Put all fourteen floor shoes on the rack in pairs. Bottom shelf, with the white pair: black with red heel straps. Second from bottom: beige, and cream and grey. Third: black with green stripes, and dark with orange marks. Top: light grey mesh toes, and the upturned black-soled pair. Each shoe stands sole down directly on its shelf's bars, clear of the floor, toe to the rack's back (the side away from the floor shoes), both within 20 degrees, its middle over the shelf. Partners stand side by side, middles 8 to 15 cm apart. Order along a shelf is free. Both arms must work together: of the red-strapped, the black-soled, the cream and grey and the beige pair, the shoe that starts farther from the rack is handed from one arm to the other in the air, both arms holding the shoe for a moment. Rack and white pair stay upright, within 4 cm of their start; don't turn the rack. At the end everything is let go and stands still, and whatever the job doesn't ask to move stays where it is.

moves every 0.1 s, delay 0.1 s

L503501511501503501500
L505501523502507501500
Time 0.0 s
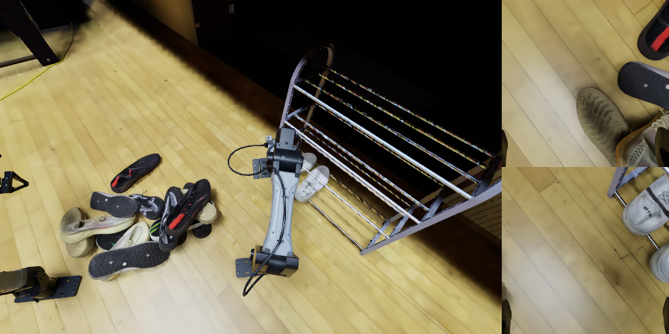C555 R526651354496587549599499510098 L307654331495589545599499512098

L512507540502512501500
L517510553503516501500
L528516564504520500500
L535519569504523499500
L543524569504524499500
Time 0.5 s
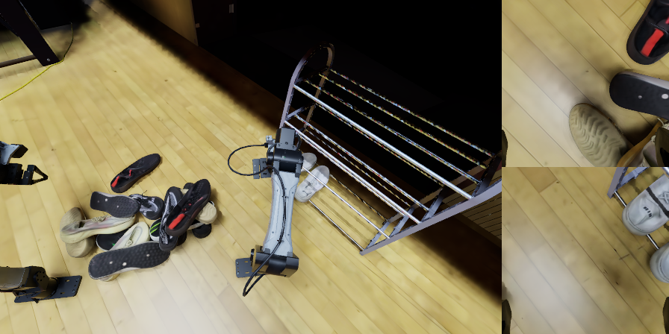C555 R526651354496587549599499510098 L315663348504591541600499493098

L547527568504524499500
L551530561503524499500
L553531557504523499500
L556534551503523499500
L559536545503522499500
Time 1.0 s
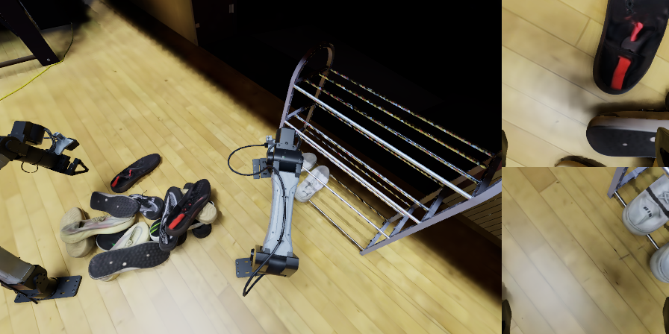C555 R526651354496587549599499510098 L334680370515593535593498464098

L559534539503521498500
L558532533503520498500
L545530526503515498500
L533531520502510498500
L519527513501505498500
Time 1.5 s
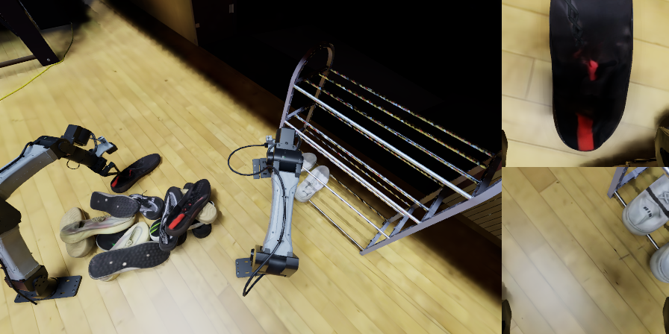C555 R526651354496587549599499510098 L352695380522593529584498446098

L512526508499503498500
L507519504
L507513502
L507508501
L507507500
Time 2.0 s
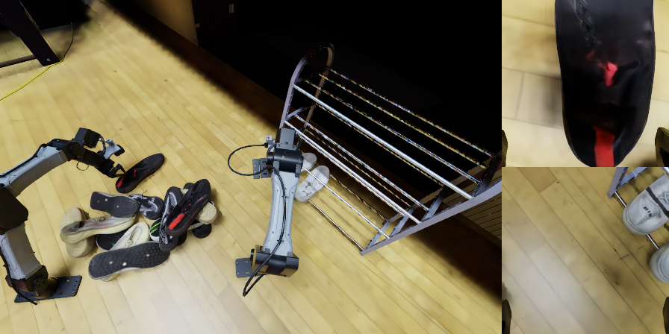C555 R526651354496587549599499510098 L354701382522593529583498444098

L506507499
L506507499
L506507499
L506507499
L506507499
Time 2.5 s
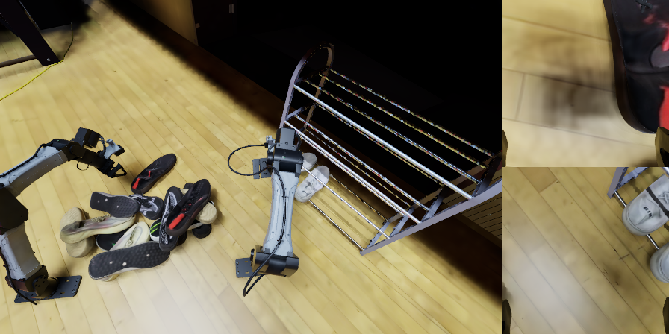C555 R526651354496587549599499510098 L354701382522593529583498444098

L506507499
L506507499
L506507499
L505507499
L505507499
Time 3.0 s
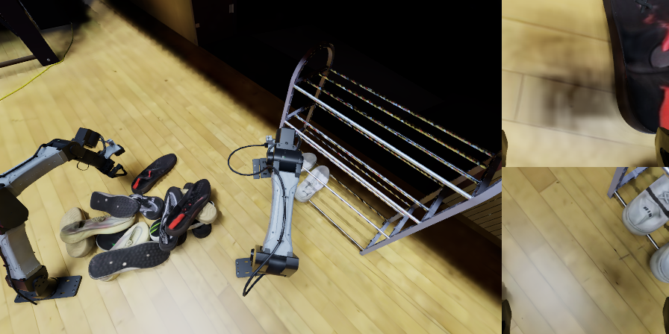C555 R526651354496587549599499510098 L355701382523593529583497444098

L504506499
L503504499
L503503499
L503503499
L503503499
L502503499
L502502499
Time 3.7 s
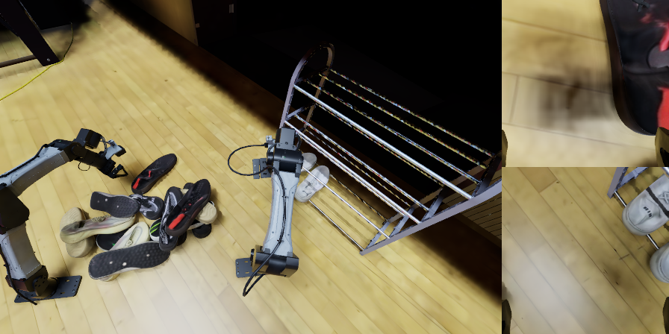C555 R526651354496587549599499510098 L355702382524593528582496443098

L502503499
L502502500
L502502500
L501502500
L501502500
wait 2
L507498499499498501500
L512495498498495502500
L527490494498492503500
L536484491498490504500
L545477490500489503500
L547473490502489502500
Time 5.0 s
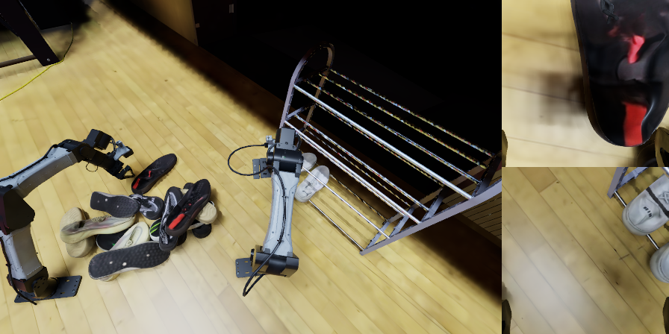C555 R526651354496587549599499510098 L367700380522594527583496445098

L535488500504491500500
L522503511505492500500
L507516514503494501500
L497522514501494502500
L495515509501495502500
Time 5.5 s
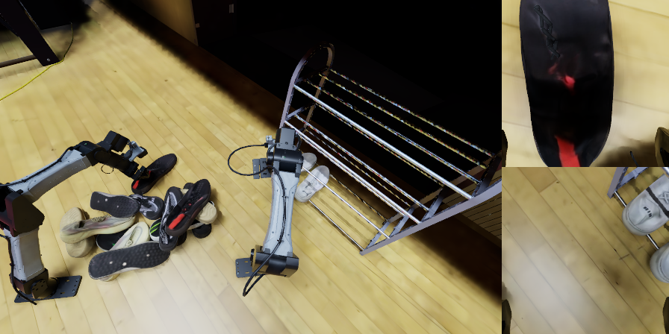C555 R526651354496587549599499510098 L382700379522593530585496447098

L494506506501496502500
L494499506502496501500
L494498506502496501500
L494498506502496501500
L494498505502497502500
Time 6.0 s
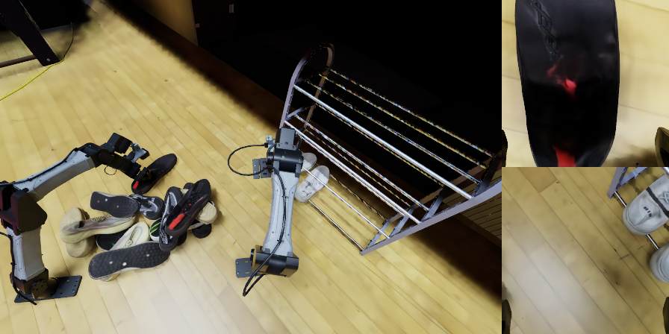C555 R526651354496587549599499510098 L382702379522593529585496448098

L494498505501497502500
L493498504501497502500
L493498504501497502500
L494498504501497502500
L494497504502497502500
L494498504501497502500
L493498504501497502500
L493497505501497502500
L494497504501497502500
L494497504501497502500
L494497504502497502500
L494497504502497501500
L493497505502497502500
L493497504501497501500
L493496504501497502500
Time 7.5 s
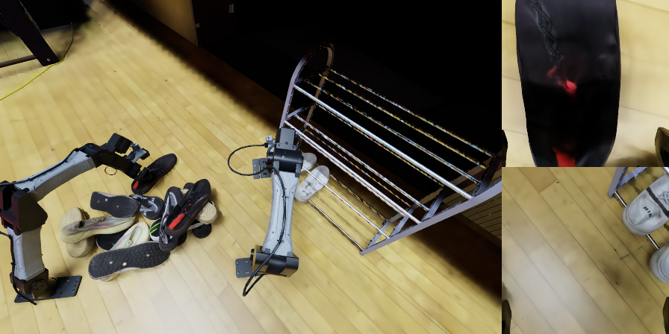C555 R526651354496587549599499510098 L382703380522593530585496448098

L494496504501497502500
L493497504502497502500
L493496504502497502500
L493497504501497502500
R495496509505494498500 L493504510502496501500
R490491518509489496500 L492512516504495501500
R479486529516480493500 L490522521504494501500
R468481536520472491500 L487529523503493501500
R455474540525465488500 L488530522502493502500
R447466542530461487500 L491528520502494502500
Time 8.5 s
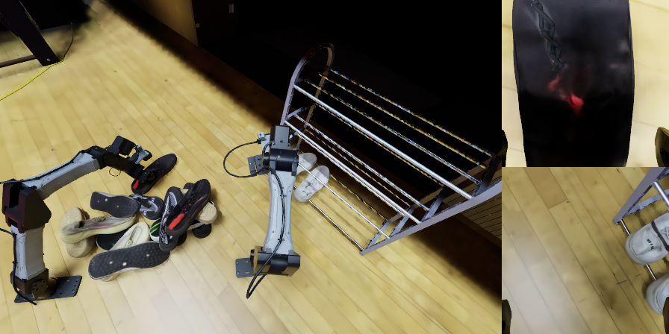C555 R519648362491580560594488531098 L382711384522593531586497449098

R440461539533460486500 L495522518503495501500
R437458535535460485500 L498519516503496501500
R434453527537461485500 L499518516503497501500
R432449521539462486500 L500522517503497501500
R431446513541464486500 L499522518503496502500
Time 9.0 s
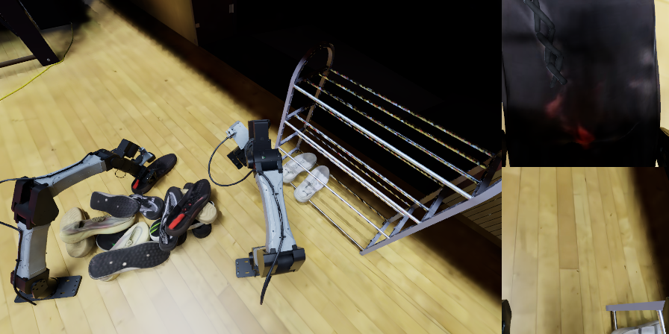C555 R497638373471560574569459560098 L383718386523592531586495449099

R430444506542465487500 L498518517503496502500
R430441497544467488500 L497515515503496502500
R431438489546468489500 L496514513503496502500
R433436480548470491500 L496512512503496502500
R436434472549471493500 L495511511502496502500
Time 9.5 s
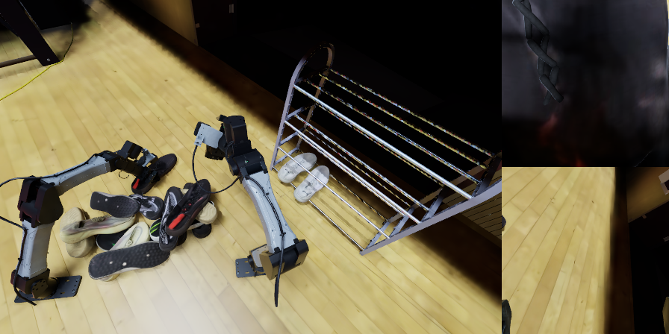C555 R467621373441529575528420553098 L385721387523592531586496449099

R441431461551473495500 L495510510502496502460
R445428453553475497500 L495509509502496502460
R452430443553478500500 L495508508502497502460
R459430437553479503500 L495509508502497502460
R472438436548483505500 L495509507501497503460
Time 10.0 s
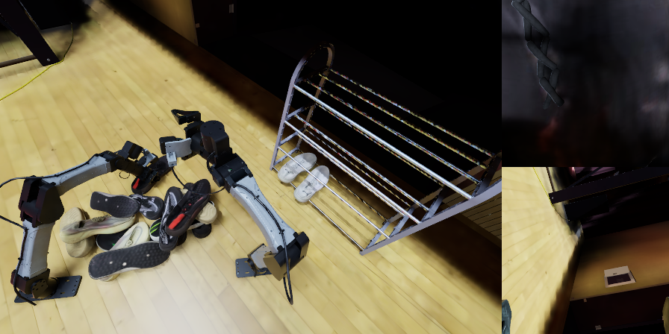C555 R443605357418497557510401510098 L385721388523592531586496449095

R483444438543486507500 L494510506500497503490
R484457460530492506500 L493499502499497503490
R481465481519496505500 L491489499498497504490
R481473498511499504500 L492473501500496503490
R481479506506501503500 L492458503502496502490
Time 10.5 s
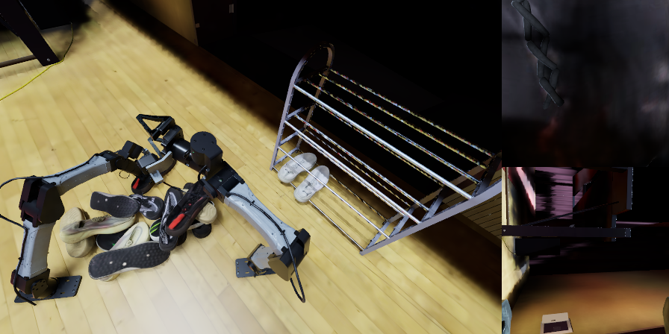C555 R434594344411479541514403480098 L384721387523593530586496449095

R490483504504502503500 L498442512509494500490
R498482499503502504500 L506428522516492497490
R504481496504501504500 L515407535528486492490
R505481495504501504500 L523388543537482488490
R504482495503501504500 L526369543543478483490
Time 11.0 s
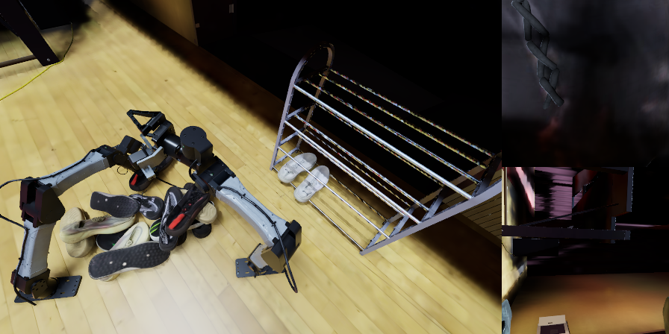C555 R429593347411479541513403479098 L386711390518591537590500456095

R504483495503501504500 L526351542548475479490
R504483495503501504500 L520340536549473474490
R504484495503501504500 L514335529549472471490
R504484495503501504500 L508336520546472468490
R504484495503501504500 L503340511544473465490
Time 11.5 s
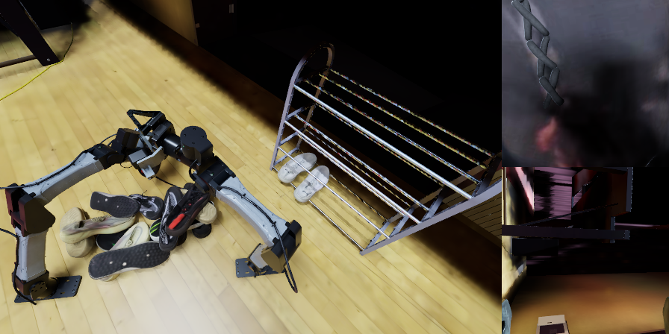C555 R429593347411479541513403479098 L398679398520566573597497477095

R504484495503501504500 L499343501542474463490
R504484495503501504500 L494341493542475460490
R504484495503501504500 L488340484541476457490
R504486497503501503500 L483341476540477454490
R503491498 L476346468539479452490
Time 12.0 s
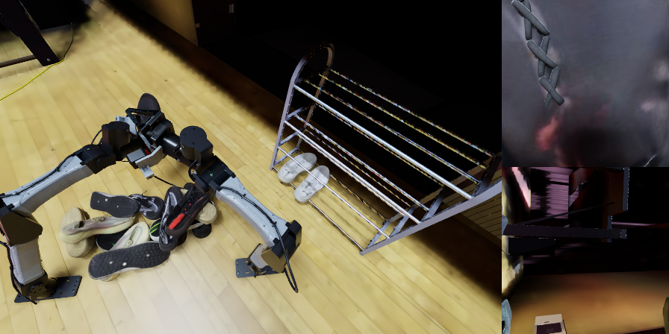C555 R429590346412476541515404477098 L404647397517534593595470494095

R502495499 L471352462537480450490
R502497499 L465359455535481448490
R502497499 L461363450533483446490
R501497499 L456370443532485444490
R502497499 L452375437531487442490
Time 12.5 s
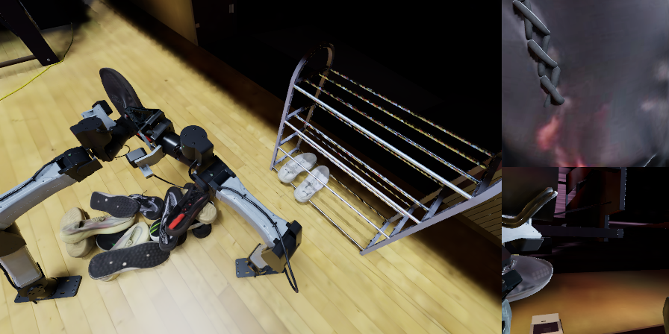C555 R430590346412476541515404476098 L403615386508500600574433495095

R502498499 L451386433528490442490
R501498499 L451396432526492442490
R501498499 L456414437521495448490
R501498499 L461429443518498454490
R501498499 L468446455514499464490
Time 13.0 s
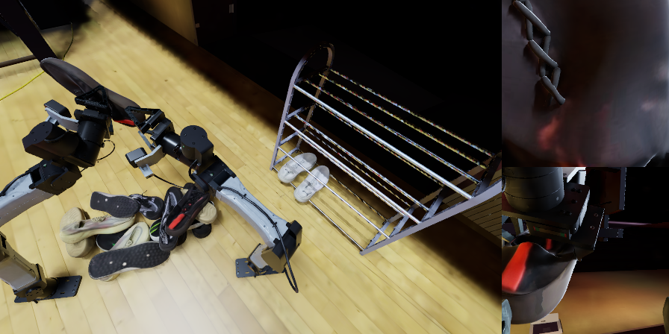C555 R430590346412475541516404476098 L399590368495479598533407482095

R501498499 L472457464511500473490
R501498499 L473463474509500480490
R501498499 L473466479508499485490
R501498499 L472466481508499487490
R501498499 L473465481508499487490
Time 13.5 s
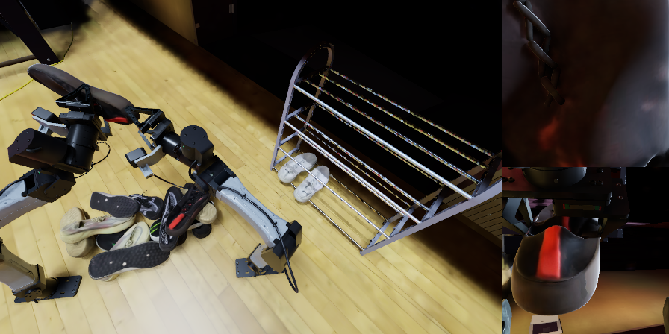C555 R430590346412475541516404476098 L398587364491477597520404479095

R501499499 L474466481508500488490
L474466481508500488490
L474466481508500488490
L474465481507500489490
L474464481508500489490
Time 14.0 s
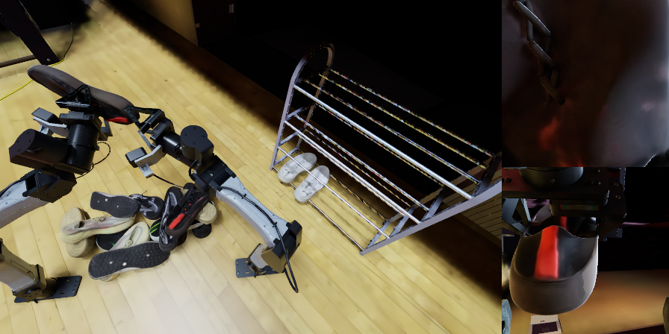C555 R430589346412475541516404476098 L398588364491477597520404479095

L474464481508500489490
L474464481508500489490
L474464481508500489490
L474464481508500489490
L474464481508500489490
L475466482507500489490
L480473486506500491490
L489485492503500494490
L498495499
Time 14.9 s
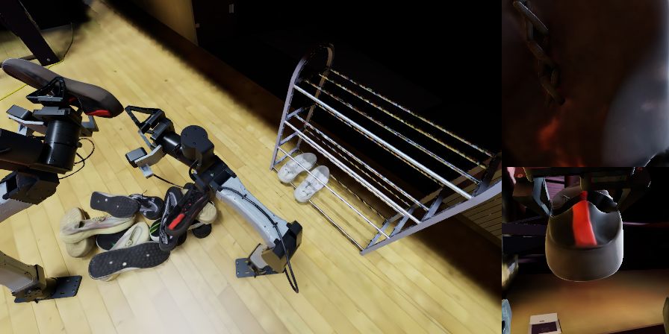C555 R430589346413475541516404476098 L392579359489471595511404473095

L503501502
L504502503
L505503503
L505502503
L505502503
L505502503
L505503503
L505503503
L506504504
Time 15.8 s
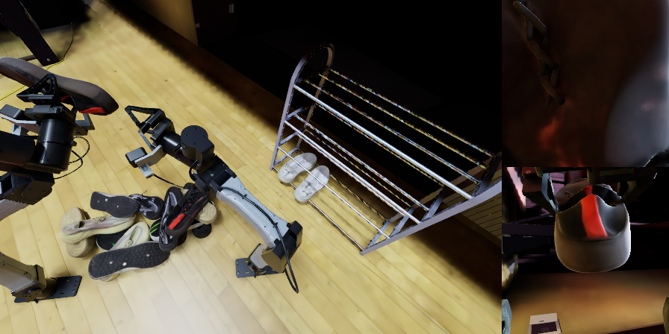C555 R430589346413475541516404476098 L390577358488471595508404472095

L506504504
L506504504
L506505504
L507506504499500503490
L507506504499500503490
R492504502498499497500 L507506504499500503490
R485506504497499494500 L507506504499500503490
R478501507497499493500 L507506504499500503490
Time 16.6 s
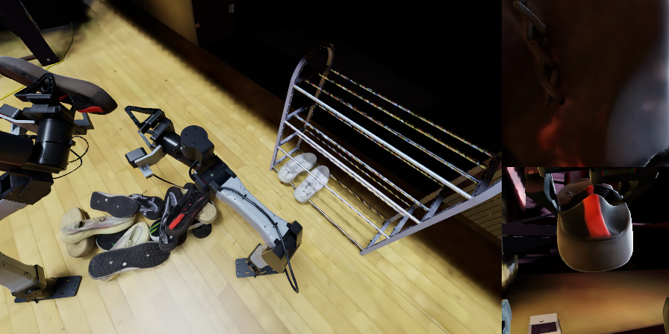C555 R429589345412476541516404476098 L390577358487470595508405471095

R473496511497499492500 L506506504
R471496514497500493500 L506506504
R471497515497501494500 L506506504
R471501516497501495500 L506506504
R470502517497502496500 L506506504
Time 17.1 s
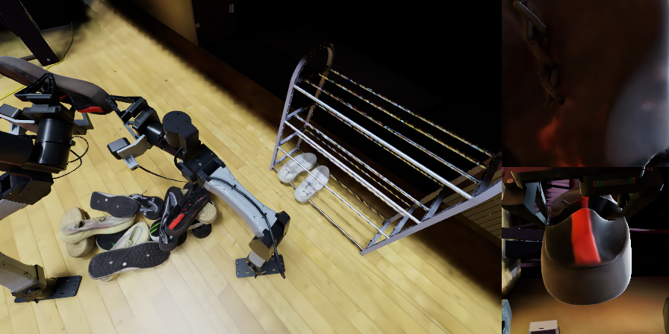C555 R419583348411478539513404476098 L390577358487470595509405471095

R472504517497502496500 L505505504
R474505516497501496500 L504504503
R478506514497501496500 L502502502
R481506513498501497500
R482506511498501497500
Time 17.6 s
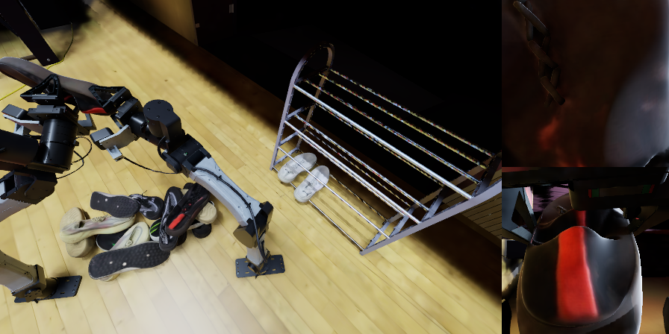C555 R412581352411479540512403477098 L391578359488471595510405472095

R482507510498501497500
R483507510498501497500
R483507510498500497500
R485506510
R487505509
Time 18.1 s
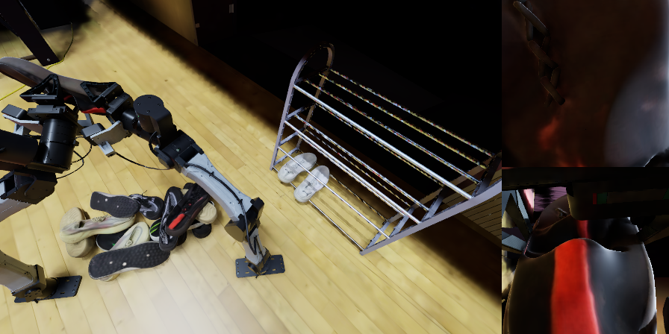C555 R406580354411480541511403477098 L391578359487471595510405472095

R490506506 L501500500
R493506505499500499500
R494506503
R494505503
R494505503500500499460
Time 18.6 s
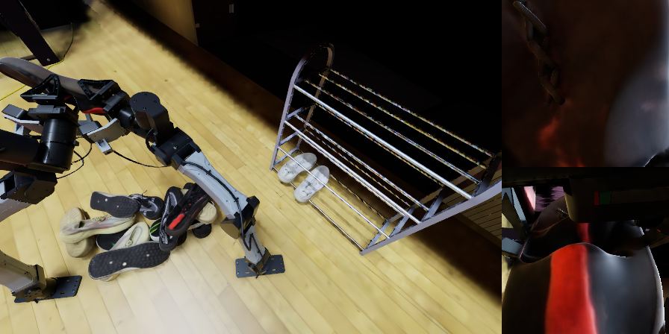C555 R405580355411481541510403477098 L391578359488471595510404472095

R495505503500500499460
R495503502500499500460
R495502502499499501460 L500500500
R495502502499499501460
R495502502500499501460 L500500500500500500490
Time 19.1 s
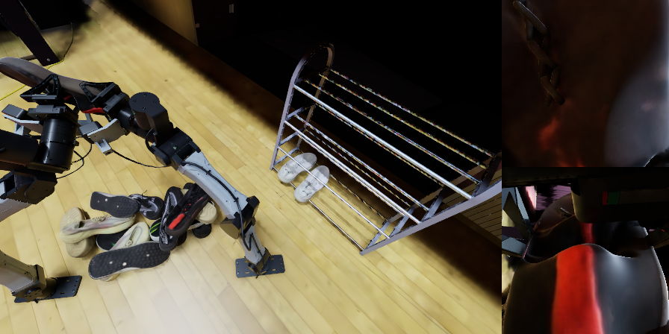C555 R405580355411481541509403477087 L391578359488471595510405472095

R495502502
R496502502
R499493499501499504490 L501504502498500501514
R503484497503499506490 L503508504497499502505
R507476495505499508490 L503511505496499503500
R510468492506499511490 L504514506496498503500
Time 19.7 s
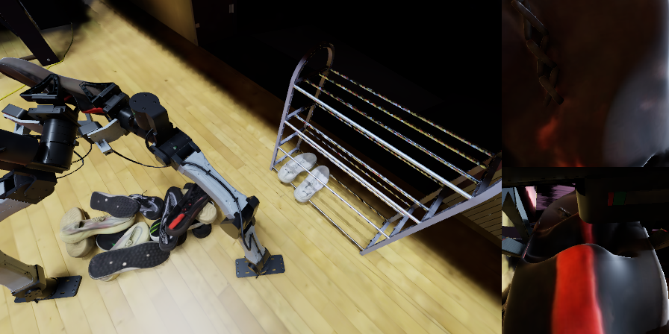C555 R405581355411482541509403477087 L391578359488471595510404472098

R510469492506499511490 L500510494497497501500
R509471493506499510490 L496507483499497499500
R509472493506499510490 L497511473499496499500
R509472495505500510490 L499514465498497499500
R511473500505501510490 L503518464496498500500
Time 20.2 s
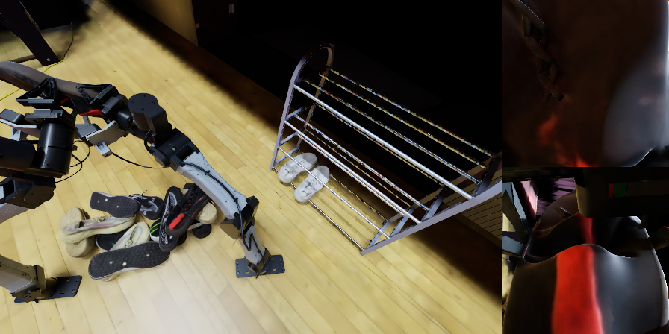C555 R403581352409482537510403477087 L390579353486470594510405471099

R513474504504503510490 L508522466495500501500
R520481519502507507490 L511533474490502504500
R525488530501509505490 L509544482485502508500
R532496534499507502490 L491553495481498510500
R537502533497505499490 L479559501479496512500
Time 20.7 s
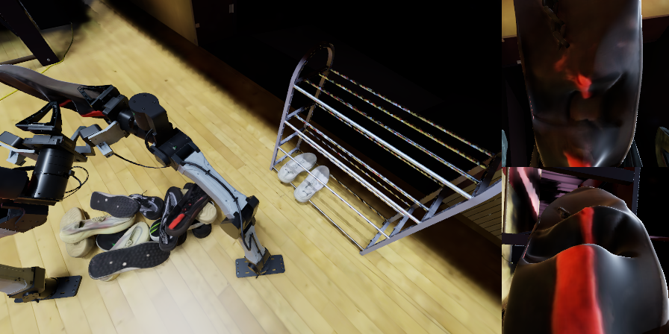C555 R405585358410486540506402479087 L395588342494477597514403478099

R546507534494505497490 L476564509478496514500
R555505533493505498490 L478569517478496517500
R562503530493506499490 L484578528476497521500
R564503529492506500490 L492587532474500524500
R564505525492506501490 L493597536470502526500
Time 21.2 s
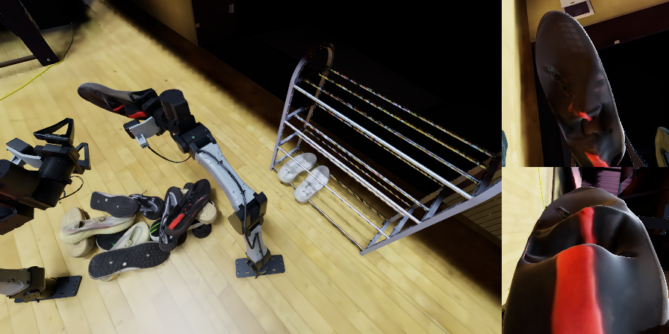C555 R423605379416510553487401498087 L387607348496499600531405500099

R563509522490505501490 L493605538466503526500
R563513517489505501490 L488608536463503524500
R563514514488505501490 L483606530461503521500
R564515508487506502490 L473600519459502516500
R564515504487506503490 L466593511459500512500
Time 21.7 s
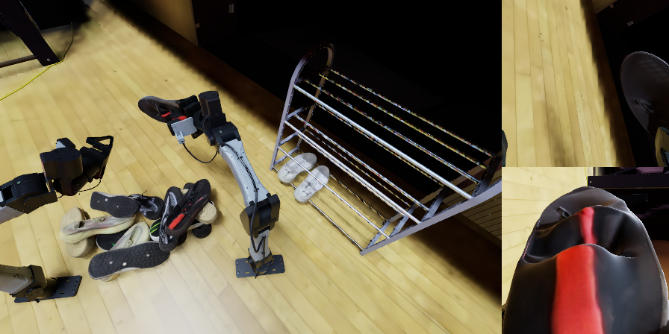C555 R446622392425529560479404520087 L384638361499536593554421531099

R565516498486506505490 L460590500456498508500
R564516495485506506490 L456591492454496506500
R563517489484506508490 L453587479451493503500
R561518485484507509490 L451582469449490500500
R559520478483507511490 L452570459449487497500
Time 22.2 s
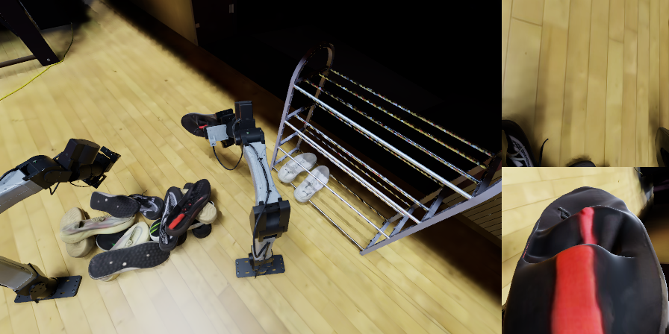C555 R479642395439549561484416552087 L368672362495582556556455570099

R557520474482508513490 L453560452449485495500
R555519469481509516490 L458545448452483493500
R553519465481509518490 L462533446454481492500
R549520459481511522490 L469520455462483494500
R545520454480512524490 L475512464469485496500
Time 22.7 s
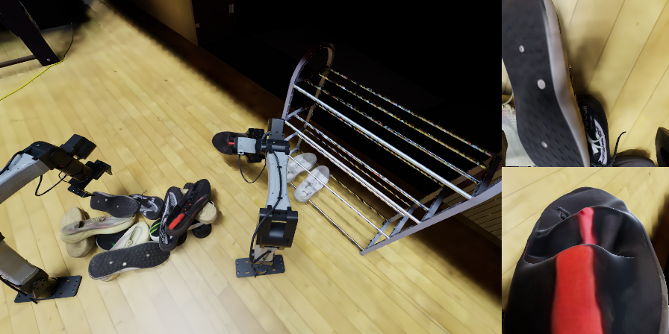C555 R508660386447562558506434575087 L354687350504600507536492593099

R540518450481514528490 L483519478481489499500
R536515448482516531490 L487528489490492501500
R529512448485518534490 L489532489493495504500
R523509449487519536490 L489530488494497506500
R519505451490522540490 L488519491496497506500
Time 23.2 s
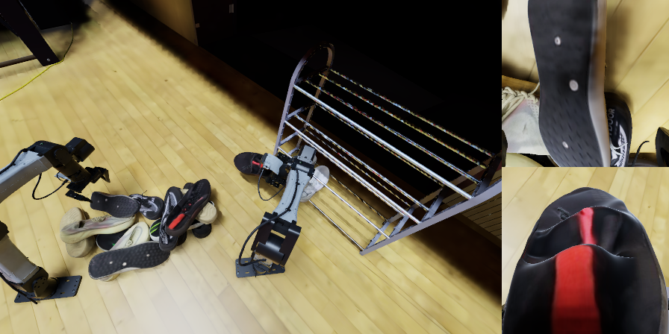C555 R529674369449565557540459582087 L353693346510599495530501595099

R518502452493525543490 L488511492497497507500
R517499456497528544490 L488506492497497507500
R516495461501530543490 L487505491497497507500
R514490472507527538490 L487505489496497507500
R514485481511524532490 L487505489496497507500
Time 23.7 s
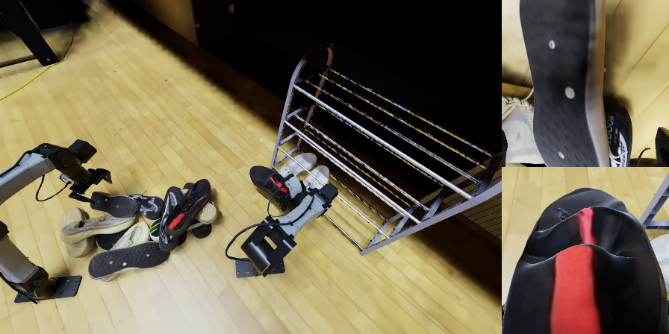C555 R545685348456555571583495555087 L353696347511599496530500595099

R510482491513517525490 L486504488495497507500
R507480496513512519490 L486504488495497507500
R500477501513506515490 L486504488495497507500
R495476503512503513490 L486504488495497507500
R492476504512501512490 L486504488495497507500
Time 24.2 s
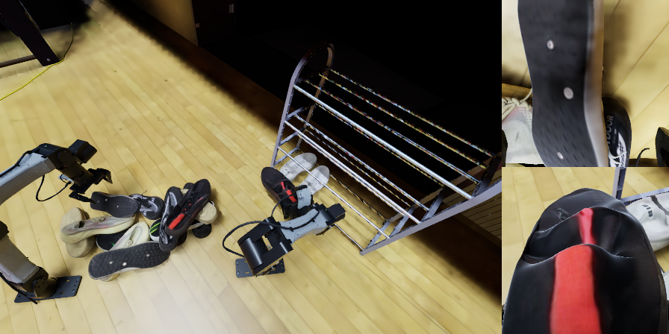C555 R550687344463549579591503541087 L353696347511599496530500595099

R492476504511501512490 L488504488495497506500
R492477504511501512490 L489503490496498506500
R492477503511501512490 L491501494498499504500
R491477503511500511490 L493500497499499503500
R491477503511500511490 L494500497500499503500
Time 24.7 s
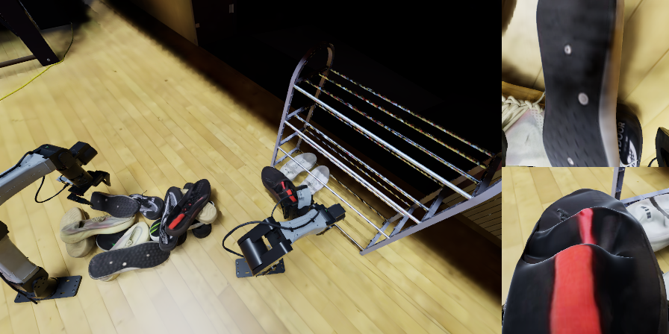C555 R550687344463548580592503540087 L351697345508599493528505596099

R491477503511500511490 L494500498
R491477503511500511490 L494500498
R491477503511500511490 L495499499
R491477503511500511490 L495498499
R491478503510500511490 L495498499
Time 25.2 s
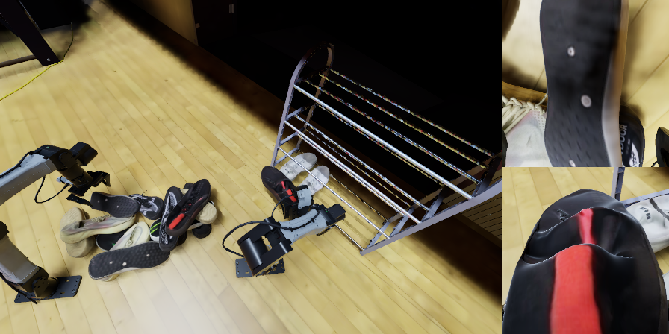C555 R550686344463546581592504540087 L351697344507599492528506596099

R492481504509500509490 L495498499
R494483504508500507490 L495498499
R496485504507500506490 L495498499
R496487504507499506490 L495498499
R496488504507499506490 L496499499
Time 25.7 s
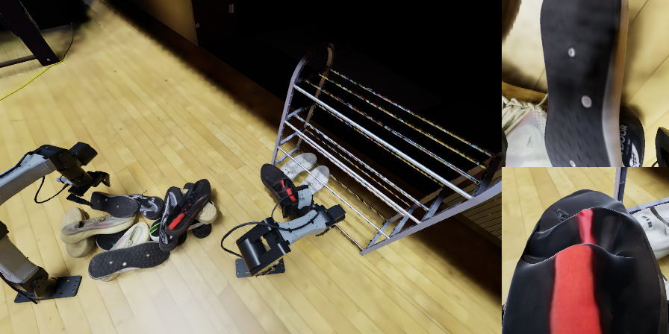C555 R549684344462543582592506539087 L351697344506600493528505596099

R496488504507499506490 L497500499
R497488504507499505490
R497488504507499505490
R497489504506499505490
R497489504506499505490
R497489504506499505490
R497489504507499505490
R509488504510504505490
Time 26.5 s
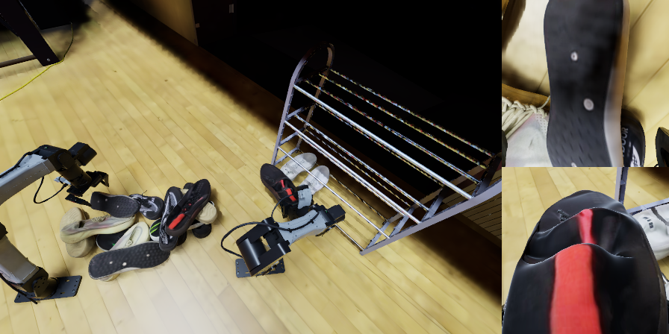C555 R549684344462542582592507539087 L350697344505600493527505596099

R520488504512508505490
R536491501514514506490
R545493498516517508490
R549498495516518510490
R549502493516517510490
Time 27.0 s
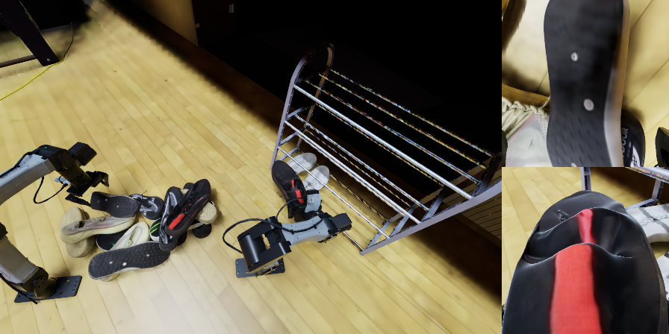C555 R559683342474533591597509524087 L350697344505600493527505596099

R546502493515514507490
R544501493515512504490
R543498494513510499490
R542497493511509496490
R545497492508510493490
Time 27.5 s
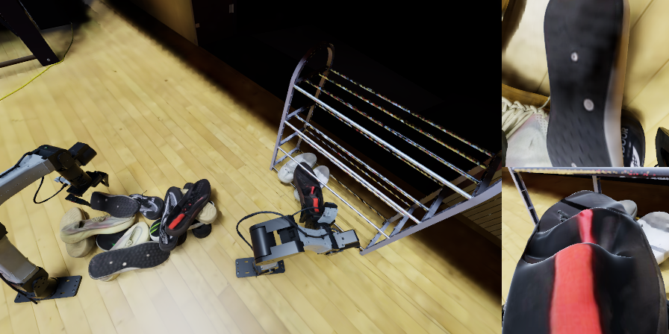C555 R576689338494522597599517502087 L350697344505600493527505596099

R548498491505512490490
R550499489502514488490
R554500488500517486490
R558503486498521484490 L500500502
R560506484497524484490 L501500503501500500500
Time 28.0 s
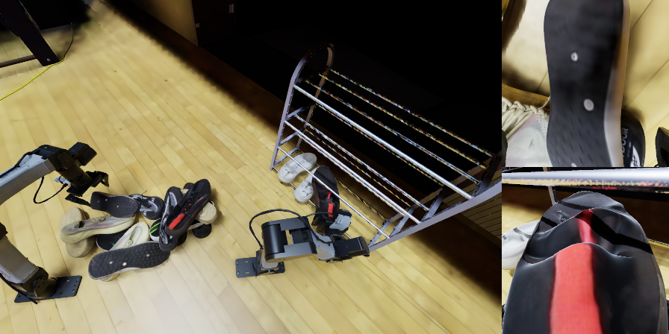C555 R594691333514519597598510484087 L350697344505600493527505596099

R562508480497529483490 L504509504501501500500
R565507477498533482490 L507519506502502500500
R561505475500536482490 L510531505502503500500
R559499475502537482490 L511537505502503500500
R551490479506534482490 L511537506502503499500
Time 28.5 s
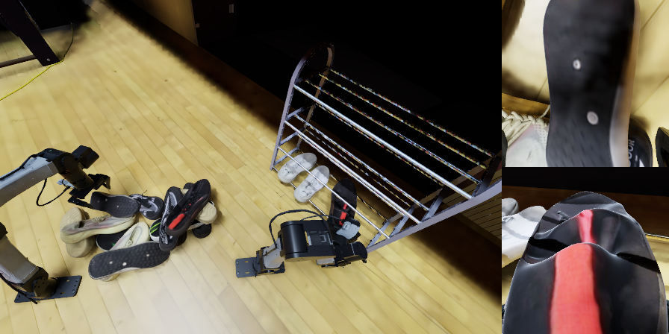C555 R611702327545522586588504453087 L350704343504600491527507596099

R545481483508531481490 L511534507502502499500
R535477485509527482490 L509532507
R526475488509523483490 L509533505
R520478489508519485490 L509531503
R517483489506516487490 L508529502500501500500
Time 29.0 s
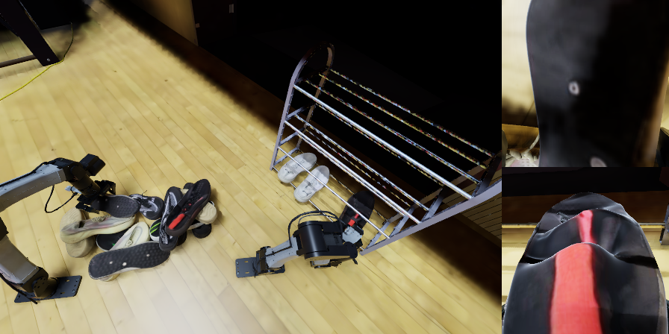C555 R619707323565518574574505433087 L350713342504600492528506596099

R517490493501512490490 L508521503499501500500
R518496496498509492490 L507515502
R517501499496507494490 L506510502
R517507499495506496490 L506508501
R514511498496506499490 L506508501499502500460
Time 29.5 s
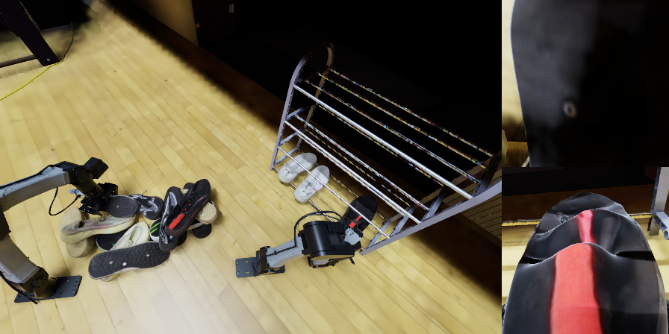C555 R621710322569518570570505429087 L351717342504600492527506596099

R510515497496507502490 L505508501499502500460
R507517496497507503490 L505508498498502500460
R506519495497507505490 L505507497497502500460
R506518495497507505514 L504507496496502500460
R505518495498507505513 L504507495496502500460
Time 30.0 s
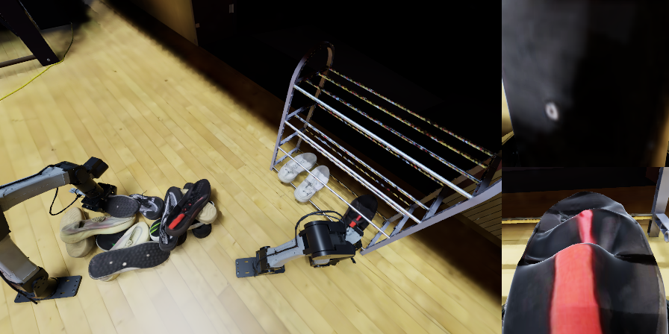C555 R622710322569519570570504429087 L351717343505600494527505596078

R505517495498507505512 L503494492495502500490
R505515495498506503500 L503481489494502500490
R497510489499506504500 L503468490495503500490
R489505483499505504500 L505458495499503499490
R480501478499504504500 L509454509506509497490
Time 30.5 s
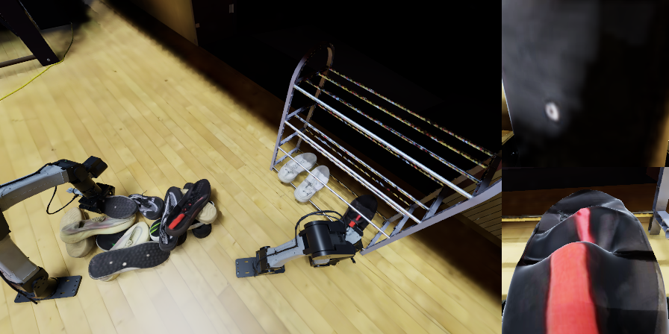C555 R621711322569520570570504429098 L350713341503599489527510596078

R475495476500503504500 L512452518512515495490
R478487480501502502500 L521449539523526494490
R481482485501501500500 L528448556533533494490
R484469507505495501500 L536447565538539496490
R485460527509489503500 L541446570541542498490
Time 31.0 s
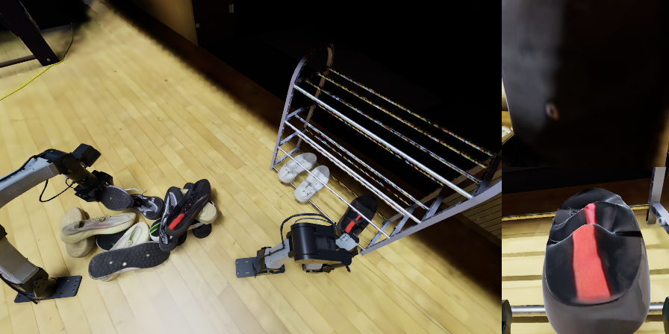C555 R611705316567520572571510431098 L355698353507599510550488586078

R478462544512484510500 L545446570541543501490
R471469554513480517500 L548448571542542503490
R460479557512479526500 L551448569542541505490
R453484557511478532500 L554449568543541507490
R446485555508478536500 L558448565544540509490
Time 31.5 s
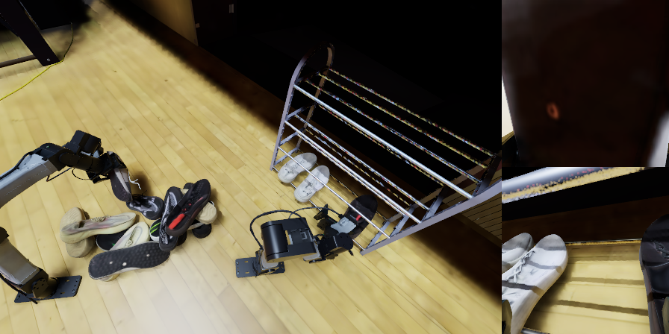C555 R598691335542516590585528455098 L366685370516591539581465548078

R443485552506478538500 L560443563546539509490
R441483547502480540500 L564438559548538510490
R440482543500481542500 L566432557550536511490
R440478538496482541500 L568429552552535512490
R440475535493483540500 L569426547553533513490
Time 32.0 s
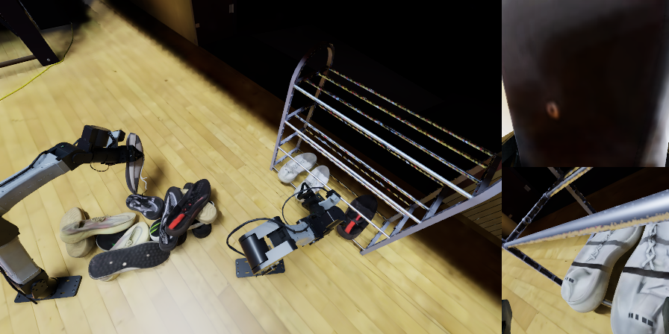C555 R572682355499518598574567489098 L384676386528574561595470493078

R440469530490484538500 L570424541554531514490
R439465527489485536500 L570421537556529514490
R438460521487486533500 L570417530558527514490
R437458517486486531500 L569414524559525513490
R437454509485487528500 L567411517560522513490
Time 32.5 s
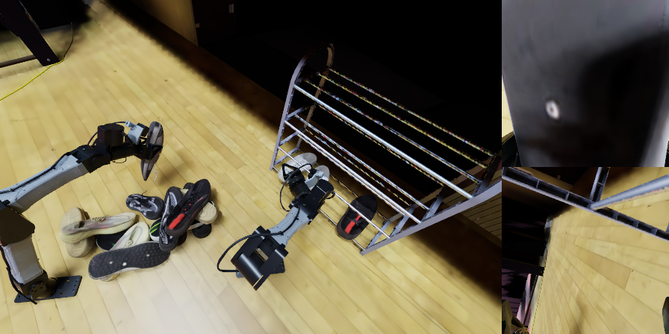C555 R541665367458519589537593498098 L407665396543549576584510447078

R437453504484487526500 L566407511562520512490
R438453496483487523500 L564406503563517512490
R438453490482487522500 L562406496564515511490
R440454481481487520500 L559407487564512510490
R441454474480487519500 L556407481565509509490
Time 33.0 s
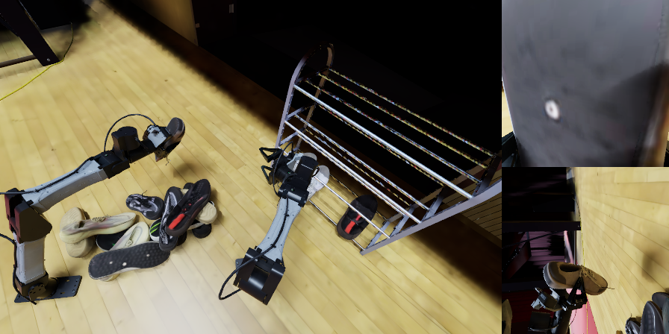C555 R513644364431517571511599487098 L430653398556520581560558444078

R447456467481488516500 L552407474565506507490
R452458464482488513500 L548407468566504506490
R466465470486492509500 L542409461565501504490
R477471478490495506500 L537412456563498502490
R485487501495503502500 L529419455556497498490
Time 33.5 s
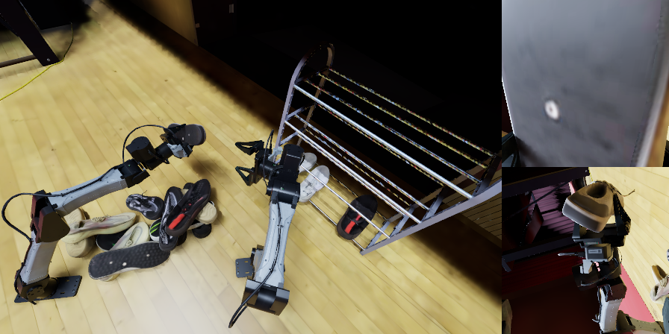C555 R493626349416514552499596472098 L450643390565490576536591481078

R487498521500507499500 L522426456550496496490
R486505528501508498500 L513435463540497493490
R489509532501508498500 L506443470531498490490
R496507529501508498500 L499446477524499488490
R502505526502508498500 L495449481520500487490
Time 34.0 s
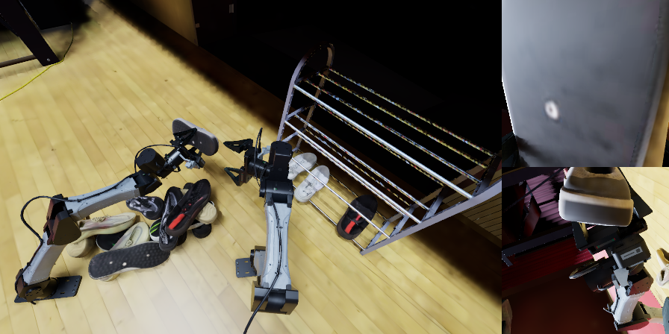C555 R485627350414516548499594467098 L460638382567474569527596510078

R505502521503509497500 L493449483517500486490
R505501518504508497500 L493449483516501486490
R505502517504507497500 L493451483516501486490
R504501517504507498500 L494451483515501486490
R504501517504507498500 L494451483515501486490
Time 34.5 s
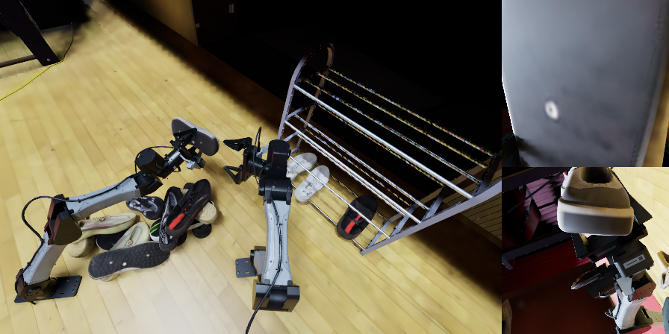C555 R485627352414516549499594467098 L460638382567473569527596512078

R504501516503507498500 L494452483515501486490
R504502516503507497500 L494452483515502486490
R504502515503506497500 L494452483515502486490
R504501515503506497500 L494452483515502486490
R504501515503506497500 L494452483515502486490
R504501515503506497500 L494452483515502486490
R504501515503506497500 L494452483515502486490
R504501515503506497500 L494454483514502486490
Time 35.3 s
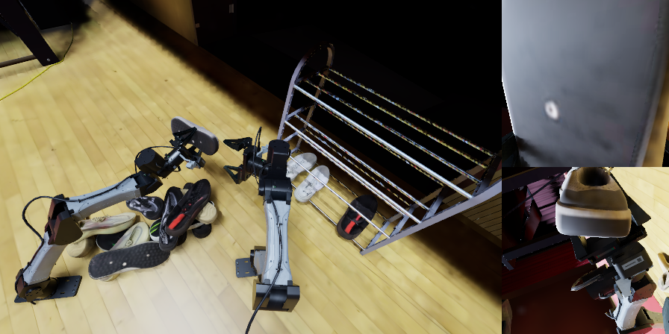C555 R485627352415516550498594467098 L459635382566470569528595515078

R504500514504506498500 L494462485512501488490
R503498510504505498500 L496472487509501490490
R502497506504503499500 L497481490507501493490
R502498504503502499500 L497485492506501494490
R502499503502502499500 L497485492506501494490
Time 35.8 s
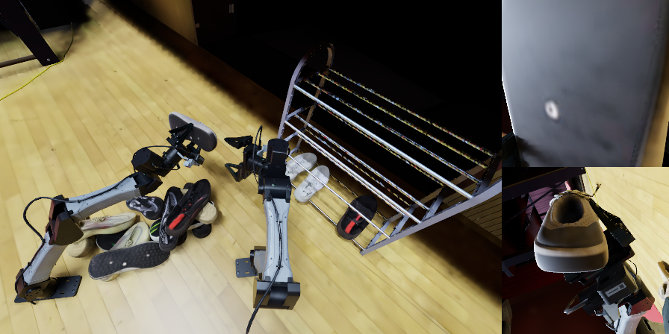C555 R486628355417517553499595468098 L459629380564463567533592520078

R501499503 L497485493506501494490
R501499503 L496485493506501494490
R501499502 L497485493506501494490
R501499502 L496485492506501494490
R501499502 L496485492506501493490
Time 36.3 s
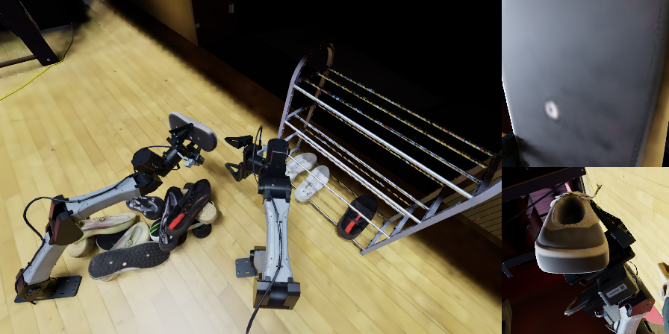C555 R486628355417517554499595468098 L459629380564463567533592520078

R496494510503503500500 L497485493506501494490
R492489519503504501500 L497485493505501494490
R483487525503504502500 L497486493505501494490
R479485530503505503500 L497486493505501494490
R477487527503504503500 L497486493505501494490
R477489524504504503500 L497486493505501494490
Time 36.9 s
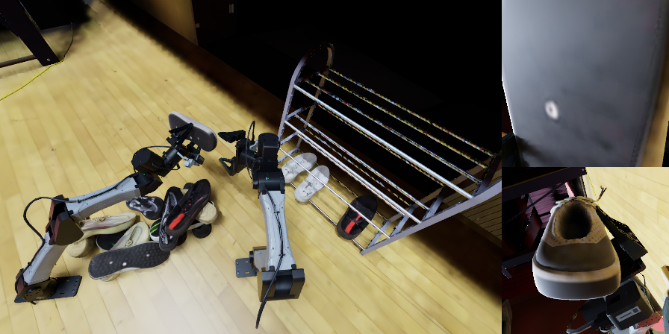C555 R478627362417517553499595468098 L459629380564462567533592520078

R480491521503504503500 L497486493505501494490
R481492519503504503500 L497487494505501495490
R484492518503504503500 L498489494504501496490
R485491517503504502500 L498492496503501497490
R486492515502503502500 L499494497502501498490
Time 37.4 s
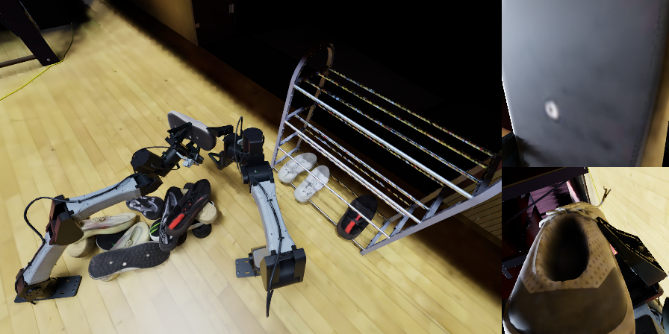C555 R469629367417516553498595469098 L458627380563459566536591522078

R486494514501502502500 L499495497
R491495510 L500496497
R496494506 L500496496
R500494504 L500496496
R500493503 L500496497
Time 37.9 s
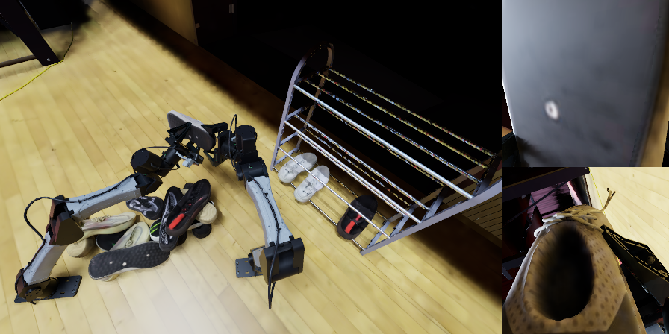C555 R465629370417515554498595469098 L458627380562458566536590523078

R500493503501501501460 L500496497
R500494502501501501460 L500496497
R499499501499500501460 L499494497
R499500500498499501460 L499494497
R499500500498499501460 L499494497
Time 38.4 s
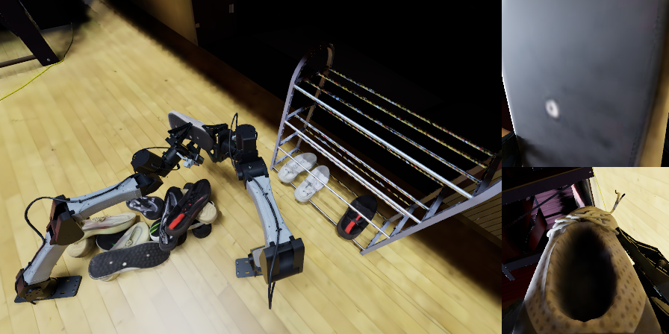C555 R466627371418514556497596471078 L459627379563459566536591523078

R499501500498499501460 L499494498
L499494498
L498494498
L499494498
L499494498
L499494498
L499494498
L499494498
L498494497
L498494497
L499494497
L499494497
L499494497
L499494497
L499494497
L499494497
L499494497
L499494497
L499495497
L499495497
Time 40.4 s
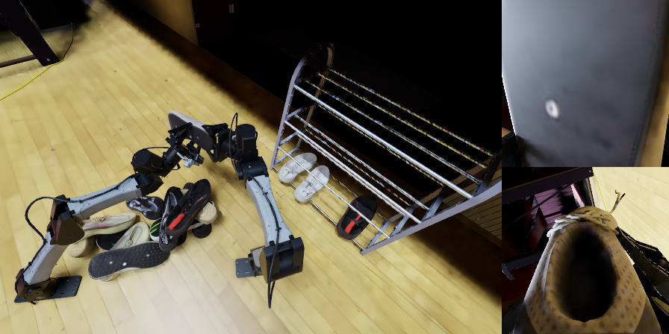C555 R465627371418514555497596471078 L459628380563459566536591523078

L499495497
L499495497
L499495497
L499495497
L499495497
L499495497
R499493498502500501490 L502504500499501501521
R499485497505500502490 L504513502497501503521
R499479496508499503490 L506521504495500504519
R501470498516501501490 L509537511491499509500
R503472500518502499490 L504529508492498507500
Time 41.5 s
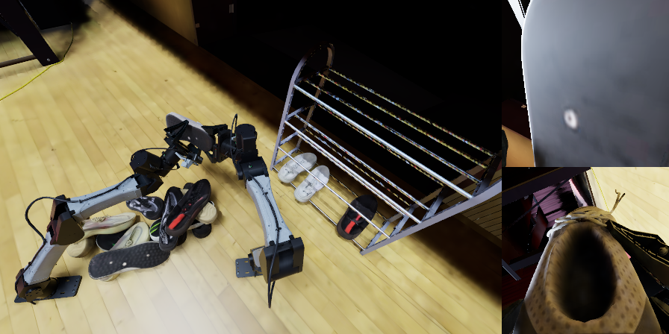C555 R465627370416514552493593464078 L458624378563454563540588525098

R504473501519503498490 L498520503494498505500
R504475502519503498490 L495524500493497505500
R505475503519504498490 L493526498492497507500
R506475506520506497490 L492527497491497507500
R508477508520507497490 L491529496491497508500
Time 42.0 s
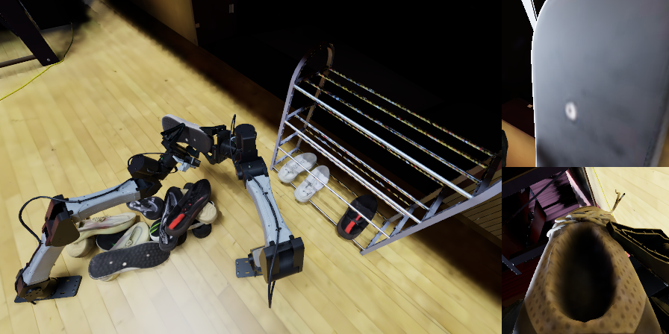C555 R463627368413514548493592462078 L456625374562450561543586527098

R515472516525512494490 L490531496491497508500
R522467523529516492490 L489533496491496509500
R532457531536523487490 L488537500488496510500
R541446537542528484490 L487541503486496512500
R553430539549534480490 L484554518479496518500
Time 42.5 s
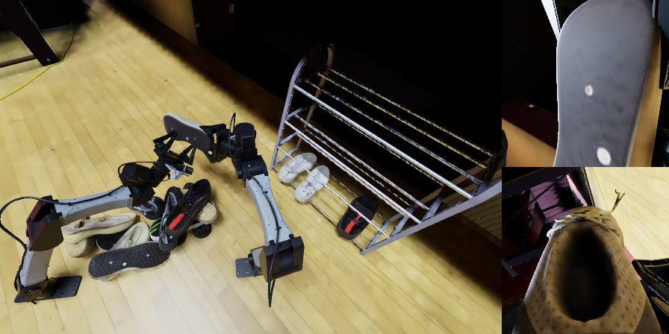C555 R466625372418515555496595469078 L450627367562449560544586527098

R559418536553537476490 L481569531471496525500
R564410529554538473490 L476581540464496529500
R567406522552540471490 L467590546458496532500
R571407515549541469490 L455597545453494532500
R574408509546543468490 L448602539450493532500
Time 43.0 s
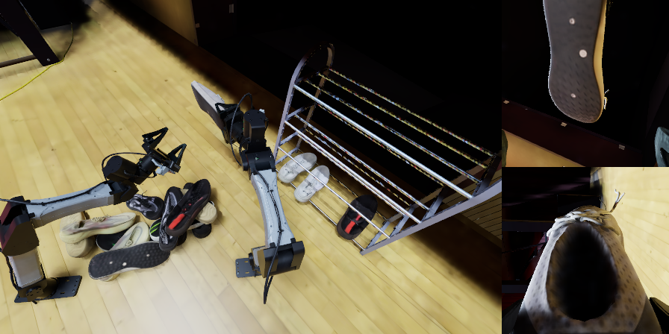C555 R483606383444504583515599506078 L438630374567470568534594508098

R577410501542545467490 L442612530446492531500
R580411495539547467490 L437621522444491531500
R579413487535547468490 L432634510440490531500
R579415481532548469490 L427641500438489530500
R571425477527544472490 L422641485437488529500
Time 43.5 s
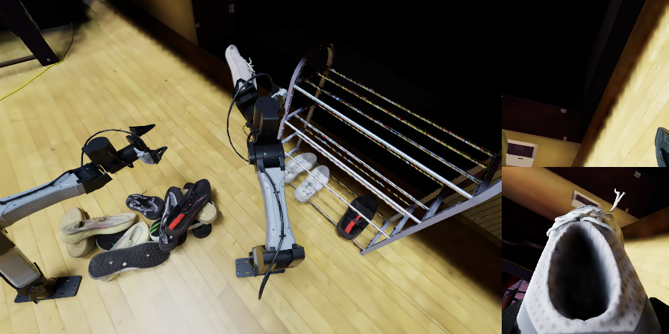C555 R504585386479489597549585520078 L417646383563513576518593469098

R564433474523540475490 L418636472436487527500
R551445476519532480490 L415627457436486525500
R540453478516525484490 L413619444436486523500
R529460480514519487490 L412610430436485522500
R523464481513516489490 L412603419435484521500
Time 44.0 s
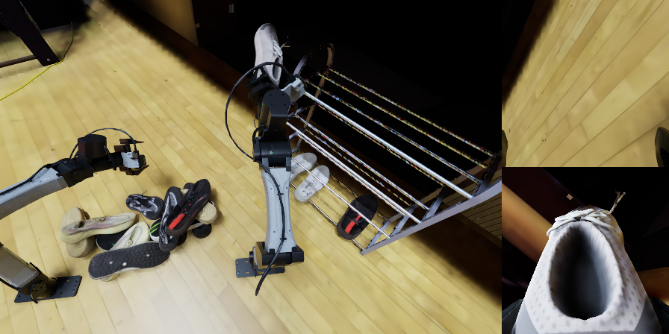C555 R516576384500481598566574514078 L393671378548559565514568428098

R520465480513514490490 L413592407435483519500
R519463479514513491490 L414582397434483518500
R519462478515513491490 L417568387433482517500
R519461478515513491490 L420556380433481516500
R519461478515512491490 L426541372433481515500
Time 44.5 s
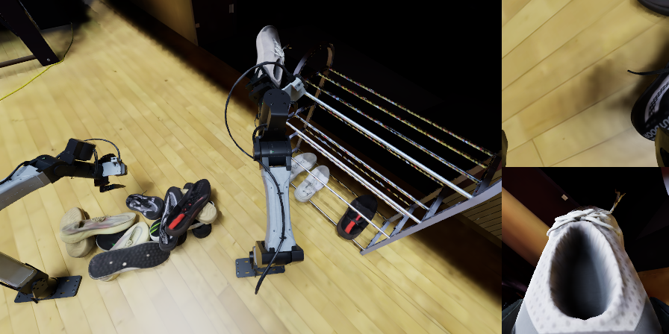C555 R517577385501483599567573512078 L369687360533588534527526407098

R518461478515512491490 L430528367432481514500
R518461478515512492490 L440513375438482512500
R518461478515512492490 L448501384443483510500
R518461478515512492490 L461501402452488508500
R518461478515512492490 L470502417459491507500
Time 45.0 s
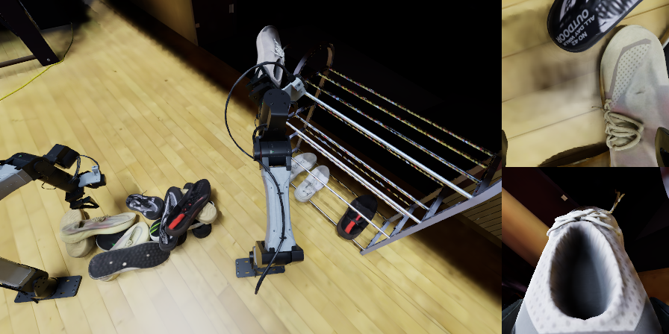C555 R517577385501483599567573512078 L353688336526597501547488412098

R518460478515512492490 L481511433468496506500
R518461478515512492490 L488519444474499506500
R518460478515512492490 L488519446476500506500
R518460478515512492490 L488515448476500506500
R518460478515512492490 L487510449476500506500
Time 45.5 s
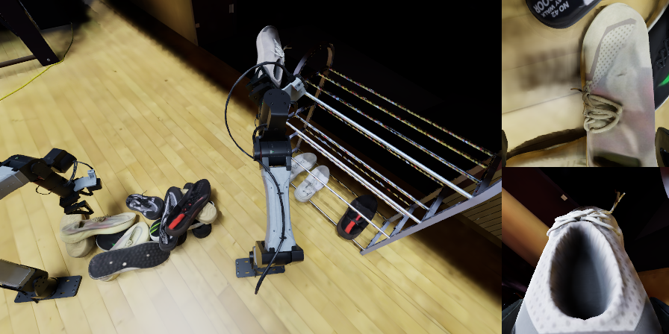C555 R517577385501483599567573512078 L351690333526597497550484415098

R518460478515512492490 L487509448476501506500
R518460478515512492490 L487509447475501506500
R518460478515512492490 L486509446475501506500
R518461479516512492490 L486509445474501506500
R518461479516512492490 L486509445474501506500
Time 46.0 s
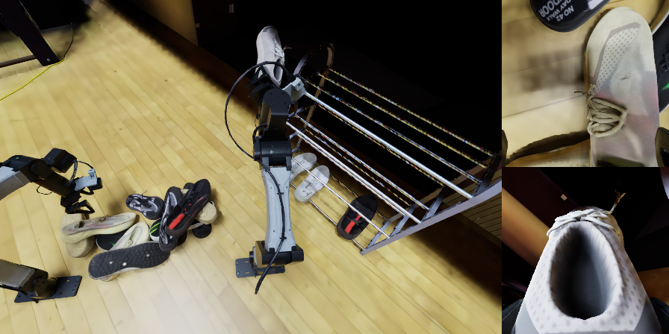C555 R517577385501483599567573511077 L352691334526596498550485415098

R518461479516512492490 L486509445474501506500
R518461479516512492490 L486509445474501506500
R518461479516512492490 L486509446474501506500
R518461479516512492490 L486507448476501506500
R517461479515511492490 L487506450477501506500
R514463480515509493490 L487506450477501506500
R509466481513507494490 L487505451477501506500
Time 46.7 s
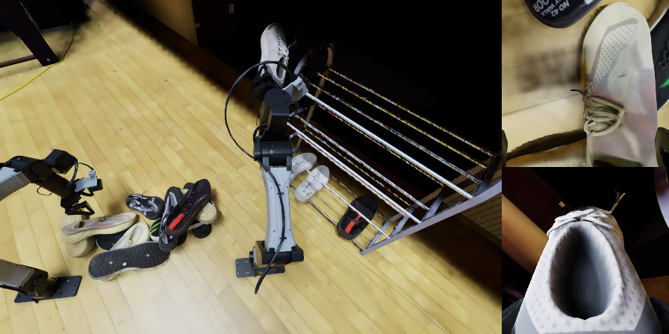C555 R520575384507481598570570509077 L351692333526596496550483415098

R506469481512505495490 L487505451477501506500
R504470482512504496490 L487505451477501506500
R504471482511503496490 L487505451477501506500
R503471482511503496490 L487505451477501506500
R503471483511503496490 L487504451477501506500
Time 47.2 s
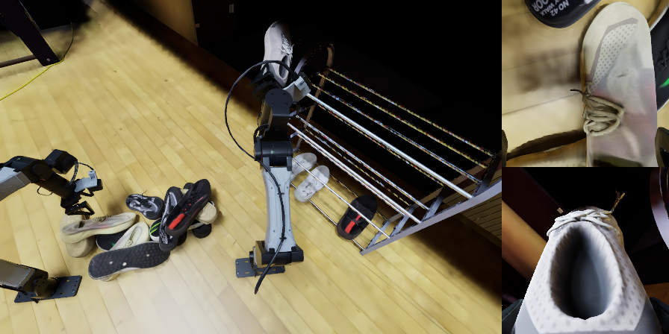C555 R521575384509480597571570508077 L351692332526596495550483415098

R503471483511502496490 L488503454478501506500
R503471483511502496490 L489501459481501505500
R502471483511502496490 L489501462482501505500
R503471483511502496490 L490500463483501505500
R503472483511502496490 L490500463483501505500
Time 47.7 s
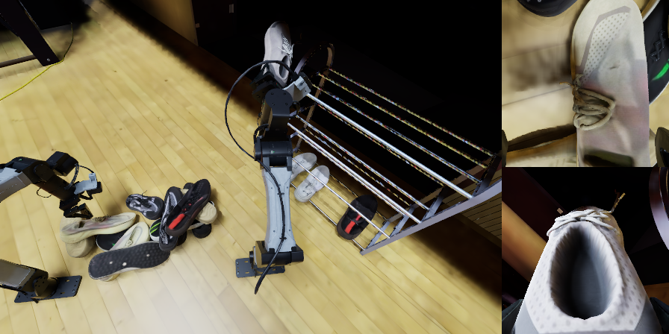C555 R521575384509480597571570508077 L351693330525596492550480416098

R503471483511502496490 L490500463483501505500
R507467480512506494490 L490500464483501505500
R512462477512510491490 L490500464483501505500
R523452470513517487490 L490500466484501504500
R532445465513523483490 L491500468485501504500
R544454469506531481490 L491500469485501504500
R552470479498537479490 L491499470486501504500
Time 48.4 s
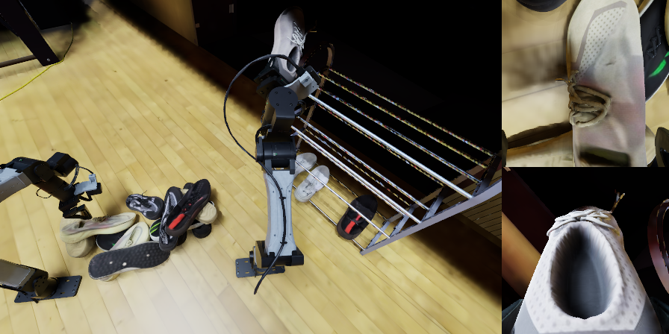C555 R528561375521468592579561503077 L351693328525596490550478416098

R556495495487540479490 L491499470486500504500
R558515508478541480490 L491499471486500504500
R553529516471539481490 L492499471486500504500
R548533517468536482490 L491499472486500504500
R539534518467530483490 L491505467485500506500
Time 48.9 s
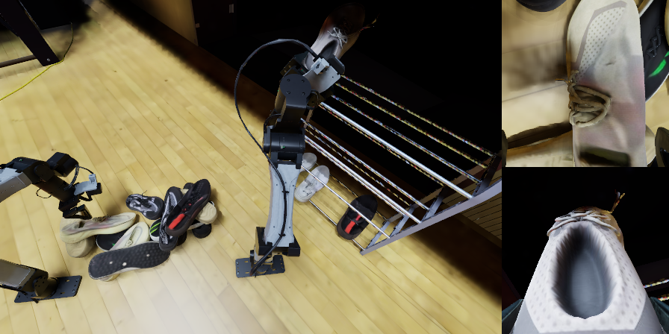C555 R549563376556477579580541455077 L351693328525596490550478416098

R532532517468525483490 L491510462484500508500
R522530519471519484490 L489519457482500510500
R515529522472514485490 L489523455482501511500
R509523520479509489490 L490526461484500510500
R506517516485506492490 L492527466486500509500
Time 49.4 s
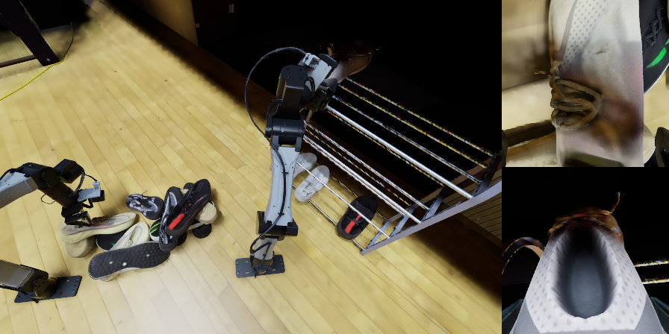C555 R557574384570492571571511431077 L350700322520596482550474417098

R505517511489503497490 L495525471488499507500
R505518508493502500490 L496525473489499506500
R505520506493501501490 L496524473489499506500
R505523506493501502490 L495523473488499506500
R503523506492500501490 L494521472487499506500
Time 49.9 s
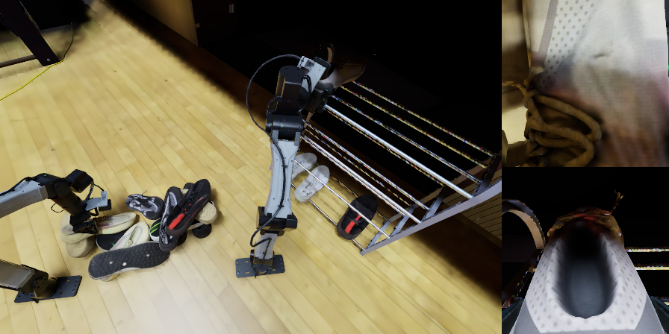C555 R559584389571503570570500428077 L352711318518597481550474417098

R501518505492500500490 L493520470486499506500
R500511503494500500490 L492514470485499506500
R500507502496500499490 L491508470485500506500
R500506502497500499522 L491502473486500506500
R500505503497500499522 L490501473486500506500
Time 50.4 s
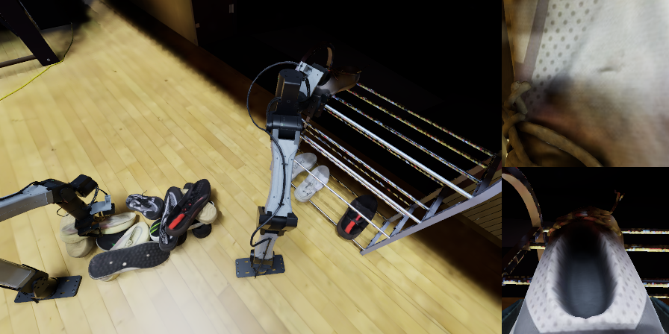C555 R559589390571508570570498429078 L353716318518597481550475417098

R500505502497500499519 L490501473486499506460
R500507502496501499500 L490501473486499506460
R493504493496501499500 L489502476487500506460
R485501485497501498500 L489502478488500506460
R480501477497502498500 L489501478488500506460
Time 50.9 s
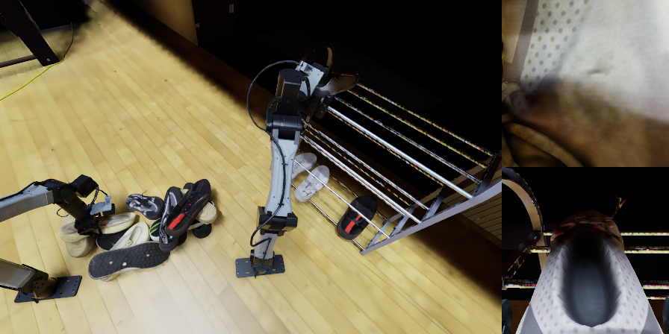C555 R558588389571506570570500429098 L353716317518596480551473418079

R475502472496501498500 L489501477488500506460
R473501474495499495500 L489488474487500506490
R471503480492497493500 L488475472486500506490
R454501492491485485500 L488464472486500506490
R438497502491474477500 L489454472487500505490
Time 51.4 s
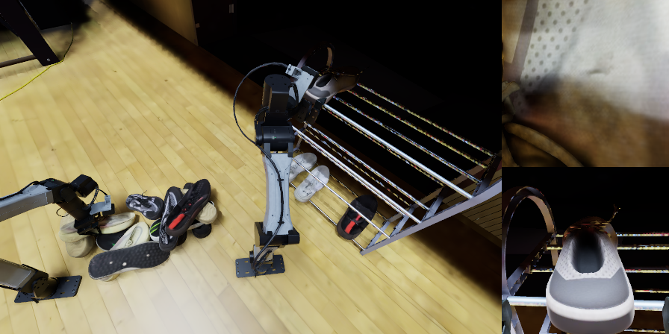C555 R545582378566501575575501434098 L353713317517596479551473418079

R427502507490467468500 L489452472489500505490
R422502508492464463500 L488453470490500506490
R421507506494464458500 L488458473492500506490
R420511504497465456500 L488461477495500507490
R420515498501467454500 L492461489501498508490
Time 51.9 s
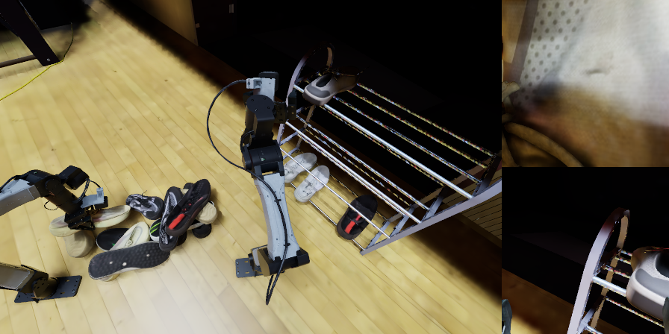C555 R518583377527489596590467471098 L353699319518597485550478416079

R420516492505468453500 L495460500507495508490
R422518483511470453500 L505458526517489506490
R424518476516471453500 L513456547525484504490
R428521468520472454500 L521456561528479501490
R431522462524474456500 L527457568529476498490
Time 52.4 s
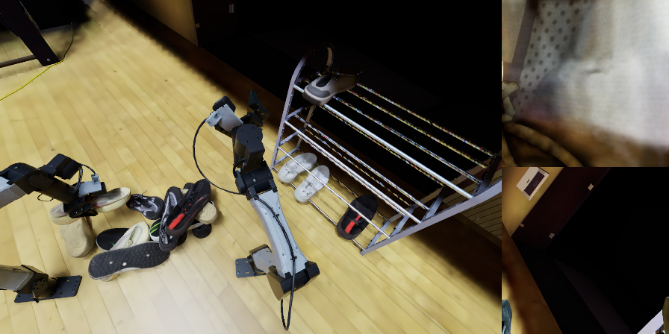C555 R491590369478476595568427497098 L360683334517597518558505419079

R437526454528475458500 L531458567527473494490
R440530449531476460500 L533457565527472490490
R449535445534478463500 L535450561527471484490
R454538441535479466500 L537442559528471480490
R467539446531484472500 L539434556528471475490
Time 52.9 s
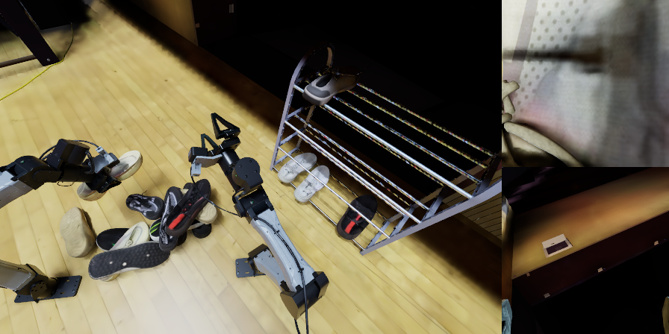C555 R473599351442465573538408487098 L375669356521583552577519439079

R477538452526487477500 L541430553528471471490
R479525478517493485500 L541426545527472466490
R476515501509498489500 L540422540526473462490
R473509516503500493500 L538419532525475457490
R472513525498502493500 L536416526524477454490
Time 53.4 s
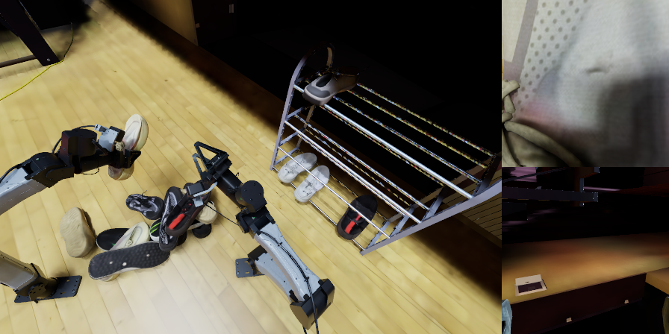C555 R466605337426459553526409467098 L396647373528552581594501466079

R482510518498503494500 L532418517522479452490
R491507510499503496500 L529418511520481450490
R498502503501503497500 L525422504518484448490
R498504503500503497500 L522425499516486447490
R498506504500503497500 L519431493513489447490
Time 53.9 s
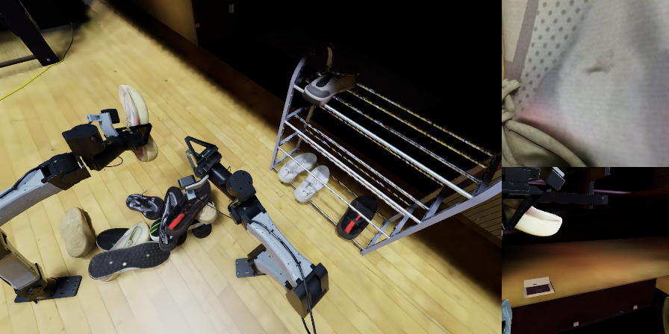C555 R460607342424463554523408469098 L415619376531510595584451478079

R498506504500503497500 L517436489512491446490
R498507504500503497500 L515444485510494448490
R498507504500503496500 L514452482508496450490
R497507504499503496500 L512463483505498457490
R497508504499503496500 L510472484503500463490
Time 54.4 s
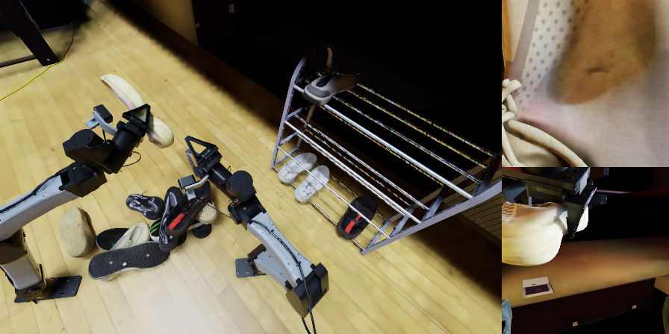C555 R460607342425462554524408469098 L427601370524481595544415472079

R497508504499503496500 L507482488502500474490
R497509504499503496500 L505490493501500483490
R497509504499503496500 L502495498500499490490
R497509504499503496500 L500497501499499495490
R497509505499503496500 L499498502499499498490
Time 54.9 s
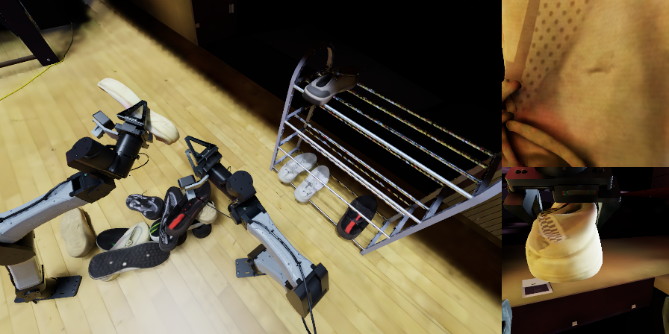C555 R460606342425462554524408469098 L430597366521474594523408469079

R497509505499503496500 L499499501
R497509504499503496500
R497509505499503496500
R497509505499503496500
R497509505499503496500
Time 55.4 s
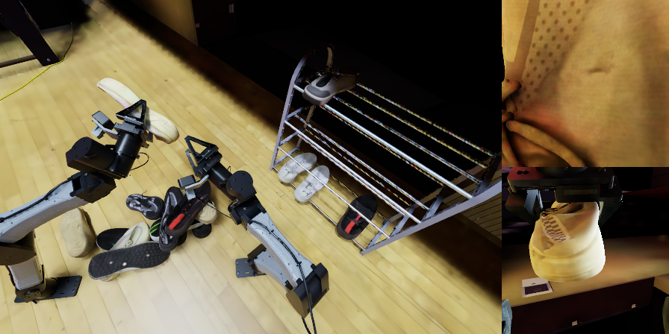C555 R460606342425462554524408469098 L430596366520473594521407469079

R497509505499503496500
R497509504499503496500 L501501502
R497509504499502496500 L502503502
R497509504499501496500 L503505502
R497508504498501497500 L502506502
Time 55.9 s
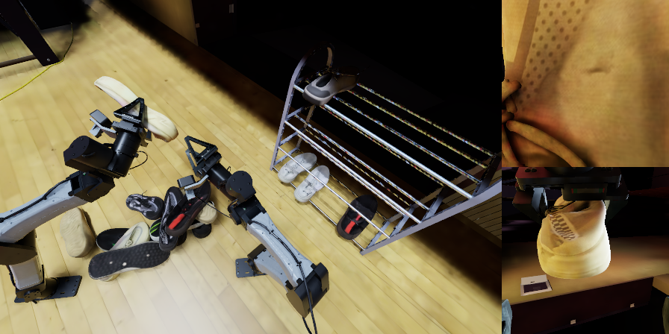C555 R460606342425462555523408468098 L429595366519473594521407469079

R497508504498501497500 L502505502
R498508504498501497500 L502505501
R498508504498501497500 L502505501
R498508504498501497500 L502505501
R498508504498501497500 L502505501
R498507504498501497500 L502505502
R498506503 L502505501
R498504502 L502504501
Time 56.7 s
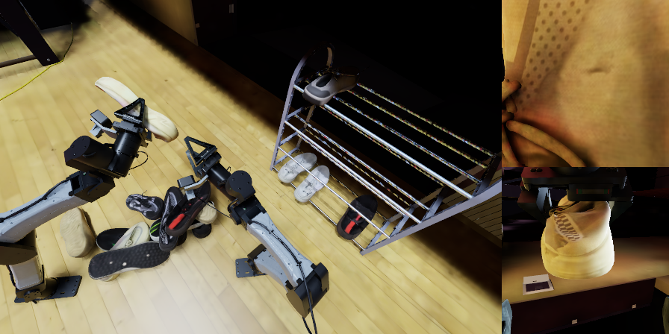C555 R460608342425464555521407468098 L429595366519473594521407469079

R499502502 L502504501
R499502502 L502504501
L502504501
R499501501 L502504501
R497498504503503502500 L502504501
R494495507506505504500 L502504501
R486496510507506505500 L501503501
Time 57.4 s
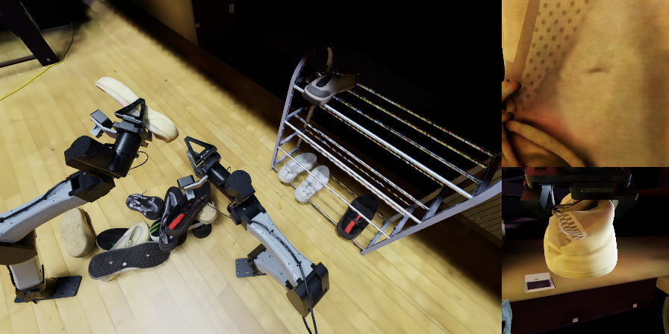C555 R460608343426464556520408468098 L429595366520474594522407470079

R480499512507506504500 L501503501
R478497514506505503500 L501503501
R478492515505504503500 L501502501
R481485516504503503500 L501502501
R482480514504501503500 L501502501
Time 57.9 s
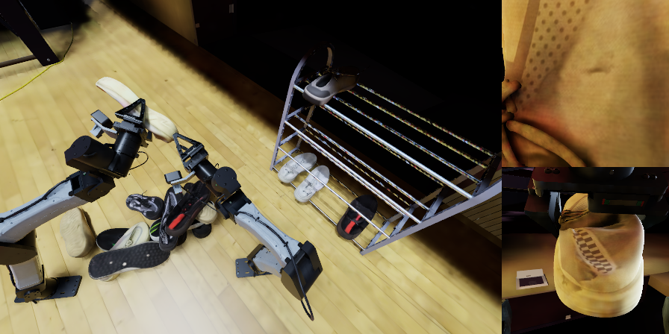C555 R450609349428461558519409463098 L429595366520474595522407470079

R484481513503500503500
R483486512
R482491512500500501500
R482493511
R484494510
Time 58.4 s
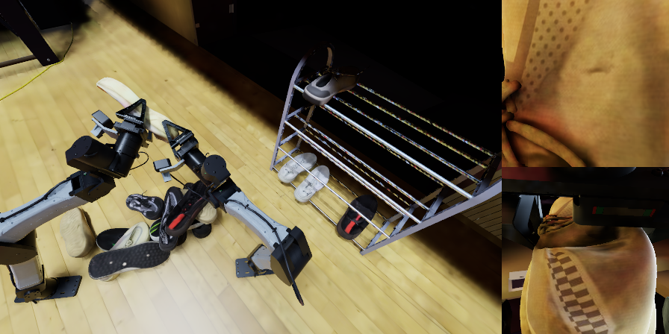C555 R443602354430458557522411461098 L430596367520474595522407470079

R486496511500500499500
R489500508
R492503505 L499499500
R495505503
R496505502
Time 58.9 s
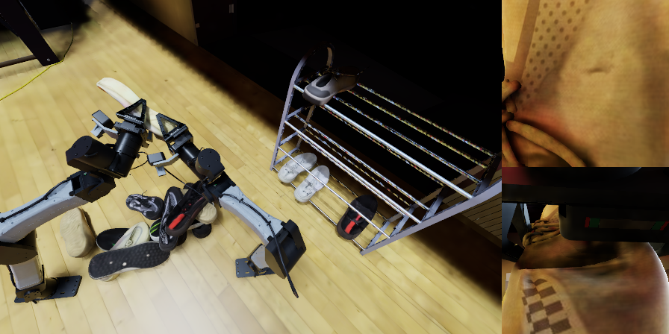C555 R440600356430457557522411460098 L430596367520474595522407470079

R496504502499499499460
R496504502499499499460
R496502500500499499460
R497501499501499499460
R497501499501499499460
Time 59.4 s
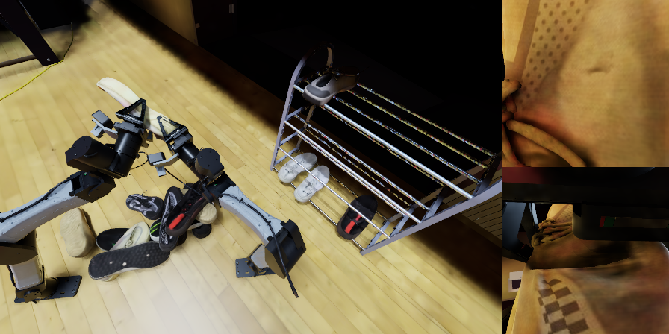C555 R440601357430459558521410461077 L430596366520474594521407470079

R497501499501499499460
R497501499
R497500499
R500493497502499502490 L502506501499499502521
R503485494504499504490 L504512503497499504521
R506479491506499506490 L506517505496499505518
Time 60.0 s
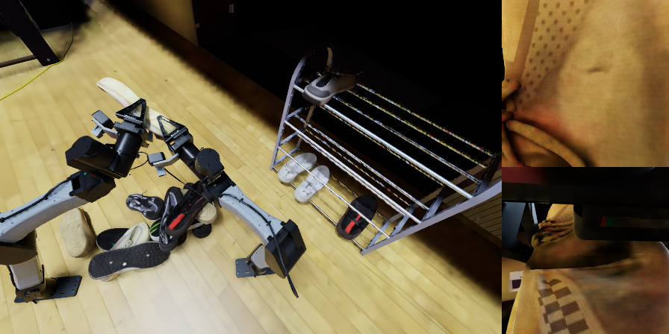C555 R440602357429460558520410462077 L430596366520474594522407470097

R511469487509499509490 L507522508495498506500
R511468487509498510490 L501514499497498503500
R510470487508498509490 L495506491499497500500
R510471488508498509490 L493506484
R510471488508498509490 L489501476
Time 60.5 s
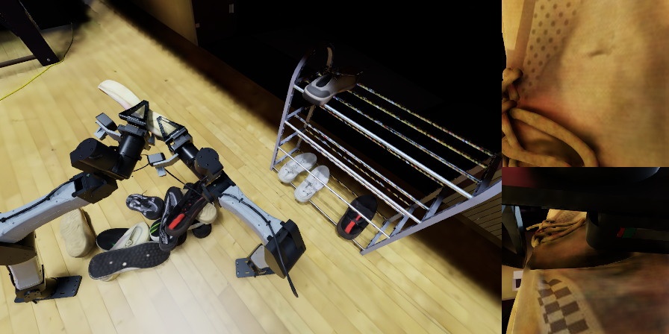C555 R440603358429461559519409462077 L431600366520477595525407472098

R509472488508498509490 L486498471501498498500
R508473489507498508490 L484496470502498497500
R515477492507497508490 L483495471502498498500
R522480495506496507490 L483497473
R530484498505496506490 L480496483500498501500
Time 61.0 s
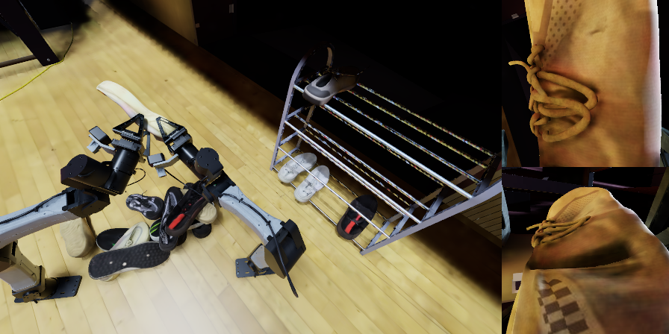C555 R440603357427461557519409462077 L428602355521476595526408471098

R538488500503496505490 L476494491499498503500
R548495502501496504490 L468493500498499507500
R554500505499496503490 L464496503497501512500
R563508506496497502490 L449509513493500519500
R567514506494498501490 L440521519489500524500
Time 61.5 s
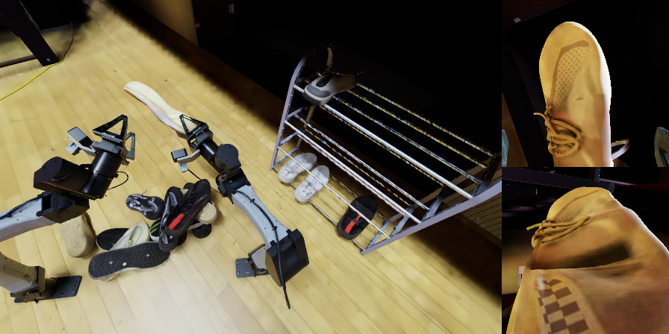C555 R459607366429466561515407466077 L416599353522479595532409473098

R568520500491498501490 L442544522484500528500
R567523495490497501490 L450562523480500531500
R565527488487497502490 L460581520475501531500
R563529484486497503490 L465592519472501532500
R560532478484498505490 L462595512470501529500
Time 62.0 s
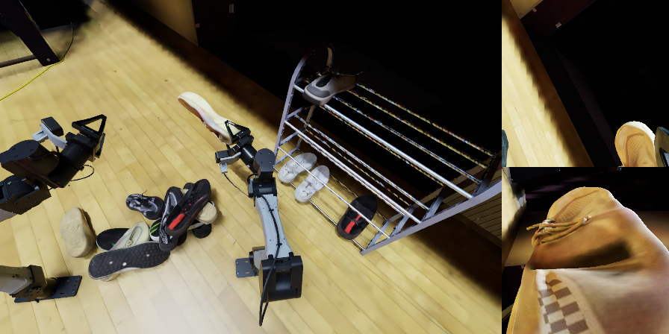C555 R491620371434478572512402482077 L392616363520507598560420493098

R557535474482498506490 L457591505470500526500
R555538469480499509490 L452585495470500523500
R553540466479500511490 L449580489470500520500
R551543463477502516490 L448578481469499518500
R549544462476504520490 L447577476468499516500
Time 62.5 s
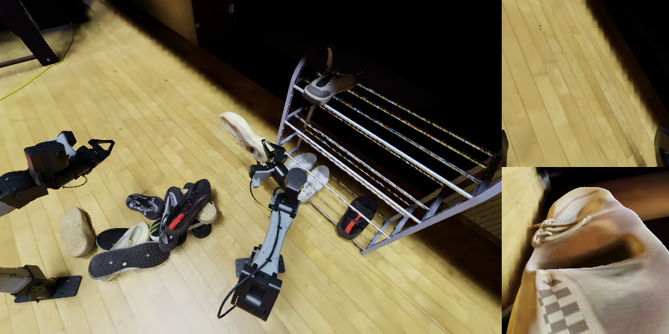C555 R520636362445491583521402503077 L373647363511546588579442520098

R548544462477508525490 L448576468467498514500
R548543463478511529490 L447574462466498513500
R543537470482512529490 L448569453465497511500
R538530477485512528490 L448565447464497509500
R526521486490508522490 L450560438463496507500
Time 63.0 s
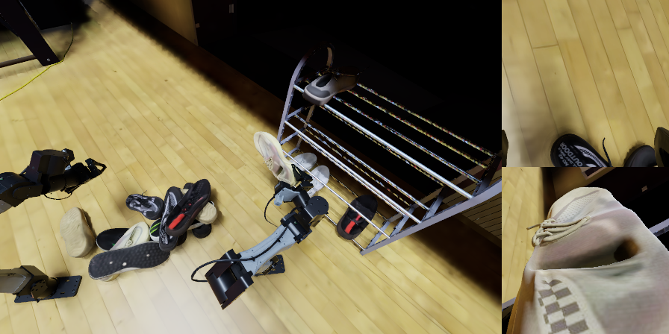C555 R542649350465498594548414516077 L355670353501575566584464540098

R519517491493506517490 L452556432462495505500
R509513495495502512490 L456550424461494503500
R503510497497501508490 L459544419460493501500
R500507497498500506490 L465534415461492500500
R499506498498499505490 L470526413461492498500
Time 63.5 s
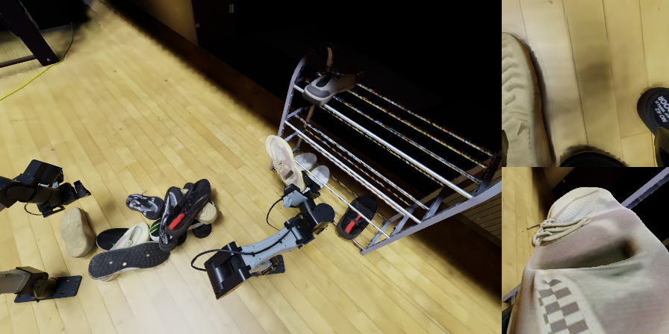C555 R548653348473499596561422517077 L336689328495597524580489559098

R499506498498499504490 L478516425467492498500
R499505498498499504490 L483509437473492498500
R499505498499499504490 L490514463484495498500
R499504498 L493521483493497499500
R499504498 L494525489495498501500
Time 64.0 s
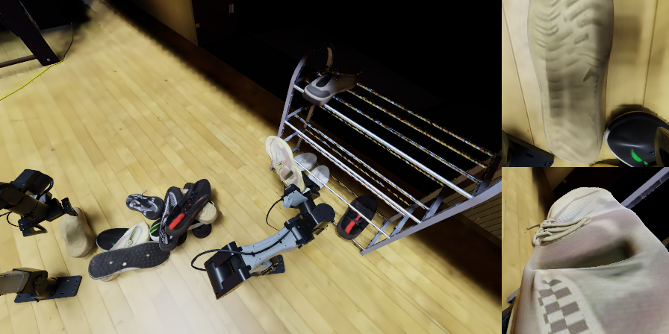C555 R548653348472499596562424517077 L331693313498600501575501566098

R499504498 L495524491496499501500
R500505498 L495515492497499502500
R500504498 L495509492497498502500
R500503499 L495504493497498502500
R500503499 L495503492497498502500
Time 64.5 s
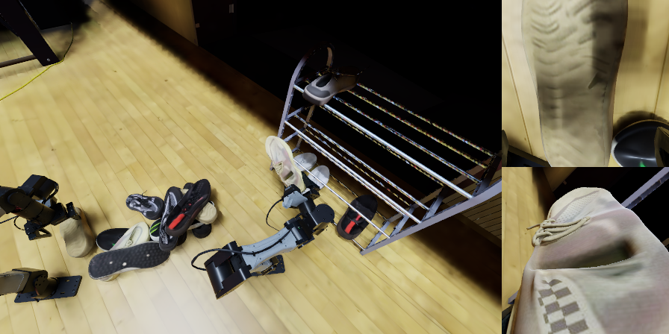C555 R548653348472499596563424517077 L331699312499600501575500566098

R500503499 L495503490496498502500
R500503499 L495503489496498502500
R500503499 L495503489495498502500
R500503499 L495503489495498502500
R500503499 L495503489495498502500
R500502499 L495503488495498502500
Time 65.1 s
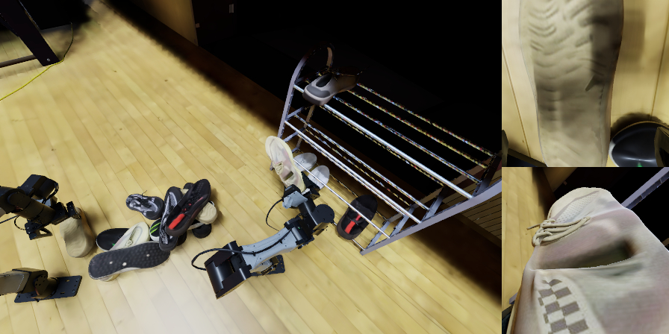C555 R548654347472499596563425518077 L331699313499600501575500566098

L495503489495498502500
L495503489495498502500
L495503489496499502500
L495503489495499502500
L495503489496499502500
L495502490496498502500
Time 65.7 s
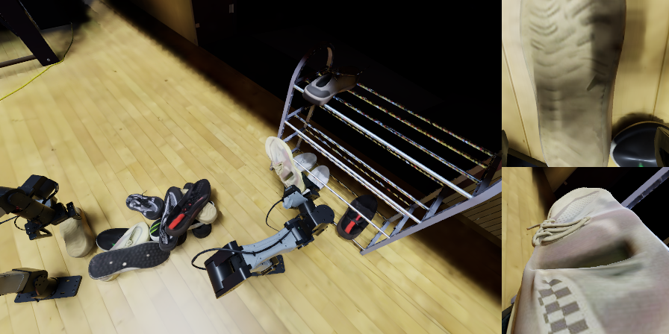C555 R548654347472499596564425518077 L331699312499600501575500566098

L495502490496498502500
L495502490496499502500
L496502490496499502500
L496502490496499502500
L495502490496499502500
L495502490496499502500
L496502490496499502500
L496502490496499502500
L496502490496499502500
R511503500498505505490 L496502491496499502500
R522505500496509510490 L496501491496499502500
R539509499495517517490 L496501493497499502500
R553511499494523522490 L496501494497499502500
R567507497495529524490 L497501494
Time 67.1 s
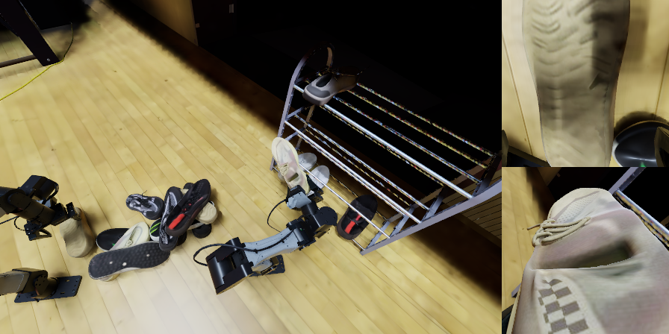C555 R554656347480500598572432515077 L331700312499600500575501567098

R575504495497532525490 L497501495
R584494489500536523490 L497501495498499501500
R590485484503538520490 L497501495
R592477476507540516490 L497500496
R592472471510540513490 L497500496
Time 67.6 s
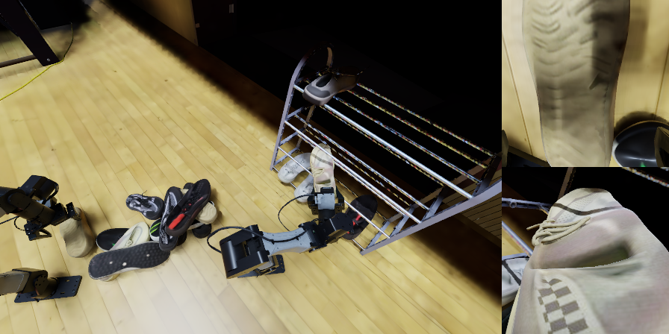C555 R587662342526507596591464478077 L331700312499600500575501567098

R588472464512540511490 L497500496
R585471459514539509490 L497500497
R574473456514536507490 L498500498499499501500
R565475456513533505490 L498500499
R547479466510524501490 L498507503502499502500
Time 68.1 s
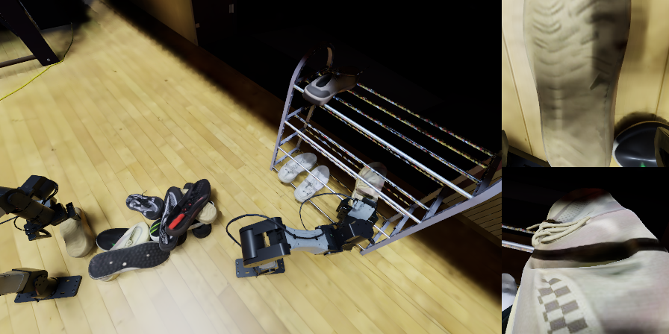C555 R614663329563509577577488438077 L331700312499600500574501567098

R535482475507517498490 L497514507504499502500
R522489489501509497490 L495525505504499504500
R515493499497504496490 L494531504504498505500
R510499505495501498490 L493534503503498505500
R508506506495500500490 L494533504502498504500
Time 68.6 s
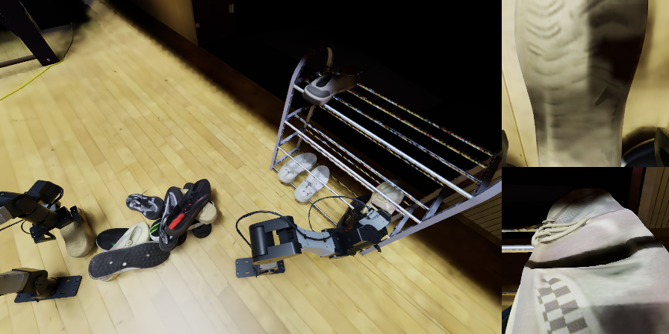C555 R624668321575515565566498425077 L330709310497600500574502567098

R506511505495500502490 L495530505502499504500
R504515504496500505490 L496529505501499503500
R503517504497500506490 L496526505501499503500
R502520504497500507490 L496524504501499503500
R502519504497500507523 L495522503
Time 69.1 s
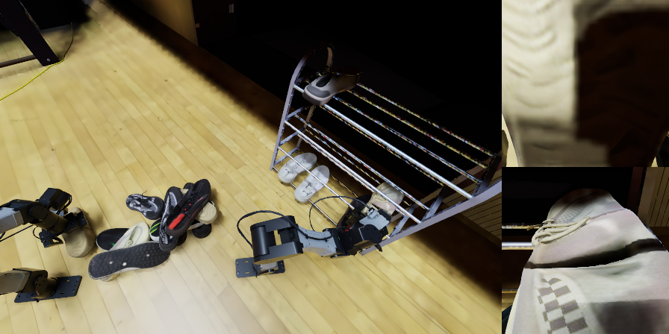C555 R624669321575516565566497425077 L329719310496600500574503567098

R502518504497500506523 L495520500500499503500
R501518504497500506520 L495513500
R500518505497499506500 L496508499499499502500
R491518500497498507500 L496504500
R482517495498497507500 L496503498
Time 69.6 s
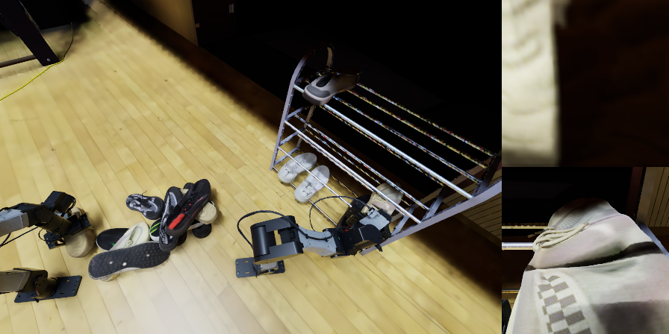C555 R625669321575516564566497425098 L329724311496600501574502567098

R473515488498496507500 L496503498498499502460
R466513485499495507500 L496503498498500502460
R469506484499497505500 L496503497498500502460
R472500486499498503500 L497502497498500502460
R479480495501499498500 L497502496497499502460
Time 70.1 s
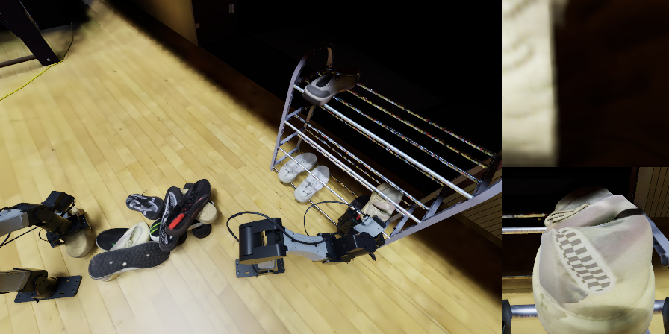C555 R616669315574518565566500425098 L329724311496600501574502568083

R485464502503500495500 L497502494497500502460
R483458520506497497500 L497490492496500502490
R480455532509494500500 L496478490496500502490
R470459550512488505500 L497467491496499502490
R462468557513485511500 L497459496499499502490
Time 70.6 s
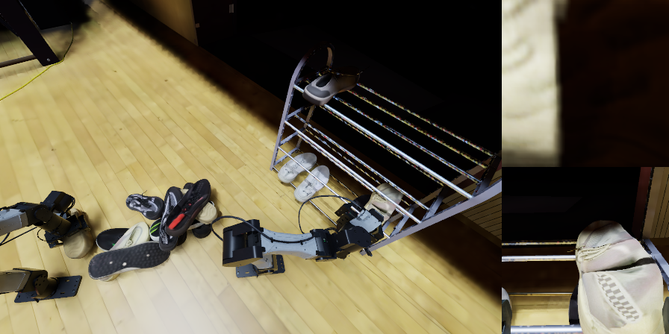C555 R607653322570508571571503429098 L329720309496600498574504567083

R456479560513482517500 L501458509504499502490
R453486559511481520500 L505460518507500502490
R450489554510481521500 L514461542515500501490
R447489550508482521500 L522460565523499501490
R444487544507482521500 L531457578528499499490
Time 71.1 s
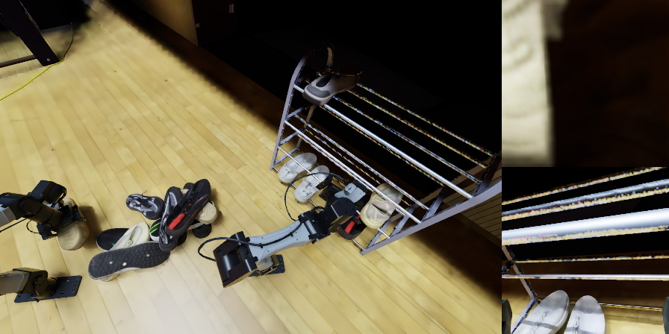C555 R589647345547508588584525453098 L332707317497600508574497567083

R442484540506482520500 L536454583531498497490
R440483535505482520500 L542449581532498495490
R437484532504482521500 L546444579533497493490
R432482527503481521500 L551441575532497491490
R429481523502481522500 L554438572532497489490
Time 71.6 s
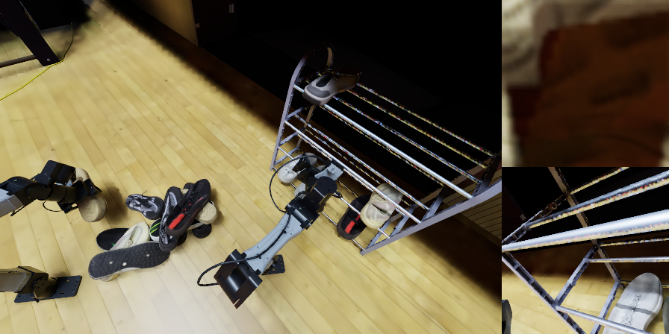C555 R560641363514508599584551484098 L349691346503591542575470559083

R426479516501480522500 L558434566532497486490
R425478510500480522500 L561430562533497484490
R424478503498479521500 L564425555532498482490
R424478498497479521500 L566421551532498480490
R425478490495479521500 L567417545532498478490
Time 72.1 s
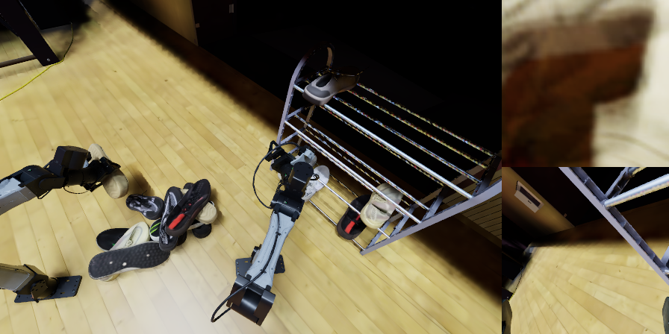C555 R528634368479507598568572510098 L372672364517574566570444545083

R425479484494479521500 L568414539531498476490
R427479476492478521500 L568412531530499474490
R429478470491478520500 L568410525529499472490
R434478463489477520500 L567409517527500471490
R437479457488477519500 L567407512526500469490
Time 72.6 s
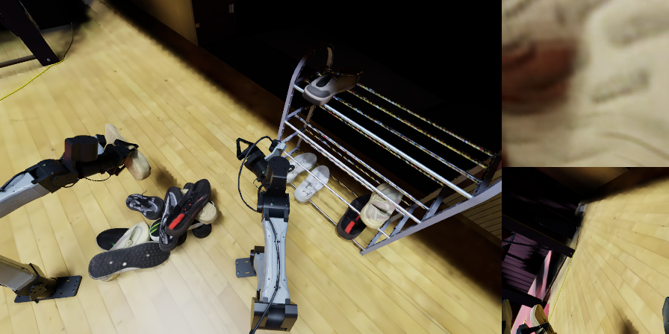C555 R496625359445504583541588523098 L398652372534550580555421526083

R443480449486476518500 L565405504525501467490
R447480443485475516500 L563404497524502466490
R461480444487477513500 L559405490523503465490
R471481447490479511500 L556405484522503464490
R476485475494488507500 L547414482519503466490
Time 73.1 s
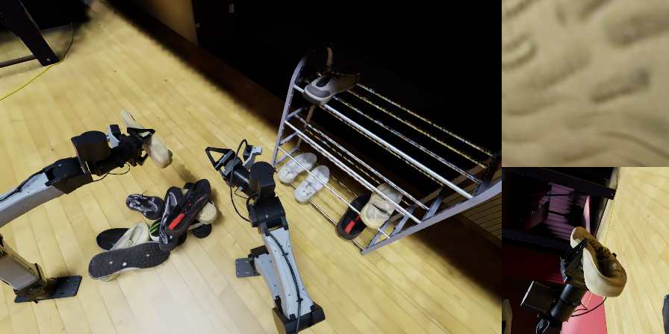C555 R476617339421500561515597519098 L424630370550522584531405507083

R474488498498495504500 L539421481516503469490
R475491510500498502500 L526434484513502474490
R478496517501501500500 L517445488511501479490
R489494512502502500500 L508455493509500483490
R496489504504502501500 L503460496509500485490
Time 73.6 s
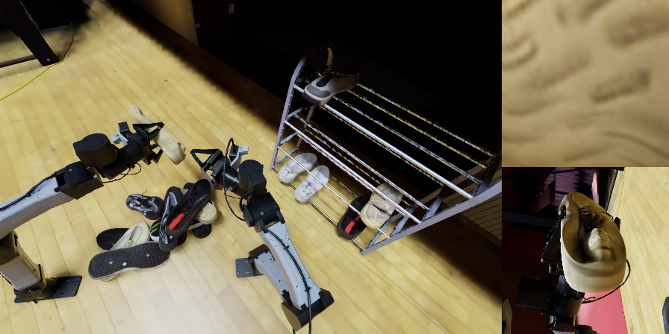C555 R466617338416501554511598514098 L436619365556508582515401499083

R501486500505502501500 L501463497508499487490
R501484498506502501500 L500463497508499487490
R501485497506501501500 L500464497508499488490
R501487497505501501500 L501464496508500488490
R501488497505501501500 L501464496508500488490
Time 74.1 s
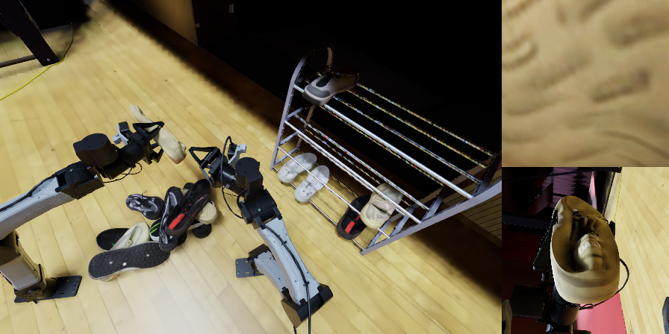C555 R466617340416502555511598514098 L437618365556507583513401499083

R501488497505501501500 L501464496508500488490
R501489497505501501500 L501464496508500488490
R500489497505500501500 L501464496508500488490
R500490497504500500500 L500466496508500488490
R500490497504500500500 L500472496507500490490
R500491497504500500500 L500481498505500493490
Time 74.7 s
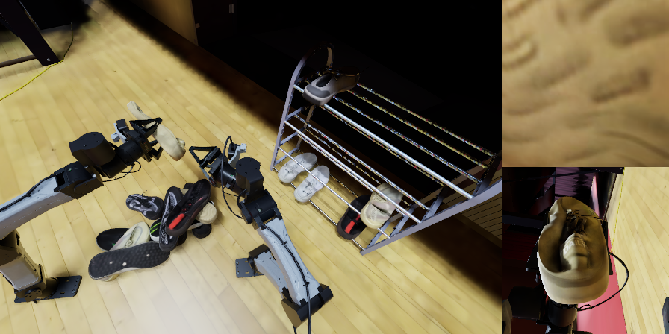C555 R466617340416501555510598515098 L437613364556501583508400496083

R500491497504500500500 L499486499504500495490
R500491497504500500500 L499488499503500496490
R500491497504500500500 L499488499503500496490
R500491497504500500500 L499488499503500496490
R500491497504500500500 L499488499503500496490
R500493498503500500500 L499489499503500496490
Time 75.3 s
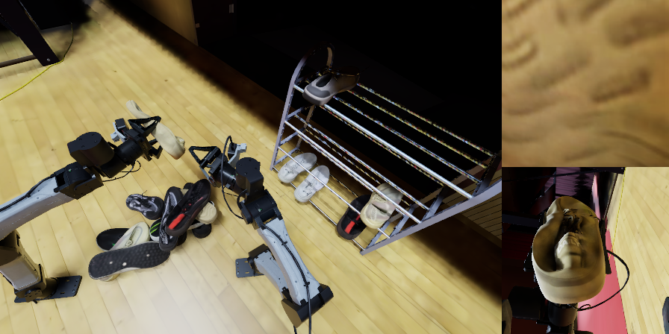C555 R466616339416500555510598516098 L437612364556499583506400494083

R500496500 L499489499503500496490
L499490499503500496490
L500491499502500497490
L500492499502500497490
L500493499502500497490
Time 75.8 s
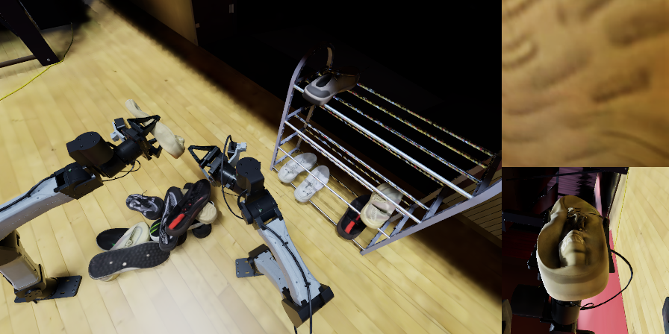C555 R466614339416499555510598517098 L437611364556497583505400493083

L500494499
L500495499
L500495499
L500495499
L500496499
L500496499
R494495504499502503500 L500496499
R488490508498503505500 L500496499
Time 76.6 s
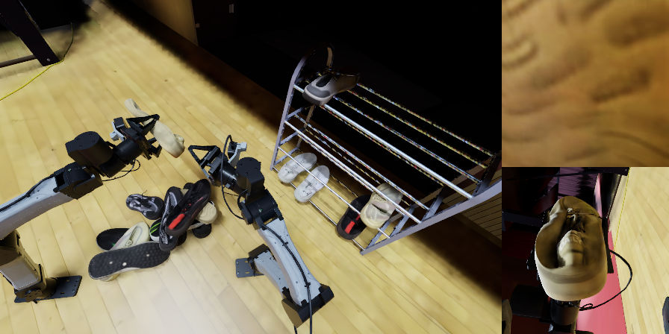C555 R466614339417498555510598518098 L437610364556496583504400493083

R477486511497502507500 L500496499
R471487516495502507500 L500497499
R470494519495502505500
R473497520497502503500
R478499519498502502500 L501502500
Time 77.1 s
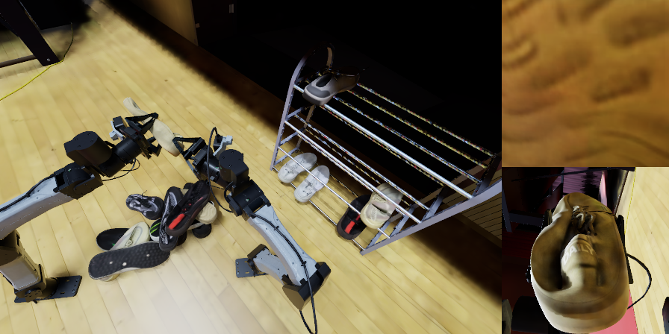C555 R454611343416497554506599516098 L437609364556494583502400491083

R481494515499502503500 L501503500
R482493513499501503500 L500503500
R482496512 L500504500
R484499512 L501504500
R485500511 L500503500
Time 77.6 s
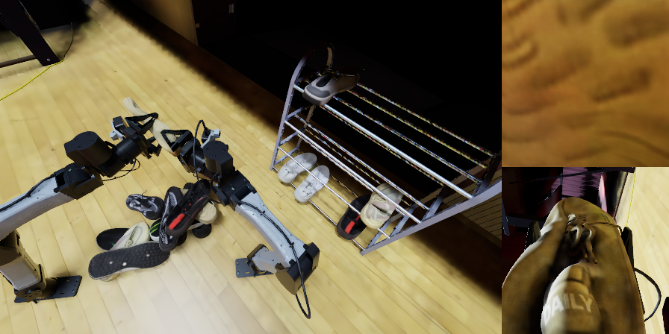C555 R445611349416497555506599516098 L437609364556494583502400491083

R491500507
R495500503
hold
hold
R500501500498499501460
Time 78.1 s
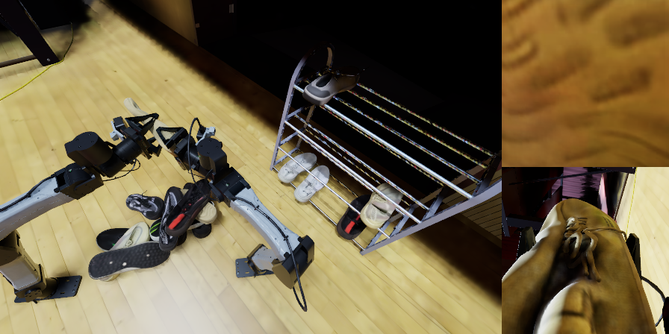C555 R442611351417496555506599516098 L437609364556494583502400491083

R500502500497499501460
R500504500497499500460
R500503500497499500460 L500500500499500501490
R500504500497499500460
R500504500497499500460
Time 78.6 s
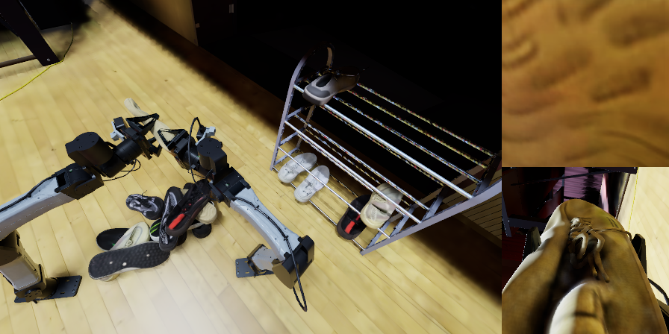C555 R442610351417495555505599516077 L437609364556494583502400491083

R500504500
R500504500
R502496498500499502490 L501508501498500503516
R503488497502499504490 L503515503497500505516
R505480496505499505490 L504522504496500507514
R507470494508500508490 L506530506494500508500
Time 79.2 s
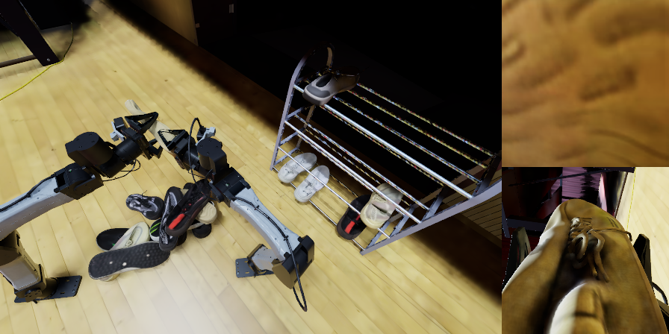C555 R442611351417497555505599514077 L437610364556495583502400492098

R506472494508499507490 L501522499496499506500
R506473494507499507490 L495514493498499504500
R506474495507500507490 L491516487498499503500
R505475495507499506490 L486514483
R506476496507501506490 L484515480499499503500
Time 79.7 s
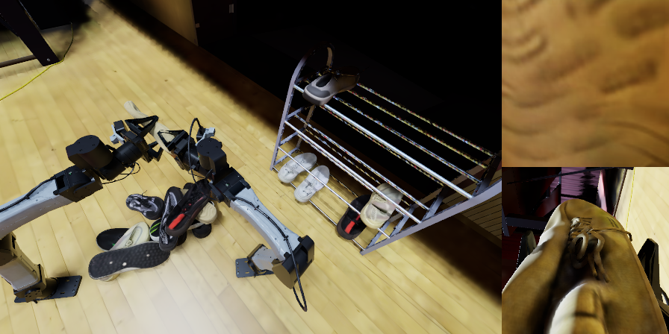C555 R442611351416497554505599513077 L436612362556496583504400493098

R506478498506501506490 L484517480499499503500
R515487502504505501490 L485522480500499506500
R525496507503509497490 L486525480500499510500
R535507510501514493490 L487531483501501519500
R544512512501518490490 L489536486501503526500
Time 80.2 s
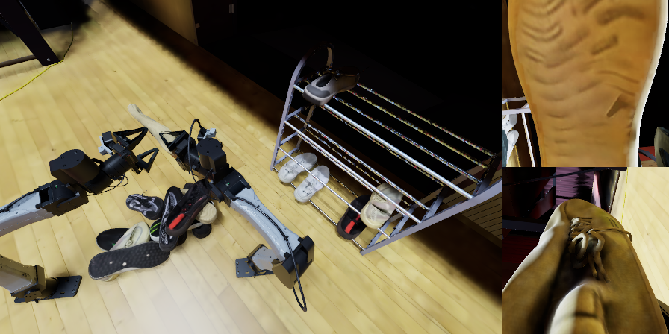C555 R444615353418504558511599509077 L430616352556498582507401492098

R556521512500522485490 L490536490501504529500
R565531513498526481490 L492538492501505530500
R574540511496528477490 L494540494501506530500
R579545508494529474490 L495541495501506529500
R582546501493529472490 L493541497501506529500
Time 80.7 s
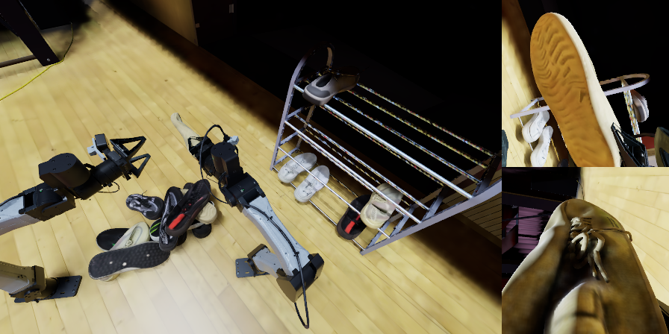C555 R467628357442525578534594495077 L427620348559507580530406486098

R584545496493528471490 L490541499501505529500
R585543489492527469490 L488541499502505531500
R586541484492526468490 L487542499502506532500
R584535480492525468490 L487545497503508535500
R583532477492525468490 L486547497503509536500
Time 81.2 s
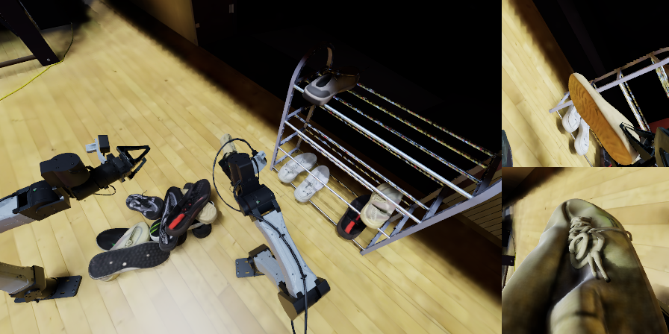C555 R494642354478547585556578471077 L424626348560518578551417479098

R574523479494522471490 L485551497503511539500
R565516482496520474490 L485553497504513541500
R547508488498515480490 L483560498504516546500
R534503493500511486490 L482565499504519550500
R521500497501507491490 L479569501504522552500
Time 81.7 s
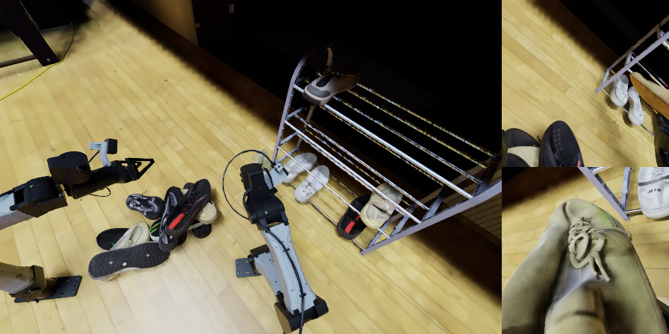C555 R517650347514556582567556451077 L419638347559538571578450463098

R515500499501505493490 L478570502503525553500
R511499499502504495490 L476572501501528552500
R509499499502503496490 L474573499500530551500
R509499499502503496490 L471571495498533549500
R509498499502503496490 L469568492497535547500
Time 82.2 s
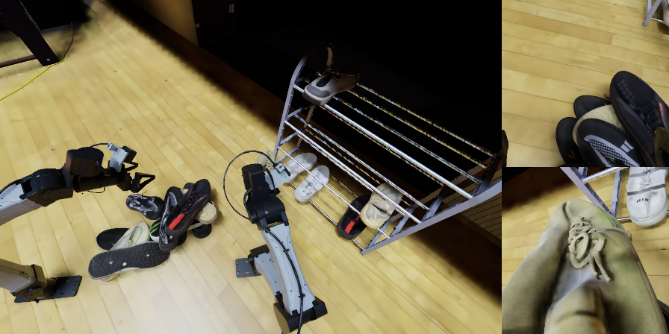C555 R519650347516556581567554449077 L411656349549564559578498437098

R509498499502503496490 L467564489495538544500
R509498499502503496490 L464562486492540542500
R509498499502503497490 L462559483490543539500
R509498499502504497490 L461556480488545536500
R508498499502503497490 L459552475486547532500
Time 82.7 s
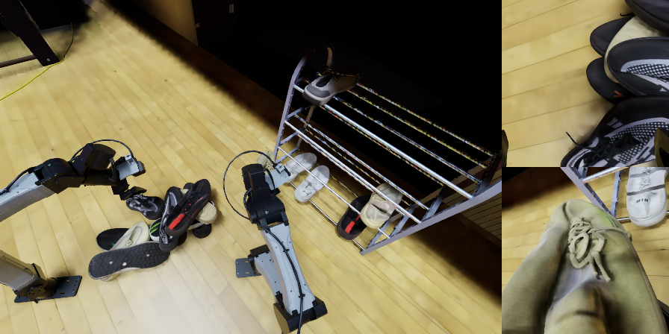C555 R519650347517556581568554449077 L400671349537584539539524411098

R508498499502503497490 L459547471483548528500
R508497500503503497490 L460540469482547523500
R508497500503503497490 L461534467480546519500
R508497500503503497490 L466526470481539514500
R508497500503503497490 L471519474483532510500
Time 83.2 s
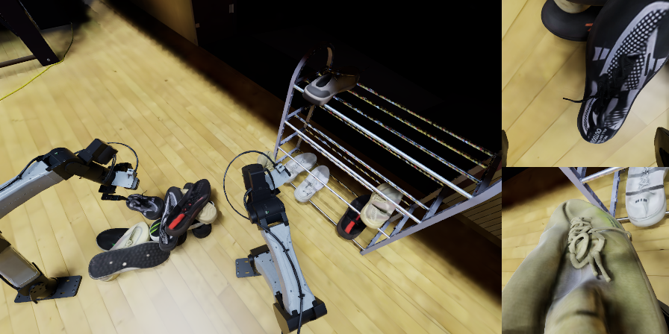C555 R519650347517556581568553449077 L388680346527595514484519403098

R508497500503503497490 L485526481487521506500
R507496500503503497490 L496535487490512503500
R505496501503502498490 L500541485489507503500
R502496502 L501543482488504504500
R500497502 L499532483489502503500
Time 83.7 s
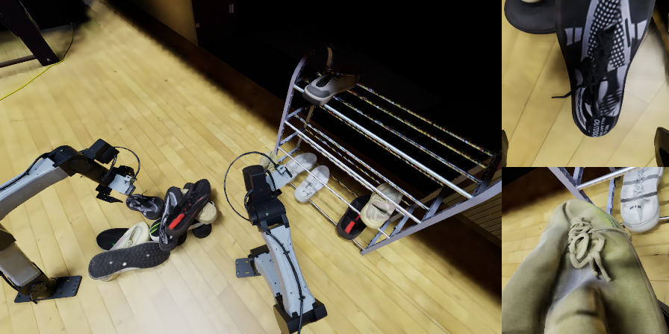C555 R521650346520555581568552448077 L386685346526596508469516406098

R500498502 L498525483489502503500
R500498502 L497520483489502503500
R500498502 L496519482489502503500
R499498502 L495519481488501503500
R499498502 L495519481488501503500
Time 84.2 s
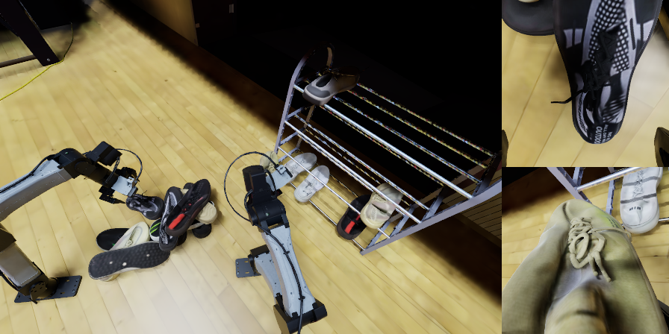C555 R521650346520554581568552448077 L387688346526596509469517407098

R500498502 L495519481488501504500
R500498502 L494519480488502504500
R499498502 L494519480488502504500
R499498502 L494519480488502504500
R499498502 L494519480488501504500
R499498502 L494519480488501504500
R499498502 L495518482488501504500
R500498502 L495516483489501503500
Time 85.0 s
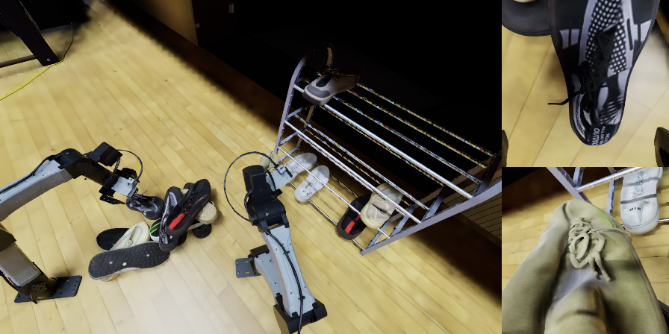C555 R521650346520554582568552449077 L387689346526596507469516406098

R500498501 L495515484490501503500
L495513484491501503500
L495513484491501503500
L495513484491501503500
L495512485491501503500
L495512485491501503500
L495512485491501503500
L495512485491501503500
L495512485491501503500
L495512486492501503500
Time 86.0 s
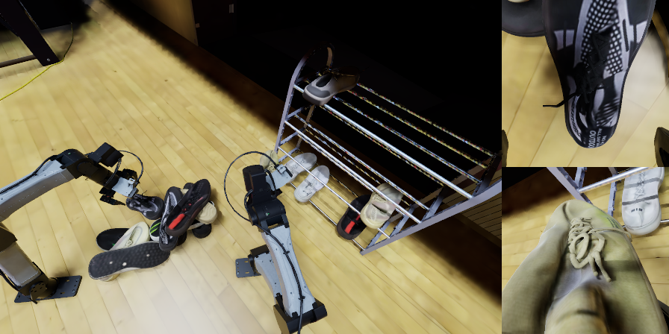C555 R521650347520553582568553449077 L386690344525597504468512406098

L497509490494501502500
L498505494496501501500
L499502496
L499501497
hold
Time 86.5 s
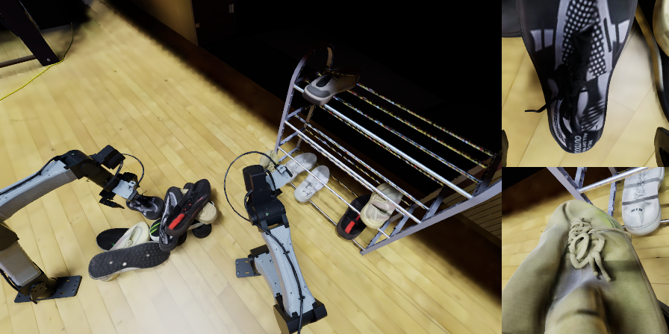C555 R521650347520553582568553449076 L386692342524597499467507406098

hold
R509495507502505496490
R518491513504509492490 L499501499
R530484523507514486490 L499500500
R537479531510517482490
R537481540509516480490
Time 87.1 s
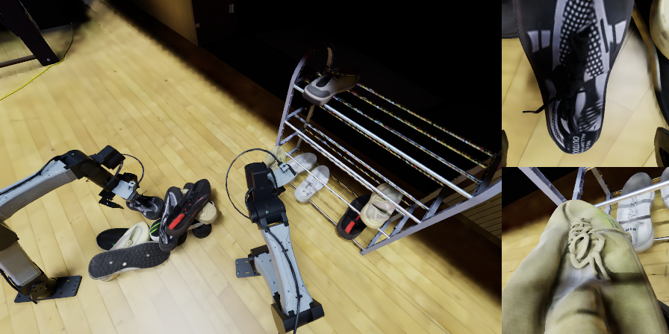C555 R527646350532547582567551445076 L386692342524597499467507406098

R534484545508514480490
R533488549506512480490
R532492552505511480490
R535495552505511479490 L501499503501499500500
R537497552505511479490 L502499504502499499500
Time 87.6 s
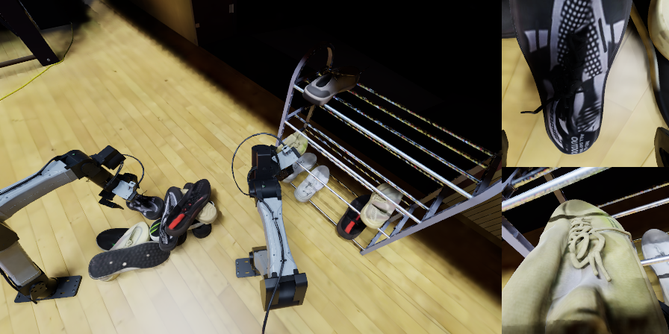C555 R541645369557533576566537435076 L386692341523597498467506406098

R540504550503511479490 L508503508505499498500
R542509547503511479490 L513508512508499496500
R536512540502509481490 L515518511508499496500
R529514534501506483490 L517523510508499496500
R518511526501502486490 L515524509507499497500
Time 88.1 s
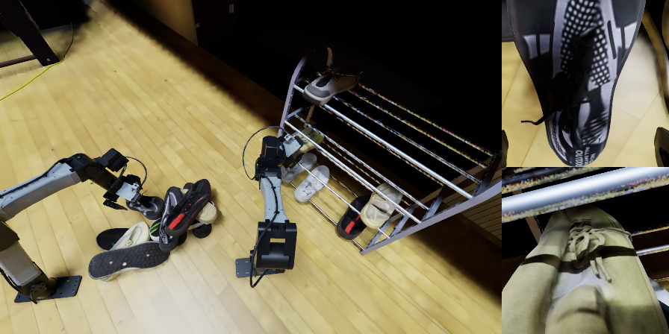C555 R558655388575518564562516423076 L388699342525597500466508406098

R511510521501500489490 L514525510506498498500
R505511515500498493490 L512524509505498499500
R503514513498497497490 L510525508504498500500
R502521510496497501490 L508523507504498500500
R501527510494496505490 L507521507504498500500
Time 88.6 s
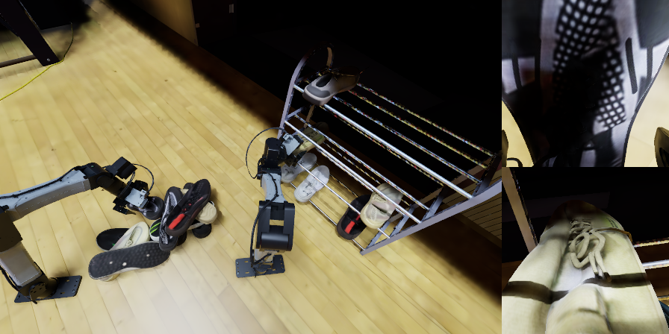C555 R561659393577512563562510422076 L392708342526597501466510407098

R499534509492495506490 L506518507504498501500
R497539508490495508490 L505517506503498501500
R496537507489495507490 L503511505503498501500
R496535505489495506490 L500506504502498501500
R496528503491495504490 L500502504502498501500
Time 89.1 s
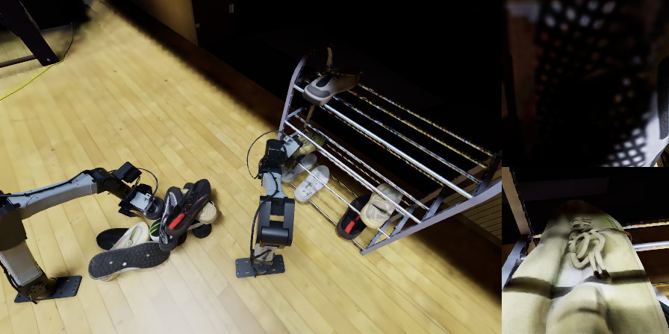C555 R562668395575521562563505422076 L393714342526597501466510407098

R496523502493496504490 L500501504502498501500
R496520502494496503523 L499501504502498501460
R496519502494496503523 L499501504502498501460
R497518502494497503521 L499501503502498501460
R497518501494497503500 L498501502502498502460
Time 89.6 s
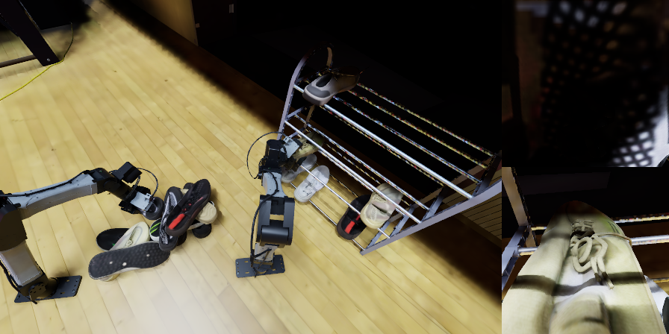C555 R562668395575521562563505422098 L393714342526596501466511407072

R490513494495498502500 L498501501501498502460
R482508487496499502500 L497501500501498502460
R477506479495499501500 L496489498500498503490
R471505474495499501500 L494476496499498503490
R471506475494497501500 L496462498501497502490
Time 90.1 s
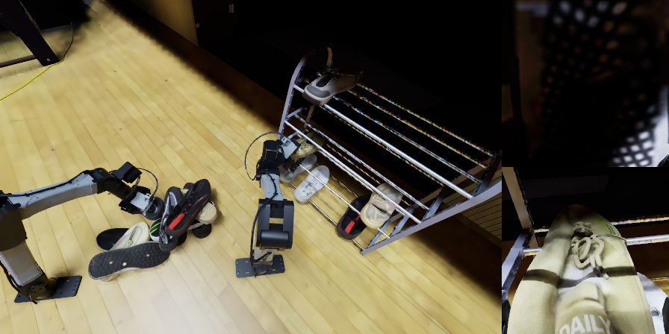C555 R557665391576519563563506422098 L392714341524597499466508406072

R471508478492495500500 L500449504504497499490
R466499489492485496500 L505442516510492495490
R459489499493476492500 L508437524514487493490
R451478505494467485500 L520425542522476486490
R442471510496461480500 L531411559528467478490
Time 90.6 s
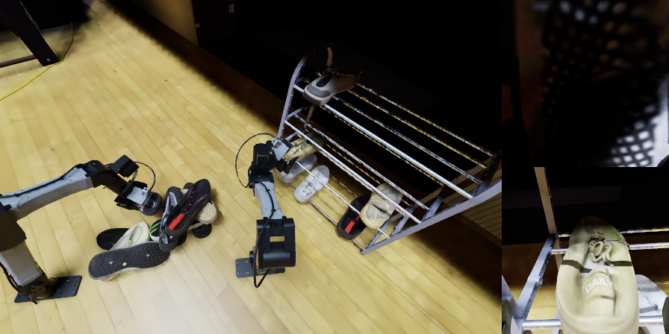C555 R545655386567512573574504432098 L394702345526597504474511404072

R435471509496457474500 L541400563531461470490
R430473508497456470500 L546392563531458465490
R427476502499457465500 L547387554527458459490
R425478498502458463500 L546382550525459455490
R425479490506460461500 L542378543523461450490
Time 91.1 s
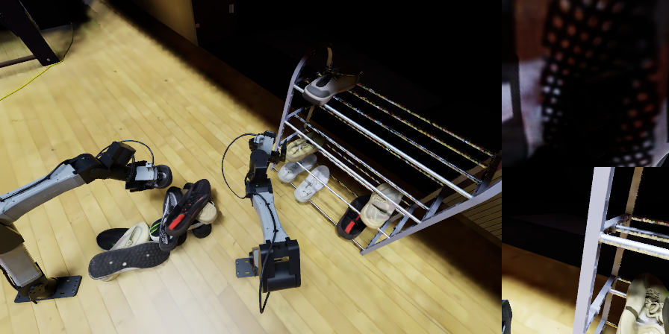C555 R525638386530491595593479469098 L409680362540582541523534409072

R426479484509462460500 L538373538521463447490
R427480476513465459500 L534369531519466443490
R428481470515467458500 L531362525518469440490
R431484464519470458500 L526360518516472438490
R434487460521472458500 L521359512515474436490
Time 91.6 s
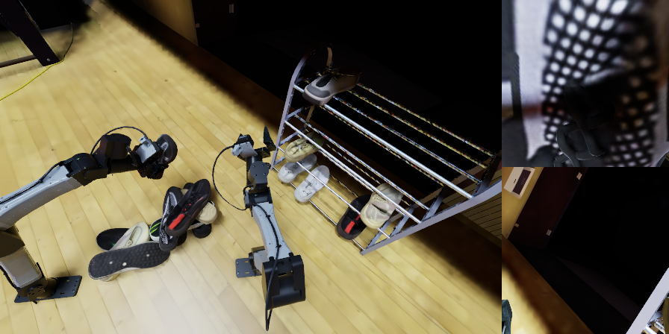C555 R506625378490469595583445491098 L422657370552557563565522427072

R438492454524474459500 L516363506513478435490
R441495450526476460500 L512367501511481434490
R445499445528479461500 L507371495508484433490
R448502443530480463500 L503372491507487432490
R455508442531483465500 L499377485505490432490
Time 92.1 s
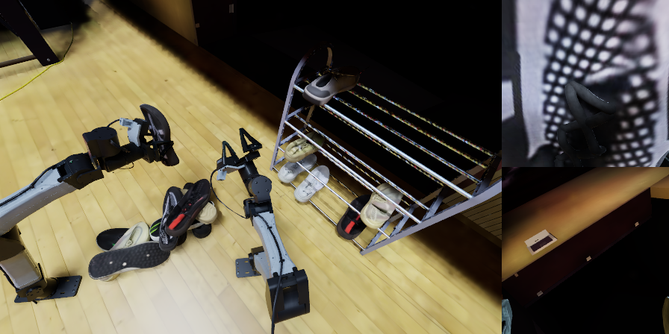C555 R489615359452450572555418480098 L433629370559523577580479444072

R460514443530484467500 L496382481504493432490
R469520453525488472500 L495392476502497435490
R475522462519490476500 L494398473501500437490
R475519490507495483500 L494410472501502444490
R473514514497498489500 L494420473501502449490
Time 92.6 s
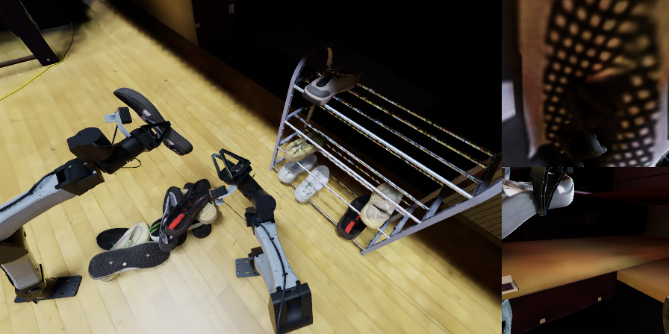C555 R480611337429444542532421448098 L441606363560492579553430453072

R471512523492498493500 L491432478503501459490
R473510526489498494500 L489441482504501468490
R481514521489498495500 L484445487506499474490
R487516517489499495500 L480446490507497478490
R491514511491499496500 L478445490508497480490
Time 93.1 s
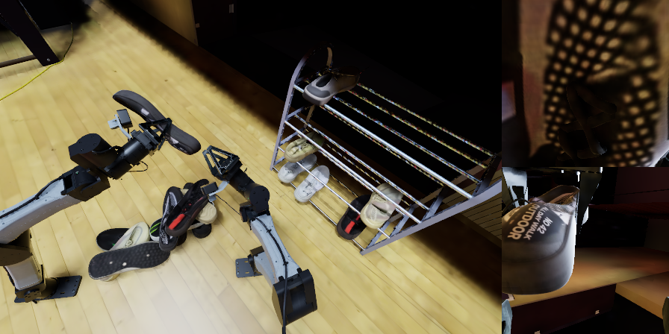C555 R473610341426446541530419449098 L446603359561486578538418456072

R491515510491498496500 L478444489509497481490
R491515510491498496500 L478445489509497481490
R492515510491498495500 L478445489509497482490
R492515510491498495500 L478446489509497482490
R491515509491498495500 L478446489509497482490
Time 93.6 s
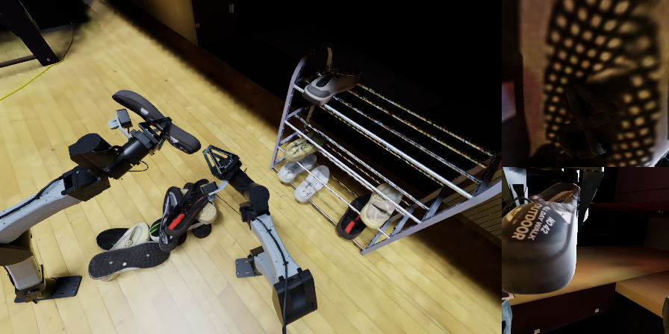C555 R473610342427446542530419449098 L446602360560485578536418457072

R492515509492498496500 L478446489509497482490
R492514509492498496500 L478446489509497482490
R492514508492497496500 L479446489509497482490
R492514508492497496500 L479446489509497482490
R492514508492497496500 L479446489509497482490
R492514508492497496500 L479448489509497483490
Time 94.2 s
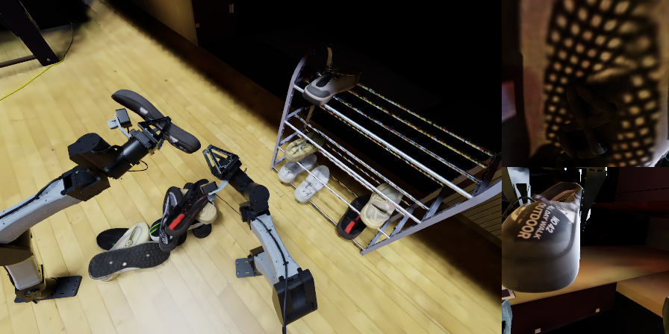C555 R473610342427447542530419449098 L445602359560485579536417457072

R492514508492497496500 L479449489509497483490
R492514508492497496500 L480452490509498484490
R493512507493497496500 L481455491508498485490
R494509504495498497500 L482456491508498486490
R495506502496498498500 L482457491508498486490
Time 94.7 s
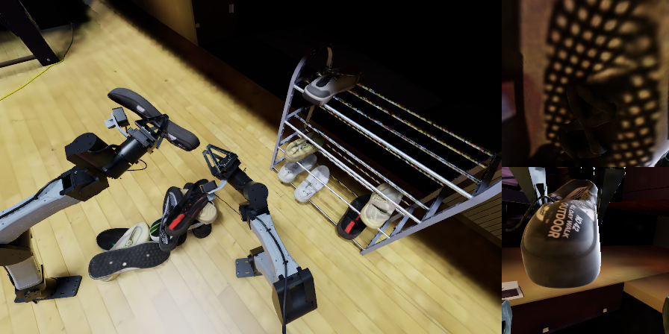C555 R472612344425450544528416453098 L445600359558482579534417456072

R496505501497498498500 L482458491508498486490
R497504500497498499500 L483459491508498486490
R497504500498498499500 L483460491507498487490
R497503500 L483460491507498487490
R497503500 L483461491507498487490
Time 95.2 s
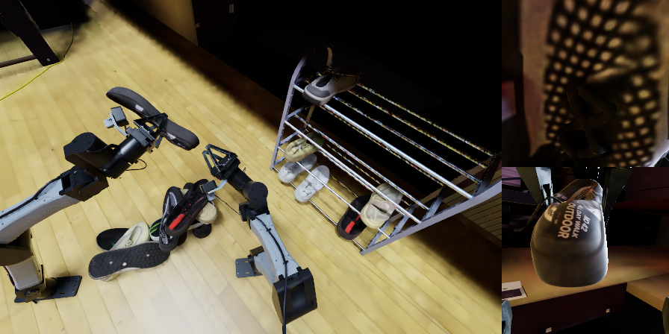C555 R472613344425451544528416454098 L444599359558481579533416456071

R497503500 L483460491507499487490
R497503500498498499500 L483460491507499487490
R497503500 L483460491507499487490
R497503500 L484461491507499487490
R497503500 L484461491507499487490
R497503500 L484462491507499488490
R497503500 L484463491507498489490
R498502500 L484464492507498489490
L485465492507498489490
L485465491507499489490
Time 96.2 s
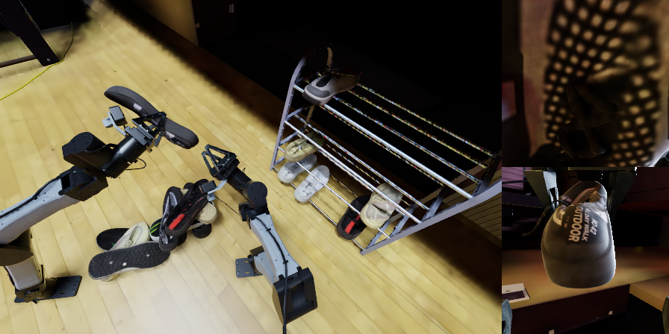C555 R471614344424452544528415456098 L444598359557480579532416456071

L486466491507499489490
L486467491507499490490
L486467492506499490490
L486468492506499490490
L486468492506499490490
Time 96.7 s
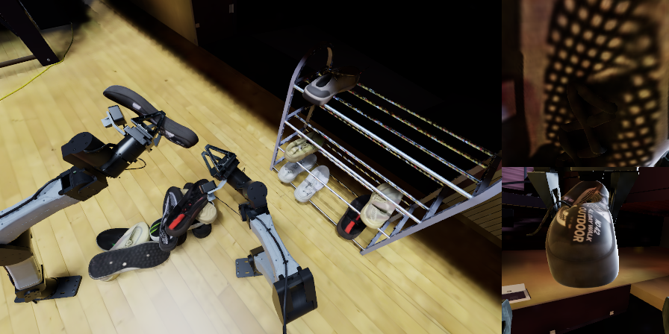C555 R471614344424452544528415456098 L444597359557479579531416455071

L486469492506499491490
L487469492506499491490
L486469492506499490490
L486469492506499491490
L486469492506499491490
L486469492506499491490
L486469492506499491490
L486469492506499491490
L487470492506499491490
L488473492505499492490
L489478493504499494490
L491482494503500495490
L492485494503500496490
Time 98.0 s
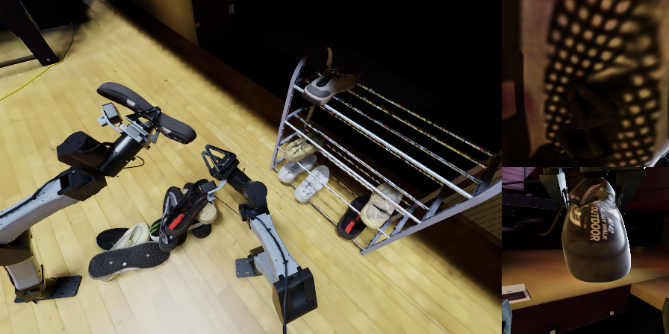C555 R471614344424452544528415456098 L442593359555473579527416453071

L492485494502500497490
L493486495502500497490
L493487495502500497490
L493488495
L494490495
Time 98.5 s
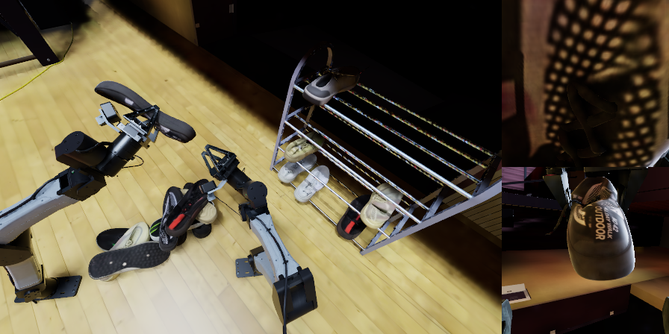C555 R471614344424452544528415456098 L442592358555472579526416452071

L494490495
R494496505500501499500 L494490495
R488492509500503497500 L494490495
R480484511501503497500 L494491496
R477479514502504497500 L494491496
R477481518501505498500 L495492496
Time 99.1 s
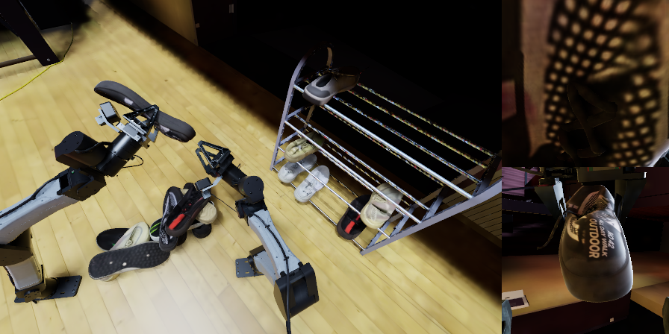C555 R466609344422453541528415456098 L442591358555471579526416452071

R477484521501506499500 L495493496
R479489521500506499500 L495493496
R480490520500505499500 L495493496
R484490518500505499500 L495493496
R485490517500505500500 L496494496
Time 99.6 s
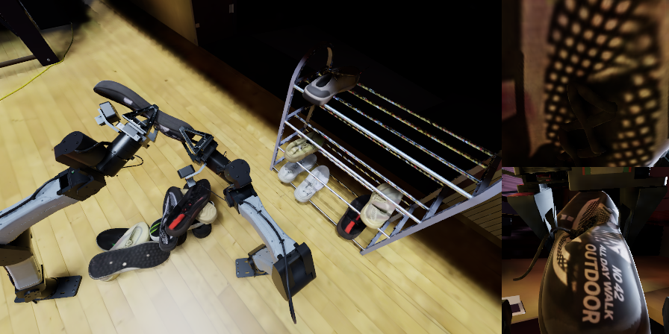C555 R454601349421454540527415455098 L442591358554471579525416451071

R487492515500505500500 L496495497
R487493514500504500500 L497497498
R493497511500504499500 L499499499
R498499508501504500500
R501501506501504500500
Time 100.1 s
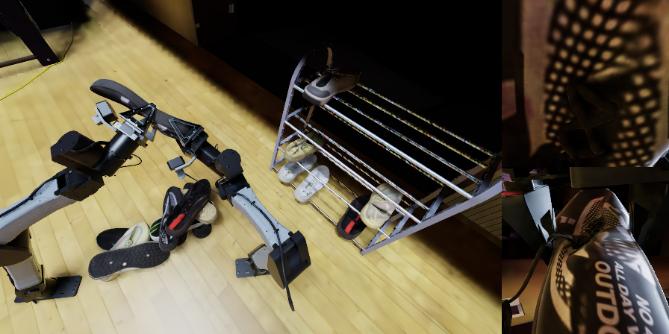C555 R450598352421454541527415455098 L441589358554470578524416451071

R502501505501503500500
R502501505501503500460
R502501505501503500460
R500504505500503499460
R499507506499503498460 L500498498500501500490
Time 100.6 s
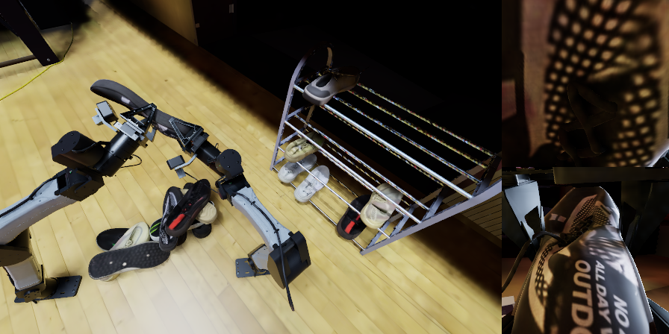C555 R450596352422452540528416453068 L441590358553471579526416452071

R500507506499503499460 L500498498
R500507506499502499460 L500498498
R500507506498502499490 L500499499
R500507506498502499490
R502501504500503501490 L503506501499501502528
R505495501502503502490 L506514503497501504528
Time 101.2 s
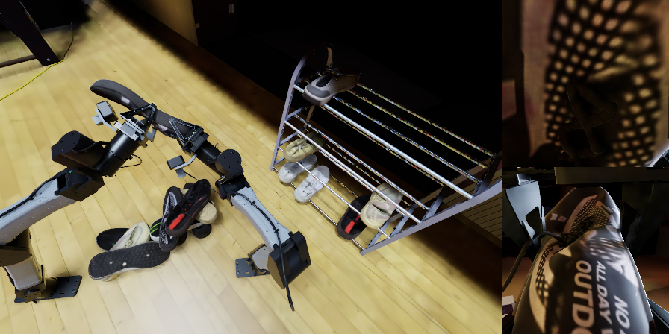C555 R450596352422452540527416453067 L441590358553471579526416452074

R508489498504503504490 L509520505496501506524
R511481494507503506490 L513532510494500509500
R511483495506503506490 L508527505496500507500
R510484495506503506490 L504521500497500505500
R510485496506503505490 L501523497497499505500
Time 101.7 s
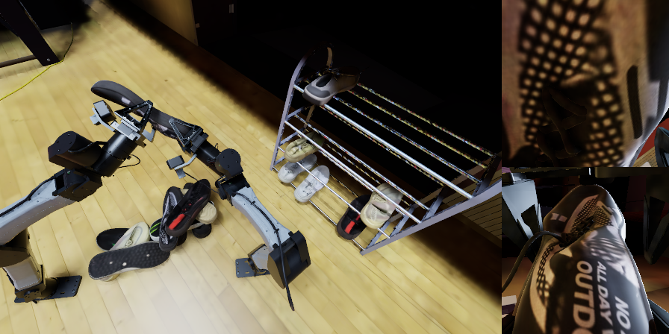C555 R450597352422453541527415454067 L440589357554469579524416451098

R510485496506503505490 L500525495497499505500
R510487498505503505490 L500529494497499505500
R510488498504503505490 L499531493497498506500
R515487506501504505490 L499533494497498507500
R521486514498505505490 L499536494497497508500
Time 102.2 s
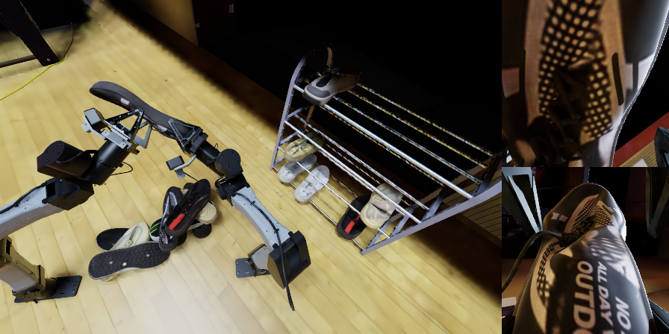C555 R449597352421453540527415454066 L436590351554467578522416450098

R531481523495506506490 L499542495496497511500
R540473529493506508490 L500549497495497515500
R551464532492507510490 L497561505494496526500
R557460532491507511490 L492571513493496536500
R564459530490508512490 L487578514492497544500
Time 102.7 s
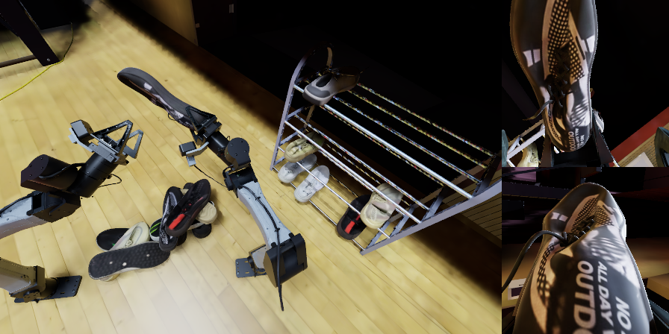C555 R463594367428459555526409466066 L429595344556471578529419449098

R567460528489509513490 L483584514492499550500
R570463524488510514490 L472595510490500556500
R571466522488510514490 L464606506489501561500
R573468517488511515490 L455613499486502562500
R574470513489511516490 L449615493484504562500
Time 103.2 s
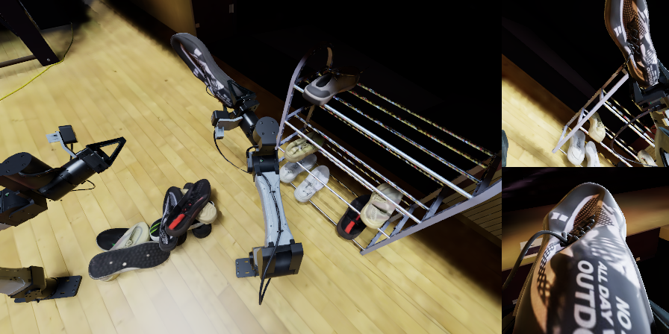C555 R492583380445462574534408478066 L412610343560500580564441451098

R575471506489512517490 L446615486482506558500
R576471501490512518490 L444613480481507556500
R575472494492512518490 L443610473479508552500
R573473489494512517490 L442606468477509549500
R562476486496511515490 L441602462476509545500
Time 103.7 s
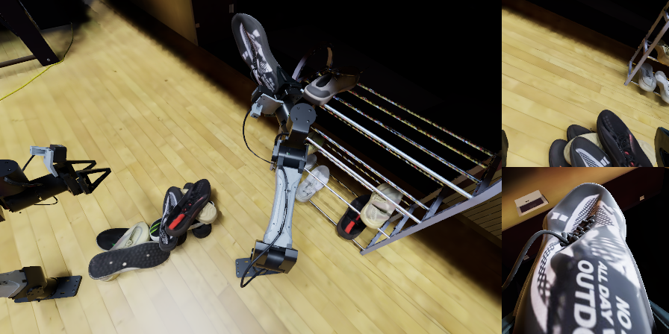C555 R524575383469467589548414485066 L389633335555537575584474451098

R552477485498510513490 L440599457475510543500
R536480486501508509490 L442593452474510539500
R526481487503506505490 L443587450474510536500
R514484490504503502490 L451577454475509531500
R507484491506502500490 L458569458476507527500
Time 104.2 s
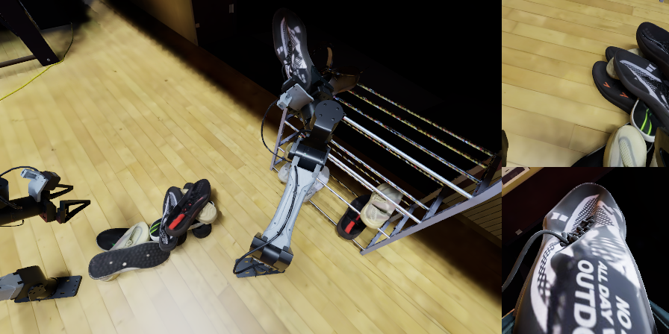C555 R540572381483471594558420485066 L368652319545564563584495446098

R503484492506502498490 L469557469479505521500
R501483491507502498490 L476548477482503517500
R501483491507502497490 L483540485484501514500
R502482491508502497490 L488536489486501513500
R502482490508502497490 L490533491486500512500
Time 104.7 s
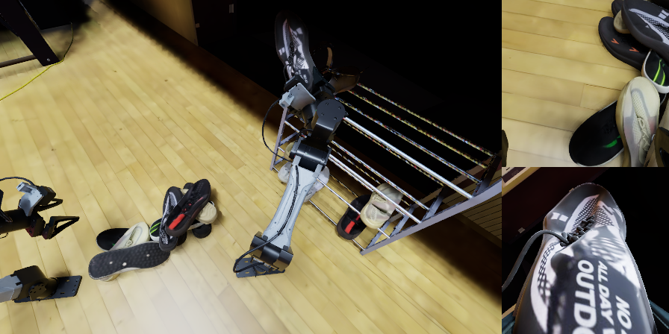C555 R540573381484472595559420487066 L362658313541571557582499442098

R501481490508502497490 L491532492487500511500
R501481491508502497490 L491532493487500511500
R501481490508502497490 L491532493487499511500
R502481490508502497490 L491532493487499510500
R502481490508502497490 L491531493487499510500
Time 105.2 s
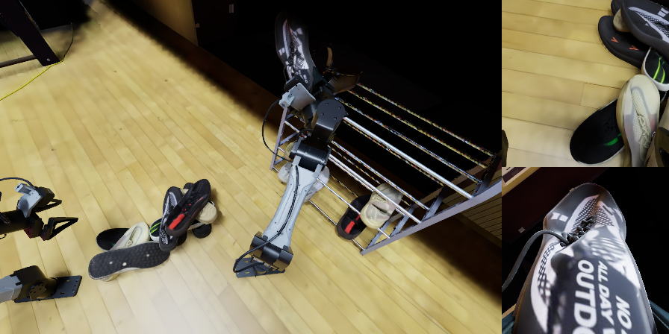C555 R540573381484472595559420487066 L362658312541571557581500442098

R501481490508502497490 L491531493487499510500
R501481490508502497490 L491530493487499510500
R501481490508502497490 L492531493487499510500
R501481490508502497490 L492531493487499510500
R501481490509502497490 L491531493487499510500
R501481490508501497490 L491531494487499510500
R501482491508501497490 L492531493487499510500
R500484492507501497490 L492531493487499510500
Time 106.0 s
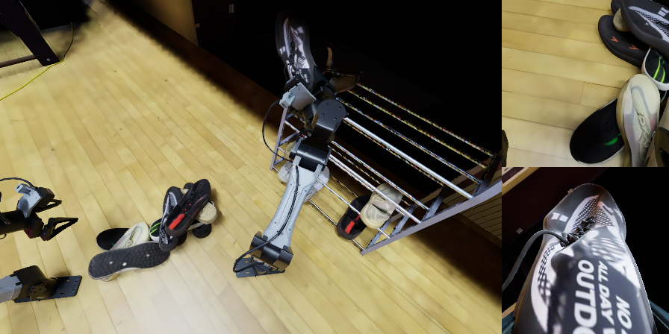C555 R541572381484471594558420485066 L361658312541571557581500442098

R499486493506501497490 L491531493487499510500
R499487494506501497490 L491531494487499510500
R499487494506501497490 L492531494487499510500
R499488494506501497490 L492531494487499510500
R499488494506501497490 L492531494487499510500
R499488494506501497490 L491531494487499510500
R499488494506501497490 L491531494487499510500
R499489494505501498490 L492528494488499510500
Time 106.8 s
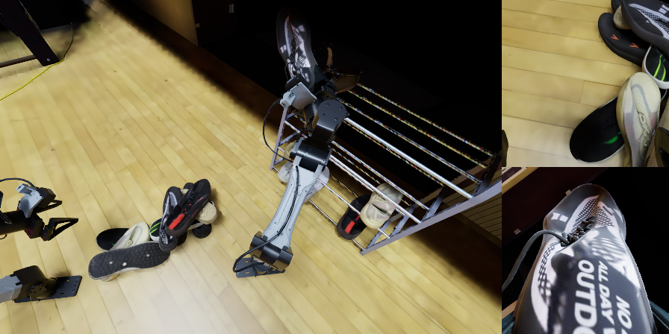C555 R541571380484470594558420484066 L361659312540572556581500442098

R500490495505501498490 L493524494489499508500
R500493496503501498490 L493522494490499508500
R500494496 L493522494490499508500
R501495497 L493521494490499508500
R501496497 L493521494491499508500
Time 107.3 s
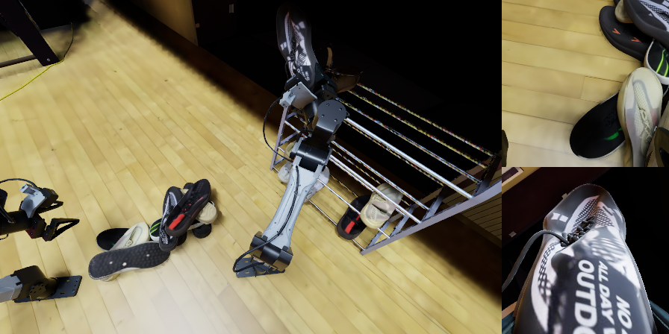C555 R541570380484467593557420482066 L361660312539574555581500442098

R501496497 L493521494491499507500
R501497498 L493520494491499507500
R501497498 L492520495491499507500
R508498497500502503490 L493520494491499507500
R516498496498503506490 L493520494491499507500
R532499492495506511490 L493520494491499507500
R545500489493508515490 L493520494491499507500
R559505485491511521490 L493520494491499507500
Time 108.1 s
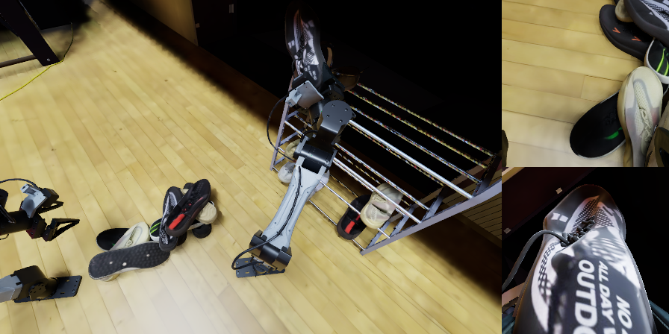C555 R547567377490467594559422479066 L361661312539574554581500442098

R569511483489513526490 L493518495492499507500
R574517479489514529490 L494514496494499505500
R574521476490515530490 L496508497496500503500
R571525471492515532490 L496504498
R568525467494514532490 L497503499
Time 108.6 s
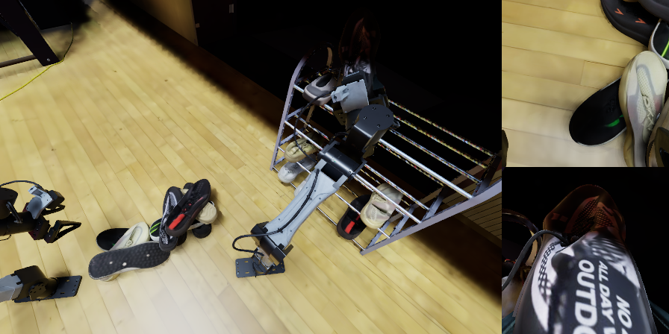C555 R576567366520475595572438468066 L360665310535580549582500442098

R564525461496514532490 L498502499
R560524456498515532490 L499502499
R555525452501515532490 L499502499
R551526449503515531490 L499502499
R547526447505515530490 L499502499
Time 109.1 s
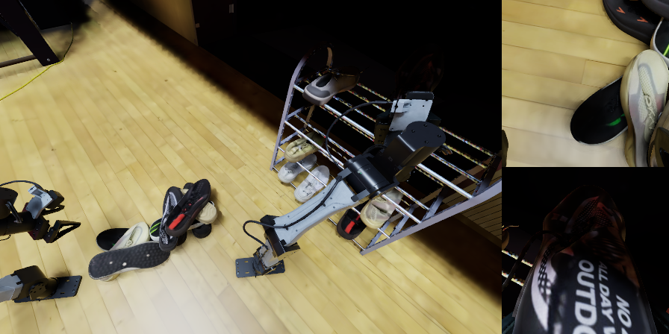C555 R605573344553490584578468446065 L360665310535580549582500442098

R544526446506514529490 L499502499
R538525453507511526490
R532524460507509522490
R522524476505504517490
R515521487503501513490
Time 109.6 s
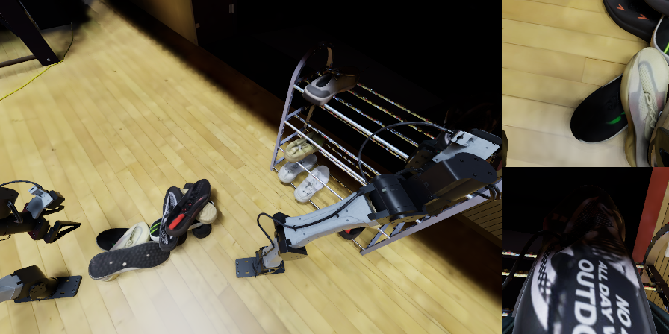C555 R622581322572502569569494428065 L359665310534581548581500442098

R509523499499499509490
R507527506496497508490
R505530507495497508490
R505535508494497509490
R505535508495497510490
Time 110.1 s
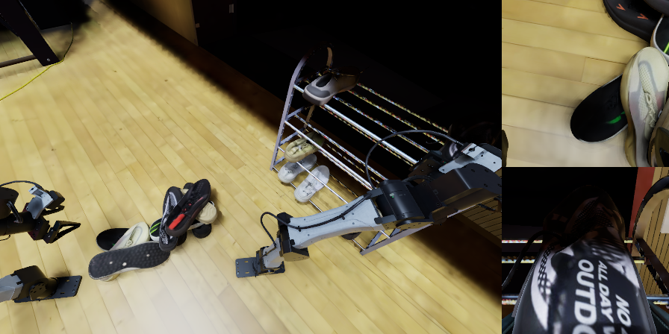C555 R625588321573510568568500427065 L359665310534581548581500442098

R503531507496498510490
R501525506497498509490
R501527506497498510490
R501526506497498509534
R501525506497498509534
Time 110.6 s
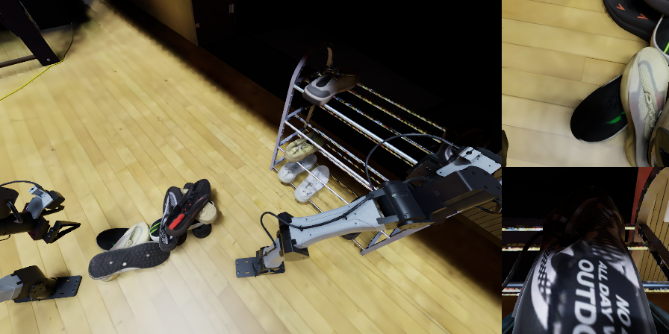C555 R625590321572512568568500427069 L359665310534581548581500442098

R500525506498497509529
R500524505498497509500
R491517500498497508500
R481508494498496507500
R472503487499496507500
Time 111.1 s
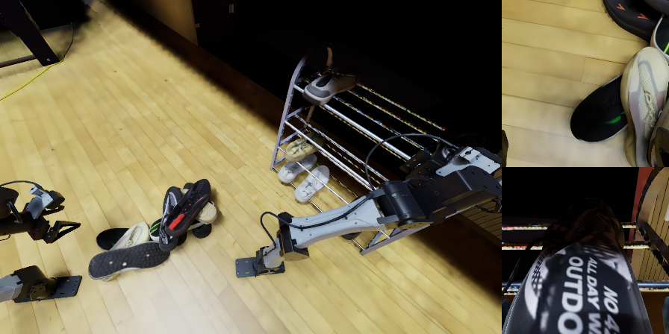C555 R625590321572513568569501427098 L359665310534581548581500442098

R465499483499496507500
R466506481500499511500
R469512481501501515500
R473530483504509526500
R477544485507515535500
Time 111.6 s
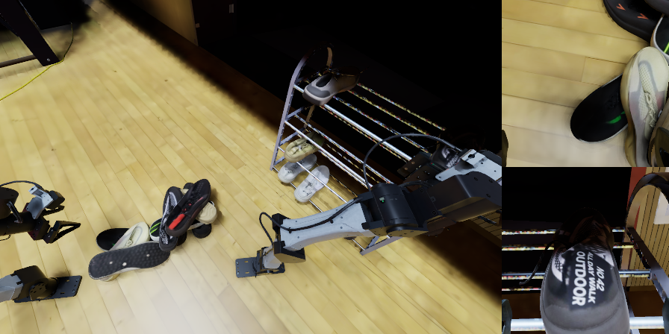C555 R615583313575511566566501425098 L359665310534581548581500442098

R473558499509515542500
R468564511509513545500
R459564530507506545500
R454563540505502543500
R451561546503498540500
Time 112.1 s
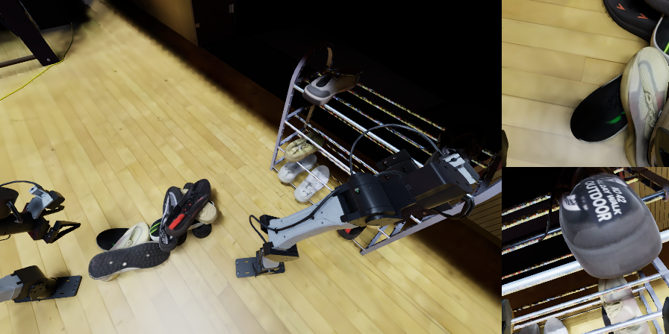C555 R602595319572534560551533420098 L359665310534581548581500442098

R448557547501496538500
R444553546498494535500
R443551547495492533500
R440554545492491531500
R439555542489491530500
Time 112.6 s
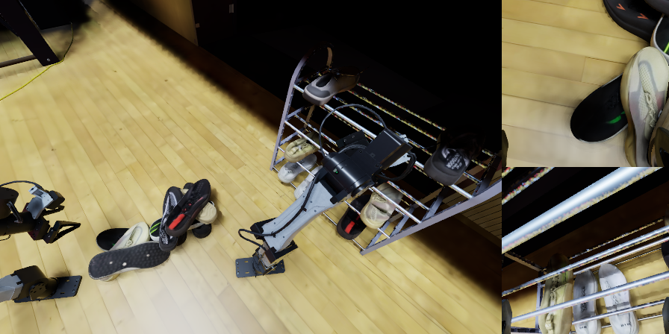C555 R583606341550550570550550429098 L359665310534581548581500442098

R439556537486492527500
R439553533485492524500
R441556530481493522500
R441557527479494520500
R438559524477494517500
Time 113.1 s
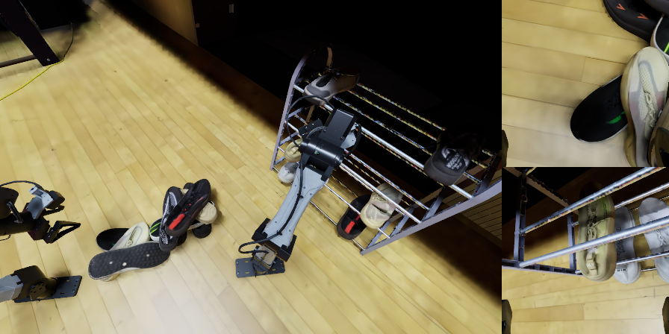C555 R555618361521566573550557434098 L359665310534581548581500442098

R435564521474494516500
R432565514473493512500
R430562507473494509500
R429560498473494505500
R430558492474494502500
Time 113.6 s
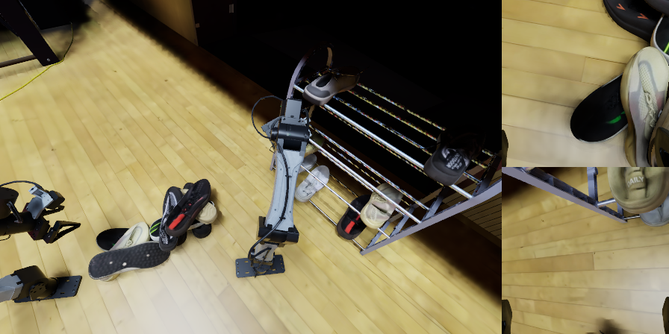C555 R524634372500579561554551433098 L359665310534581548581500442098

R432558485474494498500
R434558479474494495500
R435557472476494492500
R438557466477495489500
R442555460479495487500
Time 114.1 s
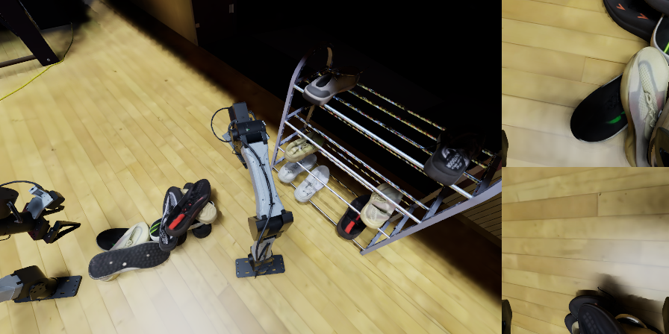C555 R491648368492589546565539435098 L359665310534581548581500442098

R446552457482495485500
R451551451484494483500
R454549447487494482500
R459548443490493480500
R463547440492493479500
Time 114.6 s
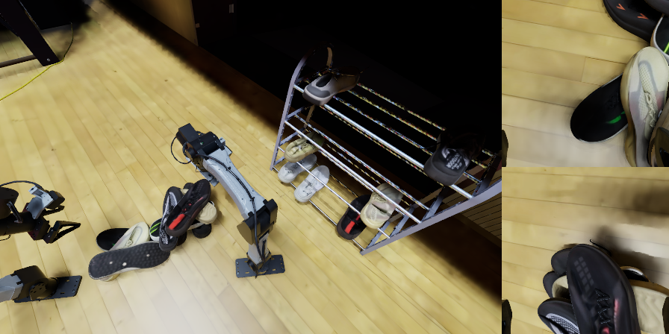C555 R462660352494593537577528443098 L359665310534581548581500442098

R470545437495492478500
R475543436497492478500
R486539441499493479500
R495535448500493480500
R506530462500495481500
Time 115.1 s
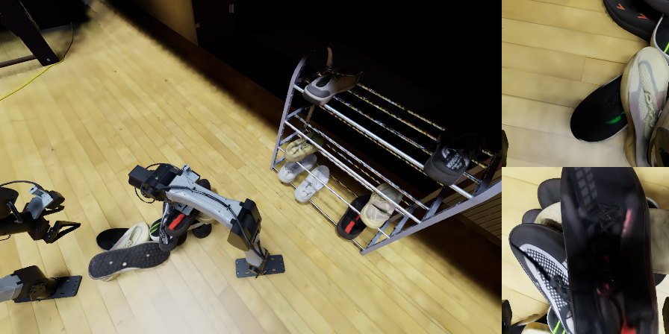C555 R443670330497593536587521455098 L359665310534581548581500442098

R513525472500496481500
R519520485500498482500
R523518491499499483500
R525517495499500483500
R525517495498499483500
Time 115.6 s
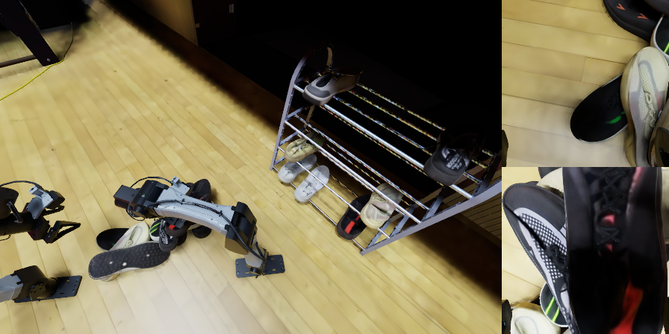C555 R439673322497592538589520459098 L359665310534581548581500442098

R525516495498499483500
R525516495498499483500
R525516495498499483500
R525516495498499483500
R525516495498499483500
R525516495498499483500
R524514495498499484500
R521510495498499486500
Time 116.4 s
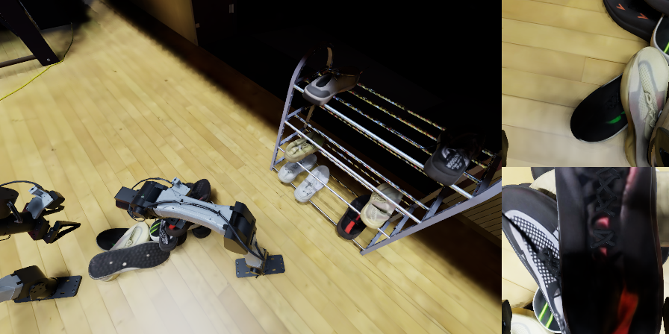C555 R441677322503593538590514459098 L359665310534581548581500442098

R517504496499499490500
R513500497499499493500
R511500497499499495500
R510500497499499496500
R509500497499499496500
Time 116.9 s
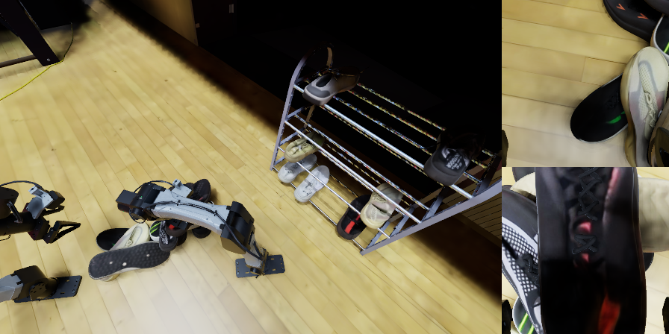C555 R443678321508593537591509459098 L359665310534581548581500442098

R508498497499499497500
R507497498499499497500
R507497498499499497500
R507498498499499497500
R507497498499499497500
R507497498499499497500
R507497498499499497500
R508497498499499497500
R501500499500498501500 L510488507504497494500
R494503501500498506500 L519477515507495488500
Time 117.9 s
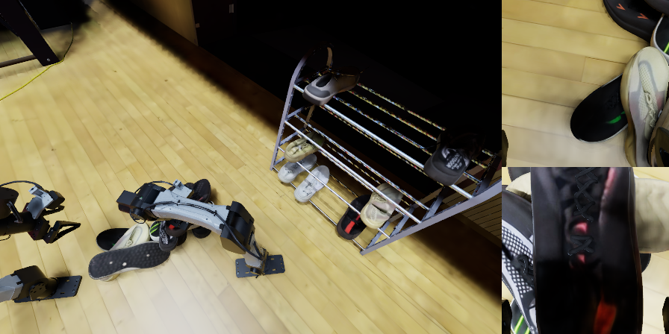C555 R444678321509593537591508459098 L359665310534581548582499442098

R494509502500497507500 L533461522510492479500
R496511503500497508500 L544447527512490472500
R498509505500498508500 L554429525513489463500
R499508508500499508500 L558416523512489457500
R498508508499500507500 L559408515509490452500
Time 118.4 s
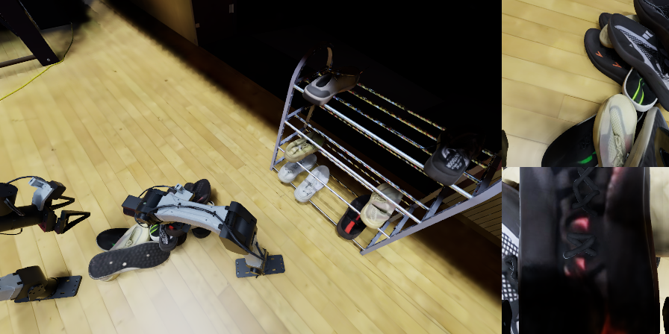C555 R443686322506592538592510461098 L375653317551565557583480448098

R499509509499500506500 L557404508506492449500
R499508507499500505500 L552401498503495447500
R499507505499499505500 L548399491500498446500
R500501503499499505500 L542398484496501446500
R500496501499499504500 L537396478493504445500
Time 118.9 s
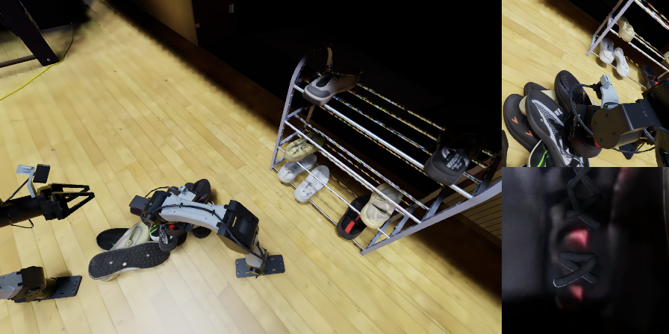C555 R444693324507592538592509461098 L395628316574532559565442450098

R500492500499500504500 L528397472490507445500
R501491500499500504500 L521399467488510446500
R501492500499500504460 L511408465487512451500
R500492500499500504460 L503416464487513456500
R499492501499500504460 L505435476491510468500
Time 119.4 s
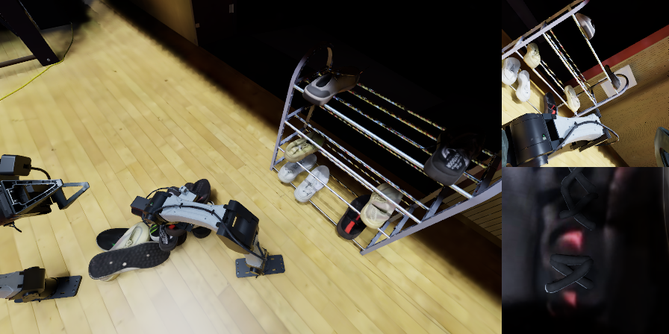C555 R445694324507592537592508461091 L408596303588490547512410458098

R498492501499500505460 L511451488495506478500
R499492501499500505460 L515467501498503487500
R500492500499500504490 L517478505500501493500
R504482500499500502490 L509482503501501494500
R508472499499500500490 L500480498501500494500
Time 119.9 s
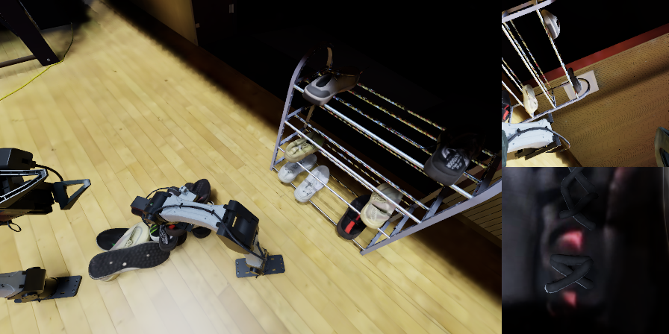C555 R445694324507592537592508461091 L416589302588482543499407463098

R507461499 L494479496502500493500
R505454501500500502490 L493478495502500493500
R495451500498499510490 L494481496502500494500
R488452498496498516490 L494481496502500494500
R470441498495494530490 L494481496502500494500
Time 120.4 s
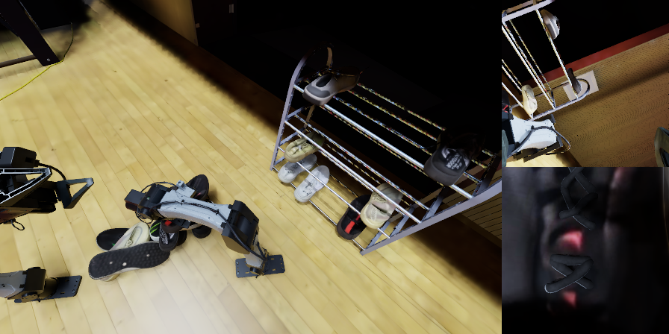C555 R443682324504593536591512461091 L416588302588482543499407463098

R454428499495491543490 L494481496502500494500
R450407498496486553490 L494481496502500494500
R450388497499483559490 L494481496502500494500
R459374494503481560490 L494481496502500494500
R466367491507479559490 L494481496502500494500
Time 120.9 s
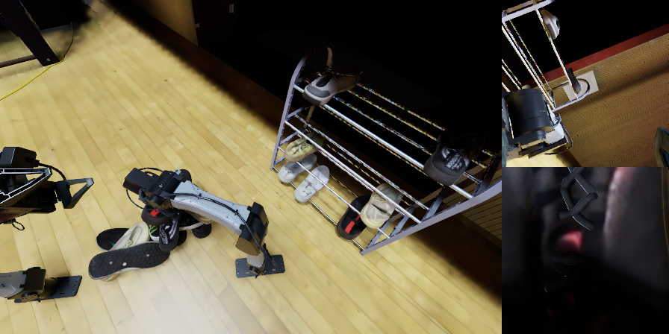C555 R430659323457586526580550467091 L416588302588481543498407463098

R476366486510477556490 L495484496501500495500
R484364483514477554490 L497490498501500496500
R494363478517476553490 L499496499
R502359473520476553490
R512357467523475552490
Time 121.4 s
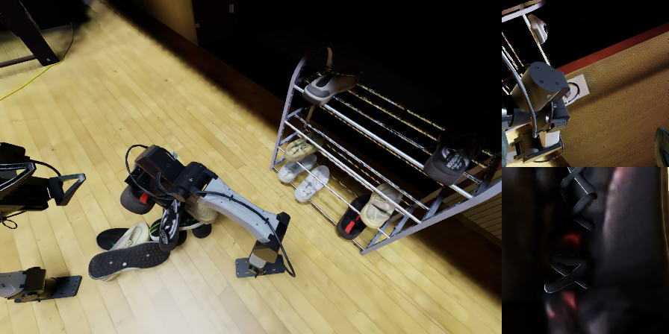C555 R425629319419556516553583483091 L414583302587476543493408461098

R519356461526474552490 L501502500
R526360454529473550490 L501503500
R533366450531473549490 L501503500
R535380451530476544490 L502503500
R537393453528479540490 L502503500
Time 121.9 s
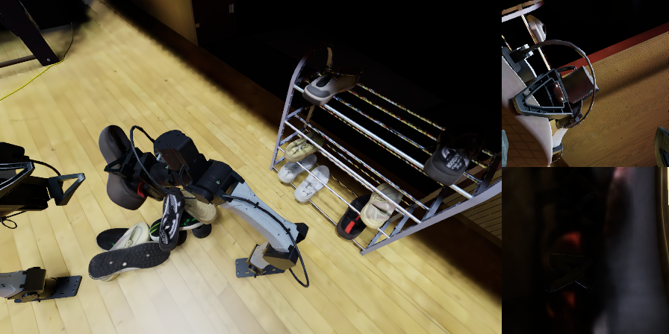C555 R429599309402520500519598506091 L414583302587475543493408461098

R534411461524484533490 L502503500
R532426468521488528490 L502503500
R528437476518492524490 L502503500
R526443480516494522490 L502503500
R525445482515495521490 L502503500
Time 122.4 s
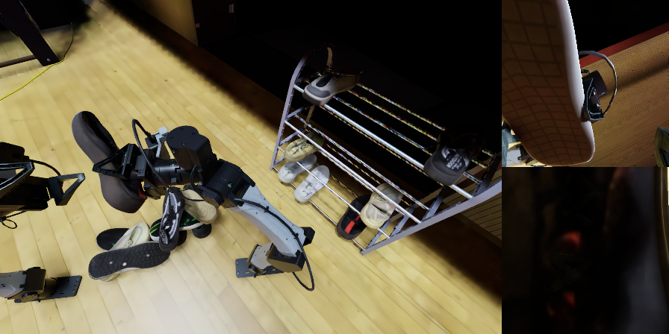C555 R431590304401508491507599514091 L414583302587475543493408461098

R525445482515496521490 L502503500
R525445483515496521490 L502503500
R525445483515496521490 L501503500
R525445483515496521490 L501503500
R525445483515496521490 L501503500
R525445483515496521490 L501503500
R523448484514496520490 L501503500
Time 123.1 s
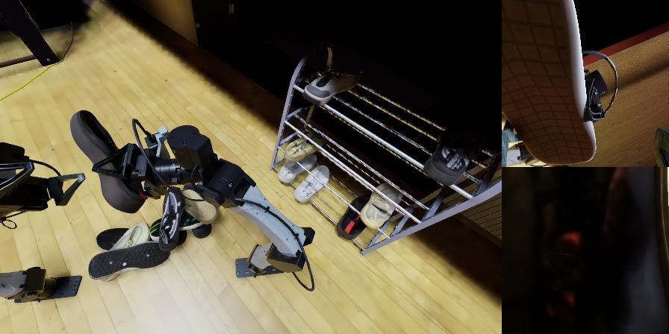C555 R433588303401505490504599517091 L414583301587475543493408461098

R519456486512497518490 L501503500
R510469492508498513490 L501503500
R500483499505500508490 L501503501
R494491504503500505490 L501503501
R492494505502501504490 L501502501
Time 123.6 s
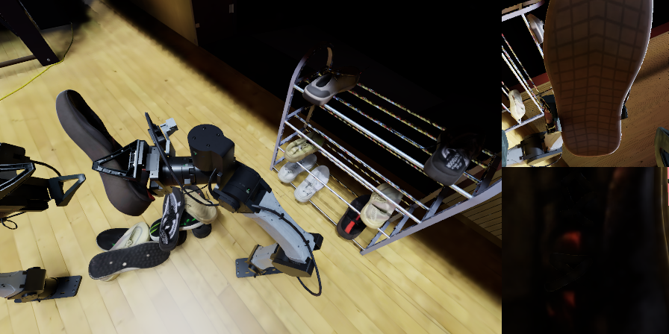C555 R439578298401494487491596525091 L414583301587476543493408461098

R492494505502501504490
R492494505502501504490
R493494505502501504490
R493494505502501504490
R493495505502501504490
R492496505502501503490
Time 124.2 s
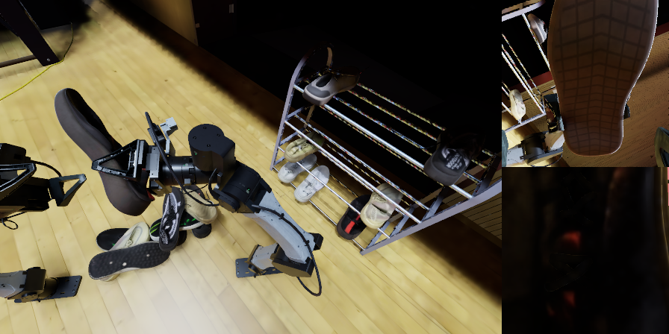C555 R440577298401493487490596525091 L414583301587476543493408461098

R492497505501501503490
R492498506
R492498506
R492498506
R492499505
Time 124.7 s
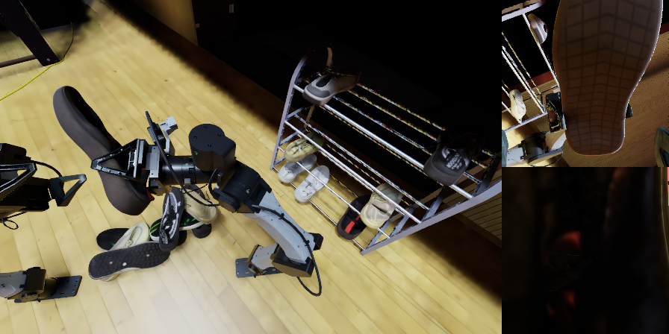C555 R440577298401492487489596526091 L414583301587476543493408461098

R492499506
R492499506 L506501501500498503500
R492499506 L511501502500497505500
R492499506 L517495501500496506500
R492499506 L517487498502496505500
R492499506 L514481497502497503500
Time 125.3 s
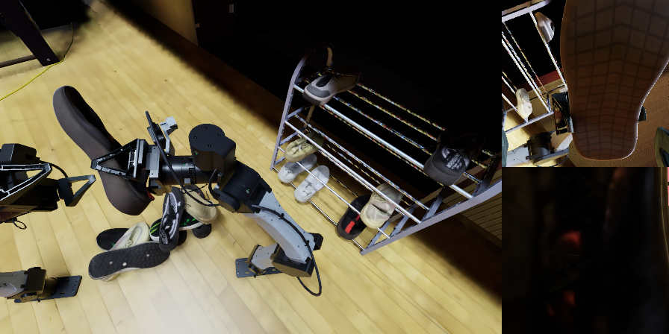C555 R440577298401492487489596526091 L421584302587480544498407462098

R492499506 L511481497503497502500
R492499506 L511485501502498501500
R493500506 L512488504
R493501506 L511491506
R492502506 L510491507502499500500
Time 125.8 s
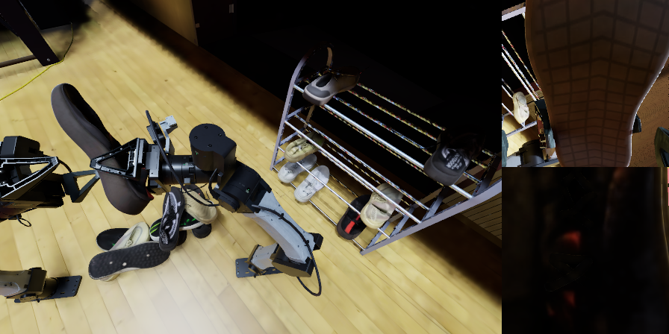C555 R440576298401491487488596527091 L427579302587480545499408461098

R492502505 L504493504
R492502505 L500493502
R493502506 L496491501
R493502506 L495490501
R493502506 L495491501
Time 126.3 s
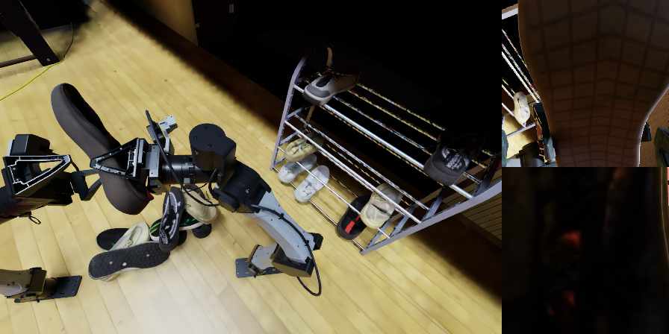C555 R439576298401491487488596527091 L430579303587480545499408461098

R493502505 L495492501
R493502506 L495492501
R493502505 L496493501
R493502505 L496492501
R493502505 L496492501
R493502506 L495492501
R493502506 L496493501
R493502505 L496493501
R493502505 L496493501
R493503505 L496493501
R494503505 L496493502
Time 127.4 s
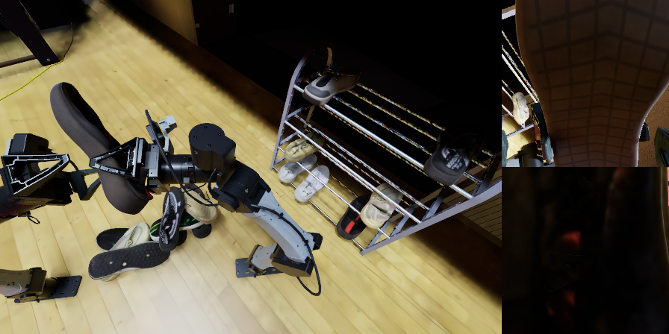C555 R439576298401491487487595527091 L430578303587480545499408461098

R494503504 L496494501
R494503504 L497497502
R494503504 L498499502
R495503505 L498499502
R495503505 L498499501
R495503505 L498499501
R495502505 L498499502
R495502504 L498499501
R495502504 L498499501
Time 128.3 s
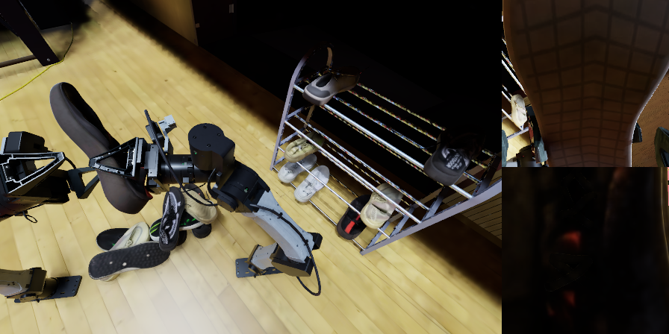C555 R439576299401491487487595527091 L429577303587479546499408460098

R496502503 L498499501
R496502504 L498499501
R496502504 L498499501
R497502504 L500499504500500502500
R497501503 L502499507
R497501503 L504497507501501502500
R497501502 L508499504501503503500
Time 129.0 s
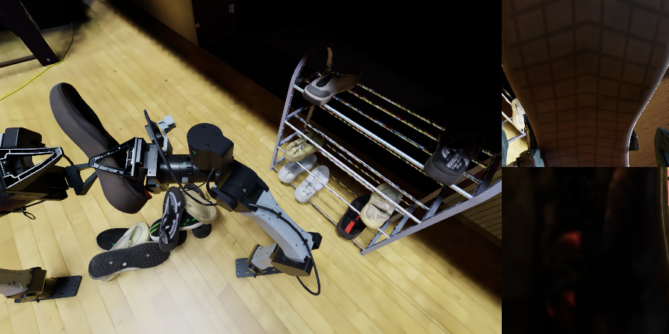C555 R438576299401491487487595527091 L428575305586479547499408460098

R497501503 L511500502501504503500
R497501503 L512500502501503502500
R498501503 L513501502500503502500
R498501503 L515501503500503502500
R498501503 L516500504500502502500
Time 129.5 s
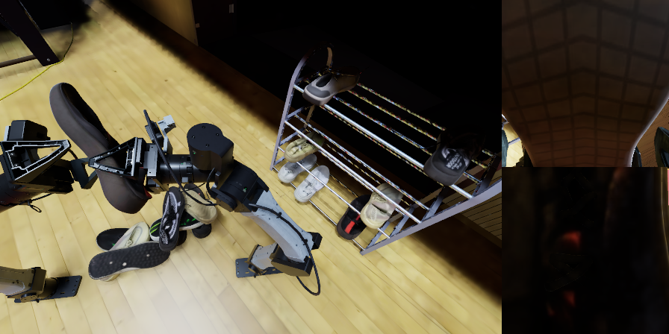C555 R438576299401491487487595527091 L432573308586479546500409459098

R498501503 L516501504
R498501502 L516502504
R498501502 L516502505
R498501503 L515502505
R498501503 L514502504
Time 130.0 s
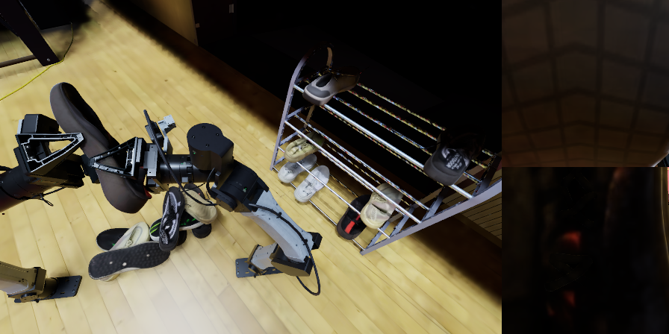C555 R438576299401490487487595527091 L437572311586479546500409459098

R498501502 L513503503
R498501501 L512503503
R498502502 L509503501
R498502502 L507504500500502501500
R498503501 L506505499
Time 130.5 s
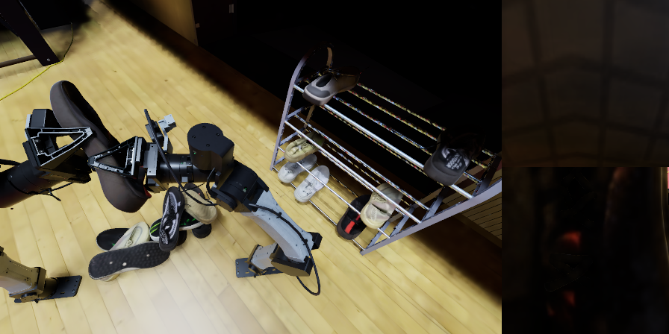C555 R438576299401490488487595528091 L439571312586479546500409459098

R498503501 L506505499
R498503501 L506505499500502501460
R498503501 L506505499500502501460
R498503501 L505505499500502501460
R498503501 L506505499500502501460
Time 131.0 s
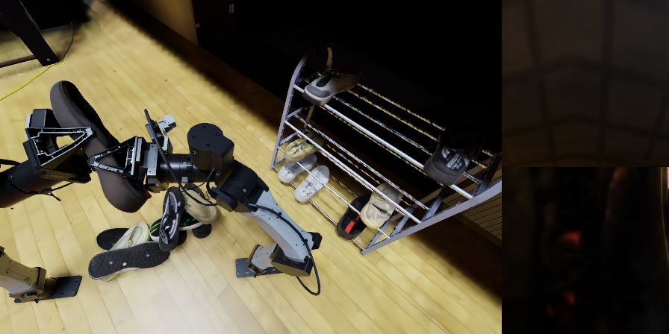C555 R438576299401490488487595528091 L439571312586479547500409459097

R499503502 L506505498500502501460
R499503501 L506505498
R499503501 L506505499
R498503500 L506505499
R498503501 L506505498
R498503501 L505504498
R498503501 L506505498
R498503501 L506505498
R498503501 L506505499
R499503501 L506505499
R498503501 L505504498
R498503501 L505505498
R499503500 L506505499
R498503501 L506505498
R498503501 L506505498
R498503501 L506505499
R499503501 L506505499
R498503501 L506505499
R498503501 L505504498
R498503500 L506505498
R498503501 L506505498
R499503501 L506505499
R499503501 L506505498
R498503501 L506505498
R498503500 L506505498
R498503501 L506505498
R499503501 L506505499
R497508502498499497514 L502498497501502498490
R494513502497499495508 L498490496501502496490
R492519502495498493508 L494484494502502493490
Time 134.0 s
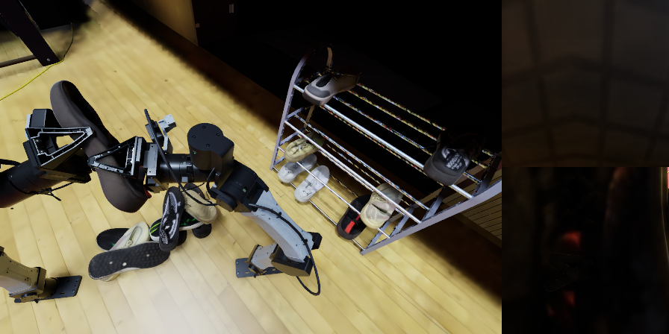C555 R438575299401489487486595528097 L439571312586480547501409459097

R491525502494498490500 L490475492503502490490
R502524500494497490500 L490476493503502491490
R514523498493495491500 L490476493503502491490
R525524499493495491500 L490476493503502491490
R533522496493495492500 L490476493503502491490
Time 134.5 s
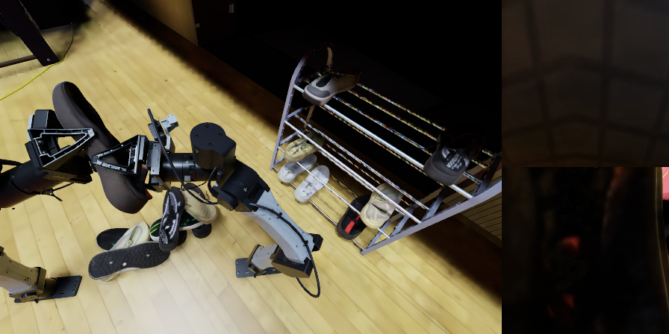C555 R440577301401490487487595528098 L440572312586480546501409459097

R534518496493495494500 L489475493503502491490
R530517497492495494500 L488476494503501491490
R519517506491497496500 L480477494502500493490
R511516514490498497500 L472478494502499495490
R505521524487500496500 L459478498501495496490
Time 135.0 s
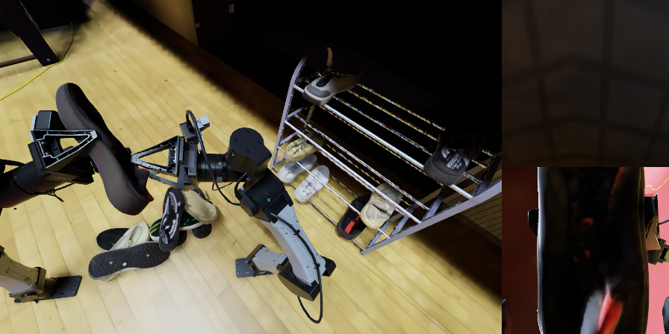C555 R455576302401487489485594529098 L440572312587481545501409459097

R503524530485501496500 L447476500501492497490
R507534539481503496500 L430470512498485493490
R511541544479504496500 L420466522495479488490
R515542543479506496500 L426478538491474487490
R515538537481506496500 L438492548487472487490
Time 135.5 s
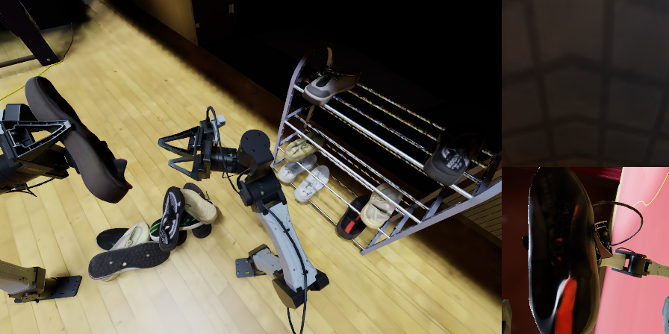C555 R460587321401487504488598517098 L422569319579483560508407464097

R500527528485505497500 L463516554484475491490
R484518522487504497500 L484536557482478495490
R474514513489501497500 L497542548484483497490
R472514511489500496500 L504538540486487497490
R482513509490501495500 L504525526491491496490
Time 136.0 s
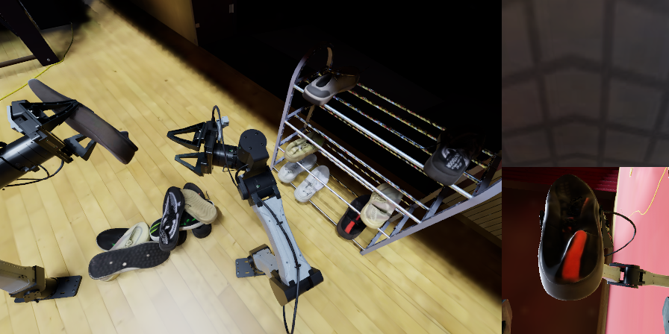C555 R456591328401487508488599511098 L415584339559498580516402486097

R491511506491502495500 L500510516495493494490
R497511506492502495500 L494496507499495493490
R497514505491501495500 L491486503501496492490
R496515505491500495500 L490483501502496492490
R496515504491500495500 L491484501502497492490
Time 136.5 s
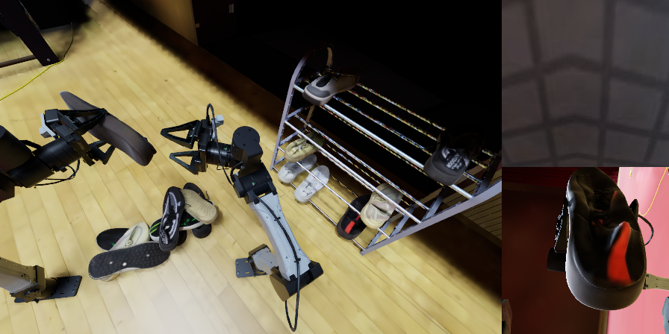C555 R455590328401487509488599511098 L418591343557504582518402492097

R496515505491500495500 L491484501502497493490
R496515505491500495500 L491484501502497493490
R496515504491500495500 L491483501502497493490
R496515505491500495500 L491483501502497493490
R496515504491500495500 L492483500502497493490
R496515504491500495500 L491483500503497493490
R496515504491500495500 L491482500503497493490
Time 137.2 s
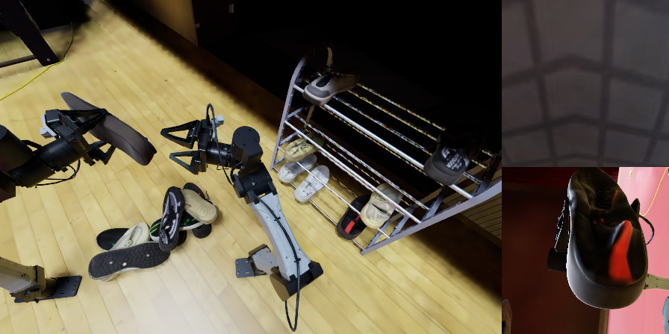C555 R455590328401487509488599511098 L418591343557504582518402493097

R496515505491500495500 L491482500503497493490
R496515505491500495500 L491482500503497493490
R496514504491500495500 L491481500503497493490
R497514504492500495500 L491481500503497493490
R497513504492500496500 L491482499503498493490
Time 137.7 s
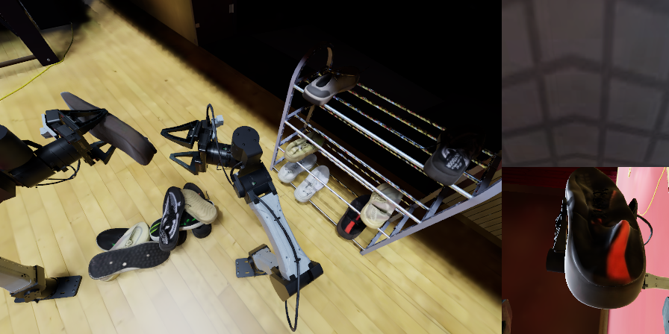C555 R454591328401488509488599510098 L418591343556504583518402493097

R497512503492500496500 L492482499503498493490
R497512503493500496500 L492482499503498493490
R497512503493500496500 L492482499503498493490
R497512503493500496500 L492482499503498493490
R497512503493500496500 L492482499503498493490
R497512503493500496500 L492483499503498493490
R497511503493500496500 L493485498502499495490
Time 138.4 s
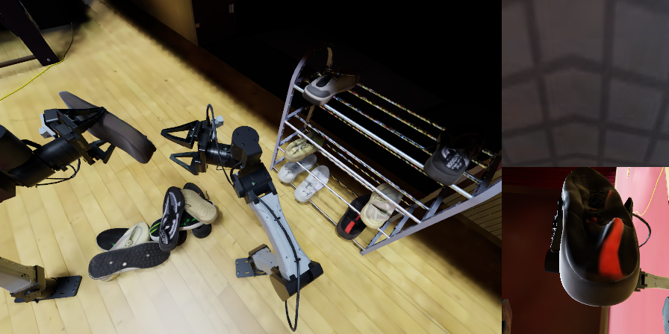C555 R454592329401488509489599509098 L417590343555503583516401493097

R498509503494500497500 L494489498502499496490
R498506502496500498500 L495491497
R499504501 L496492497
R499503500 L496494497
R500502500 L496494497
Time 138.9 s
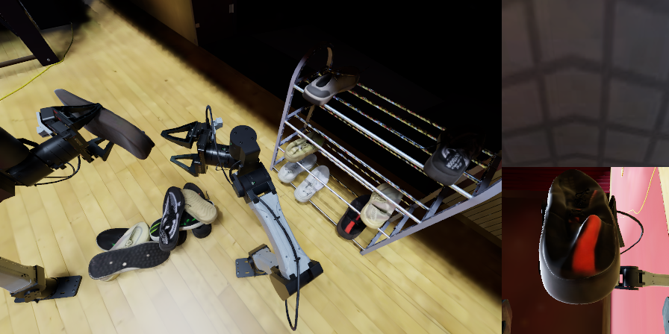C555 R454593329401491510491600505098 L417588344554500584513401492097

R500503500 L497494496
R494500504499503500500 L497495497
R488498507499505501500 L497495497
R478495506500506502500 L497495496
R473493506500506502500 L497495497
R470493506501505502500 L497495497
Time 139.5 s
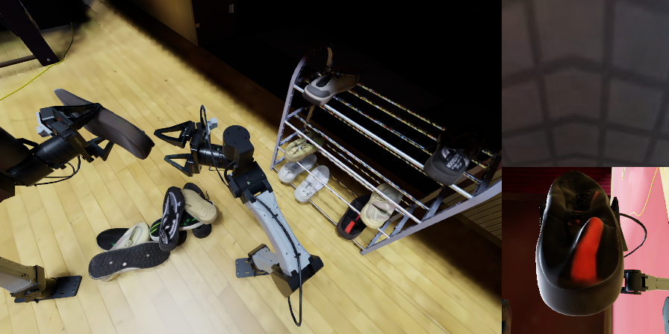C555 R447593329401490512490599504098 L416588344554500584512401492097

R471493508501504501500 L497495497
R473495509501503501500 L497495497
R475494508 L497496497
R477495506 L497496497
R479493504 L497496497
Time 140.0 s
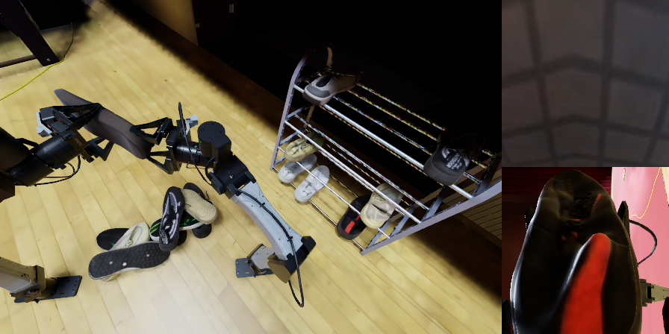C555 R436592330401490513491599504098 L416588344554500584512401492097

R482494504501501501500 L497496497
R483496504 L497496497
R489497503 L497496497
R495498501 L497497497
R499498500 L498497497
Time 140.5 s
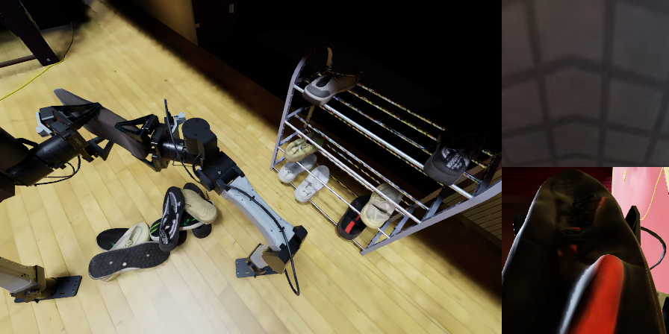C555 R429591331401490513490599505098 L416588344554499584512401491097

R500498500 L498497497
R500498500501499500460 L498497497
R501497499501499500460 L498497497
R500500499500499500460 L497496497
R500501499500499500460 L497496497
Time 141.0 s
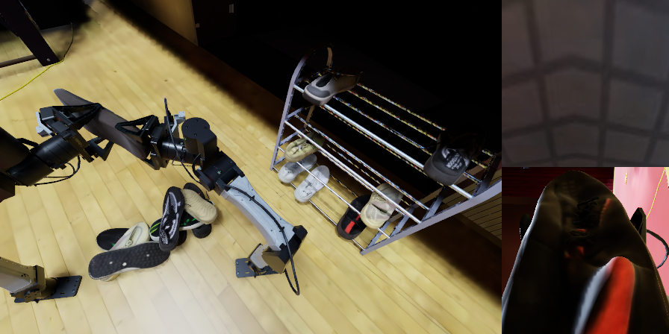C555 R429590331402489514490599505087 L416588344554500584513401491097

R500501499500499500460 L498496497
L497496497
L498496497
L498496497
R503494498502499502490 L500503499499501502514
R505487496504499504490 L502510500497501504500
R507481495506499506490 L503516501496500506500
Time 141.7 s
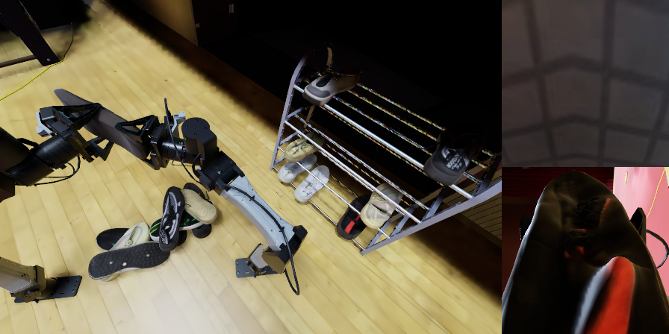C555 R429590331402489514490599505087 L416588344554499584512401491098

R509475493508499508490 L504523503495500508500
R509477493507499507490 L498518493496500507500
R508478493507499507490 L492513484497500506500
R508479494506499507490 L486513476497499506500
R508479495506500507490 L480512471498499506500
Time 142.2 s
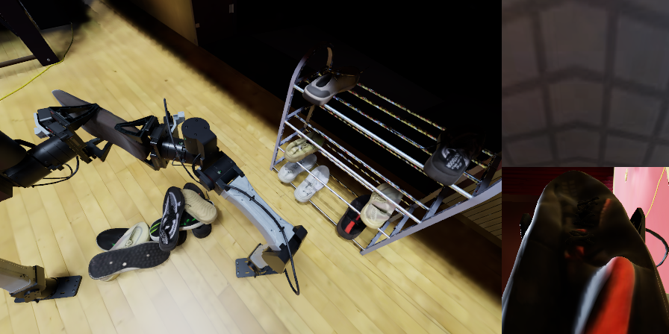C555 R429590330401489511490599505087 L415588341554499584512401492098

R508481499506502506490 L478515469499499509500
R508482503505504506490 L477517469500499512500
R515492512505509503490 L479531475501502523500
R522501520504513499490 L482545481502505534500
R534513529505519495490 L483567490503507546500
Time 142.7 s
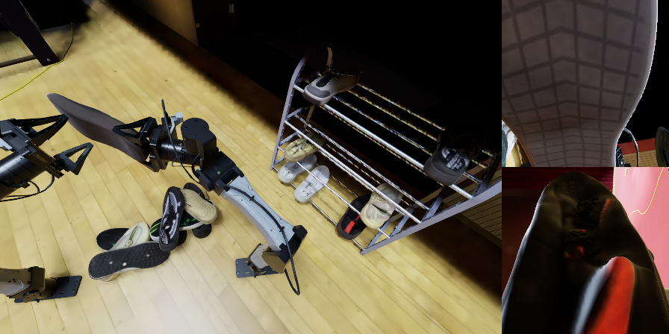C555 R429592331401492512492600505087 L403586329554497584516402486098

R543518531506523492490 L486584494502510556500
R556523530508527489490 L484598498501511561500
R563526530509528486490 L481601496500514563500
R568532527509529484490 L476605492498516562500
R568536526509528482490 L471605488496518561500
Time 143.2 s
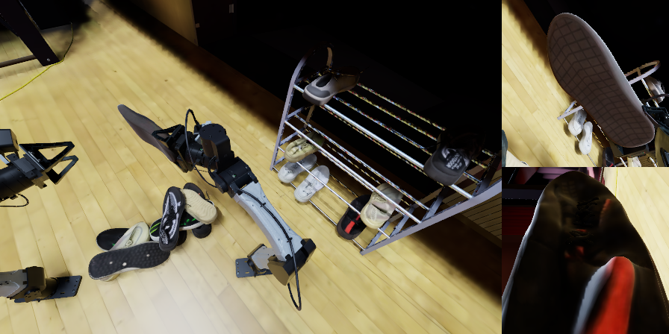C555 R447611346411514543516599501087 L391607329554521582563426477098

R568541521507526480490 L467606482494520560500
R568542517506524478490 L464607478492522558500
R569543511505523477490 L461607472489524555500
R569543506505522476490 L459605468487525552500
R570543500504520475490 L459600463485526547500
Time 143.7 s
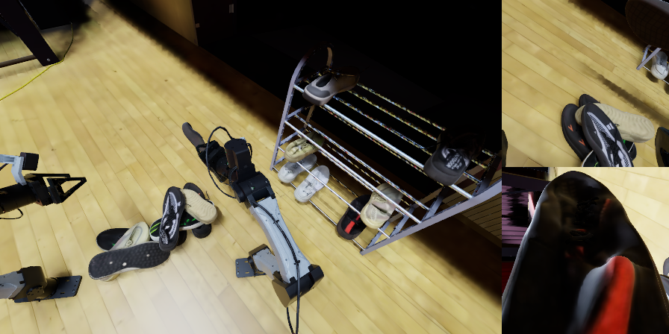C555 R474635352437541566545588488087 L376635325546551573588470464098

R570543497503519474490 L460595459483526543500
R570543493501518473490 L464584459483523536500
R570544490500517472490 L469575460482521530500
R570542487500517472490 L476560467484515523500
R569540486500516471490 L482549473485511518500
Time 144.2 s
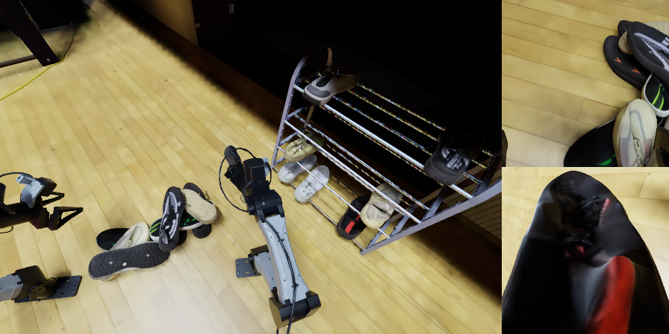C555 R501658348472563572568566468087 L363656316538570560585497448098

R562531488501514474490 L488538478486508513500
R555523491502512476490 L491533481487506511500
R541511497504509483490 L492530482487505509500
R530503501506507487490 L493529482487504509500
R518494505507504492490 L493529482487503509500
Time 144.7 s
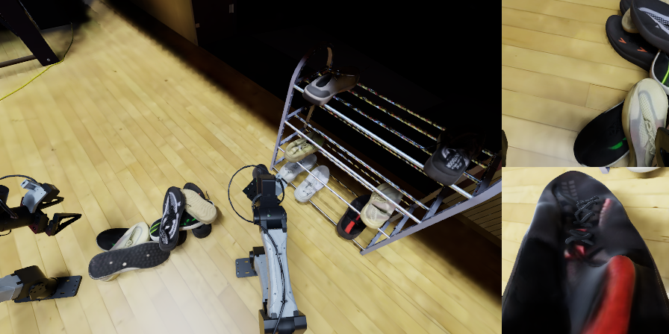C555 R519672342499571570576546455087 L362658315538572558583501445098

R510490507508503495490 L493529482487503508500
R507486508508502497490 L493529483487503508500
R506486508509502498490 L493529483487503508500
R505486508509503499490 L493529483487503508500
R505486508509503499490 L493528483487503508500
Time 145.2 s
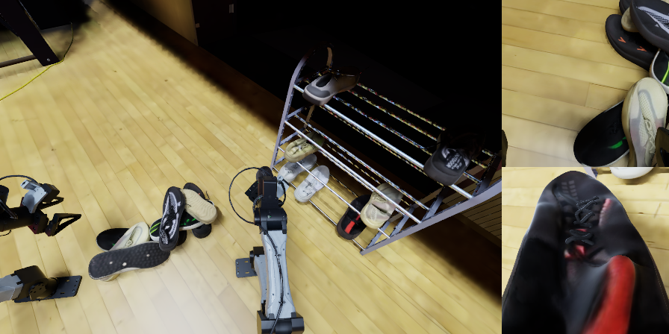C555 R521674342502572569578542454087 L362659315538573557583501445098

R505486509509503499490 L493528483487503508500
R505486509508503499490 L493525484489503508500
R505485509509503500490 L494522486490502507500
R505485509509503500490 L494522487490502507500
R504485509509503500490 L494521487490502507500
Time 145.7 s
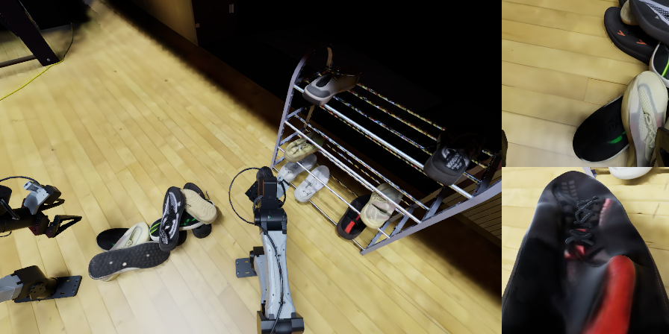C555 R522674342503572569578542453087 L361660314537574555583501444098

R504485509509502500490 L494521487490502507500
R504485509509502500490 L494521486490502507500
R504485509509502500490 L494521486490502506500
R503485509509502500490 L494520486490502506500
R503485509509502500490 L494521487490502506500
R502486508508502500490 L494521487490502507500
R503488508507502500490 L494521487490501507500
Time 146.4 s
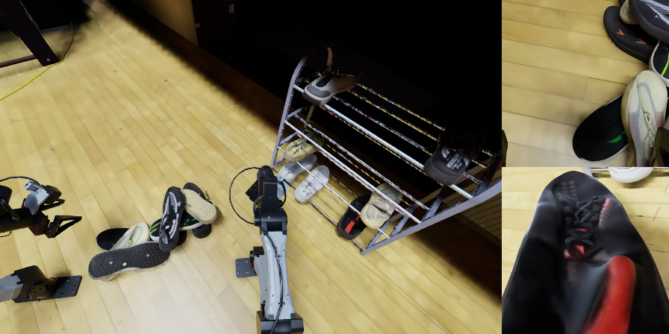C555 R522673342503571570578542454087 L361660314537575555582500443098

R503488507507502500490 L494520487490501507500
R503488507507502500490 L494520487491501506500
R503488507507502500490 L493520487491501506500
R503488507507502500490 L494520487491502506500
R502489507507502500490 L494520488491502507500
R502488507507502500490 L494519488491501506500
R503488507507502500490 L494519488491501506500
R513484515511505496490 L494519488491501506500
R522480524515508492490 L494519488491501506500
R533481530516510487490 L494519488491501506500
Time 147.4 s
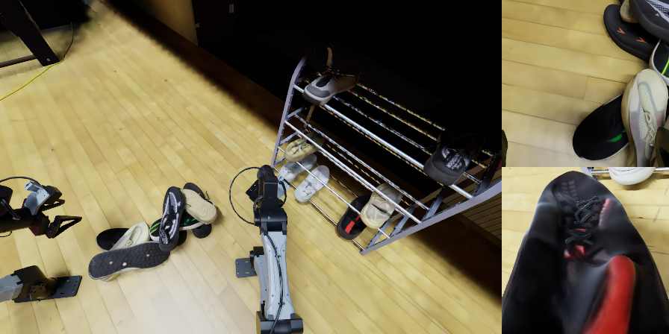C555 R524673343506569572578542453087 L361661314537575554582500443098

R541483532516512484490 L495517488491501506500
R542485531515511484490 L496513490493501505500
R539487530514510484490 L497508493496501503500
R536487528514508484490 L498506495497501502500
R534487528514506484490 L498505496498501502500
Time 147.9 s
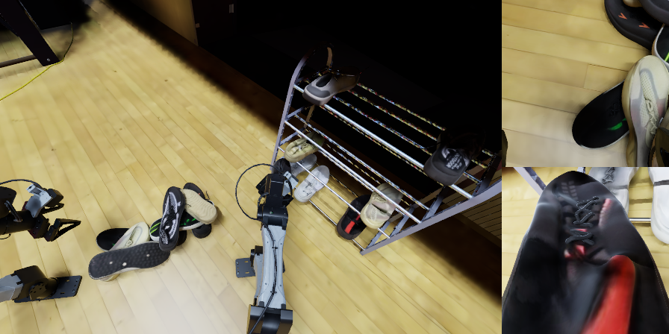C555 R537676351525562575578533447087 L360664312535579551582500443098

R534484526515506484490 L498505496498501502500
R534484526514505484490 L499504496498501502500
R531485524513504485490 L499504496498501502500
R530485522513504485490 L499504496
R529485520513504486490 L498503496
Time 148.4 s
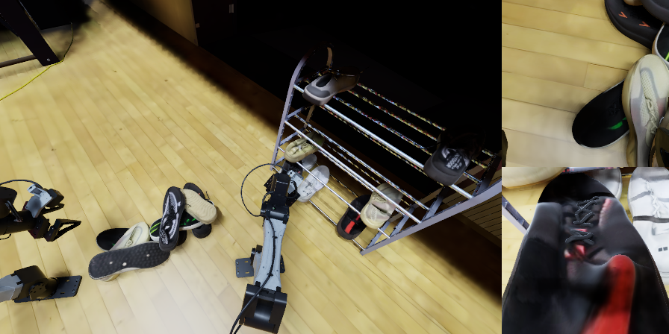C555 R546680357535555575580524445087 L360664311534579551582500443098

R529485519514504486490 L498504496
R529484518514504487490 L499504496
R528482516514504487490 L499504496
R528480515514504487490 L499504497498501502500
R528478514515504488490 L499504497
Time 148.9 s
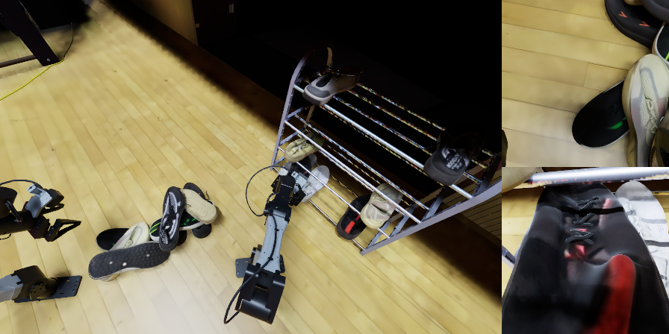C555 R556685360545548575580515442087 L360664311534579551582500443098

R528478512515504488490 L499504496
R527479511515504489490 L499503496
R526479509516504489490 L499503496
R526479509516504489490 L499504496
R526479507516504490490 L499504496
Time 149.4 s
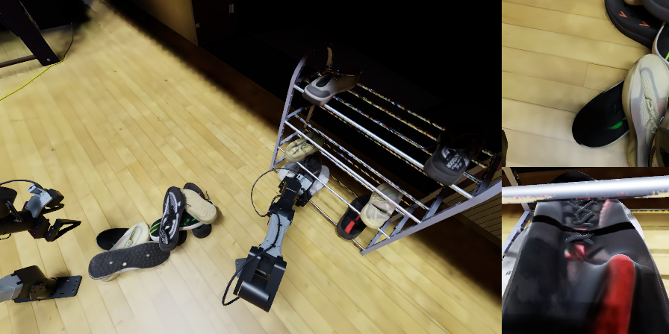C555 R566688361554541574577511438087 L360664311534579551582500443098

R526477505516504490490 L499503496
R526477503516505490490 L499504496
R526477502516505490490 L499504496
R526477501516505491490 L499504496
R527477499516505491490 L499504496
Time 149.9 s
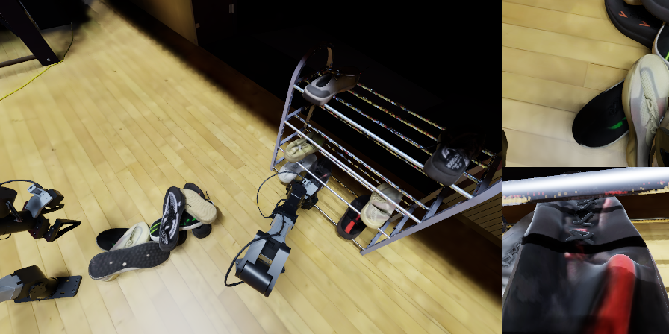C555 R576692359561534571573510432087 L360664311534579551582500443098

R527477497516505490490 L499504497
R527477496516505489490 L499503497
R527477494516505489490 L499502498
R527476493516505488490 L499502498
R529479490514505487490
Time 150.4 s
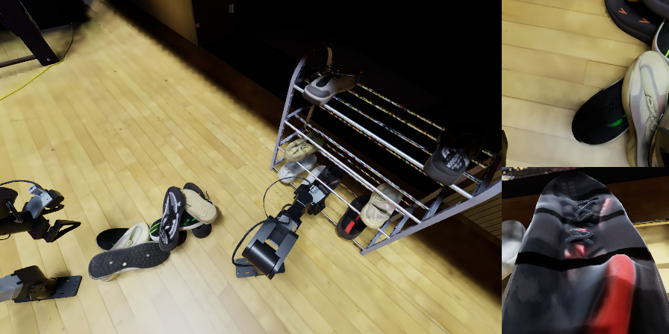C555 R587696355570528566566512426087 L359665311534580550582501443098

R530483488513505487490
R529491490509503488490
R527496493506501488490
R521494501505498489490
R517490507505496490490
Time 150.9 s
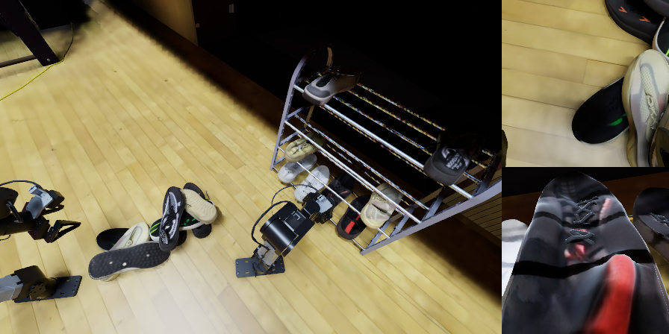C555 R597704348575528560560509421087 L359665311534580549582501443098

R514487512505496492490
R514487514505497494490
R512493513503498496490
R509501510502498499490
R505505506501499501490
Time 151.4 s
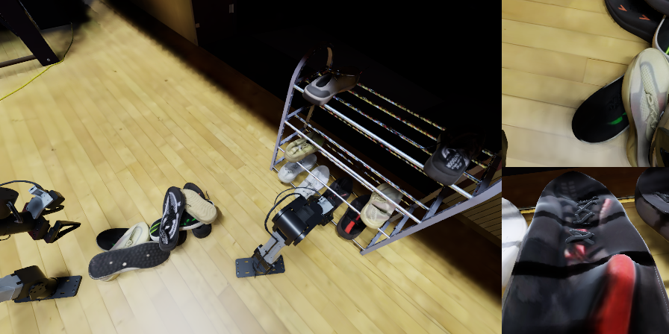C555 R600711349573532560562506422087 L359665310534580549582501442098

R502508503500499503490
R500508502500499503490
R500508502500499503490
R500508502500499504490
R500508502500499504490
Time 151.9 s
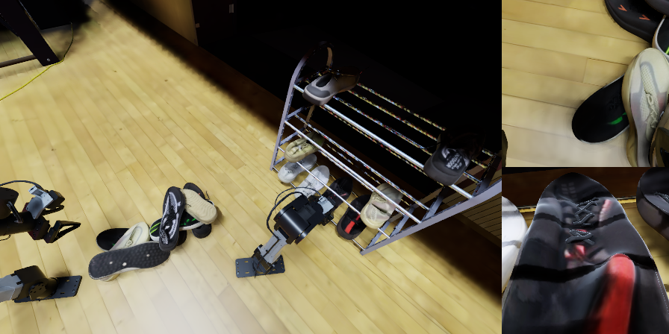C555 R600711350573532560562505422087 L359665310534580549582501442098

R500508502500499504490
R500508502500499504490
R500508502500499504490
R500508502500499504490
R499511501499499505490
R498514500499500506490
R498514500499500506514
R498513500499500505512
R498514499499500506511
R497513499499499506500
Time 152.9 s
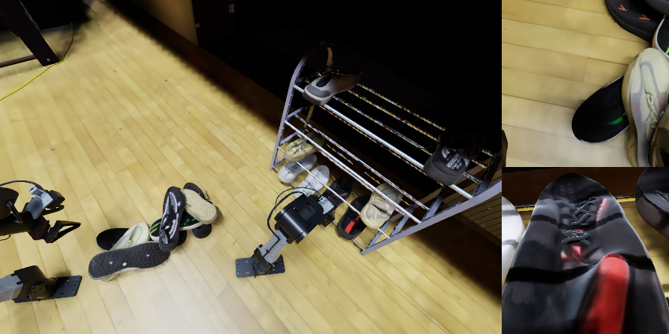C555 R601712350573532560562505422097 L359665310534580549582501442098

R491511494497500507500
R484510490496499508500
R480506487496499508500
R478502484497500508500
R479499485497500507500
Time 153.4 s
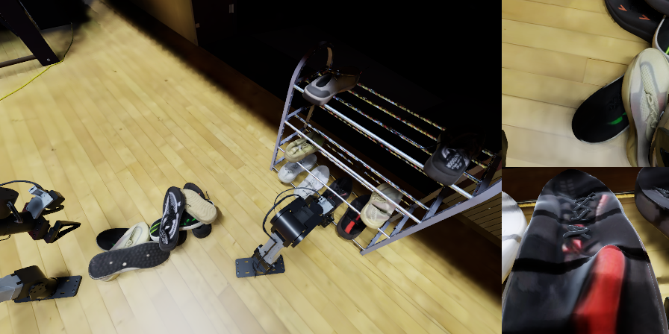C555 R598710347572534560562505422097 L359665310534580549582501442098

R479500486497500507500
R480501485497501507500
R481504485497502508500
R483494497499504507500
R485483509502505506500
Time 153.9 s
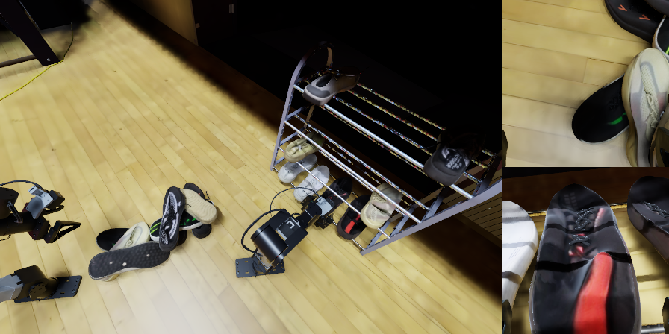C555 R594703344573534560562506422097 L359665310534580549582501442098

R476481527503503509500
R471480537504502511500
R459491541502501515500
R451503539499501518500
R444514533495501519500
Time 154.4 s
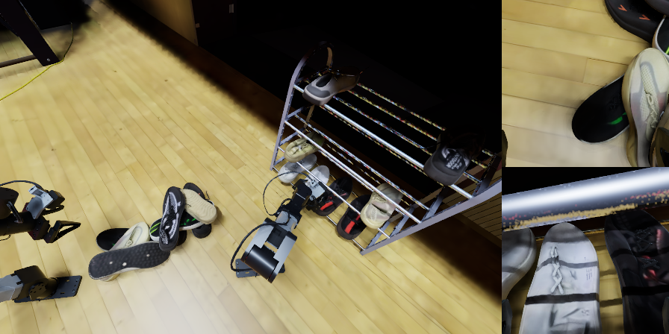C555 R580692361566534567566515427097 L359665310534580549582501442098

R441518529493501518500
R437520523491501516500
R435520518489501514500
R432515511489501511500
R431512506489502508500
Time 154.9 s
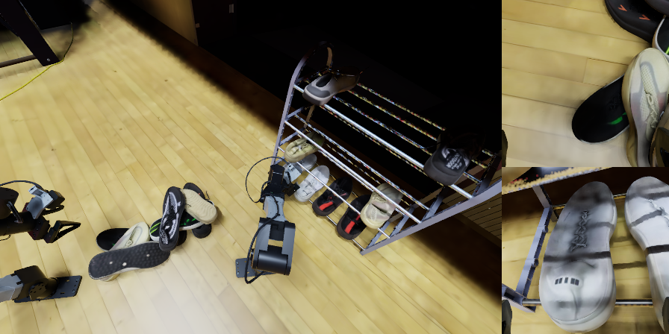C555 R548692379549548572571525435097 L359665310534580549582501442098

R430511499490501505500
R430511493489501503500
R432509485490501500500
R433505481491500498500
R434502474493500495500
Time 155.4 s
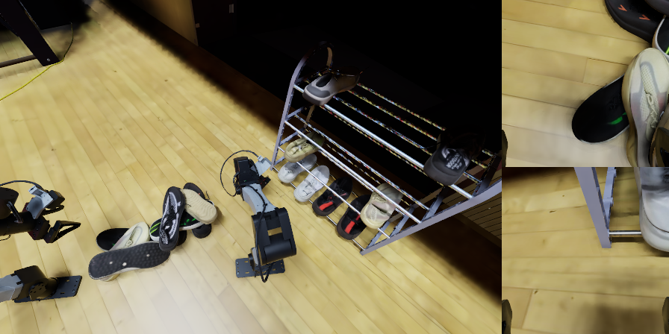C555 R517692382538555574577526441097 L359665310534580549582501442098

R437501470494499493500
R440498464496498491500
R443496460498497490500
R447494454501496489500
R449492452503495488500
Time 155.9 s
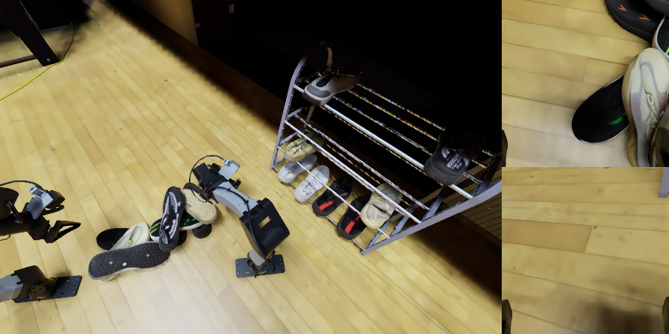C555 R479689371527556578586522454097 L359665310534580549582501442098

R453491448504494487500
R456489446506493486500
R461488442508491486500
R465488439510490485500
R470488436511488485500
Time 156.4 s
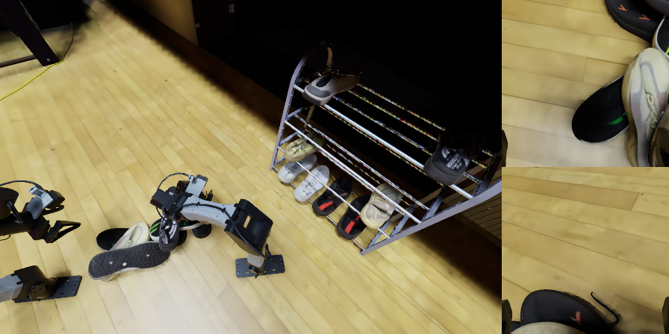C555 R452685348513550586595520474097 L359665310534580549582501442098

R472487435512487485500
R479489433512485484500
R483489433513484484500
R490492433514483481500
R494493434514483480500
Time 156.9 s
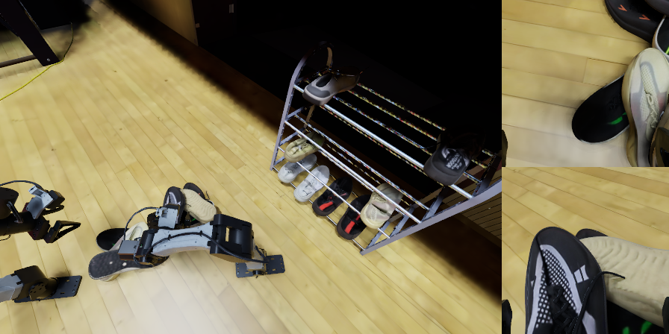C555 R435683318494542591599512501097 L359665310534580549582501442098

R499493441514484480500
R502492448514485481500
R505496469513490485500
R505501485511493488500
R507505503510497490500
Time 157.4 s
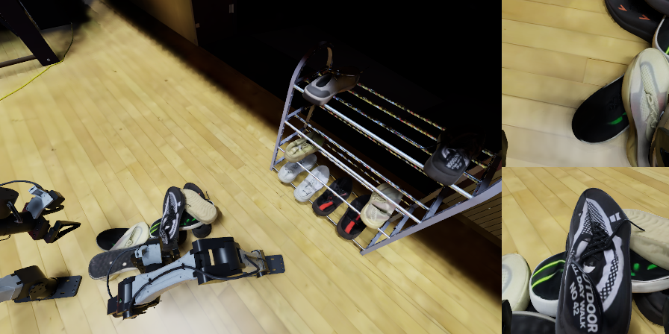C555 R430685296481537591598500520097 L359665310534580549582501442098

R507507512509499492500
R508506513508499492500
R508503511508499492500
R507498508508499492500
R508496507508499492500
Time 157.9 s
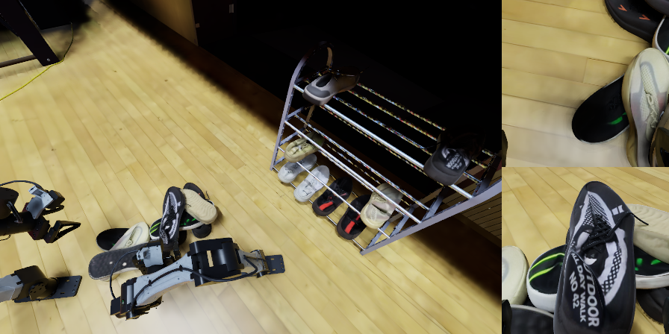C555 R430688297481537591598500520097 L359665310534580549582501442098

R508496507508499491500
R508496507508499491500
R508496507508499491500
R508496507508499491500
R508496507508499491500
R508496507508499491500
R508497505506499492500
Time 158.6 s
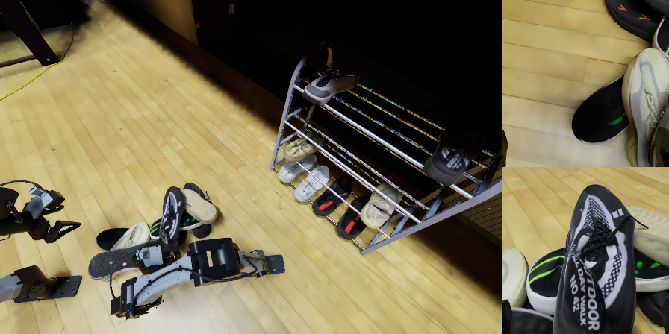C555 R430688297481535592598498520097 L359665310534580549582501442098

R507498504504499494500
R507499503503499495500
R506499502503500495500
R505498502502500496500
R505498502502500497500
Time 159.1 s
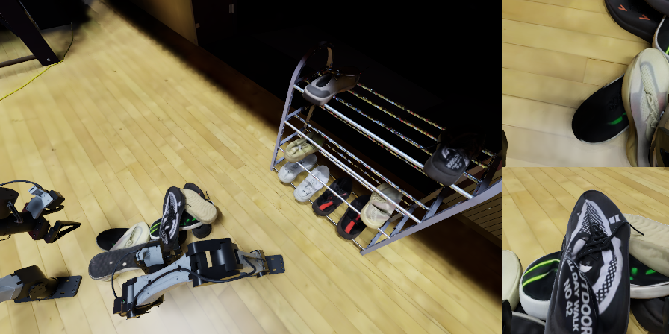C555 R431688298482532593598494521097 L359665310534580549582501442098

R504498501501500497500
R504498501501500497500
R504498501501500497500
R504498501501500497500
R504498501501500497500
R504498501
R503498501
R502499501
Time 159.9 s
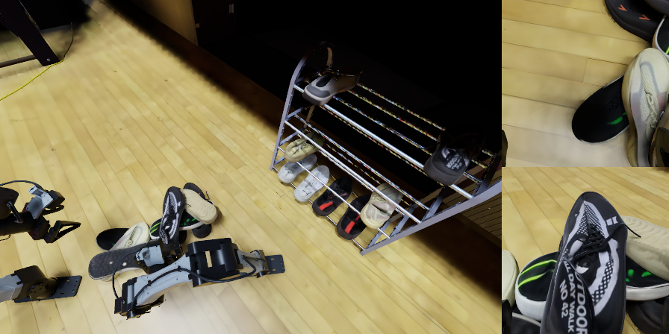C555 R432687298483532593597492521097 L359665310534580549582501442098

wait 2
R499504503500500501500
R496508506500500502500
R495513509501499503500
R493515509501499504500
R493516508500499504500
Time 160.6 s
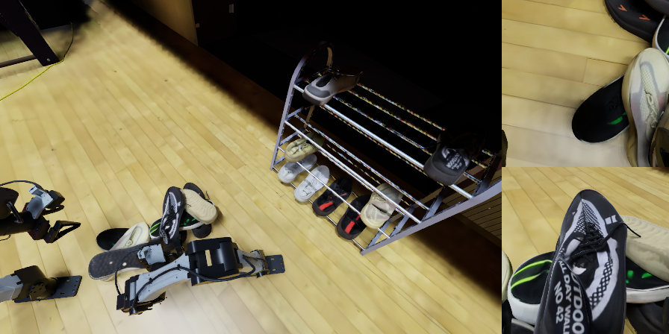C555 R432691301483531594597490521098 L359665310534580549582501442098

R492514507500499504500
R493514507500499503500
R494514506500499503500
R494514506499499503500
R494514505
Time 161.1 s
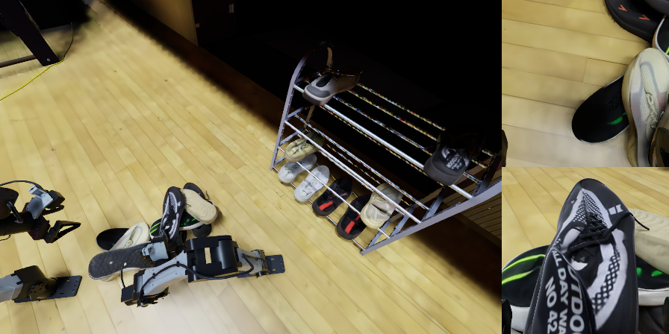C555 R432697304483531594597491521098 L359665310534580549582501442098

R494514505
R494514505500499502500
R495513505
R496513504
R496509503
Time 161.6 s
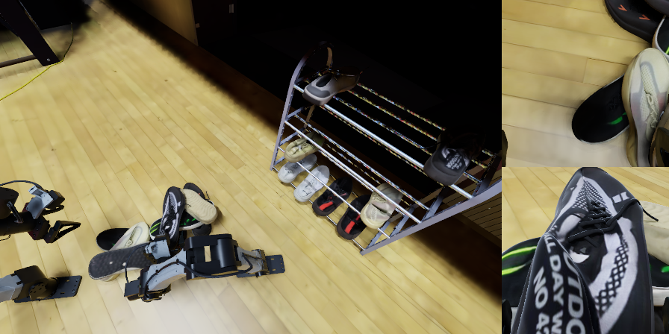C555 R431702307483531593597490521098 L359665310534580549582501442098

R496506501500500501500
R496503500
R497503499
R497501499500500502460
R497500499500500502460
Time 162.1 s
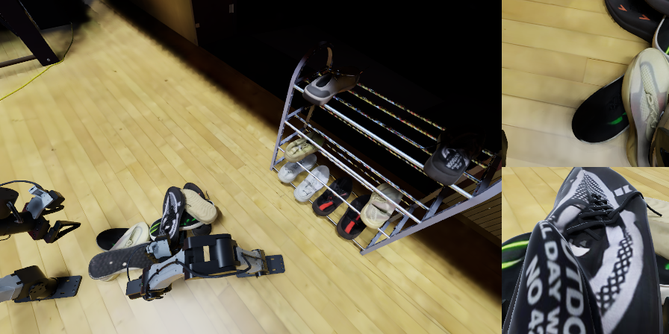C555 R431703307483531594597490521080 L359665310534580549582501442098

R497500499500500502460
R497500499500500502460
R497499499500500501460
R498499499500500501460
R498484500501500501490
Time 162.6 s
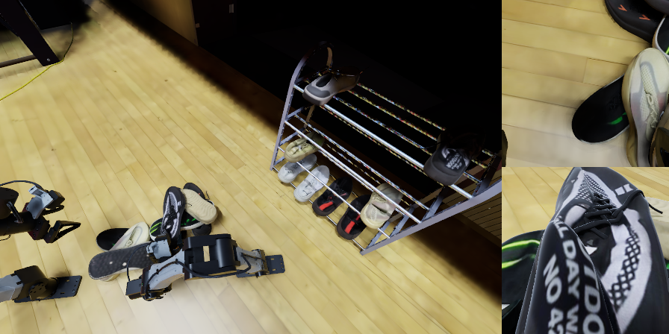C555 R431703307483531593597490521080 L359665310534580549582501442098

R499469500502500501490
R499457501503499501490
R498447501504499503490
R498441505502500505490 L499500501
R497439508500501506490 L499500501500499500500
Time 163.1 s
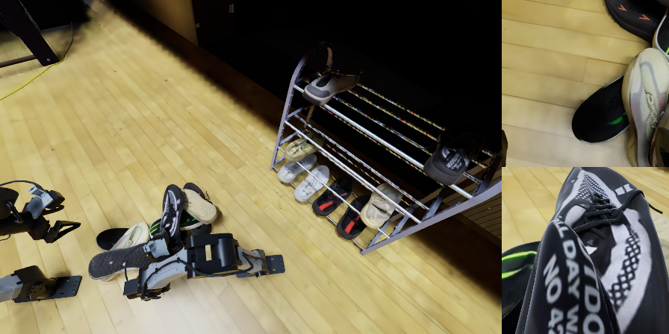C555 R432697307484531594597485521080 L359665310534580549582501442098

R499438522493505507490 L502504500499500504500
R501439534487508507490 L506508499497500508500
R503436548483510511490 L517514494496505513500
R504434555482510515490 L524517490496507517500
R505432557484508519490 L534518481499512522500
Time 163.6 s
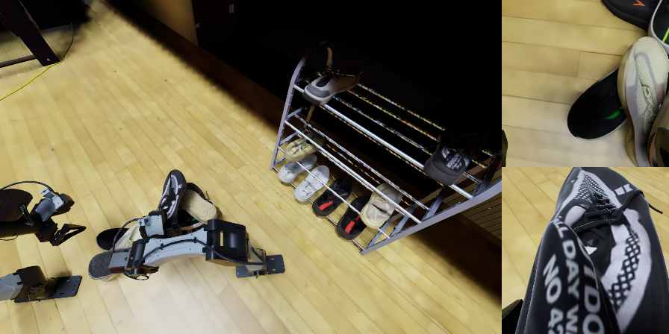C555 R432677323494545589600496508080 L366670308529586542575506434098

R504431556487505522490 L539518474502515524500
R505428555491502524490 L541519466507517526500
R506424554494499527490 L538517462511518526500
R510418552499497528490 L534514456516519524500
R513412550503496529490 L531511453519520521500
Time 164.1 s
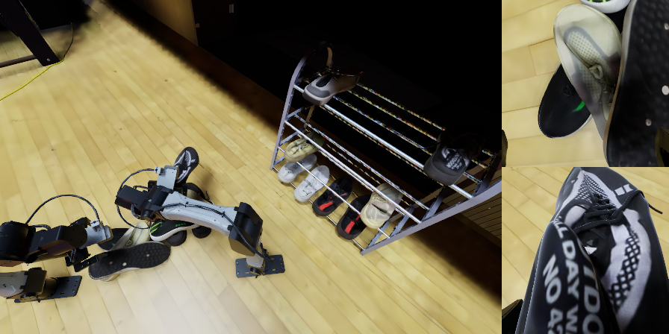C555 R438660345496558582599513495080 L385680292514592537545527415098

R517406546508495528490 L523505455519518515500
R520402543512494528490 L518499460517516511500
R525398538516493527490 L513504483512509505500
R529394534520493526490 L511512502508504501500
R533389528524493524490 L503517517506499501500
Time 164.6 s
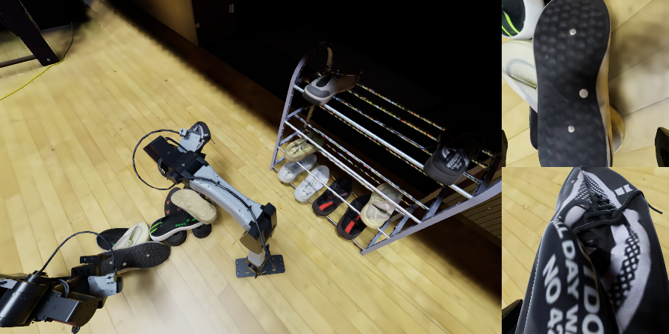C555 R452639365489556582595531492080 L397685272513587547514545412098

R535385523527493523490 L497519522505498503500
R539384517530493521490 L496511518504498503500
R543382512532493519490 L497504513504499502500
R546382504535493515490 L497500509504499502500
R548380498537494513490 L496500508504499502500
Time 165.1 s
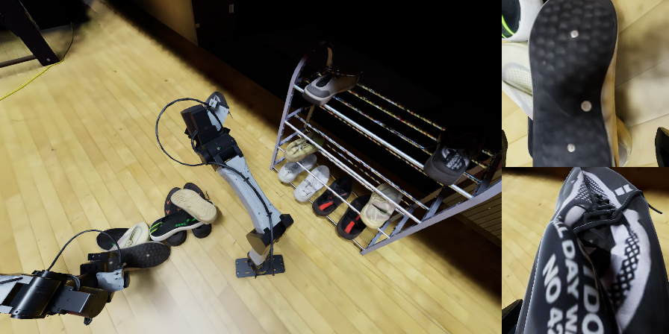C555 R474615378485541590591542496080 L398690275513587548514547413098

R549380489539494509490 L494500508504499503500
R550379483541495506490 L494500508504499503500
R551382476541497503490 L493500508504499503500
R551385470541498500490 L494500508504499503500
R544394467539498498490 L493500508503499503500
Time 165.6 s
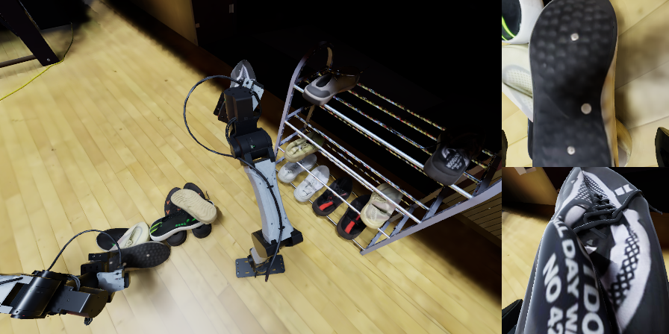C555 R498594380491522597592540499080 L398690275513586549515547413098

R538402466537499497490 L494499508503499503500
R525414468533498498490 L493500508503499503500
R515422471531497499490 L493500508503499503500
R504429473528495500490 L493500508503499503500
R497433475527494501490 L493499508503499503500
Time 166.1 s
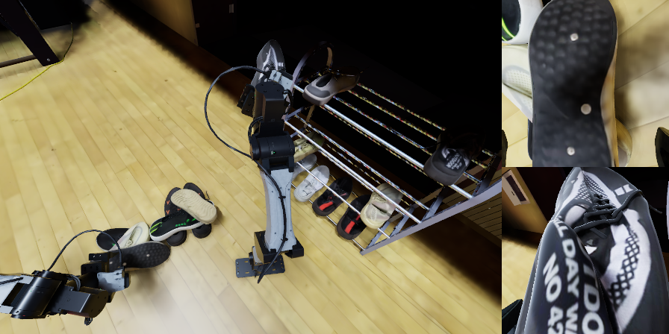C555 R513585378500513599594535496080 L398691275513586549514547413098

R494434475527493501490 L493499508503498503500
R494435475526493502490 L493499508503498503500
R494435475526494502490 L493499508503498503500
R495435475526494502490 L493499508503498503500
R495435475526494502490 L493499508503498503500
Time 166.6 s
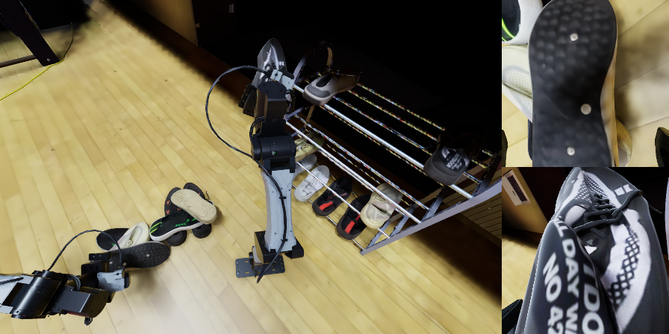C555 R513584377499512599594534497080 L398691275513586549514547413098

R494436476526494502490 L494499507503499503500
R495436476526495502490 L495499505503499502500
R495436476526495503490 L497500503
R495436476526495503490 L497500502
R495436476526494503490 L498500501
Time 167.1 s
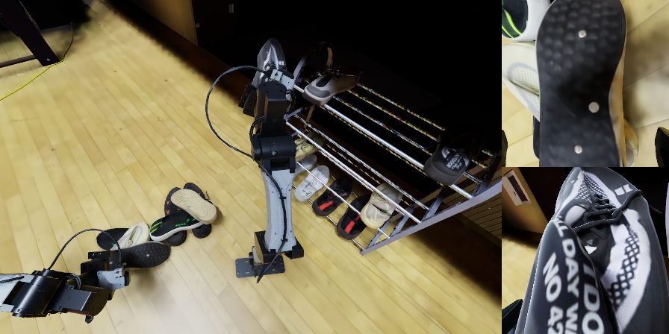C555 R513584377498512599594534497080 L397690277512585551514549414098

R495436476526494503490 L498501501
R495436476526494503490 L498501501
R495436476526495503490 L498501501
R495436476526495503490 L498501501
R495436476526495503490 L498501501
R495436476526495503490 L498501501
R495436476526495503490 L498501501
R496437477525495503490
R497440479524496502490
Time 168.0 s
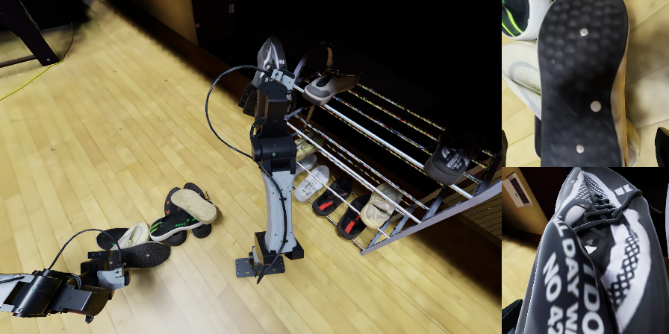C555 R513582376498510599594535499080 L397690277511585551514550414098

R496443481523496502490
R496448483522496502490
R496449484522496502490
R497449484522496502490
R496450484521496502490
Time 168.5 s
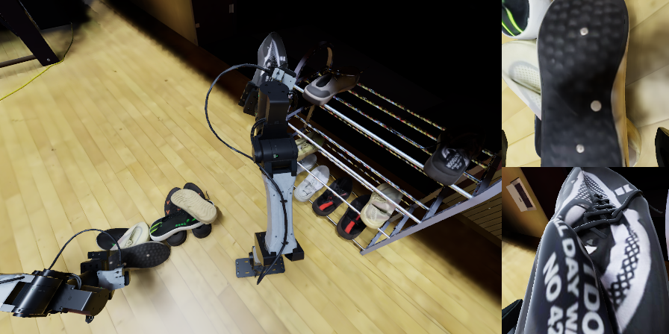C555 R513580375497507600594535500080 L397690277511585551514550414098

R496451485521496502490
R495452486520496502490
R495452486520496502490
R502447482522497500490
R510442478524499497490
R522435472526502493490 L501500499
R532429466528505490490 L502500499
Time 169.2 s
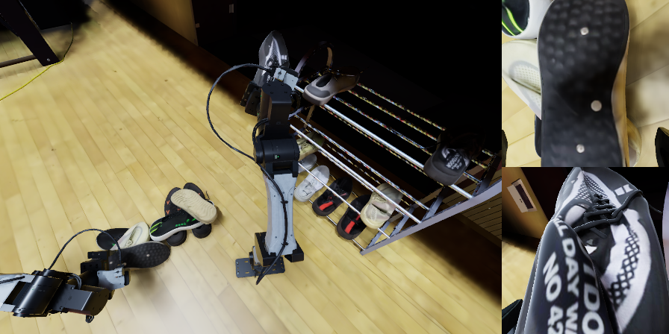C555 R515580375499507600594533499080 L397690277511585551514550414098

R543432466526509487490 L505507501498501498500
R548441469522511484490 L508513504496501497500
R557458476514514483490 L509523508495501497500
R563474483507515482490 L511528508493502496500
R565483483502515483490 L512529507494503497500
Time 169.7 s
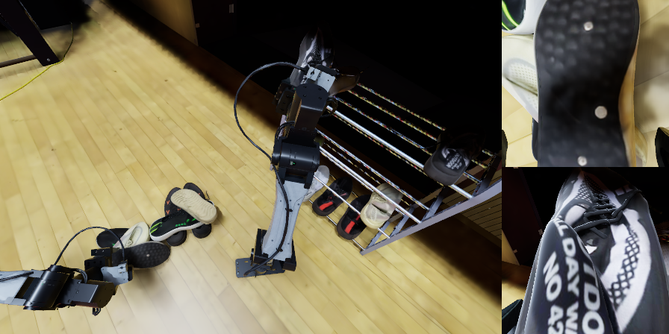C555 R544573367525500597595519475080 L396697281508586551516549414098

R565487484500515483490 L513529507495504497500
R562488480499514484490 L515525506496504497500
R560486474499513484490 L514525506496504497500
R557483466499513484490 L514523505496503498500
R554480462499512484490 L513521504497503498500
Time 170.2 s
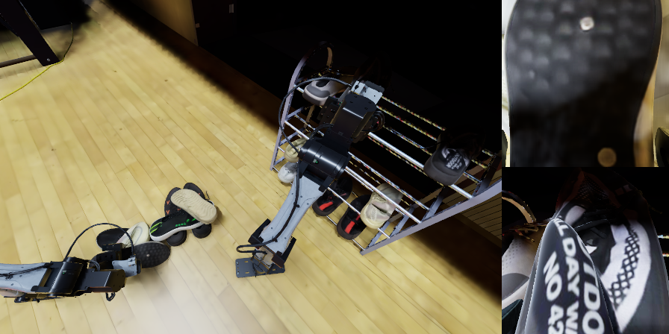C555 R575581358551512585585506448080 L396706286508587549516547413098

R545478464500510485490 L512519503497503498500
R538478468501507486490 L509518502497503498500
R525478480502503488490 L508513500497503499500
R516477490504500489490 L507508498497503499500
R508482501504497491490 L507504496497503499500
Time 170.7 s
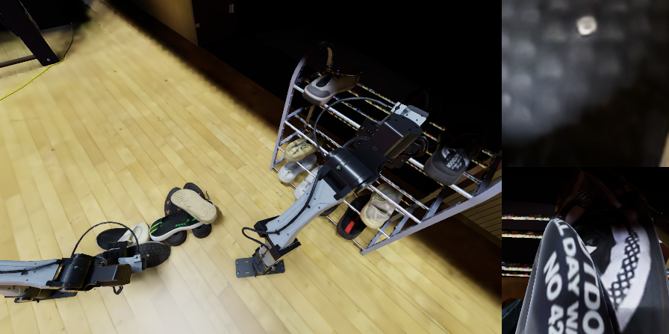C555 R598587341570521569571498429080 L397712289508587549516547413098

R504486508503495492490 L506503496497503499500
R499491510502495493490 L506503496497502499460
R496493509502495494490 L506503496497502499460
R496492507502496495490 L505502496498502499460
R496495506502496497490 L505502497498502499460
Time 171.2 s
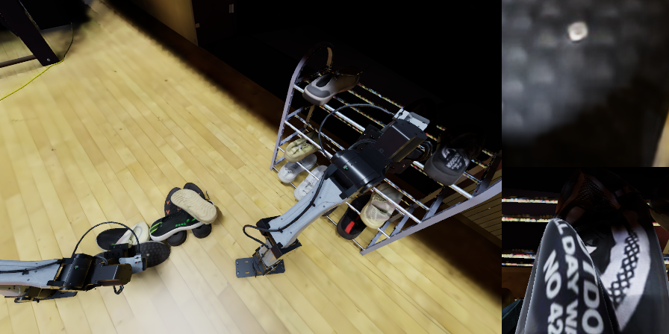C555 R599592341568526568571497430080 L397712289508587548516547413084

R497498506502497499490 L504502497498502500460
R498502506501497501490 L503502497499502500460
R498502506501497501520 L500490497
R498502506501497501520 L498478498499502502490
R498502506501497502518 L500466498500502500490
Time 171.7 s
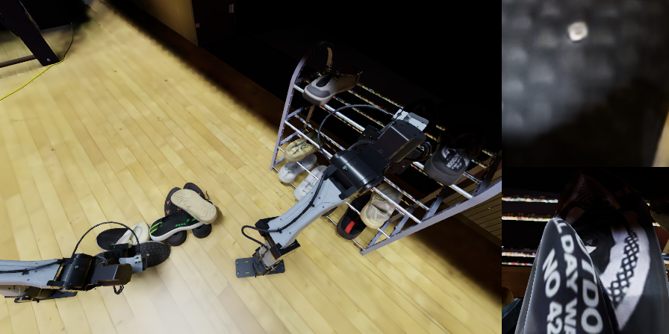C555 R599593341568527568571497430098 L396711289507587548515547413084

R499500506502497501500 L503455499500501498490
R492497500502496501500 L514449501501499490490
R485494495502496501500 L522448503502496484490
R476491488502495500500 L540447509503490474490
R469487483502495500500 L555445515504485466490
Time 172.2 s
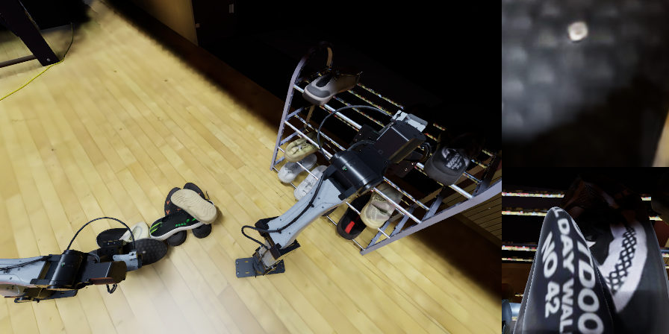C555 R598593340567529568571498430098 L398700289509587548519546413084

R465480481504495498500 L566438527506478458490
R464474483506495495500 L572434536507473453490
R455469493511491495500 L568434542506470451490
R446464502515488496500 L564433543505469450490
R436465518520480501500 L557430544504469449490
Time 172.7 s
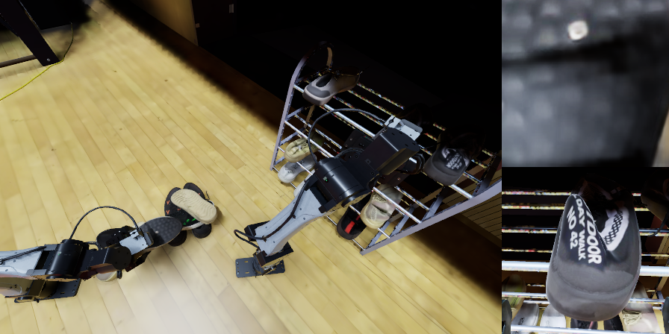C555 R584587331567525570572500431098 L419682300530575559563531429084

R430468531524474506500 L554427545504470448490
R426480541523467515500 L548425547503471447490
R427488546521464521500 L544424548503471446490
R428495545517462525500 L538422549503472445490
R427502544514462529500 L535420549504473444490
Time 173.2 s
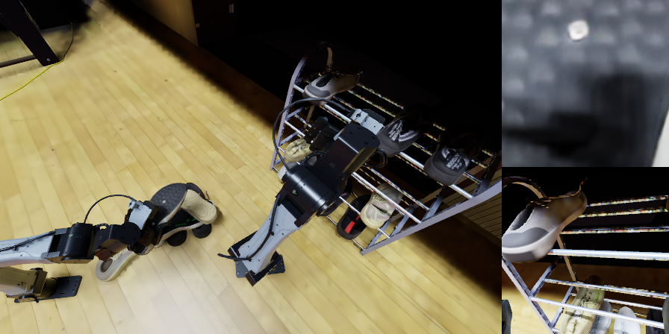C555 R556584344533517593589528464098 L433666317538557573591493458084

R423505535510462531500 L529419548504474443490
R419504528507462531500 L524417548504474442490
R416503517504463531500 L518416547505476441490
R415505511501463531500 L513416547506477440490
R414508501497463531500 L507418545506478441490
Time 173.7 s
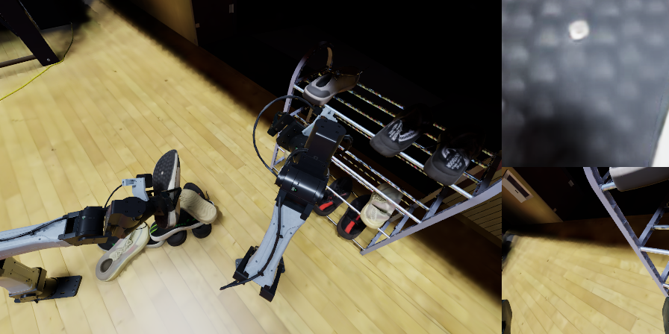C555 R529593354485521597579561498098 L440651333537538585585450485084

R415510494494463530500 L503419544507479441490
R417511484491463529500 L499421542507481440490
R419512476488464528500 L495424540508483440490
R425512468486465525500 L492428538509484440490
R430512462485465523500 L490430537510485441490
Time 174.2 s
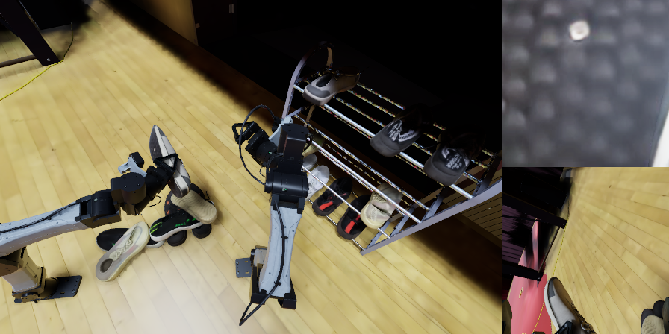C555 R497605350438524575549587512098 L441636351527517595548412502084

R446507465487472519500 L489437533511488443490
R459504469490477515500 L489443530511490445490
R469498489497488510500 L491452524511492452490
R472498506501495506500 L494457520511494457490
R473499514502497504500 L497463513510497466490
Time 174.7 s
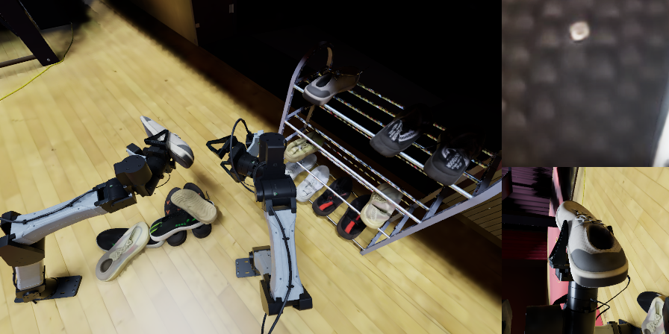C555 R479613340417524550530595504098 L438627367512501599499400502084

R476501517502498503500 L498467508510500474490
R484498514503499503500 L498466502509501480490
R490495509504499503500 L498464498509502484490
R494490506505499503500 L499464496509502486490
R495490503505498503500 L500465496508503487490
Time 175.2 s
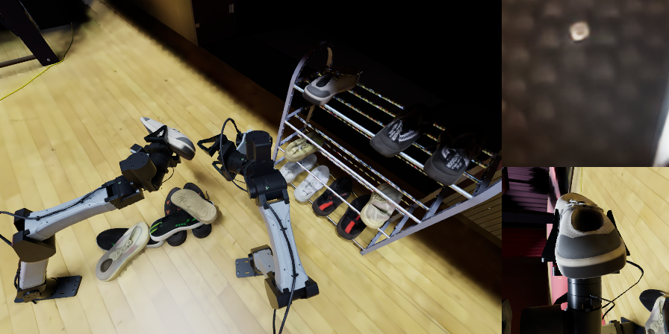C555 R473616343417526549530595501098 L437627371507498600484401499084

R494490502505497503500 L500465496508503487490
R494490502505497503500 L500466496508503488490
R494490502505497503500 L500468496508503488490
R494490502505497503500 L500469496508503489490
R494490502505497503500 L501469496508503489490
R494490502505497503500 L501469496508503489490
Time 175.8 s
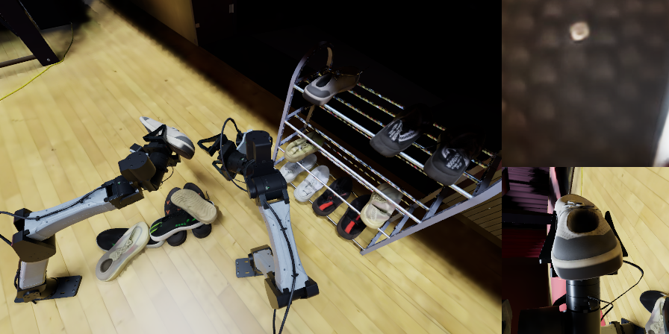C555 R473616344417526549530595501098 L437626371507497600482402499084

R494491502505497502500 L501469496508503489490
R495493500504498502500 L501469496508503489490
R497496499502498501500 L501470496508503489490
R498497499 L501470496507503489490
R499498499 L501470496507503490490
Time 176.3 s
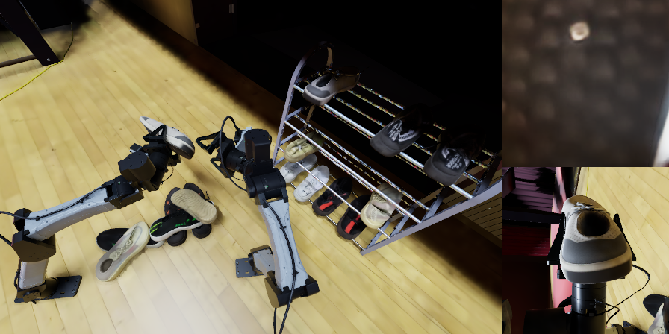C555 R472614344416523549529596505098 L437626371507497600482402498084

R499498499 L501470496507503490490
R499498498 L501470496507503490490
R499498498 L501470496507503490490
R499498498 L501470496507503490490
R499498498 L501471496507503490490
R499498498 L501471496507503490490
R499498498 L500473496507503491490
R499498498 L500475496506502492490
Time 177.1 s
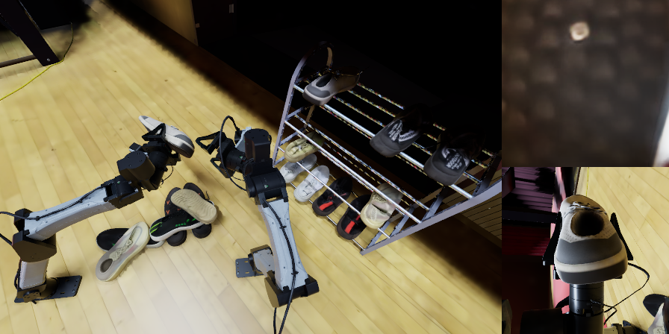C555 R472614344415523548529596504098 L437625371507496600480402497084

R499498499 L500476496506502492490
L500477496506502492490
L500477496506502493490
L500477496506502493490
L500477496506502493490
L500478496506502493490
L501478496506503493490
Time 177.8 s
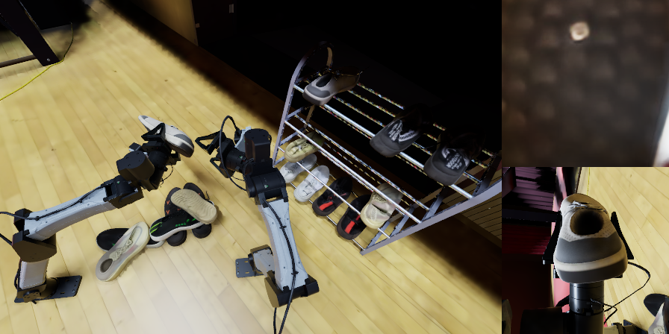C555 R471614344415522548528596505098 L437624371507495600479402497084

L500479496505502493490
L500481496505502494490
L501481497505502494490
L501482497505502494490
L501482497504502495490
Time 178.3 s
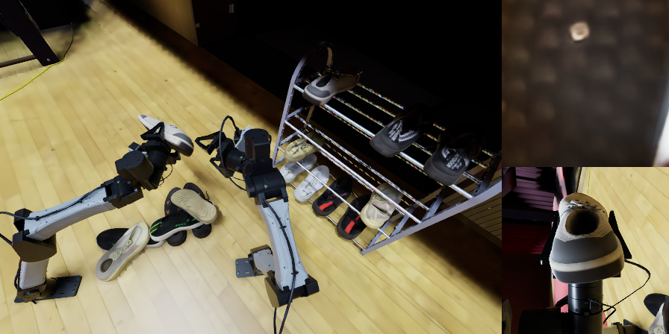C555 R471614344415522548528596505098 L437623371507494600477403496084

L501483497504502495490
L501484497504502495490
L501486497504502496490
L501487497504502496490
L501487497504502496490
R495499506501503502500 L501487497504502496490
R490498512501506503500 L501488497503502496490
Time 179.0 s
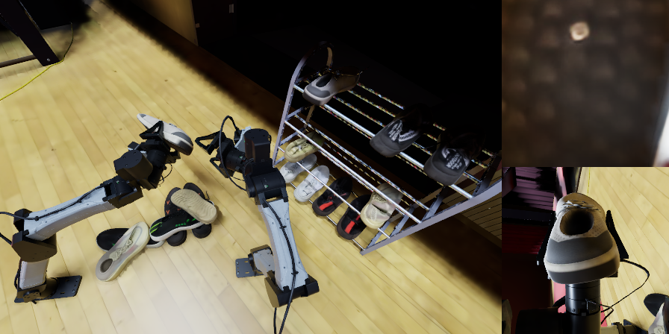C555 R471613344415522547528596506098 L437622370507493600476403495084

R480502516499508504500 L501488497503502497490
R474507520497509504500 L501489497503502497490
R471512524497508502500 L501489498503502497490
R472513528497507501500 L501490498503502497490
R476511528498507501500 L502490498503502497490
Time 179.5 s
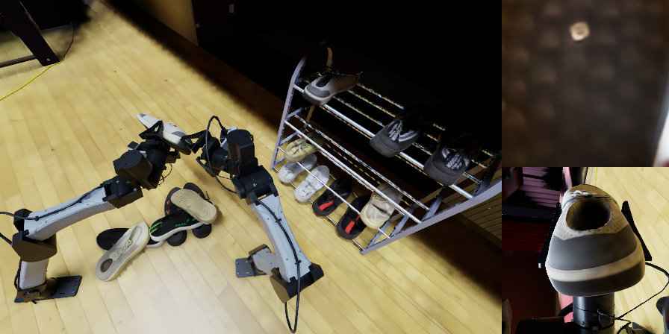C555 R458614346414519547525597505098 L437621370507493600475403494084

R479509525499506501500 L502490498502502497490
R482505521500505501500 L502491498502502498490
R484503520501505501500 L502491498502502498490
R485502518501505501500 L502492498502502498490
R487499516501504501500 L502492498502502498490
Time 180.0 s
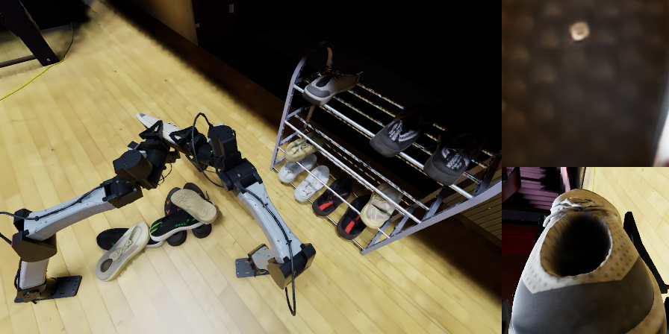C555 R450618352414520548525597504098 L437621370507492599475403494084

R493497511501504501500 L502492498502502498490
R499495508501504501500 L502492498502502498490
R502494505501504501500 L502492498502502498490
R503495505501503501500 L502493498502502498490
R503495504501503501460 L501493499502502498490
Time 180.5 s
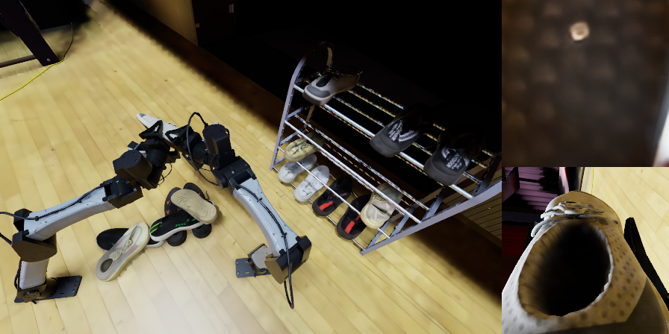C555 R447619354415520548525597504098 L437621370507492599475403494084

R503496504501503501460 L501494499
R503497504500503500460 L501494499
R503497504500503500460 L501495499
R503497504500503500460 L501495499
R503497504500503500460 L501495499
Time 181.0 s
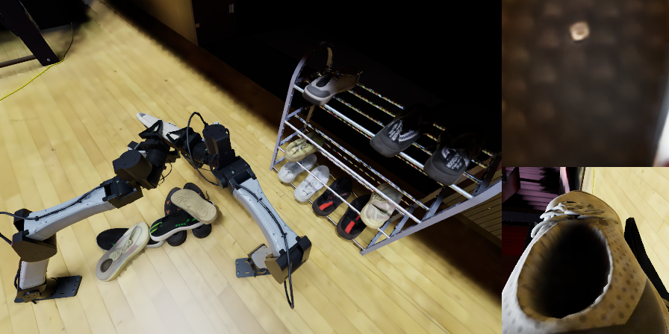C555 R447619354415520548525597504084 L437621370507492599475403494084

R503498504 L501495499
R503498504 L501496499
R503491503502502502490 L503502500500501501516
R503484502505502504490 L504509501498501503516
R504477501507502506490 L505514503497500504514
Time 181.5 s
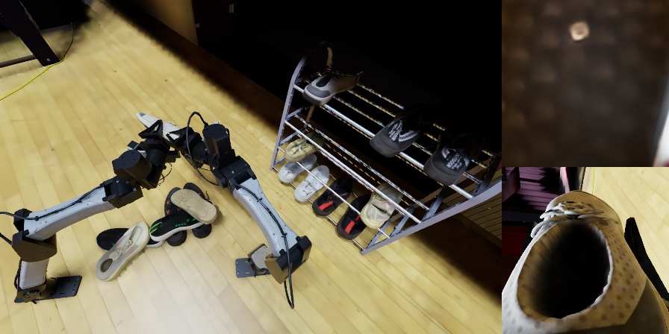C555 R447619354415521548526597503084 L437620370507491599474404493098

R504467500510502508490 L506522504496500507500
R504469500510501507490 L504516494497499505500
R504470500509501507490 L501511485497499504500
R504472500509501506490 L499513476497498504500
R504473500509501506490 L496511468497498505500
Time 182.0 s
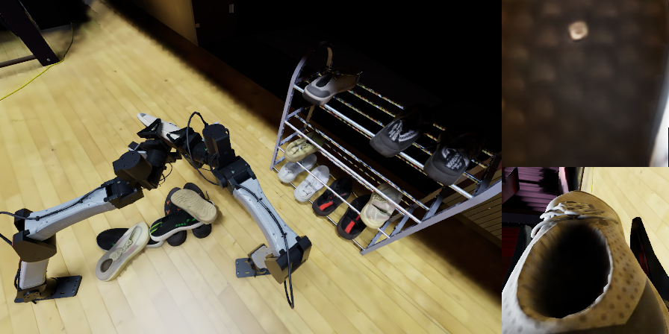C555 R447619354415521548525597503084 L437621370507491599474404493098

R504474501509502506490 L494507462498498505500
R504474501509502506490 L493507460498498506500
R511470508513505504490 L494512464496500512500
R519466515517508503490 L497518468494502519500
R530456523523513500490 L501523470493506528500
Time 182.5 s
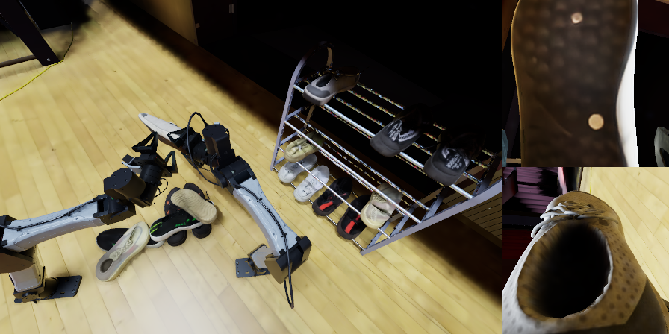C555 R447619355416521550526596503084 L437622356510492599477403494098

R540446529528518499490 L504528469492510535500
R553433533534523496490 L505534469491513540500
R561427533537526494490 L505539470491515542500
R568426530537529491490 L503546473491516544500
R571428525536530489490 L501553475491516545500
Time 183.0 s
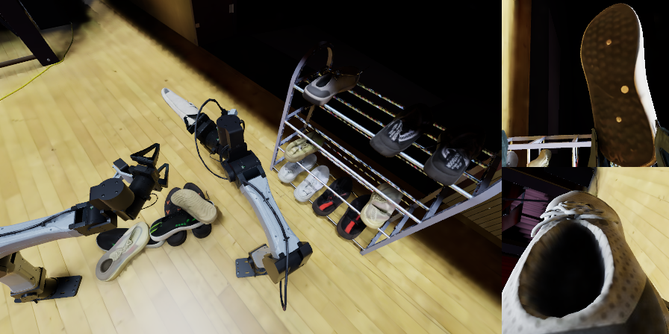C555 R463608367431513572536592518084 L438625345523502597507400500098

R573431519534531487490 L499562474490518548500
R575433514532532486490 L496569472489519551500
R576433506530533485490 L490575470488521553500
R577432500528533484490 L484578468488523554500
R576434494526533484490 L476581465487524554500
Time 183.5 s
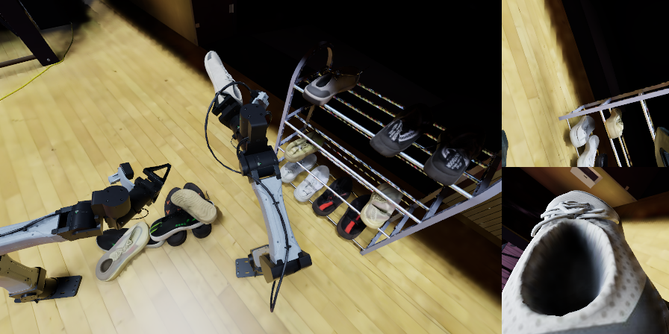C555 R492589376467497594563574524084 L437642337539529587557418502098

R575438489523533483490 L470581463486525553500
R565449487519529485490 L462580461484525552500
R556456486516526487490 L455579459483525551500
R540465487512518490490 L446576456481526550500
R529470488510513493490 L439574452480526549500
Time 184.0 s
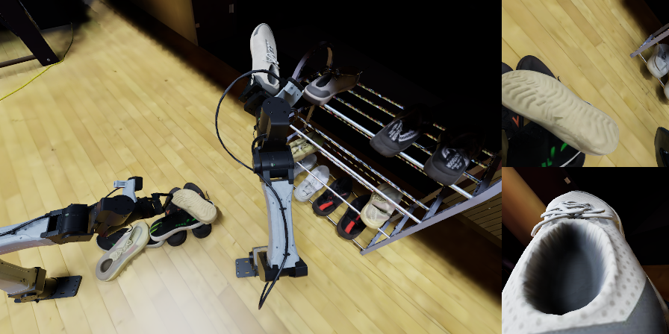C555 R514578376497487599579560511084 L430662325541559570587451490098

R517474489509508496490 L431568449478527548500
R510477489509505497490 L424564448476526547500
R507478490509503498490 L417556445474526545500
R506478490509502499490 L412550442472525544500
R505478490509502499490 L411539440471523541500
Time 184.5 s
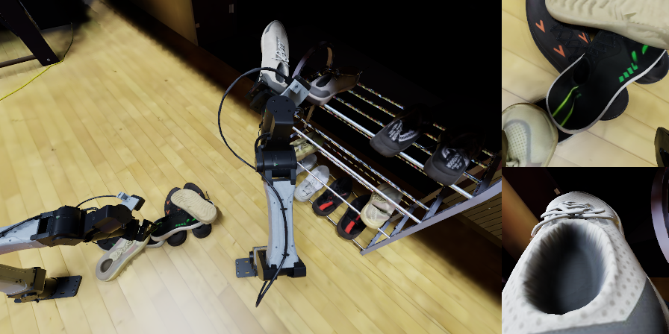C555 R519576375503486599582556505084 L412680309526588540593488467098

R505478490509502499490 L412529440471522538500
R505478490509502499490 L423519449475517532500
R506478490509502499490 L433512458480513526500
R506478490509502499490 L455518475487508518500
R505478490509502499490 L471527488493504511500
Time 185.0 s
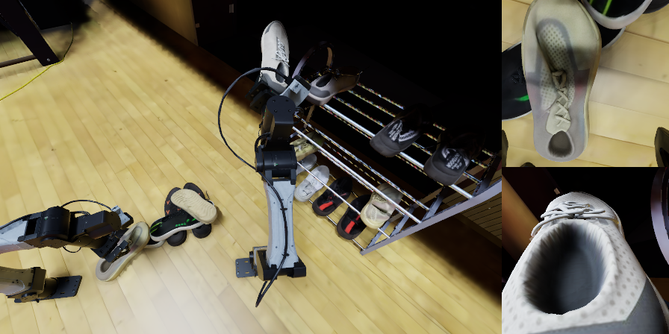C555 R519576375503486599583556505084 L394686293507599512584500446098

R504478490509501500490 L475531493496501511500
R504478490509501500490 L476530495497500511500
R504478490509501500490 L478520495498499510500
R504478490509501500490 L478514495498499509500
R504478490509501500490 L477510495498499510500
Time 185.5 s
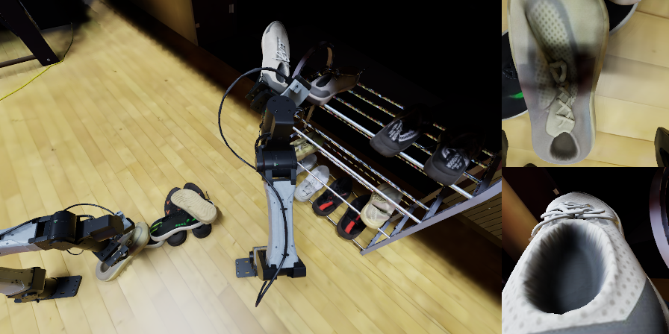C555 R519576375504486599583556505084 L392693292505599509583500444098

R503478490509501500490 L476509494498499510500
R503479490509501500490 L475508494497499511500
R502481491508501500490 L474508494497499511500
R501484492507501500490 L474508494497499511500
R501486492506501500490 L474508493497499511500
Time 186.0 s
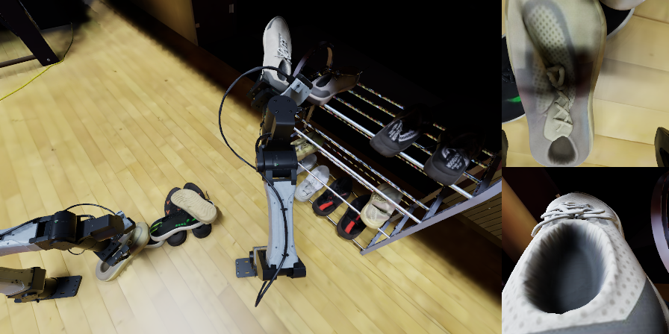C555 R520574375504483598583556506084 L392693293506599509583500444098

R501487492505500500490 L474509493497499511500
R502488492505500500490 L474509493497499511500
R501488492505500500490 L474508493497499511500
R501488493505500500490 L474509493497499511500
R501488493505500500490 L474508493497499511500
R501488493505500500490 L474508493497499511500
R501488493505500500490 L474508493498499511500
R501488493505500500490 L474508493498499511500
R501488493505500500490 L474508493497499511500
R500489493504500500490 L474509493497499511500
R500491493504500500490 L474509493497499511500
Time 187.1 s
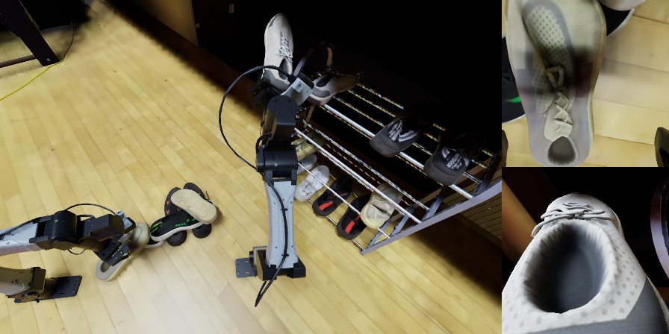C555 R520573375505481598583555506084 L392693293506599509583500444098

R500493494 L474509493498499511500
R499496496 L474509493498499511500
R499499497 L473508493497499511500
R499500498 L474508493497499511500
R500501498 L474508493498499511500
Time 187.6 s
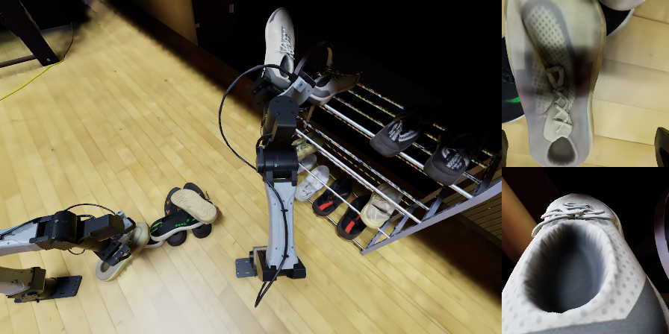C555 R520570374505478597583555508084 L392693293506599509583500444098

R499501498 L474508493498499511500
R499501498 L474508493498499511500
R510500498499505498490 L475507493498499511500
R520499497498510496490 L475507494498499511500
R537499496496519493490 L479505495498499509500
R550502497493525490490 L481505496498499508500
R564512500488532488490 L482505496498499508500
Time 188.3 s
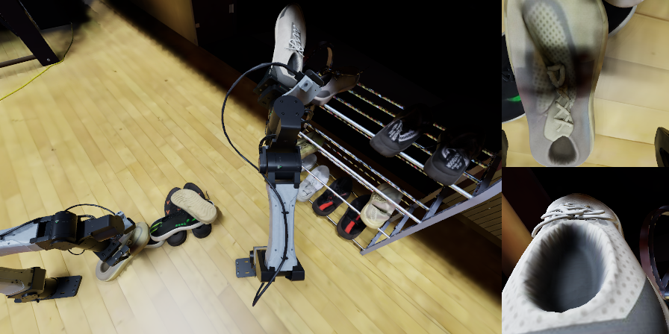C555 R529565370517474595586550498084 L392694292506599509583500444098

R573523503482536487490 L482504496499499508500
R577533502476538488490 L483504496498499508500
R579537500472539489490 L483504496499499507500
R575542498469536490490 L484504496499499507500
R571545496467533491490 L485503497499499507500
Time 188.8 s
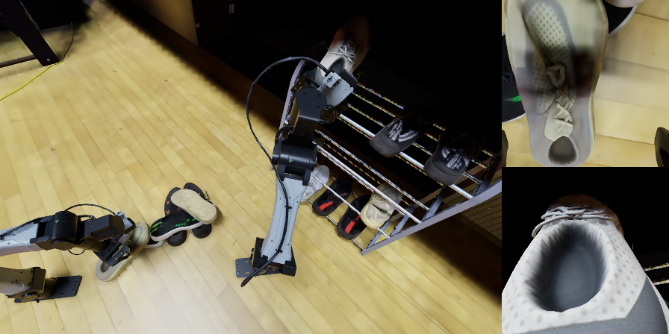C555 R556568367554482582582535454084 L392694292506599509583500444098

R557547502467526494490 L485503497499499507500
R545547508469520496490 L486503497499499506500
R529543512475512499490 L487503498499499506500
R519539513480506501490 L488503498499500505500
R511539513484502505490 L487509500499499505500
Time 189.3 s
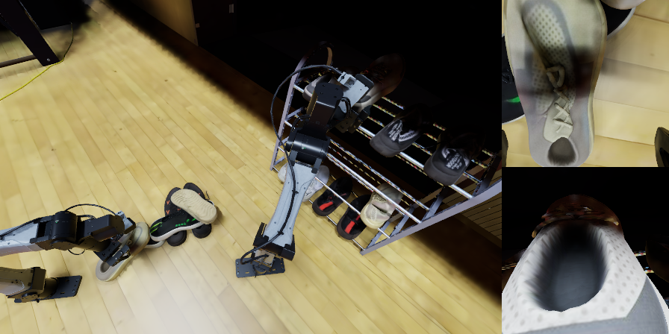C555 R576578367576498565565510425084 L392694293506599509583500444098

R509541513487501507490 L486516502500499506500
R507544512487500509490 L481528502499498508500
R506549513487500510490 L476537502499499510500
R505549512486500510490 L476541502499499511500
R504547512486499509490 L477542501499499511500
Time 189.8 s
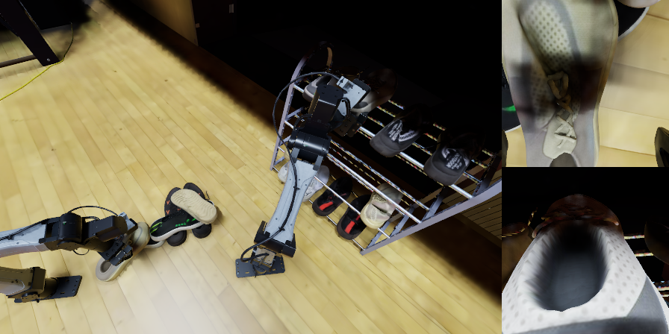C555 R578588369577509564564503423084 L390702294505600508584501445098

R502540510488499508490 L482539502499499510500
R502535510489500507490 L483539502499499509500
R502530509491500506516 L484535502499500509500
R502527509492500506516 L484533501500500509500
R502528508492500506514 L483529499499500509500
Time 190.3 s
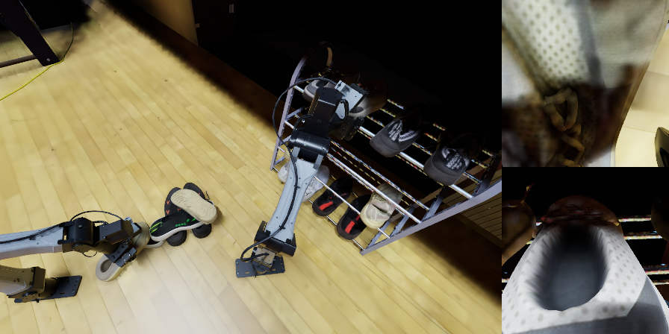C555 R578590369576512564564502424098 L389714295502600508584502445098

R502531507491500506500 L482528498499500509500
R496528505489500506500 L482521497498499509500
R489524501489500506500 L482515496498499509500
R485519495488501507500 L482510496498499509500
R483520493486501507500 L482509496498499508500
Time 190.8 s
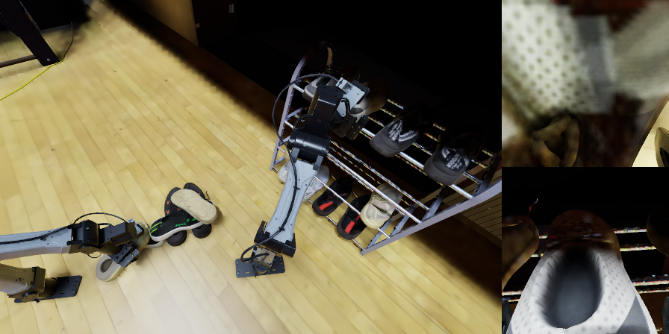C555 R576584367576507565565504424098 L388718295502600508584503445098

R485524495485501507500 L482509496498499508460
R488530499483501507500 L483508496498499508460
R484528510483496504500 L486507494497500507460
R480521517484491500500 L487507493497500507460
R465511531487481493500 L486507493497500507460
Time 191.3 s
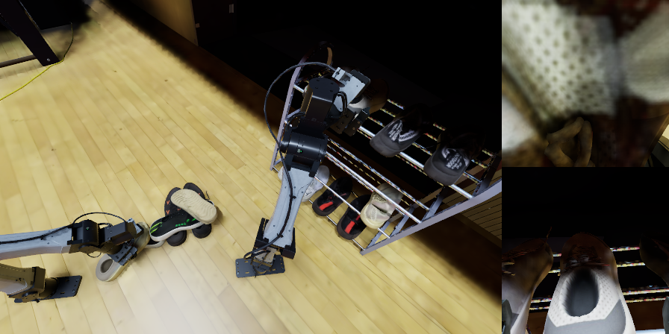C555 R568573361574501568567507426098 L387718296501600510584505446081

R453502541490473486500 L485507492497500507460
R440506555490467482500 L482495491496500508490
R432510560490464480500 L480482490496500509490
R426518563490464479500 L482471492497500508490
R424525564489465478500 L483461493498499506490
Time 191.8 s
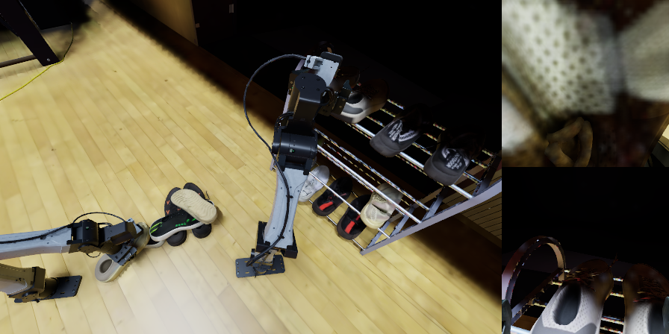C555 R547565374544485589588490454098 L387716295499600508584505445081

R421535562489466477500 L489457502503496503490
R419539558490466476500 L491458509506492501490
R415546553491467476500 L502455527513485495490
R412547547493467475500 L510450543520479489490
R410551539495467475500 L515439556525473483490
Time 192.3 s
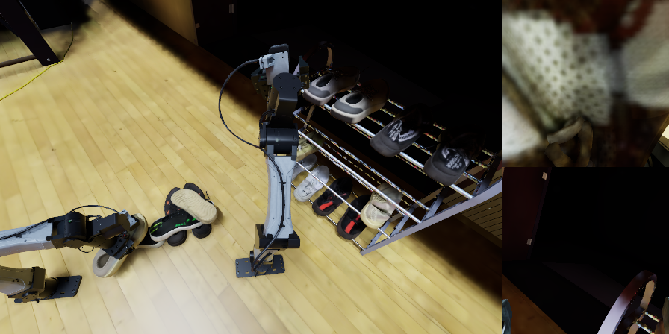C555 R518569390500477597592463491098 L393700301509598518588501453081

R409554533496468475500 L519431563528470478490
R408559526497468475500 L515424564528468475490
R407562520499468475500 L510420563528467474490
R408566513500469475500 L502417560526466473490
R409570508501469475500 L497413557526466471490
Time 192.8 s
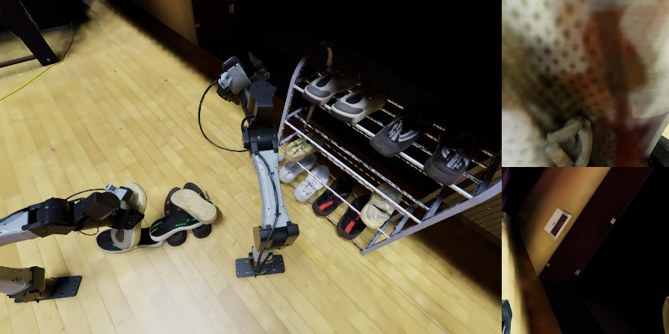C555 R489575394461471587578439515098 L402678321524584548597484479081

R411573499503469476500 L490409553525466469490
R413575492505469476500 L485405550525466467490
R417576482507469478500 L478402544525466466490
R420575475508469478500 L473400541525466464490
R427576467510470480500 L467402535524466462490
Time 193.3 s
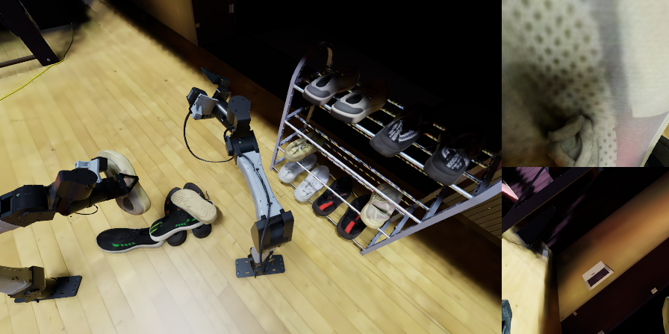C555 R459589386425470560552418524098 L402649340527558577588452505081

R432575460512470481500 L463403532523466461490
R441577454512470482500 L462409529522467460490
R449575449513471484500 L462415527521468460490
R463571454509475486500 L466430527519470461490
R473567460505480487500 L472445528516472463490
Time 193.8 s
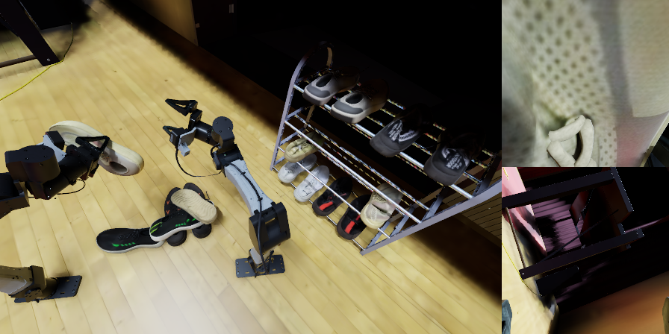C555 R437607364405473517529405510098 L391615352513524596550414515081

R473553481497488489500 L482465528513475467490
R467542499491495490500 L490478528510479471490
R465534508487498491500 L496489522507484479490
R465535515484500490500 L498493518506488484490
R473541519481502489500 L495492510505491489490
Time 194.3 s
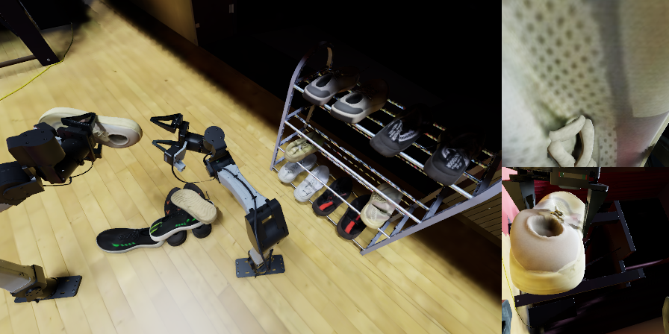C555 R429609357404473504527404502098 L390610362497514599522403514081

R480544519480503489500 L493490505504493492490
R484544518481502489500 L491487502504494493490
R485543517481502489500 L492487501504495494490
R485543517482501489500 L493491501503496495490
R485543516482501489500 L493492502503496496490
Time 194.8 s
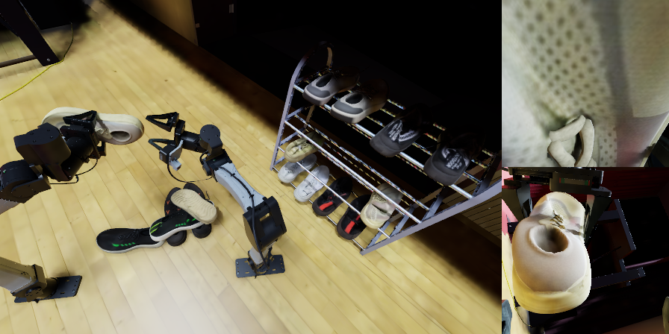C555 R428609358404473505527404502098 L390609363496513599518403513081

R485543516482501489500 L494492502503496496490
R485543516482501489500 L494492502503496496490
R485543516482501489500 L494492501503496497490
R485543516482501489500 L494492501503496497490
R485543516481501489500 L494493501503496497490
R487540515483501490500 L494493501503496497490
R490534511485501491500 L494493501502496497490
R493527507487500492500 L494494501502496497490
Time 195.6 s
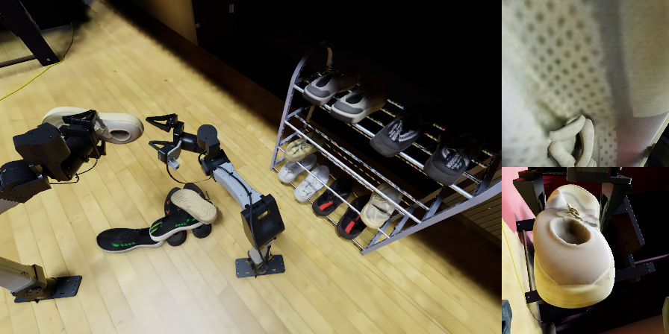C555 R426614360403477507524403507098 L390609363495512599517402513081

R494525506488500493500 L494494501502496497490
R494525506488500493500 L494494501502496497490
R494524505489500493500 L494494501502496497490
R494524505489500493500 L494494501502496498490
R494524505489500493500 L495494501502497498490
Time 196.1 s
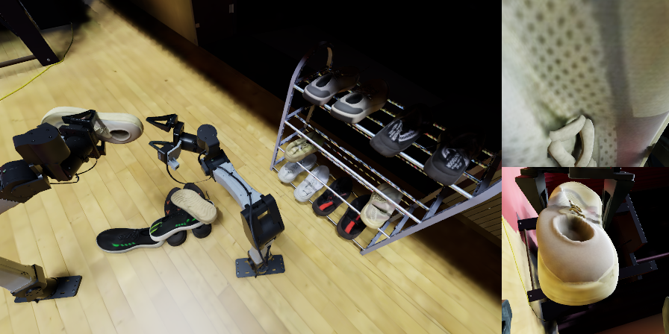C555 R426614360403477508523403508098 L389609363495512599516402513081

R494524505489500493500 L496495501502498498490
R495524505489500493500 L497497501
R495522505490500494500 L498497501
R496520505491500495500 L498498501
R497518504492500495500 L498498501
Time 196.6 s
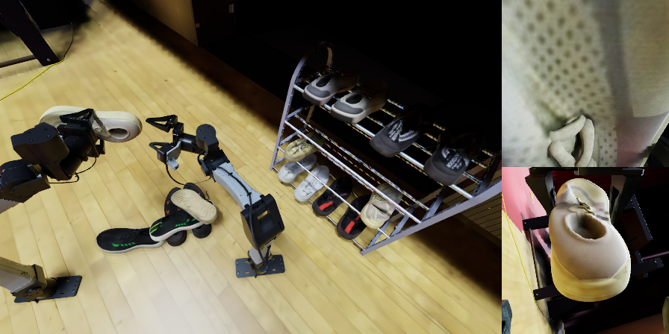C555 R425616361403479509522403511098 L389608363494511599515402512081

R497518504492499495500 L498498501
R491516506493500494500 L498499501
R484514508493501493500 L498499501
R476508509494501492500 L498499501
R472503509495502493500 L498499500
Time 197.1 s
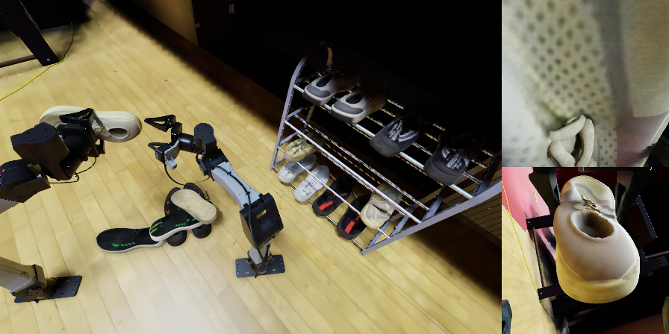C555 R422616361402481509520403513098 L389608363493511599515402512081

R471503508496502494500 L498499500
R470507508496502494500
R471511508495501494500
R472512508495501494500
R476511507495501495500
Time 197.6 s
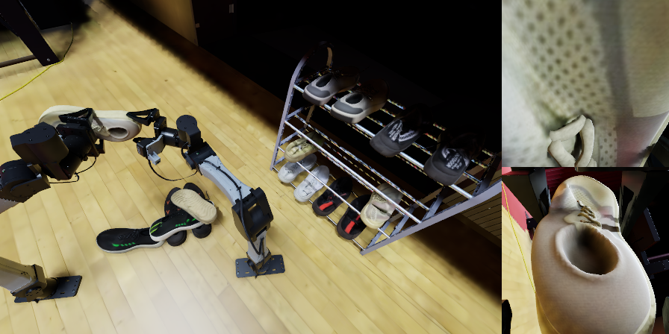C555 R410613363402483510518402512098 L388607363493510599514402511081

R477510506496501495500
R479510505496500496500
R481510505496500496500
R487512504496500496500
R493511504496500496500
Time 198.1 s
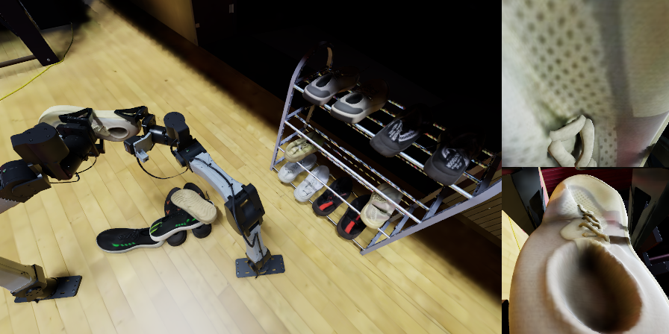C555 R403612363402483510518402512098 L388608364492510599514402511081

R497510503496500496500
R498508502497500496500
R498509503497500497460
R498508502497500497460
R497511501497499496460 L500497500
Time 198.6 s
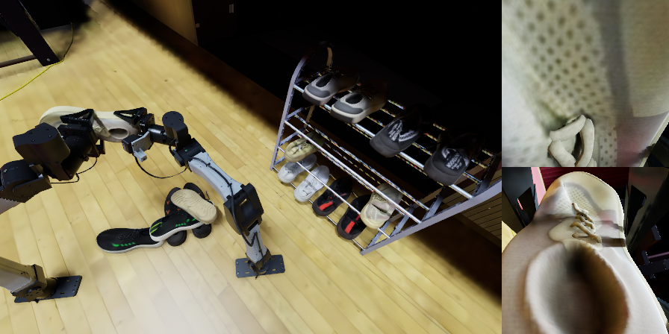C555 R403611364402483511519402511078 L388608364492511599515402512081

R498510501497498496460 L500496500
R498509501497498497460 L500496500
R498509500497498497460 L500497500
R498508500498498497490 L500497500
R498508500498498497490 L500497500
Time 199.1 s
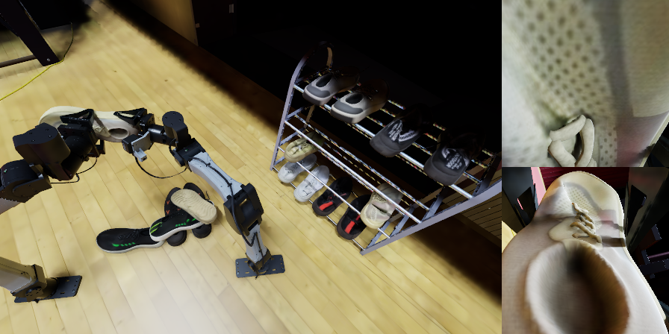C555 R403611364402483511518402511077 L388608364492511599515402512081

R500500499500498499490 L501502500499500501519
R502493497501499501490 L502507501498501503519
R504487496503499503490 L503512502496500504517
R507478494505499505490 L503519502494500508500
R507479494505499505490 L502516492494500507500
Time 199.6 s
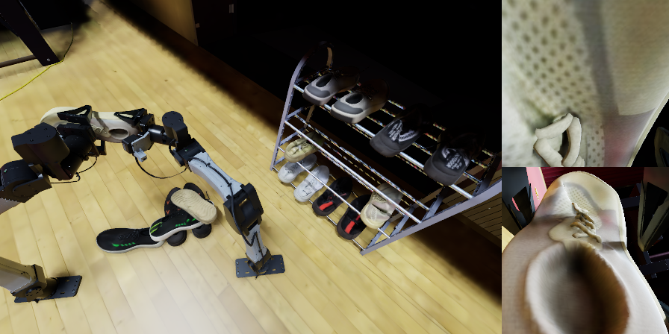C555 R403611364402483511518402512077 L388608364492510599514401511098

R506480494505499505490 L500513481494500507500
R506480494504499504490 L500512470494499508500
R506481495504499504490 L500512463494499508500
R506483495503499504490 L502513463494500510500
R505485496503499503490 L502516465494501512500
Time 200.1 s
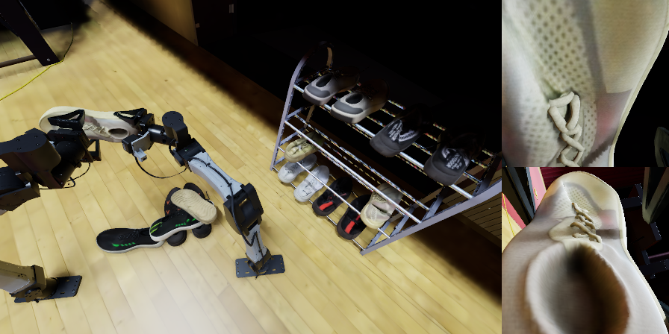C555 R403611364402483511518402511077 L388605354493509599512401510098

R516483502499501502490 L504522471492507521500
R527481508496504502490 L506527475490512529500
R542483515490508500490 L501533481487517538500
R554484520485511499490 L498538484486522545500
R572480521481515499490 L494547484485525550500
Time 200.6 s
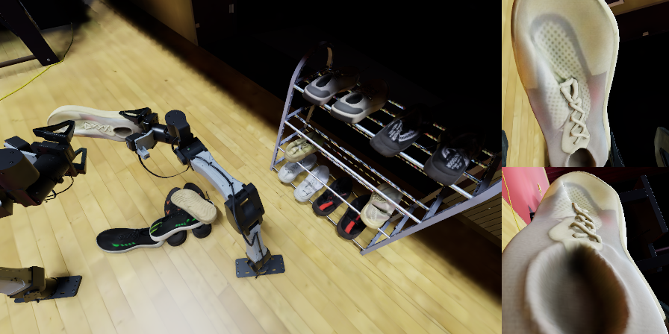C555 R408614370402488517515403519077 L386606344502513599532406512098

R582475519479518501490 L492553484484527553500
R589477513477519502490 L491559485484528553500
R590481509476520503490 L492564485483528552500
R589490502475521503490 L492572483483530552500
R586498498474521504490 L491576480482531552500
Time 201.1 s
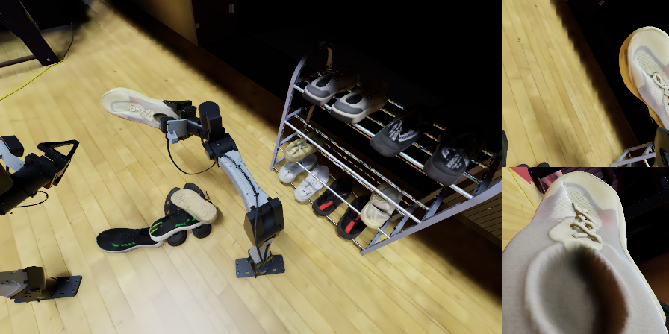C555 R441610380411498545522410539077 L378618338518529594575434506098

R585505492473522505490 L489579474482534551500
R584508488473522507490 L487579470481535549500
R583512481473523508490 L484580463481538546500
R581514475474524510490 L482581458480539543500
R577518468474525511490 L482581453480540539500
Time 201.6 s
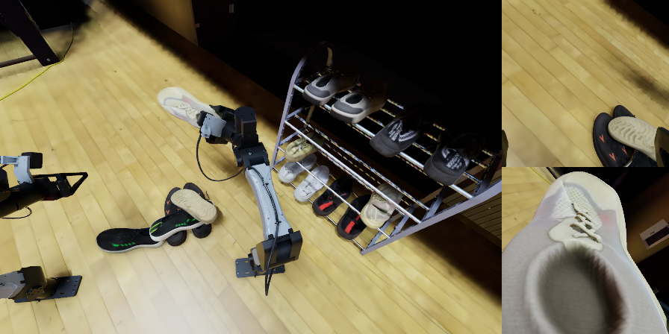C555 R472614379428512568539425554077 L370637331527552581595473485098

R573521464475526513490 L482578449479541535500
R569525459476527514490 L484570451481537529500
R567529457477529515490 L486562454482533523500
R563532455478531517490 L491549463485525517500
R561534454480532518490 L493538472487517513500
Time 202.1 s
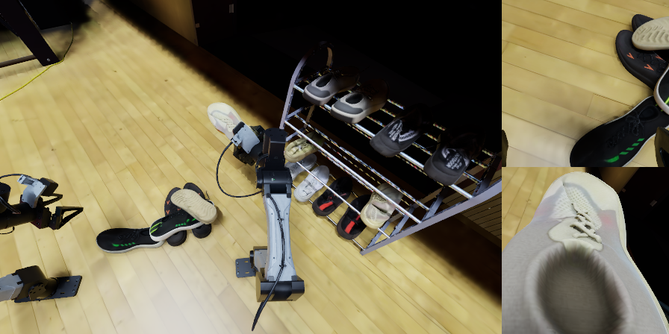C555 R505625365460530587571451550077 L361658316534572560587499451098

R557534455483533519490 L496528480489511509500
R555533457486534520490 L497523485490508507500
R545527465491531518490 L497521488490505506500
R538521473495527515490 L498520488491505506500
R525512483499519511490 L498520488490504506500
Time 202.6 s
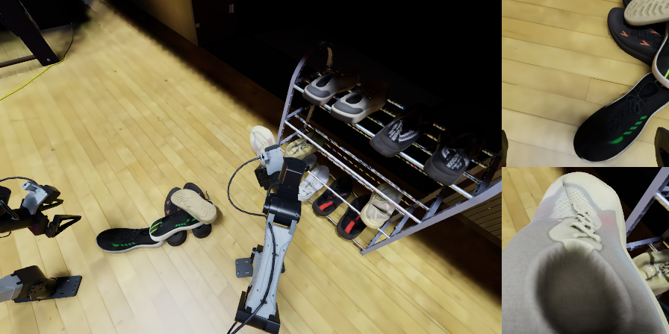C555 R528638350495543590594473518077 L361660314536574556584500445098

R517506489501513508490 L498520488490504506500
R508500494503507505490 L498520489491503506500
R502496497504503503490 L498519489491503506500
R499493498504500502490 L498519489491503506500
R498492498504500502490 L498519489491503506500
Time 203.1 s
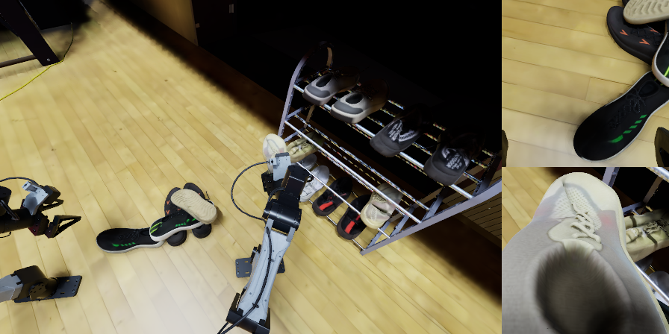C555 R532641348503546589597478508077 L361661314536575556584500445098

R498492498504499502490 L497519489491503506500
R497492499505499502490 L497519490491503506500
R497491499505499502490 L497517490492503505500
R496491499505499502490 L499515491493503504500
R496491499505498502490 L499515491493503504500
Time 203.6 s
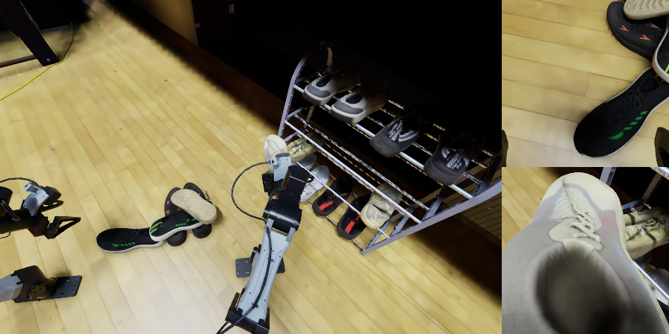C555 R533642347503546589597478508077 L360662313536576555583501445098

R496491499505498501490 L499514491493503504500
R496491499505498501490 L499514491493503504500
R495491499505498501490 L499513491493503504500
R495491499505498501490 L499513492493502504500
R496491499505498501490 L499513492493502504500
R497491499505499501490 L499512492494502504500
R496491499505499501490 L498512492494502503500
R496491499505498501490 L498512492494502503500
R497491499505499501490 L498512492494502504500
R496491499505499501490 L499513492493502504500
R496490499505498501490 L499513492493502504500
R497491499505499502490 L498512492494502504500
R496490499505498502490 L498511492494502503500
R495491500505498502490 L498512492494502503500
R495491500505498502490 L499512492494502504500
R495490499505498502490 L499513492494502504500
R504491498506503503490 L499513493493502504500
R512491497507508504490 L498512493494502504500
R528487498512517505490 L498512493494502504500
R540482500517523505490 L498511492494502503500
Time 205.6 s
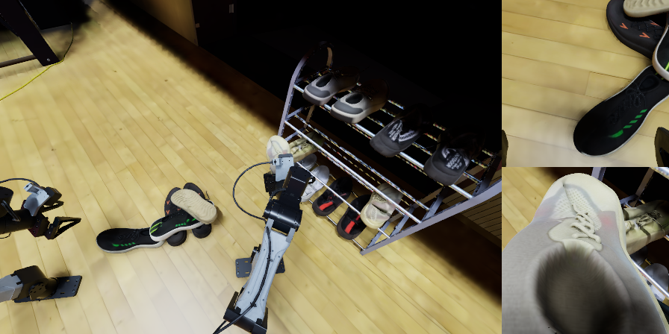C555 R537643346509546588598481500077 L360662313535576554583501445098

R550480504520526505490 L499512492494502504500
R554478508521526505490 L499512492494502504500
R553483511520522504490 L499512492494502504500
R551486513518519503490 L498512493494502504500
R554492513517518501490 L498512493494502504500
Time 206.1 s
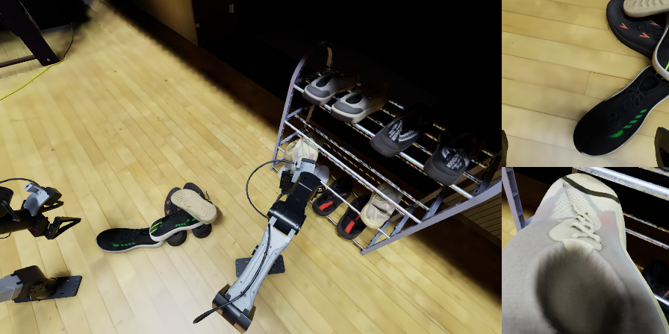C555 R556644347536538585593490465077 L360662313535576554583501445098

R557495512517517499490 L498512493494502504500
R565494505519519496490 L498512492494502503500
R572489500522521493490 L498512492494502503500
R573485492523522489490 L499510493495502503500
R571484488523521487490 L499510493495502503500
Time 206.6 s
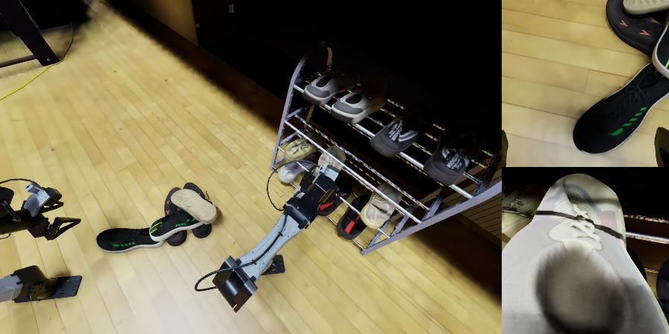C555 R580655349555536576582498442077 L360662312535577553583501444098

R559486484520518488490 L499509494495502503500
R549487483518515488490 L499509494495502503500
R534486488514509490490 L499508494496502502500
R523488493510506492490 L500508494496502502500
R513490499507502494490 L500508495496502502500
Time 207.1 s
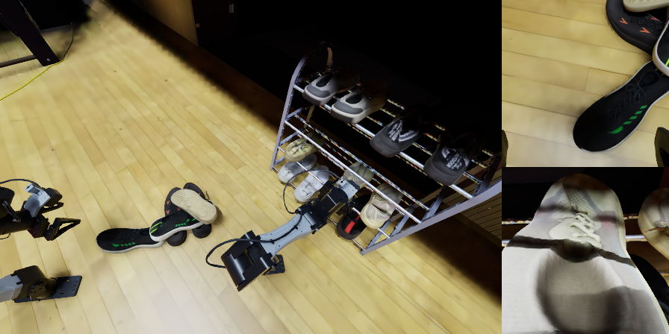C555 R602665343572528563565503424077 L360663312535577553583501444098

R508495502504500496490 L500508495496502502500
R505504502502500499490 L500508495496502502500
R503511502500499502490 L500508495496502502500
R500512500499499502490 L500508495496501502500
R499514498499499503490 L500508495496501502500
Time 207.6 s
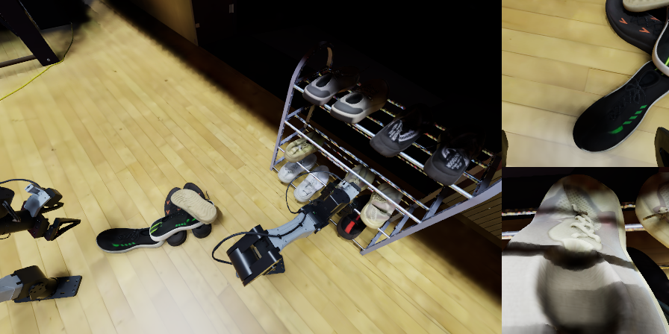C555 R603669343572531562565503424077 L360663312535577553583501444098

R498517498498499505490 L500508495496501502500
R497520498497499506490 L499508495496501502500
R497520498497499505523 L499508495496501502500
R497519498497499505523 L499508495496501502500
R497519497497499505520 L499508496496501502500
R496517497497499505500 L499508496496501502500
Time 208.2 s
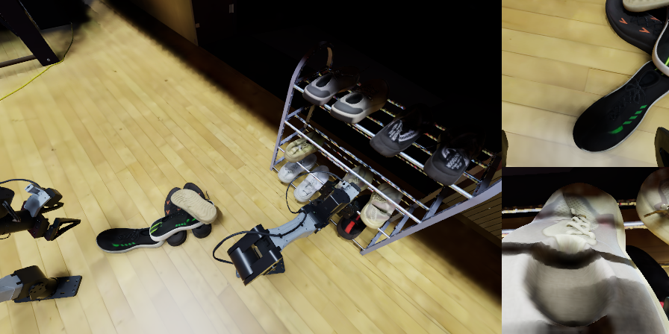C555 R604670344572531562565503424098 L360663312535578553583501444098

R488515491497499506500 L499507495496501502500
R480514485496499507500 L500506495496501502500
R471511479496498507500 L500506496496501502500
R466509477496497507500 L500506497497501501500
R467505478497496505500 L500505497497501501500
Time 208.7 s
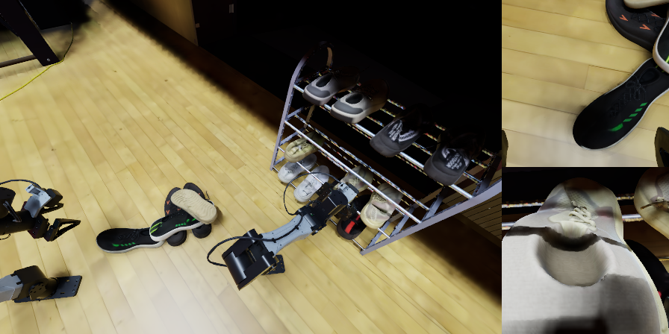C555 R598668339572532561564503423098 L360663312534578552583501444098

R468504481497495505500 L500505497497501501500
R467491494496493501500 L501505497497501501500
R466477506496490497500 L500504497497501501500
R459477522494485498500 L500505497497501501500
R452478533493480499500 L500504497497501501500
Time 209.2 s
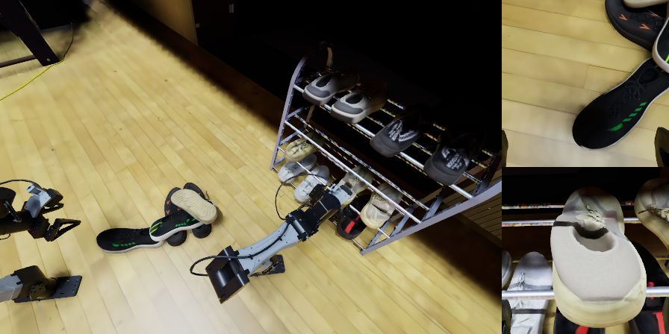C555 R589661337569530566569500427098 L360664312535578552583501444098

R444498539489477504500 L500504497498501501500
R440517540484475509500 L500505497
R434528537481473511500 L500504497
R430531532479473511500 L500505497497501502500
R425532523479472510500 L500505498497501501500
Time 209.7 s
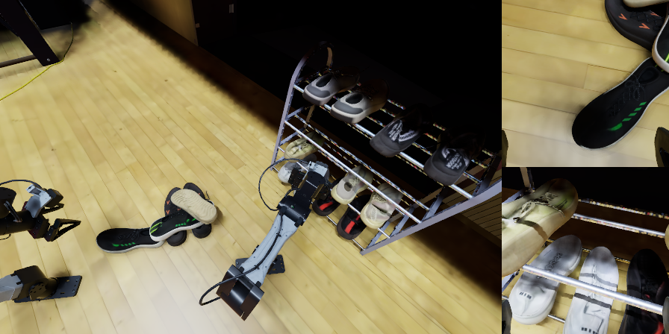C555 R565658356542540581590496456098 L360664311535578551583500444098

R422529516479472508500 L500504497
R422529508478472506500 L500504497
R421530502477471505500 L500504497
R421530491476471503500 L500504497
R421529483476471502500 L500504497
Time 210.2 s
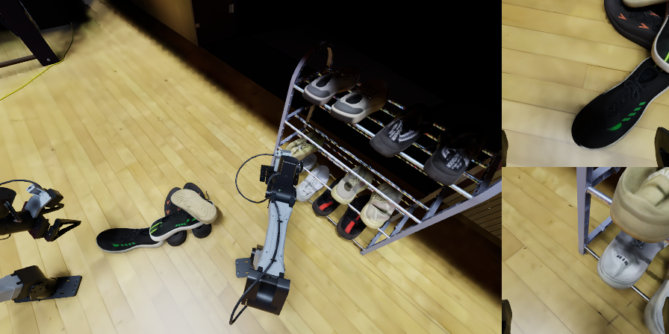C555 R530667366501563577600497500098 L360664311535578551582500443098

R423527473475471500500 L500504497
R426526467475471498500 L500504497
R430525457474470495500 L500503498
R434524450474470494500 L500503498
R441521441474469491500 L500502499
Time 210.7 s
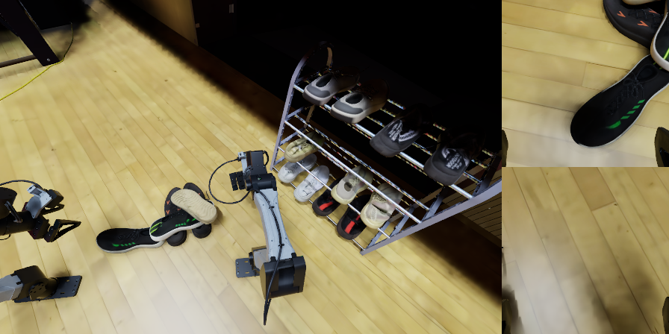C555 R497674357475581553590500543098 L360664311535579550582500443098

R447519435475469489500
R456514429476469487500
R463510426477469485500
R476502435482474487500
R484497445486478488500
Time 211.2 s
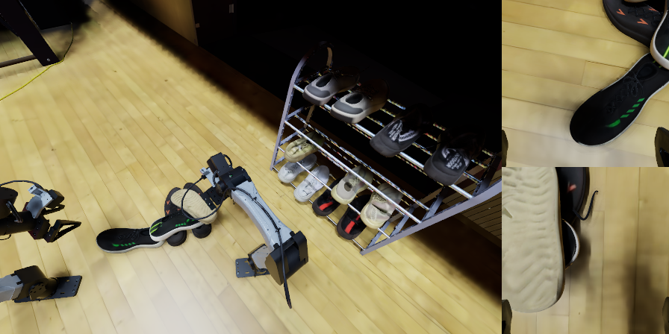C555 R473677336470593522564502577098 L360665311535580549582500443098

R491507467491487493500
R491519484494493496500
R498528491494498497500
R501532491494499496500
R503523491494500496500
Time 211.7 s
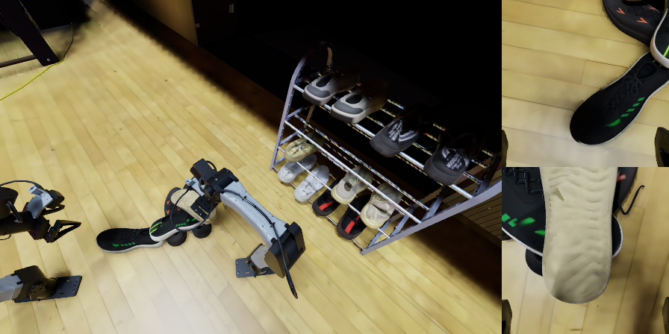C555 R468681330472595516555502584098 L360665311535580549582500443098

R504514491495500497500
R504509492495500498500
R506509490495500498500
R507509489494500497500
R507509488494500497500
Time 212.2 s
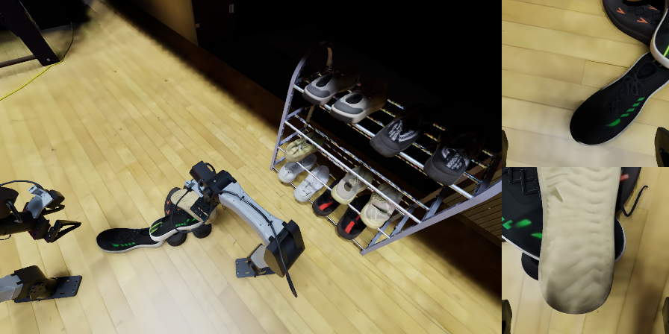C555 R467682331472594516555502584098 L360665311535580549582500443098

R508509488494500497500
R508509488494500497500
R508509488494500497500
R508509488494500497500
R508508488494500497500
R507507490495500497500
R505503492496500498500
R504503492496500499500
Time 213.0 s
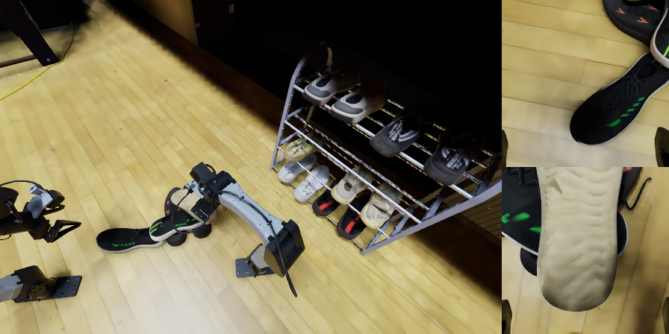C555 R468683330473595515555502584098 L360665311535580549582500443098

R504503493496500499500
R504503493496500499500
R504502493496500499500
R504502493496500499500
R504503493496500499500
R504503493496500499500
R504503493496500499500
R504502493496500499500
R504502493496500499500
R503502493497500499500
R503502494497500499500
R502502495
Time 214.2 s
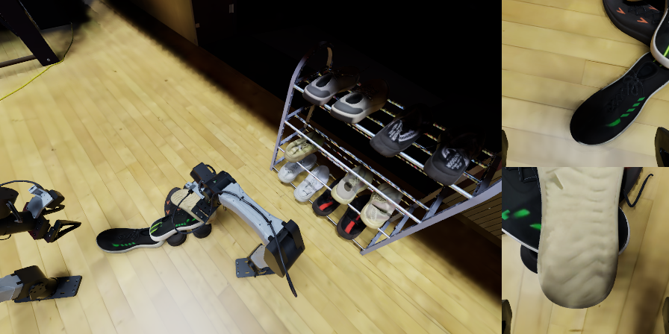C555 R469684330474596514555503584098 L360665311535580549582500443098

R502502495
R497507497498502501500 L509489506503499495500
R492512499500503503500 L519478512506498490500
R489522498500503502500 L532462517508497482500
R486526498500503502500 L543450520509496476500
R487526501501503502500 L552436517509497469500
R488526504501502502500 L557427514509497465500
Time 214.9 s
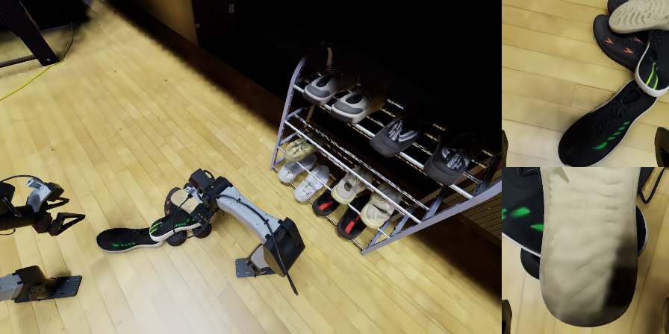C555 R466692327474596512556505583098 L370654315546570555583490444098

R490525507 L559420507507499462500
R490523507 L559417503505500460500
R490521507501501501500 L554413496503501459500
R491519506 L550413492501503458500
R493518505501501500500 L546413486498505458500
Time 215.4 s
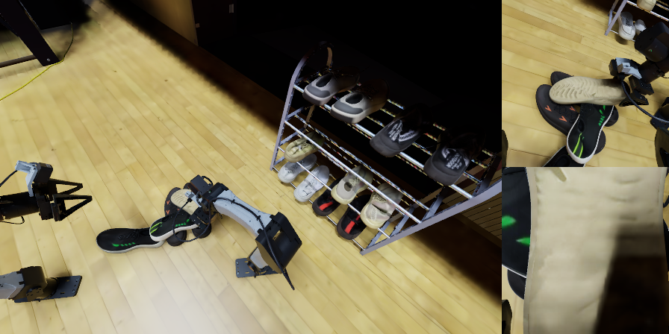C555 R464701329474596512556505582098 L390631317569545557573463442098

R495517503 L543412481496506458500
R497512502500501499500 L538410474494509458500
R499507501 L533410470493511458500
R499503501 L522416468492511461500
R499503501 L515422466492512464500
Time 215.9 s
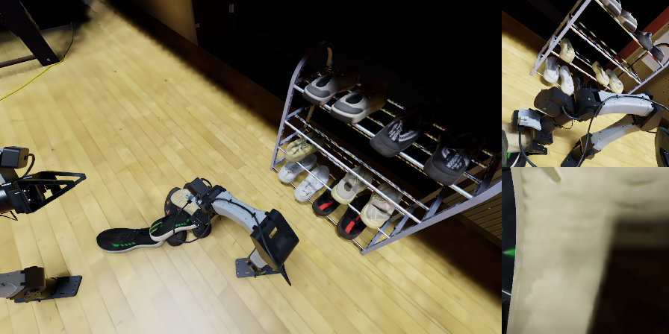C555 R463705329474596513557505582098 L407599308588508547538429441098

R499503501500500499460 L516442477494509474500
R499503501500500499460 L519459490497506483500
R497503499498500500460 L522478501498503491500
R497503498498500501460 L523490505499501496500
R498503497498500500460 L515493502500501497500
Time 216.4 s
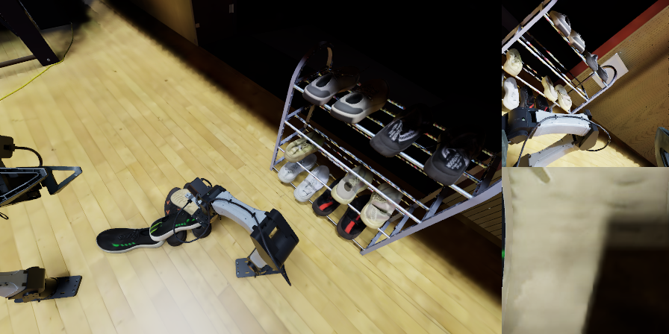C555 R463705330475596515557502582075 L415587305591494541521421443098

R499503496497500500460 L506489498501501496500
R500491495497500499490 L499486496501501495500
R502480494497499499490 L497485495501501494500
R499466495498500501490 L498487495501501495500
R495454498499500504490 L499489495501501495500
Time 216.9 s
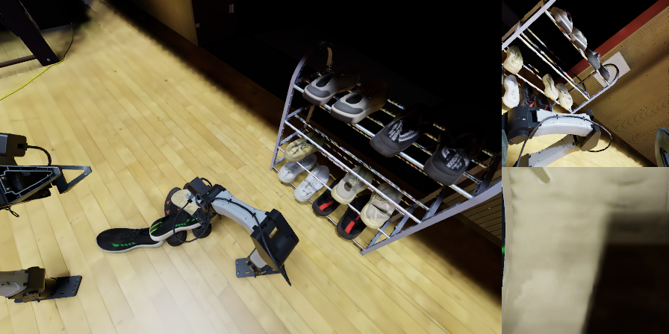C555 R464704329477597513557502582075 L416587306591495541521420443098

R478442502502502515490 L499489496501501496500
R465434504502504524490 L499489496501501496500
R449420504503507538490 L499489496501501496500
R435405506503509548490 L499490495501501496500
R433393502502508553490 L499490495501501496500
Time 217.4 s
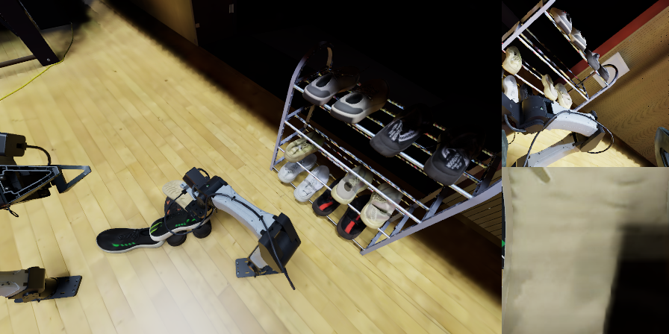C555 R457687330463592514561512579075 L416586306591494541520420443098

R434382499501506556490 L499491496501501496500
R444376491500502555490 L499491496501501496500
R453372484499499554490 L499492496501501497500
R465370477498496552490 L499492496501500497500
R473369473498493550490 L500493496501501497500
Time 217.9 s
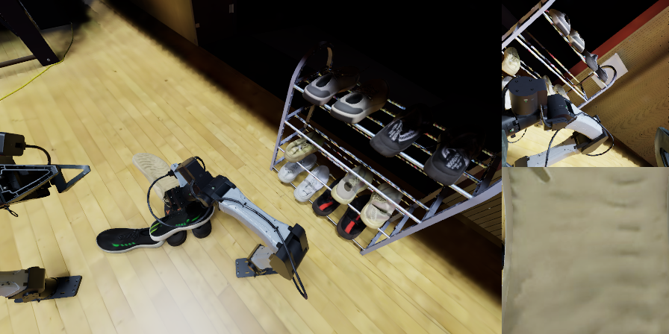C555 R438654327421559516551549571075 L416586305591493541520420443098

R484370467498490548490 L499493496501501497500
R492370463498488546490 L499493496501500497500
R502373457499486544490 L499493496
R509374452500484543490 L499493496
R518379449501483541490 L499493497
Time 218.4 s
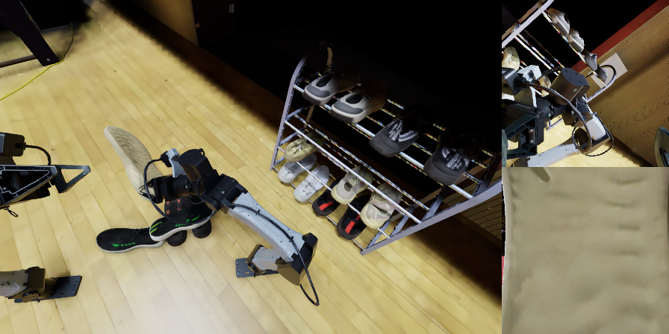C555 R433623317403524504521573565075 L416586305591493540519420443098

R525384447502482539490 L499493497
R528396451504483534490 L499494498
R530408454505484530490 L499495498
R527426464506488524490 L499495498
R523441472507492520490 L499495498
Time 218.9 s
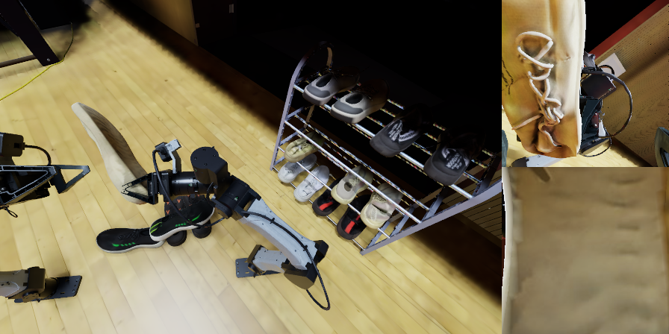C555 R438599303401496488489579561075 L417585305591492540518420442098

R519453480507495516490 L499496498
R516459484508497515490 L499496498
R516461486508498514490 L499496498
R516461487509499514490 L499496498
R516461488509499514490 L499496498
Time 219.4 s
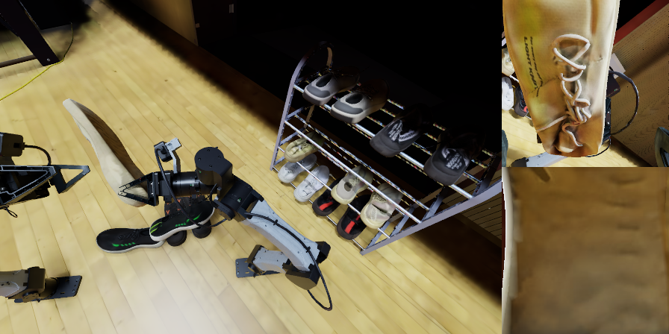C555 R438597301401494485486580558075 L417585305591492540518420442098

R516461488510499514490 L499496499
R516461488510499514490 L498497499
R516461488510499514490 L498497499
R516461488510499514490 L499497499
R516462488509499514490 L498497499
R515465489509499513490 L498497499
R512473491507499511490 L498497500
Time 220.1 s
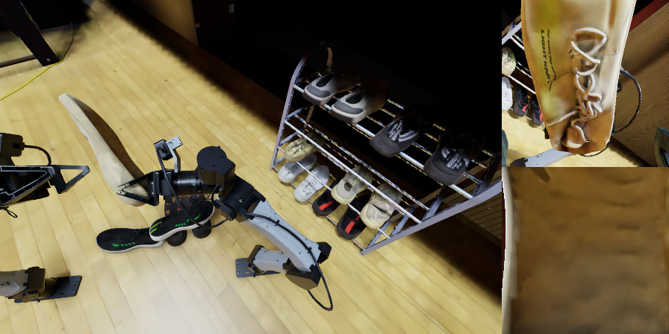C555 R440592299402489484481577561075 L417585304591492540518420442098

R507481495506500508490 L498497500
R504486497504500506490 L498497500
R503488498504500505490 L499497500
R503488498504500505490 L498497499
R503488498504500505490 L498497500
R503488498504500505490 L499498500
R503488498504500505490 L498498500
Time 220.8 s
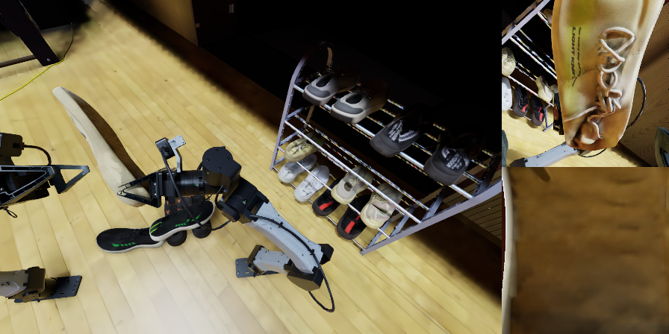C555 R442590298402487482479575562075 L417584304591491540518420442098

R503489499503501505490 L498498500
R502491499503501504490 L498498500
R502492500503501504490 L499498500
R502493500502501503490 L499498500
R502493500502501503490 L499498500
R502493500502501503490 L498498500
R502493500502501503490 L506497503501497501500
R502493500502501503490 L513495506503494502500
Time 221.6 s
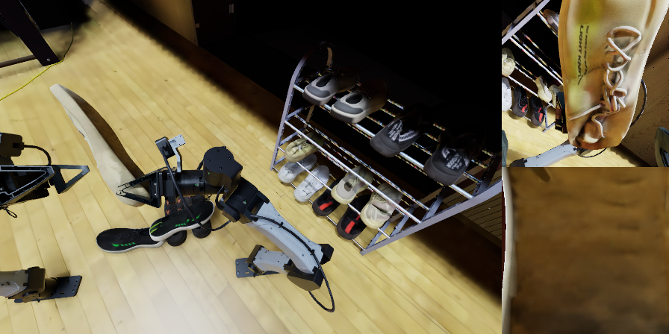C555 R442589298403486482477574563075 L417584304591491540517420442098

R502493500502501503490 L524494506504494504500
R501494500502501503490 L533500507503494507500
R501496500 L536504509502495507500
L535507510501497507500
L529508513501497506500
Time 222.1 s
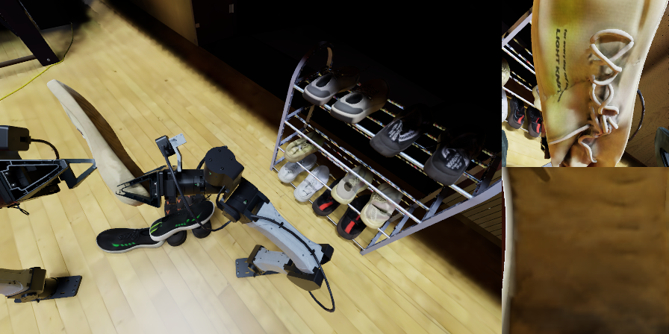C555 R442587298403483482475573564075 L427579305590489542519422440098

L525507513500498505500
R500502502 L521507512500499505500
R500502502 L519508511500499505500
R500502501 L518509510500499505500
R499502501 L518511510500499505500
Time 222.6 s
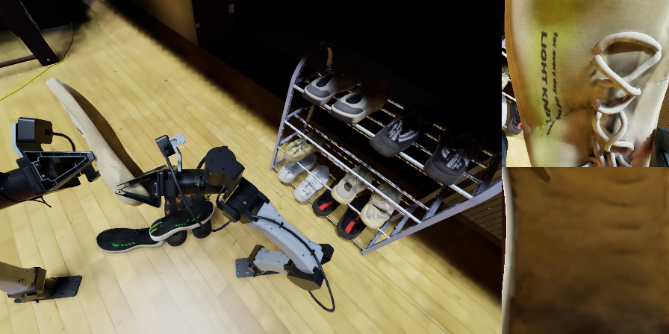C555 R442586298403482482475572565075 L435577308589489543520423440098

R498505501 L518513510500499505500
R497507500499499497490 L519515510500499506500
R495510500499498496490 L516517509499499506500
R495512500498497495490 L515519509499499507500
R494514499498497494490 L513522508499499507500
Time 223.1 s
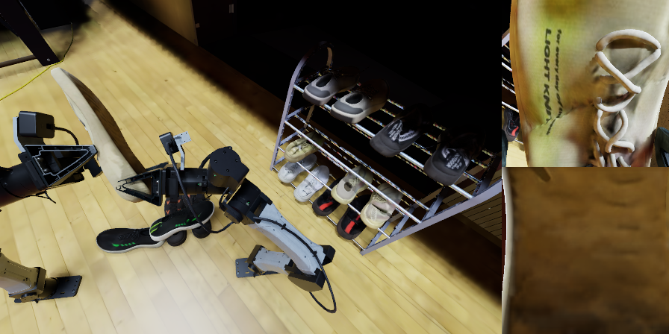C555 R444584298403479485475570566075 L438574309589487543518423439098

R494514499498496494490 L513522508499500507500
R493514499498496494490 L513521508499500507460
R493514499498496494490 L513522508499499507460
R494513498499496495490 L512524510498498508460
R494513499499496495490 L512524510498498508460
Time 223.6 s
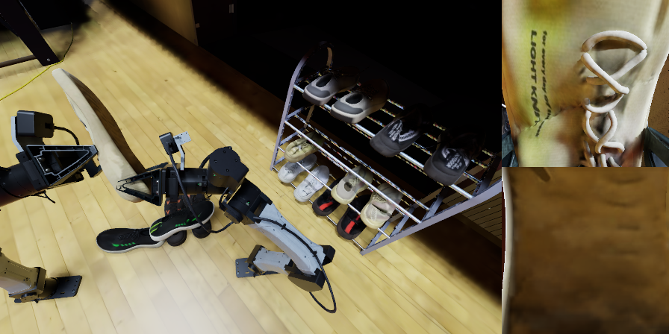C555 R444584298403479486475571566075 L438573309590486542517424438083

R494513499499496495490 L513524510498498507460
R494513499498496495490 L512524510498498507490
R494513499498496495490 L513523510498498507490
R494513498498496495490 L513523510498498507490
R492519500497496493524 L510516509499498505490
R489524501495496490524 L507509507500499502490
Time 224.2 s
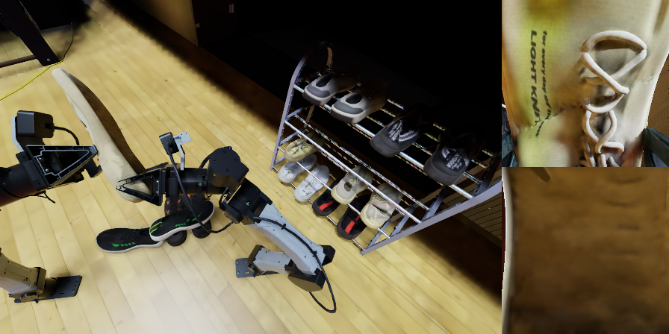C555 R444584298403480485475571566076 L438573309590486542517424438083

R488530501493495488522 L504503506501499500490
R486537502491495485500 L498490503502499496490
R496533503491495486500 L497488503502499495490
R506532503491494486500 L497489503502499496490
R516529505490494486500 L498490503502499496490
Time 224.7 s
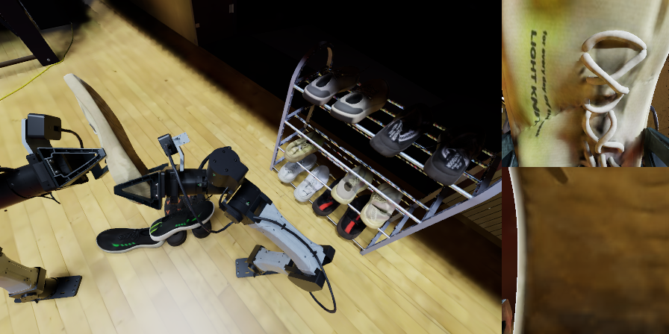C555 R444585297403481482474571566098 L439576309590489542519423439083

R522527505489495487500 L498491503502499496490
R522523505490495489500 L498492503502499497490
R521520505491495491500 L498493504502498498490
R516516509497499495500 L486487504503497497490
R512512512502502498500 L475481503504495496490
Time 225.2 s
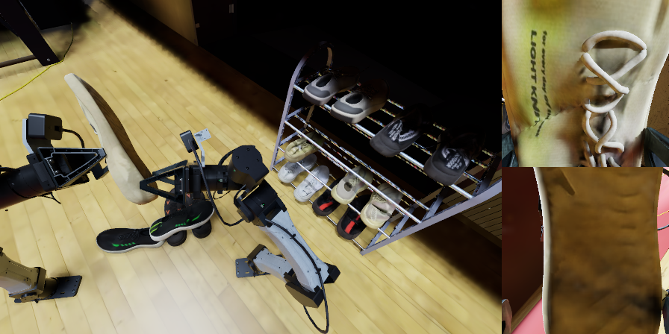C555 R456584300403483484477570567098 L440576309590488542518423439083

R506510524509510501500 L461469508503491492490
R502511538513518503500 L446457512503488487490
R501515550519525504500 L442450530501481479490
R502517558524530505500 L442448544499476472490
R501522561528532503500 L466473559495475475490
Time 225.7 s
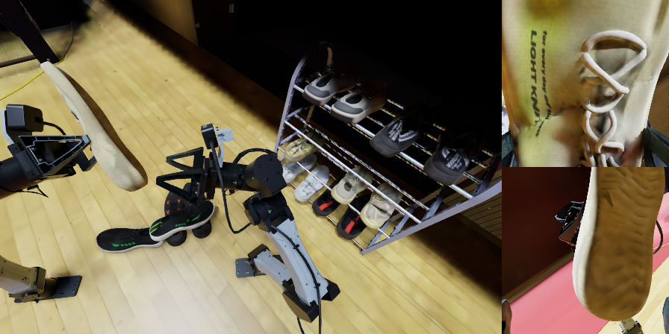C555 R463579307404472499486543589098 L428569317582482555521421443083

R500526560530532501500 L490499568492476480490
R499532557532531498500 L507524569490479487490
R499536554533531495500 L519540569489481491490
R499542553534531492500 L519550566488483494490
R499544551534531491500 L514547562490483493490
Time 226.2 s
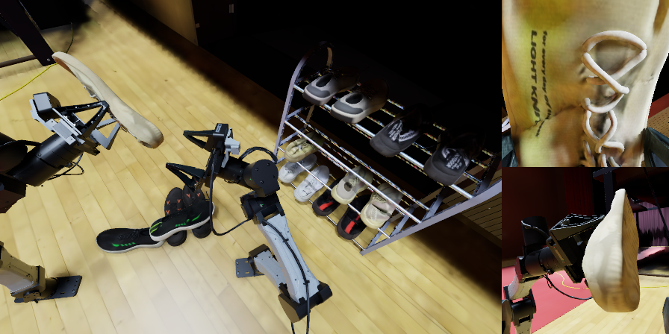C555 R464585322409463518521496598098 L431582343561484578527412461083

R500548548534531489500 L507543556491484492490
R501549545535531488500 L504540551493485491490
R502551542534532486500 L504535542495487492490
R504552539534532485500 L504532535496489493490
R505553536533533484500 L504523525498493495490
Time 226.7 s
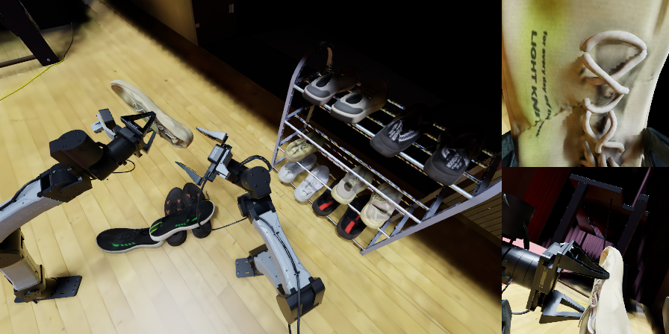C555 R465597333414458529549447569098 L437605361547497588533408479083

R507554535533533483500 L502515518499495496490
R508555532532533482500 L498502512501496495490
R510556530532533481500 L495494508502497494490
R512558527530533480500 L494490507503497494490
R514558524528532480500 L494490506503498495490
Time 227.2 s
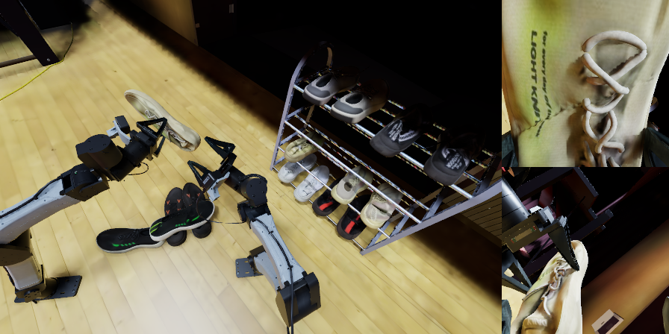C555 R468611339420454539554417513098 L439611364545500589534408483083

R515557520522529482500 L494491506503498495490
R516555518516525484500 L494491506503498496490
R502541522507517488500 L494491506503498496490
R487528527499510491500 L494490506503498496490
R479520529493505494500 L494491505503498496490
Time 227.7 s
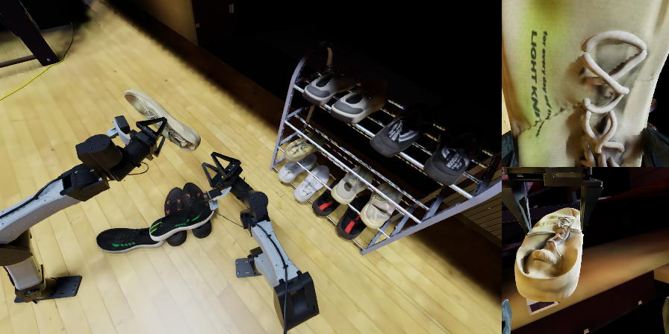C555 R473621341425451545541413474098 L439611364545500589534408483083

R476517528489501495500 L494491505503498496490
R485519524488502496500 L494490505503498496490
R492521519488502496500 L494490505503498496490
R495524517488502496500 L494490505503498496490
R494526517487501495500 L494490505503498496490
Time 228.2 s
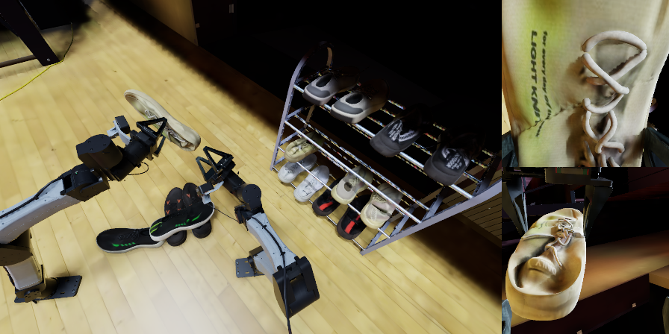C555 R468619345425451545540413471098 L439611364545500589534408483083

R494526516487500495500 L494490505503498496490
R494526516487500495500 L494490505503498496490
R494527516487500495500 L495491505503498496490
R494527516487500495500 L496493503502499497490
R494527516487500495500 L498496502
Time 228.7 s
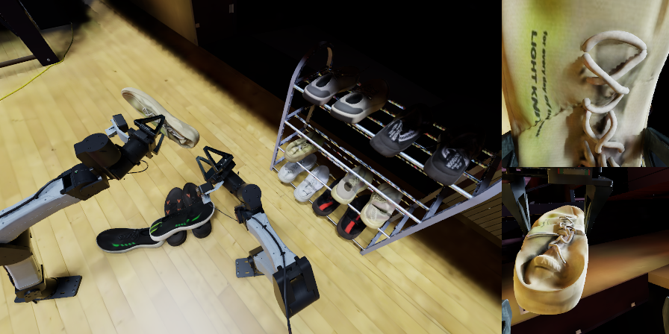C555 R468619345426451545540413470098 L437609366543496590531407481083

R494527516487500495500 L500499500
R494527516487500495500
R494526515488500496500
R495523513489500496500
R497518510491500497500
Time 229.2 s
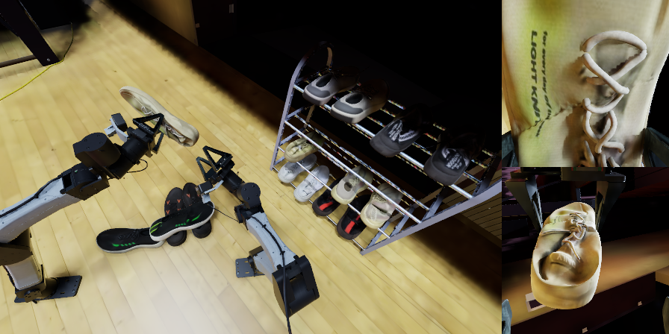C555 R467622347424455547537411475098 L437609366543496590531407481083

R498515507493500498500
R499513506494500499500
R499512506494500499500
R499512506494500499500
R499512506494500499500
R499512506494500499500
R499512506494500499500
R499511505494500499500
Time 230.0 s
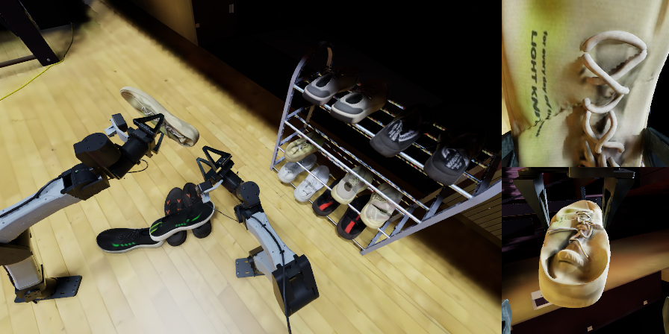C555 R466623348424456548537410477098 L437609366543496590531407481083

R499510505495500499500
R499508503497500499500
R500507502
R500506502
R500506501
R498500502500498502500
R497493504501495504500
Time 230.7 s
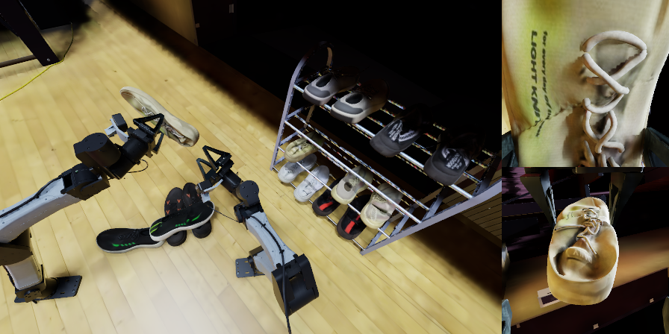C555 R466624349424458550537409480098 L437609366543496590531407481083

R494493511501493505500
R491489514502492506500
R486483513504493506500
R482479511504493505500
R480478510504497503500
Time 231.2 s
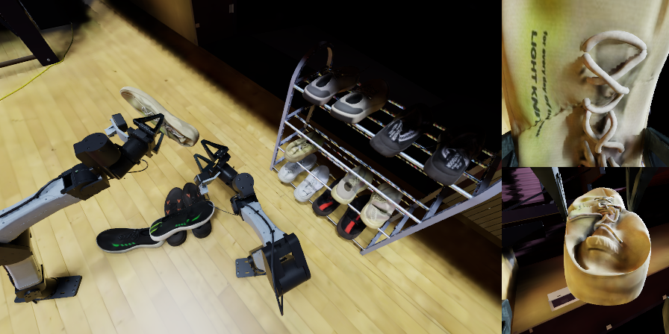C555 R462626358423458549541410487098 L437609366543496590531407481083

R478480512502499502500
R478483511
R480487513500502499500
R482489512
R482488510
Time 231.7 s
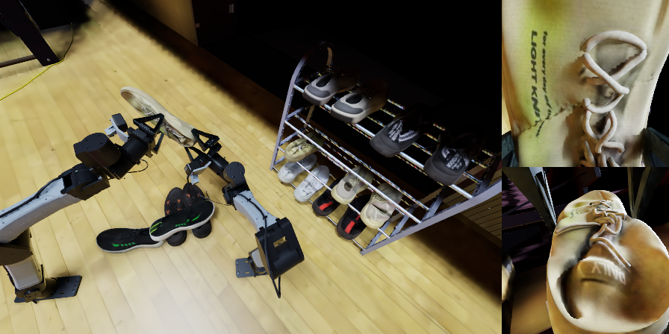C555 R454620363423456547543411487098 L437609366543496590531407481083

R483489509
R484490508502500499500
R489493505
R493495501
R496496498
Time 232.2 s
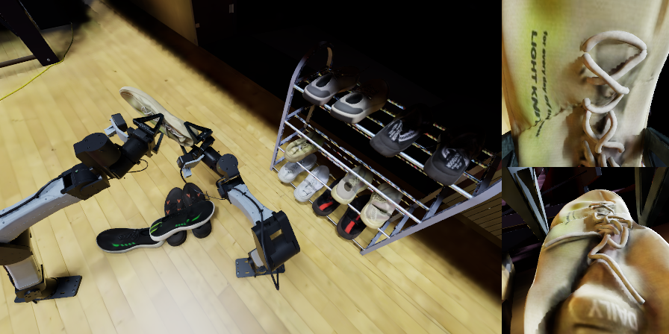C555 R449618366423457548543411487098 L437609366542496590531407481083

R496496498
R496496498502500499460
R496496498502500499460
R495500497502499498460 L501497498
R494501496502498498460 L502496498
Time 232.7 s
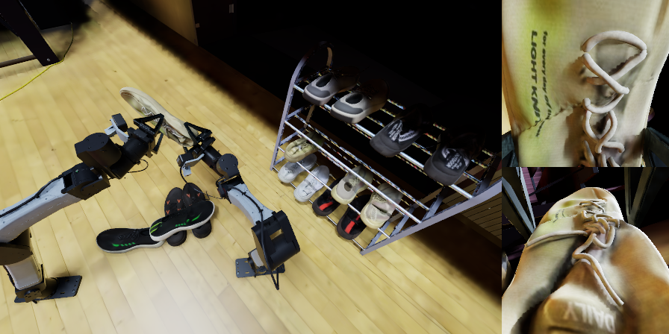C555 R450616366425455549544411486076 L436610367542497591532407482083

R494501496502498498460 L502496498
R494501496502498498460 L502496498
R494500496502498498490 L502496498
R494500496502498498490 L501496498
R494501496502498498490 L501496498
R494501496502498498490 L501496498
R494500496502498498490 L501496498
R494501496501498498490 L501496498
R494500496502498498490 L501496499
R494501496501498498490 L501496499
R494500496502498498490 L501496499
R494500496502498498490 L501496499
R494500496502498498490 L501496499
R494500496501498498490 L500496499
R494500496502498498490 L501496499
R494501496501498498490 L501496499
R494501496501498498490 L500496499
R494501496501498498490 L500496499
R494500496501498498490 L500496499
R494500496501498498490 L501496499
R494501496501498498490 L500496499
R495501496501498498490 L500497499
R495501496501498498490 L500497500
R495501496501498498490 L500497499
R495501497 L501497499
R495501497 L501497499
R495501497 L500497499
R497494494503499500490 L502505501499500501516
R500487492506499502490 L504514502497500504516
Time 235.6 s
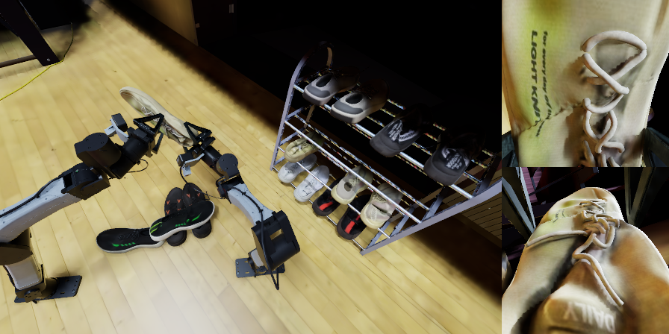C555 R450616366425455549544411486075 L436610367542497591532407482083

R502481489508499503490 L506521503496500506515
R507473487509499506490 L507531505494500509500
R507473488509499506490 L502522498495499507500
R507474488508499506490 L498513490497499504500
R508475489508499506490 L493512483498498504500
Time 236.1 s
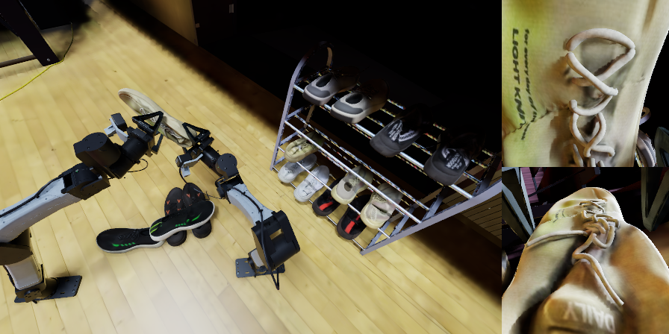C555 R449617366424456547542411484075 L436609366542495591531407481098

R508476490507500506490 L489511477498498503500
R511477494506501507490 L487512472498498504500
R513478498504503507490 L486514471497498506500
R522478499498505511490 L487524476497498513500
R531478499493506515490 L489539482495498522500
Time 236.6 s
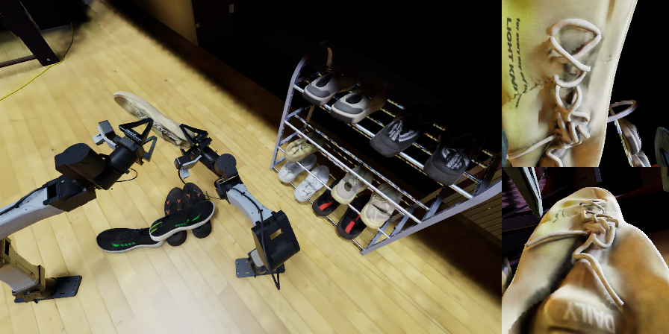C555 R447617364422457546541410486075 L432605354545491589526406477098

R548473495487509523490 L494566497493500538500
R563469490483512529490 L498588508491503551500
R581468484480515537490 L500602513489506559500
R592470481478517543490 L499610513488509563500
R597482480478517547490 L498611509488512562500
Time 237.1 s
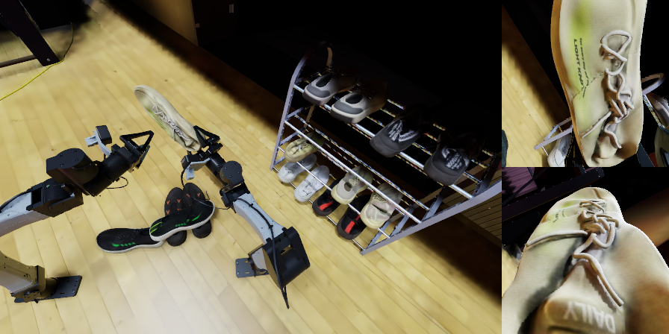C555 R462616360437456564559420503075 L430617353550509586557422475098

R599493481478517549490 L500612504488514560500
R597508482479517550490 L502613497487518558500
R594519482480517550490 L501611490486521557500
R589528482483518550490 L499608481486526555500
R586535482486519549490 L497605473485529553500
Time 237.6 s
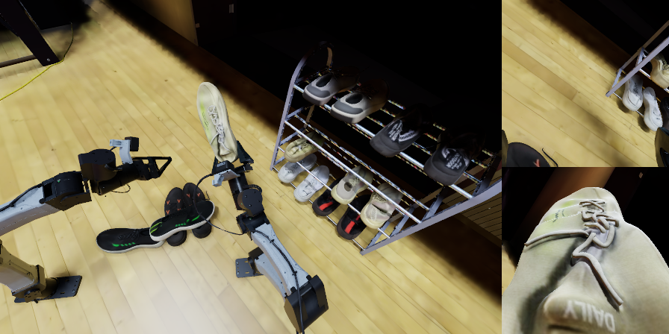C555 R492622353475457587591458506075 L432642351554543572583459462098

R579541484488520545490 L493603465484532551500
R574544486490521540490 L491602459484533550500
R561540490493519533490 L486598451482536547500
R550534493496517527490 L483593445481537545500
R535523495498513519490 L478584442480537542500
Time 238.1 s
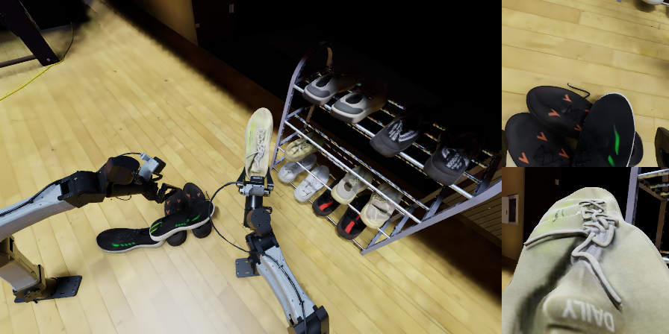C555 R514639349508470595599492489075 L434663341554570547575486436098

R526513495501510514490 L475577439480537539500
R520499493505507511490 L472564446481532533500
R516491492508505510490 L471553455483526529500
R514487492509504509490 L481551472488516522500
R512485492509503508490 L491553485492509516500
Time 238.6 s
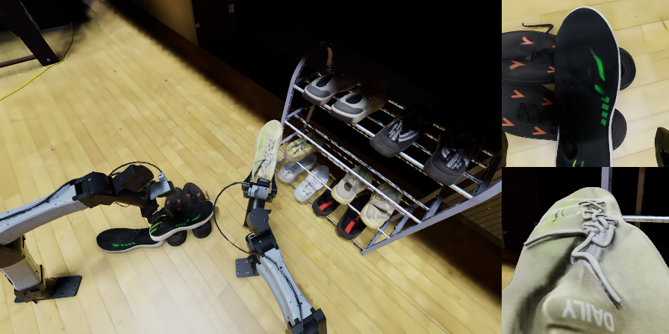C555 R519648349519479596598498481075 L432677326546587516547492412098

R512485492509503508490 L492557489493504515500
R512485492509503508490 L490559491493502516500
R511484492510503508490 L487552490493501516500
R511484492510503508490 L485544490493501515500
R511484492510503508490 L482538490493501515500
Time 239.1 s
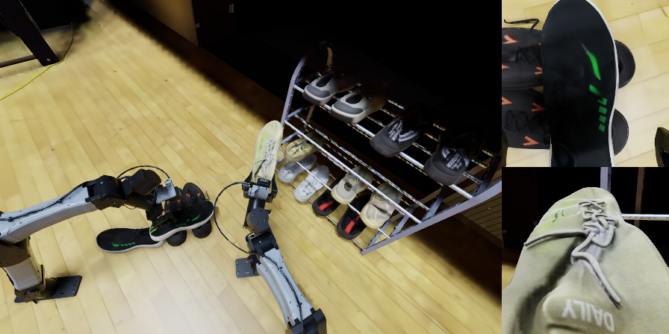C555 R519648350519480596598498480075 L435683326545588515544492411098

R511484492510503508490 L481537489493501515500
R511484492510502508490 L480538489493500516500
R511484492510502508490 L480538489493500516500
R510483492510502508490 L480538489493500516500
R509484492510502507490 L480538489493500516500
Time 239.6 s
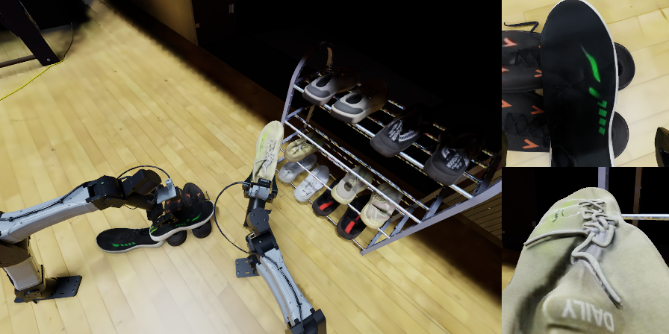C555 R519648349520480596598498480075 L435683326546587515544492410098

R509484492510502507490 L480538489493500516500
R510484492510502507490 L480538489493500516500
R510484492510502507490 L480538489493500516500
R510484492510502507490 L480535489493500515500
R509484492510502507490 L481526491494500513500
R509484492510502507490 L484514493496500509500
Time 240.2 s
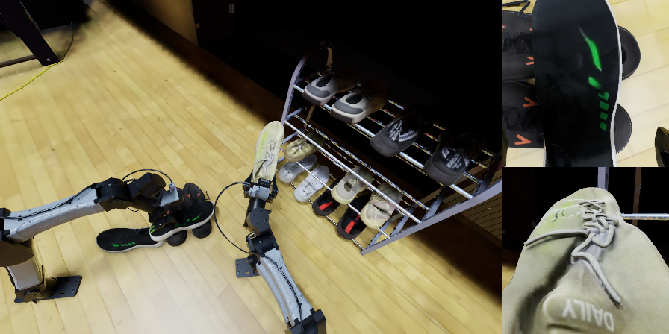C555 R519648349520480596598498480075 L434690324540591511544491411098

R509484492510502507490 L487505495498500506500
R510484492510502507490 L489504496499500506500
R510484492510502507490 L489504496499500506500
R509483493510502507490 L489504496498500505500
R508483494509501507490 L489504496498500505500
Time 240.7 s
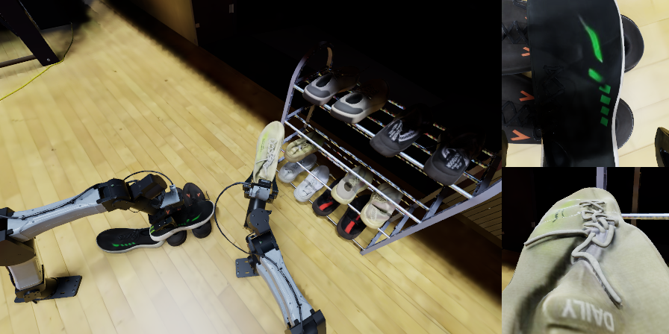C555 R520648349520480596598499479075 L433691324538592510544491410098

R507483494509501507490 L489504496498499505500
R507484494509501506490 L489504496499499505500
R506483494509501506490 L489504496499499505500
R506483494509501506490 L489503496498499505500
R506483494509501506490 L490502497499499505500
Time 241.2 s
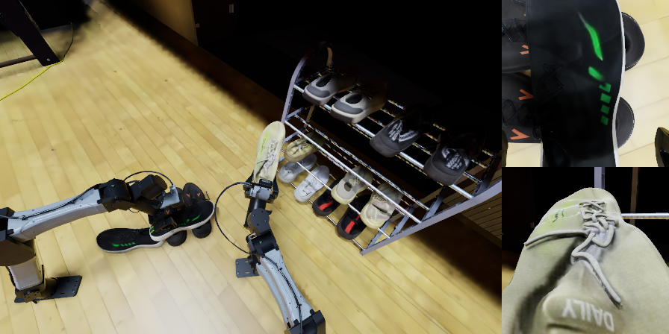C555 R520648349521480596598500479075 L433692323538592509544491410098

R506483494509501506490 L490501497499499504500
R506483494509501506490 L490501497499499504500
R506484494509501505490 L490501496498499504500
R505487494507501504490 L490501496498499504500
R503491496505500503490 L490501496499499504500
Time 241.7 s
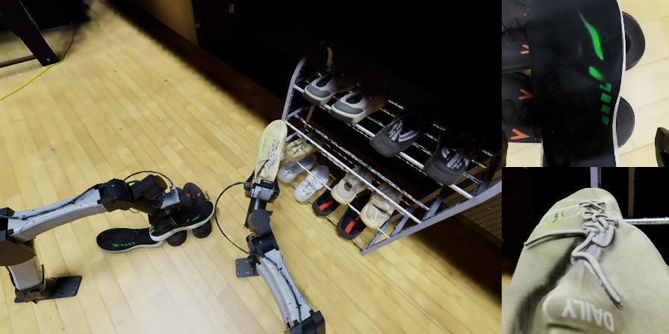C555 R521646348522475594598504478075 L433692324537592509544492410098

R502495497503500502490 L490501497499499505500
R501496498503500502490 L490501497499499505500
R501496498 L490501497498499504500
R506507500499503503490 L491501497499500504500
R511519503495505504490 L492501497499499504500
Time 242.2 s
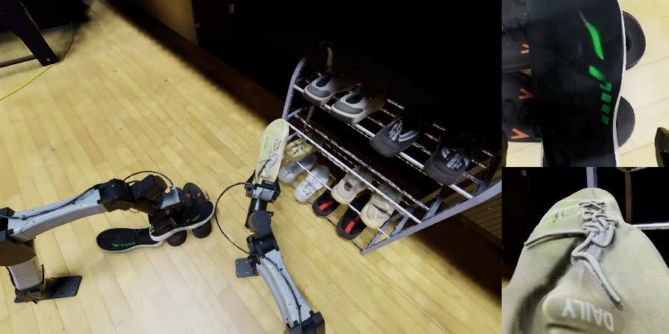C555 R522645348522474594597505478075 L433692323537592509544492410098

R516534506490509505490 L492501497499499504500
R520545508486511506490 L492501498499499504500
R528538510487515508490 L493501498499499503500
R537528511489518510490 L493500498499499503500
R546506517495519510490 L493500498499499503500
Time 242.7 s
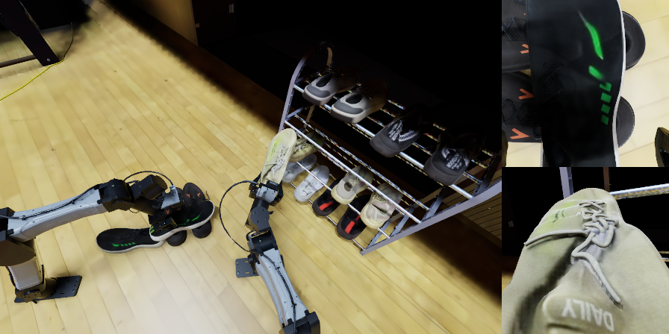C555 R530657351538489592592509463075 L433692323537592509544492410098

R550484523501517510490 L493500498499499503500
R552467527505515507490 L494500499
R549460529508511505490 L496500500500499502500
R550468530505508501490 L501509504501498501500
R552478530502507499490 L506518508502498500500
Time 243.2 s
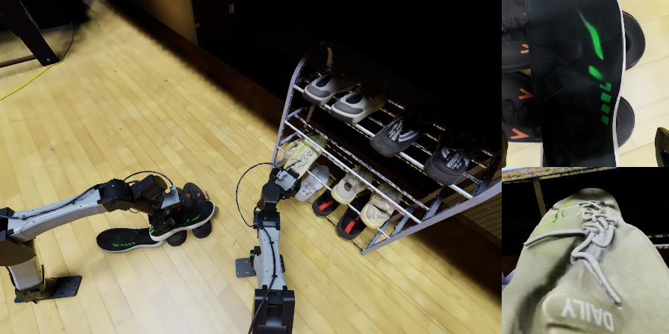C555 R555657361563501577577511437075 L433692324538592510544492410098

R553488527499506498490 L509529508502497501500
R552496525496505497490 L509538507501497502500
R542498518496503497490 L509537505500497502500
R532497513497502497490 L509532504
R518497509499500498490 L508526505
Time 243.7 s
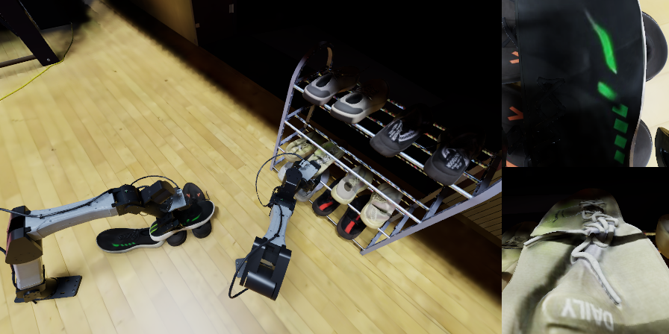C555 R575664368572511569569505428075 L436703326537592511544493411098

R511498509500499500490 L507524504500498501500
R506505508499499502490 L506523503
R505511507497499504490 L504523502500498503500
R503513504496500504490 L500517503500498503500
R502513502495500504490 L496512503500498503500
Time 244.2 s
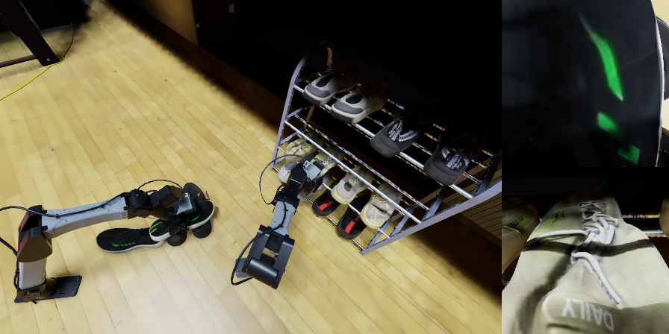C555 R579670369571518568569502428075 L440711326538592511544493410098

R501516500494500504490 L495508503500498503500
R501519500492500504490 L495508503499498503500
R501518500493500504525 L495508503499498503460
R501518500493500504525 L495508503499498503460
R501518499493501504522 L495507502499498503460
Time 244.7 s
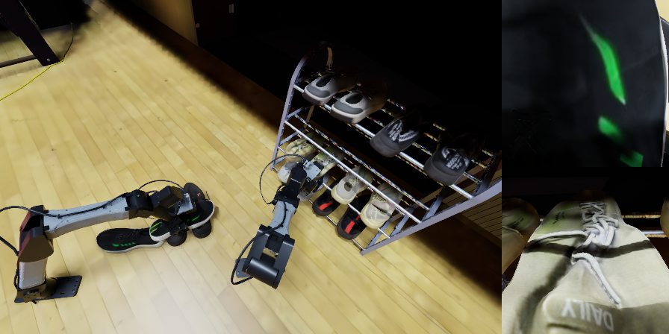C555 R578670370570518569569503428098 L440711326538592512544493410096

R501519498492501504500 L495507502499498503460
R494521491491502504500 L495507500499499503460
R486522483490502504500 L494507500499499503490
R481520474489504504500 L492496498498499504490
R478518468490504503500 L490484497498499504490
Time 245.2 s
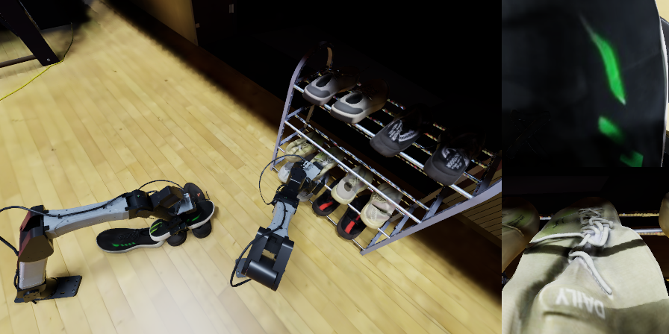C555 R577670368571519568569502428098 L440711326538592512544493410096

R478513470490503501500 L491470498499498503490
R480513473490502500500 L493457500500497501490
R477499484490496493500 L500446512504492496490
R475485493489490487500 L505440523508487491490
R459477506488479479500 L508436543513475484490
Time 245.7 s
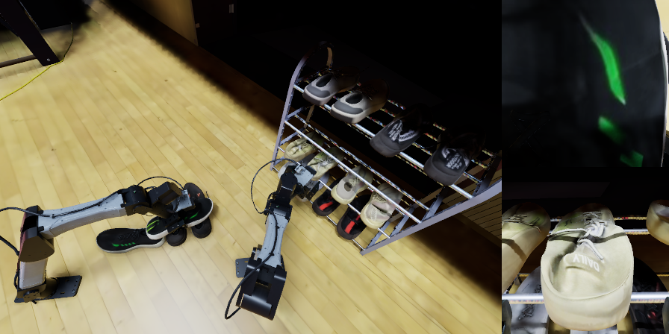C555 R568664360570515570571501429098 L440703327535593513547494412096

R445474516487469474500 L509432559517466479490
R431478523486462471500 L506424571520458473490
R426482523487460470500 L503414578522454468490
R422488518488459468500 L498409574522453465490
R421492513490459467500 L494403568522454463490
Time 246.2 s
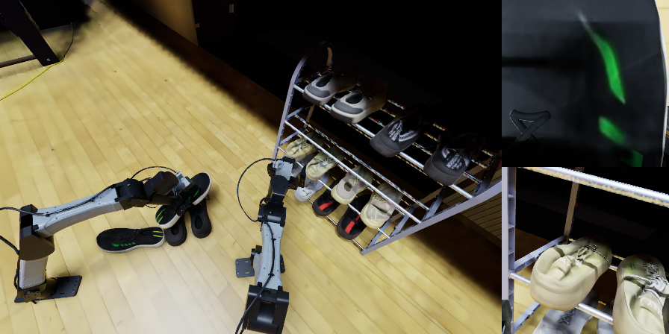C555 R543651366537502593589469466098 L442690347539580545579496439096

R420494506493460466500 L490397561522456460490
R418495501496460466500 L486392557522457457490
R418496493499461465500 L479390552522458454490
R420496486503461465500 L473386549522458452490
R422496478507462466500 L469385542522460451490
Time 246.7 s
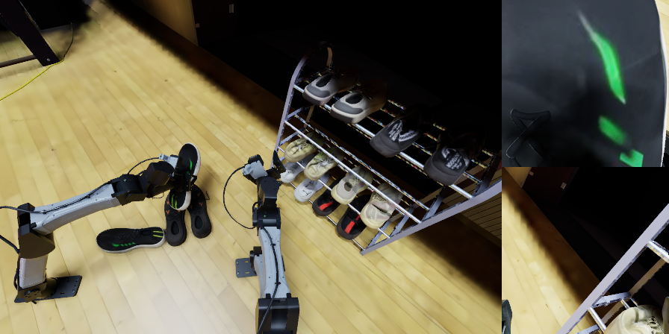C555 R513646366487496599576436507098 L441675365533558575594474479096

R424497473509462466500 L465382537523461449490
R427498465513462468500 L463385529523463448490
R431499460515462469500 L460388523522465447490
R438500454518464471500 L462393514521468447490
R443502451519465473500 L464396507521471447490
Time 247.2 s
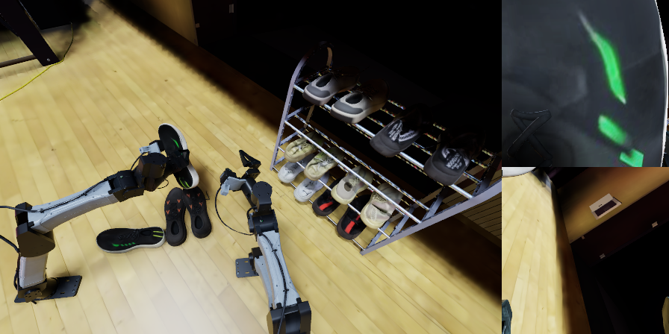C555 R489642355445491583545413520098 L435658375520535592580441505096

R456503456517471478500 L472404496520476447490
R467505462514477483500 L479411487519480448490
R473502485509488489500 L485422482517484453490
R475499506505496494500 L491428477515488457490
R476503517501499496500 L492438480512492466490
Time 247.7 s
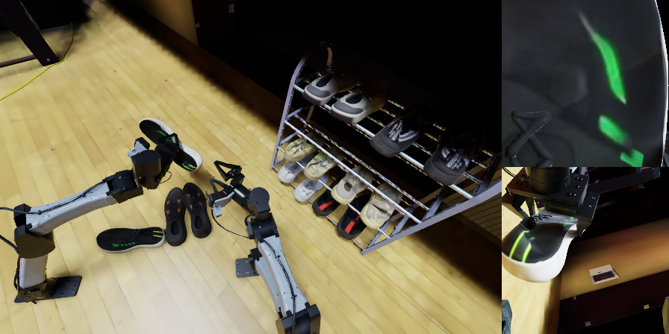C555 R473637340419486557522403507098 L433643375506514599541410511096

R480505521498502496500 L492446485510494473490
R489504513498503497500 L488453491509495480490
R496501507499503498500 L486457494508496484490
R501499503 L487459495507497486490
R501500503 L487461495507497488490
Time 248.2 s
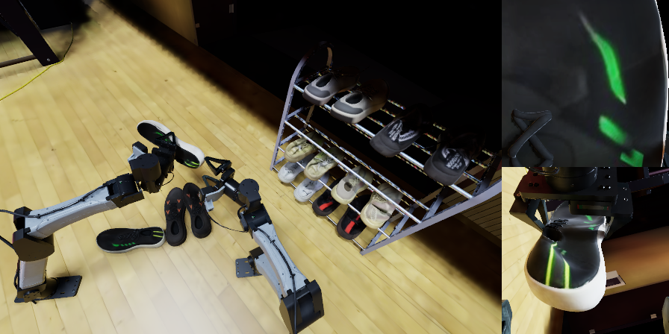C555 R468639346419489558520402509098 L434639373505510599529405508096

R500502502 L487462495506497489490
R500502502 L487462495506497489490
R500502502 L488462495506498489490
R500502502 L488462494506498489490
R500502502 L488462495506498490490
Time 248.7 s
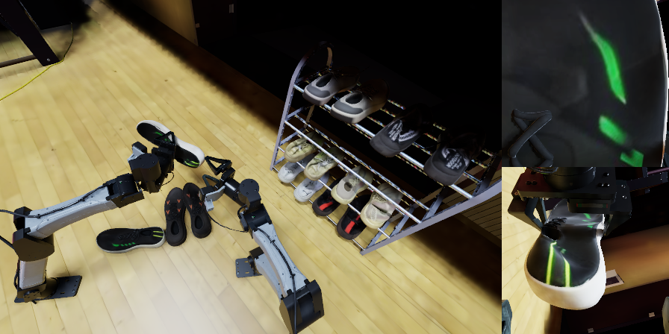C555 R468639346419489558520402509098 L434638373504510599528404508096

R500502502 L488462495506498490490
R500502502 L488462494506498490490
R500502502 L488462495506498490490
R499503502 L488462495506498490490
R499506501 L488462495506498490490
R499506501 L488462495506498490490
R499506501 L488462495506498490490
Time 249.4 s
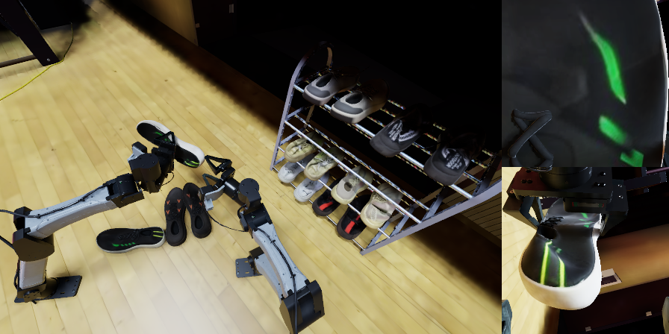C555 R468638346420489559520402508098 L434638373504510599528404508096

R499506501 L488463495506498490490
R499505500 L489467495505498491490
R499505500 L491474495504499493490
R499505500 L492479496503500495490
R499505500 L494483496502500496490
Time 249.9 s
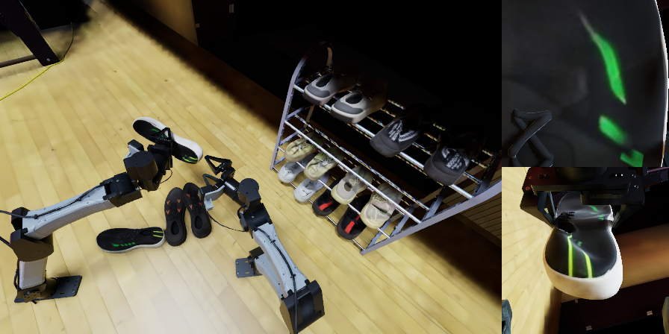C555 R468638346420489559519402508098 L433633373503506600522403505096

R499505500 L494484496502500497490
R499504500 L494484496502500497490
R500503500 L494484496502500497490
L494485496502500497490
L495485496502501497490
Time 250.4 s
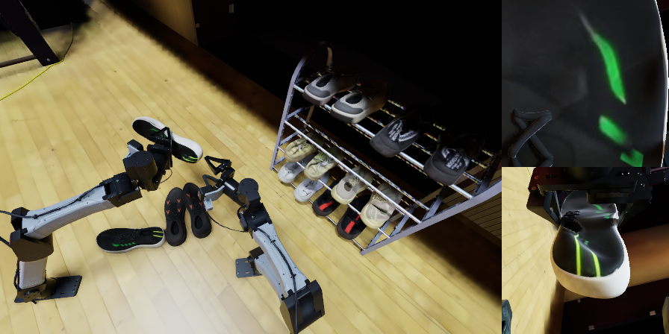C555 R468639346420491559519402509098 L433633373502506600521402505096

L495485496502501497490
L495485496
L495486496
L495486496
R494495504503498500500 L495486496
R489490507505496499500 L495487496
R481487514506495499500 L495487496
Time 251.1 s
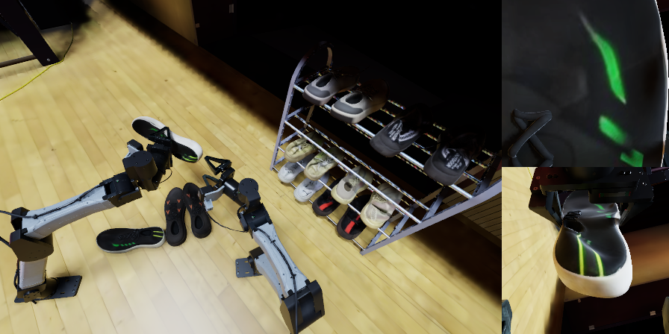C555 R468638347420490559518402508098 L433633373502505600521402504096

R475486518506494499500 L495487496
R473490521504497500500 L495487496
R475491522503500501500 L495488496
R478488517504501502500 L496489496
R480487517504502502500 L497493497
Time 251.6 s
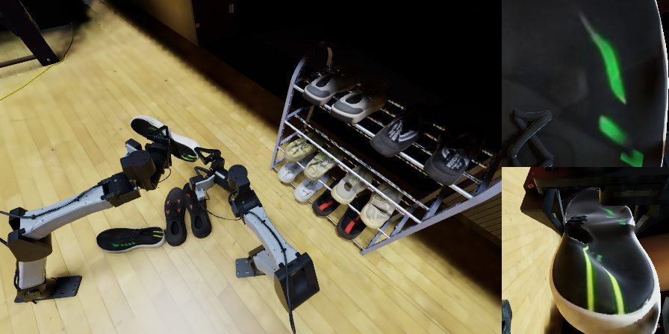C555 R457637355417492556515402508098 L431630372501504600519402504096

R481492516503501502500 L500497498
R481496516 L501499498
R483499514 L501499498
R483501513 L502499498
R488503509499500499500 L502499499499502500490
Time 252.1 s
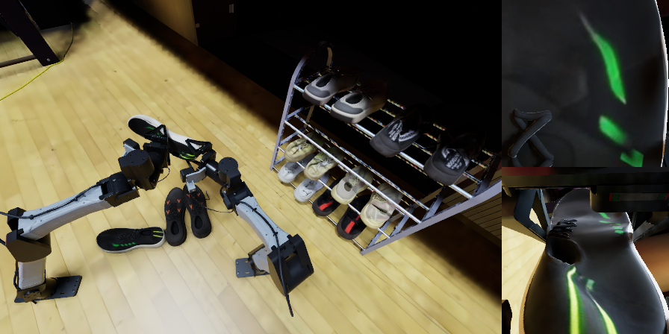C555 R450634360418489556517402505098 L431630372500504600519402504096

R493504506 L502499499
R496505503 L502499499
R497505502 L502498499
R497505502499500499460 L502499499
R497505502499500499460 L502499499
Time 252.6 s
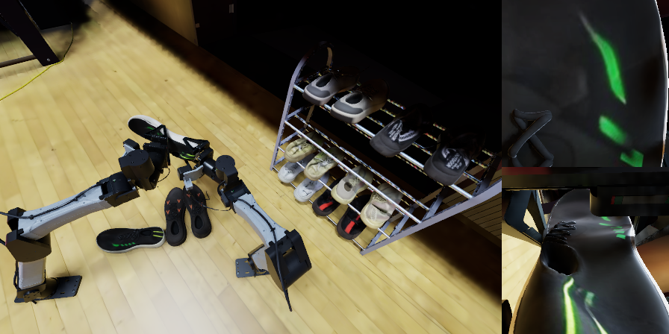C555 R449634361418489556517402505092 L431630372500504600519402504096

R497508502498500499460 L502497499
R497508501498499499460 L502497499
R497508501498499499460 L503497499
R497508501 L503497499
R497508501 L502497499
R497508501 L502497499
R498500500500499501490 L504503500499502502514
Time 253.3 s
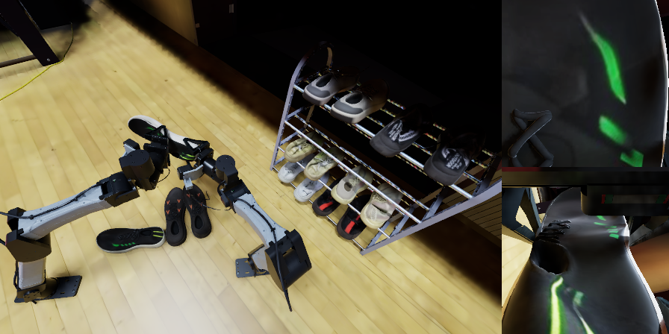C555 R449633361418488556517402505085 L431631372500505600520402504096

R499492499502499502490 L505510500498502504500
R500484497505500504490 L506515501497502505500
R502476495507500506490 L507520502496502507500
R501478496507500505490 L506518495497501505500
R501479496506500505490 L505516488498500503500
R501480496506500505490 L505519478
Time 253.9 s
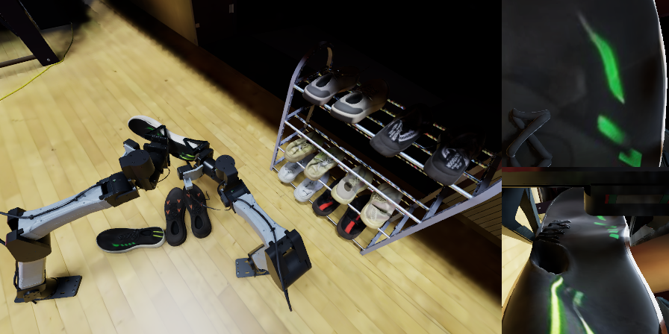C555 R449634361418489556517402505085 L431631372500504600519402504098

R502480497506500505490 L505521470498501503500
R504481499505501505490 L505523465498502505500
R504480499505501506490 L503526467497502508500
R512472498503505510490 L500531475494506521500
R520463497501508515490 L498537482492511535500
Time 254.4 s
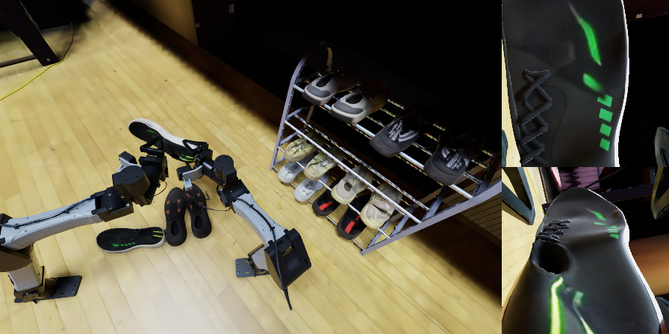C555 R448636362418492556515402508085 L431632358503503600519402502098

R532457497496514522490 L486541494490514548500
R541452495493518527490 L478546501488517557500
R554445490490522536490 L475550503487520560500
R563442487488525542490 L474555503487521561500
R570442483488526548490 L480564498486523559500
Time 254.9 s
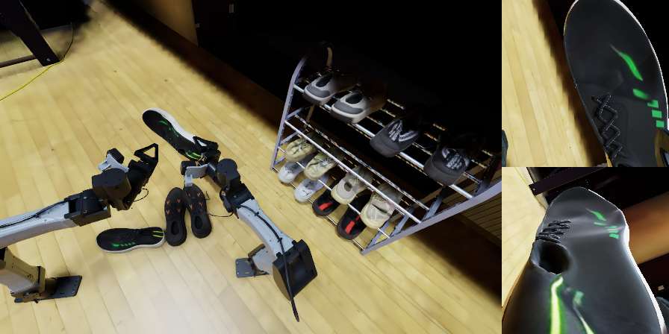C555 R460629361434487574539410519085 L420635356514514598562421502098

R574443480490526552490 L485570493485525557500
R577450478491524554490 L486578489484527557500
R579458477492523555490 L483582485483528556500
R581468476493522555490 L479585480482531555500
R581475475494522555490 L476585475481533553500
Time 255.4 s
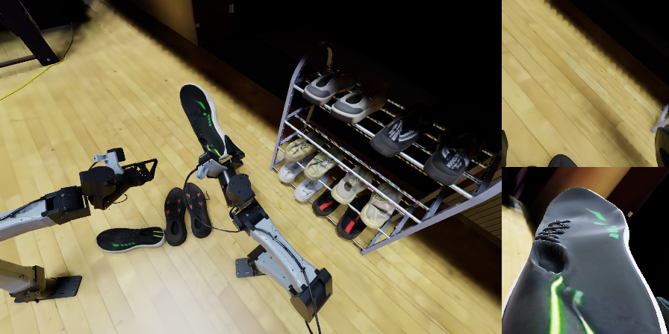C555 R483616353470475592583445512085 L413649353527536589592464486098

R579485476496522553490 L473586469480535551500
R577492476497522551490 L471587463480537549500
R567499480498521543490 L468587456479539546500
R558503483499519537490 L465587451477541543500
R543502488500515527490 L462582444476543539500
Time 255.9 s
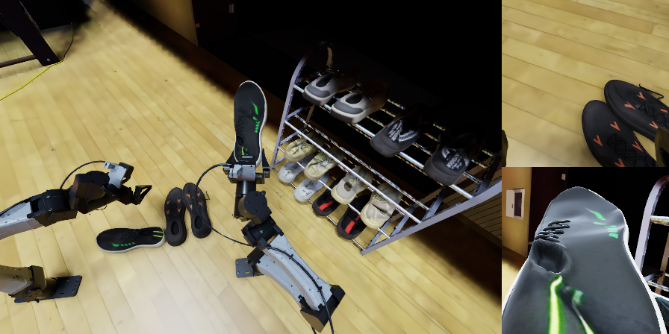C555 R509615346511477597599494488085 L402669342535563569587505452098

R530501492502511519490 L459579438475544536500
R518498495503506512490 L457574430474546532500
R512494495504503509490 L455570424473547528500
R508492495505501507490 L454562420472546523500
R507491495505500506490 L453554417471545518500
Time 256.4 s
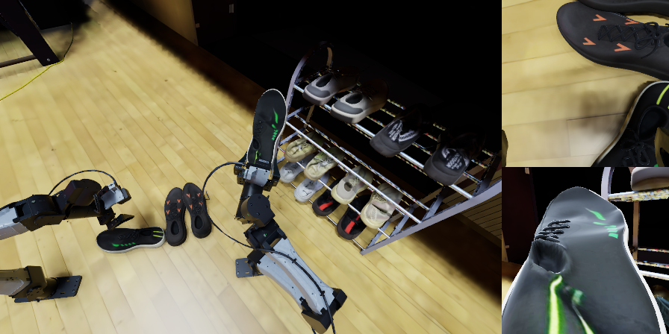C555 R514617345522481596598504479085 L390685326537584540555515418098

R506490495505500506490 L459540427474537513500
R506490495505499506490 L464530437477530509500
R506490495506499506490 L483531457483520505500
R506489495506499506490 L498538473487512503500
R505488494506499505490 L502545479487507505500
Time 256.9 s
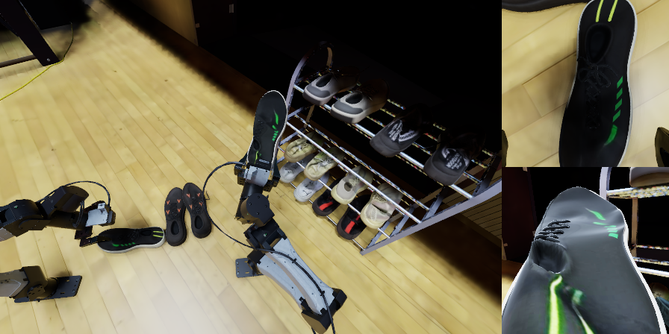C555 R515618345523482596597504478085 L380692310540590515521507402098

R505488494506499505490 L502545482487504506500
R505488494506499505490 L499537482488503506500
R506488494506499505490 L496529482488502506500
R506488494506499505490 L494523482488502506500
R505488494506499505490 L492523481488501506500
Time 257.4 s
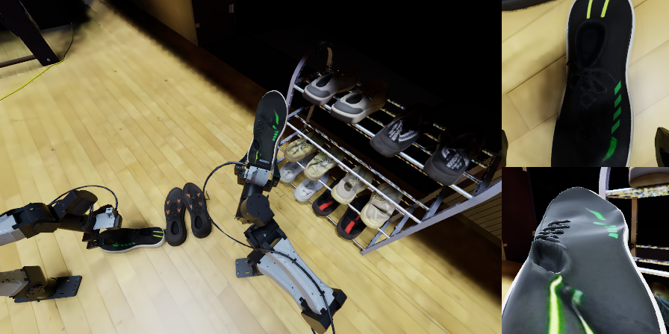C555 R515618345523482596597504478085 L383698310541590514519506402098

R505488494507499505490 L492523481488501507500
R505488495507499506490 L492523480488501506500
R506488495507499506490 L491523480488501507500
R505487494507499506490 L490523481488501507500
R505487494507499506490 L490524481487501507500
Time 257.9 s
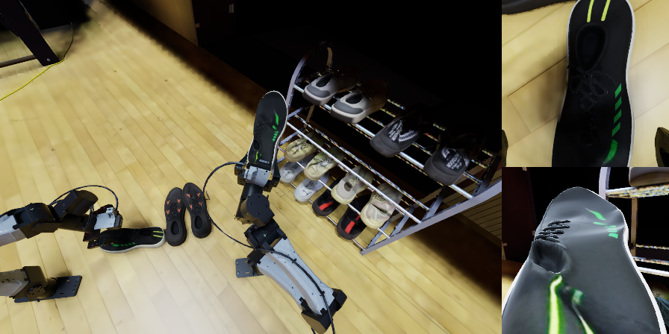C555 R515618345523482596597504478085 L383697310541590514519506402098

R505487494507499506490 L490524481487501507500
R505487495507499506490 L490524481487501507500
R506487495507499506490 L490524481487501507500
R505487494507499506490 L490524481487501507500
R505487494507499506490 L489521481488501507500
R505487494507499506490 L491514485491501505500
R505487495507499506490 L494506490495500502500
R505487495507499506490 L497503494497500501500
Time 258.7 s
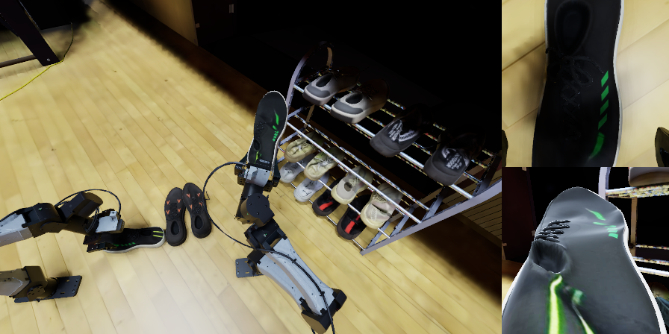C555 R515618345523482596597504478085 L381703307537593505518499402098

R505487494507499506490 L497503494
R505487494507499506490 L497502496
R505487494507499506490 L497502496
R506487495507499506490 L497502496
R506487495507499506490 L498502495
R505487494507499506490 L498502495
R504487494507499506490 L498501496
R504487494507499506490 L498501497
R506487495507499506490 L498501497
R505487495507499506490 L498501497
R505487495507499506490 L498501497
R514490492506503509490 L498501497
R525492490505508513490 L498501498
R533497489503514516490
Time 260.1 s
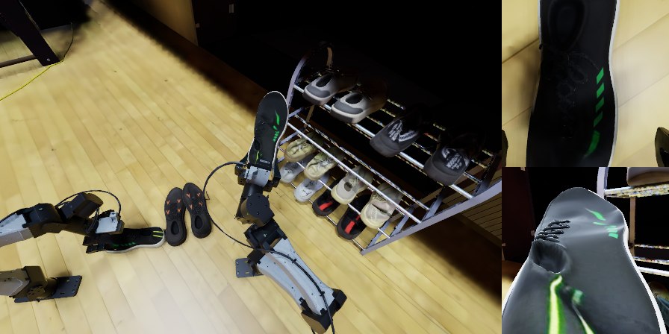C555 R516618344525483595597506475085 L381703305536593504518497402098

R538500489502518518490 L500500500
R537500501500522516490
R536498512498524513490
R531487538497521510490
R525479557497515508490
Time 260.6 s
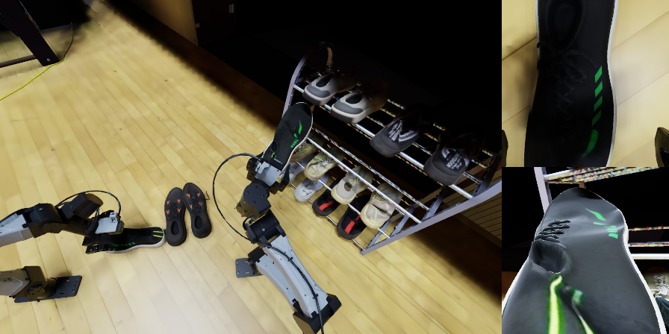C555 R530622349555494584584512446085 L381703305536593503518497402098

R527475567499511507490
R529474567501507507490 L501499501
R538479562502505506490
R547476555505507506490
R547477547507507503490 L501499501
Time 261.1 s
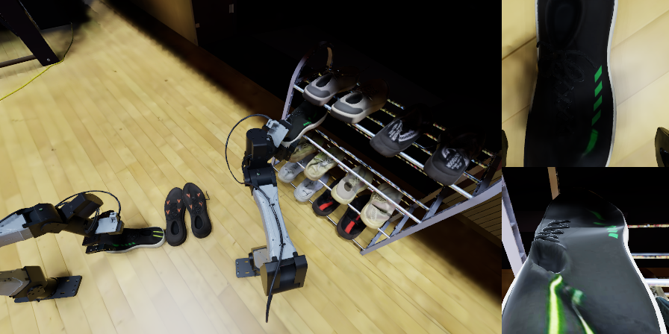C555 R545622378570508571571504430085 L381703305536593503518497402098

R541480542506506500490 L501499502
R527483529506503499490 L502498503502500499500
R518481520508501498490 L503498504
R511483508508500500490 L508504508504499499500
R509487503508501503490 L512510512506498499500
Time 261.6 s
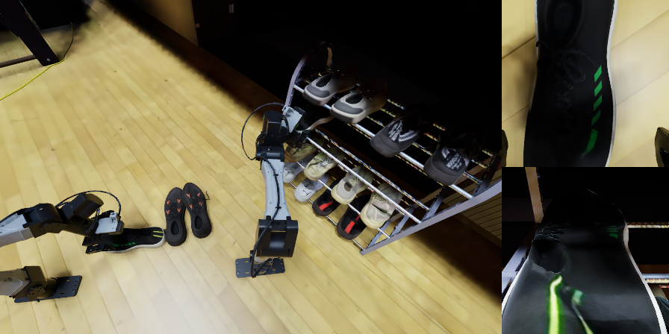C555 R555628392573515566567497426085 L381703305536593503518497402098

R508492501507501504490 L516520514507498499500
R507500501504501505490 L516526515508498500500
R506500501503501504490 L515527514508498500500
R505503502502501503490 L515525514507498500500
R505506502500501502490 L514521513506499499500
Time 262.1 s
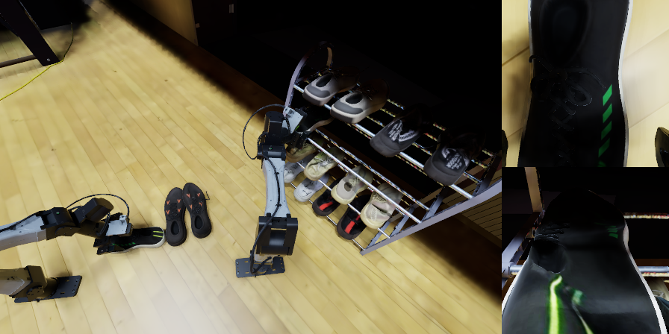C555 R556631393573518566567497426085 L385713307535594505518499402098

R505508502499501502490 L513520512505499499500
R505508501499501502514 L511519510505499499500
R505507501499501502514 L511518509505499499500
R505508501499502502513 L509517507504499500500
R505506500 L508515507504499500500
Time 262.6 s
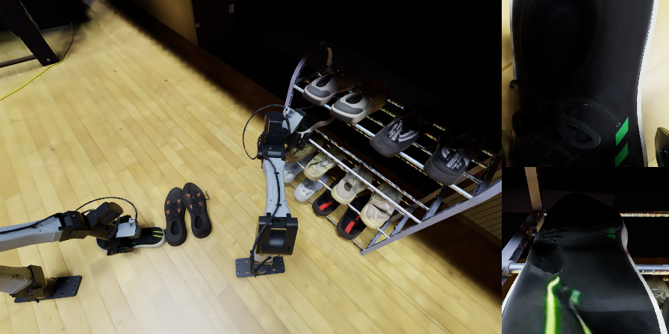C555 R556632393573520565567497426098 L389722308535594506518499402098

R498501490500503501500 L504510506504499500500
R491496480501504500500 L502505505503499500500
R485494472501505500500 L501502505503499501500
R479492466500505499500 L501501505503500501500
R477487468501502499500 L501501505503500501460
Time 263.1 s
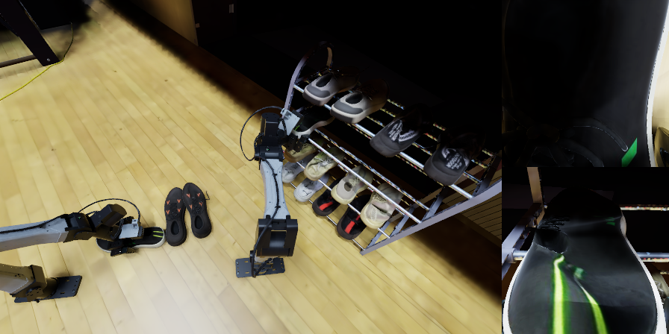C555 R551631389573520565567496426098 L390724308535594506518499402098

R476486472501499498500 L501500505503500500460
R461479485501485495500 L501499505503500500460
R445472497501473492500 L501499505503500500460
R428476509499462489500 L500500504503500501460
R417482517498456486500 L499500503
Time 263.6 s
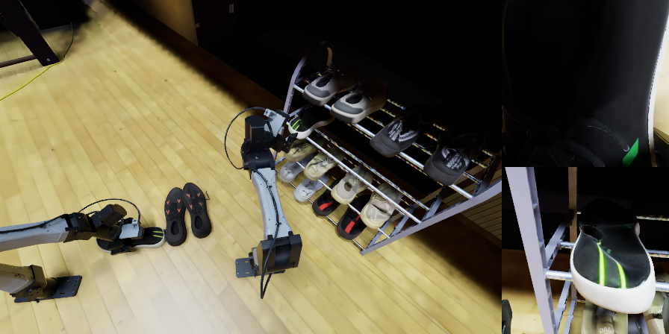C555 R532623385558516580581493442098 L389724308535594506519499402088

R411497520496455484500 L499488502
R408508519495454481500 L498476502
R407516514495455480500 L499465502
R405520510496455480500 L503454505504501498490
R404522503498455480500 L510446517509503493490
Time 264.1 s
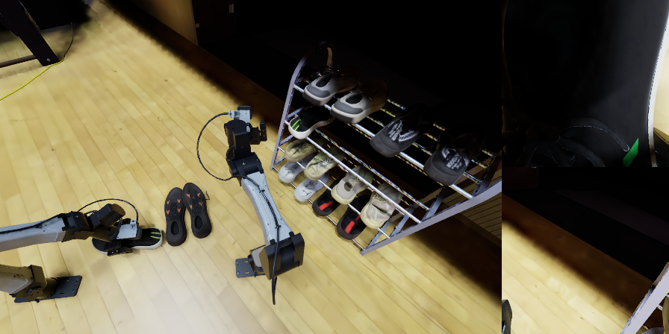C555 R498625390509516598596472495098 L388720306531595503519497402088

R404523496500454480500 L511445526512504491490
R407522485503454480500 L513442539517506487490
R409518477506454482500 L514439553521507484490
R412517468509454483500 L514432566527509482490
R414517462511453485500 L514425574532510481490
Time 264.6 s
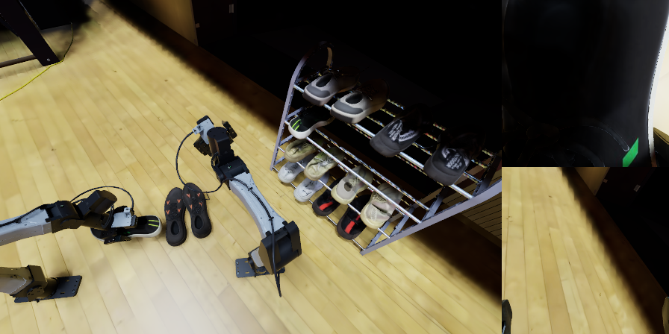C555 R466634385464522591578454542098 L390706317540591513516506402088

R419518454512453486500 L508423577535509483490
R423517447514453487500 L502423577536509486490
R429517439515453489500 L495424573537508489490
R435516433516453491500 L491423571537508492490
R449514434516457494500 L489420564538508493490
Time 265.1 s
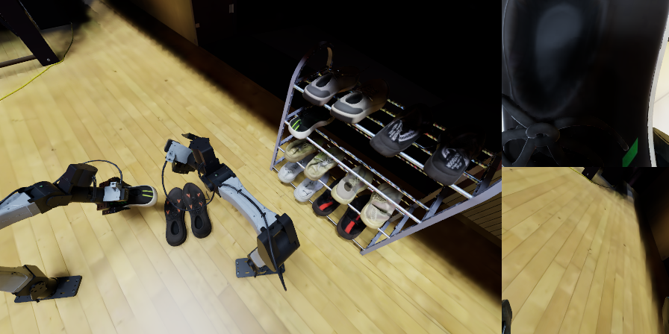C555 R435643364420524555530436571098 L386684344552576538514537408088

R461511436515461496500 L489415559539508493490
R467505458512473499500 L494416546537508493490
R468499477509482501500 L498417536534508493490
R471500495505491502500 L502428525529507494490
R474501504503496502500 L502437519524506494490
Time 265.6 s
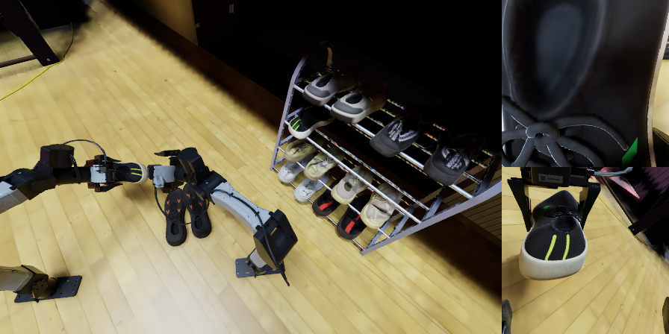C555 R422648349408524530504428570098 L380668358557563553510559420088

R484495504503499503500 L502449515520504495490
R492489502504499504500 L503455512517503495490
R497485502504500504500 L503459511516502495490
R498485502504500504500 L503459511515501495490
R498487502503500503500 L503459511515501495490
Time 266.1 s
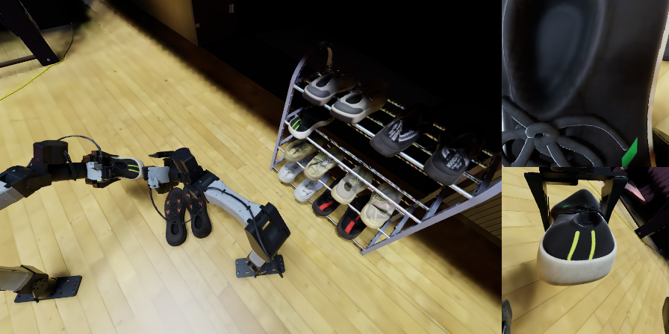C555 R417650350407525527502428570098 L380664360559559555508564423088

R498488502503500503500 L503460511515501494490
R498488502503500503500 L503460511515501495490
R498489502503500503500 L503460511515501495490
R498490502503500503500 L503460512515501495490
R498490502503500503500 L503460511515501494490
R498490502503500503500 L503460511515501494490
R498490502503500503500 L503460512515501494490
R498490502503500502500 L503460512515501495490
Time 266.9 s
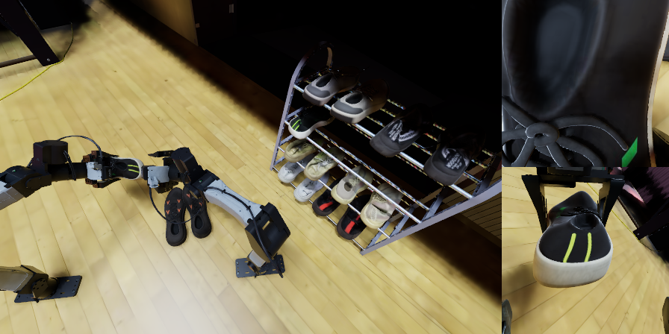C555 R417650350407524528502428569098 L380664360559559555507564423088

R499491502502500502500 L503460512515501495490
R499494502 L503460512515500495490
R499498501 L503460512515500494490
L503460512515500494490
L503460512515500494490
L503460512515500495490
L502460511515500495490
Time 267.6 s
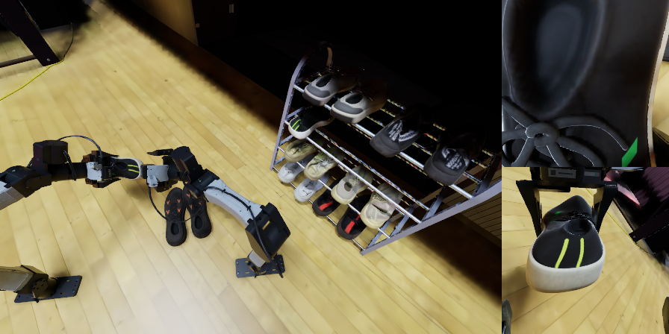C555 R417648350406522528503427568098 L381663360559559555507564424088

L502462511514500495490
L502465510513500495490
L502466509513500495490
L502466509513500495490
L502466509512500495490
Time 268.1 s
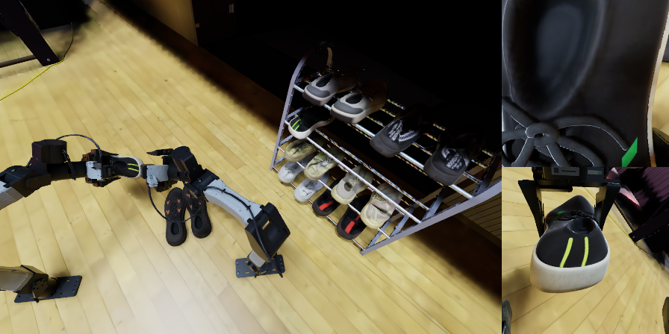C555 R417648350406522528503427568098 L381662361560557556508565425088

L501467509512500496490
L501467508512500496490
L501467508512500496490
L501467508512500496490
L501467508512500496490
L501467508512500496490
L501469508511500496490
L501476506509500497490
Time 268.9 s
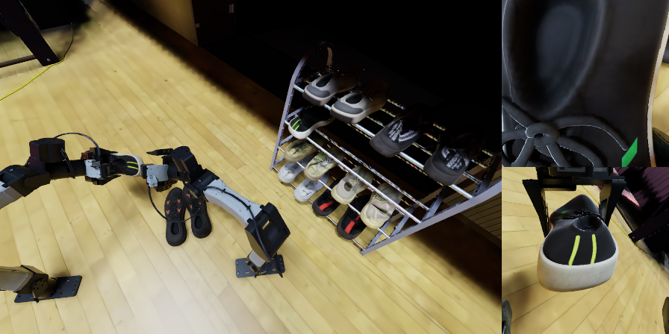C555 R416647350406521528503427568098 L381658362561553559509569428088

L500484503506501498490
L500490501504501498490
L500493500503501499490
L500493500503500499490
L501493499
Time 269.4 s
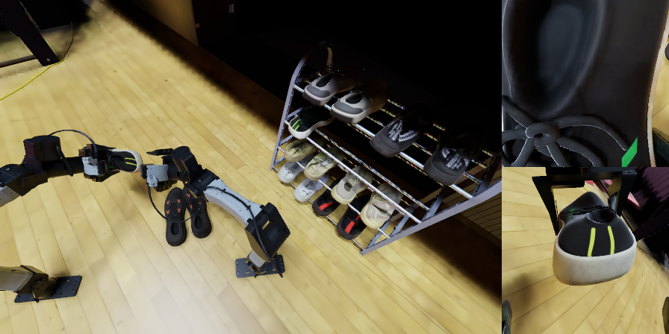C555 R416647350406521528503427568098 L381655363561551561510571431088

L501493499
R494502504498503499500 L501494499
R488504508497506497500 L501494500
R478505510496507497500 L501494500
R473508510495506496500 L501495500
R472511510495505497500 L500495499
R473511510496503498500 L501495499
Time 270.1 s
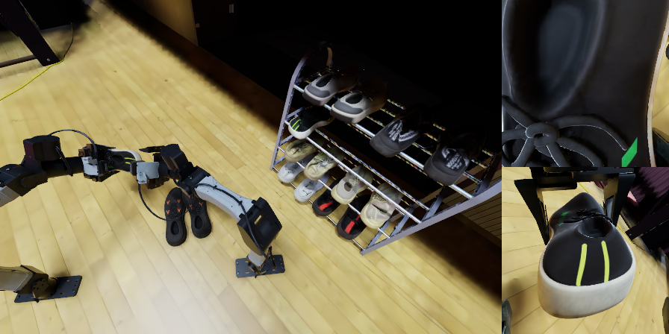C555 R408646353408522531505426568098 L381655363561550561510571431088

R477512509497502498500 L500495499
R478510508497502499500 L500495499
R481508507497501499500 L500496499
R481507506 L500496500
R483507505 L500496500
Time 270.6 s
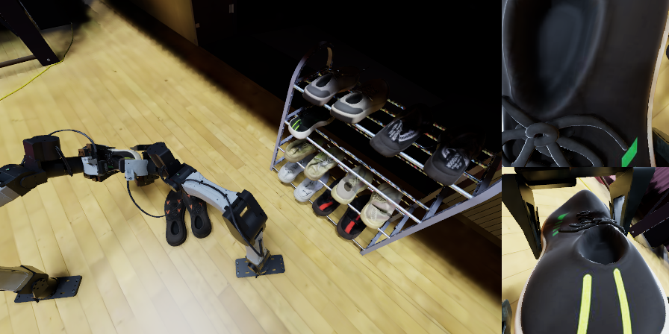C555 R398649357408523532505427568098 L381655363561550561510572431088

R485509504497501499500 L501496499
R491509501497501499500 L501496499
R496508500497501499500 L500496500
R499505500 L500497500
R500503499 L500497500
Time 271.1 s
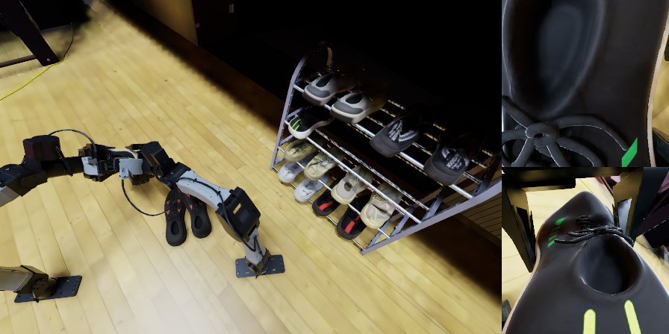C555 R394651358408524533505427568098 L381655363561550561510572431088

R500503499498500500460 L500497499
R500503499498500500460 L500497499
R500503499498500500460 L500497500
R500503499498500500460 L500498499
R500503499498500500460 L500497499
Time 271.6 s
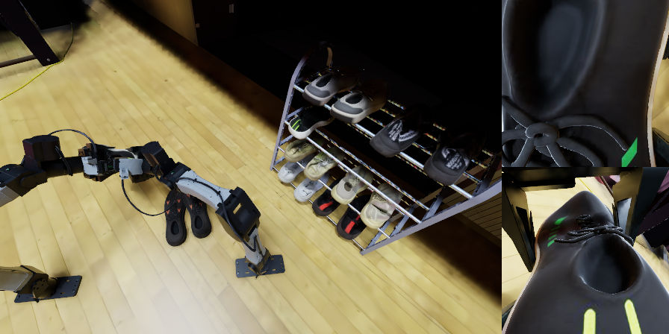C555 R394651358409524533505427568081 L381655363561550561510572431088

R500503499 L500498499
R500502500 L500498499
R500502499 L500498499
R500493499500500503490 L500504499499500500514
R500483499501500505490 L499510498497500501512
R500474499503500508490 L498516496494500502511
R500465499506499510490 L497526493491499504500
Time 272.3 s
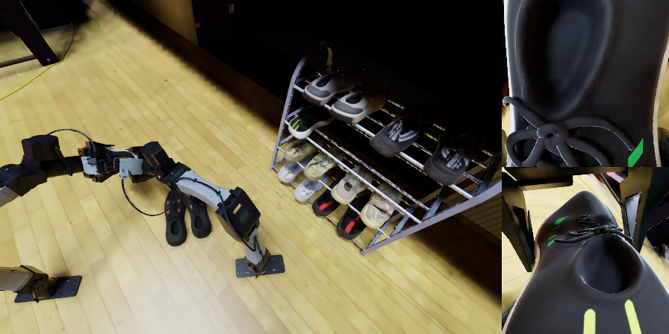C555 R394651358409524533506428569081 L381654363562549562510573432098

R500466499506499510490 L492522486490500504500
R500468499506499509490 L486518478489501504500
R500469499506499509490 L479513472489501504500
R500471499506499508490 L476512468489500504500
R500473500505499508490 L475514468486498503500
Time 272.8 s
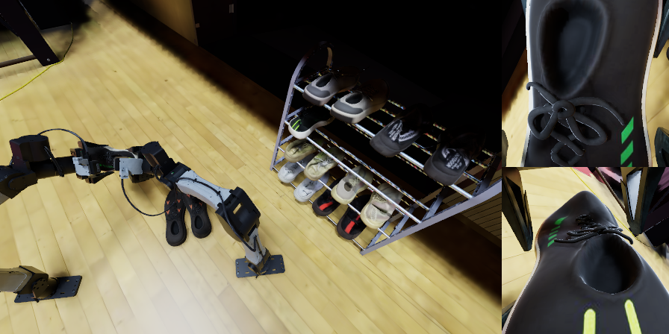C555 R394651358409524533506428569081 L378649359562548562511573433098

R500474500505500507490 L477518468483497502500
R509468502503504507490 L480530464474489499500
R517462503502508508490 L484539460466481496500
R532453506500516509490 L487546451458473491500
R545442508499523511490 L486555446453467489500
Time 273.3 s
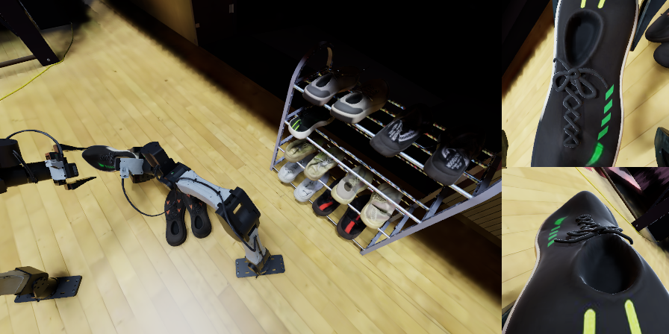C555 R396653359411528537508431572081 L370643346559550564525564427098

R563423506499529515490 L483562443450463489500
R574408504501533519490 L479564443450460490500
R582405500502534522490 L475563442453459492500
R585410498502534523490 L471562442455458494500
R587424495501533523490 L469558449462462497500
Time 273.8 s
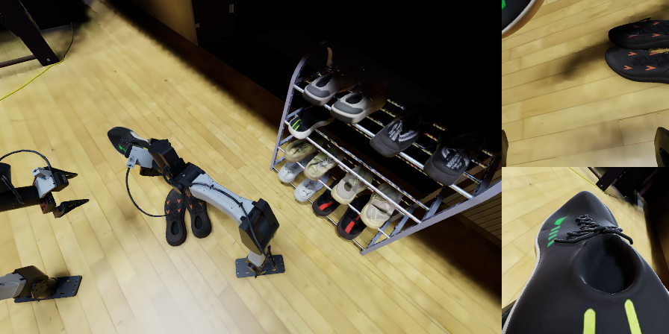C555 R416636361426524562536436568081 L368651327550563559559525423098

R588436494500533522490 L469553456467466500500
R590446491499532521490 L474547468474475503500
R592450489500532521490 L480541476480483505500
R594454487501532522490 L484537485484489508500
R596458485502532523490 L487535490487493509500
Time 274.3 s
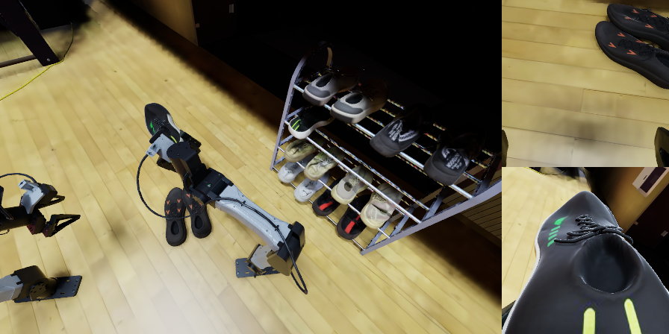C555 R449618358454514587572449547081 L363657313543571556580500440098

R597464483503532523490 L488532493488495510500
R598470482503532522490 L489531493489496510500
R599476481504533522490 L490531493489497510500
R600481481504534521490 L490531494490497510500
R597487479504534520490 L490531494490497511500
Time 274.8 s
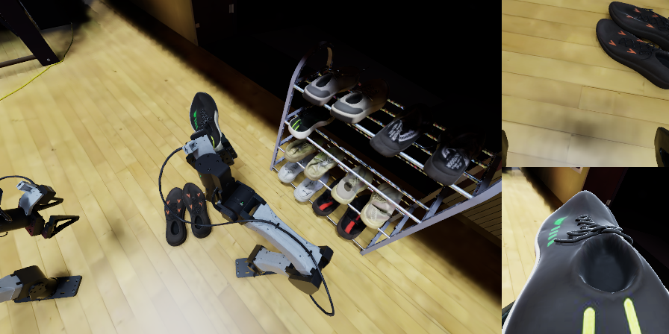C555 R481610351485507599593467517081 L363657313542571557581498442098

R594491479505534519490 L490531494490497511500
R581496480505530516490 L490530494490497511500
R569499482505526513490 L490530494490497510500
R550499486504520510490 L490530493490498510500
R535500490503514507490 L490530493490498510500
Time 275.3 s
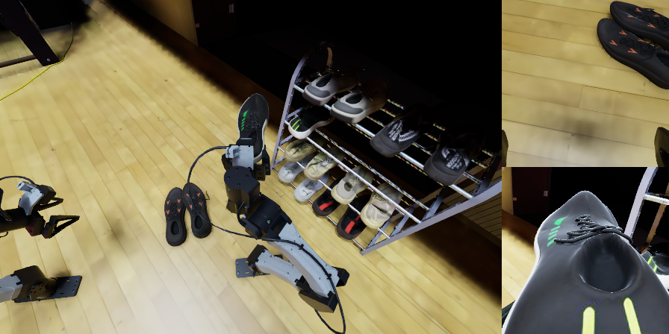C555 R509609345518503598597483483081 L363657313542571557581498442098

R522499493503509505490 L490530494490498510500
R515498495502506503490 L491531494489498511500
R510498496502504502490 L491531494489498511500
R510497496502503502490 L491530493490498510500
R509496496502503503490 L490529493490498510500
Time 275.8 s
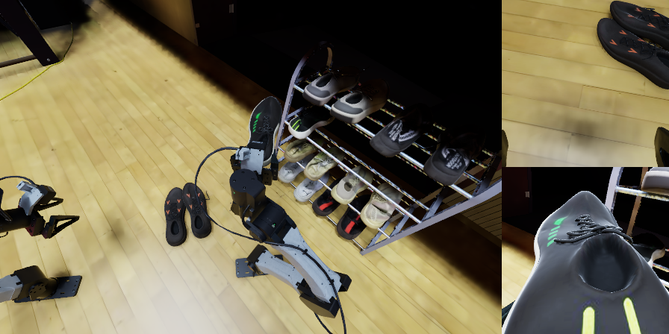C555 R513609343523503597596486478081 L363657313542571557581498442098

R509496496502503503490 L490529493490498510500
R509496496502503502490 L490530494490498510500
R509495496503503502490 L490529493490498510500
R509494496503503502490 L491530493490498510500
R509494496503503502490 L491530493490498510500
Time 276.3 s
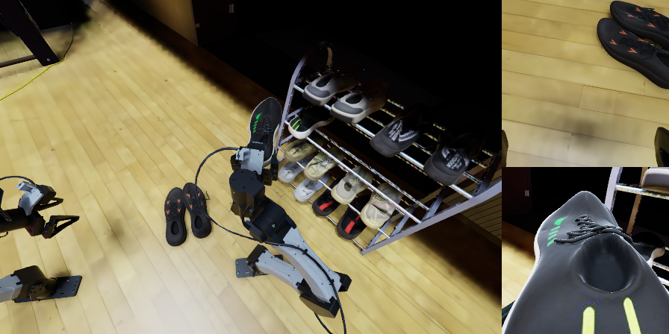C555 R513609343523503597596486478081 L363657313542571557581498442098

R509494496503503502490 L491530494490498510500
R509494496503503502490 L490530494490498510500
R509494496503503502490 L491530494490498510500
R508494497503502502490 L491530494490498510500
R506496498502502502490 L491530494490498510500
R503497499 L491530494490498510500
R502498499 L491530494490498510500
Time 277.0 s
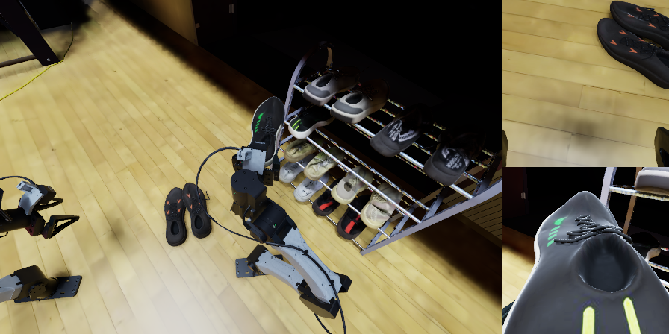C555 R514609343525502597596487475081 L363657313542571557581498442098

R502498499 L491530494490498510500
R501498499 L491530494490498510500
R501498499 L491530494490498510500
R501498499 L491526494491498509500
R501498499 L493518495493498507500
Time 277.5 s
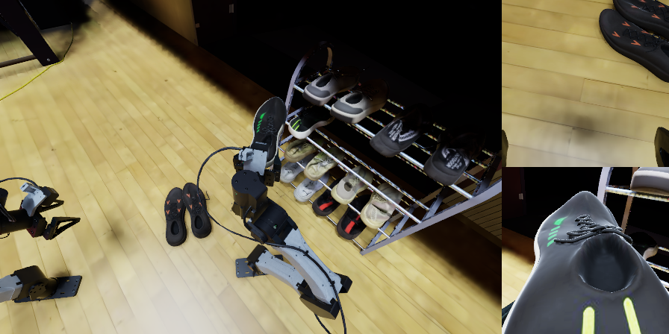C555 R515609343526502597596487474081 L361661312538575554582500443098

R501498499 L496511497496499505500
R501498500 L497506498498499503500
R501498500 L498505498
R500498499 L498504498
R500498499 L498504498
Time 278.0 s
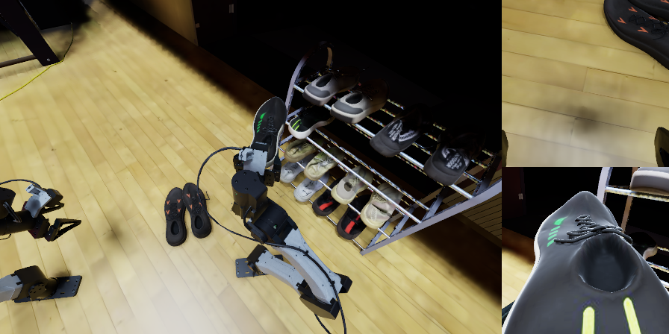C555 R515609343526502597596487474081 L361663312535578552583501444098

R500498499 L498504498
R501498500 L498504499
R511499498502504503490 L498504499
R521501495502509505490 L498504499
R533505496502516507490 L498504499
R539508497502520508490 L498504499
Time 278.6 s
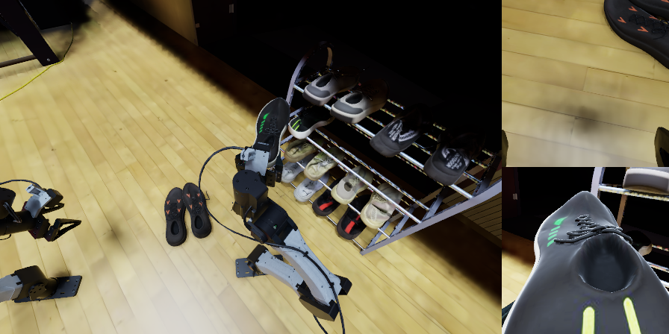C555 R519609342533502595594490468081 L360663312535578552583501444098

R537509510503520510490 L498504499
R529509523505517511490 L499503499
R526503533507513511490 L499502499
R523496540510509511490
R528492541511506509490
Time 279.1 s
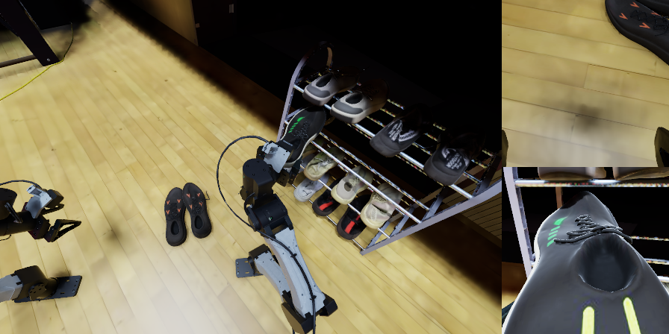C555 R537612348562503579579501438081 L360664311534579552583501444098

R534488539513505507490
R540487537513504505490
R543485534513503503490
R548488532512501501490
R551491532510500499490
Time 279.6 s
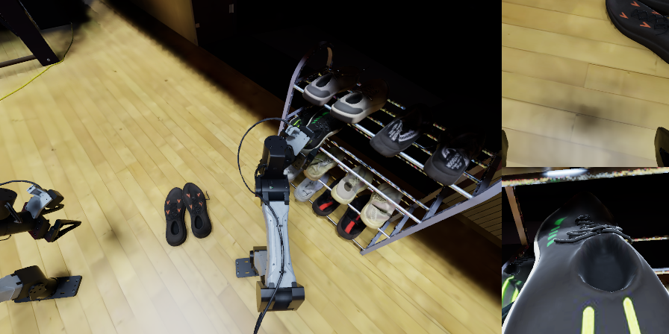C555 R558615362575503566566506425081 L360664311534579552583501444098

R548496530508498498490
R544500529505497496490
R529502526504494496490
R519503523502493496490
R508506518501493499490
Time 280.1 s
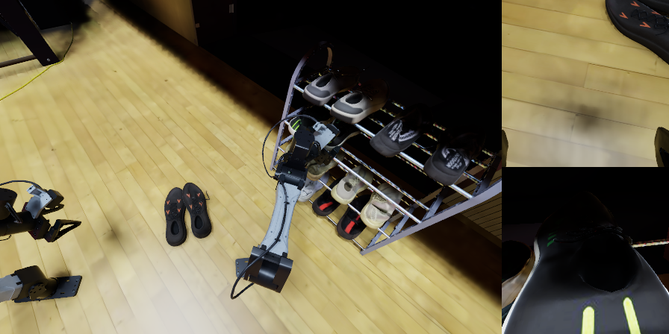C555 R577621370579505561561506421081 L360664311534579552583501444098

R504509514500494502490
R501516510498495504490
R501524508495497506490
R501526506493498506490
R500526506493498505490
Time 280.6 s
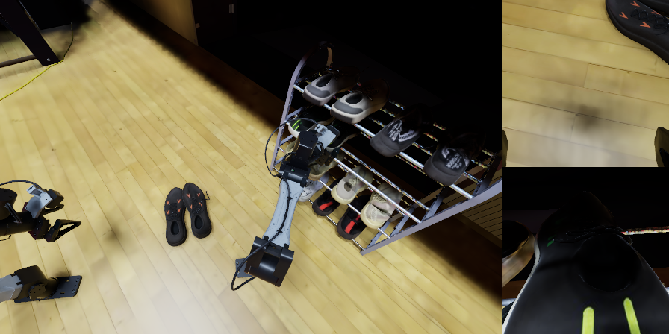C555 R579630374576513563564502423081 L360664311534579552583501444098

R499519504495498504490
R499518503495498504490
R499517503496498504519
R499516502496498504519
R499515502496498504517
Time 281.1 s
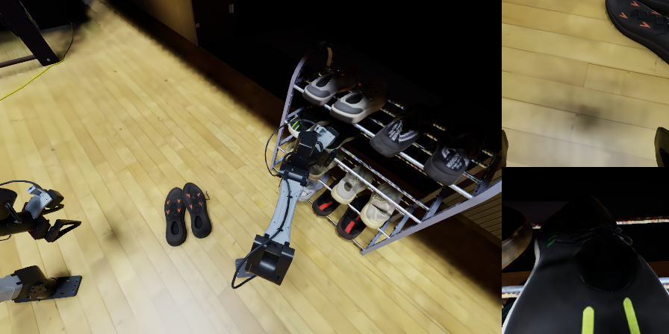C555 R579631374576514563564502423089 L360664311534579552583501444098

R499516501495499503500
R492511493496500503500
R484506486497501502500
R478505477496502502500
R473506472496502502500
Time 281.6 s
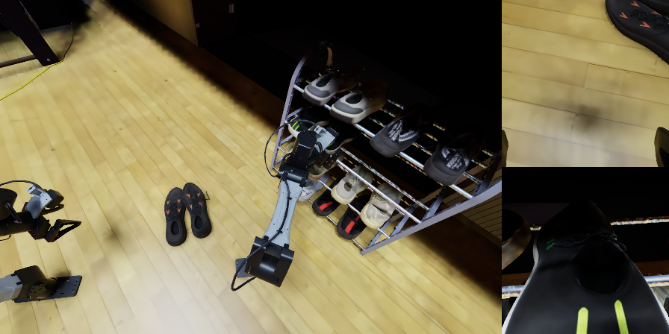C555 R577629371577513563563503422098 L360664311534579552583501444098

R474512471494503503500
R476520472492504504500
R476535476488504505500
R476546478485503506500
R466558487483499508500
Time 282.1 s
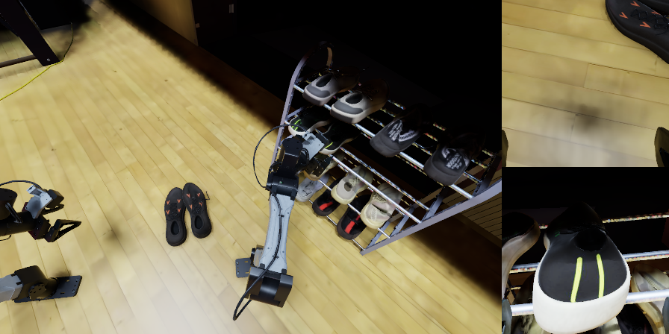C555 R565629362578513561561504421098 L360664311534579552583501444098

R456564495483495508500
R444567503484490509500
R438568506485487508500
R435564505486485508500
R433563503487485507500
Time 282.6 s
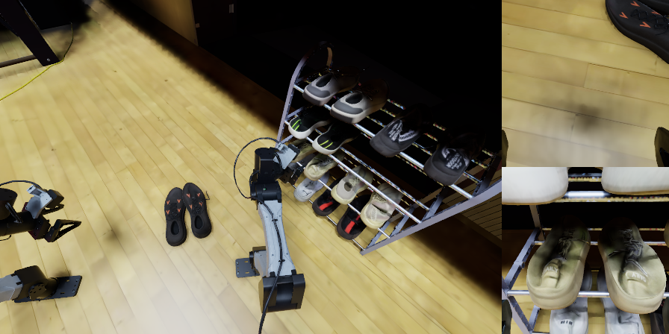C555 R541648365564528572575501434098 L360664311534579552583501444098

R433562498487484506500
R432563494487484504500
R434560486487484503500
R435556480488484503500
R439554472489484502500
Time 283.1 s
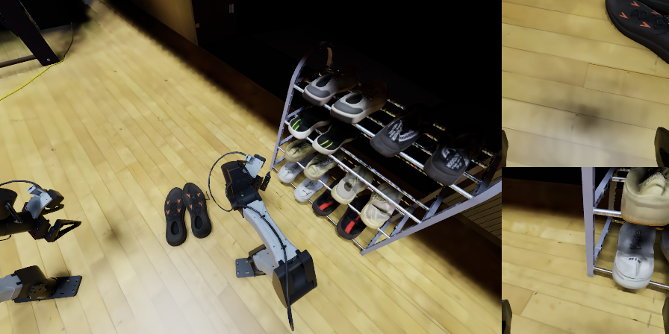C555 R513665365541538583589503455098 L360664311534579552583501444098

R442554466489484501500
R447554459490484499500
R450553455490484498500
R457552448491484496500
R462550445492484495500
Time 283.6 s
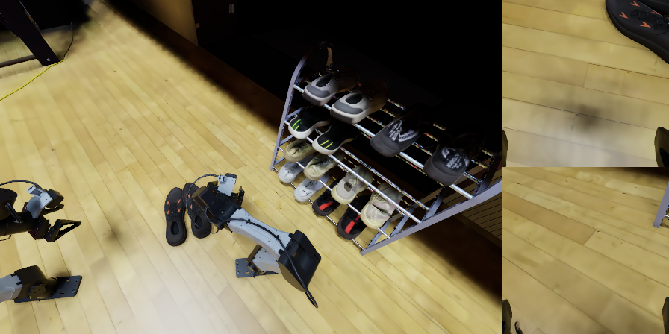C555 R482683350509547588599508486098 L360664311534579552583501444098

R471549440493484494500
R478548437494483494500
R488546434495482493500
R495544433497482492500
R505539437499483490500
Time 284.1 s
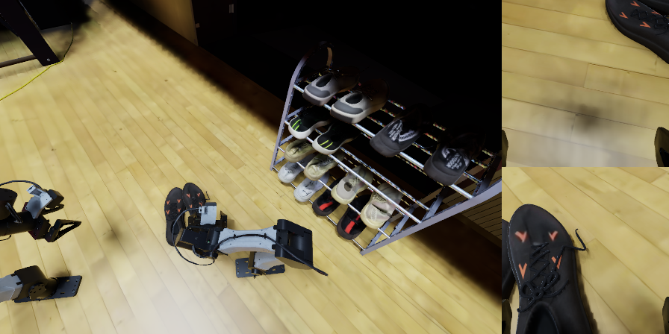C555 R466697325482552583598510515098 L360664311534579552583501444098

R512534441501483490500
R518524457503487490500
R519516471505490491500
R512512494506495493500
R506512509505497494500
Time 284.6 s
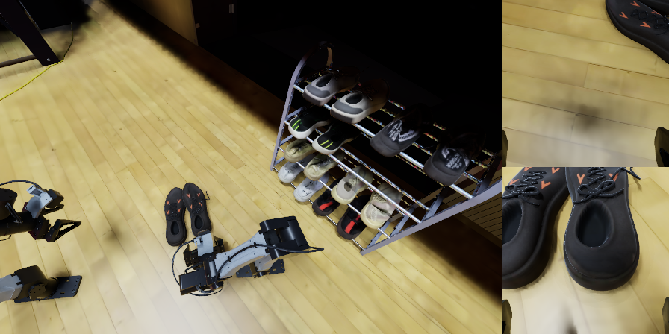C555 R462707302461555574591511540098 L360664311534579552583501444098

R504514519505499493500
R502515521504499492500
R506515517503499491500
R510516513502499489500
R512515507502498489500
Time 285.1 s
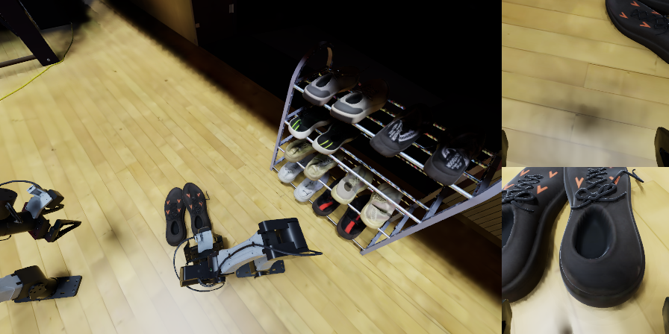C555 R460709307461552576591513539098 L360664311534579552583501444098

R513513504502498488500
R513513502502498488500
R514513503501499488500
R515513503501499488500
R515512503501499488500
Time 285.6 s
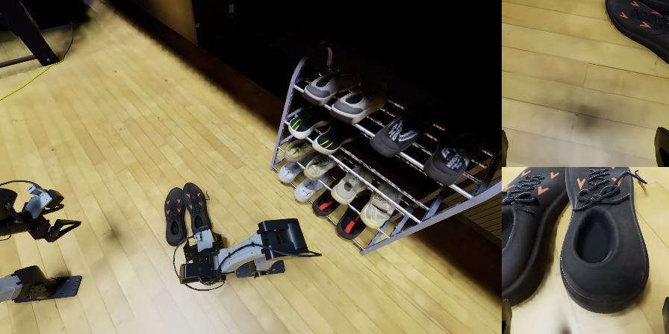C555 R459710308460552575591513540098 L360664311534579552583501444098

R515512503501499488500
R515512503501499488500
R515512503502499489500
R515512502502499489500
R516512502501500489500
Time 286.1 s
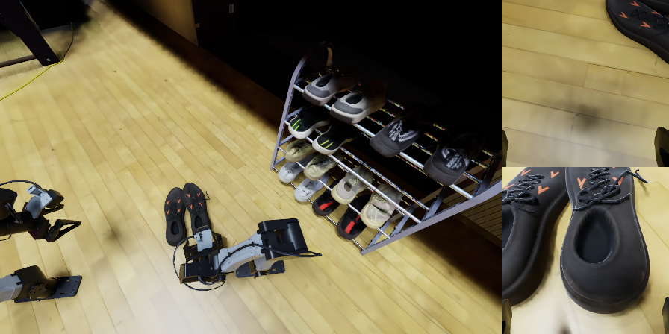C555 R459710308460552575591513540098 L360664311534579552583501444098

R516512503502500488500
R516512503502500488500
R516512503502500488500
R516511503502500489500
R516511503502500489500
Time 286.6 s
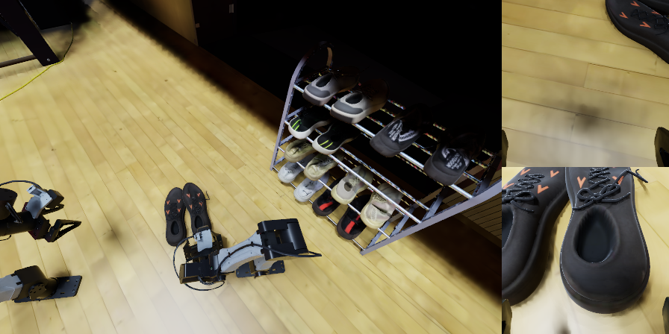C555 R459710308460552575591512540098 L360664311534579552583501444098

R516511503502500489500
R516511503502500489500
R516511503502500489500
R516511503502500489500
R515510503501500489500
R513509503501500491500
R509506502501500493500
R507505501500499495500
R506504501500500495500
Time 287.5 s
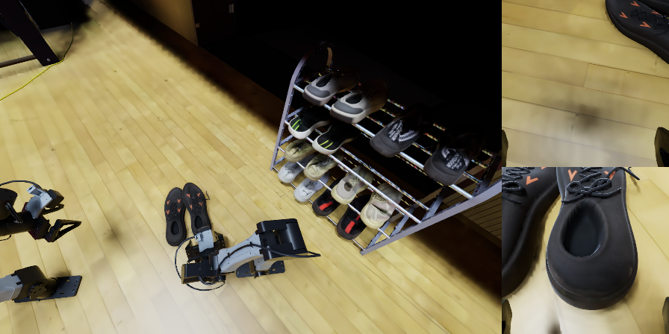C555 R462712309463554576591506540098 L360664311534579552583501444098

R506503500500500496500
R505503500500500496500
R504502500500499497500
R504502501
R504502501
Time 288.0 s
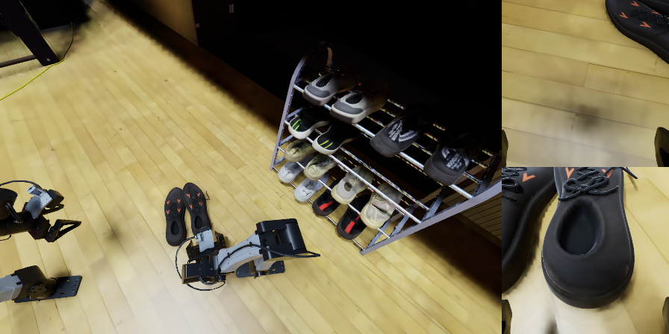C555 R462712309464554576592505540098 L360664311534579552583501444098

R503502500
R502501500
hold
R495502502498498499500
R488504505497497499500
R484506512497497499500
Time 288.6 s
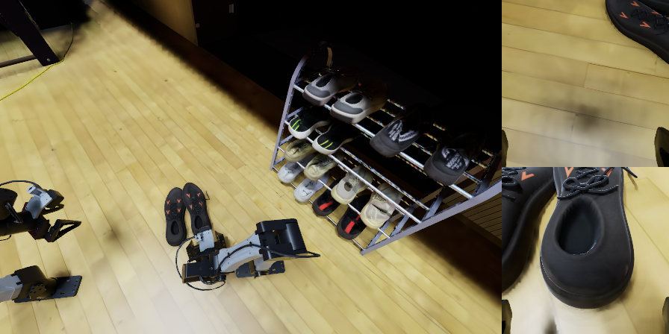C555 R461713310464555575592506540098 L360664311534579552583501444098

R483507517497496498500
R486508517498496498500
R487508514499496498500
R488509511499496499500
R490509510499496499500
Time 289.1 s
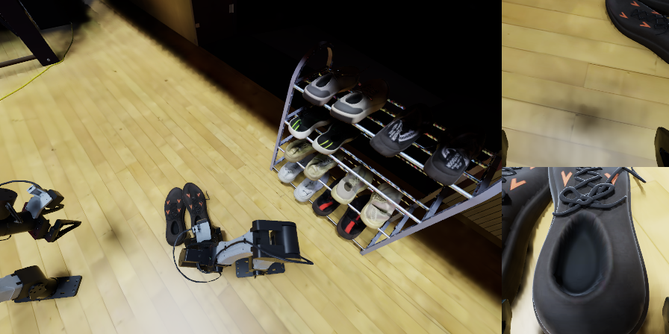C555 R458716317465557575592505539098 L360664311534579552583501444098

R491508510500497500500
R491508509500497500500
R490508508500497500500
R491507509500497501500
R491506509500497501500
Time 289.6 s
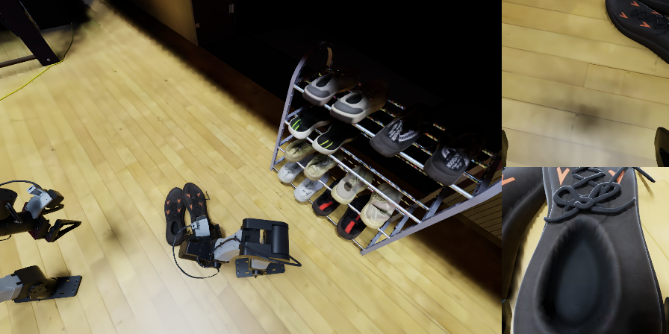C555 R456720321466557575592504539098 L360664311534579552583501444098

R491506509
R492506508
R493507507499498500500
R496505504
R497503502499498499500
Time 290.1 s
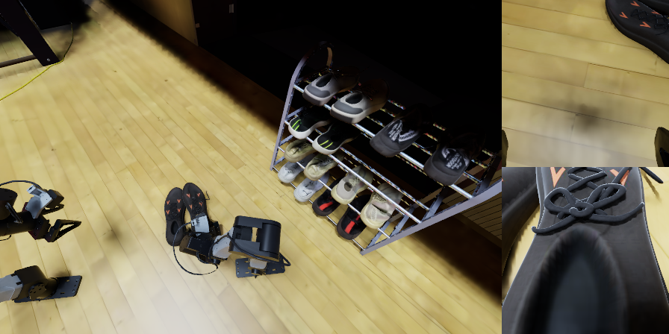C555 R455723325466557575592504539098 L360664311534579552583501444098

R497501500
R498501500
R498500499500499500460
R498500499500499500460
R497500500500499500460
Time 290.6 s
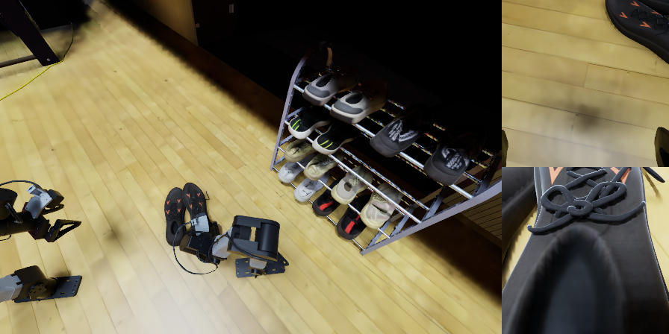C555 R455723325466557575592503539086 L360664311534579552583501444098

R498500500500499500460
R499501500500499499460
R500502499
R500493500
R500485501501500498490
R498474502501501499490
R495464503502501501490
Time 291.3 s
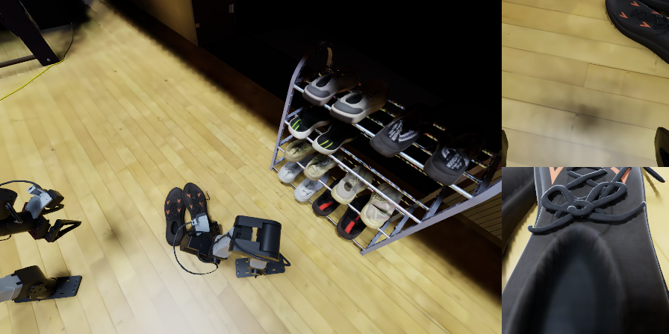C555 R457722325468559574592500540087 L360664311534579552583501444098

R491457505503501504490
R489453506504501506490
R492451510502499503490
R495450515500497499490
R502441529498495496490
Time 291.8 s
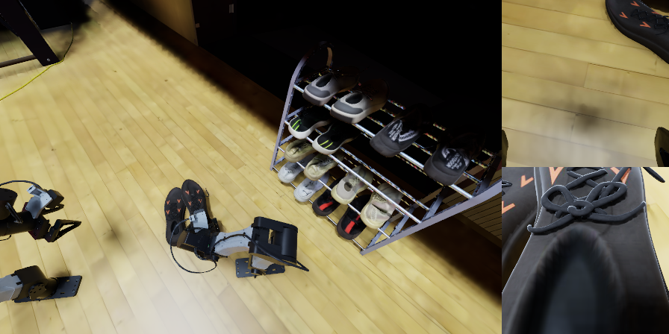C555 R456711326468561573592500540087 L360664311534579552583501444098

R507434539497494495490
R516429545497492495490
R521427545498490496490
R528428539500488497490
R532428535502486499490
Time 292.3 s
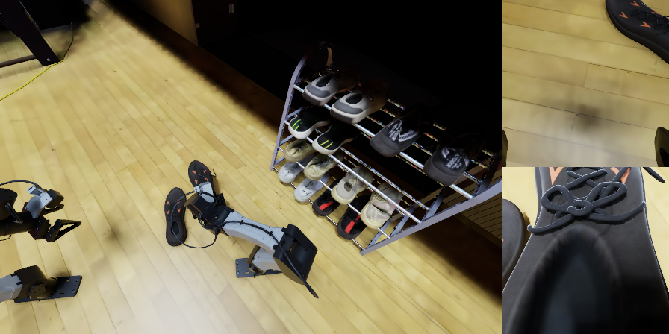C555 R467689346474568568592496539087 L360664311534579552583501444098

R536426527505485500490
R538423523508485501490
R539419514512484502490
R540417509515484502490
R541417500518484501490
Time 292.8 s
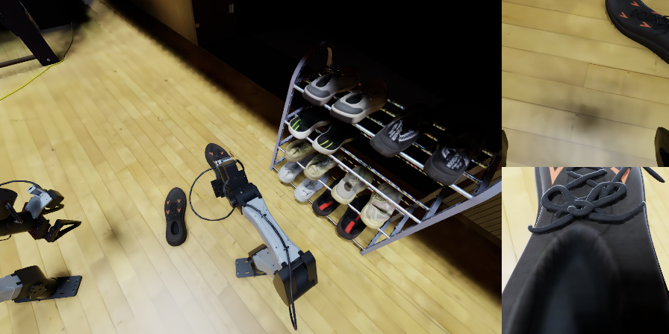C555 R489669357474570567590493542087 L360664311534579552583501444098

R541417494519485500490
R538418486521486498490
R536418480523487496490
R533420474524489494490
R532421469525491493490
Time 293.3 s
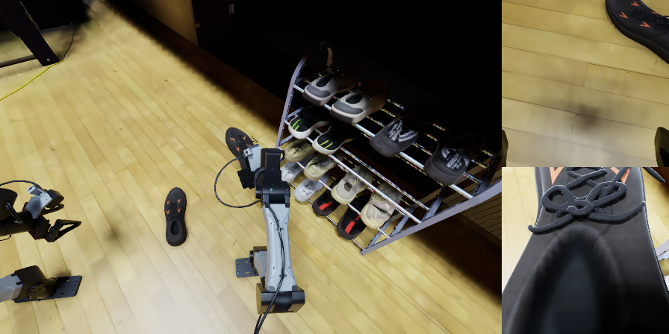C555 R514647354477562576590484540087 L360664311534579552583501444098

R531424468524496491490
R529427468524500490490
R524438473520503491490
R521447479517505492490
R513459487514503494490
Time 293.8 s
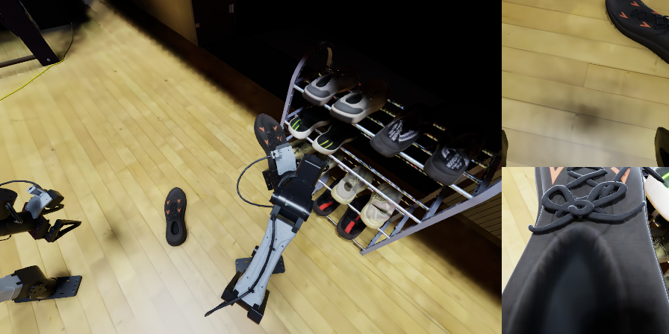C555 R535628343498550587593470519087 L360664311534579552583501444098

R508466494512501495490
R498471498511497496490
R492472500510495496490
R488472502511493496490
R488472502511493495490
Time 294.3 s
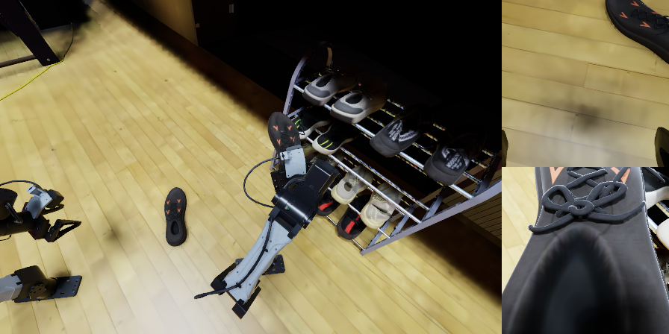C555 R539626341504549587594469512087 L360664311534579552583501444098

R489473502511493495490
R489473502511493495490
R489473502511493495490
R488473502511493495490
R489473502511493495490
R489473502511493496490
R489473502511493496490
R489473502511493495490
R489473502511493495490
R489473502511494495490
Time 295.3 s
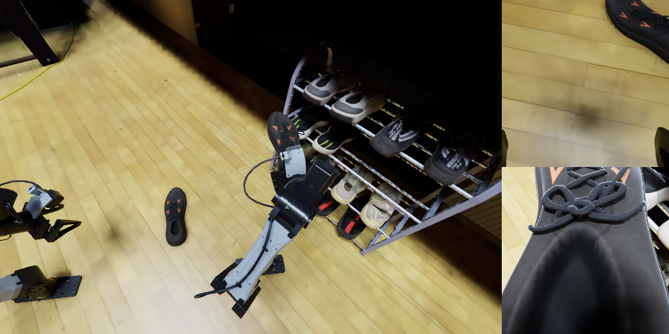C555 R539626341504549587594469513087 L360664311534579552583501444098

R489473502511494495490
R489473502511494495490
R491473502510494495490
R491474502510494495490
R491473502511494495490
R490473502511494495490
R490473502511494495490
R490474503511494495490
R490474503511494495490
R490474503511494495490
R492474503510494495490
R496472502511495496490
R500470500511496496490
R509463496513502498490
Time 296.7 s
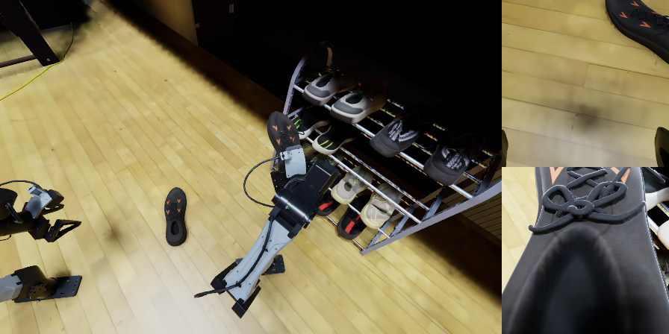C555 R540626340505548587595470512087 L360664311534579552583501444098

R516458493513506499490
R527459490513514503490
R535462488512519507490
R543468488512522509490
R549472488511523509490
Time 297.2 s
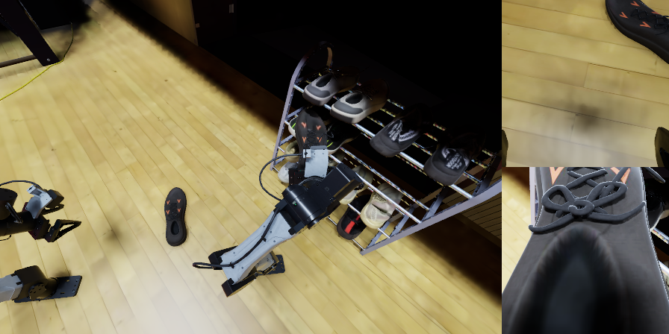C555 R557619335527546584596477482087 L360664311534579552583501444098

R555472488511521505490
R560470488511520500490
R566468483511521496490
R571466479511521492490
R572467474511521491490
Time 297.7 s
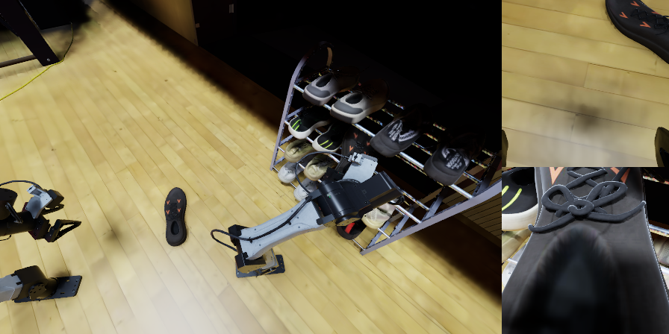C555 R585621327547550573586494449087 L360664311534579552583501444098

R572470472510520491490
R562473474510515492490
R553473478509511491490
R537474486508506490490
R525475493506503490490
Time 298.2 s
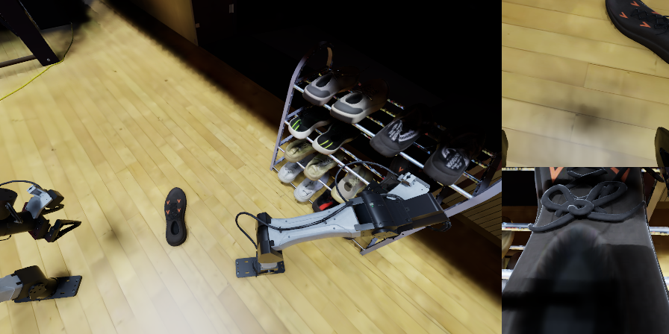C555 R611626314560552560569503428087 L360664311534579552583501444098

R514480504503499490490
R509487510500497492490
R506494511499496494490
R505501512498495496490
R502503510499496498490
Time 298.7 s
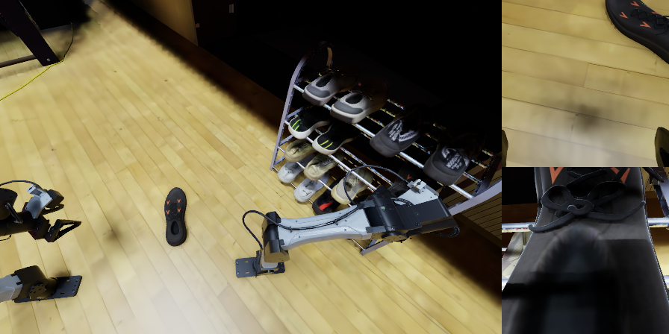C555 R614630314560556557567504426087 L360664311534579552583501444098

R500502507500496499490
R499497506501497498490
R498498505501497499490
R498497504501497499514
R497497504501497499513
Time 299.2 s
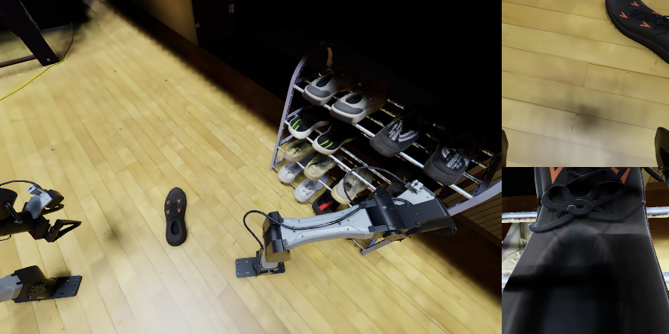C555 R615633314558558557568504426087 L360664311534579552583501444098

R496497504501497499512
R495498504501497500500
R486493498502497501500
R477488492502496502500
R470480489503495502500
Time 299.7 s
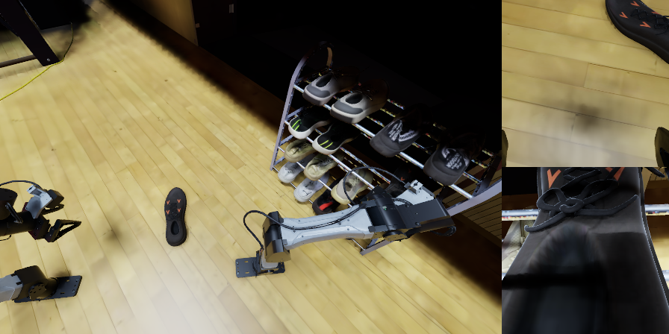C555 R613634313557560556567506426098 L360664311534579552583501444098

R466471488504494500500
R465472489504497502500
R465479489504501505500
R459490492502511511500
R453497495501519516500
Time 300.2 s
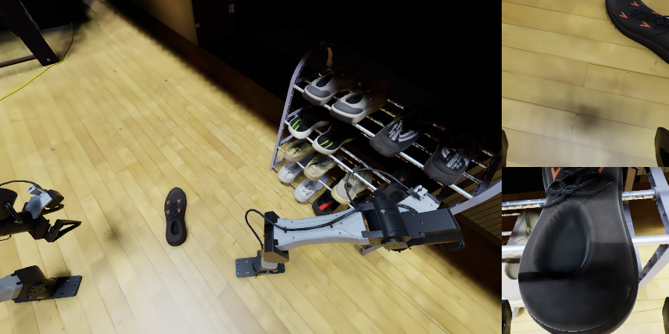C555 R605626305558561554563508423098 L360664311534579552583501444098

R450509505501524522500
R449517514501525525500
R453528528501522526500
R458538535500520527500
R460543542497516524500
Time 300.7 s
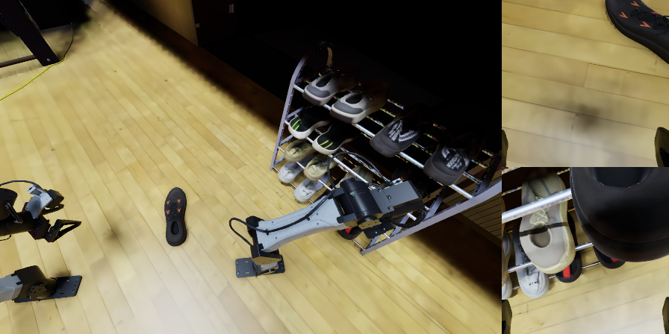C555 R589632313550576542544520412098 L360664311534579552583501444098

R460542543495513521500
R457541541492511516500
R455539538490509512500
R452540537488507508500
R452540537486505504500
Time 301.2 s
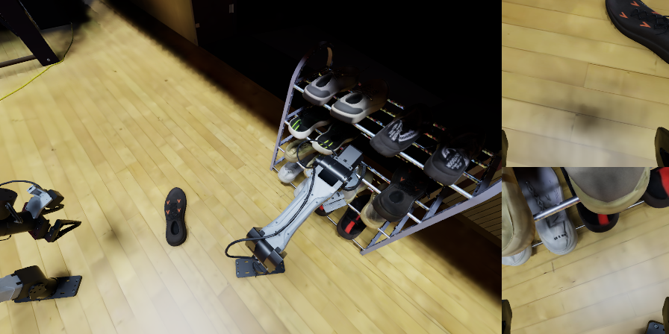C555 R569651334529591530537518409098 L360664311534579552583501444098

R453537538488502498500
R455534539491500494500
R450530539495497489500
R446526541499495487500
R440525537502492485500
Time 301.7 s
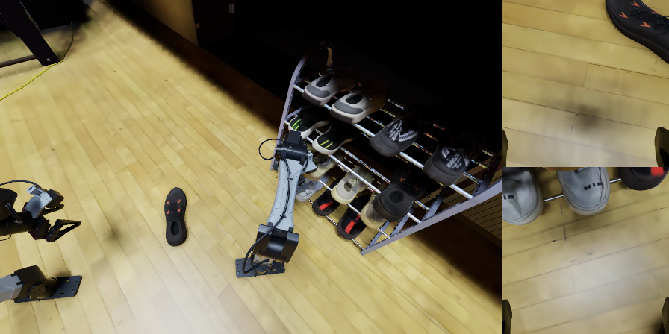C555 R542668353530594518550501413098 L360664311534579552583501444098

R437525533504491485500
R434524525506490485500
R431522520508489485500
R429521512510488486500
R428520506512487486500
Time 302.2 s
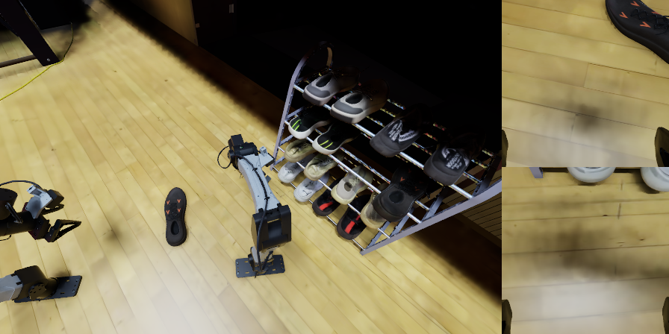C555 R510679362539587530569494428098 L360664311534579552583501444098

R429519497514487488500
R429518492515486489500
R431517484516486491500
R431516479517485492500
R435516470518484494500
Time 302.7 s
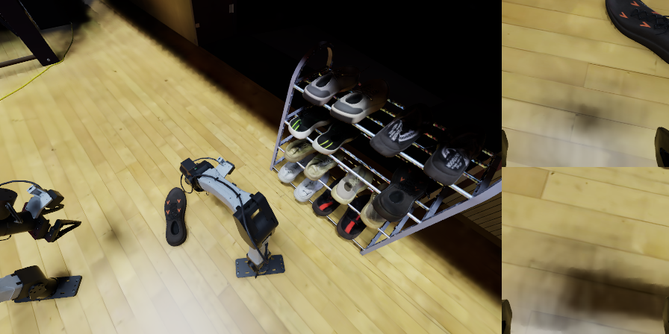C555 R480688358538577551584495446098 L360664311534579552583501444098

R437516464518484496500
R442516457519483497500
R444515453519483499500
R451515446519482500500
R455514442518482501500
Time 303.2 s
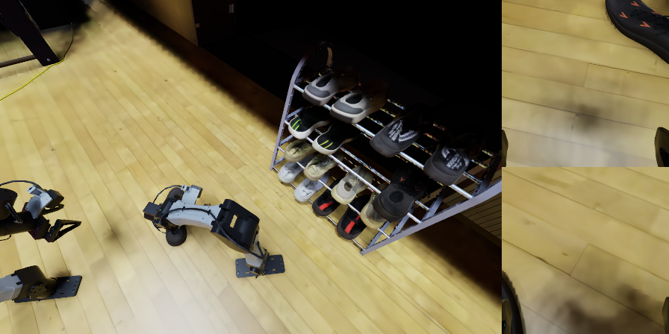C555 R450697336519563575597500476098 L360664311534579552583501444098

R464514438517481502500
R469515435517481503500
R480516433516480502500
R485516431515480502500
R496514436514481499500
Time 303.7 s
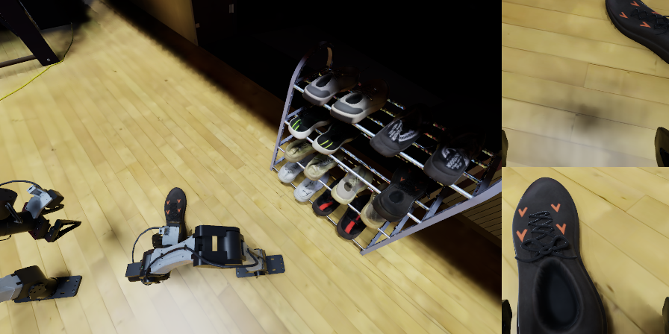C555 R437705309494552585600505504098 L360664311534579552583501444098

R503512442514482497500
R505510462511487497500
R502508479509490497500
R499504506507495498500
R495502524506499499500
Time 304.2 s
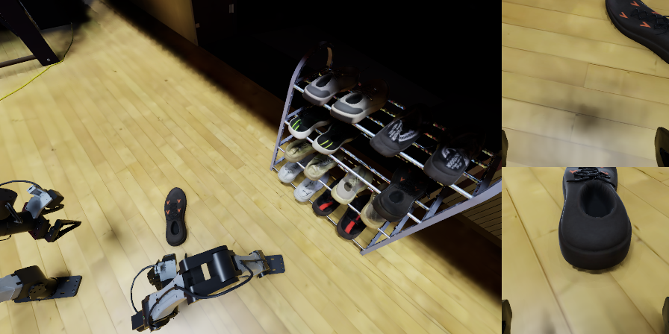C555 R435712288474544586596505527098 L360664311534579552583501444098

R498500528505500497500
R499495524505501498500
R500490512504499498500
R500487506504498499500
R500487503504498499500
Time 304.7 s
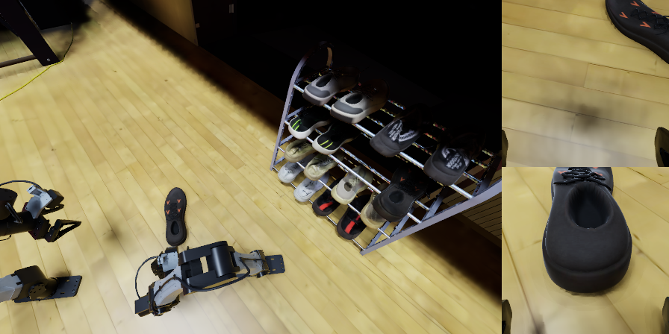C555 R435716296477543587597503524098 L360664311534579552583501444098

R501487503504498499500
R502488503504499498500
R502488504504499498500
R503488504504499498500
R503488503504499498500
R502488503504499498500
R502488503504499498500
R503488503504499498500
R503488503504499498500
R503488503504499498500
R503488504504499498500
R503488504504499498500
R503488504504499498500
R502488503504499498500
R503488503504499498500
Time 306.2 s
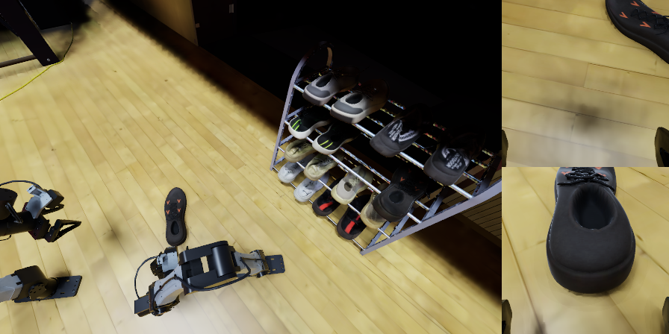C555 R434715296476542587597503525098 L360664311534579552583501444098

R503489503503499498500
R503490503503499498500
R503490503503499498500
R503491503503499498500
R503492503503500498500
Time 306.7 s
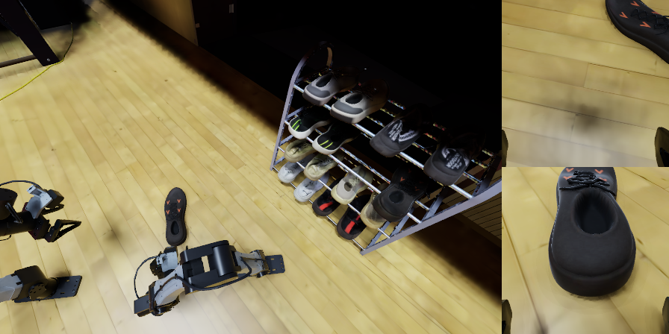C555 R434714296476542587597504525098 L360664311534579552583501444098

R503492502503500498500
R503492502503500498500
R499493507503499499500
R495495511503499501500
R494497517504498501500
R494497522504499500500
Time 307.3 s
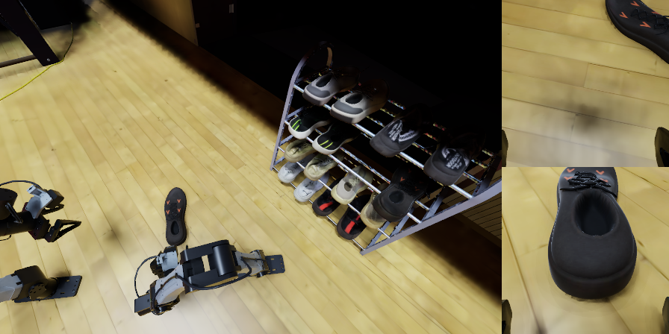C555 R434715298475541588597503526098 L360664311534579552583501444098

R494496522504499500500
R493496520503499500500
R493497517503498500500
R494497516
R493498515
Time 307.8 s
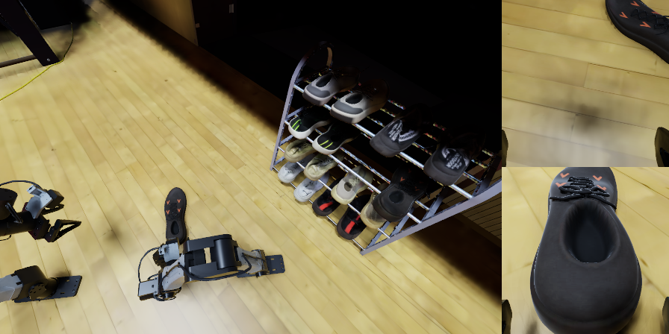C555 R433717305476540588597501526098 L360664311534579552583501444098

R493498514
R493499513501500501500
R494500512
R494502512
R495505511500499499500
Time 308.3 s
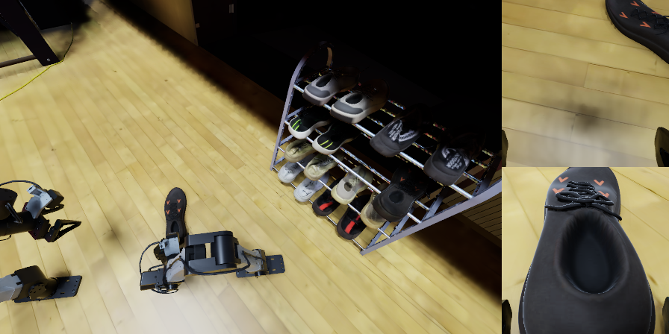C555 R432719311476539589597501526098 L360664311534579552583501444098

R496508511
R496510511499498498500
R497513510498499497500
R497514509498499496500
R498513505498499497500
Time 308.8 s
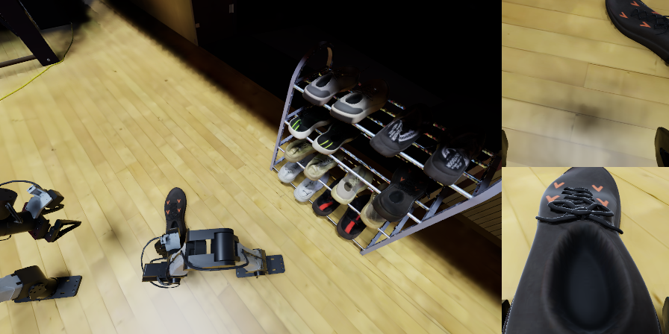C555 R431720316476538589597501525098 L360664311534579552583501444098

R499512501498499497500
R500510499498499497500
R500510499498499497500
R500510499498499497460
R500510499498499497460
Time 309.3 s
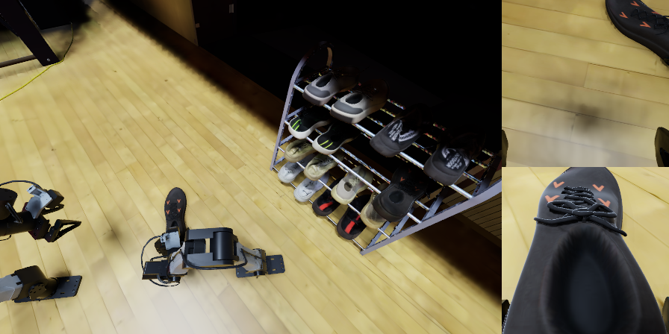C555 R431720316476538589597501525091 L360664311534579552583501444098

R500509499498499497460
R500509499498499497460
R501509499498499497460
R501509499498499496460
R502496500499499496490
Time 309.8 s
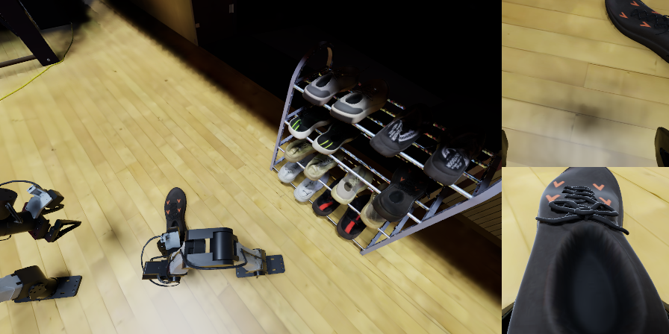C555 R431720316476539589597501525080 L360664311534579552583501444098

R503484501500500495490
R501470501501500497490
R500456502502500499490
R499445505504502502490
R496436508506503506490
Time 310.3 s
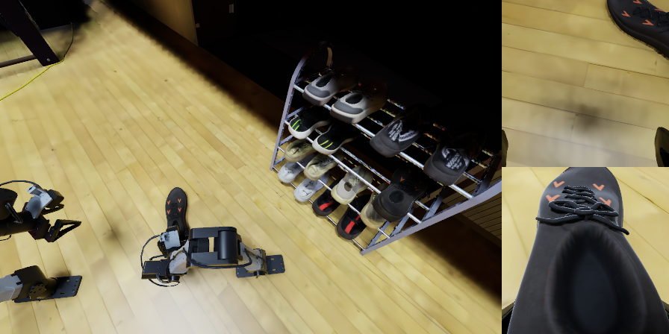C555 R432717316478541588596495526080 L360664311534579552583501444098

R498424517507506509490
R504415524508508510490
R513405533509510511490
R519399536510512512490
R528398538512513512490
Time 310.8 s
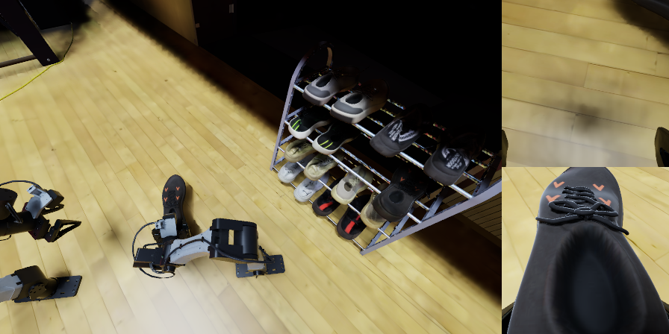C555 R434692323480539590598503520079 L360664311534579552583501444098

R534400537512514512490
R542404536513515511490
R547406534512515511490
R553408531512516511490
R558410528512516511490
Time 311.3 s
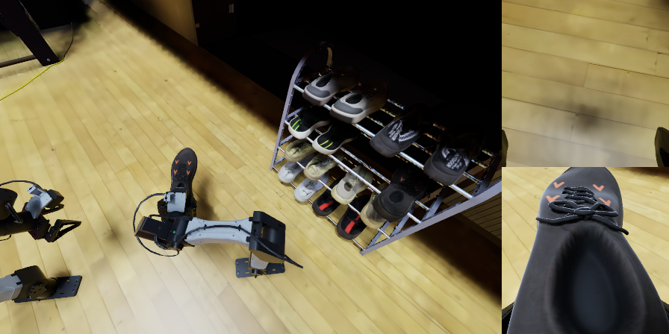C555 R447664337490532594599514506079 L360664311534579552583501444098

R564414524512516510490
R568419520512516509490
R572424516511516509490
R575427512511516508490
R578432507511516508490
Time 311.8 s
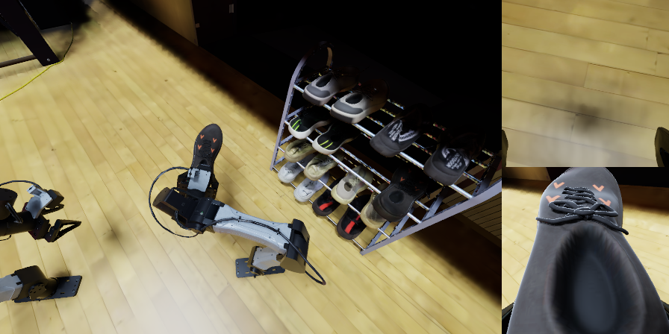C555 R470641346503525597597523491079 L360664311534579552583501444098

R579435503510516507490
R579441498509516506490
R577446494509515505490
R568456491507513504490
R559463490506511504490
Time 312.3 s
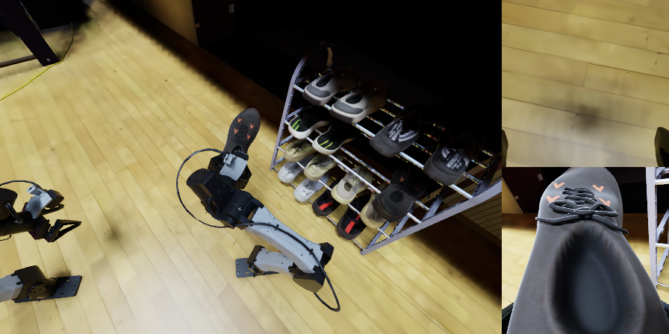C555 R498625347520520596593527475079 L360664311534579552583501444098

R542469492505508504490
R529476494505505505490
R516481495505502505490
R508483496505500505490
R505482497505500506490
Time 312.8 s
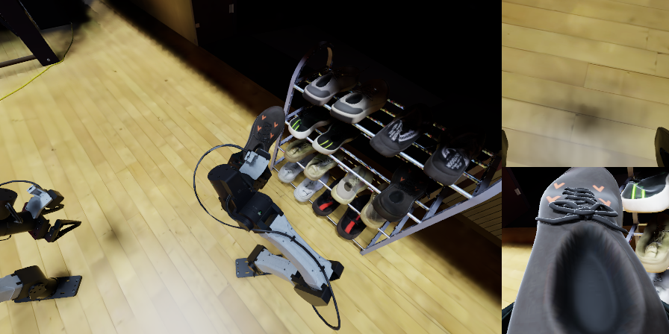C555 R509621346528519594591526468079 L360664311534579552583501444098

R505483497505500506490
R505482497506500507490
R505482497506500507490
R505482497506500507490
R505481497506501507490
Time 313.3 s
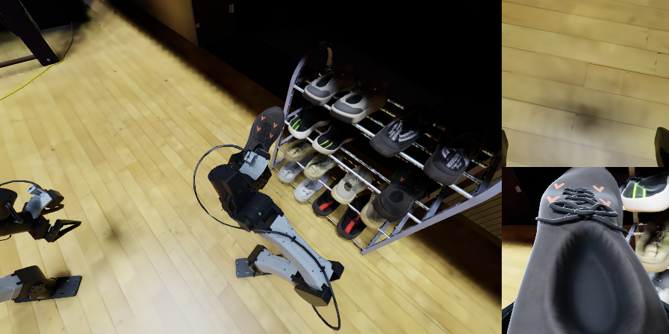C555 R509622345527519594591525468079 L360664311534579552583501444098

R505481497506501507490
R506481497506501507490
R505481497507501508490
R505480497507501508490
R505480497507501508490
R505480497507501508490
R505480497507501508490
R505480497507501508490
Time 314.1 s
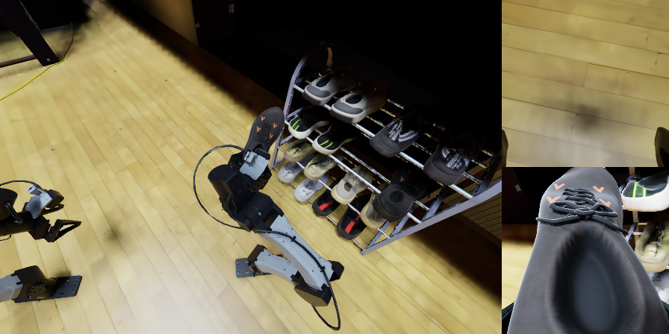C555 R509622345527520594592525468079 L360664311534579552583501444098

R505482497507501507490
R504485498505501506490
R503491499503501503490
R502495500
R501498501
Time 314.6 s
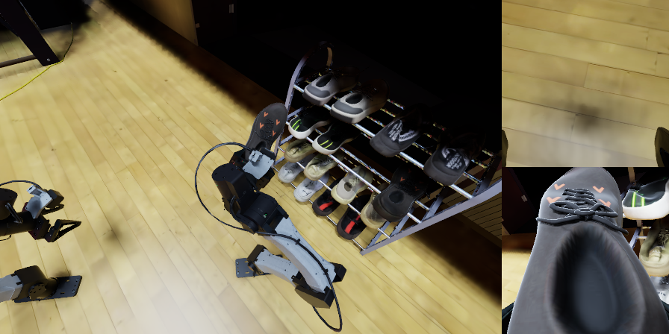C555 R510617345526517595590532470079 L360664311534579552583501444098

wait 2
R508496500
R515492499501502500490
R528489499500505498490
R537487499499506496490
R539488501497507494490
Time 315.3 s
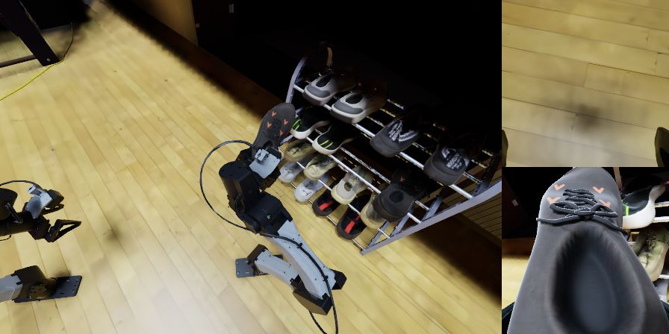C555 R520615345535516592587530461079 L360664311534579552583501444098

R536491502496505493490
R529491505497502493490
R527488506498501494490
R525485508500499493490
R525481510501499493490
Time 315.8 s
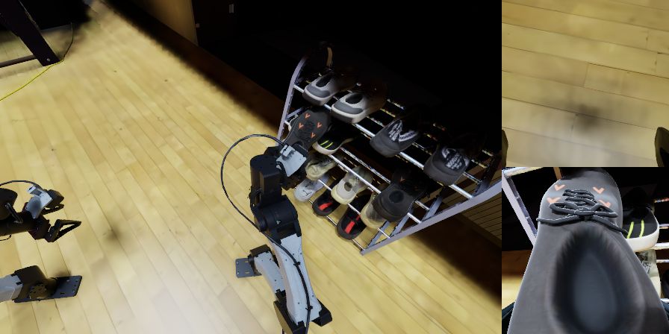C555 R538613343551517584581521446079 L360664311534579552583501444098

R525483513501498493490
R524485517500497493490
R525485518501496493490
R525483517502495493490
R529482513503495492490
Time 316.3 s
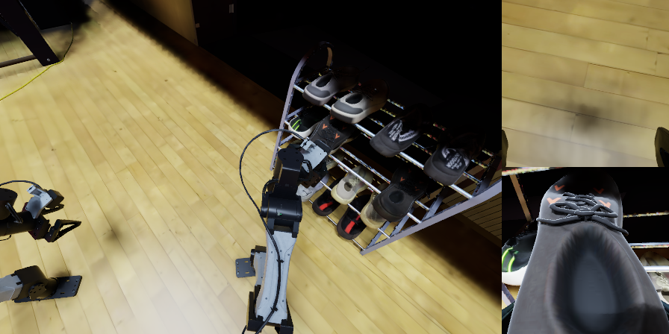C555 R556613344564520574574509434079 L360664311534579552583501444098

R533480511504495491490
R535481508504494491490
R536482506503493490490
R539491504501492491490
R543499501500492492490
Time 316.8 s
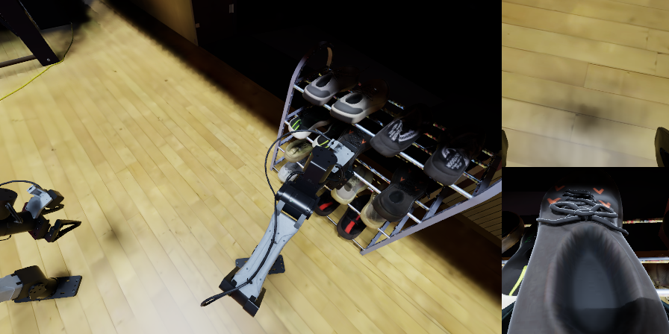C555 R577614341571522567568502427079 L360664311534579552583501444098

R541504496500492493490
R537508494500493495490
R525506500501492496490
R516502507502492497490
R509502515501492497490
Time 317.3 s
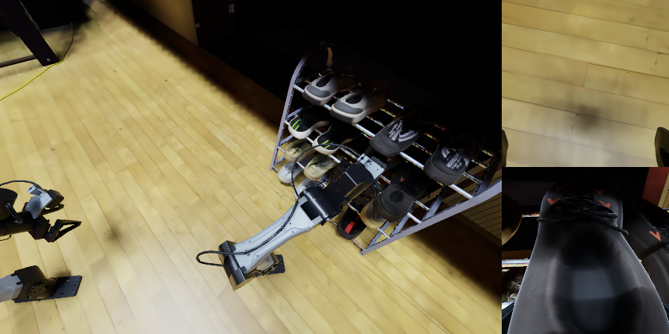C555 R595622333574528561563499423079 L360664311534579552583501444098

R506503520501492498490
R504511519499493501490
R503519518498494504490
R500521515498494505490
R498522511497495506490
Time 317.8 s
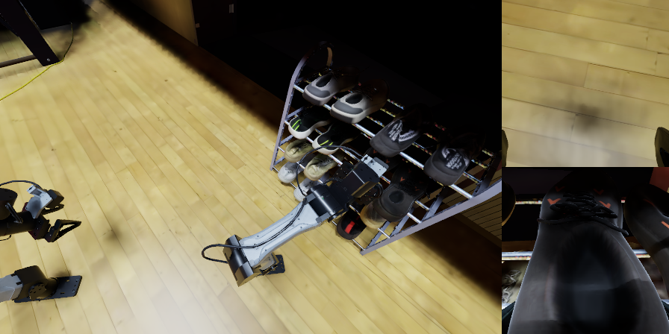C555 R597627336572533562566499425079 L360664311534579552583501444098

R496518509498495505490
R495515508499496505490
R495515508499496505520
R495514508499496504520
R494514507499496505518
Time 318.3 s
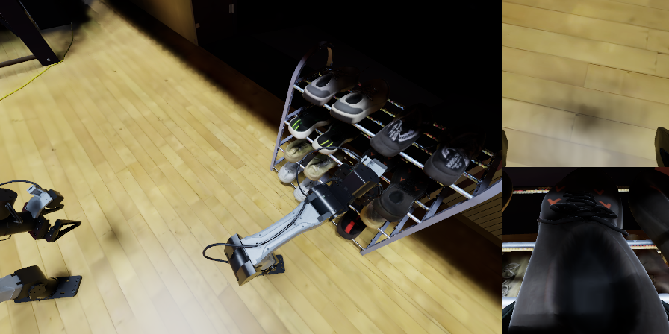C555 R597629336571535561566499425098 L360664311534579552583501444098

R493516506498496506500
R485509499498495506500
R476501492499495506500
R469494486499495506500
R464488483500495506500
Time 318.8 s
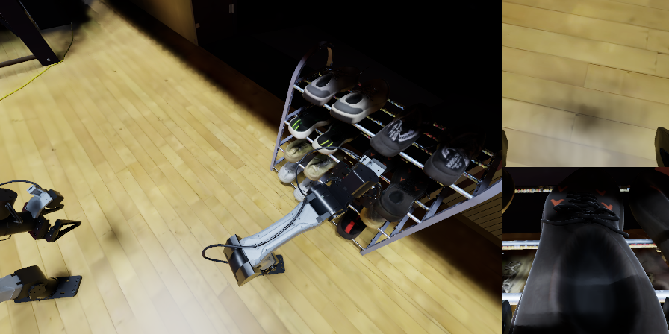C555 R594627334571535561566499425098 L360664311534579552583501444098

R464488485499494504500
R465492490498493504500
R458492503498488502500
R450489514499484499500
R441502527497478502500
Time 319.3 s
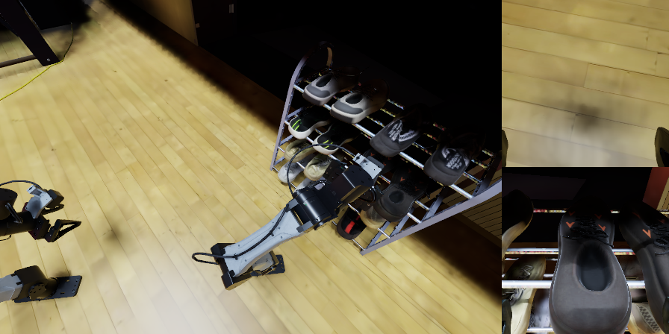C555 R582613329571528565569495428098 L360664311534579552583501444098

R437517535495475505500
R436538539491473511500
R437554540487472515500
R435567536482472517500
R433570531480473517500
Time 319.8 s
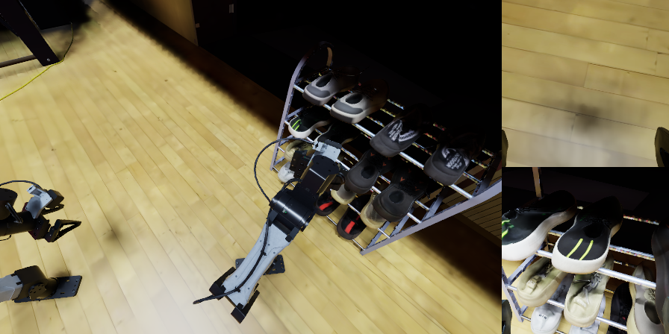C555 R554616344540530587591494460098 L360664311534579552583501444098

R430571522478473515500
R428569514477473512500
R427568504476473510500
R426568497475473507500
R427568487474473504500
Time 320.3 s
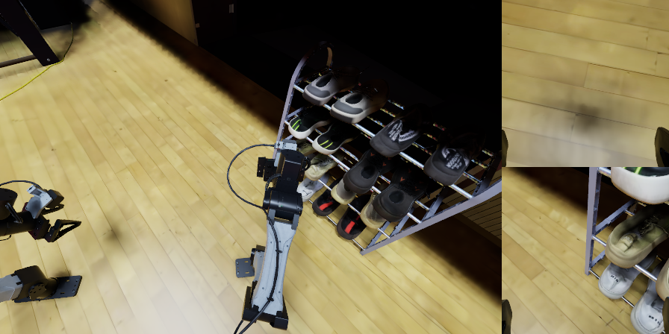C555 R525635352501551586600497500098 L360664311534579552583501444098

R428568479473473501500
R433567469474473498500
R437566462474473496500
R449561459476476494500
R459554458479479493500
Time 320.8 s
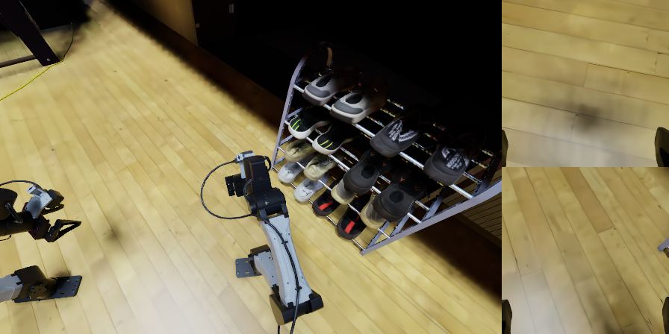C555 R496652343471568567591498541098 L360664311534579552583501444098

R473544465483484494500
R482537471485488495500
R492529479488494496500
R497524483489497497500
R500523486490499497500
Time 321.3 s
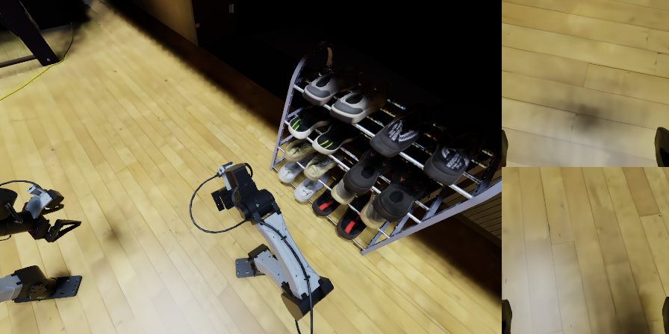C555 R488659336465574558584497555098 L360664311534579552583501444098

R501522487490499497500
R501522487490499497500
R501522487490499497500
R501522487490499497500
R501522487490499498500
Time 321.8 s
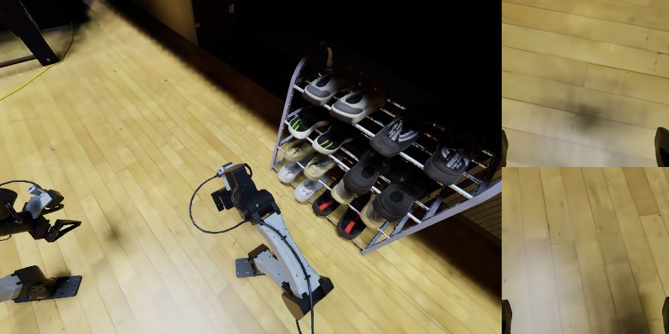C555 R488659337465574558584497554098 L360664311534579552583501444098

R500522487489499498500
R500522486489499498500
R500521486490499498500
R500521487490498498500
R500521487490498498500
R500521487490498498500
R500521487490498498500
R500521487490498498500
R500521487490498498500
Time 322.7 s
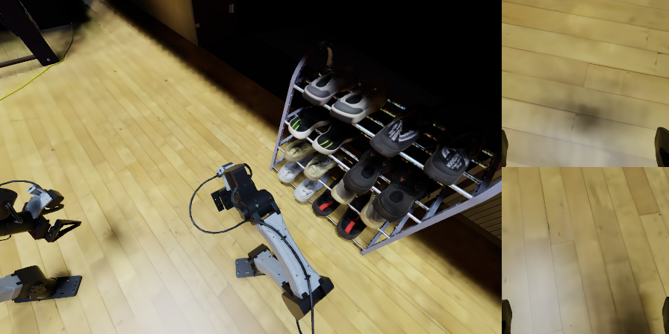C555 R488659336466574557584497554098 L360664311534579552583501444098

R500518488491499498500
R500512491493499499500
R499506494496499500500
R498504496497499500500
R498504497
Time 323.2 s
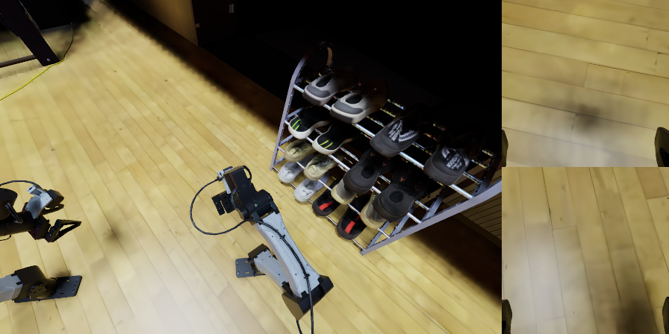C555 R489663334467578553584499555098 L360664311534579552583501444098

R498503498
R498503498
R498503498
R498503498
R498503498
R498503498
R498503498
R498502499
R499502500
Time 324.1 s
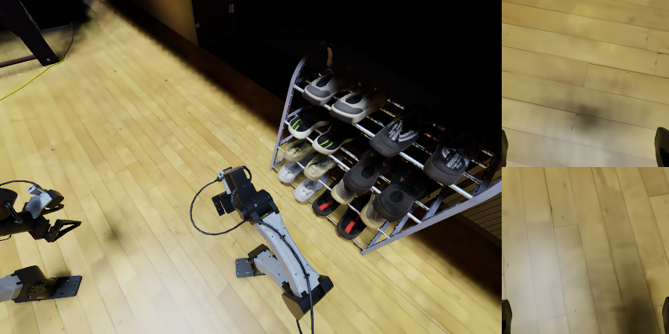C555 R489664333467579551583499555098 L360664311534579552583501444098

hold
hold
hold
hold
hold
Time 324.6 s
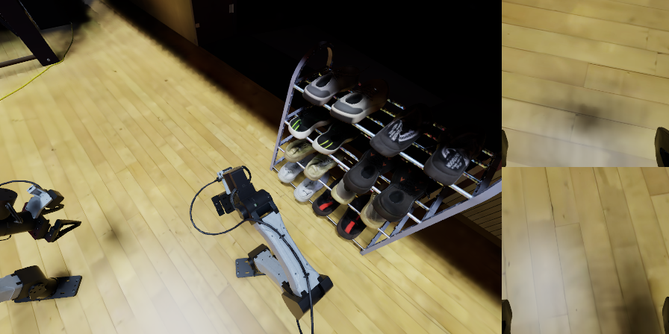C555 R488664333466579551583500555098 L360664311534579552583501444098

done
